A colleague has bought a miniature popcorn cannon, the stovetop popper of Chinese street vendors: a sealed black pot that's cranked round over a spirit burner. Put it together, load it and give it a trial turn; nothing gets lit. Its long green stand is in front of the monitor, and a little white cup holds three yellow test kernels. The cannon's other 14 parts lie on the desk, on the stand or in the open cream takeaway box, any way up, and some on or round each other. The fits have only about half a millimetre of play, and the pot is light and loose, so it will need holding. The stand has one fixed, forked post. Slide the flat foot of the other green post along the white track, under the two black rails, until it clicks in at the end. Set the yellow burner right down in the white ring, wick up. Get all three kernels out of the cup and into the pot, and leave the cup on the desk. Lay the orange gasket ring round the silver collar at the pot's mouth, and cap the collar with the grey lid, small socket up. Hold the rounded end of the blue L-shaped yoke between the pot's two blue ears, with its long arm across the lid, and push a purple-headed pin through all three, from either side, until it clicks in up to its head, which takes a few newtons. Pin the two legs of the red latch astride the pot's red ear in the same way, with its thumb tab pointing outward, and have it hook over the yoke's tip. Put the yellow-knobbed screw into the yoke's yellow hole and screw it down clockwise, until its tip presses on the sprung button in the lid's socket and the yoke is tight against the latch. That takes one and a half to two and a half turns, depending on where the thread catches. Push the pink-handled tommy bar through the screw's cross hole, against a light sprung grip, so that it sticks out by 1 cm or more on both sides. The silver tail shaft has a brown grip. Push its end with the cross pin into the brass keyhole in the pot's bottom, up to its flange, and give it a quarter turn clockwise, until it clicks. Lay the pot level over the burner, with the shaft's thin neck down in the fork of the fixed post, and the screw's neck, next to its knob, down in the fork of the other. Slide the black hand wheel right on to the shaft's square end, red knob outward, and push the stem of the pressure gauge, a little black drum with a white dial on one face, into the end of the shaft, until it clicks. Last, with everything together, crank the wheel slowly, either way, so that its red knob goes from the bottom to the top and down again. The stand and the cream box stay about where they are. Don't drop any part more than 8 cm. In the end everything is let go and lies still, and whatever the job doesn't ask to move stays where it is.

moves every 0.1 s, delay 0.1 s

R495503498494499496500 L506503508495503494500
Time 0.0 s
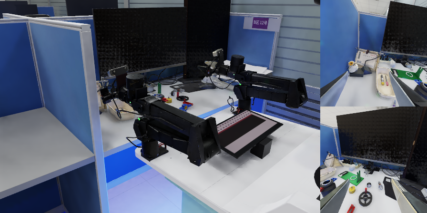C523 R550581586418489556557492582088 L445582499440498580580487559087

R490506497487498493500 L512507516490505489500
R487508497484498490500 L515508519487506487500
R488509498483499490500 L513509518486506487500
R488510497484499489500 L513509518485506487500
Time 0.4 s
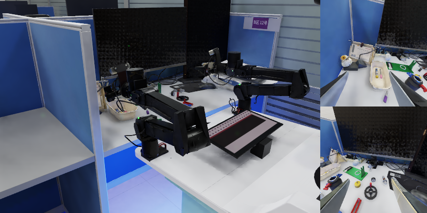C523 R546583584415506553553499585088 L449584505447517583582485555087

R488509497484500488500 L515509519484506488500
R488509497485500487500 L516509519484506489500
R488509497486500487500 L515509519483505490500
R488510497487499486500 L515509519483506491500
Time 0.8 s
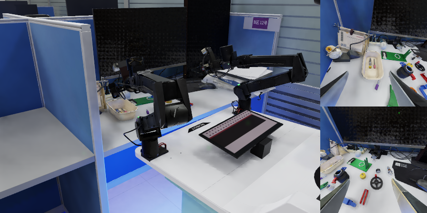C523 R541586583418530548552507585088 L456588512460542581585483551087

R488509496487499486500 L515509518483506492500
R488509496488499485500 L515509518482506493500
R488509495489499484500 L516509518481506494500
R488509495490499484500 L516509517481506495500
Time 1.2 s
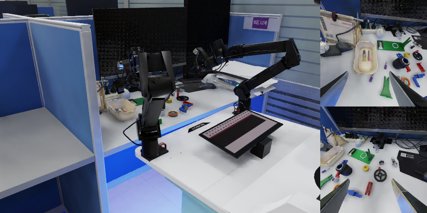C523 R536590581425553539552511585088 L461591520472564572587486547087

R488509495491499483500 L515509516481507496500
R489509495492499482500 L515509516480507497500
R490508496493499483500 L515508515481507498500
R495506497495499489500 L511506508488505499500
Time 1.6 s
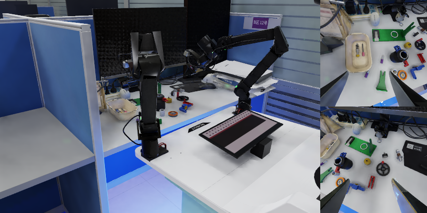C523 R531593579438573530551509585088 L467594528481581556591493542087

R497505497496499491500 L508505505489504500500
R496504497497499491500 L507504506489504500500
R494504497498499491500 L507504507490504501500
R496503498498500492500 L506503504491503501500
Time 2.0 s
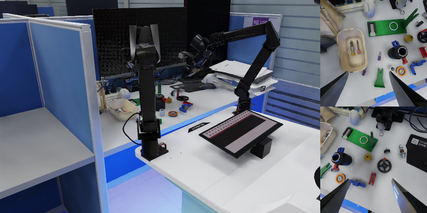C523 R528596578449582524550506586088 L471597532485589544593498537087

R499501499499500494500 L504501502494502501500
R498501499499500494500 L501500499497501501500
R496502499499499492500 L499500498
R495504498499499491500 L499499498
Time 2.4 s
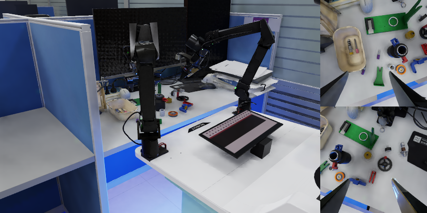C523 R526597577456587522550503587088 L472597533485591540594500535087

R497504498499499490500
R499502498499500493500 L499499498
R501500499500500497500
hold
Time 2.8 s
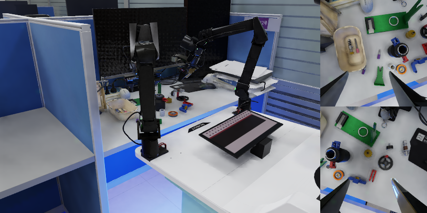C523 R525598577463590520549501587088 L472597533485591539594500535087

hold
hold
hold
hold
hold
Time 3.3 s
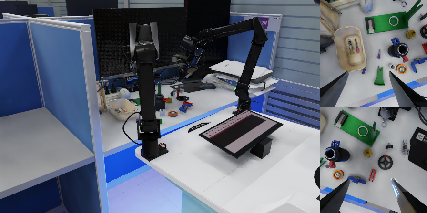C523 R525598577463591521549500587088 L472597533485591539594501535087

hold
hold
R504508488496504499478 L502497503501501495460
R508516476493508498478 L505494506501502491460
R512522468490511497488 L507493509502502488460
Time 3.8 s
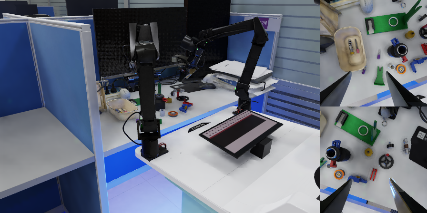C523 R526600572465592519552503586067 L472595534488591541594497535054

R509515480493509498500 L507498505500502491466
R504512479494509498500 L507497505500502491478
R502513472494510497500 L508494507501503489491
R503517464492512496500 L509492509502503487500
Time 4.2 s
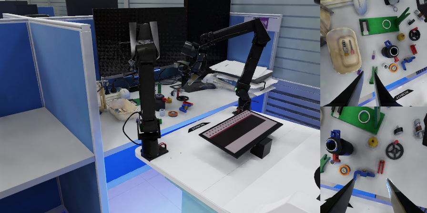C523 R528604564468594515560508580067 L474594536498591542593487533021

R504513478495510497500 L507496506501502491500
R499510479496510497500 L508496506500502491500
R495511473496511496500 L508494507500503489500
R493512464495512495500 L509492509501503486500
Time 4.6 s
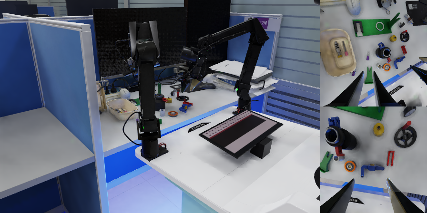C523 R528608553473596512568510572067 L475591539509590543592476531020

R496508478497510497500 L508495506501502490500
R493506480497510497500 L509495506501503490500
R488506475498511496500 L509493507501503489500
R485509467497511496500 L510492509502503487500
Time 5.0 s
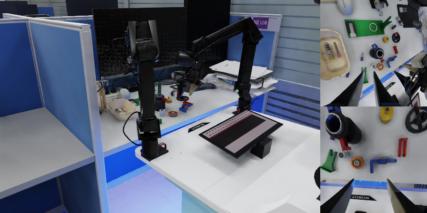C523 R523611541479597510577510562067 L477588542522587545588463528020

R493507480498508497500 L508495506501502490500
R490506482499509497500 L508495505501502490500
R484506478499510496500 L508494506501503488500
R480508471499511496500 L509492508501503486500
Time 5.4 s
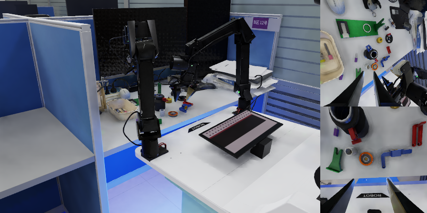C523 R517613531483598510584509554067 L479585544533583546584453526020

R489506483500508496500 L508495505501502490500
R487505485500508497500 L506498501501502494500
R481506483501509496500 L504499500500501497500
R475508477500510496500 L503500500
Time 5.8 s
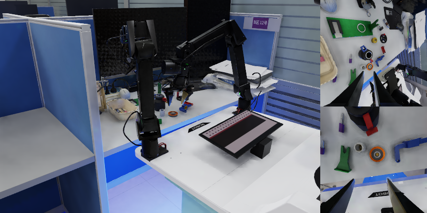C523 R511614524486599510589507546067 L480584546539580546581447524020

R487506486501507496500 L503500500
R486506489501507497500 L503500500
R481506488501507497500 L503500500
R479508486502507497500
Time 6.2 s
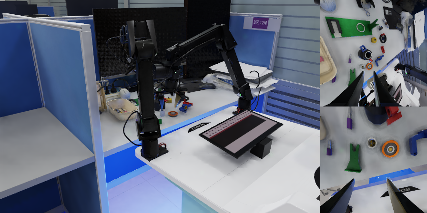C523 R502616517490599511593505538067 L481584546540579546581446524020

R485507489502506496500
R494504496502504497500
R495505499502503498500
R493506499502503498500
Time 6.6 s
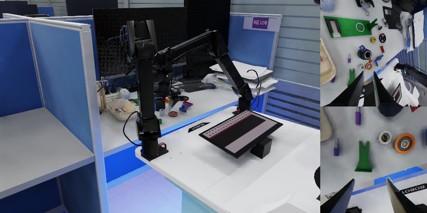C523 R495618513492599512595503532067 L481584546540579546580445524020

R493508498502503498500
R496507499501502498500
R496505499501502498500
R496505499501502498500
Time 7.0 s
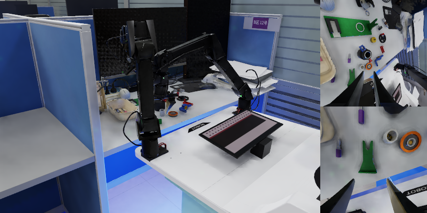C523 R492620512493599513596503529067 L481584546541579546580445524020

R497506500502502498500
R498506500502502498500
R499504500
R501503501
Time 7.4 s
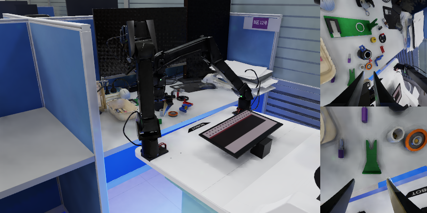C523 R489621511494599514596502527067 L481584546541579546580445524020

R502502502
R503502502
R503502502
R502502502
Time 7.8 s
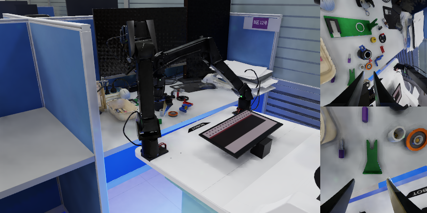C523 R489621511494599514596502527067 L481584546541579546580445524020

R502502501
hold
hold
hold
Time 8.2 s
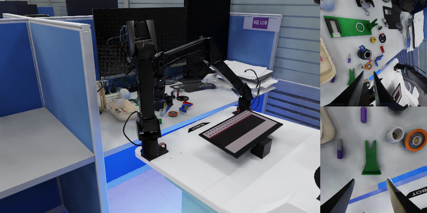C523 R490622511495599515596501527067 L481584546541579546580445524020

hold
R500509501
R499515501
R497516501
R497512501
R497510501
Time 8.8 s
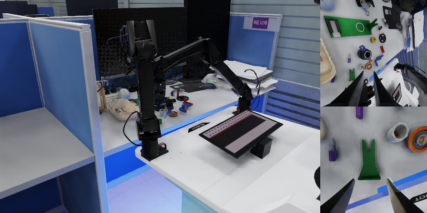C523 R490627511496599516596500527067 L481584546541579546580445524020

R497508501
R497508501
R498508501
R498508501
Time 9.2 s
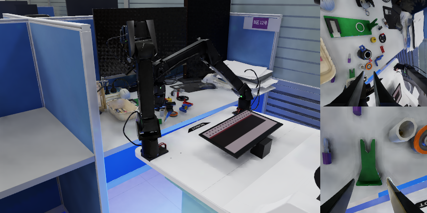C523 R490630512496599515597500526067 L481584546541579546580445524020

R497508501
R497505501
R498502501
hold
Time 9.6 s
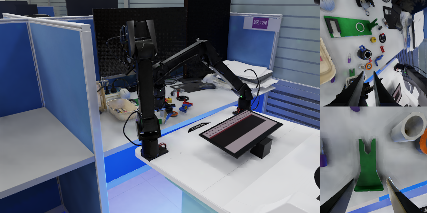C523 R490632512496599515597500526067 L481584546541579546580445524020

hold
hold
hold
hold
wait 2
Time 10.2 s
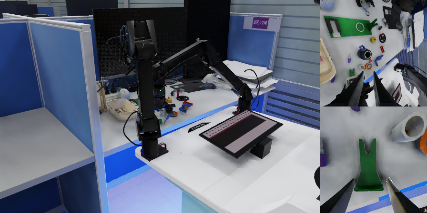C523 R490632512496599515596500527067 L481584546541579546580445524020

R499500500500500500471
R499500500500500500471
R498500500500501501483
R499500499500500500489
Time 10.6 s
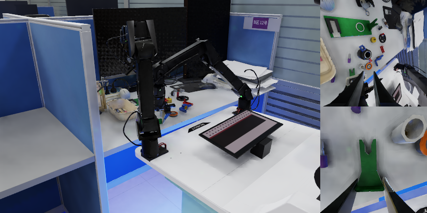C523 R490632512496599515596500526050 L481584546541579546580445524020

R500500499500500500489
R500500499500500500489
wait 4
R501491500501499501490
R502481500
R508478502503493505490
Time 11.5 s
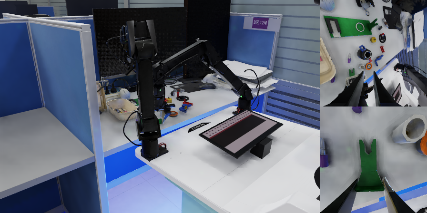C523 R490632512495599516596501527050 L481584546541579546580445524020

R513476505506487509490
R513480507507484512490
R510482508507483513490
R507482512507484513490
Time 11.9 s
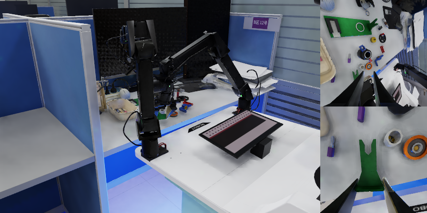C523 R496626514481596521590508543050 L481584546541579546580445524020

R506481513507483513490
R506481515507483513490
R506481516508483513490
R504481517508483514490
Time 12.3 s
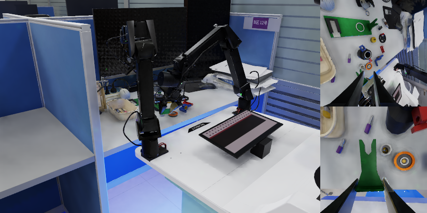C523 R500620519463590522577516562050 L481584546541579546580445524020

R503482518508483514490
R501482520508483513490
R501481521508483513490
R500481521508483513490
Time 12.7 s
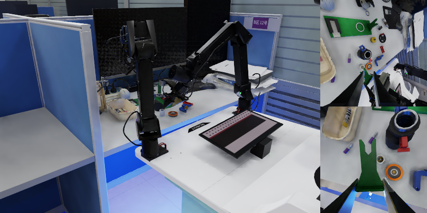C523 R503616527446582520559520578050 L481584546541579546580445524020

R499482520507483514490
R498482520507482514490
R497482519507482513490
R496481518507482513490
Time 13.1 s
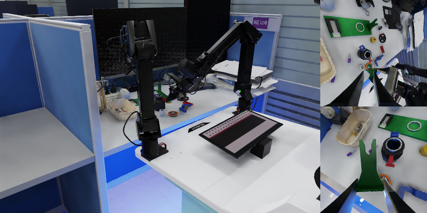C523 R504612535433572516542520588050 L481584546541579546580445524020

R496482518507482514490
R494481518507481514490
R493481517508481514490
R492480516508481514490
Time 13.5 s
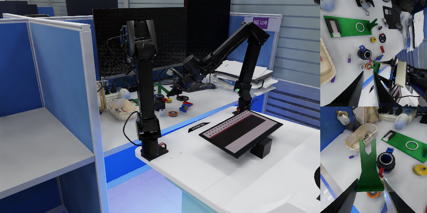C523 R504608543421561506521517596050 L481584546541579546580445524020

R492481515508481514490
R491482512507482513490 L504486502
R492484508506484512490 L509472504
R493486506505486511490 L511466505
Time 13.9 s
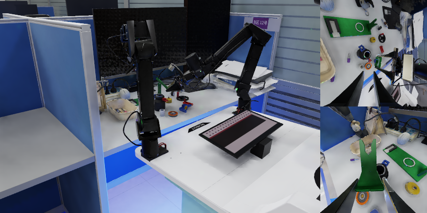C523 R502604550414550495500511599050 L482581546541579546580445524020

R495489503503490508490 L506480502
R494489503504490508490 L506501503
R493489505504489508490 L508513506
R493488505504489509490 L509514509
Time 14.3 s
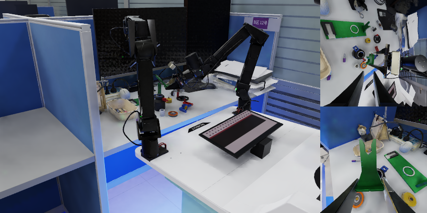C523 R501602553411544486488507599050 L486575547542579545580444523020

R493487503504490508490 L505509509
R493487501504491508490 L502507508
R494488501503492508490 L501507507
R494489501503492507490 L501508507
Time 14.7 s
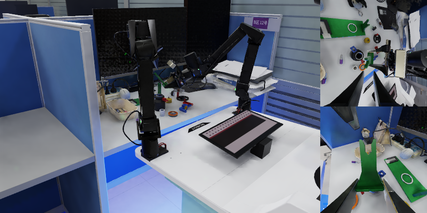C523 R499601555410539480479502598050 L489579550542579545580445524020

R494488501503493507490 L501507507
R495489500503493507490 L501506506
R495489500503493506490 L501506506
R496490500502494505490 L501505505
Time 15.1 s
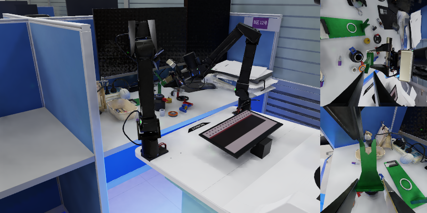C523 R497600557410536475473498596050 L490581551542579545580445524020

R497491499501495504490 L500503504
R499493498501497503490 L498501503
R499493498501498503490 L498500502
R499493498500498503490 L498500502
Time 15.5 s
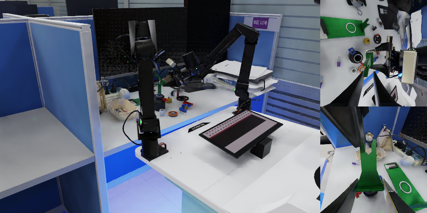C523 R496599557410534473470497595050 L491582552542579545580445524020

R499493498500498503490 L498500502
R499494498500498503490 L498500501
R500496500
R500497500
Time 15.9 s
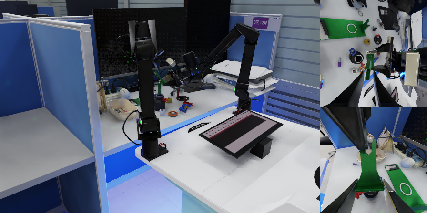C523 R496598556410532471469496595050 L490582552541579545580445524020

hold
hold
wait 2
L504506503
L507511506
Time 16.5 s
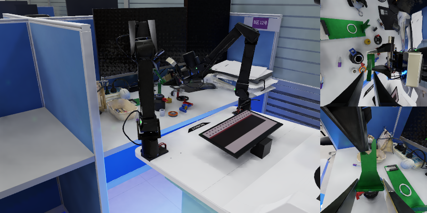C523 R496597557410532471468496595050 L490583552540579545580445524020

L508511506
L506510506
L504508506
L504508505
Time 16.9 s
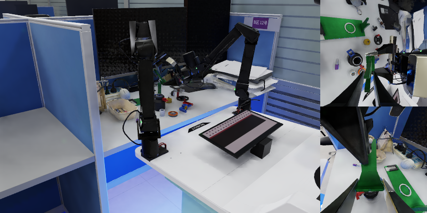C523 R496597556410532471468496595050 L493587554540579545580446524020

L503505503
L503505503
L503506504
L503507505
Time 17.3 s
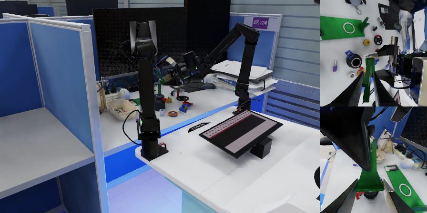C523 R496597556410532471468496595050 L494589555540579546580445524020

L503506504
L502503502
hold
hold
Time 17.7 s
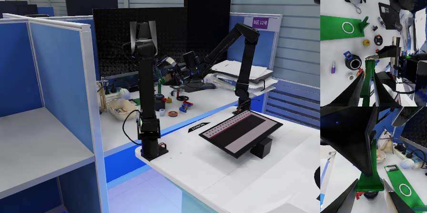C523 R496597556410532471468496595050 L494590556540579546580446524020

hold
L500501501499499499480
L500501500499499499480
L499501500500500500492
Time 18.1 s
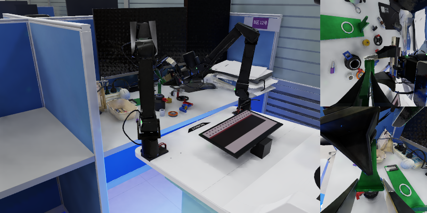C523 R496597556410532471468496595050 L495590557541579546580445524008

L499501500500500500493
L499500500500500500493
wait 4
R500500500500500500514
R500500500500500500509
R500501500500500499505
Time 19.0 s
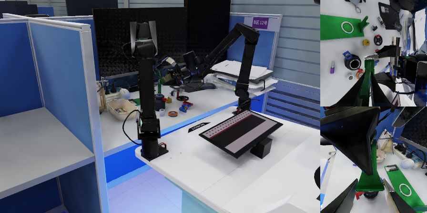C523 R496597556410531471468496595059 L494591557541579545580445524008

hold
hold
hold
hold
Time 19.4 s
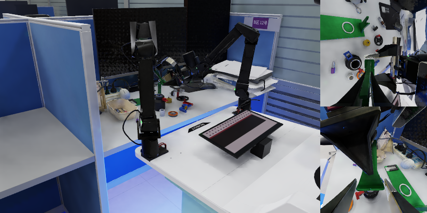C523 R496597556410532471468496595058 L494591557541579545580445524008

hold
hold
hold
R509497503
R518494506
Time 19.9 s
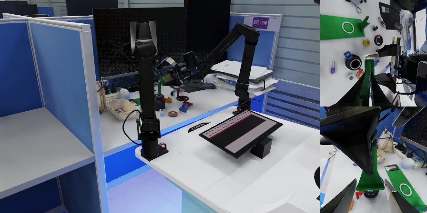C523 R497597556410532471468496595058 L494591557541579545580445524008

R523493508 L489509503497498505493
R524496509500498498500 L476518506494496511493
R520498506500498497500 L473520506494495512493
R514503515500496496500 L471519505494495512493
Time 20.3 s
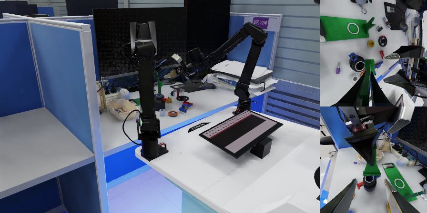C523 R504593560410532472468495595058 L490594558534584543583451528008

R510506526500495495500 L469519507494496512493
R508506531501495494500 L466521508494496513493
R504508530501495495500 L465523506493495513493
R500510530500495495500 L465523506494495513493
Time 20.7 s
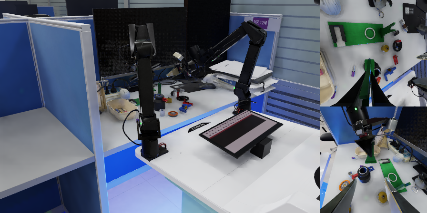C523 R507594571413537469465495593058 L480602560521590537587466535008

R498512530500495496500 L466523506494495513493
R496512530500495496500 L469525506493495514493
R494513530499495496500 L471526506493495514493
R493513528499495497500 L474524504494495513493
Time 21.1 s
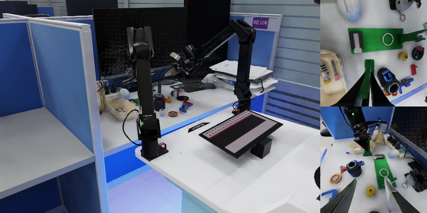C523 R505598584416542466461496592058 L469611563505595530589482542008

R492516525499495497500 L482522503495496512493
R491516522499495497500 L487520503497497510493
R492515519499496497500 L491518502497497509493
R495512513499497497500 L493514501498497507493
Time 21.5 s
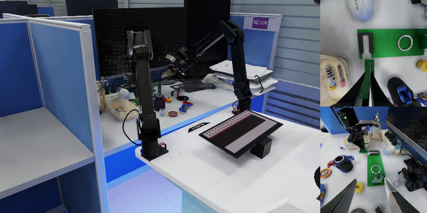C523 R501603595420546462456497590058 L463619564493597524589495546008

R495512506499497498500 L495508500499497505493
R495512502498497498500 L495503500499498503493
R496512500498498498500 L496501500
R497510499 L497501500
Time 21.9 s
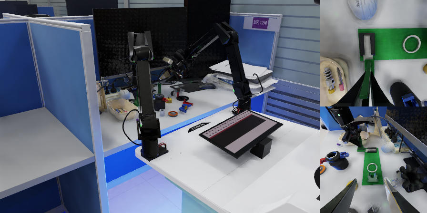C523 R499607599422548460453498589058 L463622564489597523588499547008

R497509499499499498500 L497500499
R496508500 L497501499
R497508500499499498500 L497501499
R497509501
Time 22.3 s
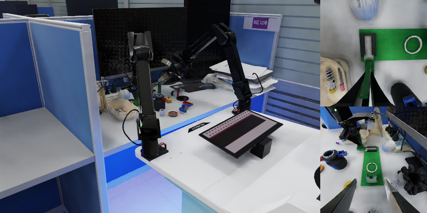C523 R497610599423549459452499588058 L462622564488597523588500547008

R499507500
R500505499
R501503499
R501502499
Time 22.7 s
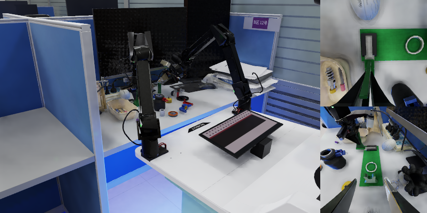C523 R496611599424550459452500588058 L462622564487597522588501547008

R501502499
R501502499
R501502499
R501502499
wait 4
R497507498500499500484
R494514496500499500484
R492515495500499501491
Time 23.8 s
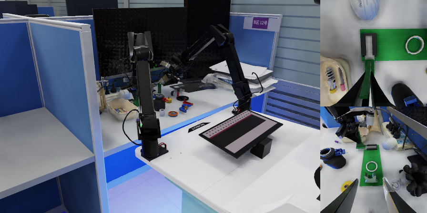C523 R496614599424550458452501587048 L462622564487597522588501547008

R493511497
R494507499
R494506499
R495506499
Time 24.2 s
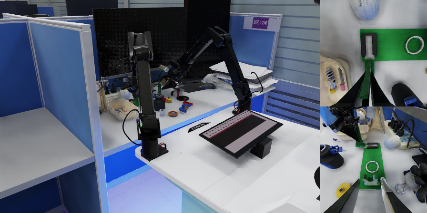C523 R494618597424549457451500587043 L462622564487597522588501547008

R495507499
R495507499
R495507499
R497504500
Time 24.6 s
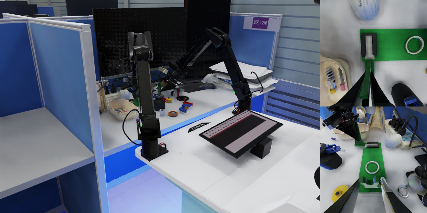C523 R493621596424549457451500587043 L462622564487597522588501547008

R498501501
R499500501
hold
R499500502
R498499502
R499499501
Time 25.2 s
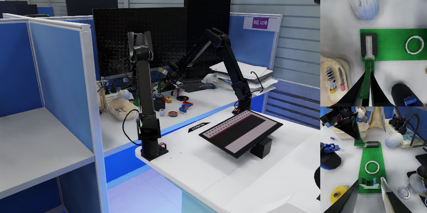C523 R492622596424549457451500587043 L462622564487597522588501547008

hold
hold
hold
R500500500500500500471
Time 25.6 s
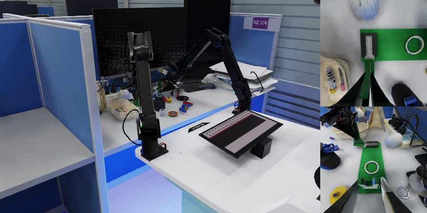C523 R492622596424550457451500587043 L462622564487597522588501547008

R499500500500500500471
R500500500500500500483
R500500500500500500489
R500500500500500500489
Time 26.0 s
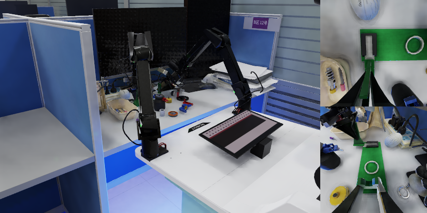C523 R492622596424550457451500587026 L462622564487597522588501547008

R500500500500500500489
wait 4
L500502502
L499504503
L499504503
L499501502
L499500502
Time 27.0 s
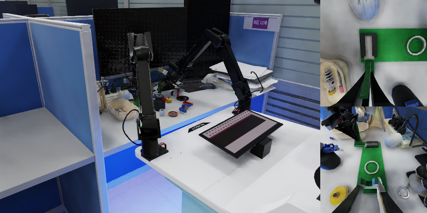C523 R492622596424550457451500587026 L462623564488597522588501547008

hold
hold
L499500503
L498500504
L497500504
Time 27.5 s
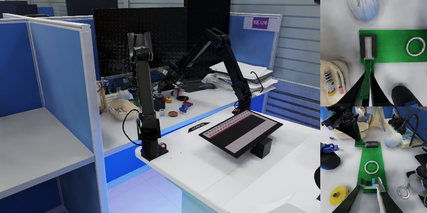C523 R492622596424550457451500587026 L462624565487597522588501547008

L497500503
L496500505
L495500509
L494500510
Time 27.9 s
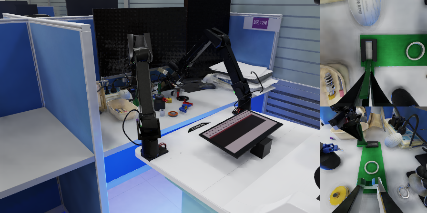C523 R492622596424550457451500587026 L460623567487597523588501548008

L494500510
L494500510
L494500510
L497500505
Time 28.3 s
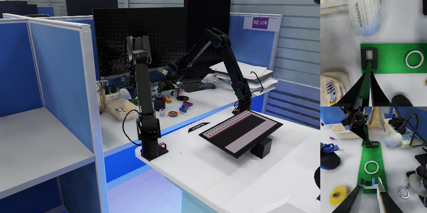C523 R492622596424550457451500587026 L458624572487597522588501548008

L496500507
L495500508
L495500508
L495500507
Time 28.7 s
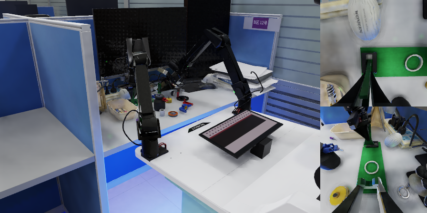C523 R492622596424550457451500587026 L456624574487597522588501548008

L495500508
L495500508
L497500505
L498500502
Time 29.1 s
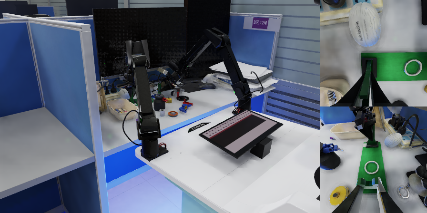C523 R492622596424550457451500587026 L455624577487597522588501548008

hold
hold
hold
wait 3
R500500500500500500517 L499500501501500501514
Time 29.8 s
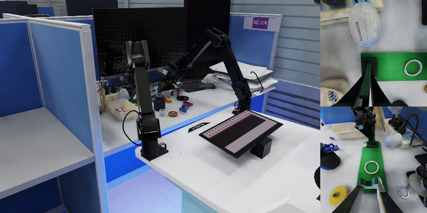C523 R492621596424550457451500587026 L455623577488597522588500548008

R500500500500500500517 L499500501501500501511
R500500500500500500512 L500500501501499501508
L502500497
L502499497
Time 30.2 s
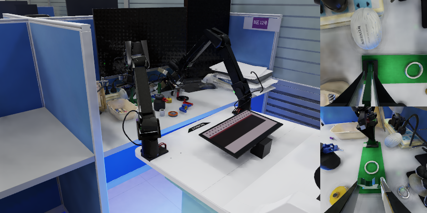C523 R492622596424550457451500587041 L454624578487596523588501548019

L502498499
L502497499
L501497499
hold
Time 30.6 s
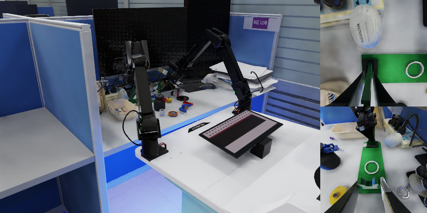C523 R492622596424550457451500587041 L454624577487596523588501548019

hold
hold
R504491502500500500511 L501490498
R508483505500500500511 L502479497
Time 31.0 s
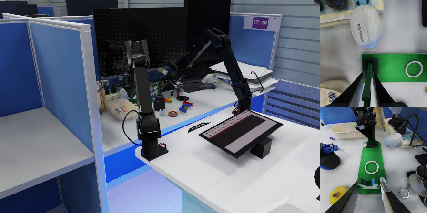C523 R492621596424550457451501587044 L454623577487597522588501548019

R516481509502501497506 L502467497501500499500
R521484513504501494500 L502461497502500499500
R522490512504501492500 L502465496502499498500
R523494508504501490500 L503466494502499497500
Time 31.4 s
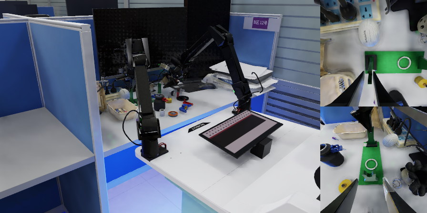C523 R497616600426554460452500588051 L454611576486596524587500549019

R524496504505501489500 L503465492502499497500
R524496502506501488500 L503463490502499497500
R522496500506502488500 L503463488503499497500
R520498497506502488500 L504465485503499497500
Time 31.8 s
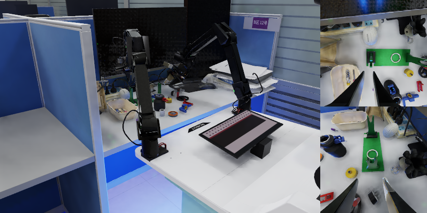C523 R506614602434566465454501589051 L455597574488595527587497550019

R519499495505502488500 L504465485503499497500
R516501490505502487500 L505466482504499497500
R513502487505502487500 L505469478503499497500
R512502485505502487500 L505470478504499497500
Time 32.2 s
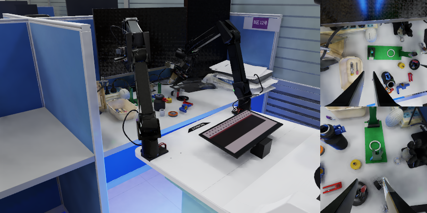C523 R512613599445579473456500590051 L456582566490594532586492551019

R509504484505503487500 L505475475504499497500
R506505483505504487500 L506478472504499497500
R504505482505504488500 L505478473505499497500
R500506482505504487500 L506483472505499497500
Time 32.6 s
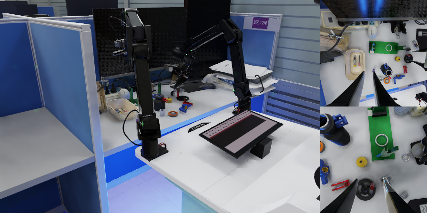C523 R513614593455587479458500591052 L458573556491593535584488552019

R496507481505503487500 L506488469505498497500
R494507481505503487500 L506490469506499498500
R493511485504504489500 L506495469507499498500
R492513488503504491500 L506500469506499498500
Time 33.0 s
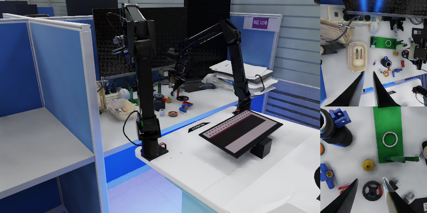C523 R511616586468594486460500591052 L460568542492591541583483554019

R492513490503503492500 L506503469506499497500
R495508495502502495500 L506508471506499497500
R500503499501502497500 L506513472506500498500
R502501502 L505516473506500498500
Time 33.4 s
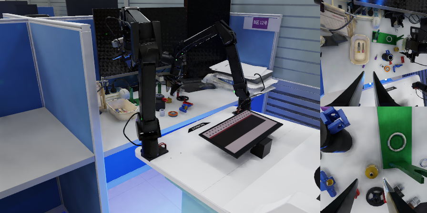C523 R507620582475596489461500592052 L462570528493589546581478554019

R503501502 L504520476506500498500
R502501501 L504523479506500499500
R502501501 L504523482506501499500
R502501501 L503514491505501499500
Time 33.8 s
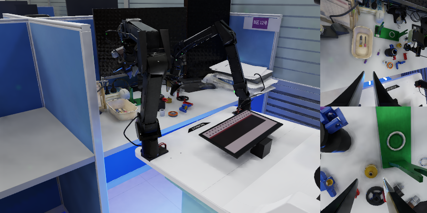C523 R508620582476596490462500593052 L464578516493586551579474555019

L502513496504502499500
L502515497503501499500
L502515496
L501511498503501500500
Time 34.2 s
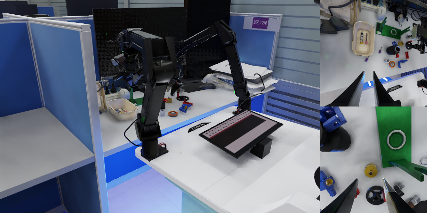C523 R508620583476597490463500593052 L464584511494584553579471555019

L501509500503502500500
L501508501503502499500
L501507501
L501506501
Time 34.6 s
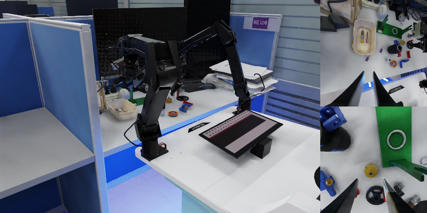C523 R508620583476597490463500593052 L465588509494583555579470554019

L502506501
L501506501
L501504502
L501501503
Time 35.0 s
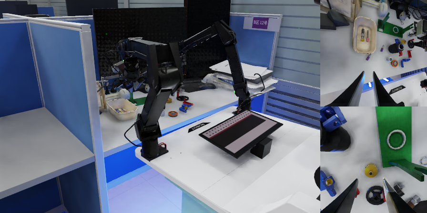C523 R508620583476597490463500593052 L465590508494583555579470554019

L501500504
L501500504
L501500504
L501500504
L500500503
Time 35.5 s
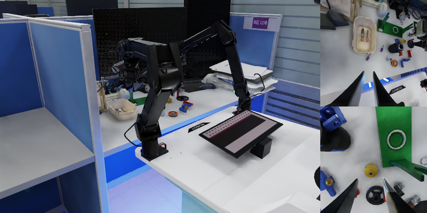C523 R508620583476597490463500593052 L465590508494583556579469553019

L500500502
hold
hold
hold
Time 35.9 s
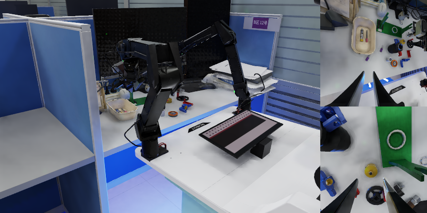C523 R508620583476597490463500593052 L465590509495582556579469553019

R499508500
R498514499500499500500
R498517499
R498513499
R497510499
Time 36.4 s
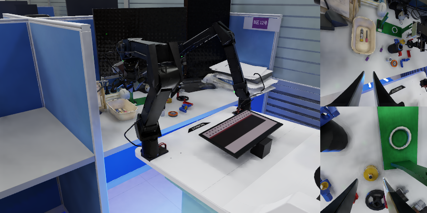C523 R508625583477597490463501593052 L465590509495582556579469553019

R497509499
R498509499
R499509499
R498509499
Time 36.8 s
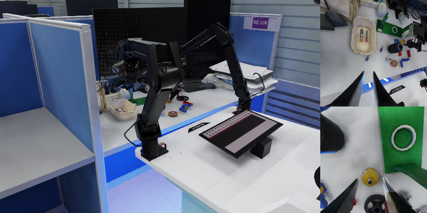C523 R507628582477597490462501593052 L465590509495582556579469553019

R498508499
R499505499
R500503499
R500501499
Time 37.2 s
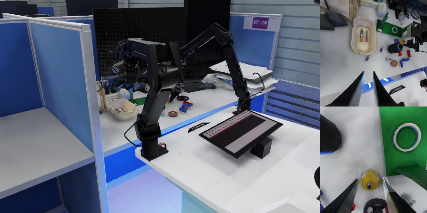C523 R507630582476597490462500593052 L465590509495582556579469553019

R499501500
hold
R499501499500499500473
R499500500500499501472
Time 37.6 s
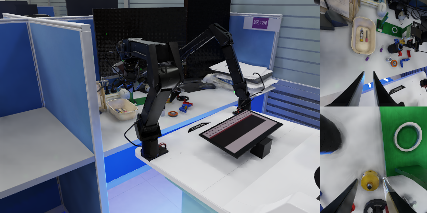C523 R507631582477597490462501593041 L465590509495582556579469553019

R500500500500500501484
R500500500500500500489
R500500500500500500489
R500500500500500500489
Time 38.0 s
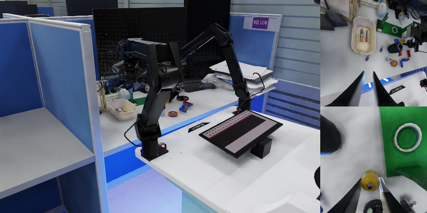C523 R507631582476597490462500592036 L465590509495582556579469553019

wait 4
R502488499
R503475499
R508457497500499500490
R512446495
R512442494499498500490
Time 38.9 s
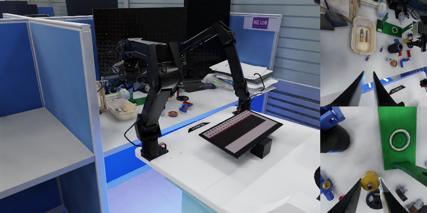C523 R508620582476597490462500592036 L465590509495582556579469553019

R509442495499497499490
R494449499499496499490
R482455502499495499490
R473481505499496498490
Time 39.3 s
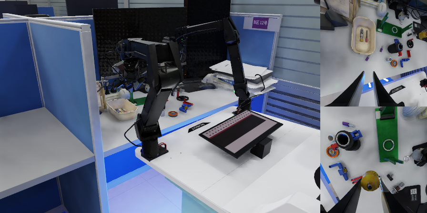C523 R507599582475596490459498591036 L465590509495582556579469553019

R472504506498496498490
R472514506498497498490
R474518506499497499490
R476523505
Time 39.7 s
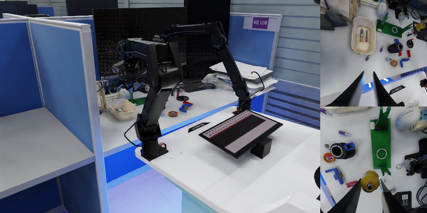C523 R496599586477597489455500589036 L465590509495582556579469553019

R477527506499498500490
R477529506500498501490
R480527505500498502490
R482524504500498502490
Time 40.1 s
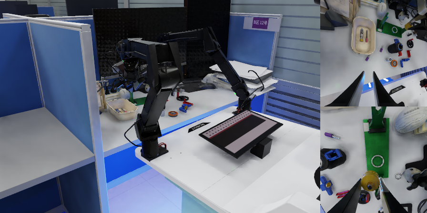C523 R488611588479597488454501589036 L465590509495582556579469553019

R486517503
R489514502
R492512501
R493511500
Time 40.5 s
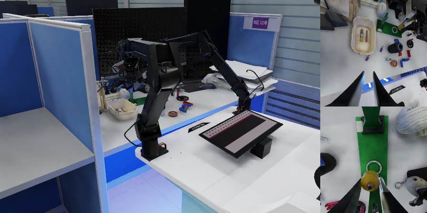C523 R484619590479597488453501588036 L465590509495582556579469553019

R495510499
R495508499
R496507499
R496507499499498501490
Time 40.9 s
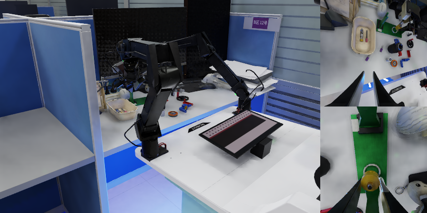C523 R482623590479597488453501588036 L465590509495582556579469553019

R496506499
R496506499
R497503499
R498500499
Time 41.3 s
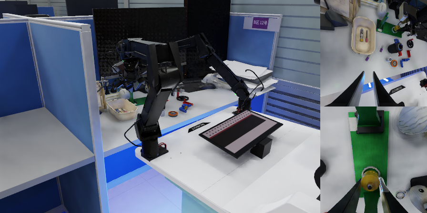C523 R482625590478597487452501588036 L465590509495582556579469553019

R498498499
R498498499
R498498499
hold
hold
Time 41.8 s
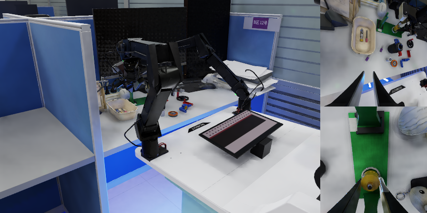C523 R481625590478597487451501587036 L465590509495582556579469553019

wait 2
R500502500
R501504500500500499490
R501506500
R502507500
R501508500
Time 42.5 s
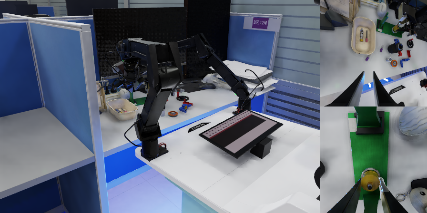C523 R481626590478597487451501587036 L465590509495582556579469553019

R501509500
R501507500
R501505500
R501505500
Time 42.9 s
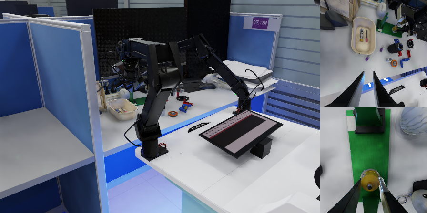C523 R481628590478597487451501587036 L465590509495582556579469553019

R501504500
R501504500
R501505500
R501504500
R501504500
R501504500
R501504500
R501504500
R501504500
R501504500
R501504500501500499514
R501504500501500499511
R501502500500500499507
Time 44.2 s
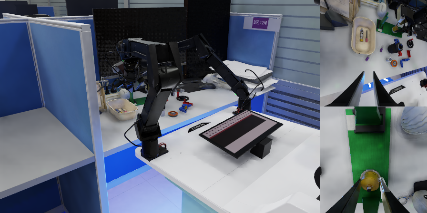C523 R481629590478597487451501587042 L465590509495582556579469553019

R501498501
R501498501
R501498501
R501498501
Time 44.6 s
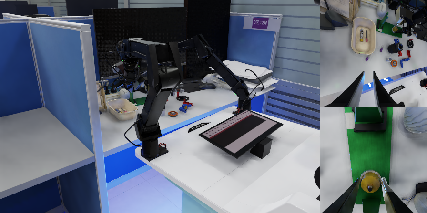C523 R481629590479597487451501587046 L465590509495582556579469553019

hold
hold
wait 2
R501490500 L511508507504503505517
R502481501 L521516514508506509517
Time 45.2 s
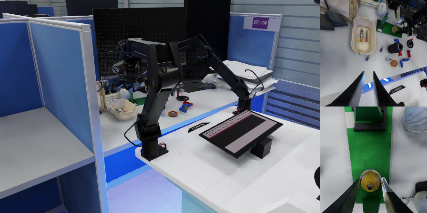C523 R482629590479597487451501587046 L466591509495582557580469551022

R502483501 L515513512507504508509
R504477500501502502500 L514511514507503508500
R507471499502503503500 L520514516508504509500
R507468499502504504500 L521516515507504509500
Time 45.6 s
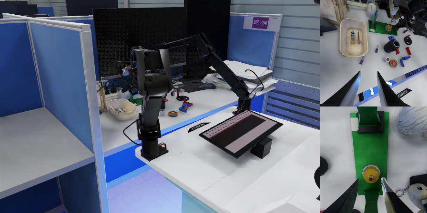C523 R483620590477597488452500588046 L476598515493576565589475539035

R512470498502504505500 L520514517508503509500
R519472496502505505500 L521514519509503509500
R519471497503505506500 L520514518508503508500
R520472497503505506500 L519514519509503509500
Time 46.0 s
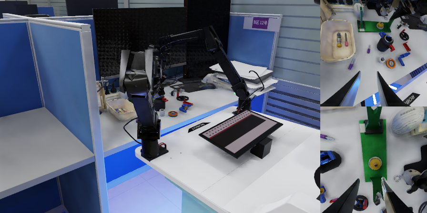C523 R488611589472596491456496590046 L485604520491570571593481531035

R525476496503506506500 L520516519509504510500
R525480496503505505500 L519515518509504509500
R525481496503505506500 L515514518510504509500
R528483494502505506500 L512515518510504510500
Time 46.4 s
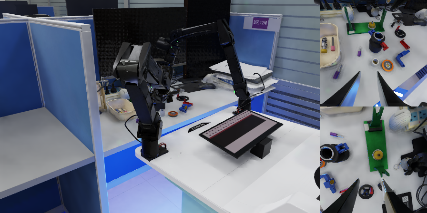C523 R499601586465594496461490592046 L494613526490562578597489521035

R527484494502505505500 L510513517510504509500
R527485494503505505500 L506511516509504508500
R530488494503505505500 L501511515508503507500
R529489495502505505500 L499511512507503506500
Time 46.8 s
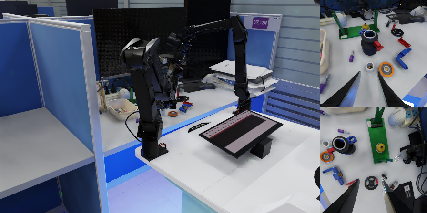C523 R512596583460592500467485593046 L498620532490554583599498514035

R529490494502504505500 L499504507505501503500
R531492493502504505500 L499498504503500501500
R530492493502504505500 L498497501
R530494493502505506500 L498499500
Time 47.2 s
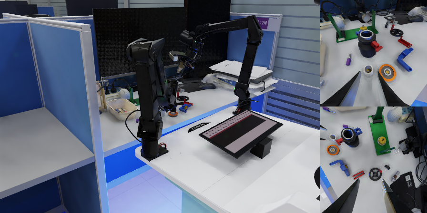C523 R523592580455589504472482594046 L498621533490551585599499512035

R530496493502505506500
R528497493502505505500
R516498496501503504500
R513501497501503503500
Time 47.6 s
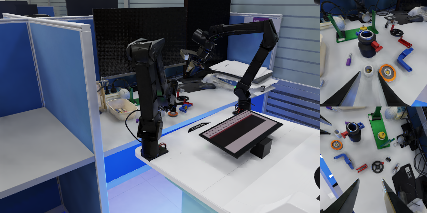C523 R534590578450586509478477595046 L498621533490551585599500512035

R514503497501503503500
R513502497501503503500
R510501498500503503500
R508502498500502503500
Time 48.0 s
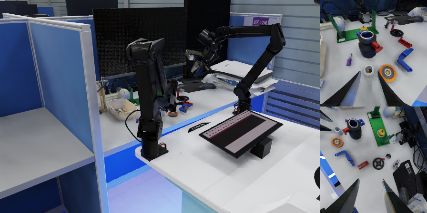C523 R540591576448584512482475595046 L497621533489551586599500513035

R506501498
R505501498500501502500
R506502498
R506502498500501502500
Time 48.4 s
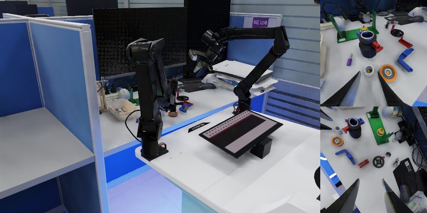C523 R543591575446583514484474595046 L497621533489551586599500513035

R504502499
R501501499
hold
hold
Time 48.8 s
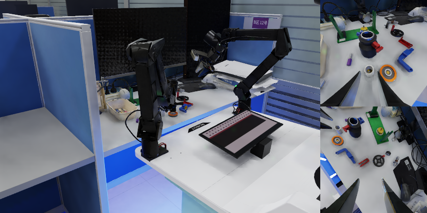C523 R545591575445582514485473595046 L497621533489551586599500513035

R499502499
hold
hold
hold
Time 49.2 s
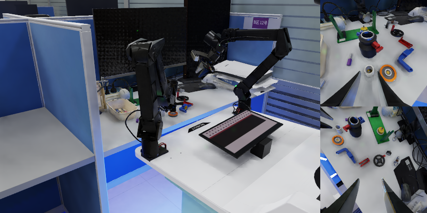C523 R545591575445582514485474595046 L497621533489551586599500513035

hold
hold
hold
L499507505
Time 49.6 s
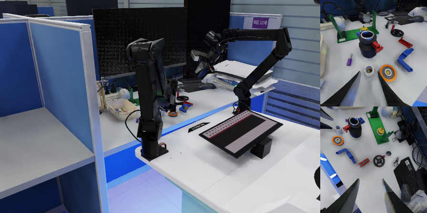C523 R544591575445582514485474595046 L497621533489551586599500513035

L498513508500499501500
L499513509
L501508509
L501506508
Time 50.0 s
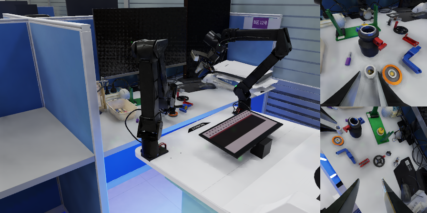C523 R544591575445582514485474595046 L496626535487551585599501514035

L502506506
L502506506
L502506506
L502506505
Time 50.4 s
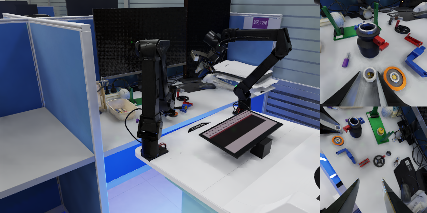C523 R544591575445582514485474595046 L496628538487551585599501515035

L502506505
L502503503
L502501502
L502500501
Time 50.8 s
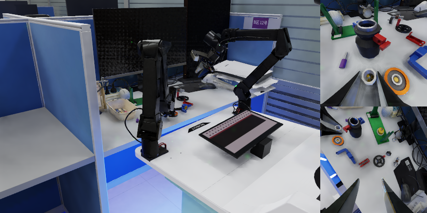C523 R544591575445582514485474595046 L496630539487550585599501514035

L502500501
L502501501
L502501500
hold
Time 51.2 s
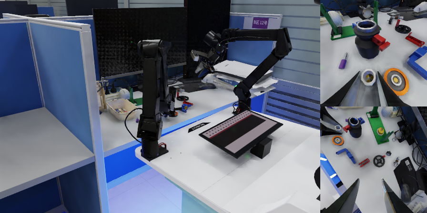C523 R544591575445582514485474595046 L496630539487550586599501514035

hold
hold
L500500500500500500478
L500500500500499500478
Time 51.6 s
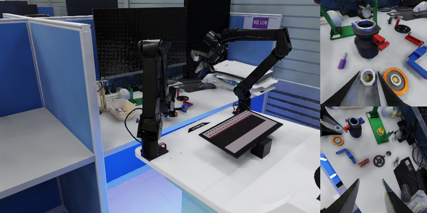C523 R544591575445582514485474595046 L496630539488550586599501514030

L500500500500499500488
L499500500500499500489
L499500500500499500489
hold
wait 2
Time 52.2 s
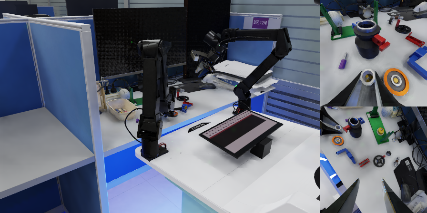C523 R544591575445582514485474595046 L496630539487550586599501514025

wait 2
R508495507496507501500 L500491499
R515490513492513502500 L500481498500499499490
R520486516489516503500 L499478494499492495490
R521486514488515503500 L497483488496486492490
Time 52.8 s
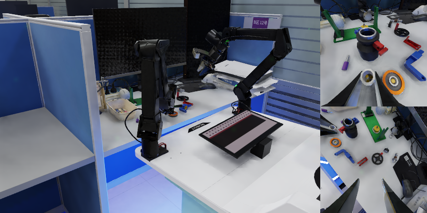C523 R548589579445582515496479598046 L496625539486550586599499516025

R513492507492509501500 L496487486495483490490
R505497500496503500500 L495487488495482489490
R501500498 L496487491495481489490
L496487493495481490490
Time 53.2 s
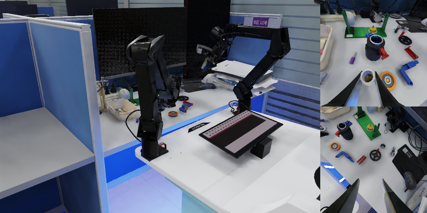C523 R552586581445582515507487599046 L496618535477556580593488535025

L496487494495481490490
L496487496496481490490
L496487498496481490490
L496487500496481490490
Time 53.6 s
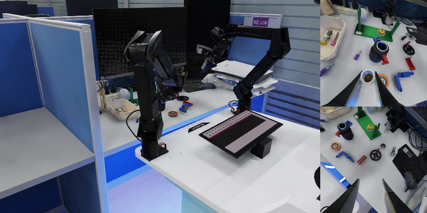C523 R552586581445582514507488599046 L496611535466564569578478558025

L497488502495481490490
L497489503495481490490
L497491504495482490490
L497492505495482490490
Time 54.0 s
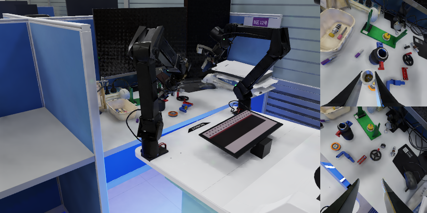C523 R552586581445582514508488599046 L496606538461572558559472575025

L499493507495482489490
L500494508495482489490
L500496509495482489490
L500497509495482490490
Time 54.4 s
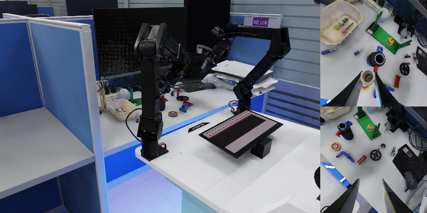C523 R552586581445582514508488599046 L496603542460578547540469586025

L500498509495482490490
L500499510495482489490
L500501511495482489490
L501502511495482489490
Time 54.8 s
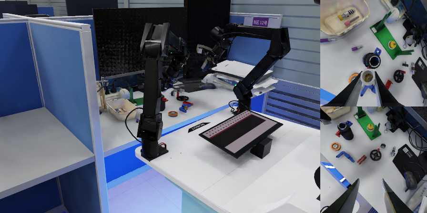C523 R552586581445582514508488599046 L497602548461585535515469594025

L502505511495482489490
L502506510495482489490
L501508509494483490490
L501508507495486492490
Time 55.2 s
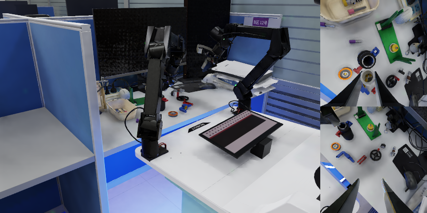C523 R552586581445582514508488599046 L498604555467592523489472595025

L501507504496488493490
L501506502497491495490
L500506500497494496490
L500507500497495497490
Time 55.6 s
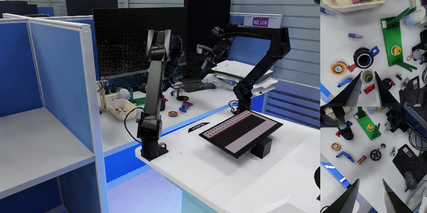C523 R552586581445582514508488599046 L498607558471594516474476593025

L500506500497495497490
L500506500497495497490
L500505499498497497490
L500502498498498498490
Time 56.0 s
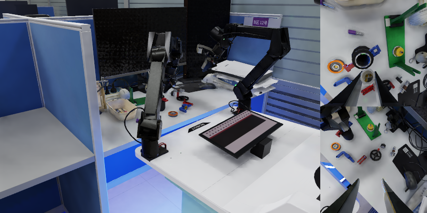C523 R552586581445582514508488599046 L499609560474596513468478592025

L500500497
L500500497
L500500496
L499500496
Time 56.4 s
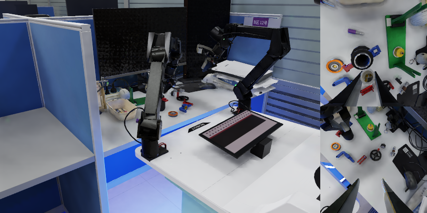C523 R552586581445582514508488599046 L499610560475596513466479592025

L499500497
L499499498
hold
hold
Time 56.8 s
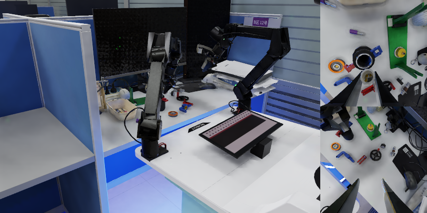C523 R552586581445582514508488599046 L499610559475596511466480592025

hold
hold
L501499500504500493490
L501499500508501486490
L501498503511501482490
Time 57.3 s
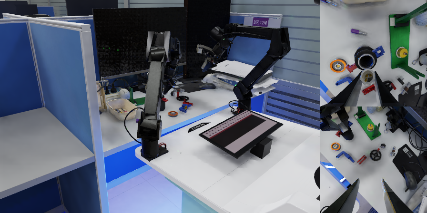C523 R552586581445582514508488599046 L499610558480597512465481592025

L503498507513501482490
L504499506513501482490
L505498506513501481490
L504497506513502481490
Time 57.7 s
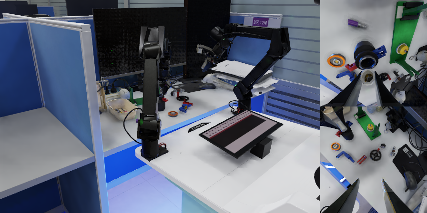C523 R552586581445582514508488599046 L498610557502597525459478589025

L503498506513502481490
L504497506513502481490
L504497506513501481490
L503496506513501481490
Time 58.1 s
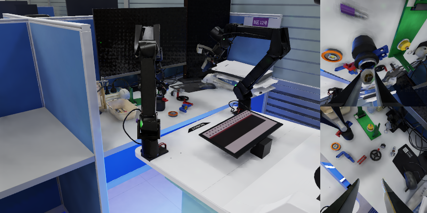C523 R552586581445582514508488599046 L498611558524590538453476585025

L502495505513501481490
L502495504512501483490
L502495504511501485490
L502495504510501487490
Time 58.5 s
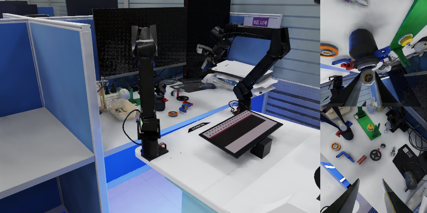C523 R552586581445582514508488599046 L498611558542577549448476582025

L502495503510501487490
L502495503510501487490
L502494503510501486490
L501494502510501486490
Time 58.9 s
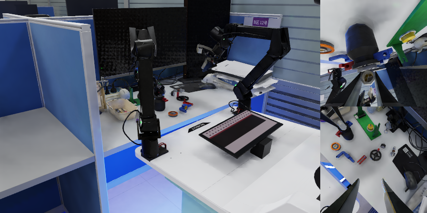C523 R552586581445582514508488599046 L497610558553564556444476579025

L501494502510501486490
L502494502510502486490
L502494502510502486490
L502494501509502486490
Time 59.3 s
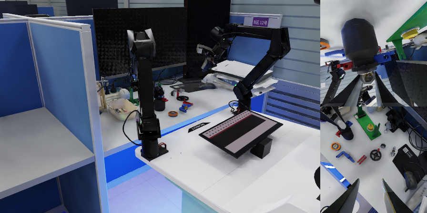C523 R552586581445582514508488599046 L497610558563547562440479577025

L501494501510501487490
L501494501510501487490
L500494501510502487490
L501493501507502491490
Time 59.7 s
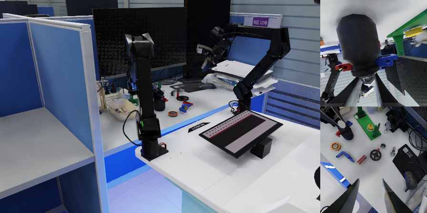C523 R552586581445582514508488599046 L496610558568530566436482575025

L502494500505502495490
L503495500503502498490
L503498499
L502499499
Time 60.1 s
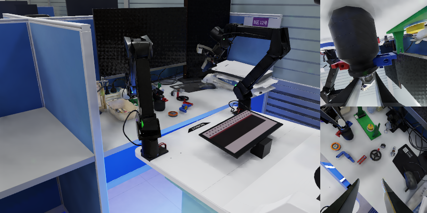C523 R552586581445582514508488599046 L496609558570526567435482574025

L502499499
L502499499
hold
hold
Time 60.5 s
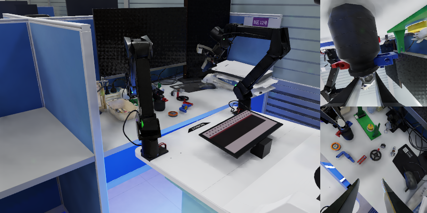C523 R552586581445582514508488599046 L497608558570525566436481575025

hold
hold
L499493500498500503490
L499485499497500506490
L497485498494499513490
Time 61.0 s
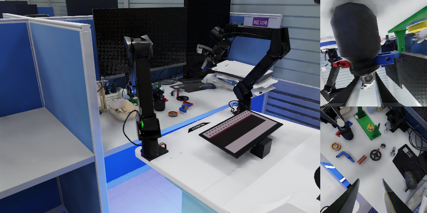C523 R552586581445582514508488599046 L497607558571527566437482575025

L496492496491499517490
L494500490489499520490
L493502487488499520490
L491503484488500521490
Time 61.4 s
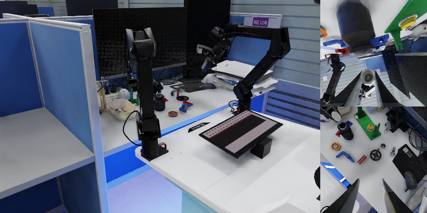C523 R552586581445582514508488599046 L496602556563546562441477577025

L489503482489500521490
L487504478489500521490
L486504477489500521490
L485505475489500521490
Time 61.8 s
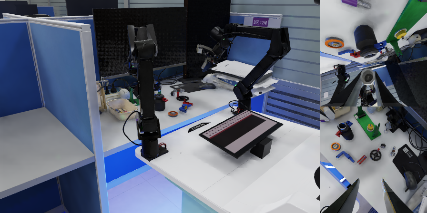C523 R552586581445582514508488599046 L492602550550567555447474581025

L484506473489500520490
L482507471489500520490
L481507471489500521490
L481507470488500521490
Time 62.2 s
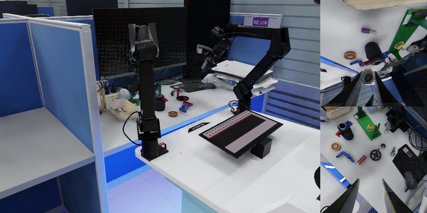C523 R552586581445582514508488599046 L487604541532583545453472584025

L480507469488500521490
L479508467489500521490
L478509466489500522490
L478511466488500522490
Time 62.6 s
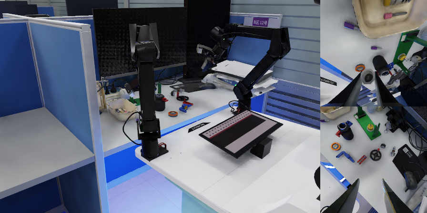C523 R552586581445582514508488599046 L481607531511594534460473588025

L478511466488500522490
L478510466488500521490
L477510466488500521490
L477510466488500522490
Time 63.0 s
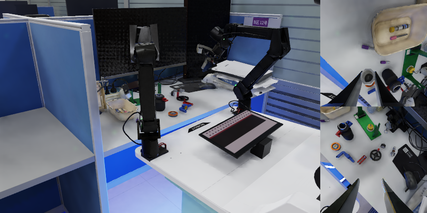C523 R552586581445582514508488599046 L474611518485597520467476592025

L478510467488500522490
L478509469488500522490
L478508470488500522490
L479508472488500523490
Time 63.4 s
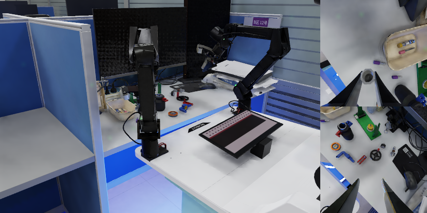C523 R552586581445582514508488599046 L469615509466593509473481595025

L480508473488500523490
L481507474488499523490
L481506476489500523490
L483506479489500523490
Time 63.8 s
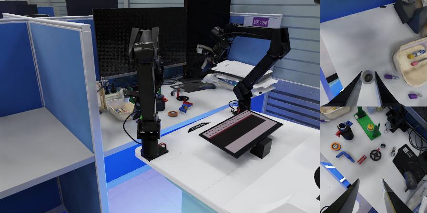C523 R552586581445582514508488599046 L464620500444583497477488597025

L485504483489500522490
L488500489492500516490
L489499491493501516490
L490499491492502517490
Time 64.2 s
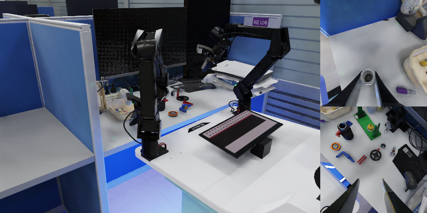C523 R552586581445582514508488599046 L461624496429570489478494597025

L491499491492502516490
L492498494494502513490
L493499497495502511490
L494499498495502510490
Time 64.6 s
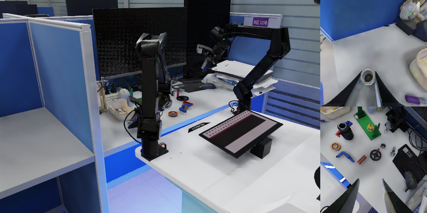C523 R552586581445582514508488599046 L460627494420558484479498598025

L495499498495502510490
L495497498495502509490
L495495498496502507490
L495492499497503505490
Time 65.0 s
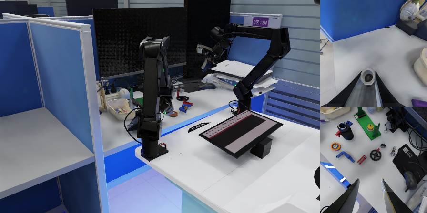C523 R552586581445582514508488599046 L460629493417553482478499598025

L495492499497503504490
L495492499497503504490
L495492499497503504490
L496494499498502503490
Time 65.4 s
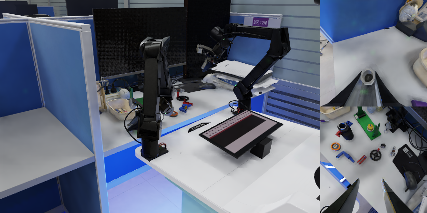C523 R552586581445582514508488599046 L459628493416551483479499598025

L498496499
hold
hold
hold
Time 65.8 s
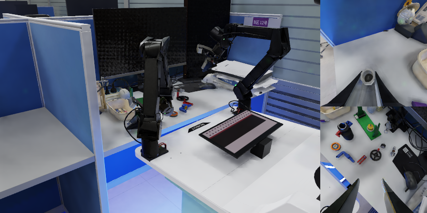C523 R552586581445582514508488599046 L459627493415550483480500598025

hold
L500503501
L500506501
L500506501
L501507501
L501508501500501500490
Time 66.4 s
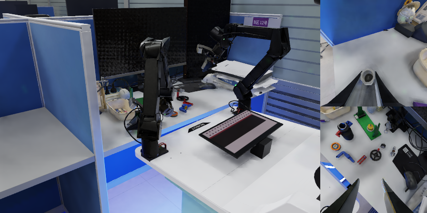C523 R552586581445582514508488599046 L459628493415550483480500598025

L500507501
L500504501
L500502501
hold
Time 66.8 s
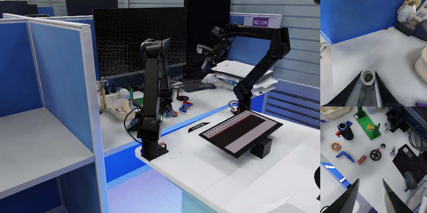C523 R552586581445582514508488599046 L459629493415549483481500598025

hold
hold
L500501501500500500514
L501501500501500499511
L501501500501500499507
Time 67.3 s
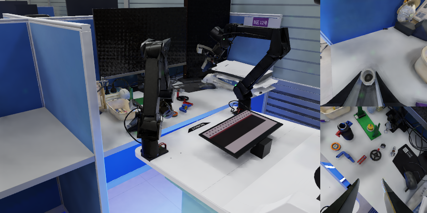C523 R552586581445582514508488599046 L458630493414549484481500598031

hold
hold
hold
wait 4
R494504494502492498518 L505491501
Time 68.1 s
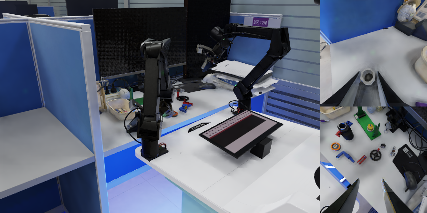C523 R552586581445582514508488599046 L459630493415550484481500598035

R489508487504485495518 L510482502
R485511484505481493510 L512477502500501499500
R483512483506481492500 L511478499500502498500
R482512482506481493500 L509480500502506494500
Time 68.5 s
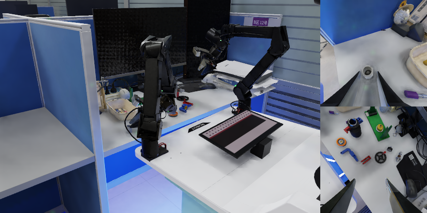C523 R546590575449586505484485598063 L463623495416552487484499599035

R481512482506481493500 L507482502504510490500
R479512481506481493500 L505483505505513488500
R478512480507481494500 L505484507505514487500
R478512479507481494500 L504483509505515487500
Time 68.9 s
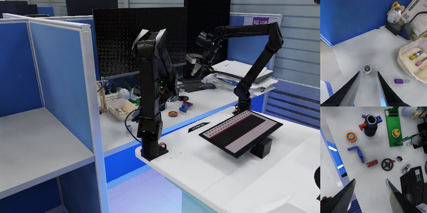C523 R540594568455589499461482590063 L465617496422563500495493600035

R477512479506481494500 L503482510505515487500
R477512478506481494500 L501482511505515488500
R477512478506482494500 L501482511505515488500
R477513479506481494500 L501482512506515488500
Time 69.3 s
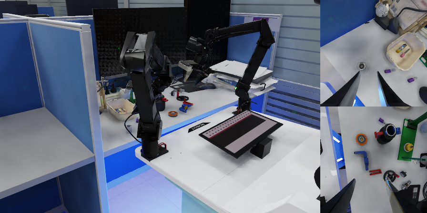C523 R531599558464593494438481576063 L465609499436574519510483598035

R478513479506481494500 L501481513506515487500
R479513479506481494500 L501480514507515487500
R480514480506480494500 L501479515507516487500
R481514482507480493500 L501479516507516487500
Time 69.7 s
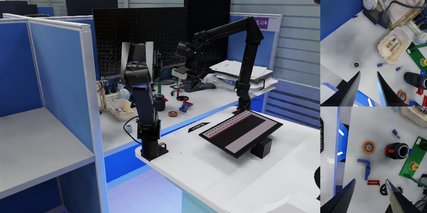C523 R523604550474596491419483557063 L465603501454582534522474594035

R483514482507480493500 L501479516508516487500
R486514484506480493500 L502479516509516488500
R488515485506480493500 L502479515509517488500
R490514488506480493500 L502479515510517487500
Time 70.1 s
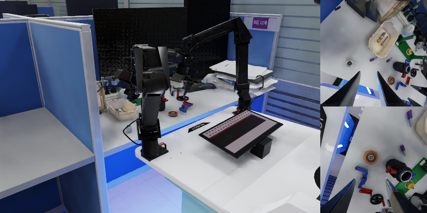C523 R514610542485599492405488530063 L464596505478585548532460586035

R492514490506480493500 L503481514509516488500
R497509495505487495500 L504487510507511492500
R500508496504487495500 L503492507504506497500
R499508497504487495500 L501494505503503500500
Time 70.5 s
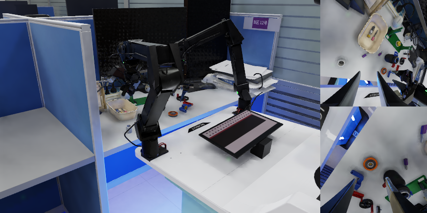C523 R511614539492600495401493513063 L465592508494583555537451579035

R500509497504487494500 L499495505
R502509499504490495500 L499495505
R503508501503492497500 L499495505
R503508502503494497500 L499495505
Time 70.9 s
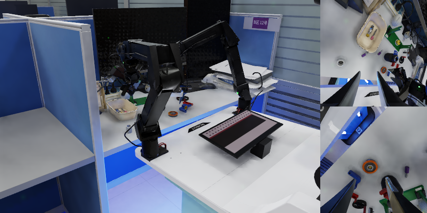C523 R510617538497600497400497499063 L465592508495583555539450578035

R502508501503494497500 L499497503
R502508501503494497500 L500499502
R502504501502496498500
R502502501
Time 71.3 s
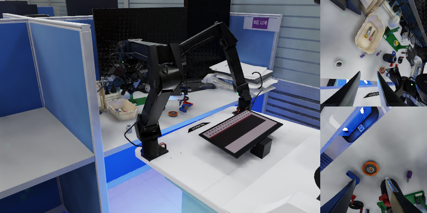C523 R510620538500600499400500492063 L465591509495582557539449577035

R502500501
R502500501
R502500501
R502500501
R502501501
R502501501
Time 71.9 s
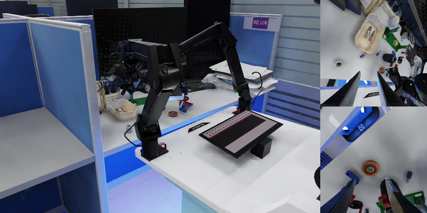C523 R510620538500600499400500491063 L465591509495582557539449577035

hold
hold
R501509500
R501515500
R499517500
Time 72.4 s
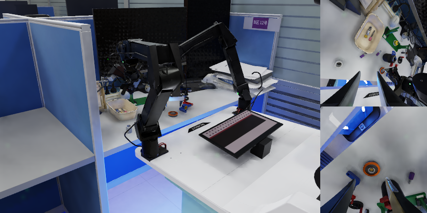C523 R511622538501600500400501491063 L465591509495582557539449577035

R497512500
R497510500
R498509500
R499508500
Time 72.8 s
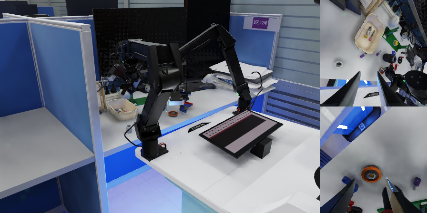C523 R511627538501600500400501491063 L465591509495582557539449577035

R499508500
R498508501
R498508501
R499505501
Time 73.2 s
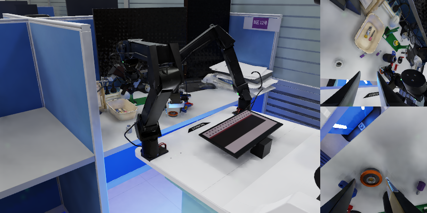C523 R511629538501600500400501491063 L465591509495582557539449577035

R499502501
hold
hold
R499500501500501501473
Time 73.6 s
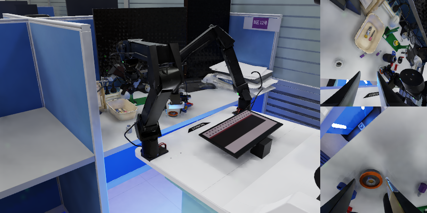C523 R511630538501600500400501491063 L465591509495582557539449577035

R499500501500501501473
R499500500500500501484
R499500500500500501489
R499500500500500501489
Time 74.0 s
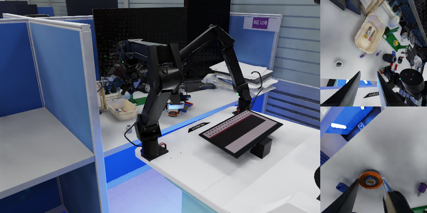C523 R511630538501600500400501491047 L465591509495582557539449577035

R500500500500500500489
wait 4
R500489500
R500478500
R500481500
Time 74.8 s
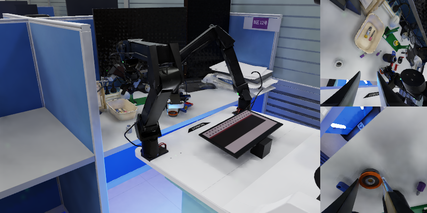C523 R510629538500600500400500491047 L465591509495582557539449577035

R502491500
R503498500
R502499500
R502499500
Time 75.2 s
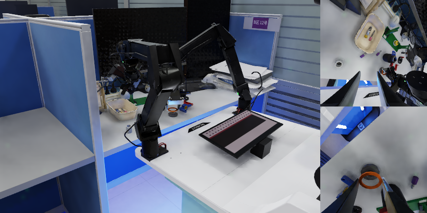C523 R510625538501600500400500491047 L465591509495582557539449577035

R502499500
R501499499
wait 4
R500488499
R500477500
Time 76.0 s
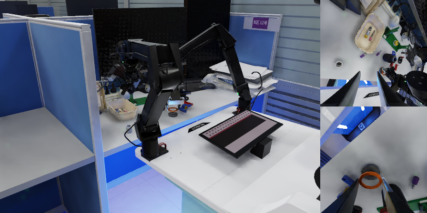C523 R511625538501600500400501491047 L465591509495582557539449577035

R495463506500497500490
R491457512500493499490
R484460523501491499490
R480468529501490497490
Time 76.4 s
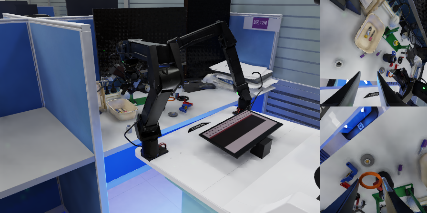C523 R506610541498600500401498486047 L465591509495582557539449577035

R479485530501490497490
R482496526500491497490
R485502521500492497490
R489502514500494498490
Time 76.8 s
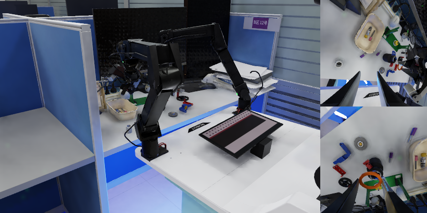C523 R496603553499600500403499475047 L465591509495582557539449577035

R495508508500495498490
R497513504500496498490
R498516503500497499490
R497514503
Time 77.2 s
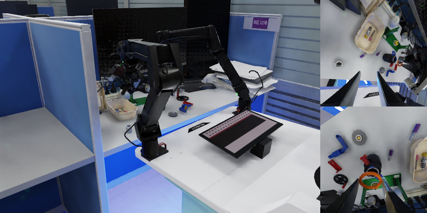C523 R495605555501600500404501471047 L465591509495582557539449577035

R497512503499498500490
R497510503
R498512502
R498512502500498499490
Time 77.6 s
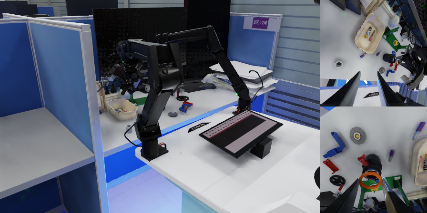C523 R494608556501600500405501469047 L465591509495582557539449577035

R498509501
R499506501
R499504501
R499504501
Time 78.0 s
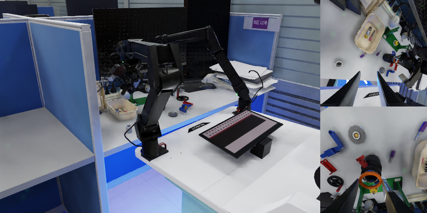C523 R494610556501600500405501468047 L465591509495582557539449577035

R500504501
R500503501
R500503501
R500502500
hold
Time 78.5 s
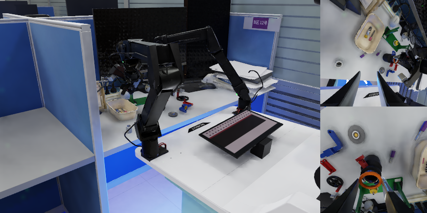C523 R494610556501600500405501468047 L465591509495582557539449577035

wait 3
R500502500
R500504501
R500504501
R500503501
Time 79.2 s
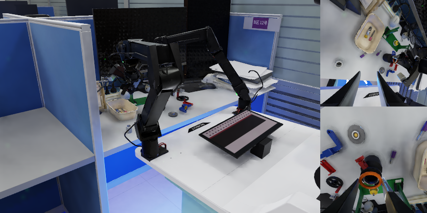C523 R494611556502600500405502468047 L465591509495582557539449577035

R499501501
hold
R499500500
R499500499
R500501499
R501501499
hold
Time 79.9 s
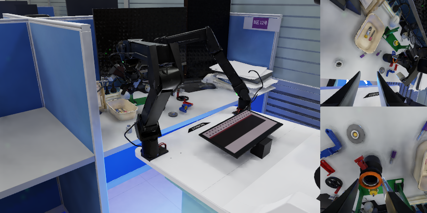C523 R494612556502600500405502467047 L465591509495582557539449577035

R501500501
R500499501
R500498501
R499498501
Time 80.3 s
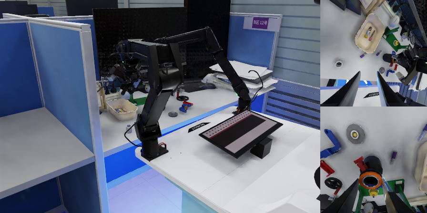C523 R494613556502600500405501468047 L465591509495582557539449577035

R500499500
R500501500
R500503500
R500502500
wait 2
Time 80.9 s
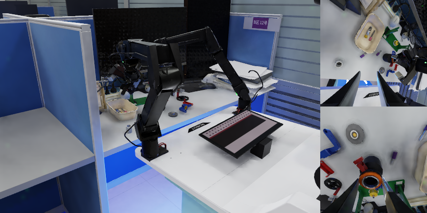C523 R494614556502600500405501467047 L465591509495582557539449577035

hold
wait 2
R500500500500500500514
R500500500500500500511
R500500500500500500507
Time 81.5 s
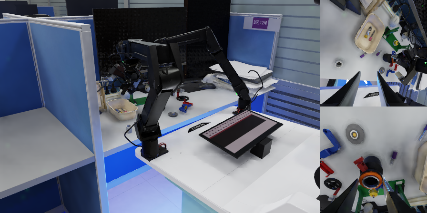C523 R494614556502600500405501467054 L465591509495582557539449577035

hold
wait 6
R500489500500500500505
R500479500500500500505
R502478499499506500500
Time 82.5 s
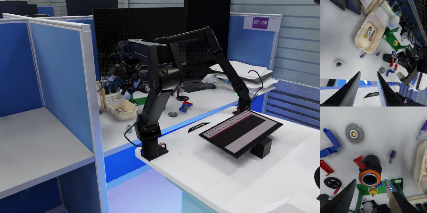C523 R493611556500600500405500468060 L465591509495582557539449577035

R505482498498512500500
R506486497497518500500
R505485496496521502500
R506488494496522502500
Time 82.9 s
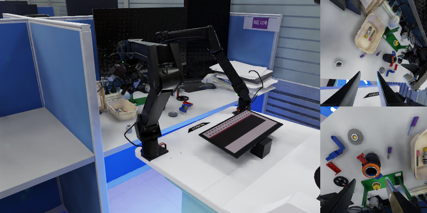C523 R494605556499600499402499482062 L465591509495582557539449577035

R507490493496522502500
R508494492495522502500
R507495490495522503500
R507497489496522503500
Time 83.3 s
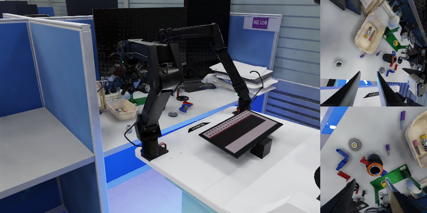C523 R497602554497600496400497509062 L465591509495582557539449577035

R508498488496522503500
R508500488496522503500
R508501489495523503500
R508503488495523503500
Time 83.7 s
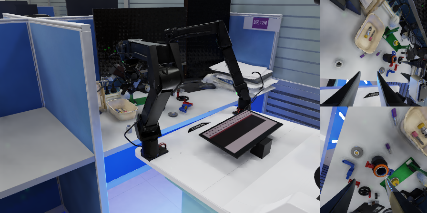C523 R501602550493600494406495535062 L465591509495582557539449577035

R508504488496522503500
R508506487496522503500
R508507488496522503500
R507508489496523504500
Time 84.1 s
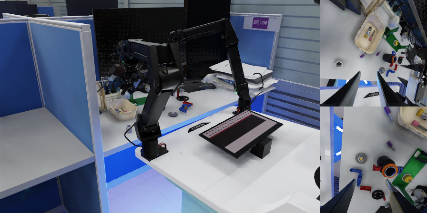C523 R506604545488599493421495561062 L465591509495582557539449577035

R506509489496523504500
R505510490496522504500
R505511491497522503500
R505512492497523503500
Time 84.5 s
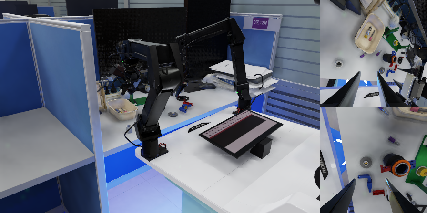C523 R510608542484598493438496578062 L465591509495582557539449577035

R504513492497523504500
R502513494497523504500
R501513494496522504500
R500514496497521504500
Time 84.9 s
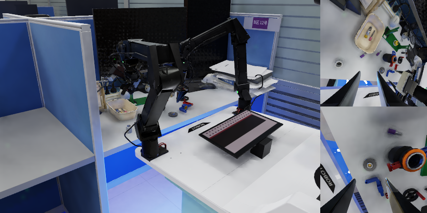C523 R513613539480598495461497592062 L465591509495582557539449577035

R498513497497519504500
R497509498498515503500
R496506499498511503500
R496506499499508502500
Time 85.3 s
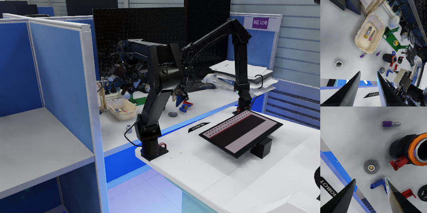C523 R513618537477597496481499598062 L465591509495582557539449577035

R497507500499506502500
R497508500500506502500
R498509500500506501500
R497507500500504501500
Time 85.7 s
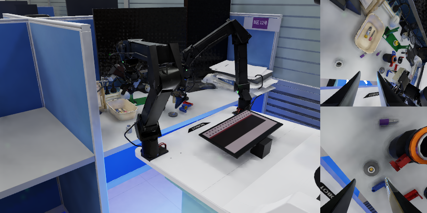C523 R513620537475597497488500599062 L465591509495582557539449577035

R497504500
R498502500
R498502500
R498502500
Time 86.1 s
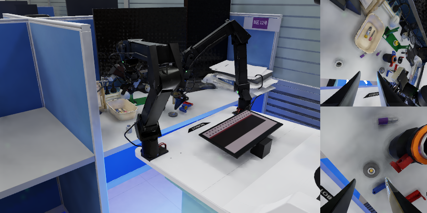C523 R512621537475597498490500600062 L465591509495582557539449577035

R499502500
R499501500
hold
hold
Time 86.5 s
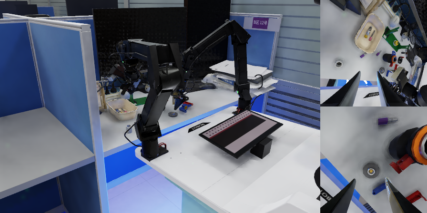C523 R512622537475597498491500600062 L465591509495582557539449577035

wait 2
R499508500
R498515500500501500500
R498517500
R498512500
R498509500
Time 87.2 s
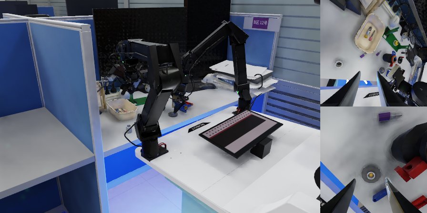C523 R511627537475597498492500600062 L465591509495582557539449577035

R498509500
R499509501
R499508501
R499508501
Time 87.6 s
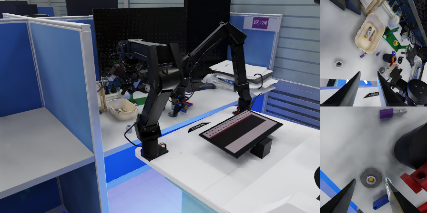C523 R511630537474597498492500600062 L465591509495582557539449577035

R499508501
R500505501
hold
hold
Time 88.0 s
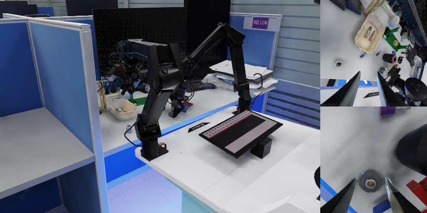C523 R511632537474597498492500600062 L465591509495582557539449577035

hold
R501500501499500500473
R501500501500500500473
R500500500500500500484
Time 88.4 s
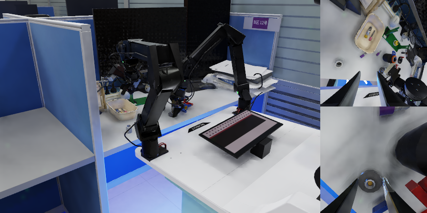C523 R511632537474597498492500600049 L465591509495582557539449577035

R500500499500500500489
R500500499499500500489
R500500499500500500489
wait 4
R501490500
R501480500
R512468505500504500490
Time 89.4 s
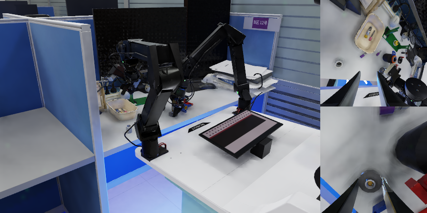C523 R511631537475597498492500600047 L465591509495582557539449577035

R522463510500508500490
R515461520500510499490
R501462528500510499490
R484466531501510499490
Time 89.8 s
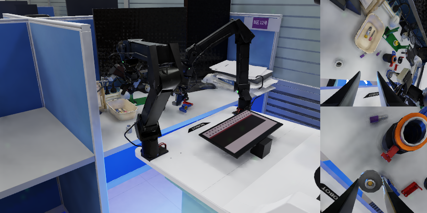C523 R515617541473596500501500600047 L465591509495582557539449577035

R475470529501509499490
R473484522500508499490
R476494517500506498490
R480499512500505498490
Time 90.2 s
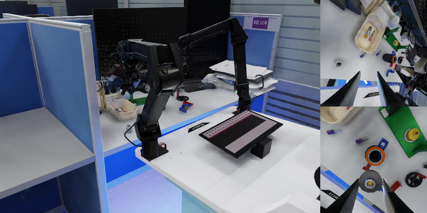C523 R503607552473596503513500599047 L465591509495582557539449577035

R483498510500504499490
R491498506
R493502504501502500490
R493505502
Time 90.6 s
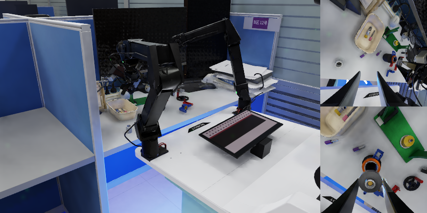C523 R498607554474596504516500599047 L465591509495582557539449577035

R491506502501502500490
R491504502
R492503502500502501490
R493504502
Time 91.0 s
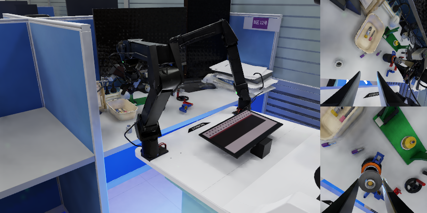C523 R496609554475597505518500598047 L465591509495582557539449577035

R492504503
R493503503500502501490
R495500502
R498499501
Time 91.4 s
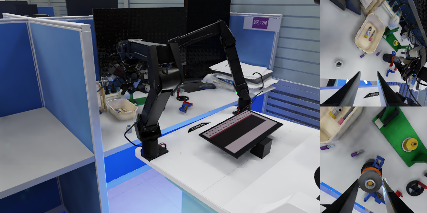C523 R494611555474597505519500598047 L465591509495582557539449577035

R498499501
R499499501
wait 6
R499502501
R499503502501500500490
R500504501
R501504500
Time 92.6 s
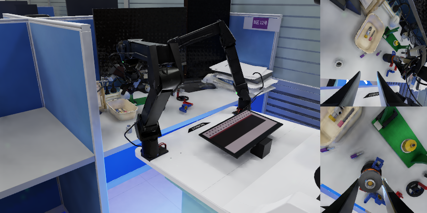C523 R493611555473596506520500598047 L465591509495582557539449577035

R501504500
R500503500
R501502500
R501502499
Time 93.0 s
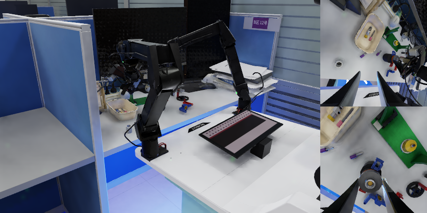C523 R493612555473596506520499598047 L465591509495582557539449577035

R502502499
R502502499
R502501499
R503501500
R502502500
R501501501
R501502500
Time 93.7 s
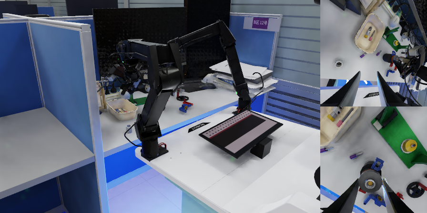C523 R493612555473596506520499598047 L465591509495582557539449577035

R502503499
R502503500
R501504500
R501503500
R501503499
R501503500
R502503500
R501503500
R501503500
R501503500
R501503500
R501503500
R501503500
R501503500
R501502500
R501502500
R501500500
R502497500
R502497500
R502498500
R502498500
R502498500
R502498500
R502498500
R501498500
R499497500
R499497500
R498497500
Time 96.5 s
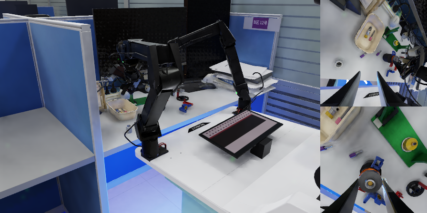C523 R494612555475597506520499598047 L465591509495582557539449577035

R498497500
R499498500
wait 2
R499499499
hold
R499500499
R499501499
hold
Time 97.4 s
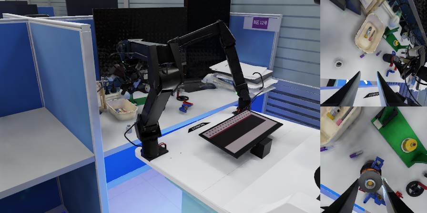C523 R494612555474596506520499598047 L465591509495582557539449577035

R500501500
R500501500
R500501499
hold
R501501499
hold
R501501500
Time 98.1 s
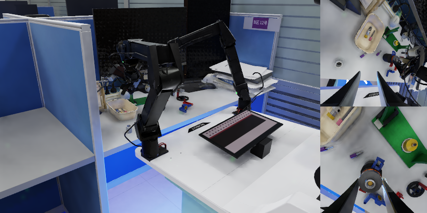C523 R494612555474596506520499598047 L465591509495582557539449577035

R500500501
R500500502
R499500501
R499500500
R500501499
R500502500
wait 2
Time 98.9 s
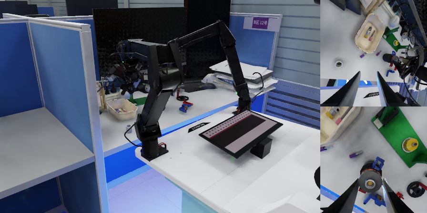C523 R494613555474596506520499598047 L465591509495582557539449577035

hold
hold
R500500500499500500514
R500500500499500500511
R500500500499500500507
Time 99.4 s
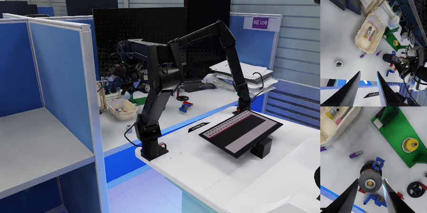C523 R494613555474596506520499598057 L465591509495582557539449577035

hold
hold
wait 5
R501492499 L513506499496503502492
R502485499 L527512499493505504492
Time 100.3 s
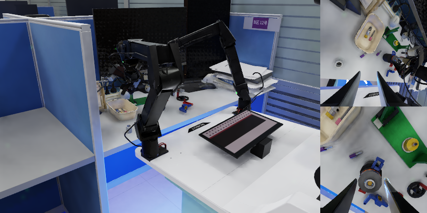C523 R494612555474596506520500598057 L466591509495582557540450577034

R503482499 L529514497492505504495
R504482499497501502500 L527513501492503505500
R504483499493502503500 L529513506493503505500
R504483500492502504500 L529512507494502504500
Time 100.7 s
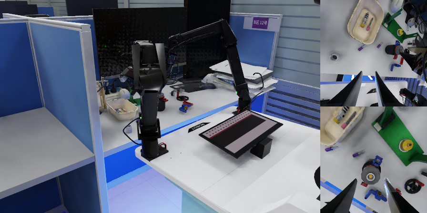C523 R494606555472596504521502598057 L478596510496587549551460576027

R505484503490503505500 L527511511495501504500
R505483504488504506500 L528510514495501504500
R505484505488504506500 L527508515496502504500
R505484506489503507500 L526507517497502504500
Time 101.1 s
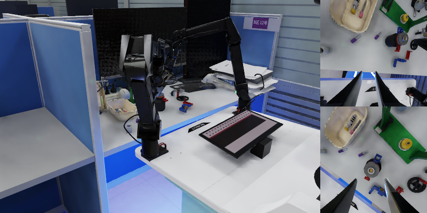C523 R496599557465594493524516596057 L490601513494591541557469576027

R505483506488503507500 L527508519496502504500
R504483507488503507500 L526509518496502504500
R505484508488503507500 L525509518496502504500
R506484509488503507500 L525509520496502505500
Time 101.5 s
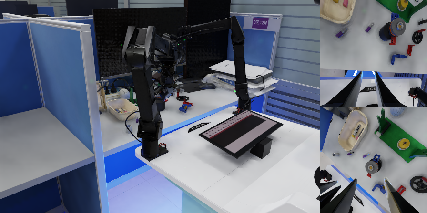C523 R498592561456588481527534590057 L503605521492593535563478575027

R505485508488502506500 L524509520497502504500
R505485508488502507500 L523510520496503505500
R506485508488502507500 L523511522496504505500
R505484507489502507500 L521511521495504505500
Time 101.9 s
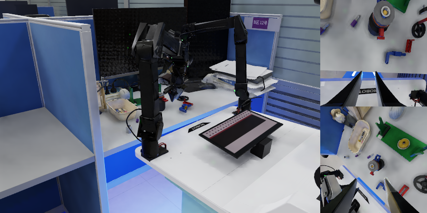C523 R500587565449581472529547583057 L512609528490595531567484572027

R504485506488502507500 L517512521494504505500
R504487504488502506500 L514512521494504505500
R503489503490502506500 L511511517495504505500
R502491502492501505500 L509508513496504505500
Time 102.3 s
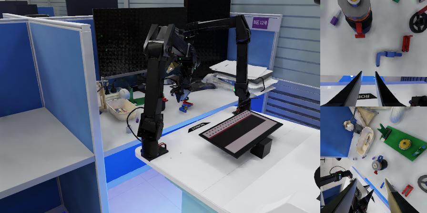C523 R502582568441572464528560575057 L520614537487596525571491570027

R500494500495500503500 L505508510496503504500
R500497499497500502500 L500508508497502504500
R499499498 L498507506497502504500
R499499498 L498505505498502503500
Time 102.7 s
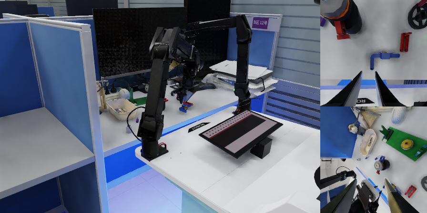C523 R503581569439569461527564572057 L523618542485597521574496567027

R499499498 L497505504498501503500
R499499498 L497504504499501503500
L498504504499501503500
L498504505498501503500
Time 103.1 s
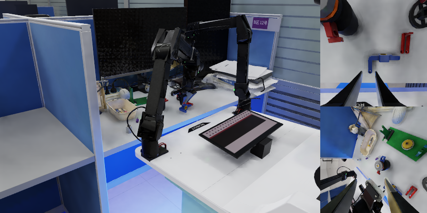C523 R503580569438568461526565571057 L523620544484597520575499566027

L497502503
L496500500
L496499499
L497499499
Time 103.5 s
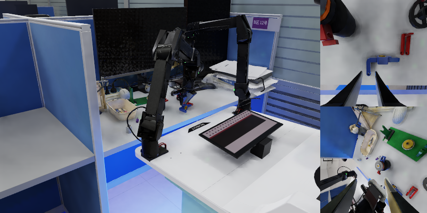C523 R503580569438568461526565571057 L523621545483597519575500566027

L497499498
L497499499
L497499499
hold
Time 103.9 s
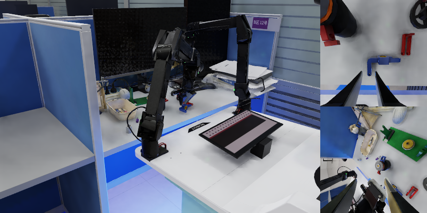C523 R503580569438568460526565571057 L523621545482597518575501566027

hold
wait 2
L499508501
L499515501
L500518502500501500500
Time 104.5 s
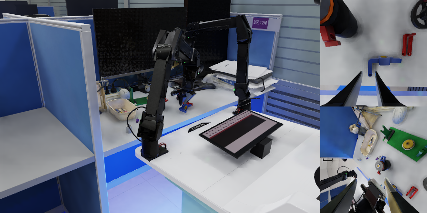C523 R503580569438568460526565571057 L522622545482597518575502566027

L500515502
L500511503
L500510502
L500510502
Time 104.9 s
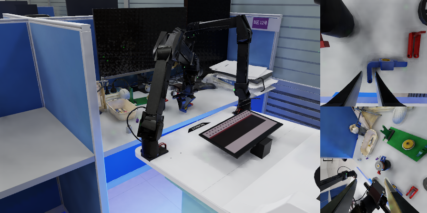C523 R503580569438568460526565571057 L522627545482597518576502565027

L500510502
L500509502
L500509501
L501506501
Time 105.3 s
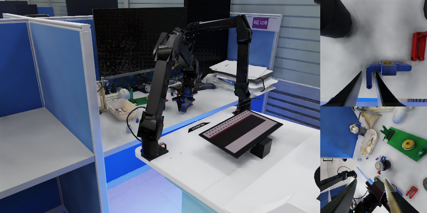C523 R503580569438568460526565571057 L521630545482597518576502565027

L501504501
hold
hold
hold
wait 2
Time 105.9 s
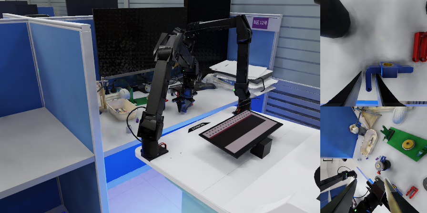C523 R503580569438568460526565571057 L522631546482597518576502565027

hold
hold
L500500499500500500473
L500500499500500500473
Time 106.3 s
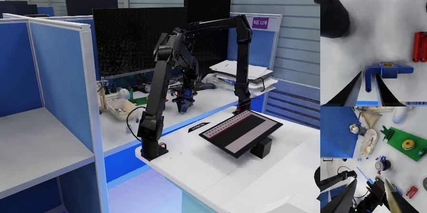C523 R503580569438568460526565571057 L522631546482597518576502565021

L500499500500500500486
L500499500500500499490
L500499500500500500490
L501499500500500500490
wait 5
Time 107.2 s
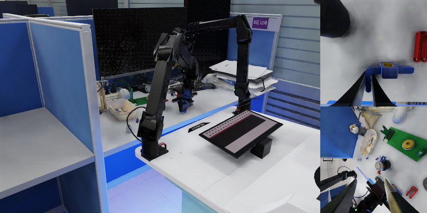C523 R503580569438568460526565571057 L521631546482597518576502565011

hold
R492494490500500500484 L499490498
R483489480500500500484 L497480495501501499490
R482494482501500500491 L489477485505501498490
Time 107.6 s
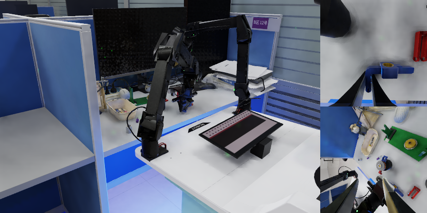C523 R501579566438567459525566571046 L521630545482597518576502565011

R486504491 L482482477509502497490
R489511497 L479487475510502498490
R493508499 L477485482512503498490
R496505502 L474483485514503498490
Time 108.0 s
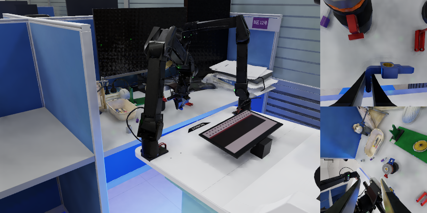C523 R496579561438567459525566571042 L515623535486595527578494563011

R498503503 L473482486514503498490
R499502503 L472481491514503497490
R499502503 L470480495515503497490
R499502503 L473481497514504497490
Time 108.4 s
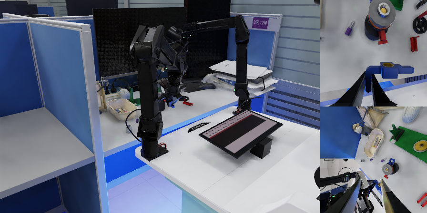C523 R496579561438568460525566571042 L504616529490590543579481559011

R499502502 L474481502515505497490
L473479508516505496490
L478481510514504497490
L482481517514505497490
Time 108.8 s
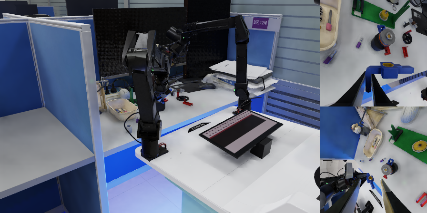C523 R496580561439568460526565571042 L493609529496581558579467552011

L483480523516506497490
L486481523515505497490
L491481528515505497490
L494481533515505497490
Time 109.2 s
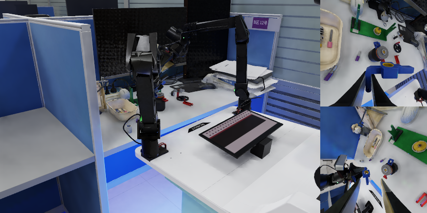C523 R495580561438568460526565571042 L486603535501571571579457543011

L495481534515505497490
L498483524511504498490
L501486521509503499490
L503488521508502499490
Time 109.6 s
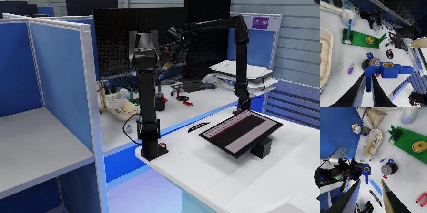C523 R495580561438568460526565571042 L484599545506561579579449533011

L502488522508502499490
L502488519508502499490
L503490516507502499490
L502491513506502499490
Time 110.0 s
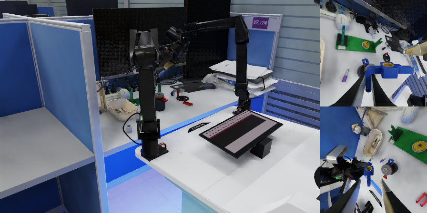C523 R495580561438568460526565571042 L485597550508557582579447530011

L502491513506502499490
L502491512506501499490
L501491512506501499490
L501491511505501499490
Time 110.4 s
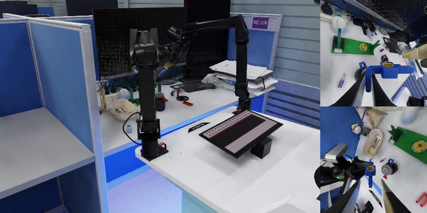C523 R495580561438568460526565571042 L485596553509554584579445527011

L502492509504501499490
L501493506504501499490
L501494504503501499490
L501494504503501499490
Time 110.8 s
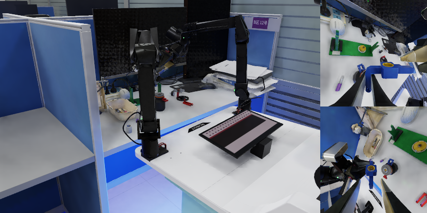C523 R495580561438568460526565571042 L485595555510553585579444526011

L501495503
L500495503
L500496503
L500497502
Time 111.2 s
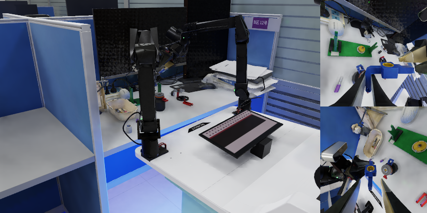C523 R495580561438568460526565571042 L485595555510551585579444525011

hold
hold
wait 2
R495505497
R491509494499501499500
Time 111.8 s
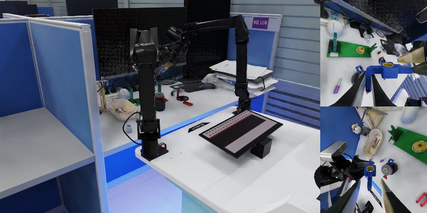C523 R495580561438568461526565571042 L485594555510551586579443524011

R491510492
R493509494
R493508495
R494508495
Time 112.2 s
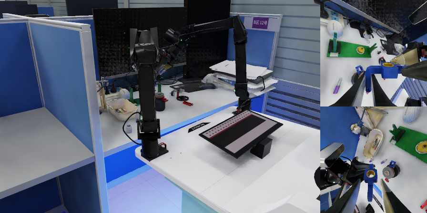C523 R492583559438568461527565571042 L485594555510551586579443524011

R497506496
R497505497
R496506497
R496507496
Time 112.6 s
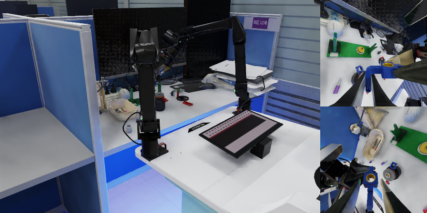C523 R490585558438568461527565571042 L485594555510551586579443524011

R497506496
R498504497
R500503498
R501503499
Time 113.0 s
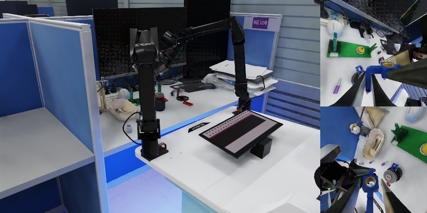C523 R489586557438568461527565571042 L485594555510551586579443524011

R501502499
R501501499
R501502499
R501502499
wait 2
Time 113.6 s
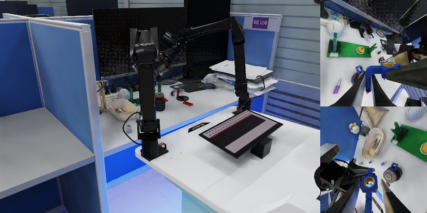C523 R489587557439569461527565571042 L485594555510551586579443524011

hold
R500499499500500500475
R500499499500500500475
R500499500500500500486
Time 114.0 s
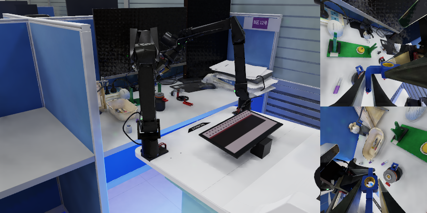C523 R489587557439569460527565571030 L485594555511551586579443524011

R500500500500500500488
R500500500500500500488
R500499500500500500488
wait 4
L500500500500500500514
L500500500500500500509
L500500500500500500506
hold
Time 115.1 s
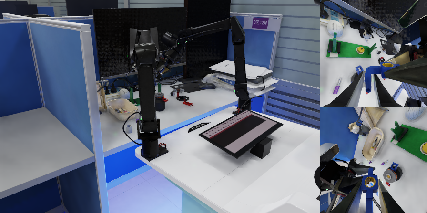C523 R489587557439569461528565571030 L485594556511550586579443524020

hold
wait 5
L499496491
L498491483
R504501500506504503490 L497490477498500501500
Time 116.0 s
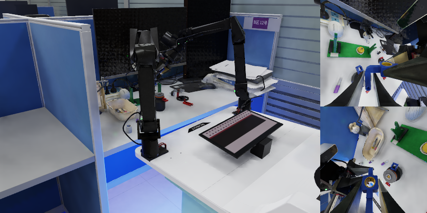C523 R489586557439569461528565571030 L485592554510549586579443523019

R508502501513508505490 L498494476496501502500
R510501502517511507490 L495503477491504507500
R509500505518513508490 L492511477487506511500
R511501506518513507490 L487520479485507513500
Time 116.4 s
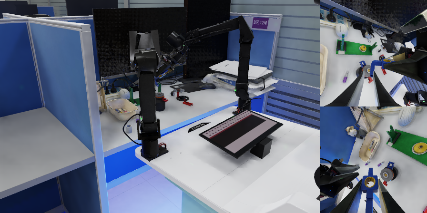C523 R493587556432570476530555578030 L483589546509554584582448525019

R511501506518513507490 L484525481485508513500
R512501506518513507490 L482531483485508513500
R513501506518513507490 L482534484485508513500
R513500506518513508490 L483532485486508513500
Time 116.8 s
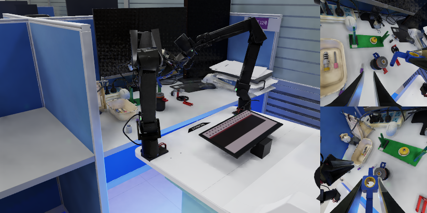C523 R498589556426567501537540584030 L476598540505569572591466526019

R514500507518513508490 L483528486486508514500
R512499507516512507490 L498529493487507513500
R511498507514512507490 L513532499487506512500
R509498506512510506490 L519530502489505510500
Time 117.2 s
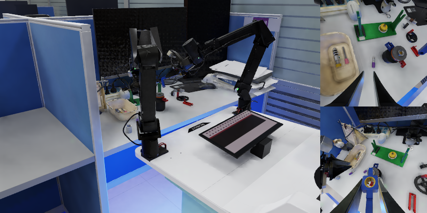C523 R504589556422558524545525586030 L474608537500580559597485521019

R509499506512510505490 L511526503492503509500
R508499506511509505490 L505523504495502507500
R508499506510508504490 L502520504495501506500
R507498505509507504490 L502518502496501504500
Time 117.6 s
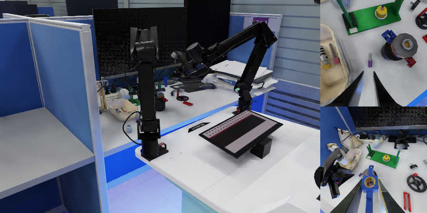C523 R507590556422550538551517584030 L479618539495586551598496517019

R504498505506506503490 L501511501497501503500
R506499505508507503490 L500505500
R508499505511508504490 L499502498
R510500505512509504490 L499502498
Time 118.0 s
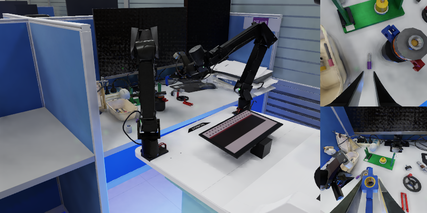C523 R509590556423542548556510582030 L479621540493587549599499516019

R507499505508507503490 L499502498
R507499505509507503490 L499502498
R508500504510508504490 L500502498
R509500504512509504490 L500502498
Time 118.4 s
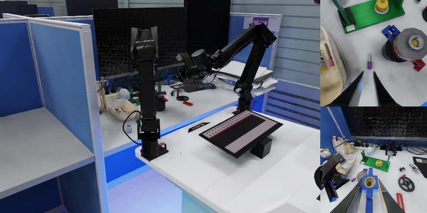C523 R512590557425533557561504579030 L479621540492587549599499516019

R507498505509508503490 L500502498
R504498505505505502490 L500501498
R503499504502503501490
R502501503
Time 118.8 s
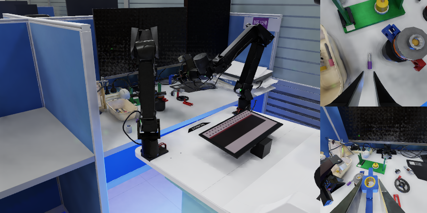C523 R513589557426527562565501576030 L479621540492587549599500516019

R502501503
R503501504
R502500503
hold
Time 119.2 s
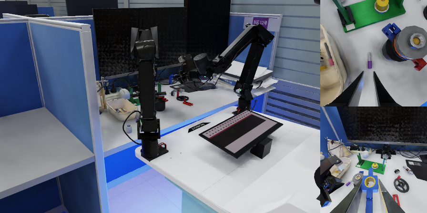C523 R513590557427527563565500576030 L479622539492587549599500516019

hold
hold
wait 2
L499508503500500500509
L499515505500500500509
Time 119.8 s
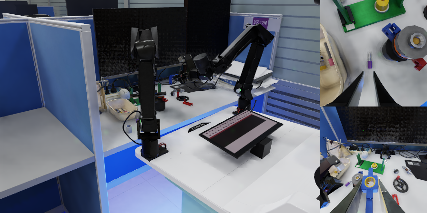C523 R513590558427526564566500575030 L479622539492587549599500516021

L499516506500500500505
L499511506
L499508506
L499508504
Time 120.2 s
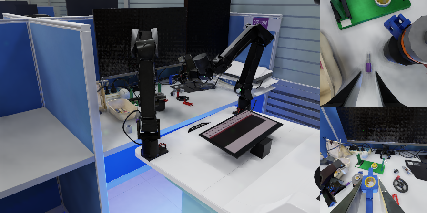C523 R513590558427526564566500575030 L479628541492588548599500516028

L500507504
L500507504
L499507504
L499507504
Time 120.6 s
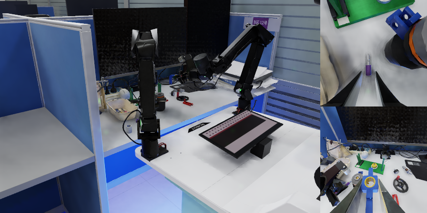C523 R513590558427526564566500575030 L479630541492588548599500516028

L499504503
L500502503
L500500502
hold
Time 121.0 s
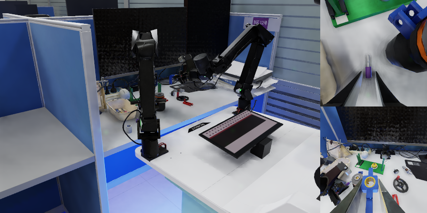C523 R513590558427526564566500575030 L479632542492587548599500516028

hold
hold
L500500501501500500472
L500500501501500500472
L500500500500500500486
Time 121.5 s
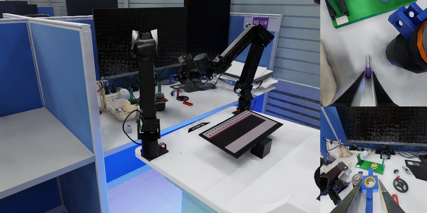C523 R513590558427526564566500575030 L479632542492587548599500516013

L500500500500500500489
L500500500500500500489
L500500500500500500489
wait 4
L500491500500501499490
L500481500499502499490
L500479501499510497490
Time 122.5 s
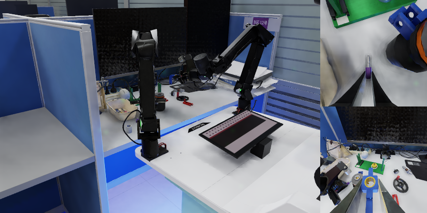C523 R513590558427526564566500575030 L478630542492587548599500516011

L500484501498517495490
L499490500497521494490
L499489501498522494490
L499490502498523494490
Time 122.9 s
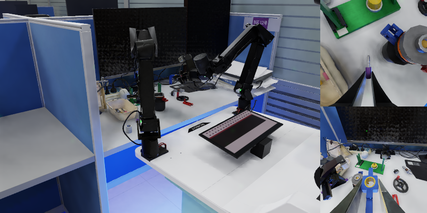C523 R513590558427526564566500575030 L476623544508588547600494494011

L499490502498523494490
R486504500 L500491502498521494490
R471508500 L500492502498519495490
R466510499 L501494501498516495490
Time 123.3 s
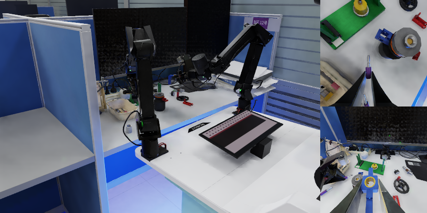C523 R510591558428526565567499574030 L475620545523588541596488473011

R465509498 L502494501498516495490
R464510498 L503494501498516495490
R467510498500499500490 L503494501498515495490
R479506498 L504496499499510496490
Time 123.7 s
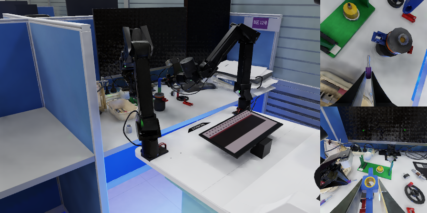C523 R496595558429526565567499574030 L473618547535588533587483454011

R488510497 L505497499499509495490
R492515497 L505496501499510495490
R493518497 L504496501499510495490
R495514497 L505497500499509496490
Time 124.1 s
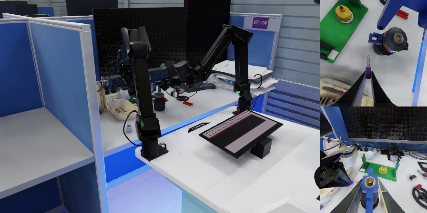C523 R492599558429526565567499574030 L473618548540587529582480447011

R496512497 L505497499499507496490
R497508498 L505497499499505496490
R498505498 L506497501499504496490
R499503498 L508498503499505496490
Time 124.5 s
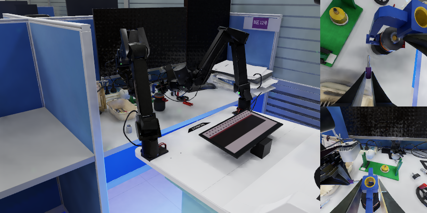C523 R491602558429526565567499574030 L474617548544587525578478441011

R500502498 L510497504499505496490
R500502498 L511497504499506496490
R500502498 L510497503500505496490
R500502499 L507498500500503497490
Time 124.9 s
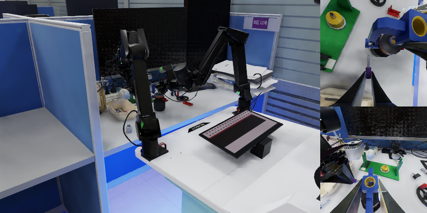C523 R491602557428526565567499574030 L475617551546586522574476437011

L506498499
L505497499
L505497499
L504497499
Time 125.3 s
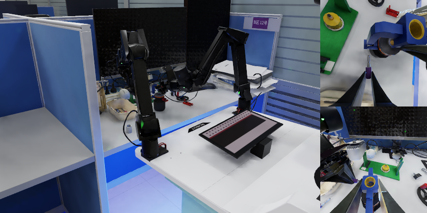C523 R491602557428526564566499575030 L475617551547586521573476436011

L504497499
L504498500
L503499500
hold
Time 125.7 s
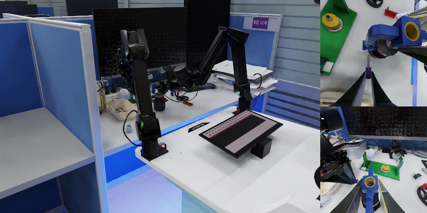C523 R491602557428526564566499575030 L477617551548585521572475435011

hold
hold
R500502500
R501503500
R501504499
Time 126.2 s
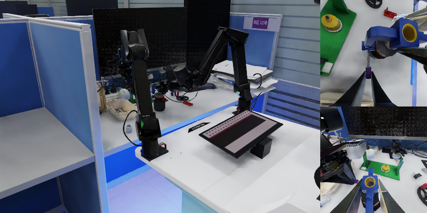C523 R491603557428527564566499575030 L477617550549585521572475435012

R501504499500500501490
R501505499
R501504499
R501505499 L501500501
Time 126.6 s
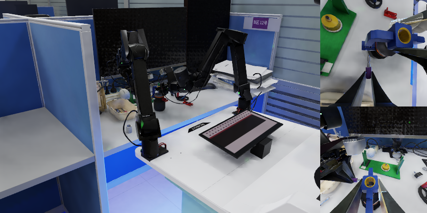C523 R491605557428526564566500575030 L477617550549585521572475435012

R501505498 L503500503
R502505498 L503500504
R502504499 L503500504
R501502500 L501500502
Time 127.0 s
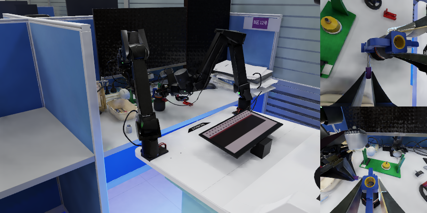C523 R492607556427526564566500575030 L478616551549585521572475435012

hold
hold
hold
L500501502499499501490
L500501502
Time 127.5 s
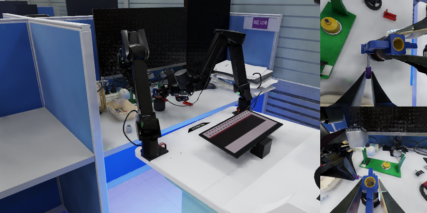C523 R492607556427526564566500575030 L478616552549585521572474435012

hold
L498501500
L498501500
L498501499
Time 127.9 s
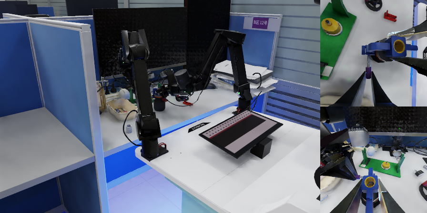C523 R492607557428526564566500575030 L478616552549585521572474436012

hold
hold
hold
hold
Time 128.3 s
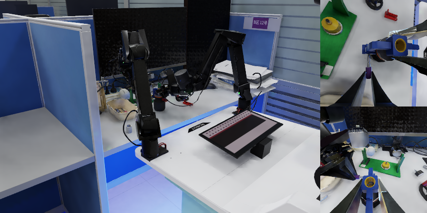C523 R492607557428526564566500575030 L478617552548585520572475436012

L501500501
L502500503500501500490
L504500504
L505500504
L503500503
L501500502
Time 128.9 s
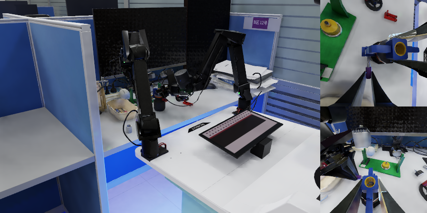C523 R492607557428526564566500575030 L479617553548585520572475435012

hold
hold
L502500502
L503500503
L504500504
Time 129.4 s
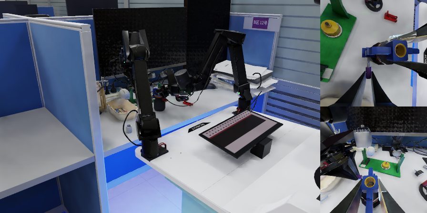C523 R492607557428526564566500575030 L479616554548585520572475435012

L503500504
L504500504
L505500505
L505500506
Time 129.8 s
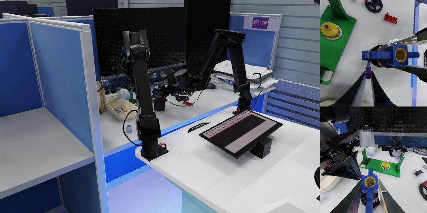C523 R492607557428526564567500575030 L480616555548586520572475435012

L506500506
L506500506
L506500506
L505500505
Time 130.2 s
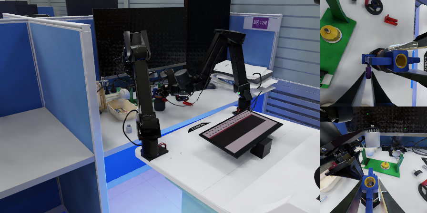C523 R492607557428526565567499574030 L482616557548586519572474436012

L504500504
R499500498 L503500503
R499500498 L503500503
R499500498 L503500503
R499500498 L503500503
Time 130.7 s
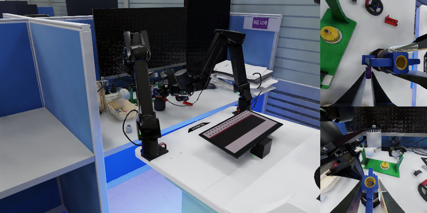C523 R492607557428526565567499574030 L482616557548586519572474436012

L502500502
hold
hold
L501500500500500499514
L501500500501501499511
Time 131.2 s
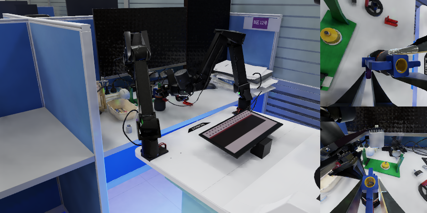C523 R492607557428526565567500574030 L483617558548586520572475435012

L500500500501500499509
R502501503
R502501503
R502501503
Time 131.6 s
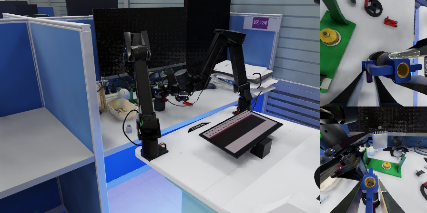C523 R492607556427526563566500575030 L483617558549585520572474435022

R501500502
R501500502
R501501502
R501500502
R501500502
R501500502
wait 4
R501500500501494500490 L498491499
R501500500501486500490 L496482498
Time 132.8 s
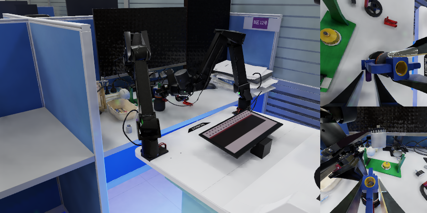C523 R492607556426526563565500576030 L483616557549585520572474435022

R498499497501481500490 L486478491
R497500496501481500490 L481481485
R497500496501486500490 L483489486
R497499495501488500490 L488497488
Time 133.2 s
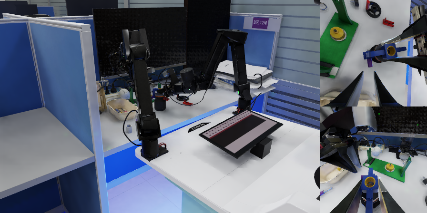C523 R492607557416525548550500587030 L477609554548585521573474437022

R497499495500490499490 L490502489
R498499495500491500490 L489503489
R498500495500493500490 L489503491
R498499496500493500490 L493502493
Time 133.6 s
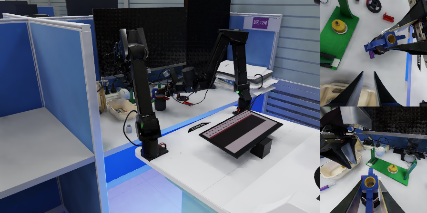C523 R492607557413526541543500590030 L473610550548585520572474436022

R498499496500494500490 L495502494
R498500496501494500490 L495501495
R498499495501495500490 L495501495500501501500
R498499495500495500490 L495502495
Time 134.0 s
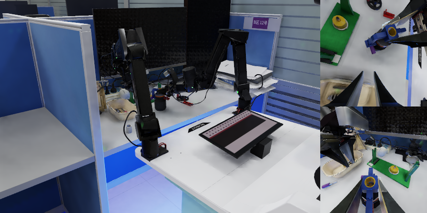C523 R492607557411526537539500592030 L471610548548585521572475436022

R499499495500489500490 L497502496
R498499495500482500490 L498502498
R498499493501478500490
R498499492501477500490
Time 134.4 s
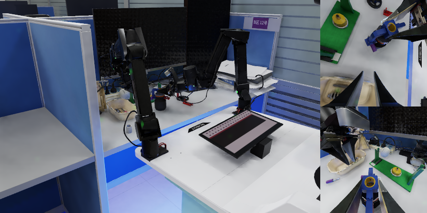C523 R492607558407526526527500596030 L470610547548585521572475436022

R498499491501477501490
R499499491501477501490
R499499490501477500490
R499500489501476500490
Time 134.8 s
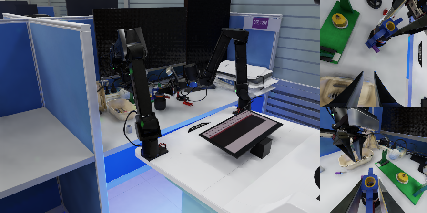C523 R492607558403526504503499600030 L470610547548585521572475435022

R499500489500483500490
R500500490500490500490
R500500491500494500490
R500501492499496500490
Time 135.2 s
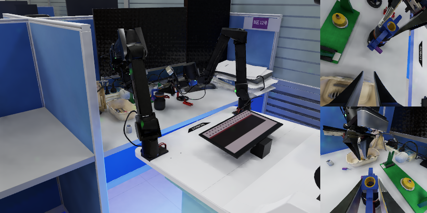C523 R492607557404526490489498599030 L470610547548585520572475435022

R500501492499496500490
R500500493499496500490
R500500493499496500490
R500500496
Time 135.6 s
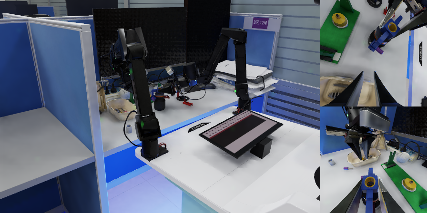C523 R492607556404525488487499599030 L470610547548585520572475435022

R500500498
hold
hold
hold
R500500500500500500514
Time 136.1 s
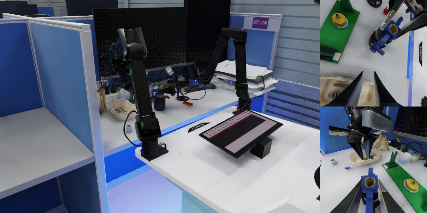C523 R492607555404525486485499599030 L470610547548585520572475435022

R500500500500500500510
R500500500500501500506
R499499502
R499499503
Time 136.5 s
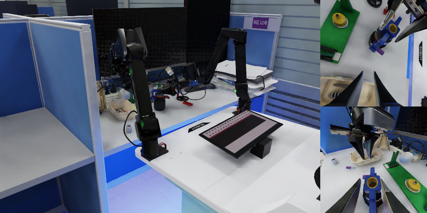C523 R492608554405526485484500599040 L470610547548585520572475435022

R500498502
R500498502
R500498502
R499498501
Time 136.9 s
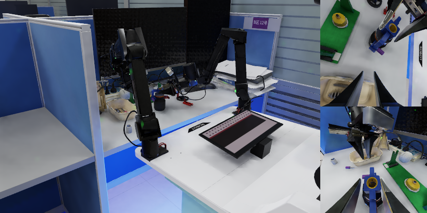C523 R492608555405526486485500599039 L470610547548585520572475435022

R500498501
hold
hold
hold
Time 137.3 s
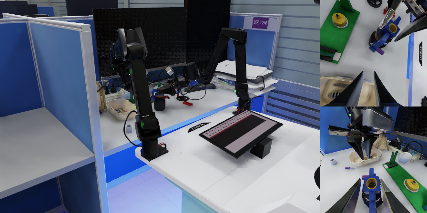C523 R492607555404526486486500599039 L470610547548585520572475435022

hold
R506492501 L499501490503493501506
R513483502 L499503480506486502506
R515481503499501497500 L496501475509482503500
R515486501498501493500 L494500476511481505500
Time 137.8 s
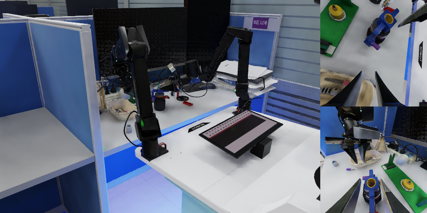C523 R495602556404524488487499599039 L471612539545585527578477442027

R514495502495504487500 L494500473511480505500
R512498504494507482500 L494500472511480504500
R508503503495506486500 L494498486508487503500
R509506504495506485500 L494500485507487503500
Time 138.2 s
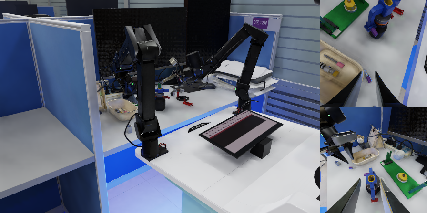C523 R500597557408538492494506600039 L470613526531583546591488460027

R511506506494507483500 L494502477509484503500
R514503509493509481500 L494504473509481504500
R516506509492509480500 L493504479510480504500
R518510510492509479500 L493507486510480504500
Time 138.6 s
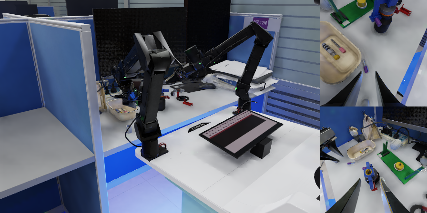C523 R503597559415553497504512599039 L469615517519580557597494476027

R518510511492509479500 L493509490511480504500
R519511512492509479500 L493513500510482503500
R519513512492509479500 L493515508509485503500
R520515512492509479500 L493506510506490502500
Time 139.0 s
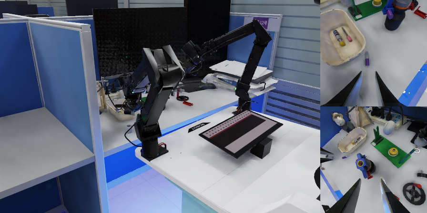C523 R509599564430571500519519596039 L469621512502574567600499497027

R520515512493509479500 L494498508505495502500
R520515512493509480500 L496495506503498501500
R520515512492509480500 L497496504
R520515512492509480500 L497497504
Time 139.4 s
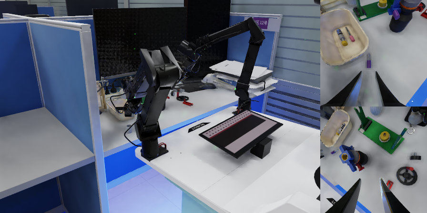C523 R515604570451587500537521591039 L468623513498572569600501503027

R520516511492509479500 L498496504
R519516510492509479500 L498496504
R519516509492509479500 L498497503
R518516507492509480500 L499498501
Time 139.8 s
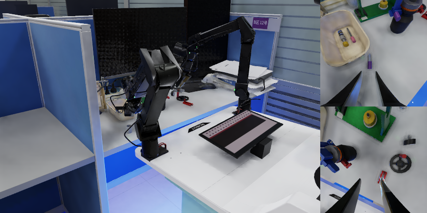C523 R520608574471596497550518585039 L467622514497572570600501503027

R518516507492509480500
R517516505492509479500
R516515504492509479500
R513509500495506486500
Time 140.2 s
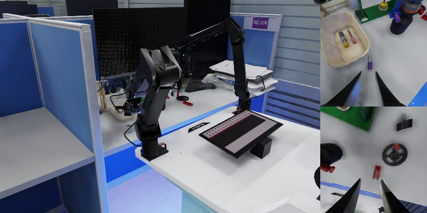C523 R524614577493599490563512577039 L467622514497571570600501503027

R512508499495506487500
R510508499495506486500
R510509499495506486500
R510507498496504489500
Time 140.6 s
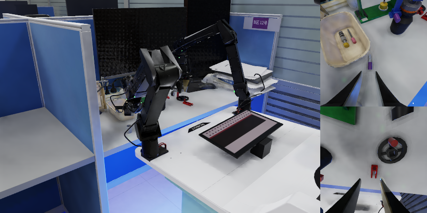C523 R526618578506599485570506571039 L467622514497571570600501503027

R508506498496503491500
R508507497496503492500
R508507497497503492500
R507506497497503493500
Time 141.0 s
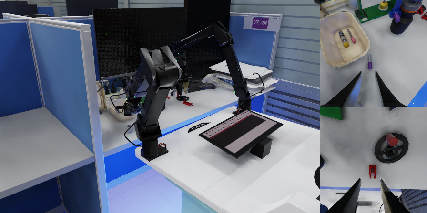C523 R527621578514597481574502567039 L467622514497571570600501503027

R506503497497501495500
R506500497498500496500
R506499497498500497500
R506499497498500497500
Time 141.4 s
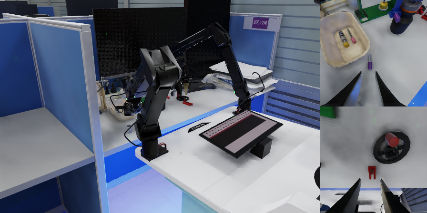C523 R527622578516597480575501567039 L467622514497571570600501503027

R506499497498500497500
R506500498499500497500
R504500498
R502500499
hold
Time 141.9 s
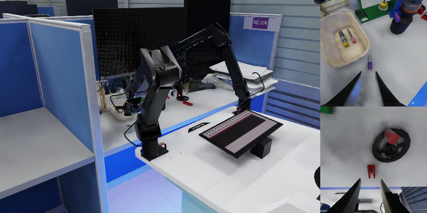C523 R528622577518596479575500567039 L467622514497571570600501503027

hold
hold
hold
R501508498 L500508504
R502515497 L500514507
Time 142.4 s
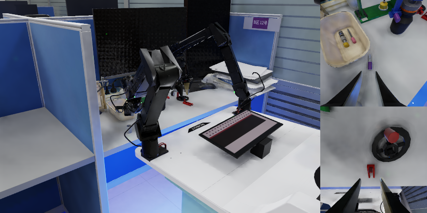C523 R529622577519596479575500566039 L467622514497572570600501503027

R501517498 L499515508
R499513499 L498510507
R499511500 L498508506
R499509499 L499507504
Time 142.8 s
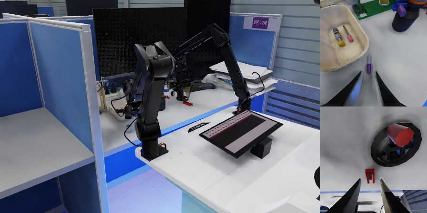C523 R530627576519596479575500566039 L467627516497572569600501503027

R499509499 L499507503
R499509499 L499507503
R499509500 L500508503
R499508500 L500508503
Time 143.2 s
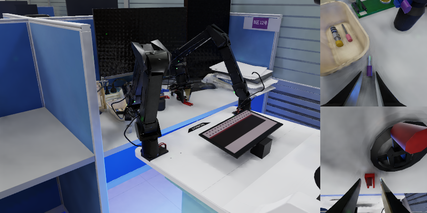C523 R530631576519596479575500566039 L467630518497572570600501503027

R499505500 L499504502
R499503500
hold
hold
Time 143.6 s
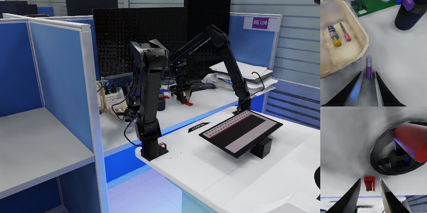C523 R530632576519596479575500566039 L467631518497572570600501503027

hold
hold
hold
R499500500499500500470 L501501500501500500473
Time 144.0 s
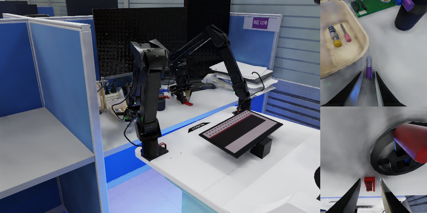C523 R530632576519596479575500566039 L467631518497571570600501503027

R499500500499500500470 L501501500501500500473
R498500499499500500482 L500500500500500500486
R498500499499500501489 L500500500500500500490
R498500499499500501489 L500500500500500500490
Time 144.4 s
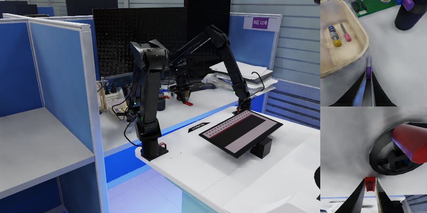C523 R530632576520596479575499567020 L467631518497571570600501503011

R499500499499500501489 L500500500500500500490
hold
hold
hold
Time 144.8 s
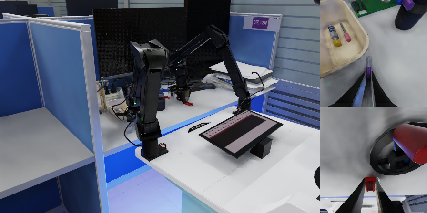C523 R530632576519596479575500566020 L467631518497571570600501503011

hold
R500491499500499501490 L500490498500500499490
R500481499501499502490 L500479496500500498490
R500477500504495508490 L506477489501500490490
R500478501507492513490 L513482480501499482490
R498481501508490516490 L523487481500499477490
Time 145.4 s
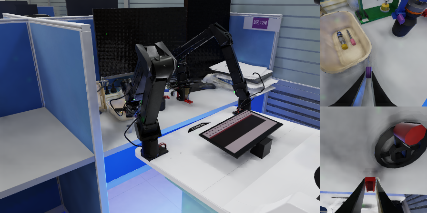C523 R529626575510598481571506570020 L468623515501569572600492505011

R495482500508490517490 L530488487501499476490
R494481499508490517490 L535489495501498476490
R493480498508490518490 L538491500502498477490
R492481497508490517490 L540494506501498477490
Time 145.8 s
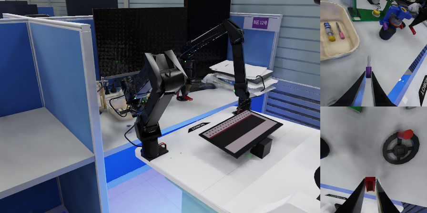C523 R528621574492599488561514578020 L477619512516565574595469507011

R491481497508490517490 L539494512502497478490
R494487499507493511490 L525493512502497485490
R493486499506494511490 L521494515502496486490
R493485497507493513490 L525496520502496484490
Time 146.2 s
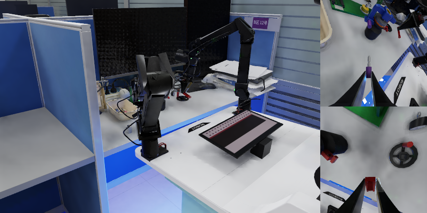C523 R526615571475597493549519585020 L490618516530559575585447508011

R493486498506494512490 L522496518503497486490
R492486498506494512490 L519494523504496486490
R491485496507494513490 L520494529504496484490
R491485497506495512490 L517494526504497486490
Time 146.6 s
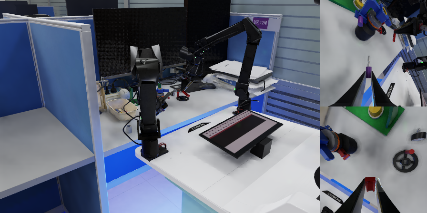C523 R524611569461592496538521590020 L499619522538553576573433511011

R490486497506494513490 L513490531505497486490
R490486497506494514490 L512491536505497485490
R491486497506494512490 L511492531504498486490
R489485497507494514490 L506491532505499488490
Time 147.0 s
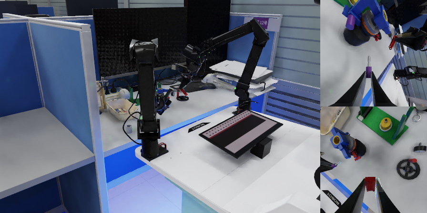C523 R521607566446584496526521594020 L504618535543543579558419512011

R488485495507493516490 L502493535504499489490
R490487497506495512490 L501494525503499492490
R488486498506494513490 L501494510502500496490
R488486496507493516490 L501496502
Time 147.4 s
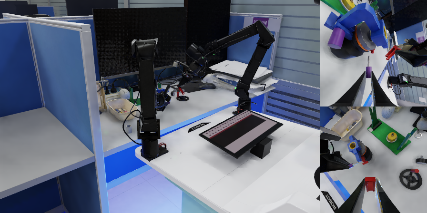C523 R518604564434575496515519597020 L505617544546537581550414511011

R486486494508491519490 L501497500
R484485495509491521490 L501498500
R484486496509491521490
R484487496508491521490 L501498500
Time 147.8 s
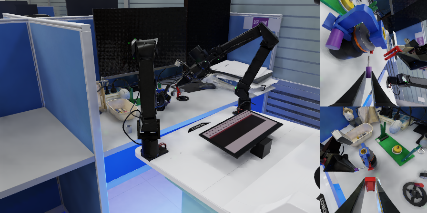C523 R515603561422562492501514599020 L505617544546537581550414511011

R484489497508491521490
R485491499508492520490
R488491501506495515490
R490491503505498511490
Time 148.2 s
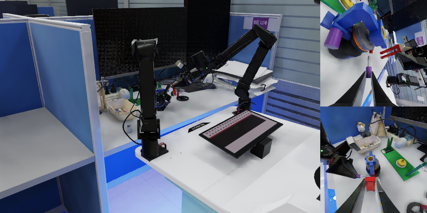C523 R511602558412545486487506599020 L505617544547537581549414511011

R491494503504499508490
R491498503503499507490
R491498502503499507490
R492497503503499507490
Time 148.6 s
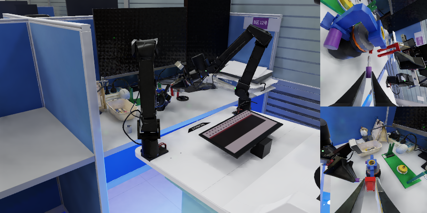C523 R508603558409538483483502598020 L505617544547536581549414510011

R494495503503500505490
R496494504502501504490
R497494504501502502490
R498495504
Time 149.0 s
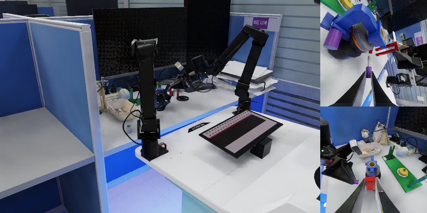C523 R507603558408535482481499598020 L505616544547536581549414510011

R498496504
R498495504
R498495504
R498496503
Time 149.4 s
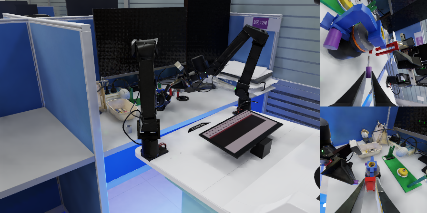C523 R507603558408535483481499598020 L505616544547536581549414510012

R499498502
hold
hold
hold
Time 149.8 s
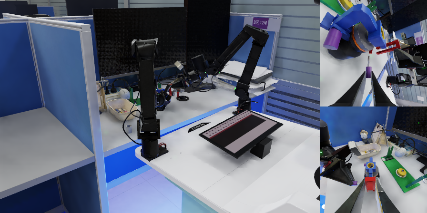C523 R506602559407534484482499598020 L505616544547536581549414510012

R498500500501501501490
R496501500
R496503499501501502490
R496504499
R496504499
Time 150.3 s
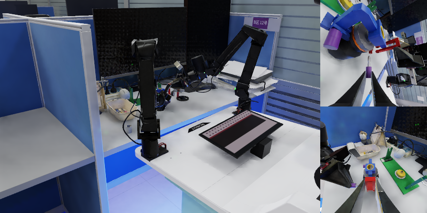C523 R505602559406532486484497599020 L505616544547536581549414510012

R496505498
R495504498
R495504498
R495505499 L499500502500501500490
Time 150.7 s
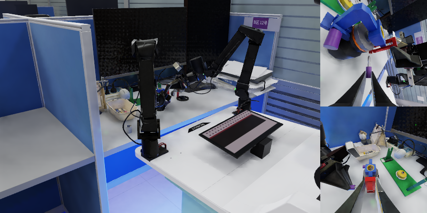C523 R503604558406532486484497599020 L505616544547536581549414510012

R496506499 L499500504499502500490
R497506499 L499501505499503500490
R497505499 L500504503497503500490
R498504499 L501504500497502500490
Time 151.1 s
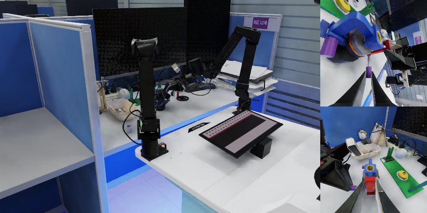C523 R502605558406532486484497599020 L505615546548535580549413509012

R500502499 L501504499
L501504499
L500502499
L500502499
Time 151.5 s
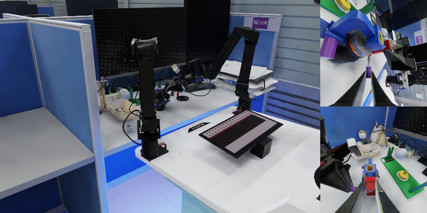C523 R502606558406532486484497599020 L505616546549537579549414509012

L500502499
hold
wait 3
L500500502
L500500503
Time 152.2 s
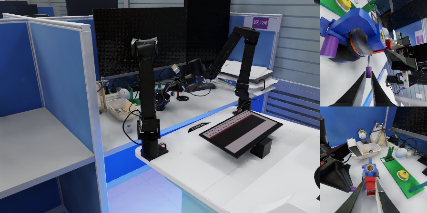C523 R502606558406532486484497599020 L505616546549537579549414510012

L500501503500499500490
L500501503
L499500505
L498499506
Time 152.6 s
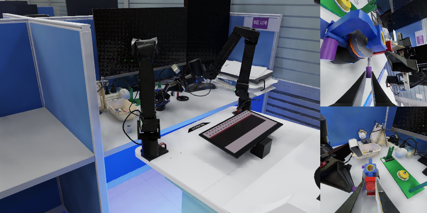C523 R502606558406532486484497599020 L505616547549537579549414510012

L498501504
L499500502
hold
hold
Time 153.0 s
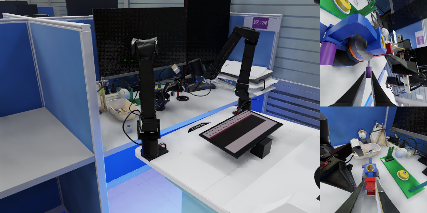C523 R502606558406532486484497599020 L505616548549537579550414510012

L499500503
L499500504
L499500505
L499500505
L499500506
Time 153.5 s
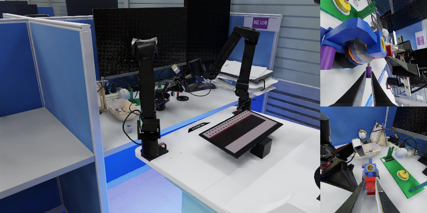C523 R502606558406532486484497599020 L504616549549537579550414510012

L499500506
L499499507
L499499507
L499500507
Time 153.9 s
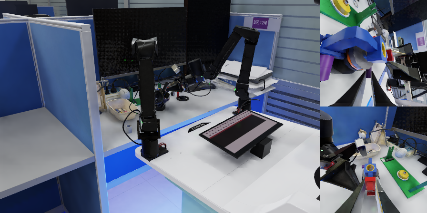C523 R502606558406532486484497599020 L504616551549538579550414510012

L499500507
R499500498 L499499506
R500500497 L499500503
R500500497 L498500503
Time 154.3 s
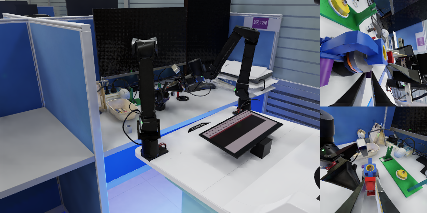C523 R502606559406533487485496599020 L504616553550537578549413510012

R500500497 L498500503
R499500497 L498499503
R500500497 L498499503
R500500497 L499500502
R500500497 L499499502
R500500497 L499499502
R500500497 L499499502
R500500497
R500500497
R500500497
R500500497
R500500497
R500500497
R500500497 L499499504
R500500497 L499499505
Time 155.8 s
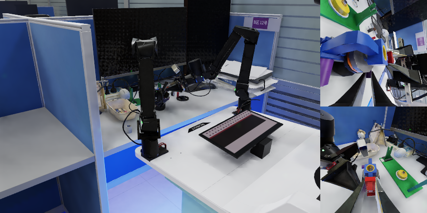C523 R502606559406532487485496599020 L504616553550537578549414510011

R500500497 L498499505
R500499497 L498499504
R500499497 L498499504
R500500497 L497499504
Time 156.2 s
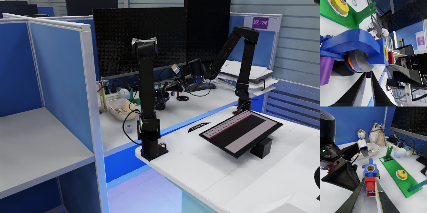C523 R502606559406532487485496599020 L504617553551537578549413510011

R500500497 L497498504
R500499497 L497498504
R500499497 L497499504
R500500497 L497499504
R501500497 L497498504
R500499497 L497498504
R500499497 L497499504
R500500497 L497499504
R500499497 L497498504
R501499497 L497498506
R500500497 L497499507
R500500497 L497499507
R500499496 L496498506
R500499495 L496498505
R500500495 L496499505
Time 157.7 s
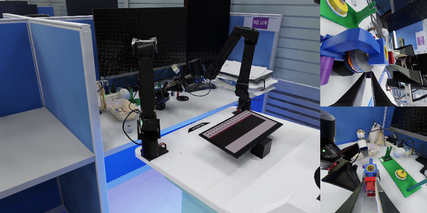C523 R502606560406532488486496599020 L504617554551537577549413509011

R500500495 L496499505501497501490
R500499495 L496498505501497501490
R500499495 L496498505501497501490
R500500495 L496498505501497501490
R500499495 L496498505501497501490
R500499495 L496498505501497501490
R500500495 L496499505501497501490
R500500495 L496498505501497501490
R500499495 L496498505501497501490
R500499495 L496498506501497501490
R500500495 L496498508501497501490
R500500495 L496498508501497501490
R500499494 L496498507501497501490
R500499494 L495498506500497501490
R500500494 L495498506500497501490
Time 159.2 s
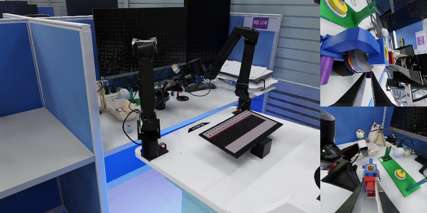C523 R502606560406533489487496599020 L504617554552537577549413509011

R501500493 L496499506501497501490
R501499493 L496498506501496501490
R500499493 L495498506501496501490
R500500493 L495498505501496501490
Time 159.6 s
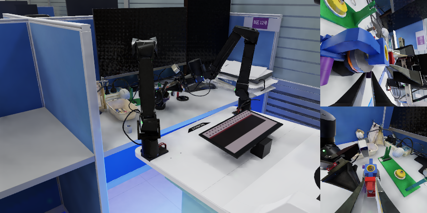C523 R502606560406533489487496599020 L504617554552537577549413509011

R501500493 L495498505501496501490
R500499493 L496498505501496501490
R500499493 L495498506501496501490
R500499493 L495498506501496501490
R501499493 L495498505501496501490
R501500493497498500490 L495498505502496501490
R501500493495498500490 L495498505502496501490
R500499493494498500490 L495497506503496501490
R501499492493497499490 L494497506503496502490
R501500492494497499490 L494496505503497502490
R501500492494497499490 L495495505503497502490
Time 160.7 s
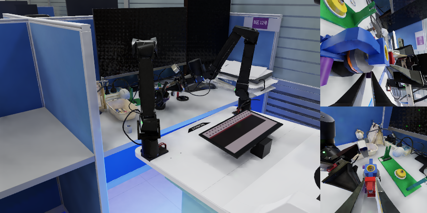C523 R501606560406533489488498599020 L504617555552537577549413508011

R501500492495497500490 L494496505502497501490
R501500492495497500490 L493497505502497501490
R501499492496497500490 L494498505502497501490
R502500492496496500490 L495498505502497501490
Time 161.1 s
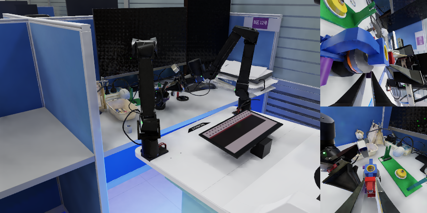C523 R501606560406532489488499599020 L504617555552536577549413508011

R502500492496496500490 L496498505502497502490
R501500492496497500490 L497498505502497502490
R501500494497497500490 L496498505502496501490
R501500494497497500490 L497497505502497501490
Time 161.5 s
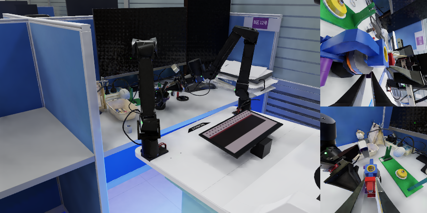C523 R501606560406532488487500599020 L504617555551536578549413508011

R501500493497497499490 L496496505502497501490
R502500493497497499490 L495496505502497501490
R502500493497497500490 L495497504502497501490
R502500493497497500490 L495497504501497501490
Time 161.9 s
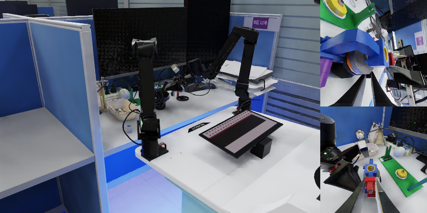C523 R501606560406532488487500599020 L504617555551536578549413508011

R501500493497497500490 L495497504502497501490
R501500493497497500490 L495498504502497502490
R501500493497497500490 L495497505502497502490
R501500493497497500490 L495497505502497501490
R501500493497497500490 L495497504502497502490
R501500493497497500490 L495497504502497502490
R501500493497497500490 L495497505502497501490
R501500493497497500490 L495497504501497501490
R501500493497497500490 L495497504502497501490
R501500493497497500490 L495498504501497501490
R501500493497497500490 L495497505502497502490
R501500493497497500490 L495497505502497501490
R501500493497497500490 L495497504501497501490
R501500496498499500490 L497498503501498501490
R500500499499500500490 L499500501500499500490
L499500500
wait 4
R500500499500500500514 L499500501500500500514
R500500499500500500511 L499500501500500501512
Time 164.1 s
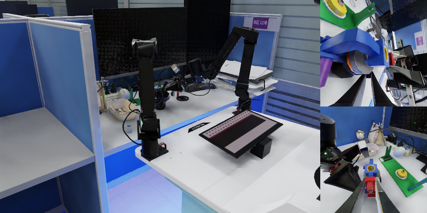C523 R501606559406532487486500599021 L504617555551536578548413508012

R500501503501501500507 L499499501500500501509
R500504519504509499500
R500503518504509499500
R499502515504507499500
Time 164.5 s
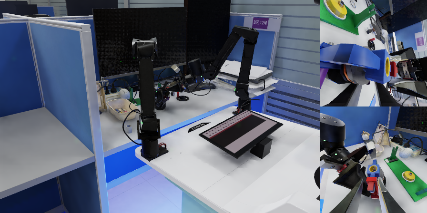C523 R501606556407531481481503598031 L504617556550536578549413508022

R499501510503505499500
R499500508502504500500
R499499505
R499498503
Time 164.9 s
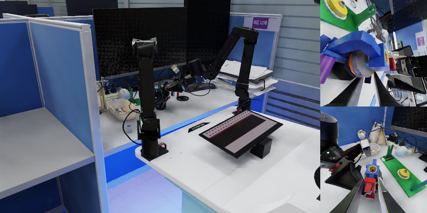C523 R501607559406532487486501599031 L504617555550537578550414509022

hold
hold
hold
R506491500 L496496491
R512483499 L491493482
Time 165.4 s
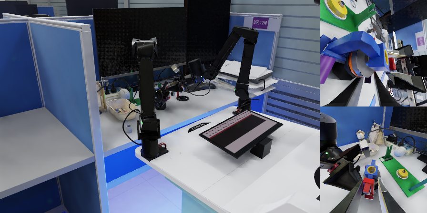C523 R502605560406531488487500599031 L503616555550536578549413508022

R515484500499502495500 L488490478497500503500
R516490500497503489500 L488490479493500506500
R515496510496507484500 L483490481488499510500
R516501518496509481500 L478494482484499513500
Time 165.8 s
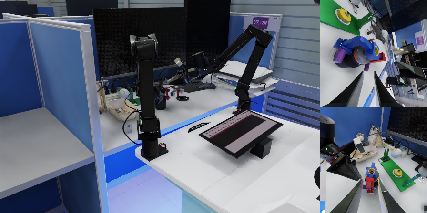C523 R506597560407536490490501600031 L499610549548541578554416511022

R517508527495510479500 L471496484482498515500
R518510532495509479500 L468500483481498515500
R513510520496505486500 L479504487486499510500
R512511520497504488500 L480505489488499509500
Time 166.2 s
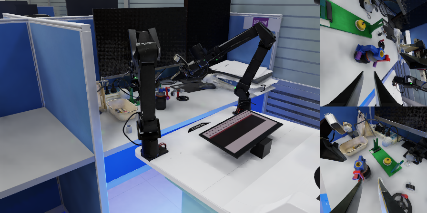C523 R511597571416555500504506600031 L488606544537561570566430527022

R512510526497505487500 L475503491488499510500
R511508528497505487500 L473501493489499510500
R511511527497505487500 L475505491488499510500
R512513529496505487500 L474507491487499510500
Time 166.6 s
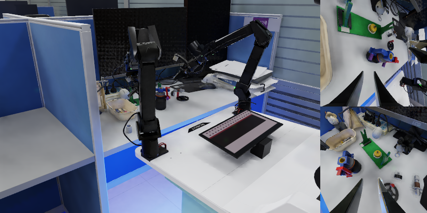C523 R514600582425566504512507599031 L479605542528573562573442535022

R512512530496505488500 L472506493488499510500
R512513531497505487500 L473508493488499510500
R511514531497505487500 L474509493487499510500
R511514530497505487500 L475510494487499510500
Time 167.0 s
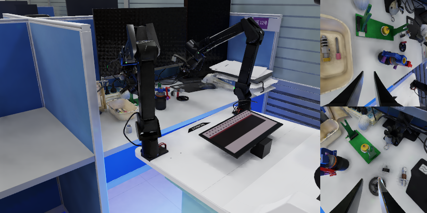C523 R518604597438578508522508597031 L468606541516585551580459544022

R511515530496506487500 L476512494487499511500
R511516531496506486500 L476514494487499511500
R511516528496506487500 L479514494488498510500
R511517527496507486500 L480517495487498511500
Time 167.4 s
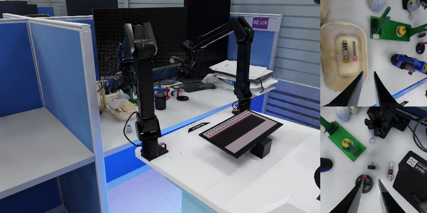C523 R521608609449586510531506595031 L460609540505591540583474549022

R509517525496507486500 L482519496487498512500
R508515519496506488500 L486518496488499510500
R508515514496506488500 L492518497490499508500
R507514511496506488500 L495518498492499507500
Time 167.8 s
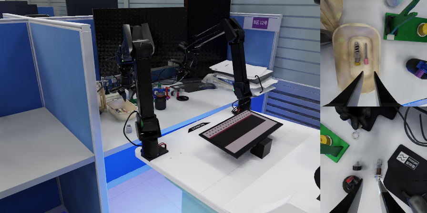C523 R523614620465593512539503592031 L454615540492596527585492553022

R506513509496506489500 L496518498493499506500
R506510505496505491500 L496514499495498505500
R504509501497504493500 L497509498497498503500
R504510499497503494500 L499505498
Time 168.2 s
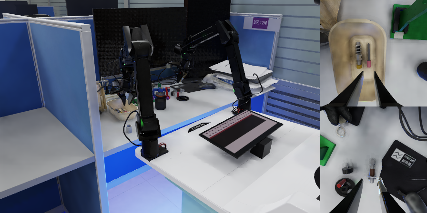C523 R524617623475596512544501590031 L453620540487597521585500553022

R503510498497503495500 L499503498
R502509498497503495500 L499503497
R502509497498503495500 L500503497
R502508497498502495500 L500503497
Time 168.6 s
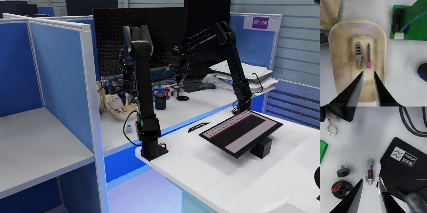C523 R524621624481598511547499588031 L452620540486597522585500553022

R502505497498502497500 L500503497
R503503496498501498500 L500502498
R503501496 L500501498
R502501496
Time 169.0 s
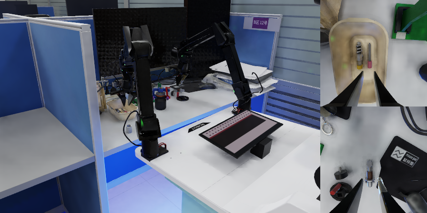C523 R524621625483598511548499588031 L452621540486597520584501554022

R503501496
R503502496
R502502496
R501501497
R501501498
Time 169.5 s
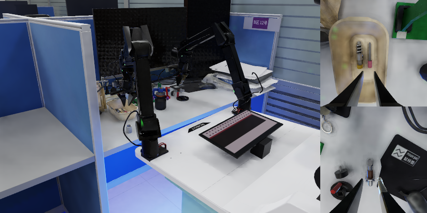C523 R524622624483598510548499588031 L452621539486597520584501554022

hold
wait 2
R499509500 L500508501500501501500
R498515500 L499515501
R497517501 L499517502499501501500
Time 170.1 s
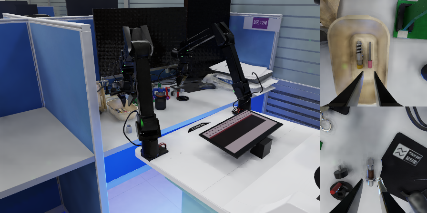C523 R524624623484598509548500587031 L452622539486597519584502554022

R497511502 L499512504
R497508503 L498510504
R497507502 L499509503
R497507502 L499509503
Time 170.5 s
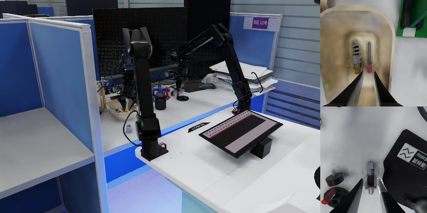C523 R524629623484598509548500587031 L452628539485597518584503554022

R497507502 L499508503
R497507502 L499508503
R497507502 L499507502
R498504501 L499505502
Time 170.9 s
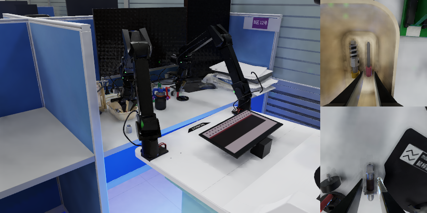C523 R523631624484598509548500587031 L452630540485597518584503554022

R498501501 L499502502
R498499501 L499501502
R498499501
R498499501
R498499501
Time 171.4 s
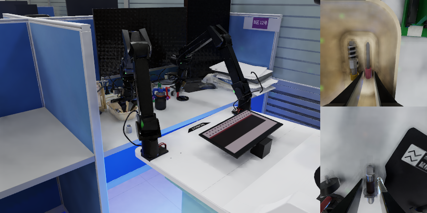C523 R523632624484598509548500587031 L452631540485597519585503553022

hold
hold
hold
R500499501500500500476 L500500500500500501478
R500500501500500500476 L500500500500500501478
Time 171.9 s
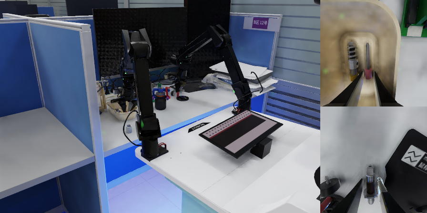C523 R523632624484598510548499588025 L452631540485597519585503553017

R500500500499500500488 L500500500500500500489
R501500500499500500492 L500499500500500500489
R501500499499500500492 L501499500500500500489
R500500499500500500492
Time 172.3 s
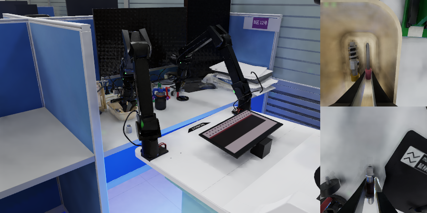C523 R523632624484598510548499588016 L452631540484597519585503553012

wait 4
R503490497499501499490 L500488500
R506480494499502499490 L500476500
R515478486499505498490 L501465501501501500490
R522482480500508498490 L504463500500502500490
R528489475499510496490 L506463498
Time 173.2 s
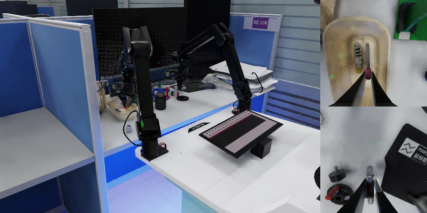C523 R527627620486599508552500586016 L452622541484597520585503553012

R528492477498511495490 L509464498499502499490
R527493480498513495490 L512464499499502499490
R526495482498513495490 L513465500499503499490
R516496494498513494490 L517467500499502499490
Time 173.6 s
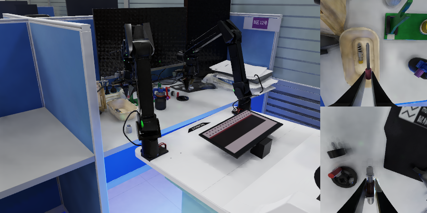C523 R537624611493600506563500577016 L455608541485597520587503550012

R506497505498514494490 L521468500499502499490
R501498511498514494490 L522470500499502499490
R502499506498524497490 L524473501499502499490
R502499502500535499490 L527475502
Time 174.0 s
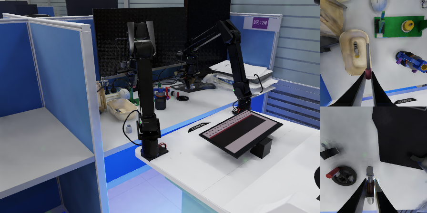C523 R539623611499600504576498565016 L463596543487597520589502546012

R501500501501540500490 L528479502498501499490
R501500502501542501490 L530484502498501499490
R501500502501542501490 L532488503498502500490
R501499502501541501490 L533489504
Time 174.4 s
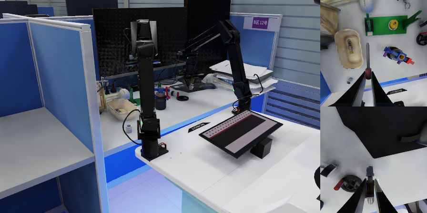C523 R539623612501600504599499516016 L477587544489597520591502542012

R501499502501542501490 L534493504498501500490
R501500502501543501490 L534497504498501500490
R501500502501542501490 L534499505498501499490
R501500502501542502490 L534503505499501500490
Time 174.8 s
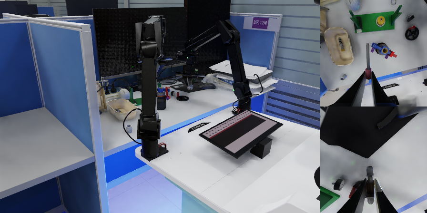C523 R538623612501600504596500471016 L489584546490598519592502539012

R501500502501543502490 L534507505499501500490
R501499502501542501490 L534509506499502500490
R500498502501542502490 L532513507
R501498502501543502490 L531517506500501500490
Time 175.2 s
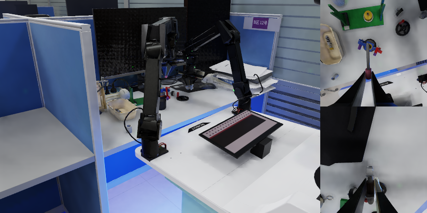C523 R538623612501600504569502428016 L502587548491598518593502536012

R501499501501542502490 L531518507500501499490
R508499496501531499490 L528522507500502499490
R515499491500520496490 L526527507
R519499490500513494490 L525528507500501500490
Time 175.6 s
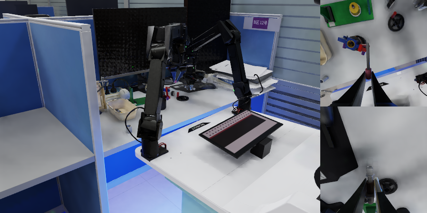C523 R540623611502600503532502405016 L514594550492598517594502533012

R522500488501511494490 L522531507500502499490
R524500487501511494490 L519533506
R523499487501510494490 L517533506501501499490
R521501489501510493490 L515535505501502499490
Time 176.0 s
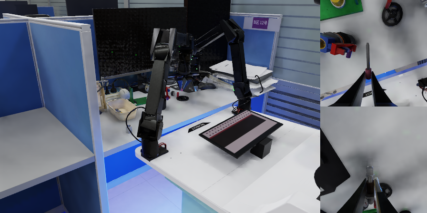C523 R548623605509600502517500401016 L522608551493598516595502530012

R520503490500510493490 L511534504
R517504492500509494490 L508531504500501499490
R514502494501507495490 L507523504
R509504497501505496490 L505519503500501499490
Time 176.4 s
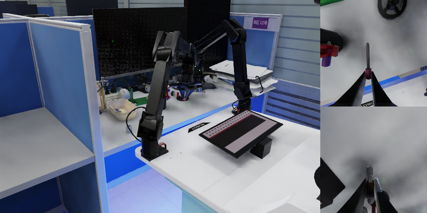C523 R553625602514599500507499400016 L525618552494598516596501529012

R506505499501504497490 L503516502
R505506501501503497490 L502515501
R504506501501502497490 L502513501
R504505501501501497490 L502511501500501499490
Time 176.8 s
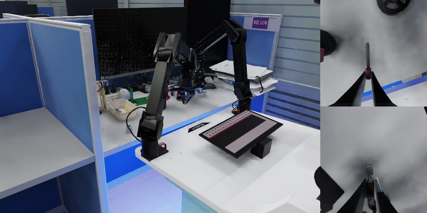C523 R554626601516599499502499400016 L526624552494598516596501529012

R504504501501501497490 L502510501
R504504501501502497490 L501510500
R504505501501502497490 L501510500
R504504501 L501509501
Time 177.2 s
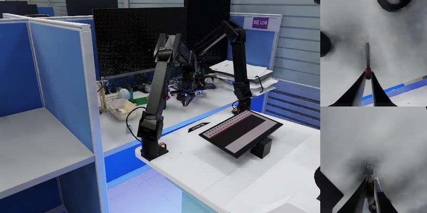C523 R555628601517599499500499400016 L526627552494598517596501528012

R504503501 L501506501
R503501501 L500503500
R503501501 L500502500
R503500501
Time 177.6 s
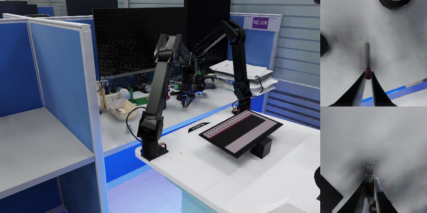C523 R555629601517598499499499400016 L526628552494598517596501528012

R503500501
R503500501
hold
hold
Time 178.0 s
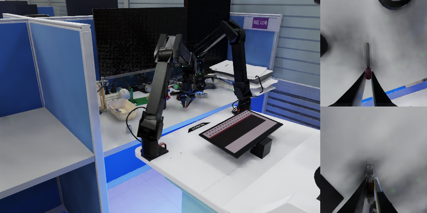C523 R555629601519598500499500400016 L526628553495598517596500528012

hold
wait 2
R500503500 L500503500
R500506500 L500506500501501500490
R499505500 L500505500
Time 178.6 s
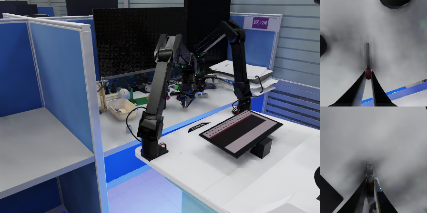C523 R556630601520598499499499400016 L526630552495599516596500528012

R499506501 L501505501
R499507501 L501505501
R499506501 L500504500
R499503501
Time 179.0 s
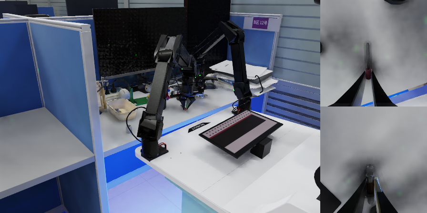C523 R556631601520598499499499400016 L526632552495598517596500527012

hold
hold
hold
R500500500500500501514 L500500501501499500514
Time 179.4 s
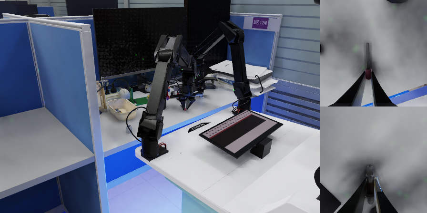C523 R556632602519598500499500400016 L526632552495598517596500527012

R500500500500500501511 L500500500501499500511
R499500499500500501507 L500500500501500500508
hold
hold
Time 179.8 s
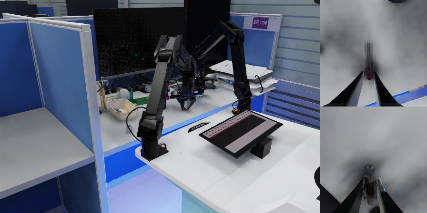C523 R556632602519598500499500400026 L526632552495598518596500527022

hold
hold
hold
hold
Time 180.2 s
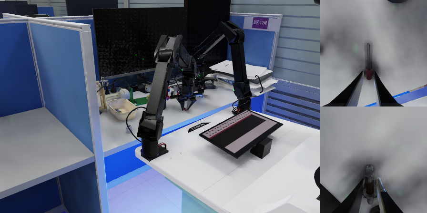C523 R555632601519598500499500400026 L526632552495598518596500527022

hold
R499489500 L500489499500500500510
R499478500 L501479498500500500510
R497468499497500506500 L495465497499498500506
R497466497494499512500 L488459495497496500500
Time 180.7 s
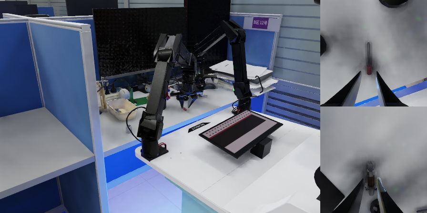C523 R555627602517599500499500400026 L527627552495598518596500527032

R495461495493497517500 L472461493496495500500
R493457493494496519500 L460466491495494499500
R492458492495495518500 L457476491495495499500
R493462492496495516500 L462482492496497499500
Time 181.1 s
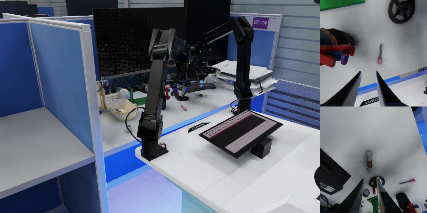C523 R552609601492599493502493400026 L514611550495599515594500535032

R494467492497496514500 L468487493496499499500
R493467493498496514500 L468491492496499499500
R492465493499496514500 L465492493497499499500
R492466494499496514500 L466492494497499499500
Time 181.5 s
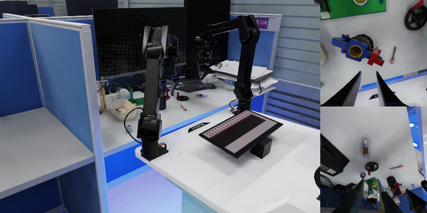C523 R550598598477597491507492401026 L502607549495599512593500538032

R493467494500496514500 L465494494497499499500
R493468494501496515500 L465495493497499499500
R493468494501495514500 L467495494498499499500
R493470495502495514500 L466498494497499499500
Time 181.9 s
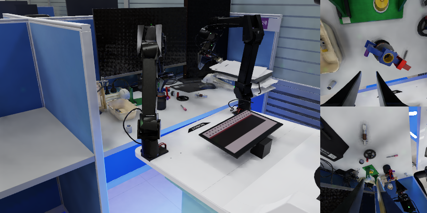C523 R548586597461591490513495401026 L488605547495599510591501541032

R493472495503495515500 L464499493497499499500
R493473495503495515500 L466499494497499499500
R494483497510484511500 L466500495498499499500
R496493499517473507500 L465502495498499499500
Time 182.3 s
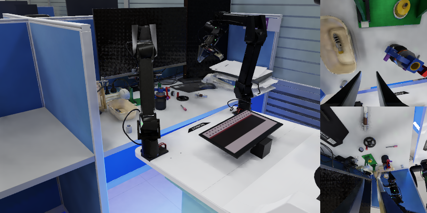C523 R547576595446584491520502402026 L474604545494600507590502544032

R498498501521469504500 L466503495498499498500
R498498501522467504500 L465506496497498498500
R498499501523465504500 L466510496497499498500
R498500501522466504500 L468511495497499498500
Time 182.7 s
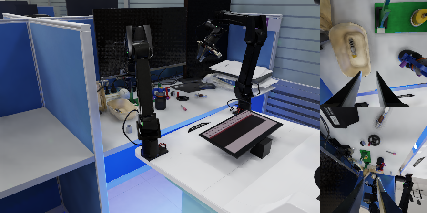C523 R546575595445583491553526419026 L460605544494600505588503547032

R498499501523466504500 L469515496497498498500
R498499501524465505500 L470519498497497498500
R498499501523467505500 L472521498497497498500
R497499501525463505500 L480527499498498498500
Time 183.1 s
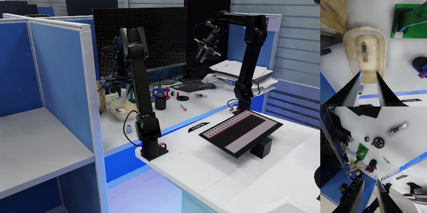C523 R546575594445583491577546457026 L448610542495600500586504550032

R497498501527460505500 L487532501499498498500
R497498502522467504500 L494528501
R498499502524464505500 L498515501
R498500501529458505500 L500505501
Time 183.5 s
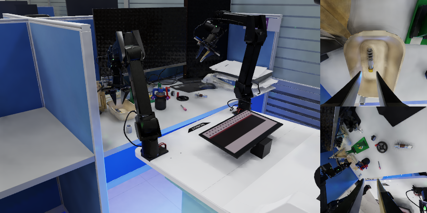C523 R546575594445583491583556508026 L443620541496600499585504552032

R498499501533452506500 L501503501
R497499501535450506500 L501503500
R497499502535449506500 L501503500
R498499502535449506500 L501502500
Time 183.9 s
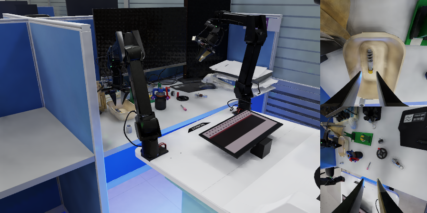C523 R547575594445583490556545569026 L443620542496600499585504552032

R498499502535449506500
R498499502535449506500
R498499501535449506500
R498499501535449506500
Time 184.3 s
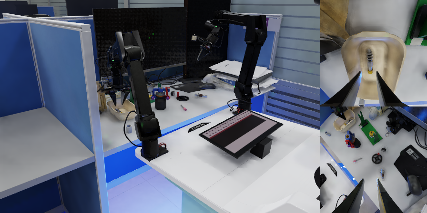C523 R547575594445583490499511599026 L443621542497600499585503552032

R495500500526465510500
R493502499517480515500
R489500497511489518500
R488499498509491519500
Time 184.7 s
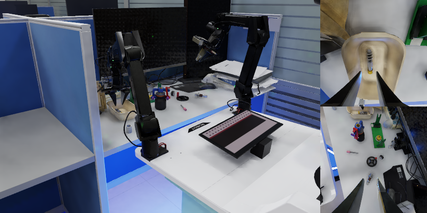C523 R547577593439579492462480590026 L443621542497600499585503552032

R487499498509491519500
R488499497509491519500
R488498497509491520500
R488498496509492520500
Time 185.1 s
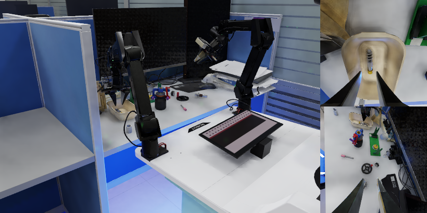C523 R544579592425565493459463583026 L443621542497600499585503552032

R488498496509492519500
R489497497509492518500
R492496499506494513500
R492496498506494513500
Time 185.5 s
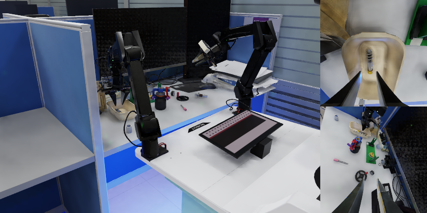C523 R541580590414550491462447576026 L443621542497600499585503552032

R492497497507493515500
R493497497506494513500
R493496498507494514500
R493496497507493517500
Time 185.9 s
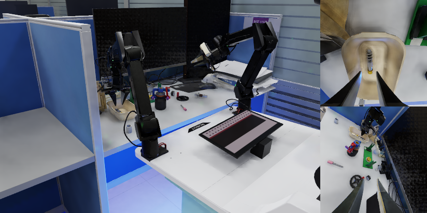C523 R539581589408538489466437570026 L443621542497600499585503552032

R495496498505494513500
R497493499503497507500
R498494499501498503500
R499496499
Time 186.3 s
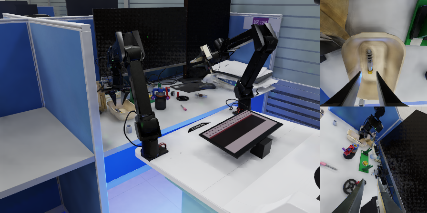C523 R538581589405529487470430565026 L443621542497600499585503552032

R499497500
R499496500
R499497500
R499498500
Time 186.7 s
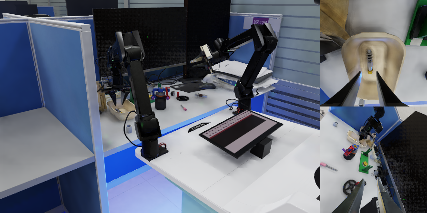C523 R538581588405527486470430565026 L443621542497600499585503552032

hold
hold
hold
hold
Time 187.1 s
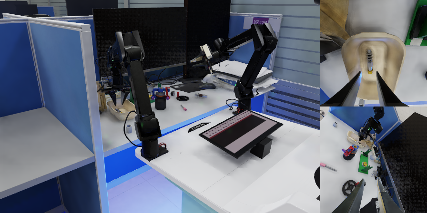C523 R537581588405527486470429564026 L443621542497600499585503552032

L500508500
L500515500
L500518500500499499500
L499514501
L499510501
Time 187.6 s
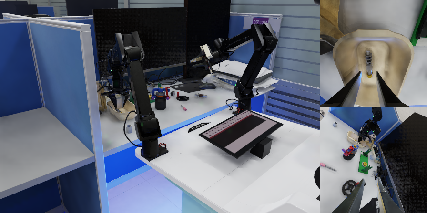C523 R537581588405527486470429564026 L443626541498600498585503552032

L499509501
L499509501
L499509501
L499509500
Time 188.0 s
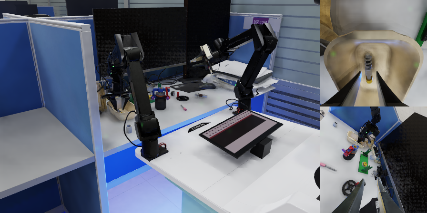C523 R537581588405527486470429564026 L443628541498600498585502553032

L500509500
L500506500
L500503501
L499501501
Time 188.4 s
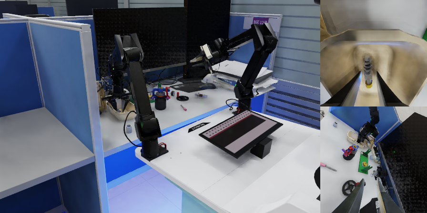C523 R537581588405527486470429564026 L443631541498600499585502553032

L500501500
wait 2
L500500500500500500475
L500500500500500500475
L500500500500500500487
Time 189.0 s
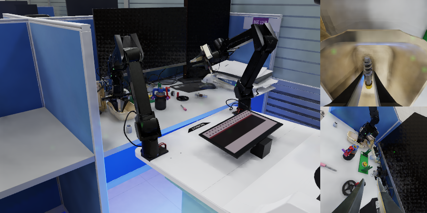C523 R537581588405527486470429564026 L443631541498600499585502553018

L500500500500500500492
L500500500500500500492
L500500500500500500492
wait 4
R492500487 L500491500501499501490
R483500475 L500483500
R483501477 L499480500502499501490
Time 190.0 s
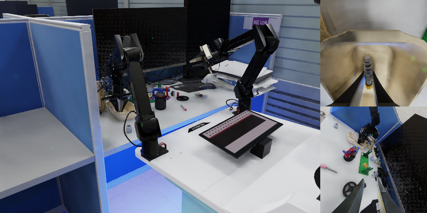C523 R535580583405526484470429563026 L443629542498600499585502553016

R483502480499503499500 L500481500506496504490
R481503476499503499500 L502482501510492506490
R483501479500503500500 L501485503511492506490
R482501480500504500500 L501485506513492506490
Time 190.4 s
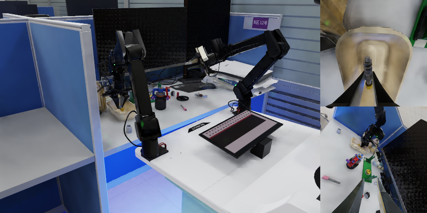C523 R529581574405527483469429564026 L444624541494600507582501558016

R480502477500504500500 L503484505514491506490
R482502481500504500500 L502484506512492505490
R479502484500504500500 L504484508513491505490
R475503483500503500500 L506485506514490504490
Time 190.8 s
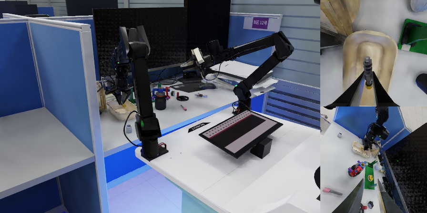C523 R521581563405527483469430564026 L446619542487597522575495566016

R477503486500503500500 L505485506513492504490
R475504492501504501500 L507483509515491503490
R471505496501504501500 L510481509518489502490
R480501500501504502500 L514479510521489500490
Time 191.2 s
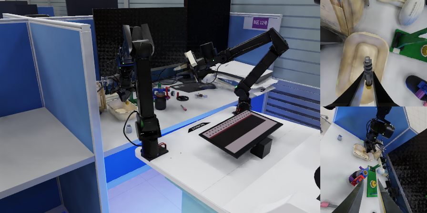C523 R512584557406529483467431565026 L450614543482592534569487571016

R492495503502503503500 L514478511522488500490
R498495504502502502500 L516479511521489499490
R499497503 L517478512522489497490
R499497503 L517478512522489496490
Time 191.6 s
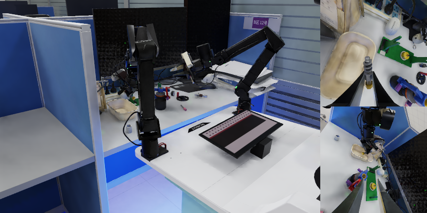C523 R509585557405528485469430565026 L457608545478582553560468574016

R499498503 L517479512522489495490
R499498503 L518479512522490493490
R499498502 L518479511522491492490
L518479511522491492490
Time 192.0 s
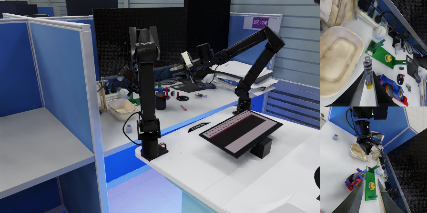C523 R509584558405528486470430565026 L465603547478569569548446569016

L518479511522491491490
L518480511522492490490
L518480511522493489490
L518480510522494488490
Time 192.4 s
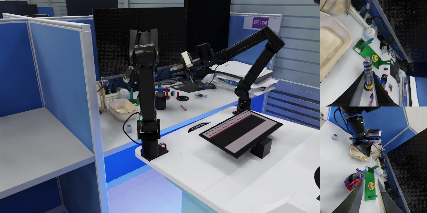C523 R509584558405527486470429564026 L474599550479554582535426558016

L518480510521494487490
L517480510521495486490
L517481509521495486490
L516483508520496485490
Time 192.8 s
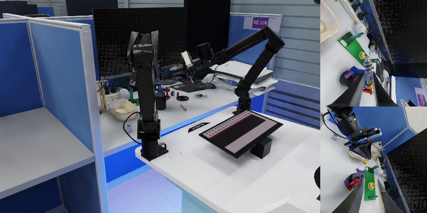C523 R509584558405527486470429564026 L481595552482537591519411540016

L516483508520496485490
L515484507520497484490
L513484506519498485490
L507485504514498489490
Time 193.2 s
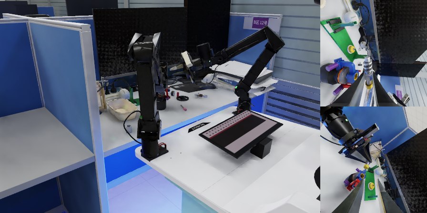C523 R509584558405527486470429564026 L489592555485519597499402519016

L506486503512499490490
L506490503512499490490
L507491503511500490490
L505490502509500492490
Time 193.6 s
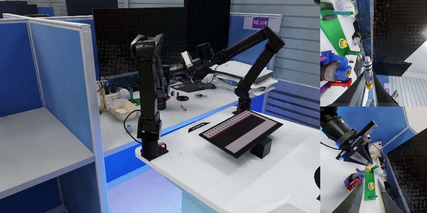C523 R509584558405527486470429564026 L491590556486511598489401509016

L505490502510500492490
L506492502511500491490
L506491501512500489490
L504490501510500491490
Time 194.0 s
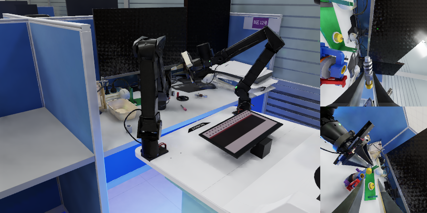C523 R509584558405527486470429564026 L494589557487502599478403499016

L501492500506500495490
L499493500503499498490
L499495500
L499495500
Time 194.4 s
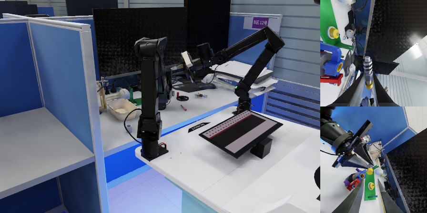C523 R509584558405527486470429564026 L494589557487499599474404495016

L500495500
L500495500
L500495500
L499497500
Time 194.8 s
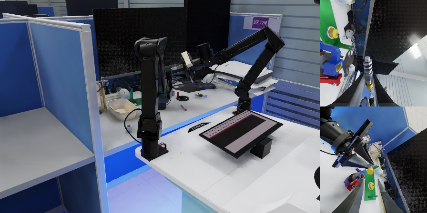C523 R509584558405527486470429564026 L494588557487498599474404495016

hold
hold
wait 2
R492502499
R486503498499500500500
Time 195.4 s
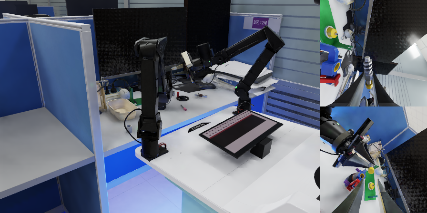C523 R508584558405528486470429564026 L494587557486497599474404494016

R487503497
R489501498
R490501498
R491501498
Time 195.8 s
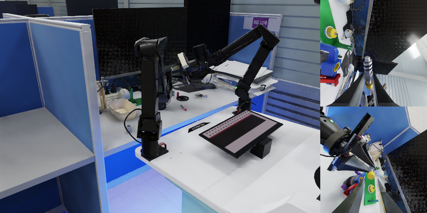C523 R503586557405528486470430564026 L494587557486497599474404494016

R494500498
R495500499
R494501499
R493502498
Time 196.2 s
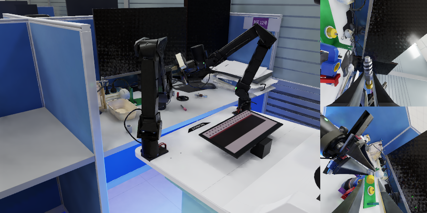C523 R501586557405528486470429564026 L494587557486497599474404494016

R494501498
R496499499
hold
hold
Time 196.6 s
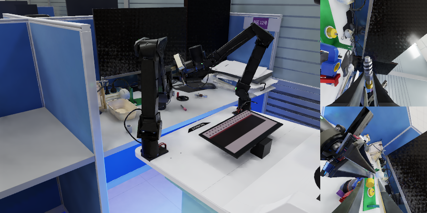C523 R499586557405528486470429564026 L494587557486497599474404494016

hold
hold
R500500499499500500481
R500500499499500500481
R500500500500500500491
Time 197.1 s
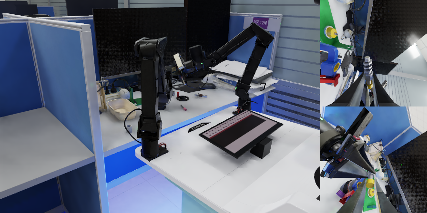C523 R499586557405527486470430565016 L494587557486497599474404494016

R500500500500500500492
R500500500500500500492
R500500500500500500492
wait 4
L500500500500500500514
L500500500500500500509
L500500500500500500506
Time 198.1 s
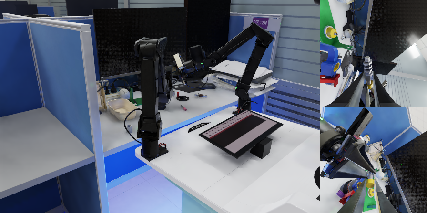C523 R499586557405527486470430565016 L494587557486497599473404494022

hold
hold
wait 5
R508498506501498493490 L502501489500500500540
R517495512502497485490 L504501478500500500540
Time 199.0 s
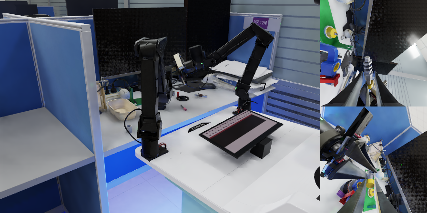C523 R500586557406530485468430564015 L494588556487498599474404494038

R525495515502495481490 L503499473499499503538
R529500515501495478490 L500498473499499506518
R531502514501494477490 L499503473495498512507
R532499514501493477490 L499507474492498518500
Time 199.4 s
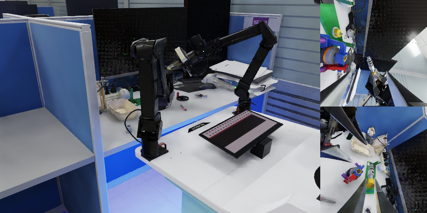C523 R507582564413548484454436562015 L496587546488498599478403495075

R534499514501493478490 L500510477490498521500
R535499514500493478490 L500513479489498522500
R535498513500493478490 L500516481489498522500
R535497513500493478490 L500518483489498522500
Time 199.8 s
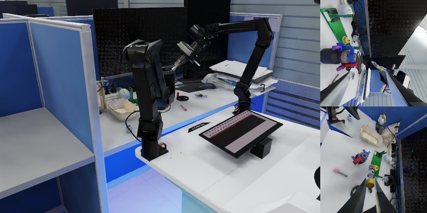C523 R518578573429568482436449557015 L496590537487505599501400505076

R535497512500494478490 L501519486489498522500
R535498512500494477490 L501519488490498522500
R533498511500494477490 L501521490490498522500
R532498510499494477490 L500521492490498522500
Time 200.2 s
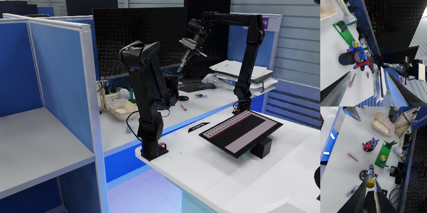C523 R528575580450584480422465551015 L498596532484513598527405517076

R522500503499496485490 L500521495490498521500
R514502496498498492490 L501522497490498521500
R507501494498499497490 L501522499490498522500
R504500495 L501518502492498521500
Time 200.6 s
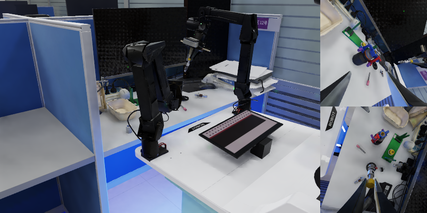C523 R534574583464591479415477548015 L499605531480521596550418528076

R504500495 L501517504492498521500
R504501496 L501517506492498521500
R503501497 L500517509492498521500
R502500498 L499517510492498521500
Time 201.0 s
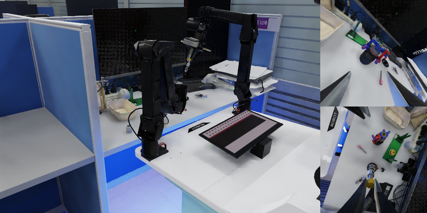C523 R534574582465591478415479548015 L501613533473526593571440538076

R501500498 L499515512492498521500
L498515513492498521500
L497513516491498522500
L496512518491498522500
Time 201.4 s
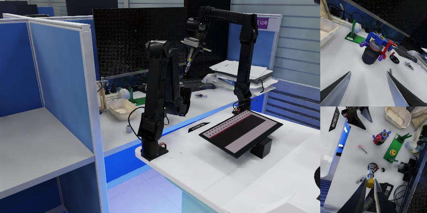C523 R534574582465591478415479548015 L502618538467527590582461542076

L496510518491498521500
L495510515491498519500
L495507513493498516500
L494505510495498512500
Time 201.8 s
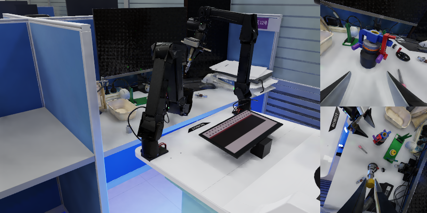C523 R535574582465591478415479548015 L502622546460527587588486545076

L494503508496498508500
L494502507497498506500
L494503506497498506500
L495503505497498506500
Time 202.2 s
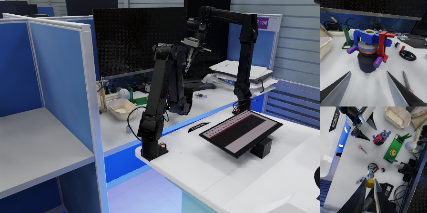C523 R534574581465591478415479548015 L501622549457527586589494546076

L495503505498499505500
L495502504498499504500
L496501502499499503500
hold
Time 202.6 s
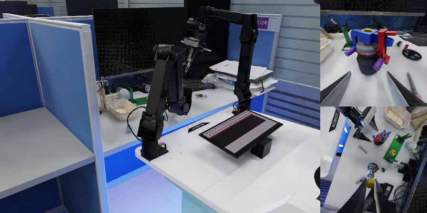C523 R534574581465591478415479548016 L500623551456526586589499546076

hold
hold
hold
L495503507
L492504512
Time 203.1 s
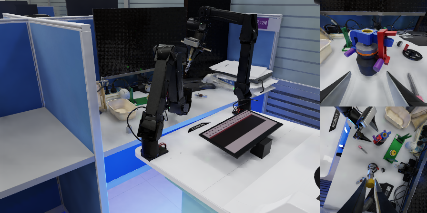C523 R534574581465591478415479548016 L499624552455526585588500547076

L491504514500499501500
L495503511
L496503509
L497502508
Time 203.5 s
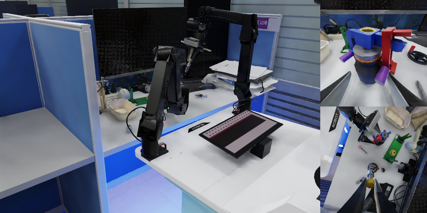C523 R534574581465591478415479548016 L496625556453526585588501548076

L497502507
L497502507
L497502507
L497501507
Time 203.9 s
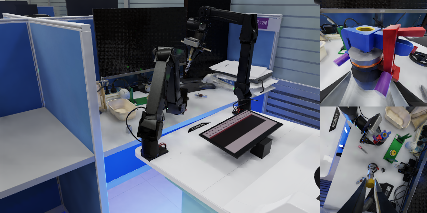C523 R534574581465591478415479548016 L495626559454526585588501548076

L499501504
L500500502
hold
hold
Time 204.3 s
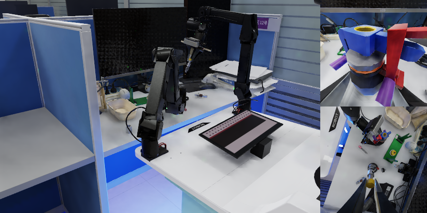C523 R534574581465591478415479548016 L494626560453526585588501548076

hold
L501500501500500500472
L501500500500500500472
L500500500500500500484
L500500500500500500489
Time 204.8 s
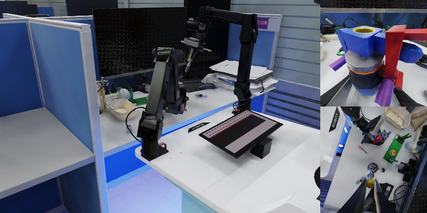C523 R534574581465591478415479548016 L494626560454526585588501548060

L500500500500500500489
L500500500500500500489
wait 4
R489501491 L500494499
R478503481 L500488499499501500490
R471504477 L500483500499502500490
R481503488 L500484502
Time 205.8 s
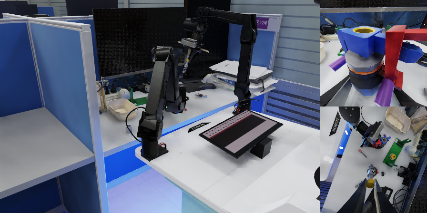C523 R529574576465591476414479547016 L494625559455528585588503547060

R483512491 L502488502499507501490
R482519491 L502491502497512502490
R483517491 L503490503498511501490
R489508499 L505489504497513501490
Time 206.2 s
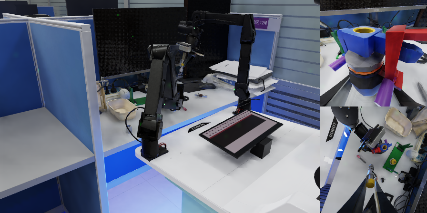C523 R522580569466591476414480547016 L495623559464532588593506536060

R495503503 L507489503495517502490
R498502504 L509489504495520502490
R499502503 L510490503494520503490
R499502503 L512491503494520503490
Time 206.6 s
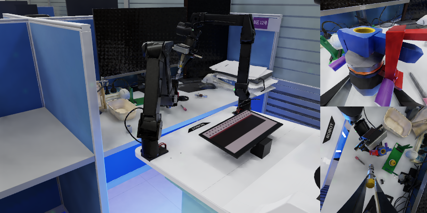C523 R522580569465591477415480548016 L497621560484540590599511513060

R499501503 L513491503494520503490
R499501503 L513491504495520502490
L514489505495521502490
L514488505495521502490
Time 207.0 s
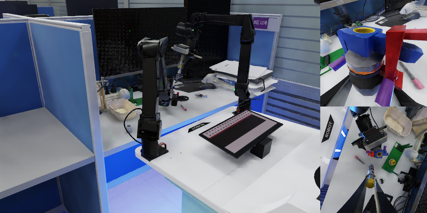C523 R521581570466591478415479548016 L500621559501549587599514491060

L514489504495520502490
L510490503498514501490
L510491503498514501490
L510489504497516502490
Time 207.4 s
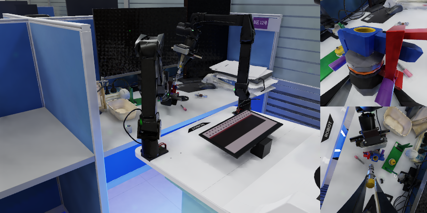C523 R521581570466591478415479548016 L503621559518557580594514469060

L509487505499513501490
L509488503498514501490
L510489503496518501490
L509489504499514500490
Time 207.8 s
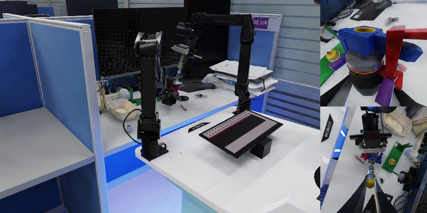C523 R521581570466591478415479548016 L506620560531564570586514450060

L506492502501507499490
L504495502501503499490
L504493503502502498490
L505491504503502498490
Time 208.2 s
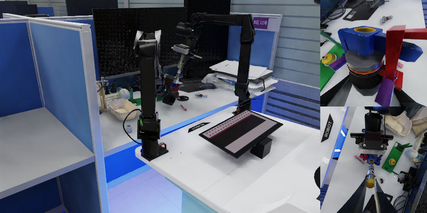C523 R521581570465591478415479548016 L506620559533566568583513446060

L505491505503502498490
L503491505503501499490
L502493504
L501496501
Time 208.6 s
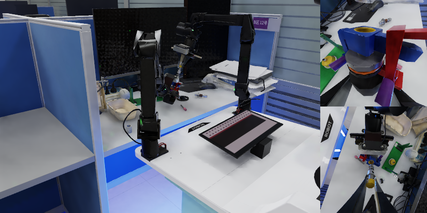C523 R521581570465591478415479548016 L507619560535564568583513445060

L501497501
L501498501
hold
hold
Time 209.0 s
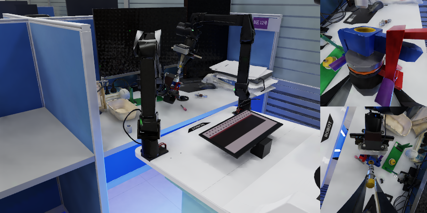C523 R521581570465591478415479548016 L507618560535564569583513445060

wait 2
R500503499498500501490
R499506499
R499505498
R499504497498499502490
R499505496497499502490
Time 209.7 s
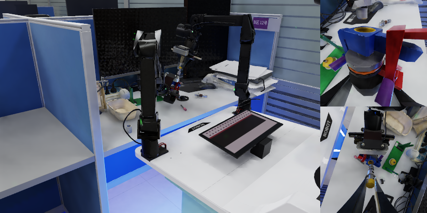C523 R521583571465591478415479548016 L507618560535564569583513445060

R499504497497500502490
R499501497
R500499497
R500498497
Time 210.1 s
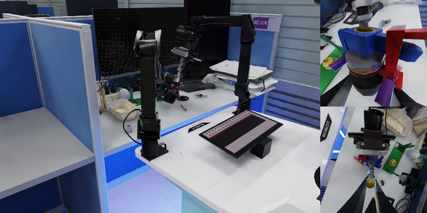C523 R521584570464590476415479549016 L507618560535564569583513445060

R500499497
R500499497
R500499498
hold
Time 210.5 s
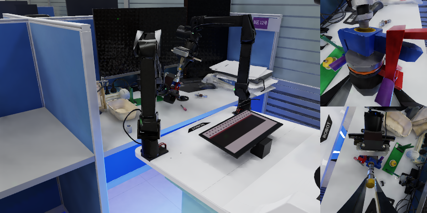C523 R521584570464590475415479549016 L507618560535564569583513445060

hold
hold
R499503499
R498505498
R497506497
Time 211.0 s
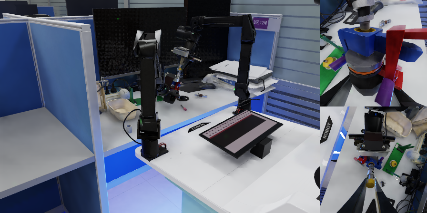C523 R521585569464590475415479549016 L507618560535564569583513445060

R496507498
R497505499
R497505499
R497506499
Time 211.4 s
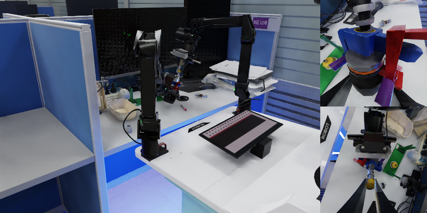C523 R520587569463589475415479549016 L507618560535564569583513445060

R498506499
R499503500
hold
hold
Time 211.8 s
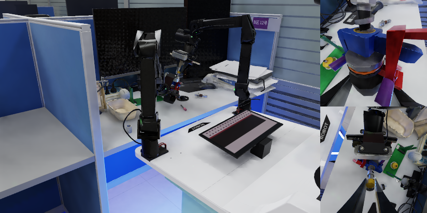C523 R519588568463589475415479549016 L507618560535564569583513445060

hold
R499501500493519494490
R499501500484538489490
R499501500479550486490
R499500500477554485490
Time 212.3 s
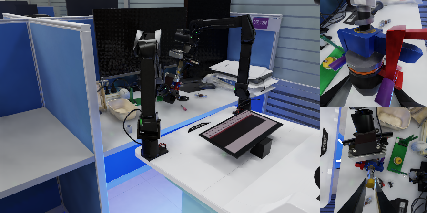C523 R519588568463590475432492573016 L507618560535564569583513445060

R499500501477555485490
R500501501477555485490
R500501501477555485490
R499501501477554485490
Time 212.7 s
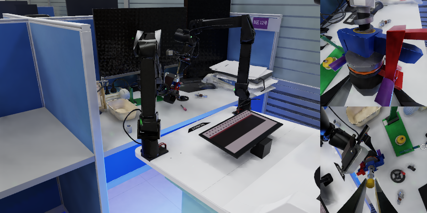C523 R519588568463590476493524597016 L507618560535564569583513445060

R499501501476554485490
R500501501476555485490
R500501501477555485490
R500501500477555485490
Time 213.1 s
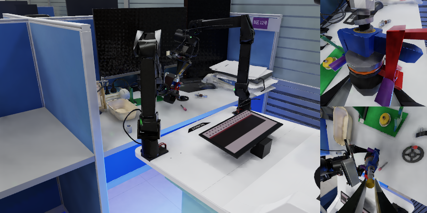C523 R518588568463590475565544562016 L507618560535564569583513445060

R500501501477554485490
R500502501477554485490
R500502500477555485490
R500502500477555485490
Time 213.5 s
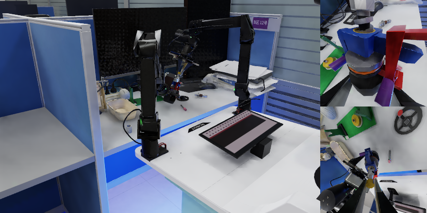C523 R518588568463590476592539504016 L507618560535564569583514445060

R500501500477555485490
R501501500477554485490
R501501500477554485490
R500501500477555485490
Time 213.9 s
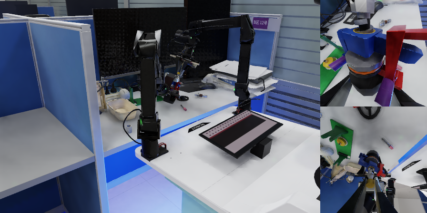C523 R518589568464590476571509430016 L507618560535564569582514445060

R500501500477555485490
R500501500477555485490
R500501500477555485490
R500501500477555485490
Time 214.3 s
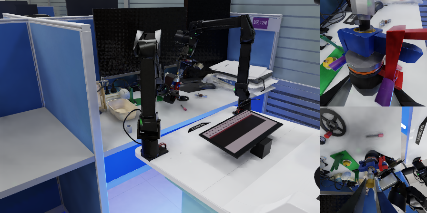C523 R518589568464590475518481404016 L507618560535564569582514445060

R500500500485535491490
R500500500494516496490
R500500500499504499490
hold
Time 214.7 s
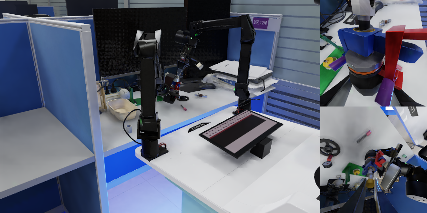C523 R518589568464590475478466409016 L507618560535564569582514445060

hold
hold
R500500500500500500514
R500500500500500500510
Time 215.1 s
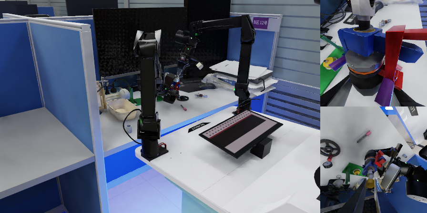C523 R518589568464590475478466409018 L507618560535564569582514445060

R501500500500500500507
hold
hold
hold
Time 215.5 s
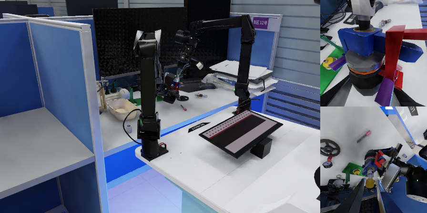C523 R518589568464590476478466409025 L507618560535564569582514445060

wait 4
R500501500508480505500
R500501500517460511500
R499501500522447514500
R499502500524444515500
R499501500524443515500
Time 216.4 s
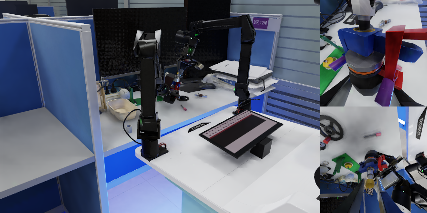C523 R518589568464590475526484405025 L507618560535564569582514445060

R499501501524443516500
R499501501525443516500
R499500501525443516500
R498500501525443516500
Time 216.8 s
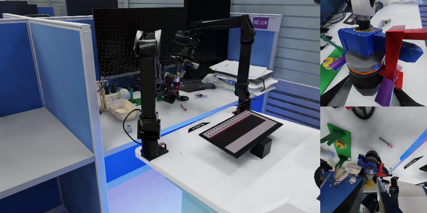C523 R518589568464590475581517444025 L507618560535564569582514445060

R498500501525442516500
R498500501525442516500
R499500501525442516500
R499500500525443516500
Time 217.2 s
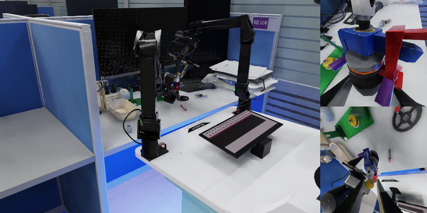C523 R518589567463590475587543526025 L507618560535564569582514445060

R498500500525443516500
R498499501525442516500
R498499502526442516500
R498500501526442516500
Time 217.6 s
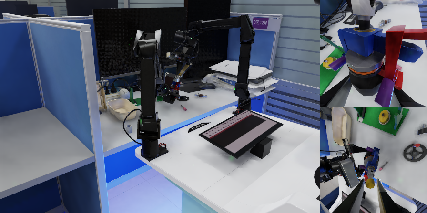C523 R518590567464590474546541579025 L507618560535564569582514445060

R499500501525443516500
R499500501525443516500
R499500501525443516500
R498499501525442517500
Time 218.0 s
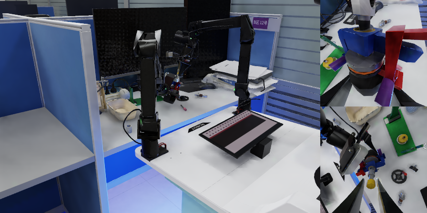C523 R519590567464590474475517595025 L507618560535564569582514445060

R498499501525442517500
R498499501525443517500
R498499501525443516500
R498499501525443516500
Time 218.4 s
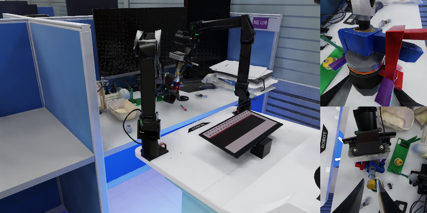C523 R519590568464590475415479548025 L507618560535564569582514445060

R499499501525442516500
R499499500525442516500
R499499500525443516500
R500500500516463510500
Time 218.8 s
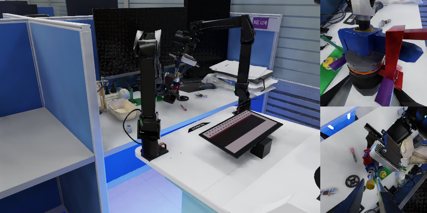C523 R518590568464590475410459483025 L507618560535564569582514445060

R500500501507483505500
R499500501502495502500
hold
hold
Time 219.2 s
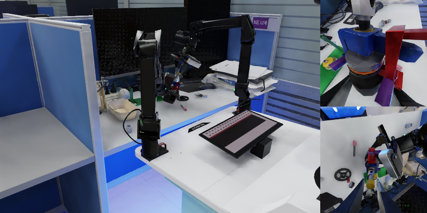C523 R518590569464590475420457459025 L507618560535564569582514445060

hold
R499500500500500500481
R500500500500500500481
R500500500500500500491
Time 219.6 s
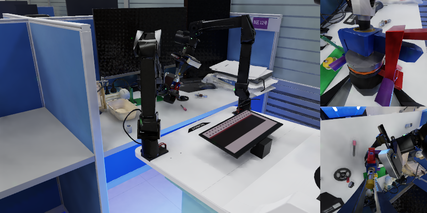C523 R518590569464590475420456458015 L507618560535564569582514445060

R500500500500500500491
R500500500500500500491
hold
hold
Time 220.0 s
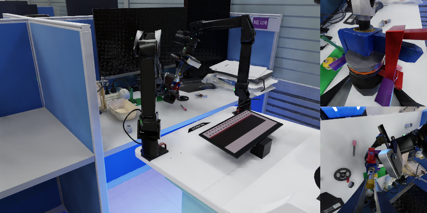C523 R518590569464590475420456458015 L507618560535564569582514445060

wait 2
R500500500492520494490
R500500500483541489490
R500501499477554485490
R500501500476557485490
R499501500476557484490
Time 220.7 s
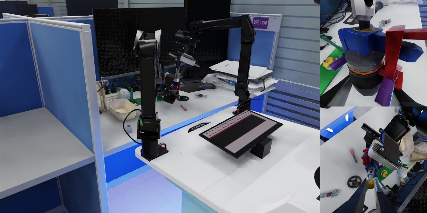C523 R518590568464590475407465508015 L507618560535564569582514445060

R499501499476558484490
R500501500476558484490
R500501500475558484490
R500501500475558484490
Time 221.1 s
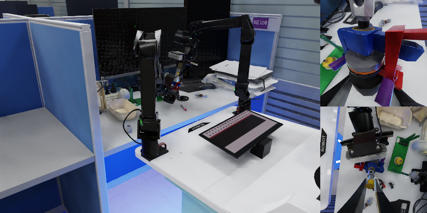C523 R518590568463590475433493574015 L507618560535564568582513445060

R500501500475558484490
R500501500475559484490
R500501500475559484490
R500501500475558483490
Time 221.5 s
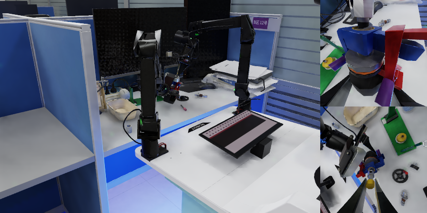C523 R518590567463589475499526596015 L507618560536564568582513445060

R499501500475558484490
R500502500475558484490
R500501500475558484490
R500501500475558484490
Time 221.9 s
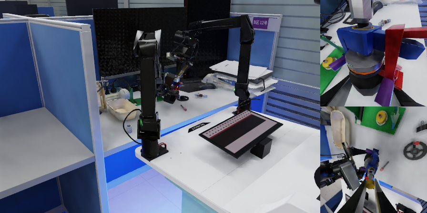C523 R518590567463590476566544561015 L507618560535564568582514445060

R500502500475558484490
R500502499475558484490
R500502499475558484490
R500501499475558484490
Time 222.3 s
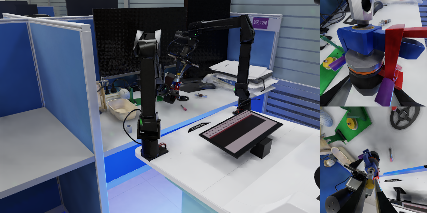C523 R517590567463590476593536489015 L507618560535564569582514445060

R500501499475558484490
R501501499475558484490
R501501499475558484490
R500500500483539489490
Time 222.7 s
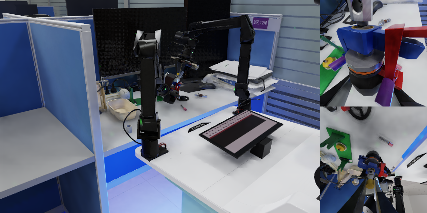C523 R517590568463590476566506425015 L507618560535564568582514444060

R500500500492519495490
R500501500497508498490
R500501500498505498490
R500501501499504499490
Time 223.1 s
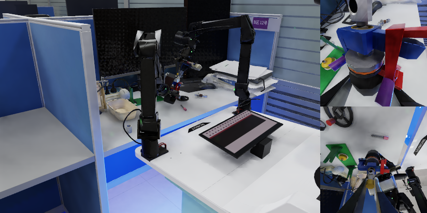C523 R517590568463590476547495412016 L508618560536564568582514444060

R501501501499503499490
hold
hold
R501501500500501499514
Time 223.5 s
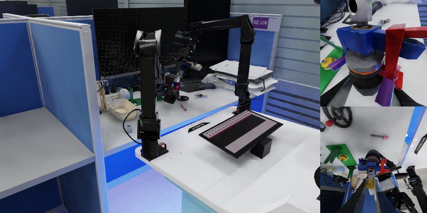C523 R517590568463590476545494411016 L508618560536564568582513444060

R501501500500501499510
R502501500500499499506
L500504496
L500504496
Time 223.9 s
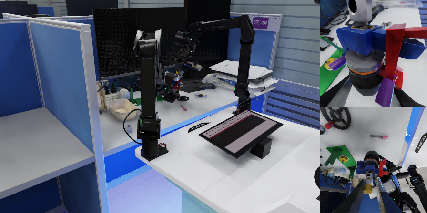C523 R517591568464590476543493410025 L507617561535562570583514446060

L500504496
L500503497
L500502498
L501501498
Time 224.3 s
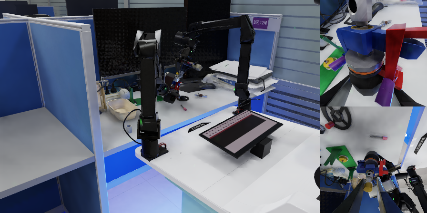C523 R517591568464590475544493410025 L507618561535563569583514446060

hold
hold
hold
R503490503
R507481505
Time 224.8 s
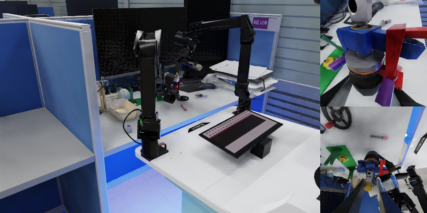C523 R517590568464590475544493411025 L507618560535564569583514445060

R514480508504496499500 L490497493499506499490
R519484511508492497500 L478494487497511499490
R522490513512488495500 L470492483496514499490
R523496513514486494500 L471492481496516499490
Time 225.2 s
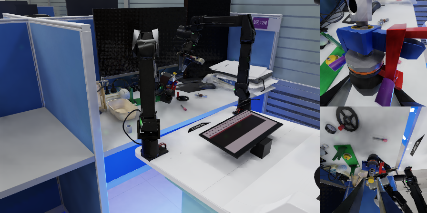C523 R522583572467592480551499414025 L499616557542565564578511438060

R517499508510490495500 L485495486498513499490
R516500508511490496500 L486495485497513498490
R518502509513488495500 L484493484496515498490
R522505509516485494500 L487496488497511497490
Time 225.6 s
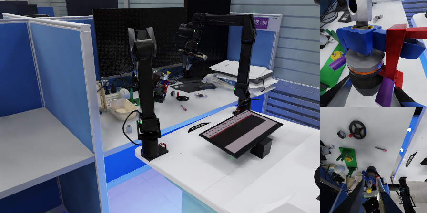C523 R527582574474596487562506421025 L492613553550566556569509428060

R522508508516485494500 L499503490497506498490
R520509507516485494500 L507503494498504497490
R518510506516485494500 L506501496498503497490
R517512505517484494500 L505501497498502497490
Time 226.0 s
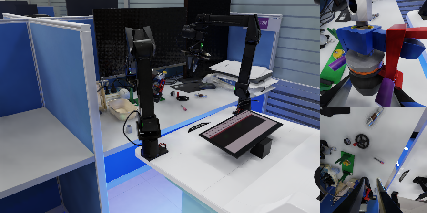C523 R535585576482598500576514436025 L488612551553567552565508424060

R516514504517484494500 L505501497498502497490
R514515503517485495500 L503500498
R512515502517485495500 L502500499
R510515501517485495500
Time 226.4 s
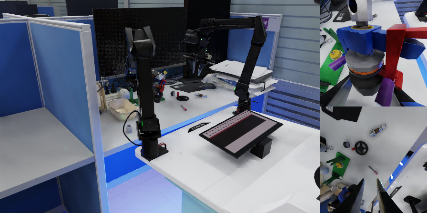C523 R541591575488598515588518456025 L490613550555567550564506423060

R510516500517485495500
R508516498517486495500
R507516497517486495500
R505516496517486495500
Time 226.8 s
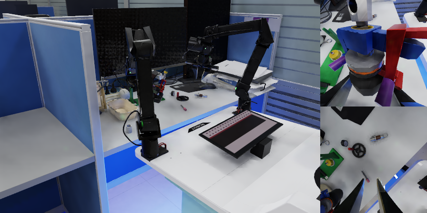C523 R545598573490595530596517479025 L490613550555566550563505423060

R504515496517486496500
R501514495518486496500
R500513494518486496500
R498511493518486496500
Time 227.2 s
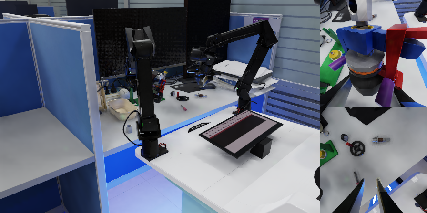C523 R547605569488588545599512502025 L490613550555566550563505423060

R497510493517487496500
R494509491517487496500
R493508490517487497500
R484507486512492499500
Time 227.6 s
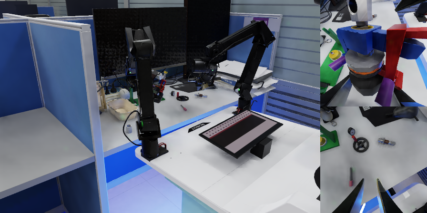C523 R546610564484580558597503523025 L490613550555566550563505423060

R477506481507498501500
R475505480503501503500
R476506481503501503500
R478507483503501502500
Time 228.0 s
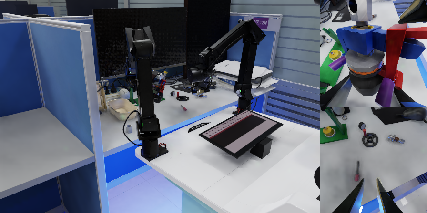C523 R537614555482577562596499529025 L490613550555566550563505423060

R480506485503501502500
R484503489502501503500
R488506495502501502500
R492508499502501502500
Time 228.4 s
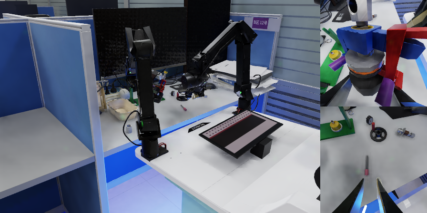C523 R531616549482576562596500528025 L490613550555566550563505423060

R494509501
R495506502
R496506503
R496506503
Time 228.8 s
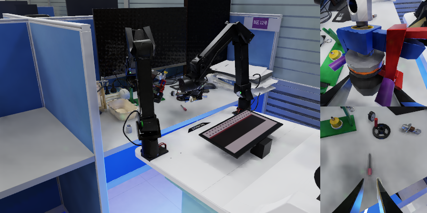C523 R529620548481576562596501528025 L490613550555566550563505423060

R496506503
R497506503
R498503503
R499500503
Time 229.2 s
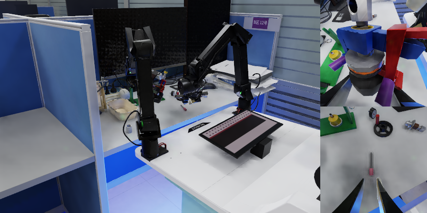C523 R528623548481576562596502527025 L490613550555566550563505423060

R500498504
R500498504
R500498503
R500498503
R500498503
R500499502
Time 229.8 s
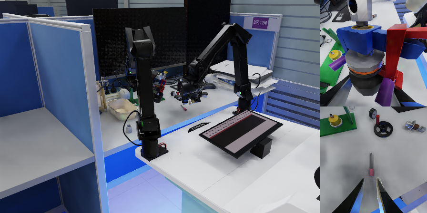C523 R528623549481576562596501528025 L490613550555566550563505423060

hold
hold
hold
R499508503
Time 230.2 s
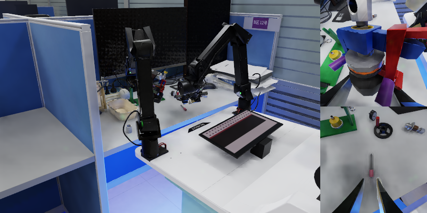C523 R528622549481575563596501528025 L490613550555566550563505423060

R498514505
R497516505501499500500
R497512503
R497510503
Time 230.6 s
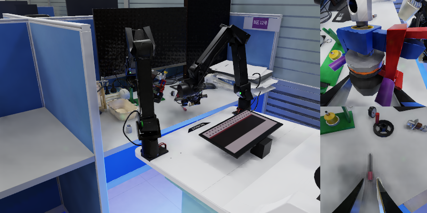C523 R527627551481575564596501528025 L490613550555566550563505423060

R497508503
R498508503
R498508503
R498508503
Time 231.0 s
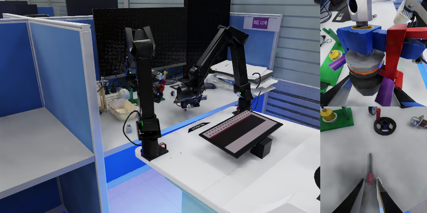C523 R527630552481574564596501528025 L490613550555566550563505423060

R498507503
R498504502
R499502501
hold
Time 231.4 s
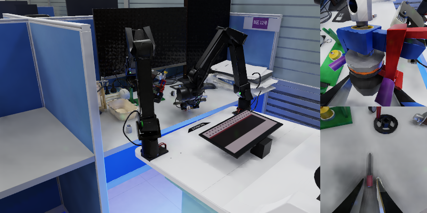C523 R527632552480574564596501528025 L490613550555566550563505423060

hold
hold
R500500500500500500475
R499500500500500500475
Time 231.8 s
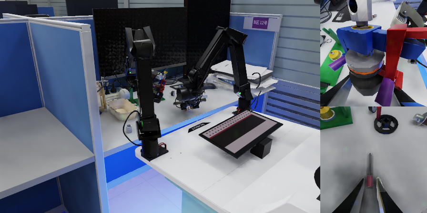C523 R527632553480574564596501528018 L490613550555566550563505423060

R500500500500500500488
R500500500500500500489
R500500500499500500489
hold
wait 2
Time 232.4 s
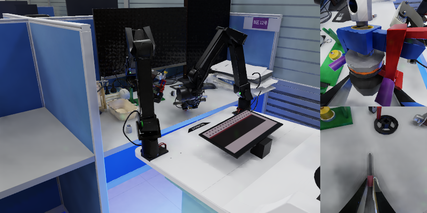C523 R527632553480574564596501528011 L490613550555566550563505423060

hold
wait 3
R500491499
R500481499500498500490
R499478501503491502490
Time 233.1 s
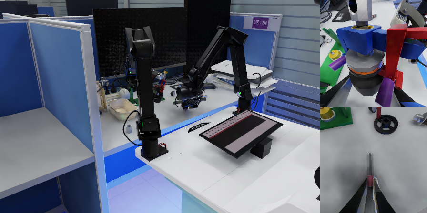C523 R527630552480575563596502529011 L490613550555566550563505423060

R499482501505485503490
R498483503507481505490
R495481504507480506490
R494479504507480506490
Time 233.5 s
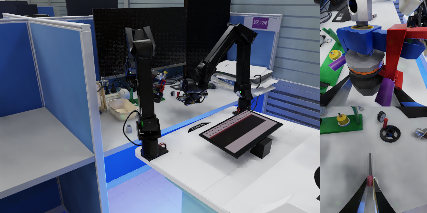C523 R528624553466572560589504546011 L490613550555566550563505423060

R494479504507480506490
R494479506507480506490
R494480506507480506490
R494480504506480506490
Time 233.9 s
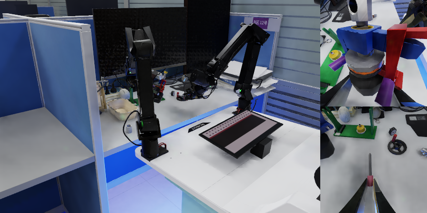C523 R527617555445565552572506569011 L490613550555566550563505423060

R494480503506480506490
R493479503506479505490
R492479502506479505490
R492480502506479506490
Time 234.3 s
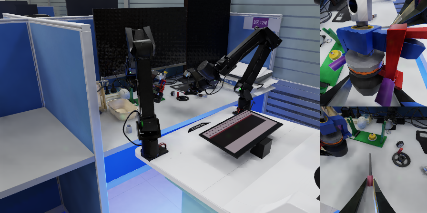C523 R527611557431559542556505583011 L490613550555566550563505423060

R492481502506479506490
R491481501506478506490
R490481499506478506490
R489483498506478506490
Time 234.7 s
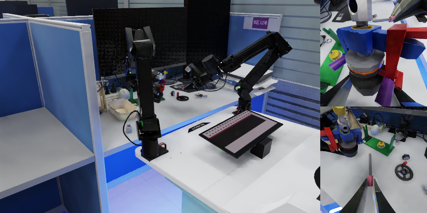C523 R525605559419553524530502595011 L490613550555566550563505423060

R489483498506478507490
R488484497506478507490
R487484496506478507490
R487486496504483506490
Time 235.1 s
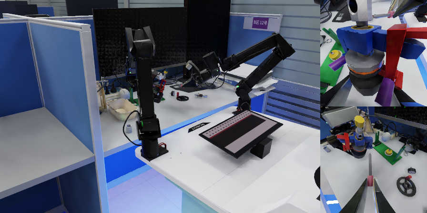C523 R523603559413549508508498600011 L490613550555566550563505423060

R487486496503489506490
R488487497502493505490
R488487498502495505490
R488488498502495505490
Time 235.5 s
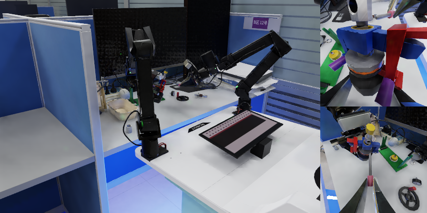C523 R520601558411546498496496600011 L490613550555566550563505423060

R491490499501497504490
R494490500501498504490
R496491500500499503490
R496492500500499503490
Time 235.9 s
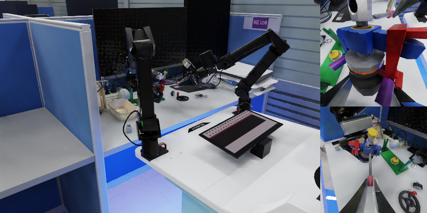C523 R518600558411545496493495600011 L490613550555566550563505423060

R496492499500499503490
R496493499
R497494500
R498496500
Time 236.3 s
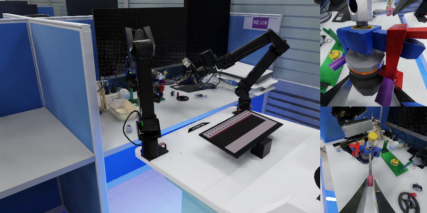C523 R518598558410543495492495600011 L490613550555566550563505423060

R499498500
hold
hold
hold
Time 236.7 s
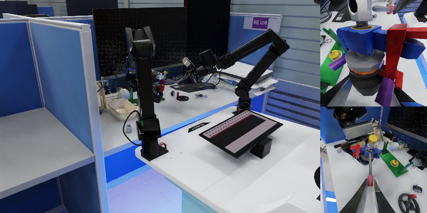C523 R517598558410543495492495600011 L490613550555566550563505423060

R498500500500500501490
R495499500501499502490
R494499500
R495499500500498502490
R497499500
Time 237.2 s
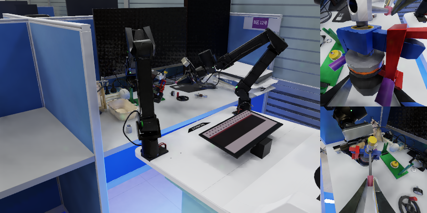C523 R515598558409541494491495599011 L490613550555566550563505423060

R498499500
hold
hold
hold
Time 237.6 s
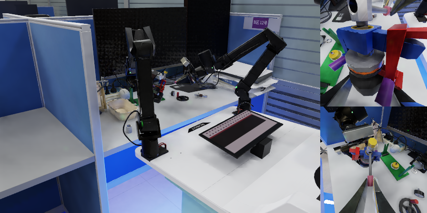C523 R515598558409540493490495599011 L490613550555566550563505423060

hold
R499499500
R498499500501499501490
R496499500
R496498499
R496497499
R496498499
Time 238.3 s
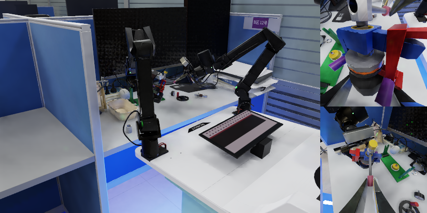C523 R514597558408539493489494599011 L490613550556566550563505423060

R497499500
hold
hold
hold
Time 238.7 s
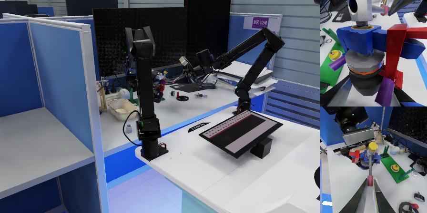C523 R513597558408539493489493599011 L490613550556566550563505423060

hold
R497499499
R494497499
R492496499
R492496498
R492495498 L502500500
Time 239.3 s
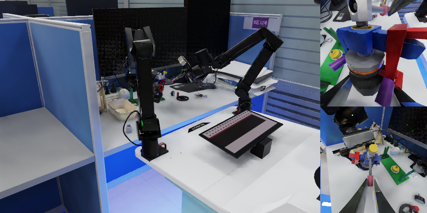C523 R511596558409540493490493599011 L489613550555567550564505423060

R492494498 L504499500
R493494499 L504498500
R493494500 L505498500
R492493500 L506498499
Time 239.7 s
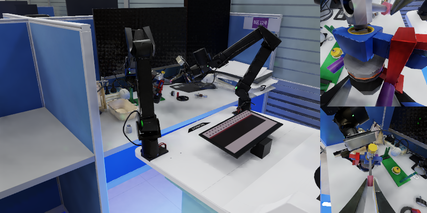C523 R509596557409541492489493599011 L488613551553568551565506424060

R492493500 L506497499
R494493501 L507497499502502498490
R496493501 L508496499502502497490
R496493501 L508496500502503497490
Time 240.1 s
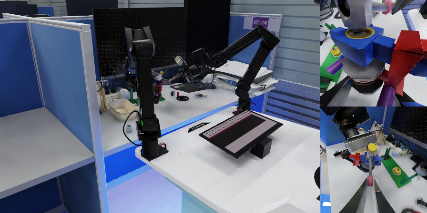C523 R508596556410542492488493599011 L487614551552568551566506425060

R496492502500501503490 L508495500502503497490
R496492502500501503490 L508495500502503497490
R496492502500501503490 L508495500502503497490
R496492502500501503490 L508495500502503497490
R496492502500501503490 L508495500502503497490
R496492502500501503490 L508495500502503497490
R496492502500501503490 L508495500502503497490
R496492502500501503490 L508495500502503497490
R496492502500501503490 L508495500502503497490
R496492502500501503490 L508495500502503497490
R495491502500501503490 L508495500502503497490
R493490501500501503490 L508495500502503497490
R493490501500501503490 L508495500502503497490
R494491501500501503490 L509495500502503498490
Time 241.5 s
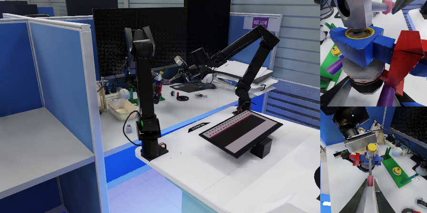C523 R507596556410542492488493599011 L487614551552568551566506425060

R495491501500501504490 L509495500502503498490
R495491501500501504490 L509495500502503498490
R495490501500501504490 L509495500502504498490
R495490501500501504490 L509495500502504498490
R495490501500501504490 L509495499502504498490
R495491501500501504490 L510495499502504497490
R495491501500501504490 L510495499502504497490
R495490501500501504490 L510495499502504498490
R495491501500501504490 L510495500502504497490
R495491501500501504490 L510495499502504497490
R495490501500501504490 L510495499502504498490
R494490501500501504490 L510495499502504498490
R492489500500501504490 L509495499502504497490
R492489500500501504490 L510495499502504497490
R493489500499501504490 L511494499502504497490
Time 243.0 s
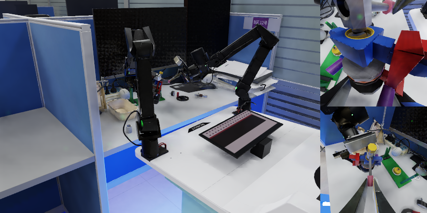C523 R507596557410543493489493599011 L487614551551569551567506426060

R494489500499501504490 L512494499502504497490
R494489500499501504490 L512494499502504497490
R494489500499500504490 L512494499502504497490
R494489500499500504490 L512494499502504497490
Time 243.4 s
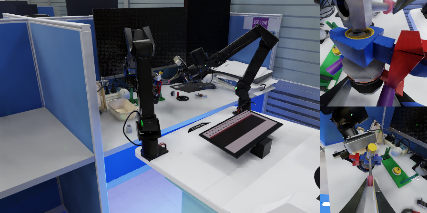C523 R507596557410543493489493599011 L486614551551569551567506426060

R495489500500500504490 L512494499502505497490
R495489500500500504490 L512494499502505497490
R495489500500500504490 L512494499502505497490
R495489500500500504490 L512494499503505497490
R495489500500500504490 L512494499503505497490
R495489500500500504490 L512494500503505497490
R495489500500500505490 L512494499503505497490
R493488500500500505490 L512494500503505497490
R492487499500500505490 L512494500503505497490
R492487499500500505490 L512494499503505497490
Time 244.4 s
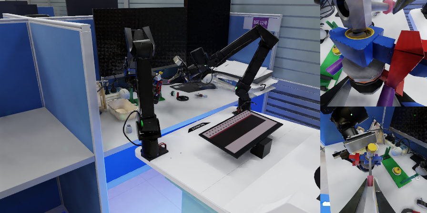C523 R507596557410543493489493599011 L486614551551569551567506426060

R492487499500500505490 L513494499503505497490
R493487499500500505490 L513494499503505497490
R493487499500500505490 L513494499503505497490
R493487499499500505490 L513494499503505497490
R493487499499500505490 L513494499503505497490
R493487499499500505490 L513494499502505497490
R493487499500500505490 L513493499502505497490
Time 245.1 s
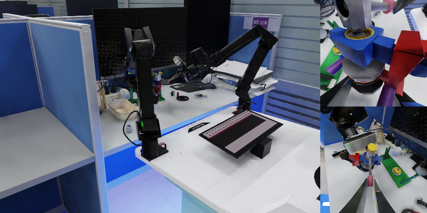C523 R506596557410544493489493599011 L486615551550569552567506426060

R493487499500500505490 L514494499502505497490
R494487499500500505490 L514494499503505497490
R494487499500500505490 L514494499503505497490
R494487499500500505490 L514493499503505497490
R494487499500500505490 L514494499502505497490
R494487499499500505490 L514494499502505497490
R494486500500498504490 L514494499502505497490
R494486501501496503490 L514494499502505497490
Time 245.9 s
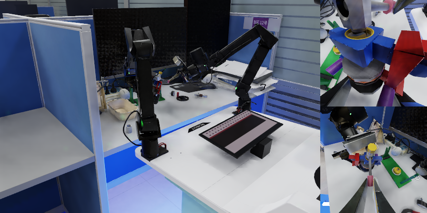C523 R506596557410544493489493599011 L486614551550569552567506426060

R493485501502495503490 L513494499502506497490
R493486500503495503490 L513494499502506497490
R493487499498496503490 L514495498502506497490
R493488497493497502490 L514496497502506497490
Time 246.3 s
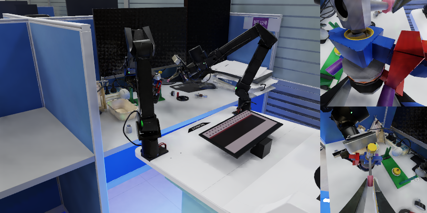C523 R506595558412546490485493599011 L486614551550569552568506427060

R493488497497499505490 L514497497502506497490
R493488497504500509490 L514497497502506497490
R492487498509500510490 L514496497502506497490
R491485499512499509490 L514496498502506496490
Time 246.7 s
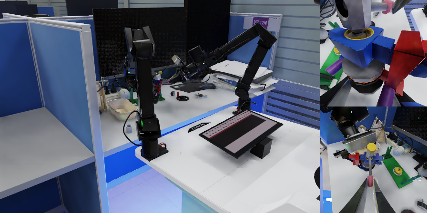C523 R506596557412546490485494599011 L486614551550569552568506427060

R492484499505497505490 L515495498502506496490
R492483498498495502490 L515495498502506496490
R492484497493496501490 L515495498502506496490
R493485496491497501490 L515496497502506496490
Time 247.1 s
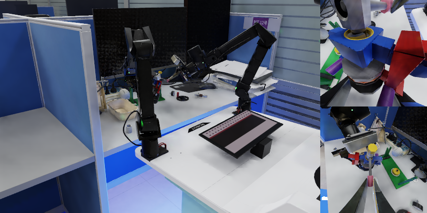C523 R505595558413548490483491598011 L486614551550569552568507427060

R493486495496501505490 L515496497502506496490
R493488495502504509490 L515496497502506496490
R493488496503503511490 L515496497502506496490
R492487498501501510490 L515495498502506496490
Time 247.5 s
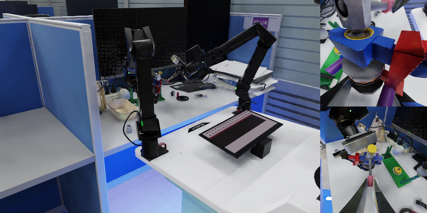C523 R505596557413548491486494599011 L486614551550569552567507426060

R492485498500499508490 L515495498502505496490
R492485498500499507490 L515494498502505496490
R492485498500499507490 L515494498502505496490
R492485498500499507490 L515494498502505496490
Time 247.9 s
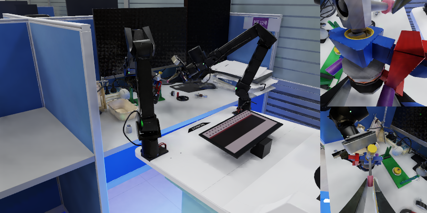C523 R505596557412547492487493599011 L486614551550569552567507426060

R492485498500499507490 L515494498502505495490
R492485498500499507490 L515494498502505495490
R492485498500499507490 L515494498502506496490
R492485498500499507490 L515494498502506496490
R492485498500499507490 L515494498502506496490
R492485498500499507490 L515494498502506496490
R493485498500499507490 L515494498502506496490
R493485498500499507490 L515494498502506496490
R492485498500499507490 L515494498502506496490
R492484498502498506490 L515494498502506495490
R493484499503498505490 L515494498502506496490
R493484499504497503490 L515494498502506496490
R493484499503496503490 L515494498502506495490
R493485498502496503490 L515495498502506496490
R494487498501497503490 L514495498502505496490
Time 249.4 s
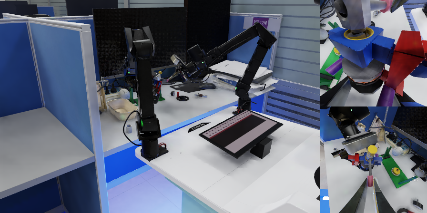C523 R505595557413549491485490598011 L486614551550569552567507426060

R494488497501499503490 L513496498502505497490
R495490498 L510496498501504497490
R495490498501500502490 L510496498501504497490
R495489497 L510496498501504497490
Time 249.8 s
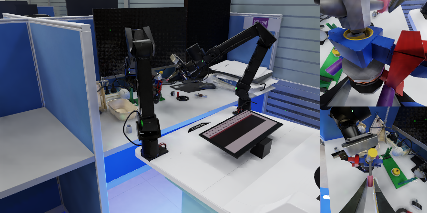C523 R505594557414550491484490598011 L487614551552568552566506425060

R495490497500500501490 L509496498502504497490
R496492498 L507497498501503498490
R496492498500501501490 L506497499501503498490
R496493498500502500490 L505498499501502498490
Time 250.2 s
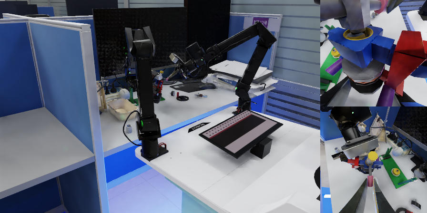C523 R504593556415552491484490598011 L488613551553568551565506424060

R497494498 L505498499
R497495499 L504498499
R498496499 L503499499
R498496500 L502499500
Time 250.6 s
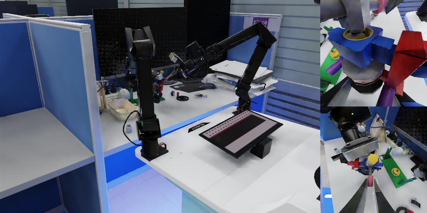C523 R504593556415553492485490598011 L489613551554567551564505424060

R498496500 L501498500
R498496500 L501498500
R498496501
R498496501
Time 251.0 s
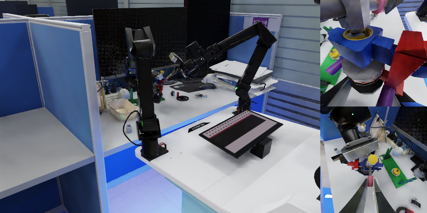C523 R504592556415553492485490598011 L489613550554567551564505424060

R498496500
R498497501
R498497501
R498497501
R498497501
R498497501
R498497501
R498496501500501501514
R498497501500501501510
R498498501500501501507
R503506502 L485506502498495504490
R504507502500501497500 L484507502498494505490
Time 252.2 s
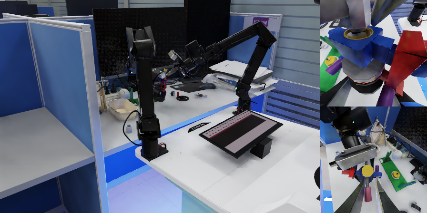C523 R502590555413549492485489598021 L493611550560563549561505421060

R504506501 L488506501498495504490
R503505499 L493505501498497503490
R502503499 L496502501
R501501499 L498501501
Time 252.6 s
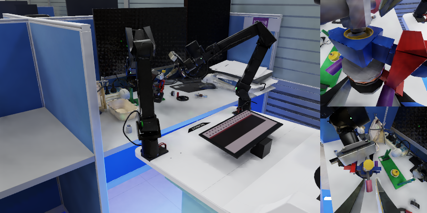C523 R503591556414551493486490598021 L490613550556566550563506422060

hold
hold
hold
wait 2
R509494500500499500510
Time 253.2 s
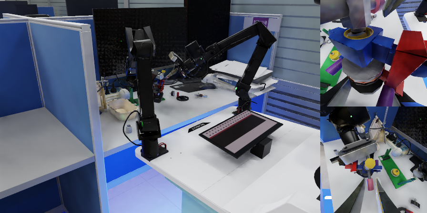C523 R503592556415552493486490598021 L490613551555566550563506423060

R517489501500500500510
R527490506500501499506
R534496511499502498500
R526501508499502497500
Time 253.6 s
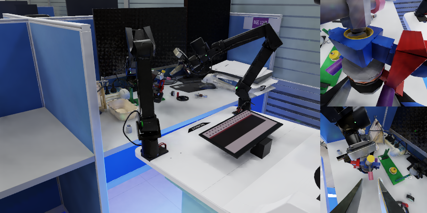C523 R511587557414551494487490599030 L490613551555567550563506423060

R524507511499502497500 L502492498496497499490
R527512517499502497500 L504483496493494499490
R530512520499502498500 L505478495491493499490
R528513519499500498500 L506475494491493498490
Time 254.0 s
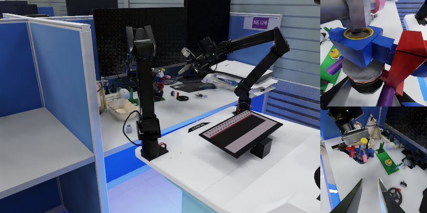C523 R522589565415553498492491599030 L491608550553569549567500426060

R527515519499500498500 L505475493489492498490
R527516518 L506475492489493498490
R526517519499500498500 L506476492490493499490
R526517519 L505478492489492499490
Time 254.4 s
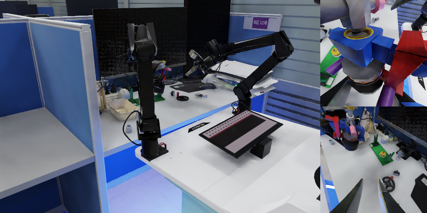C523 R532593573416554499494492600030 L493600549551574545573491432060

R525518519498499499500 L505479493489492499490
R525518518498499499500 L502487495487485493490
R524519518 L501496496484477488490
R523519517499499499500 L500500497482473486490
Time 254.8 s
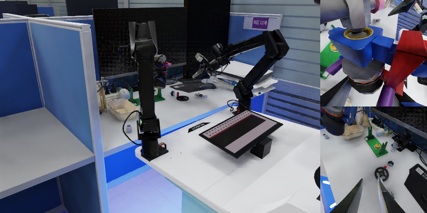C523 R541599582417555501497494600030 L495593547549577541581478445060

R523519517 L499500499482472486490
R523519518499500499500 L499500499482471485490
R521518519 L499500500483472486490
R519520519499500500500 L499500500483472485490
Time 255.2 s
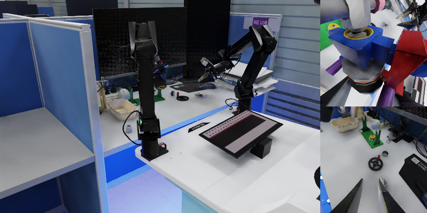C523 R551607590418557502499495600030 L495593546549578540587454483060

R518522519499500501500 L499500500482471485490
R518521518499501501500 L499500500482472485490
R510524515499501500500 L499499500481470484490
R501525511499501500500 L499499500481470484490
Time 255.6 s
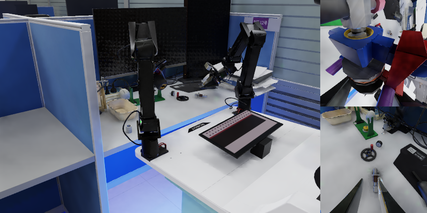C523 R558615598419558503501497600030 L495594546549578540576440526060

R498523508 L499500500483473486490
R499513504 L500500500481469483490
R500505501 L500500500477463480490
R500502498 L502504498480469487490
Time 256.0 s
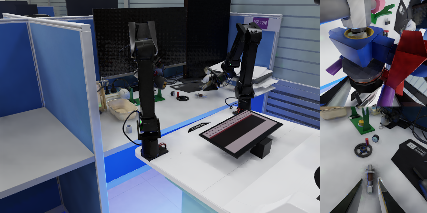C523 R558622601419558504502496600030 L494594546549578539545439565060

R500502497 L505507496484479495490
R500502497 L505510494488486500490
R500502497 L504510493490489501490
R500502497 L502510494492491502490
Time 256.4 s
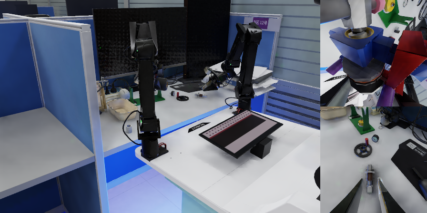C523 R558622601419558504502496600030 L497596545546581536521450584060

R500501498 L501506495494494502490
L500506495494494502490
L500507495494494502490
L501508495493493502490
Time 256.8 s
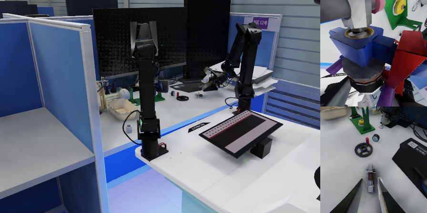C523 R558622601419558503502497600030 L498598544543584533514457589060

L501508495493494502490
L499506496495496502490
L497504498498498502490
L497502500
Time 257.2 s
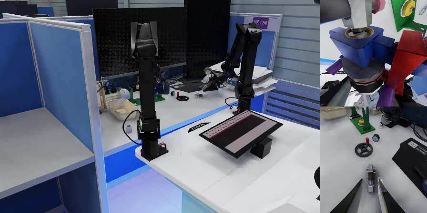C523 R558622601419558503502498600030 L499599542541586530509463593060

L497502500
L497502500
L498502500
hold
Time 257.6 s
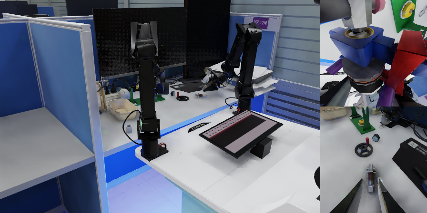C523 R558622601419558503502498600030 L499600542540586530509463593060

hold
hold
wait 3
R496507500
R493513500
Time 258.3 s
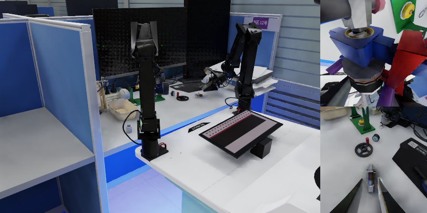C523 R558623601419558503502498600030 L498600542539587530509463593060

R492515501500499500500
R494512502
R496510502
R497509502
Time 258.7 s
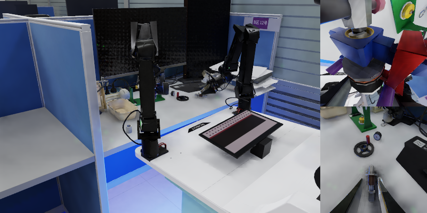C523 R555627600418558501501499600030 L498600542539587530509463593060

R497508502
R497508502
R498509502
R498509502
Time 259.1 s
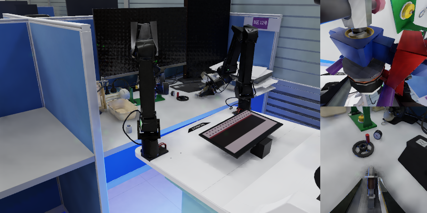C523 R553630600418557501500499600030 L498600542539587530509463593060

R499506502
R500503502
R501502501
R502502501
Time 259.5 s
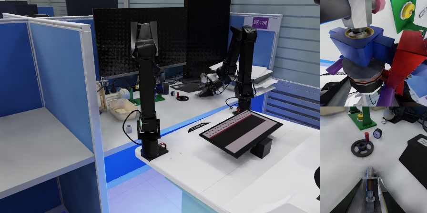C523 R553631601418557501501499600030 L498600542539587530509463593060

R501501501
hold
hold
hold
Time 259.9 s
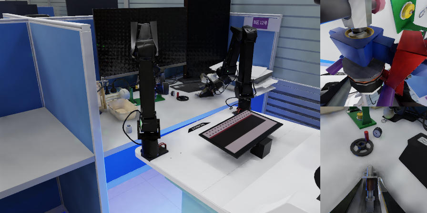C523 R553631601419558502501498600030 L498600542539587530509463593060

hold
R500500500500500500476
R500500500500500500476
R500500500500500500488
R500500500500500500492
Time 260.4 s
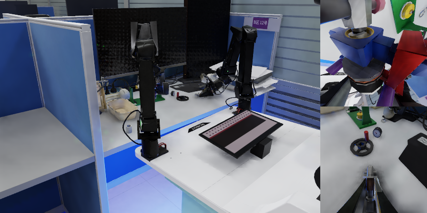C523 R553632601419558502501498600016 L498600542539587530509463593060

R500500500500500500492
R500500500500500500492
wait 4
R500489500
R500479499498500499490
R495471486491500499490
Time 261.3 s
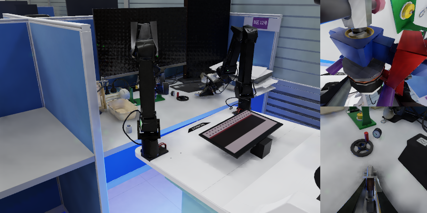C523 R553629601419559502501498600016 L498600542539587530509463593060

R490470471483500498490
R487476463482501498490
R487482463485501498490
R488486466488502499490
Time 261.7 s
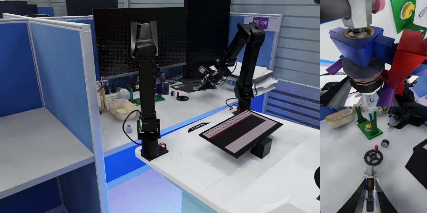C523 R548618590420560492501514599016 L498600542539587530509463593060

R487487467489502499490
R486487467490501499490
R486488468490501499490
R486489468490502499490
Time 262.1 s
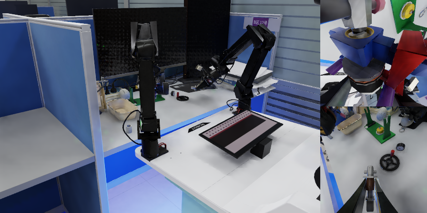C523 R543613578421559486500524597016 L498600542539587530509463593060

R485490467490502498490
R485489469491502499490
R484489471492502499490
R483489470492502499490
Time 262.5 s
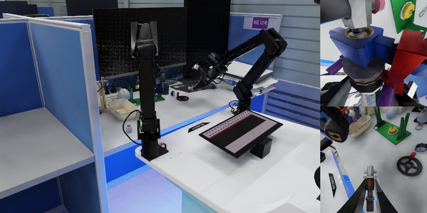C523 R538609566422559480501533594016 L498600542539587530509463593060

R483490472492503499490
R482490472491503499490
R480489472491503500490
R479489473492503500490
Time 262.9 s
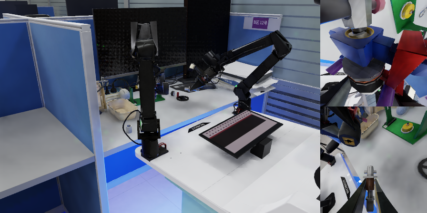C523 R532606554423559474502543590016 L498600542539587530509463593060

R477488475491503500490
R477488480491503500490
R479488483492502501490
R482490486493502502490
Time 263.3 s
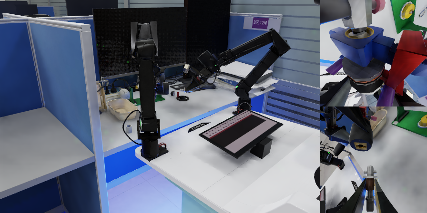C523 R525603543425557468504553584016 L498600542539587530509463593060

R486492491495502502490
R486492496497502502490
R486492499498501502490
R486493500498501502490
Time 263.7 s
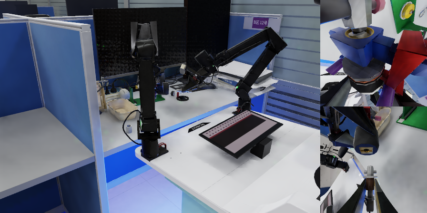C523 R521603540424556466506558581016 L498600542539587530509463593060

R488493500498500502490
R488493499497500502490
R489493498497500503490
R489493498498500503490
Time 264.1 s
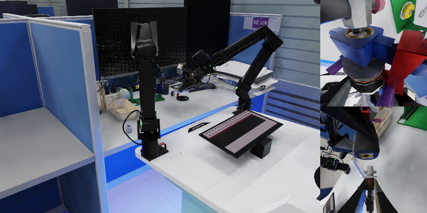C523 R518602540425555465507560579016 L498600542539587530509463593060

R491493498499499503490
R493493499
R495494499
R496494499
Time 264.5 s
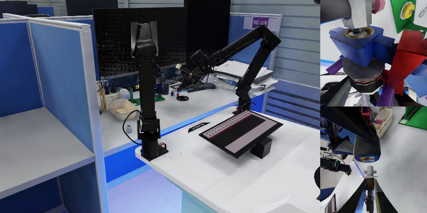C523 R516602540424554464507562578016 L498600542539587530509463593060

R497494499
R497494500
R497495500
R498497500
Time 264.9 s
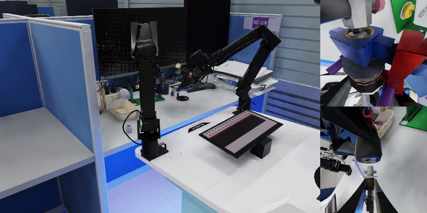C523 R515601539424553463506562578016 L498600542539587530509463593060

hold
hold
hold
R498500500
R496500500
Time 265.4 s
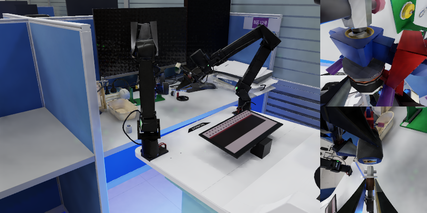C523 R515601539423553463505562578016 L498600542539587530509463593060

R494499500
R494499500502500500490
R496500501
R498501502
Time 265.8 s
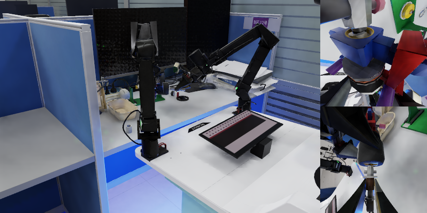C523 R513600539424553463505562579016 L498600542539587530509463593060

R500501502
hold
R500501502
R500502502
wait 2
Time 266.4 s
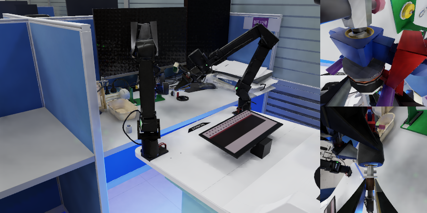C523 R513600539423553464505561579016 L498600542539587530509463593060

hold
hold
R498501500
R496501500
R494499501
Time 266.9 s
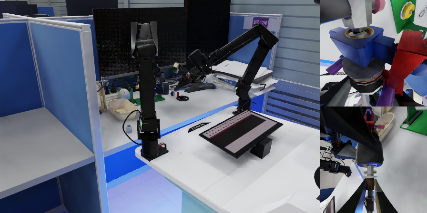C523 R513601540424554464505561579016 L498600542539587530509463593060

R493498500
R495498500
R497498500 L502499499
hold
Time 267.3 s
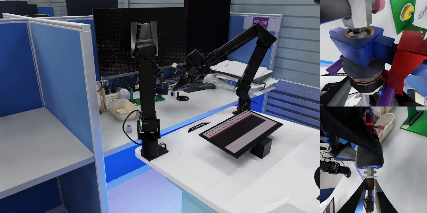C523 R511601540424554464505561579016 L498600543538587531509464593060

hold
hold
hold
R496499501
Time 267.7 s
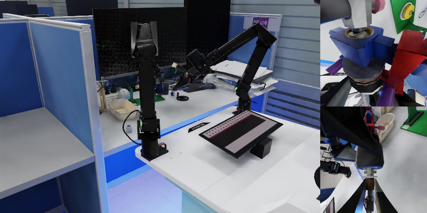C523 R511601540424554464505561579016 L498600542539587530509463593060

R494500501
R493500501
R493500501
R493500501
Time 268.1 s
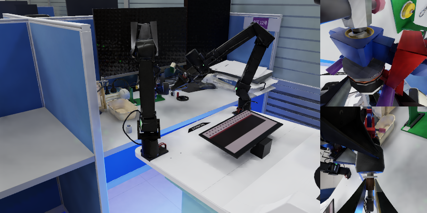C523 R508601540424553464505560580016 L499600542540587530509463593060

R493500501500500500490
R496500501
R498500501
hold
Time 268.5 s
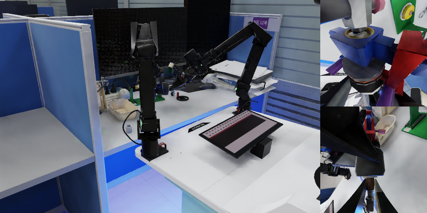C523 R507601540424554463505561579016 L498600542539587530509464593060

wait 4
R499499500493500501490 L501499501508501499490
R499499500485499502490 L501499501516501498490
R500498500480499502490 L501498503521501498490
R500498501479500502490 L501497504522501498490
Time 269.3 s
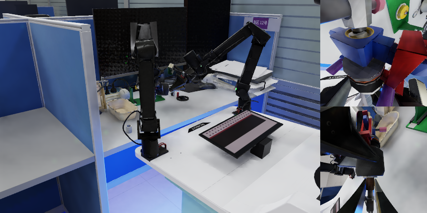C523 R507601539424548456502570572016 L498600542539582541509453588060

R500498501478500502490 L501497504522502498490
R500498501478500502490 L501497504522502498490
R500498502479501502490 L501497505523502498490
R499498502479501502490 L501496505524502499490
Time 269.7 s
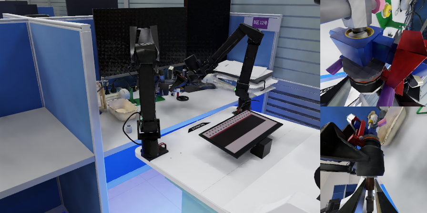C523 R507601539424530442500589546016 L498601541542566562507429570060

R499497502479501502490 L500496505524502499490
R499496503479501502490 L500494505524502499490
R499495503479501502490 L500493505524502499490
R499494503478501502490 L500493505525501499490
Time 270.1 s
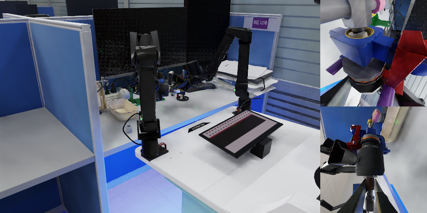C523 R507601538424515436499597524016 L498601542544549575507415552060

R499494503486501502490 L500492504517501499490
R500494503494502501490 L501492504509501499490
R499496503 L501493504505501500490
R500498502 L501496503504501500490
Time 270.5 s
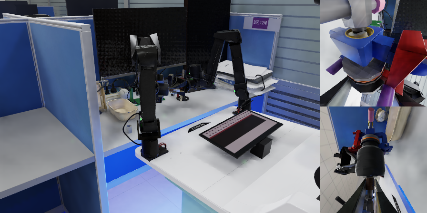C523 R507600539424504435497599510016 L498601542545536582506408538060

R500498502 L501496503504501500490
R500498501 L501496502503501500490
L500496502
L500497501
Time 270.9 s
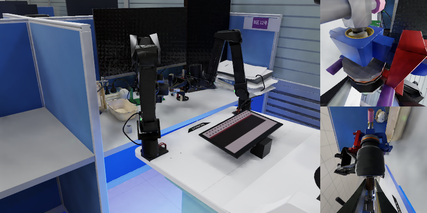C523 R507600539424504436497600509016 L498600542545535582506407536060

L500497501
L501498501
hold
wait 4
R500501500500500500514
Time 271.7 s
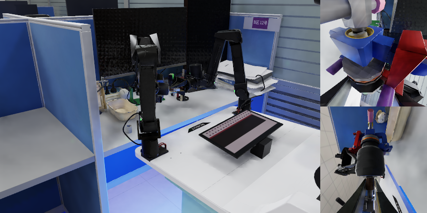C523 R507599539423504436497600509016 L498600543545534582506407536060

R500501500500500500509
R500501500501500500506
hold
R499502500
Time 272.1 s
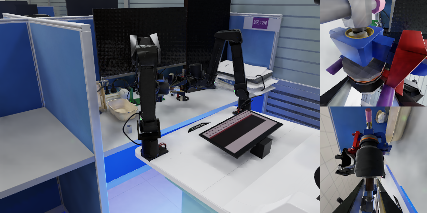C523 R507599539423503436498600508025 L498599543545533583507406534060

hold
hold
hold
hold
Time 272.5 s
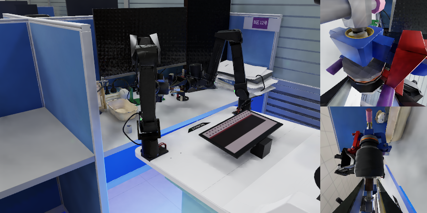C523 R507599540423504436498600509025 L498599543545534582506406535060

hold
hold
R508500507
R516500514
R521499516505500499500
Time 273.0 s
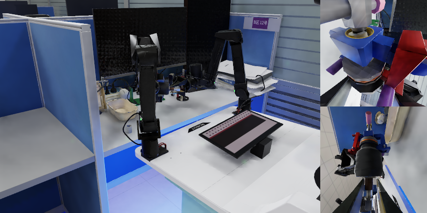C523 R508600542422504438498600509025 L499599543546534582506407535060

R523499511509499498500 L496501501
R521502508512499497500 L489501516497492501490
R519505508512500495500 L484501530495487500490
R516503507511500496500 L483500534494485499490
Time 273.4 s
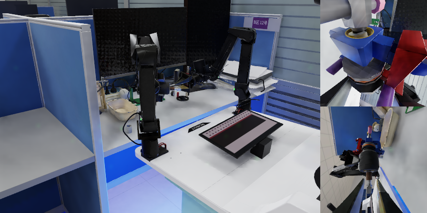C523 R514599550418514444502598522025 L498599546545535582505407537060

R515503508511500496500 L484500534494487498490
R515503510511500496500 L484500535494488498490
R515502512512501497500 L483499536494487499490
R515502512511501497500 L483499536494487499490
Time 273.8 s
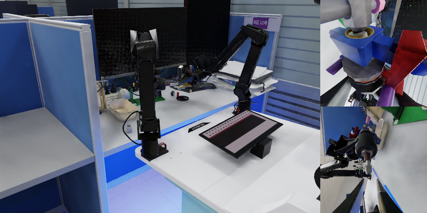C523 R518600556417528452509592537025 L494599559533540585497410544060

R515501513511501497500 L483499536494488498490
R514500514511501497500 L482500536494488498490
R514500515511501498500 L483501535493487498490
R513499515511501498500 L482502535493486499490
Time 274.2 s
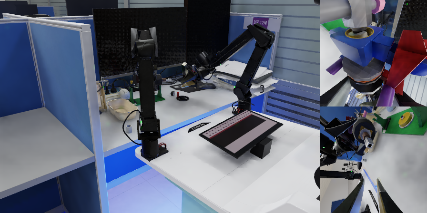C523 R523601564416541464518583552025 L488598575522546586487414550060

R512499515511501498500 L483504535493486499490
R513499519513502498500 L482510534492484498490
R515499523515503497500 L482514532490481497490
R510498514510501499500 L487512519492486499490
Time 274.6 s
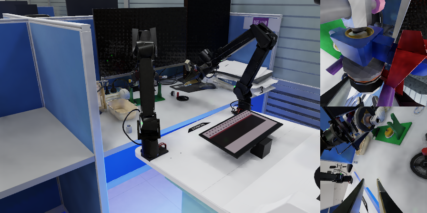C523 R528602572417550476525573564025 L484600588511553584478419554060

R510498514511501499500 L490517508494489499490
R511498518512502498500 L492522503496490500490
R508497514510501499500 L493517502497492500490
R506497511509500499500 L494506501500495501490
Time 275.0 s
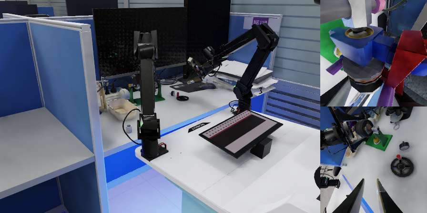C523 R533603582419558492534558574025 L483608591503560580469424558060

R506497510509500500500 L494498501501496501490
R506496511509501500500 L494497501501496502490
R504497506506500500500 L494499500500497502490
R503497504505500501500 L494499500500497502490
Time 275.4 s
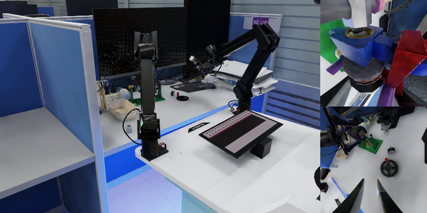C523 R535603587421561501538549579025 L483608591502559580469424557060

R502497503505500501500 L495499500
R501497503505500501500 L496499500
R501497503504500501500 L498499500
R501497503504499501500
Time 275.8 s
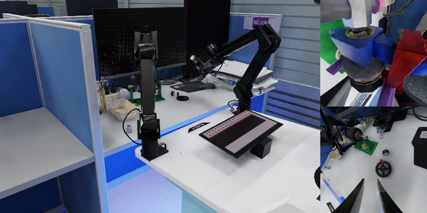C523 R537603590423563508542540581025 L482608591500559580469424556060

R501498503504499501500
R500497501503499502500
R498497498502498503500
R497497495500498503500
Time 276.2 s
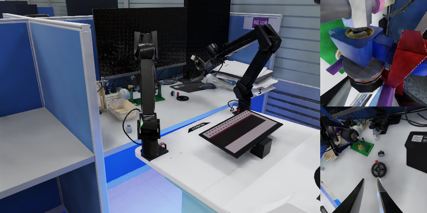C523 R538603592424563513544535583025 L481608591500559580469424556060

R497498495499497503500
R497497495498497503500
R496498494498497503500
R497498495499498502500
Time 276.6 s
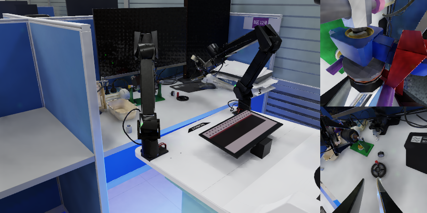C523 R538603592423563513543536583025 L481608592499559580469424556060

R498498497
R499499498
hold
hold
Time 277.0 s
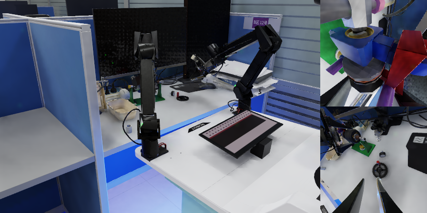C523 R538602591422562512541537583025 L481608591499560580469424556060

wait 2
L499501499
L499504499501501500490
L499505499
L500506499
L501508500
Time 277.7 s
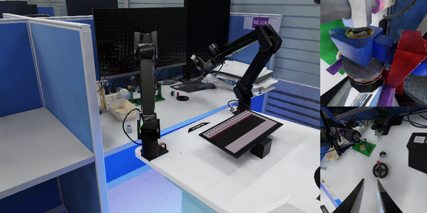C523 R538602591422562512541537583025 L481609591499559581468423556060

L501511500
L502513500
L502514499
L502511499
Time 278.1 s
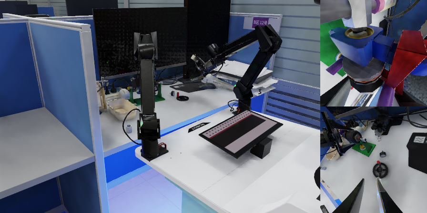C523 R538602591422562512541537583025 L480611591499558581468423555060

L502511500
L501512500
L501512499
L501510499
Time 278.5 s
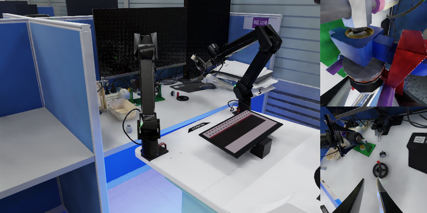C523 R538602591422562512541537583025 L481613591500558581468423555060

L501507499
L500506499
L500506499
L501505500
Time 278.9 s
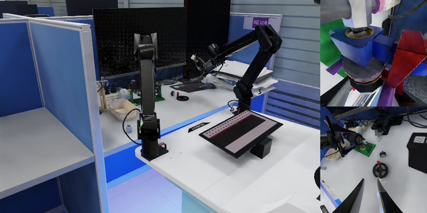C523 R538602591422562512541537583025 L481613591500558581469423555060

L501505500
L500503499
hold
hold
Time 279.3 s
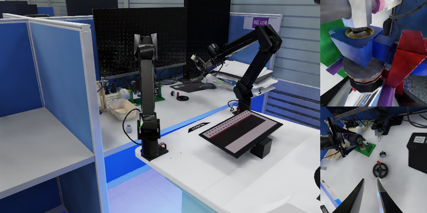C523 R538602591422562512541537583025 L481615591500558581469423556060

hold
R499501501495506499540
R498503501490513498540
R498504503488517498540
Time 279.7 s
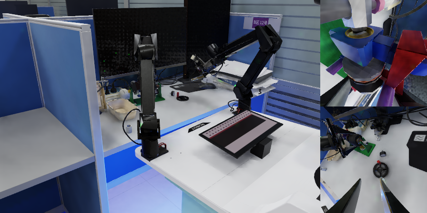C523 R537603591423563512545540580048 L481615591500558581469423556060

R498504504487519498528
R498504504487519498516
R498505504487519497506
R497504505487519497500
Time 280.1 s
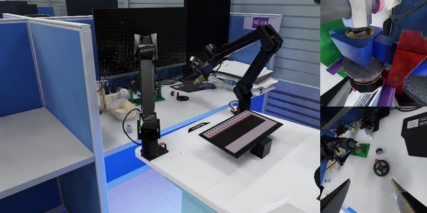C523 R536604591428567518562549562086 L481615591500558581469423556060

R497505504487519497500
R498505504487519497500
R498506504487520497500
R498506504487520497500
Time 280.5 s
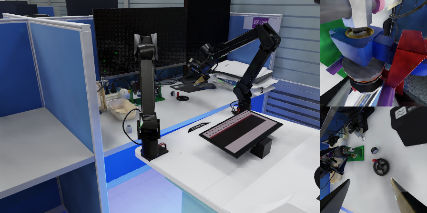C523 R534606592436574523576555535086 L481615591500558581469423556060

R499506503486519497500
R499506503487519497500
R498506503487519497500
R498506503487520497500
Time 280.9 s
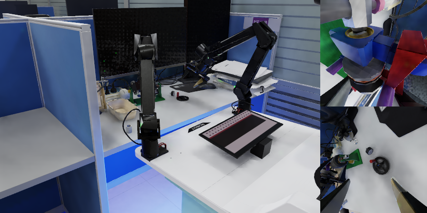C523 R533608593443579523582556511086 L481615591500558581469423556060

R499506503487520497500
R499507503487519497500
R499507503487519496500
R499507502487519496500
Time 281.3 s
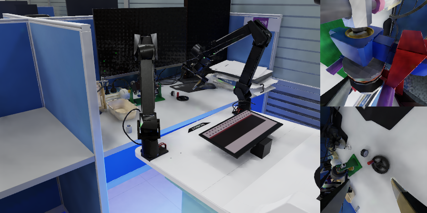C523 R531610594451584522583553483086 L481615591500558581469423556060

R500507502487519496500
R500507502487519496500
R500507502487519496500
R500507501487519496500
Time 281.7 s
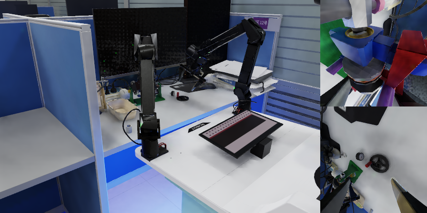C523 R530613595460590518577544453086 L481615591500558581469423556060

R501507501487519496500
R501507501487519496500
R501507500487519496500
R501507499487519496500
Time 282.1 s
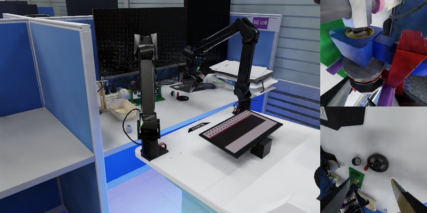C523 R529615595466593512565532431086 L481615591500558581469423556060

R501507499486519496500
R501507499486518496500
R502507499486518496500
R502507499486519496500
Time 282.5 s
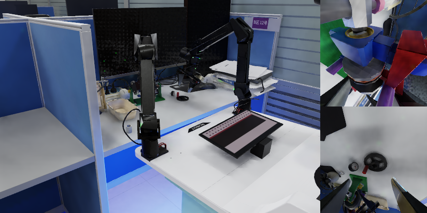C523 R528617595471596504551519416086 L481615591500559581469423556060

R503506498486519496500
R503507498489514497500
R503508498492510497500
R502508498494508497500
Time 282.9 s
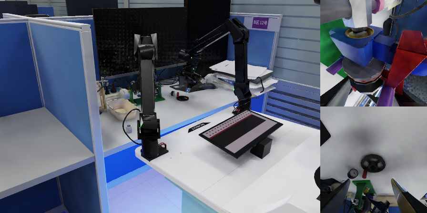C523 R528620596474596496533505406086 L481615591500559581469423556060

R502507498495506498500
R502504498497504498500
R502502499
R503501500
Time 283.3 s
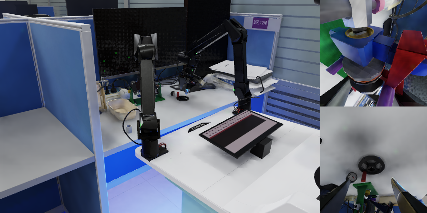C523 R527622595474596494527501404086 L481615591500559581469423556060

R503501500
R503500499
R503501499
R503501500
hold
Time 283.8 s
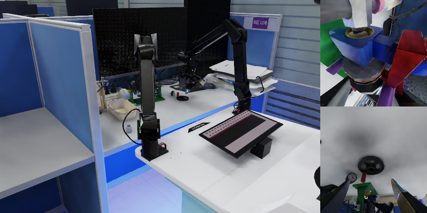C523 R528622595475597493527500404086 L481615591500559581469423556060

hold
hold
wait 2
R499508500
R498515499
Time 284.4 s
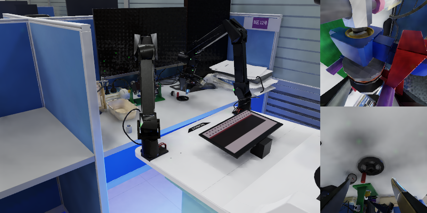C523 R528622595475597493526500404086 L481615591500559581469423556060

R497517499
R497513499
R497510500
R498509500
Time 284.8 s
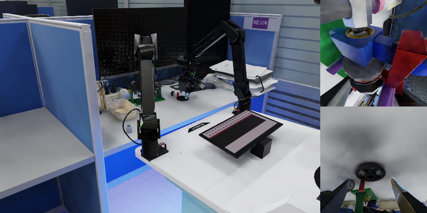C523 R527628595476597493526499404086 L481615591500559581469423556060

R498509499
R498508499
R498508499
R498508499
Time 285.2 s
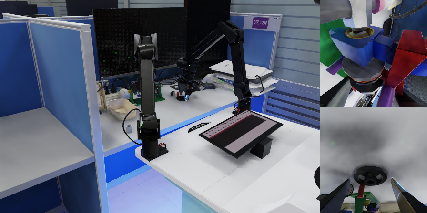C523 R527630595476597493526500404086 L481615591500559581469423556060

R499506499
R499503499
hold
hold
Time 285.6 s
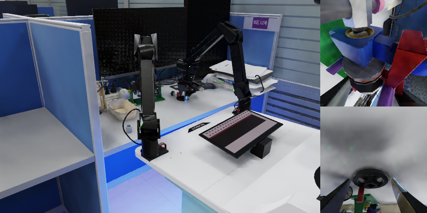C523 R527632595476597493526500404086 L481615591500559581469423556060

hold
R500501500500500500474
R500500500500500500473
R500500500500500500484
R500500500500500500489
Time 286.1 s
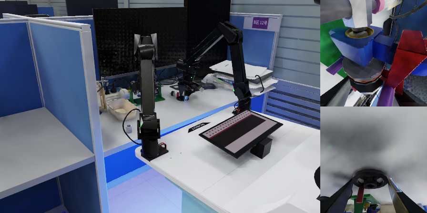C523 R527632595476597493526500404072 L481615591500559581469423556060

R500500500500500500489
R500500500500500500489
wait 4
R500491500500499501490
R500481500
R498476501502496507490
R495477501503492513490
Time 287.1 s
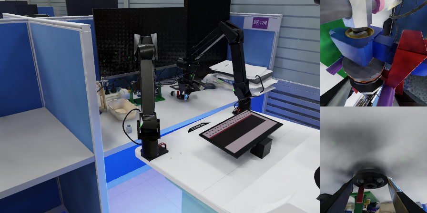C523 R527629595475596493527501404071 L481615591500559581469423556060

R492480501504490517490
R488480502504489518490
R485479504505489519490
R483479504505488519490
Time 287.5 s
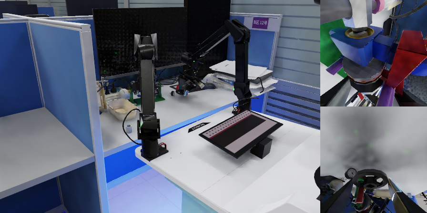C523 R525622596458590494535510407071 L481615591500559581469423556060

R483479504505488519490
R482479504505488519490
R482479504505489519490
R483479504505489519490
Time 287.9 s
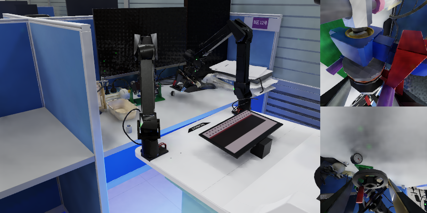C523 R518615597438578491544525414071 L481615591500559581469423556060

R484480503506488519490
R485480502506488519490
R490486501520477516490
R494492500534467513490
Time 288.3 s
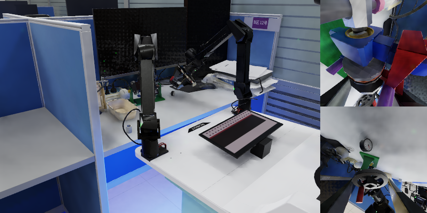C523 R514610598427567488549539422071 L481615591500559581469423556060

R497496500544462511490
R498496500547461510490
R498495500548460510490
R498495500548460510490
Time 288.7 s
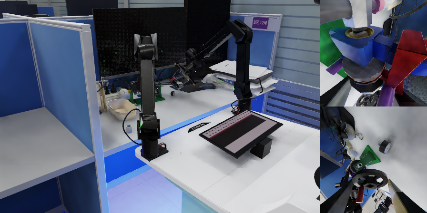C523 R514610598425565487566571477071 L481615591500559581469423556060

R498495501548460510490
R498495501548460510490
R497495501548460510490
R497494500548460510490
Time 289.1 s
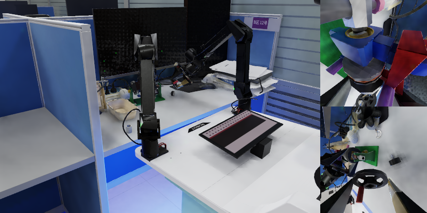C523 R515611597425565486552570548071 L481615591500559581469423556060

R497494501548460510490
R498494501548460511490
R498494501548460511490
R498494501548460511490
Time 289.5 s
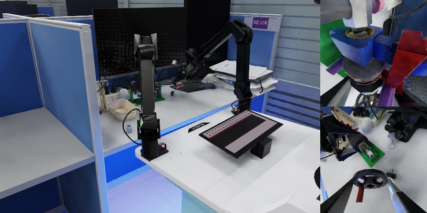C523 R515611597425565486510532594071 L481615591500559581469423556060

R495495502536471513490
R492497503523481516490
R489497504515486518490
R489498506513487518490
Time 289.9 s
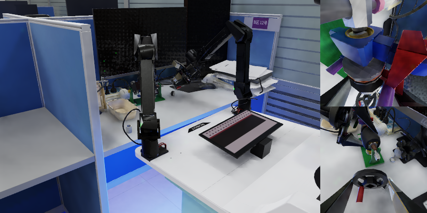C523 R513613598420558485475490596071 L481615591500559581469423556060

R489498506512488518490
R489498506512488518490
R488498505512488518490
R489497504512487518490
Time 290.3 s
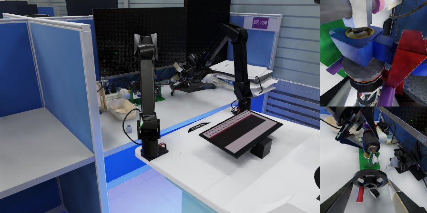C523 R510615601413546482468474591071 L481615591500559581469423556060

R489497503512487518490
R489496502512488518490
R490495501513488518490
R490493500513488518490
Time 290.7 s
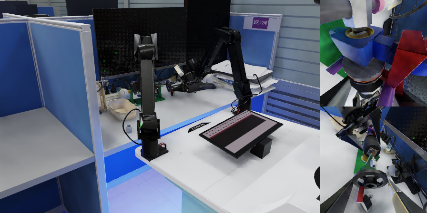C523 R507617602409532476463457582071 L481615591500559581469423556060

R491493498509491513490
R492492497506494509490
R493492496505495507490
R492494495504495506490
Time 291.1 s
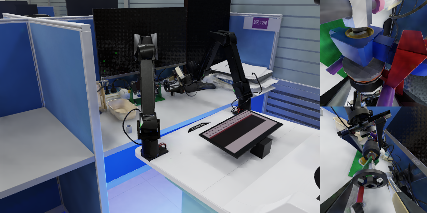C523 R503616603407523471463444574071 L481615591500559581469423556060

R494495495502496505490
R497495497501497504490
R499495498501498503490
R499496498
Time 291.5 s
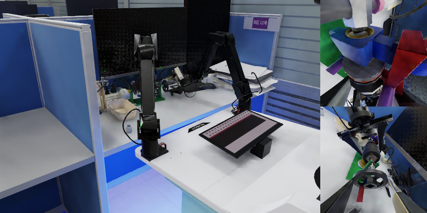C523 R502616602407521470463441572071 L481615591500559581469423556060

R500496498
R500496498
R500497498
R500498499
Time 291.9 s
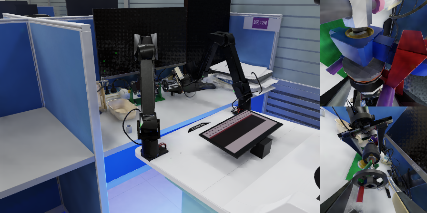C523 R502615602407520469463441572071 L481615591500559581469423556060

hold
hold
hold
R497499499500499499490
R494499498
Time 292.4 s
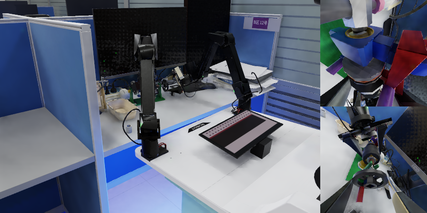C523 R502615601407519468463441572071 L481615591500559581469423556060

R494499498500498499490
R496499499
hold
hold
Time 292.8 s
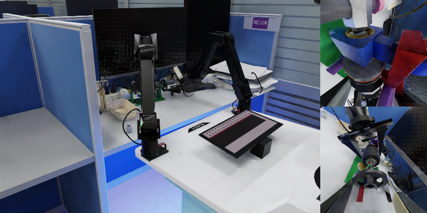C523 R500615601408520466461441571071 L481615591500559581469423556060

hold
hold
R498500500
R497500499
R496501498
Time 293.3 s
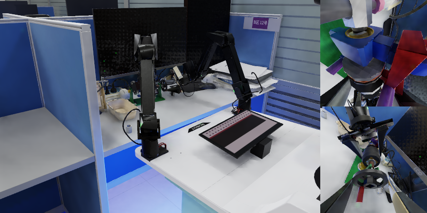C523 R499615600408520466461441571071 L481615591500559581469423556060

R495501499
R496501499
R498501500
hold
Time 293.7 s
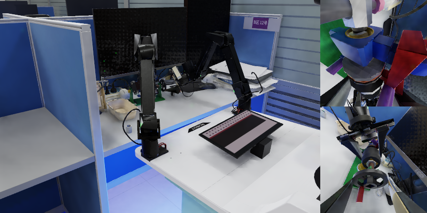C523 R498615600408520466461441571071 L481615591500559581469423556060

hold
R497501499
R495501498
R494500497
R494500497
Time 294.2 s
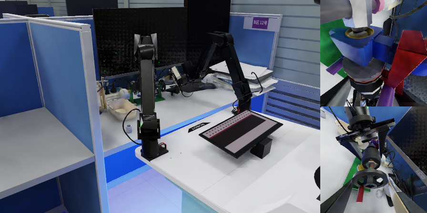C523 R497615599408520466461441571071 L481615591500559581469423556060

R496501498
R498501499
hold
hold
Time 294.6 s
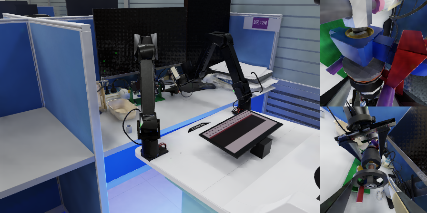C523 R496615599408520467461441571071 L481615591500559581469423556060

R499500500499500500514
R499500500499500500514
R500500500499500500510
hold
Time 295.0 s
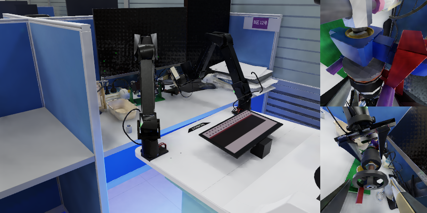C523 R496615598408520466461441571084 L481615591500559581469423556060

hold
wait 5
R506492502
R513484504
R515480505499502499500
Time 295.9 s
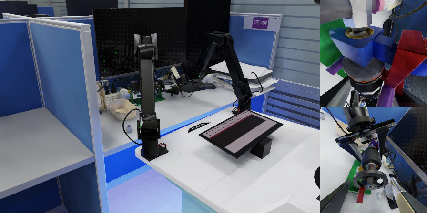C523 R497613599408520466461442572084 L481615591500559581469423556060

R514482504498504499500
R512489503494509497500
R510493503491514495500
R510497505489518495500
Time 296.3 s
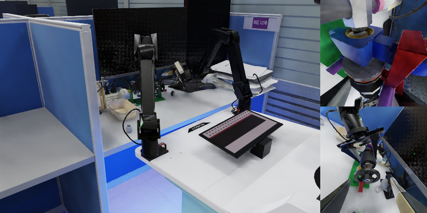C523 R503608600406520472465447577084 L481615591500559581469423556060

R510499507489519495500
R511501507489518495500
R512502507490518496500
R513504507489518496500
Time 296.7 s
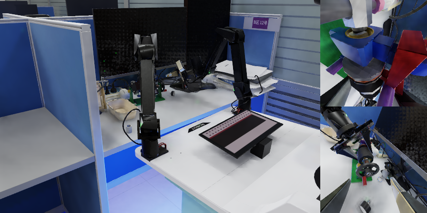C523 R507609601404525489480461590084 L481615591500559581469423556060

R513505508489519495500
R512507508490519495500
R512509506489519495500
R512510506489518495500
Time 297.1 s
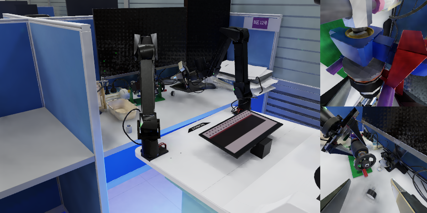C523 R513612603406532509502477597084 L481615591500559581469423556060

R511509507490518496500
R510512507489519495500
R508512506489519495500
R506511506489519495500
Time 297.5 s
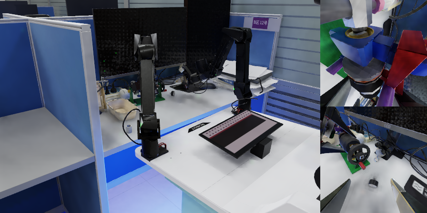C523 R516616604412540524522489597084 L481615591500559581469423556060

R505511506490517495500
R504508505493513497500
R501506504495509498500
R499505504497507498500
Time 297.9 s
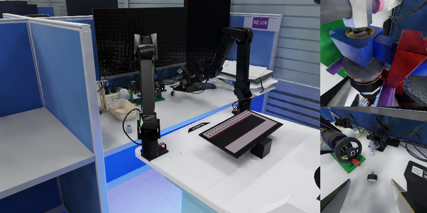C523 R517619605418546533536497593084 L481615591500559581469423556060

R498507504497506498500
R498507504497506498500
R498505504498505499500
R499502503500503499500
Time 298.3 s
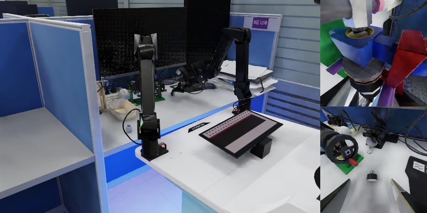C523 R517622605421549536542501591084 L481615591500559581469423556060

R500500503
R500498502
R500498502
R500499502
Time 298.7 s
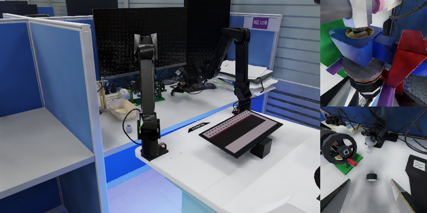C523 R517622606422550537543501590084 L481615591500559581469423556060

R499499502
R499498501
hold
hold
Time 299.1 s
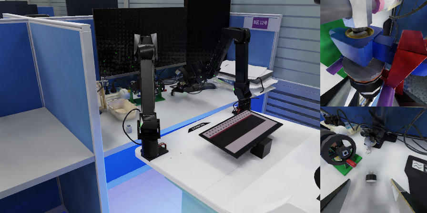C523 R516622606422550537543501590084 L481615591500559581469423556060

hold
R496507502500500501462
R493513503501500501462
R492514503501499501475
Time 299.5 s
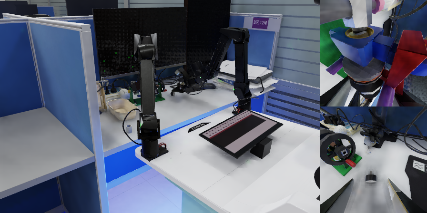C523 R516625606422550537543501590052 L481615591500559581469423556060

R493508503501499502494
R494506503
R494506502
R494506501
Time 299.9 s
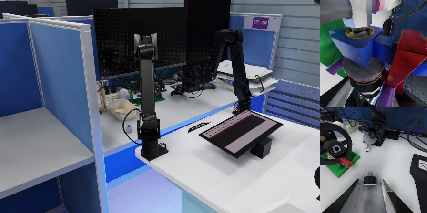C523 R514628608421549537543500590046 L481615591500559581469423556060

R495506501
R496506501
R496506501
R497503501
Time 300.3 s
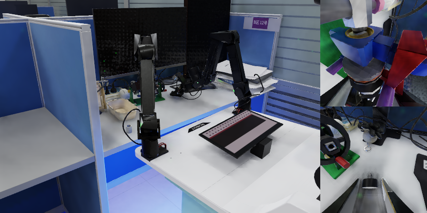C523 R512630608421549537542500591046 L481615591500559581469423556060

hold
hold
hold
hold
R500501500500501500471
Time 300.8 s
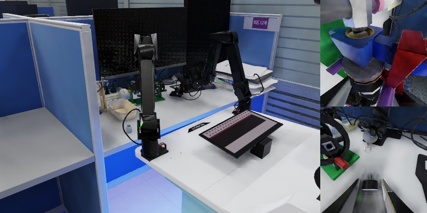C523 R512631608421549537542500591046 L481615591500559581469423556060

R500501500500501500471
R500501500500500500484
R501501500499500500489
R501500500499500500489
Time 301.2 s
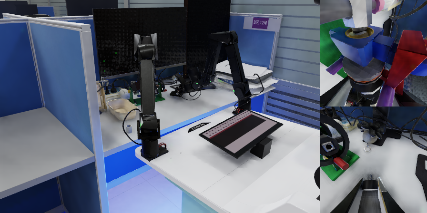C523 R511631608421548538543500590029 L481615591500559581469423556060

R500501499500500500489
hold
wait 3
R500491499500498499490
R501481499499497499490
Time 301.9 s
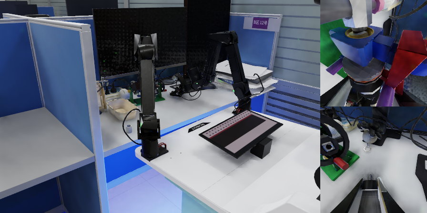C523 R512631608421549537543500590029 L481615591500559581469423556060

R499480499498489500490
R498486498498483500490
R499490496497479499490
R497488495497477500490
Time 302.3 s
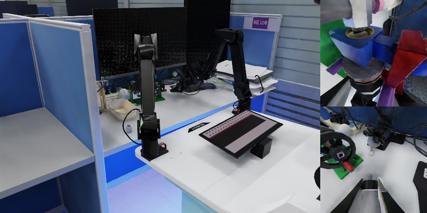C523 R511625608417550525531503595029 L481615591500559581469423556060

R496487493497476500490
R496488492497476500490
R497491491496477499490
R497492491496477499490
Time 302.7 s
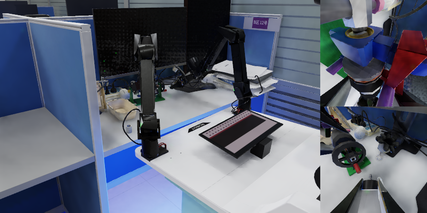C523 R510620608413550500504507600029 L481615591500559581469423556060

R497492490496476500490
R496492489496476500490
R497494488495477500490
R497494489495477500490
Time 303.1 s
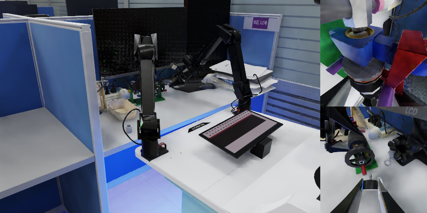C523 R507617606417550474476510597029 L481615591500559581469423556060

R497496488495483501490
R497496488496489501490
R495496491497492501490
R494495492498493502490
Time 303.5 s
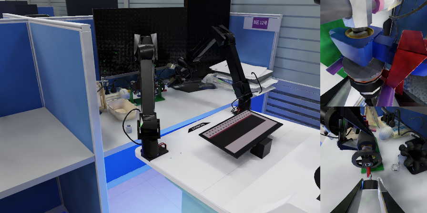C523 R506617604424550458459514590029 L481615591500559581469423556060

R496496492497495502490
R498495494497497502490
R499495497498498502490
R499495498
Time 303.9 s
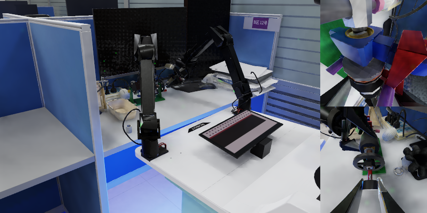C523 R504617603426549454455514588029 L481615591500559581469423556060

R500495497
R500495497
R500496498
R500497499
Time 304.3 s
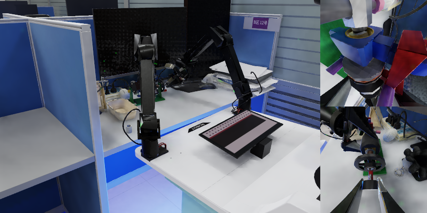C523 R504616602426548453454515587029 L481615591500559581469423556060

hold
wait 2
R498499500
R496499499
R494499498
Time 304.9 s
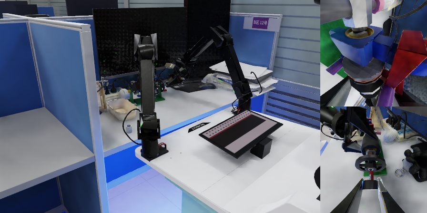C523 R504616602426547452453515587029 L481615591500559581469423556060

R493499497500499500490
R495500499
R498501500
R500504499
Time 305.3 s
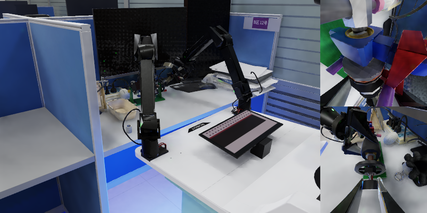C523 R502615602426547452452514587029 L481615591500559581469423556060

R500503499
R500503500
R500503500
R500502500
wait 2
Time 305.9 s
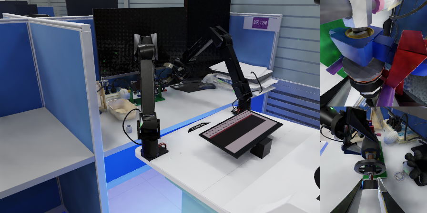C523 R502615601426547452453515587029 L481615591500559581469423556060

R500502499
R500503499
R501502499
hold
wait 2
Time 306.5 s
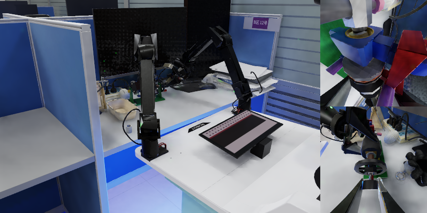C523 R502616601426547451453516587029 L481615591500559581469423556060

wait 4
R499500500
R497499500
R496499499
R495499498
R496499499
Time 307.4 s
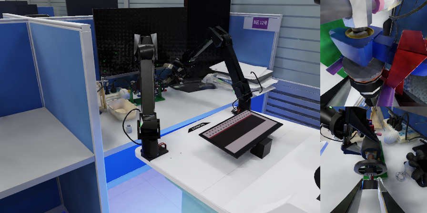C523 R501616601426547451453515587029 L481615591500559581469423556060

R498499499
hold
hold
R497500499
R495500498
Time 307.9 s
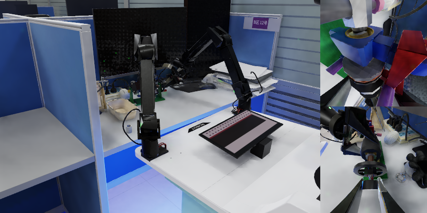C523 R501616601426547451453515587029 L481615591500559581469423556060

R494500497
R495500497
R494500497500500500490
R494500497
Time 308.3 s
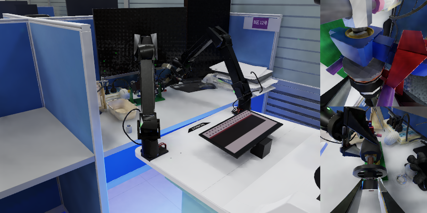C523 R499616600426547452453516587029 L481615591500559581469423556060

R496500498
R498500499
R498500499
R498500499
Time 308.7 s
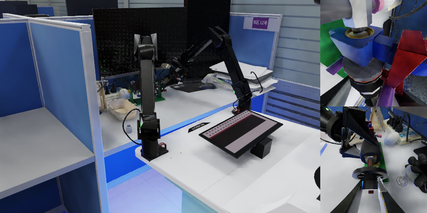C523 R498616599426547452453516587029 L481615591500559581469423556060

R498500499
R498500499
R498500499
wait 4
R499500499500500501514 L501500500500500500514
R499500499500500501511 L500500500500500500511
R500500500499500500507 L501500500500500500507
R502499501
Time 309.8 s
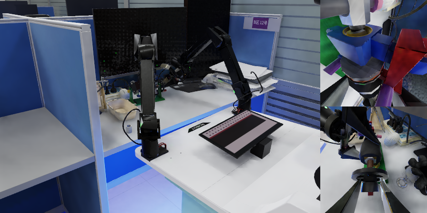C523 R497616599426547452453514587039 L480614591500558581469423555071

R502499500
hold
hold
hold
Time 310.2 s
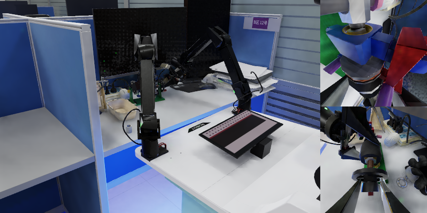C523 R497616599426547451453515587039 L481614591500558581469423555071

hold
hold
hold
R505492503 L501495492
R510483506 L502489484
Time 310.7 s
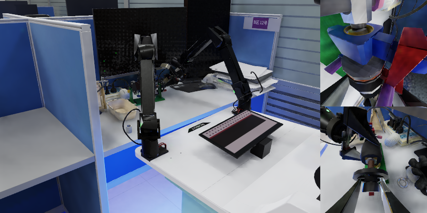C523 R498615599426546451452516587039 L481614591500559581469423556071

R512477508503500502500 L503485481
R512475508505500504500 L503486480
R514493508510499508500 L501484476497503504500
R516509507514499511500 L500480472494506507500
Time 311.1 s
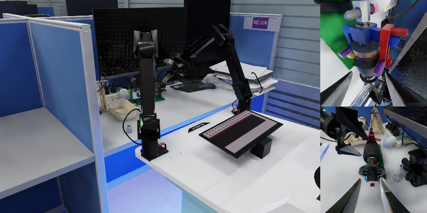C523 R503609602424546454453510587039 L482607582501559581470423556071

R511511505511499508500 L499486480495505506500
R507512506512499509500 L497492477495506507500
R507516506513499510500 L495495470493507508500
R508521505513499510500 L494490468494508509500
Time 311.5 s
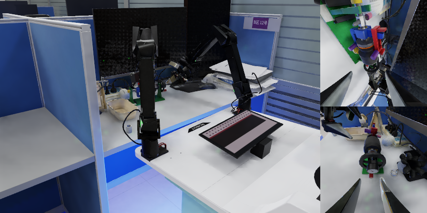C523 R508615603421544458452497588039 L482601575501562578479424561071

R501515503512499510500 L493491467494508508500
R495512501512499510500 L493495464493507508500
R492509499511499509500 L493496465494507508500
R493504500507500505500 L493497465494507507500
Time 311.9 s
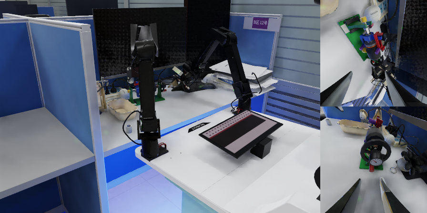C523 R509622603416540463452479585039 L479595562501567574492426567071

R496500501503500502500 L492498463494507507500
R498499502 L492498465494506507500
L492499465494507507500
L491501463494507507500
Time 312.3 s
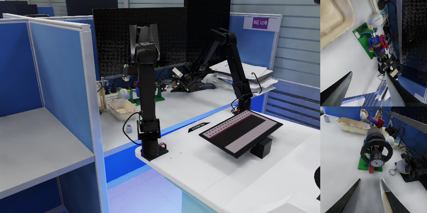C523 R508622603415539464453474584039 L475592548500571570505430571071

L491501465494507506500
L492501465494507506500
L492502463494507507500
L492503464494507506500
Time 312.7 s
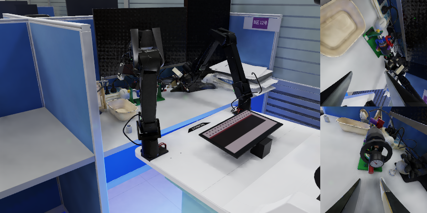C523 R507622603415539464453474584039 L472590534499574567515434574071

L492503464494507507500
L492504464494507507500
L493504467494507506500
L496505478495506504500
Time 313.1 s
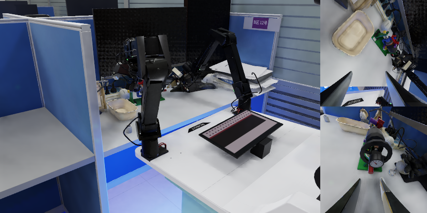C523 R507622603415539465453474584039 L468589521497577563525439575071

L498506482495505503500
L497506483495505503500
L497505483496505504500
L498505486496504503500
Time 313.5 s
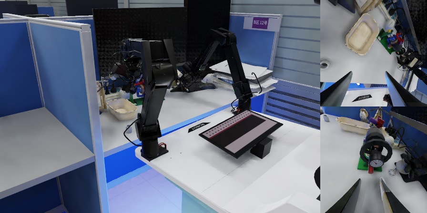C523 R507622603415539465453474584039 L467589516496579561531443576071

L499505489497503502500
L499505491497503501500
L499504491497503501500
L499504492497503501500
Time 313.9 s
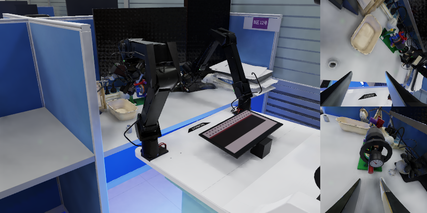C523 R507622603415539465453474584039 L466590512495581559535446576071

L499504492497503501500
L499504494498503501500
L500504496
L501504498
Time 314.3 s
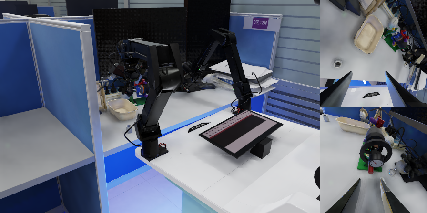C523 R507622603415539465453474584039 L465590509495581558538448576071

L501503499
L501503500
L501503500
L500503500
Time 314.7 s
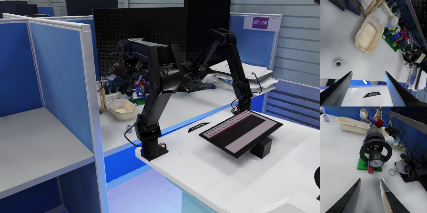C523 R507622603415539465453474584039 L465590509495581558539448576071

L500502500
hold
hold
hold
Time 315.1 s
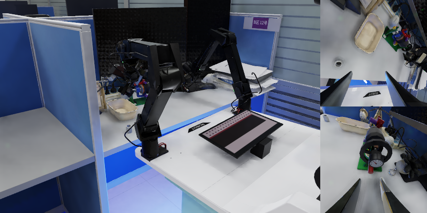C523 R507622603415539465453474584039 L465590509496582557539449577071

hold
R499500499500500500481
R497500498500500500481
R495500496500500500490
R494500496
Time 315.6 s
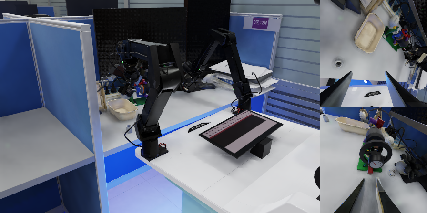C523 R506622603415539465453474584021 L465591509496582557539449577071

R493500496
R493499496
R494500496
R494500496
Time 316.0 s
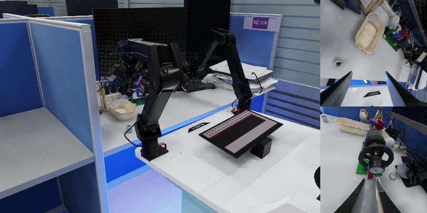C523 R504622601415539465453474584021 L465591509496582557539449577071

R494500496
R494501496
R497501498
hold
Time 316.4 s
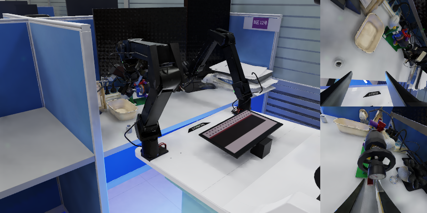C523 R501622600415539465453474584021 L465591509496582557539449577071

hold
hold
R500501500500500500478
R500501500500500500478
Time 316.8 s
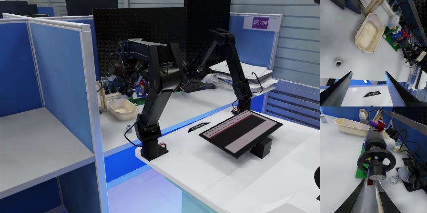C523 R501622600415539465453474584012 L465591509496582557539449577071

R500500500500500500488
R501500500500500500488
R501500500500500500488
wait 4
R498500503
R497501506
R497501506
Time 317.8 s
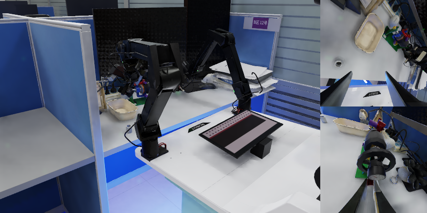C523 R501622601415539465453474584012 L465591509496582557539449577071

R498500503
R501500498
R503500495
R504499493
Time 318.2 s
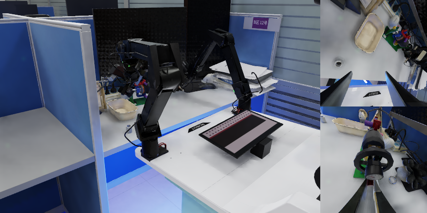C523 R501622601415539464453474584012 L465591509496582557539449577071

R504498493
R504497493
R503496493
R503495493
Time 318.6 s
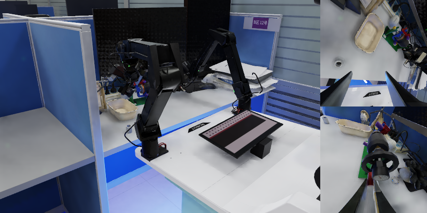C523 R503621598415539464453474584012 L465591509496582557539449577071

R503494493
R502493494
R502492494
R502491495
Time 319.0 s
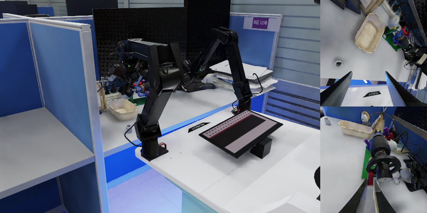C523 R504619596415539465453473584012 L465591509496582557539449577071

R501490495
R500489496
R500489497
R500489499
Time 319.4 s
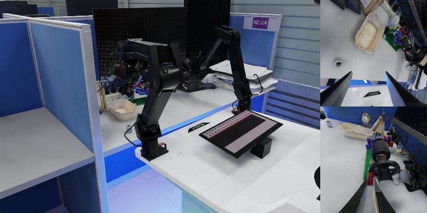C523 R505616595415540465453474584012 L465591509496582557539449577071

R499488500
R498487501
R497487502
R497487503
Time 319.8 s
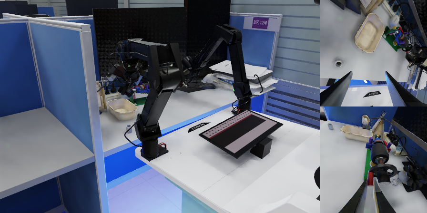C523 R505613595415540465453475585012 L465591509496582557539449577071

R496487505
R495487506
R495488507
R495490509
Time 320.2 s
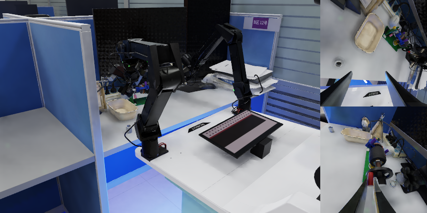C523 R504610596416540464452476585012 L465591509496582557539449577071

R495491509
R495494509
R495496509
R494497509
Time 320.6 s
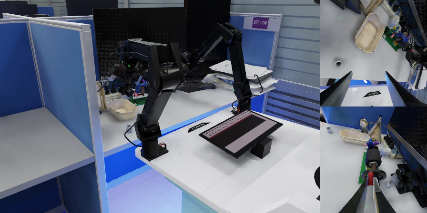C523 R502607599415539464453474584012 L465591509496582557539449577071

R494498509
R495500509
R495501509
R495502508
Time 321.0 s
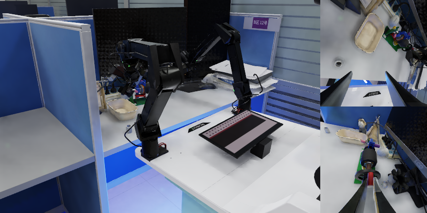C523 R500607602415539465453474584012 L465591509496582557539449577071

R496503508
R496505508
R496506507
R496506506
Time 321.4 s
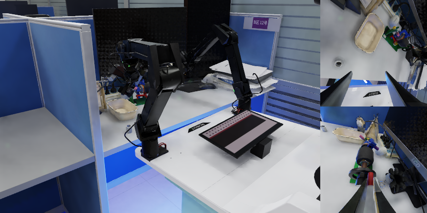C523 R498608605415539465453474584012 L465591509496582557539449577071

R497507505
R497508505
R498508504
R498508503
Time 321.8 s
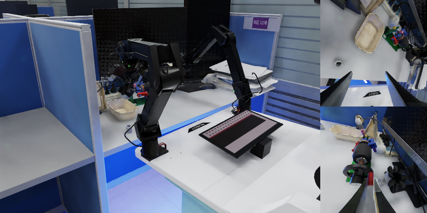C523 R497611607415540465453474584012 L465591509496582557539449577071

R498508502
R498508501
R499508500
R499508499
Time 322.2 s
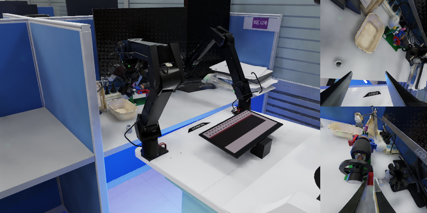C523 R497615608415540465453475585012 L465591509496582557539449577071

R500509499
R500508498
R500507497
R501506496
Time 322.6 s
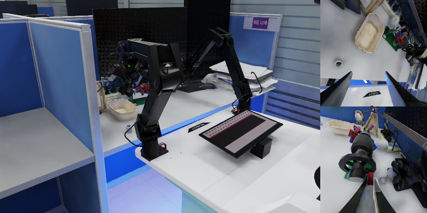C523 R498618607415540465453475585012 L465591509496582557539449577071

R501507496
R502506494
R502505494
R502504494
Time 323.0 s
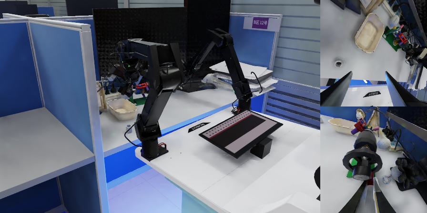C523 R499621605415539464452475584012 L465591509496582557539449577071

R502503495
R501501497
R501501497
R502501496
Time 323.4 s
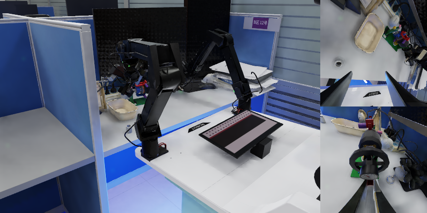C523 R500622603415539464452474584012 L465591509496582557539449577071

R502501496
R502500496
R502500495
R502500496
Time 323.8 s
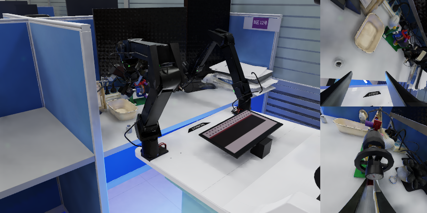C523 R501622601415539464453474584012 L465591509496582557539449577071

hold
hold
hold
hold
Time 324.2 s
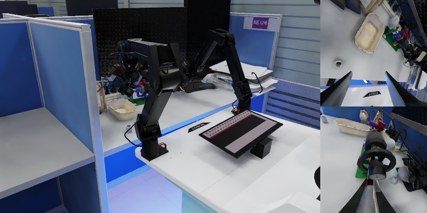C523 R502622600415539464453474584012 L465591509496582557539449577071

hold
hold
hold
hold
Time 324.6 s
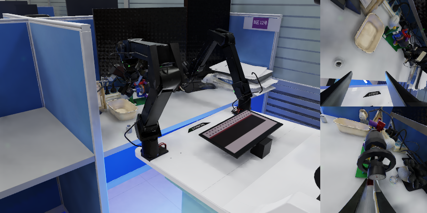C523 R502622600415539465453474584012 L465591509496582557539449577071

R500500500500500500514
R499500500500500500509
R500500500500500500507
R499498500
R500498500
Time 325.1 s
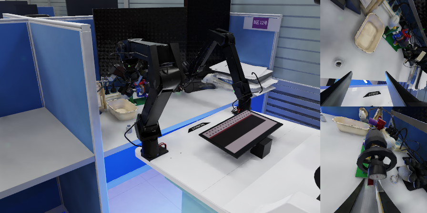C523 R502623600415540465453474584021 L465591509496582557539449577071

R500498500
R500498500
R499498500
hold
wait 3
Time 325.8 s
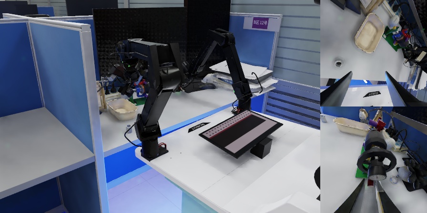C523 R501622600415539465453474584021 L465591509496582557539449577071

R509500505
R519501510
R527500512498504499500
R529498511497507498500
R531491504495511496500
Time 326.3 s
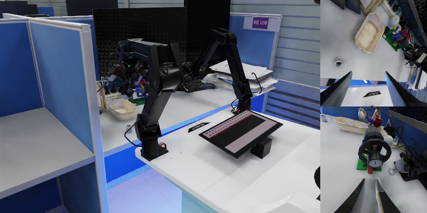C523 R509622604414539468456475586021 L465591509496582557539449577071

R533487497493515495500
R522491497495511496500
R523489495495513495500
R530484489493516494500
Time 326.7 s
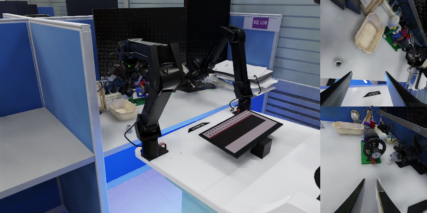C523 R519618603412541477468483593021 L465591509496582557539449577071

R535477484492518494500
R535478483491519493500
R533481484490520492500
R531485486490520492500
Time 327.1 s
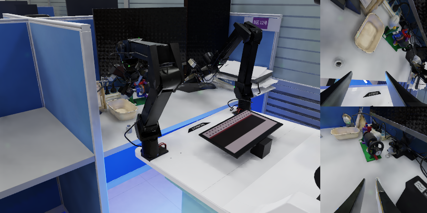C523 R531607597411545493489492599021 L465591509496582557539449577071

R520494492492513494500
R509503497495506496500
R503506500498502497500
R502504501
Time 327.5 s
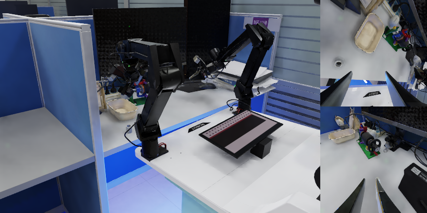C523 R537604594413549502502499600021 L465591509496582557539449577071

R502504501
R502503501
R501503501
R500502500
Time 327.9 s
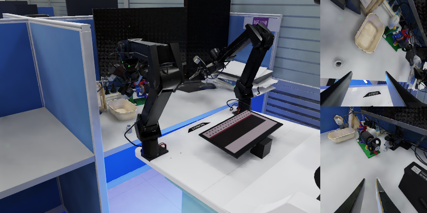C523 R538604594413550502502500600021 L465591509496582557539449577071

hold
hold
hold
hold
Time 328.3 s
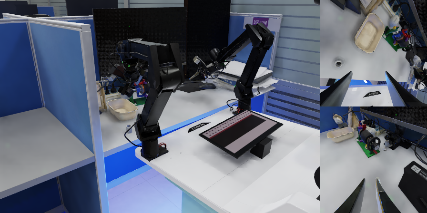C523 R538605594414550502503500600021 L465591509496582557539449577071

hold
hold
hold
hold
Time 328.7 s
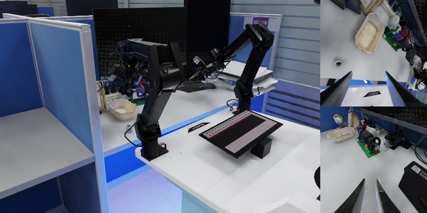C523 R538605594414550502502500600021 L465591509496582557539449577071

hold
hold
hold
hold
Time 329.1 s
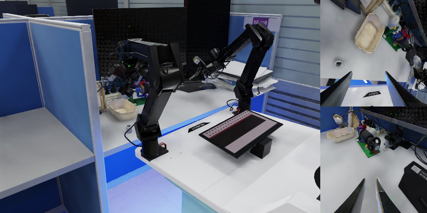C523 R538605594413550502502500600021 L465591509496582557539449577071

hold
hold
hold
hold
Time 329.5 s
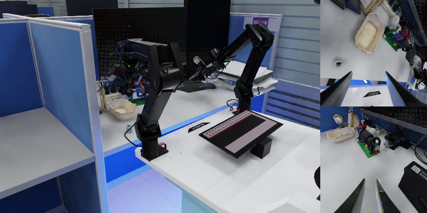C523 R538605594413550502502500600021 L465591509496582557539449577071

done
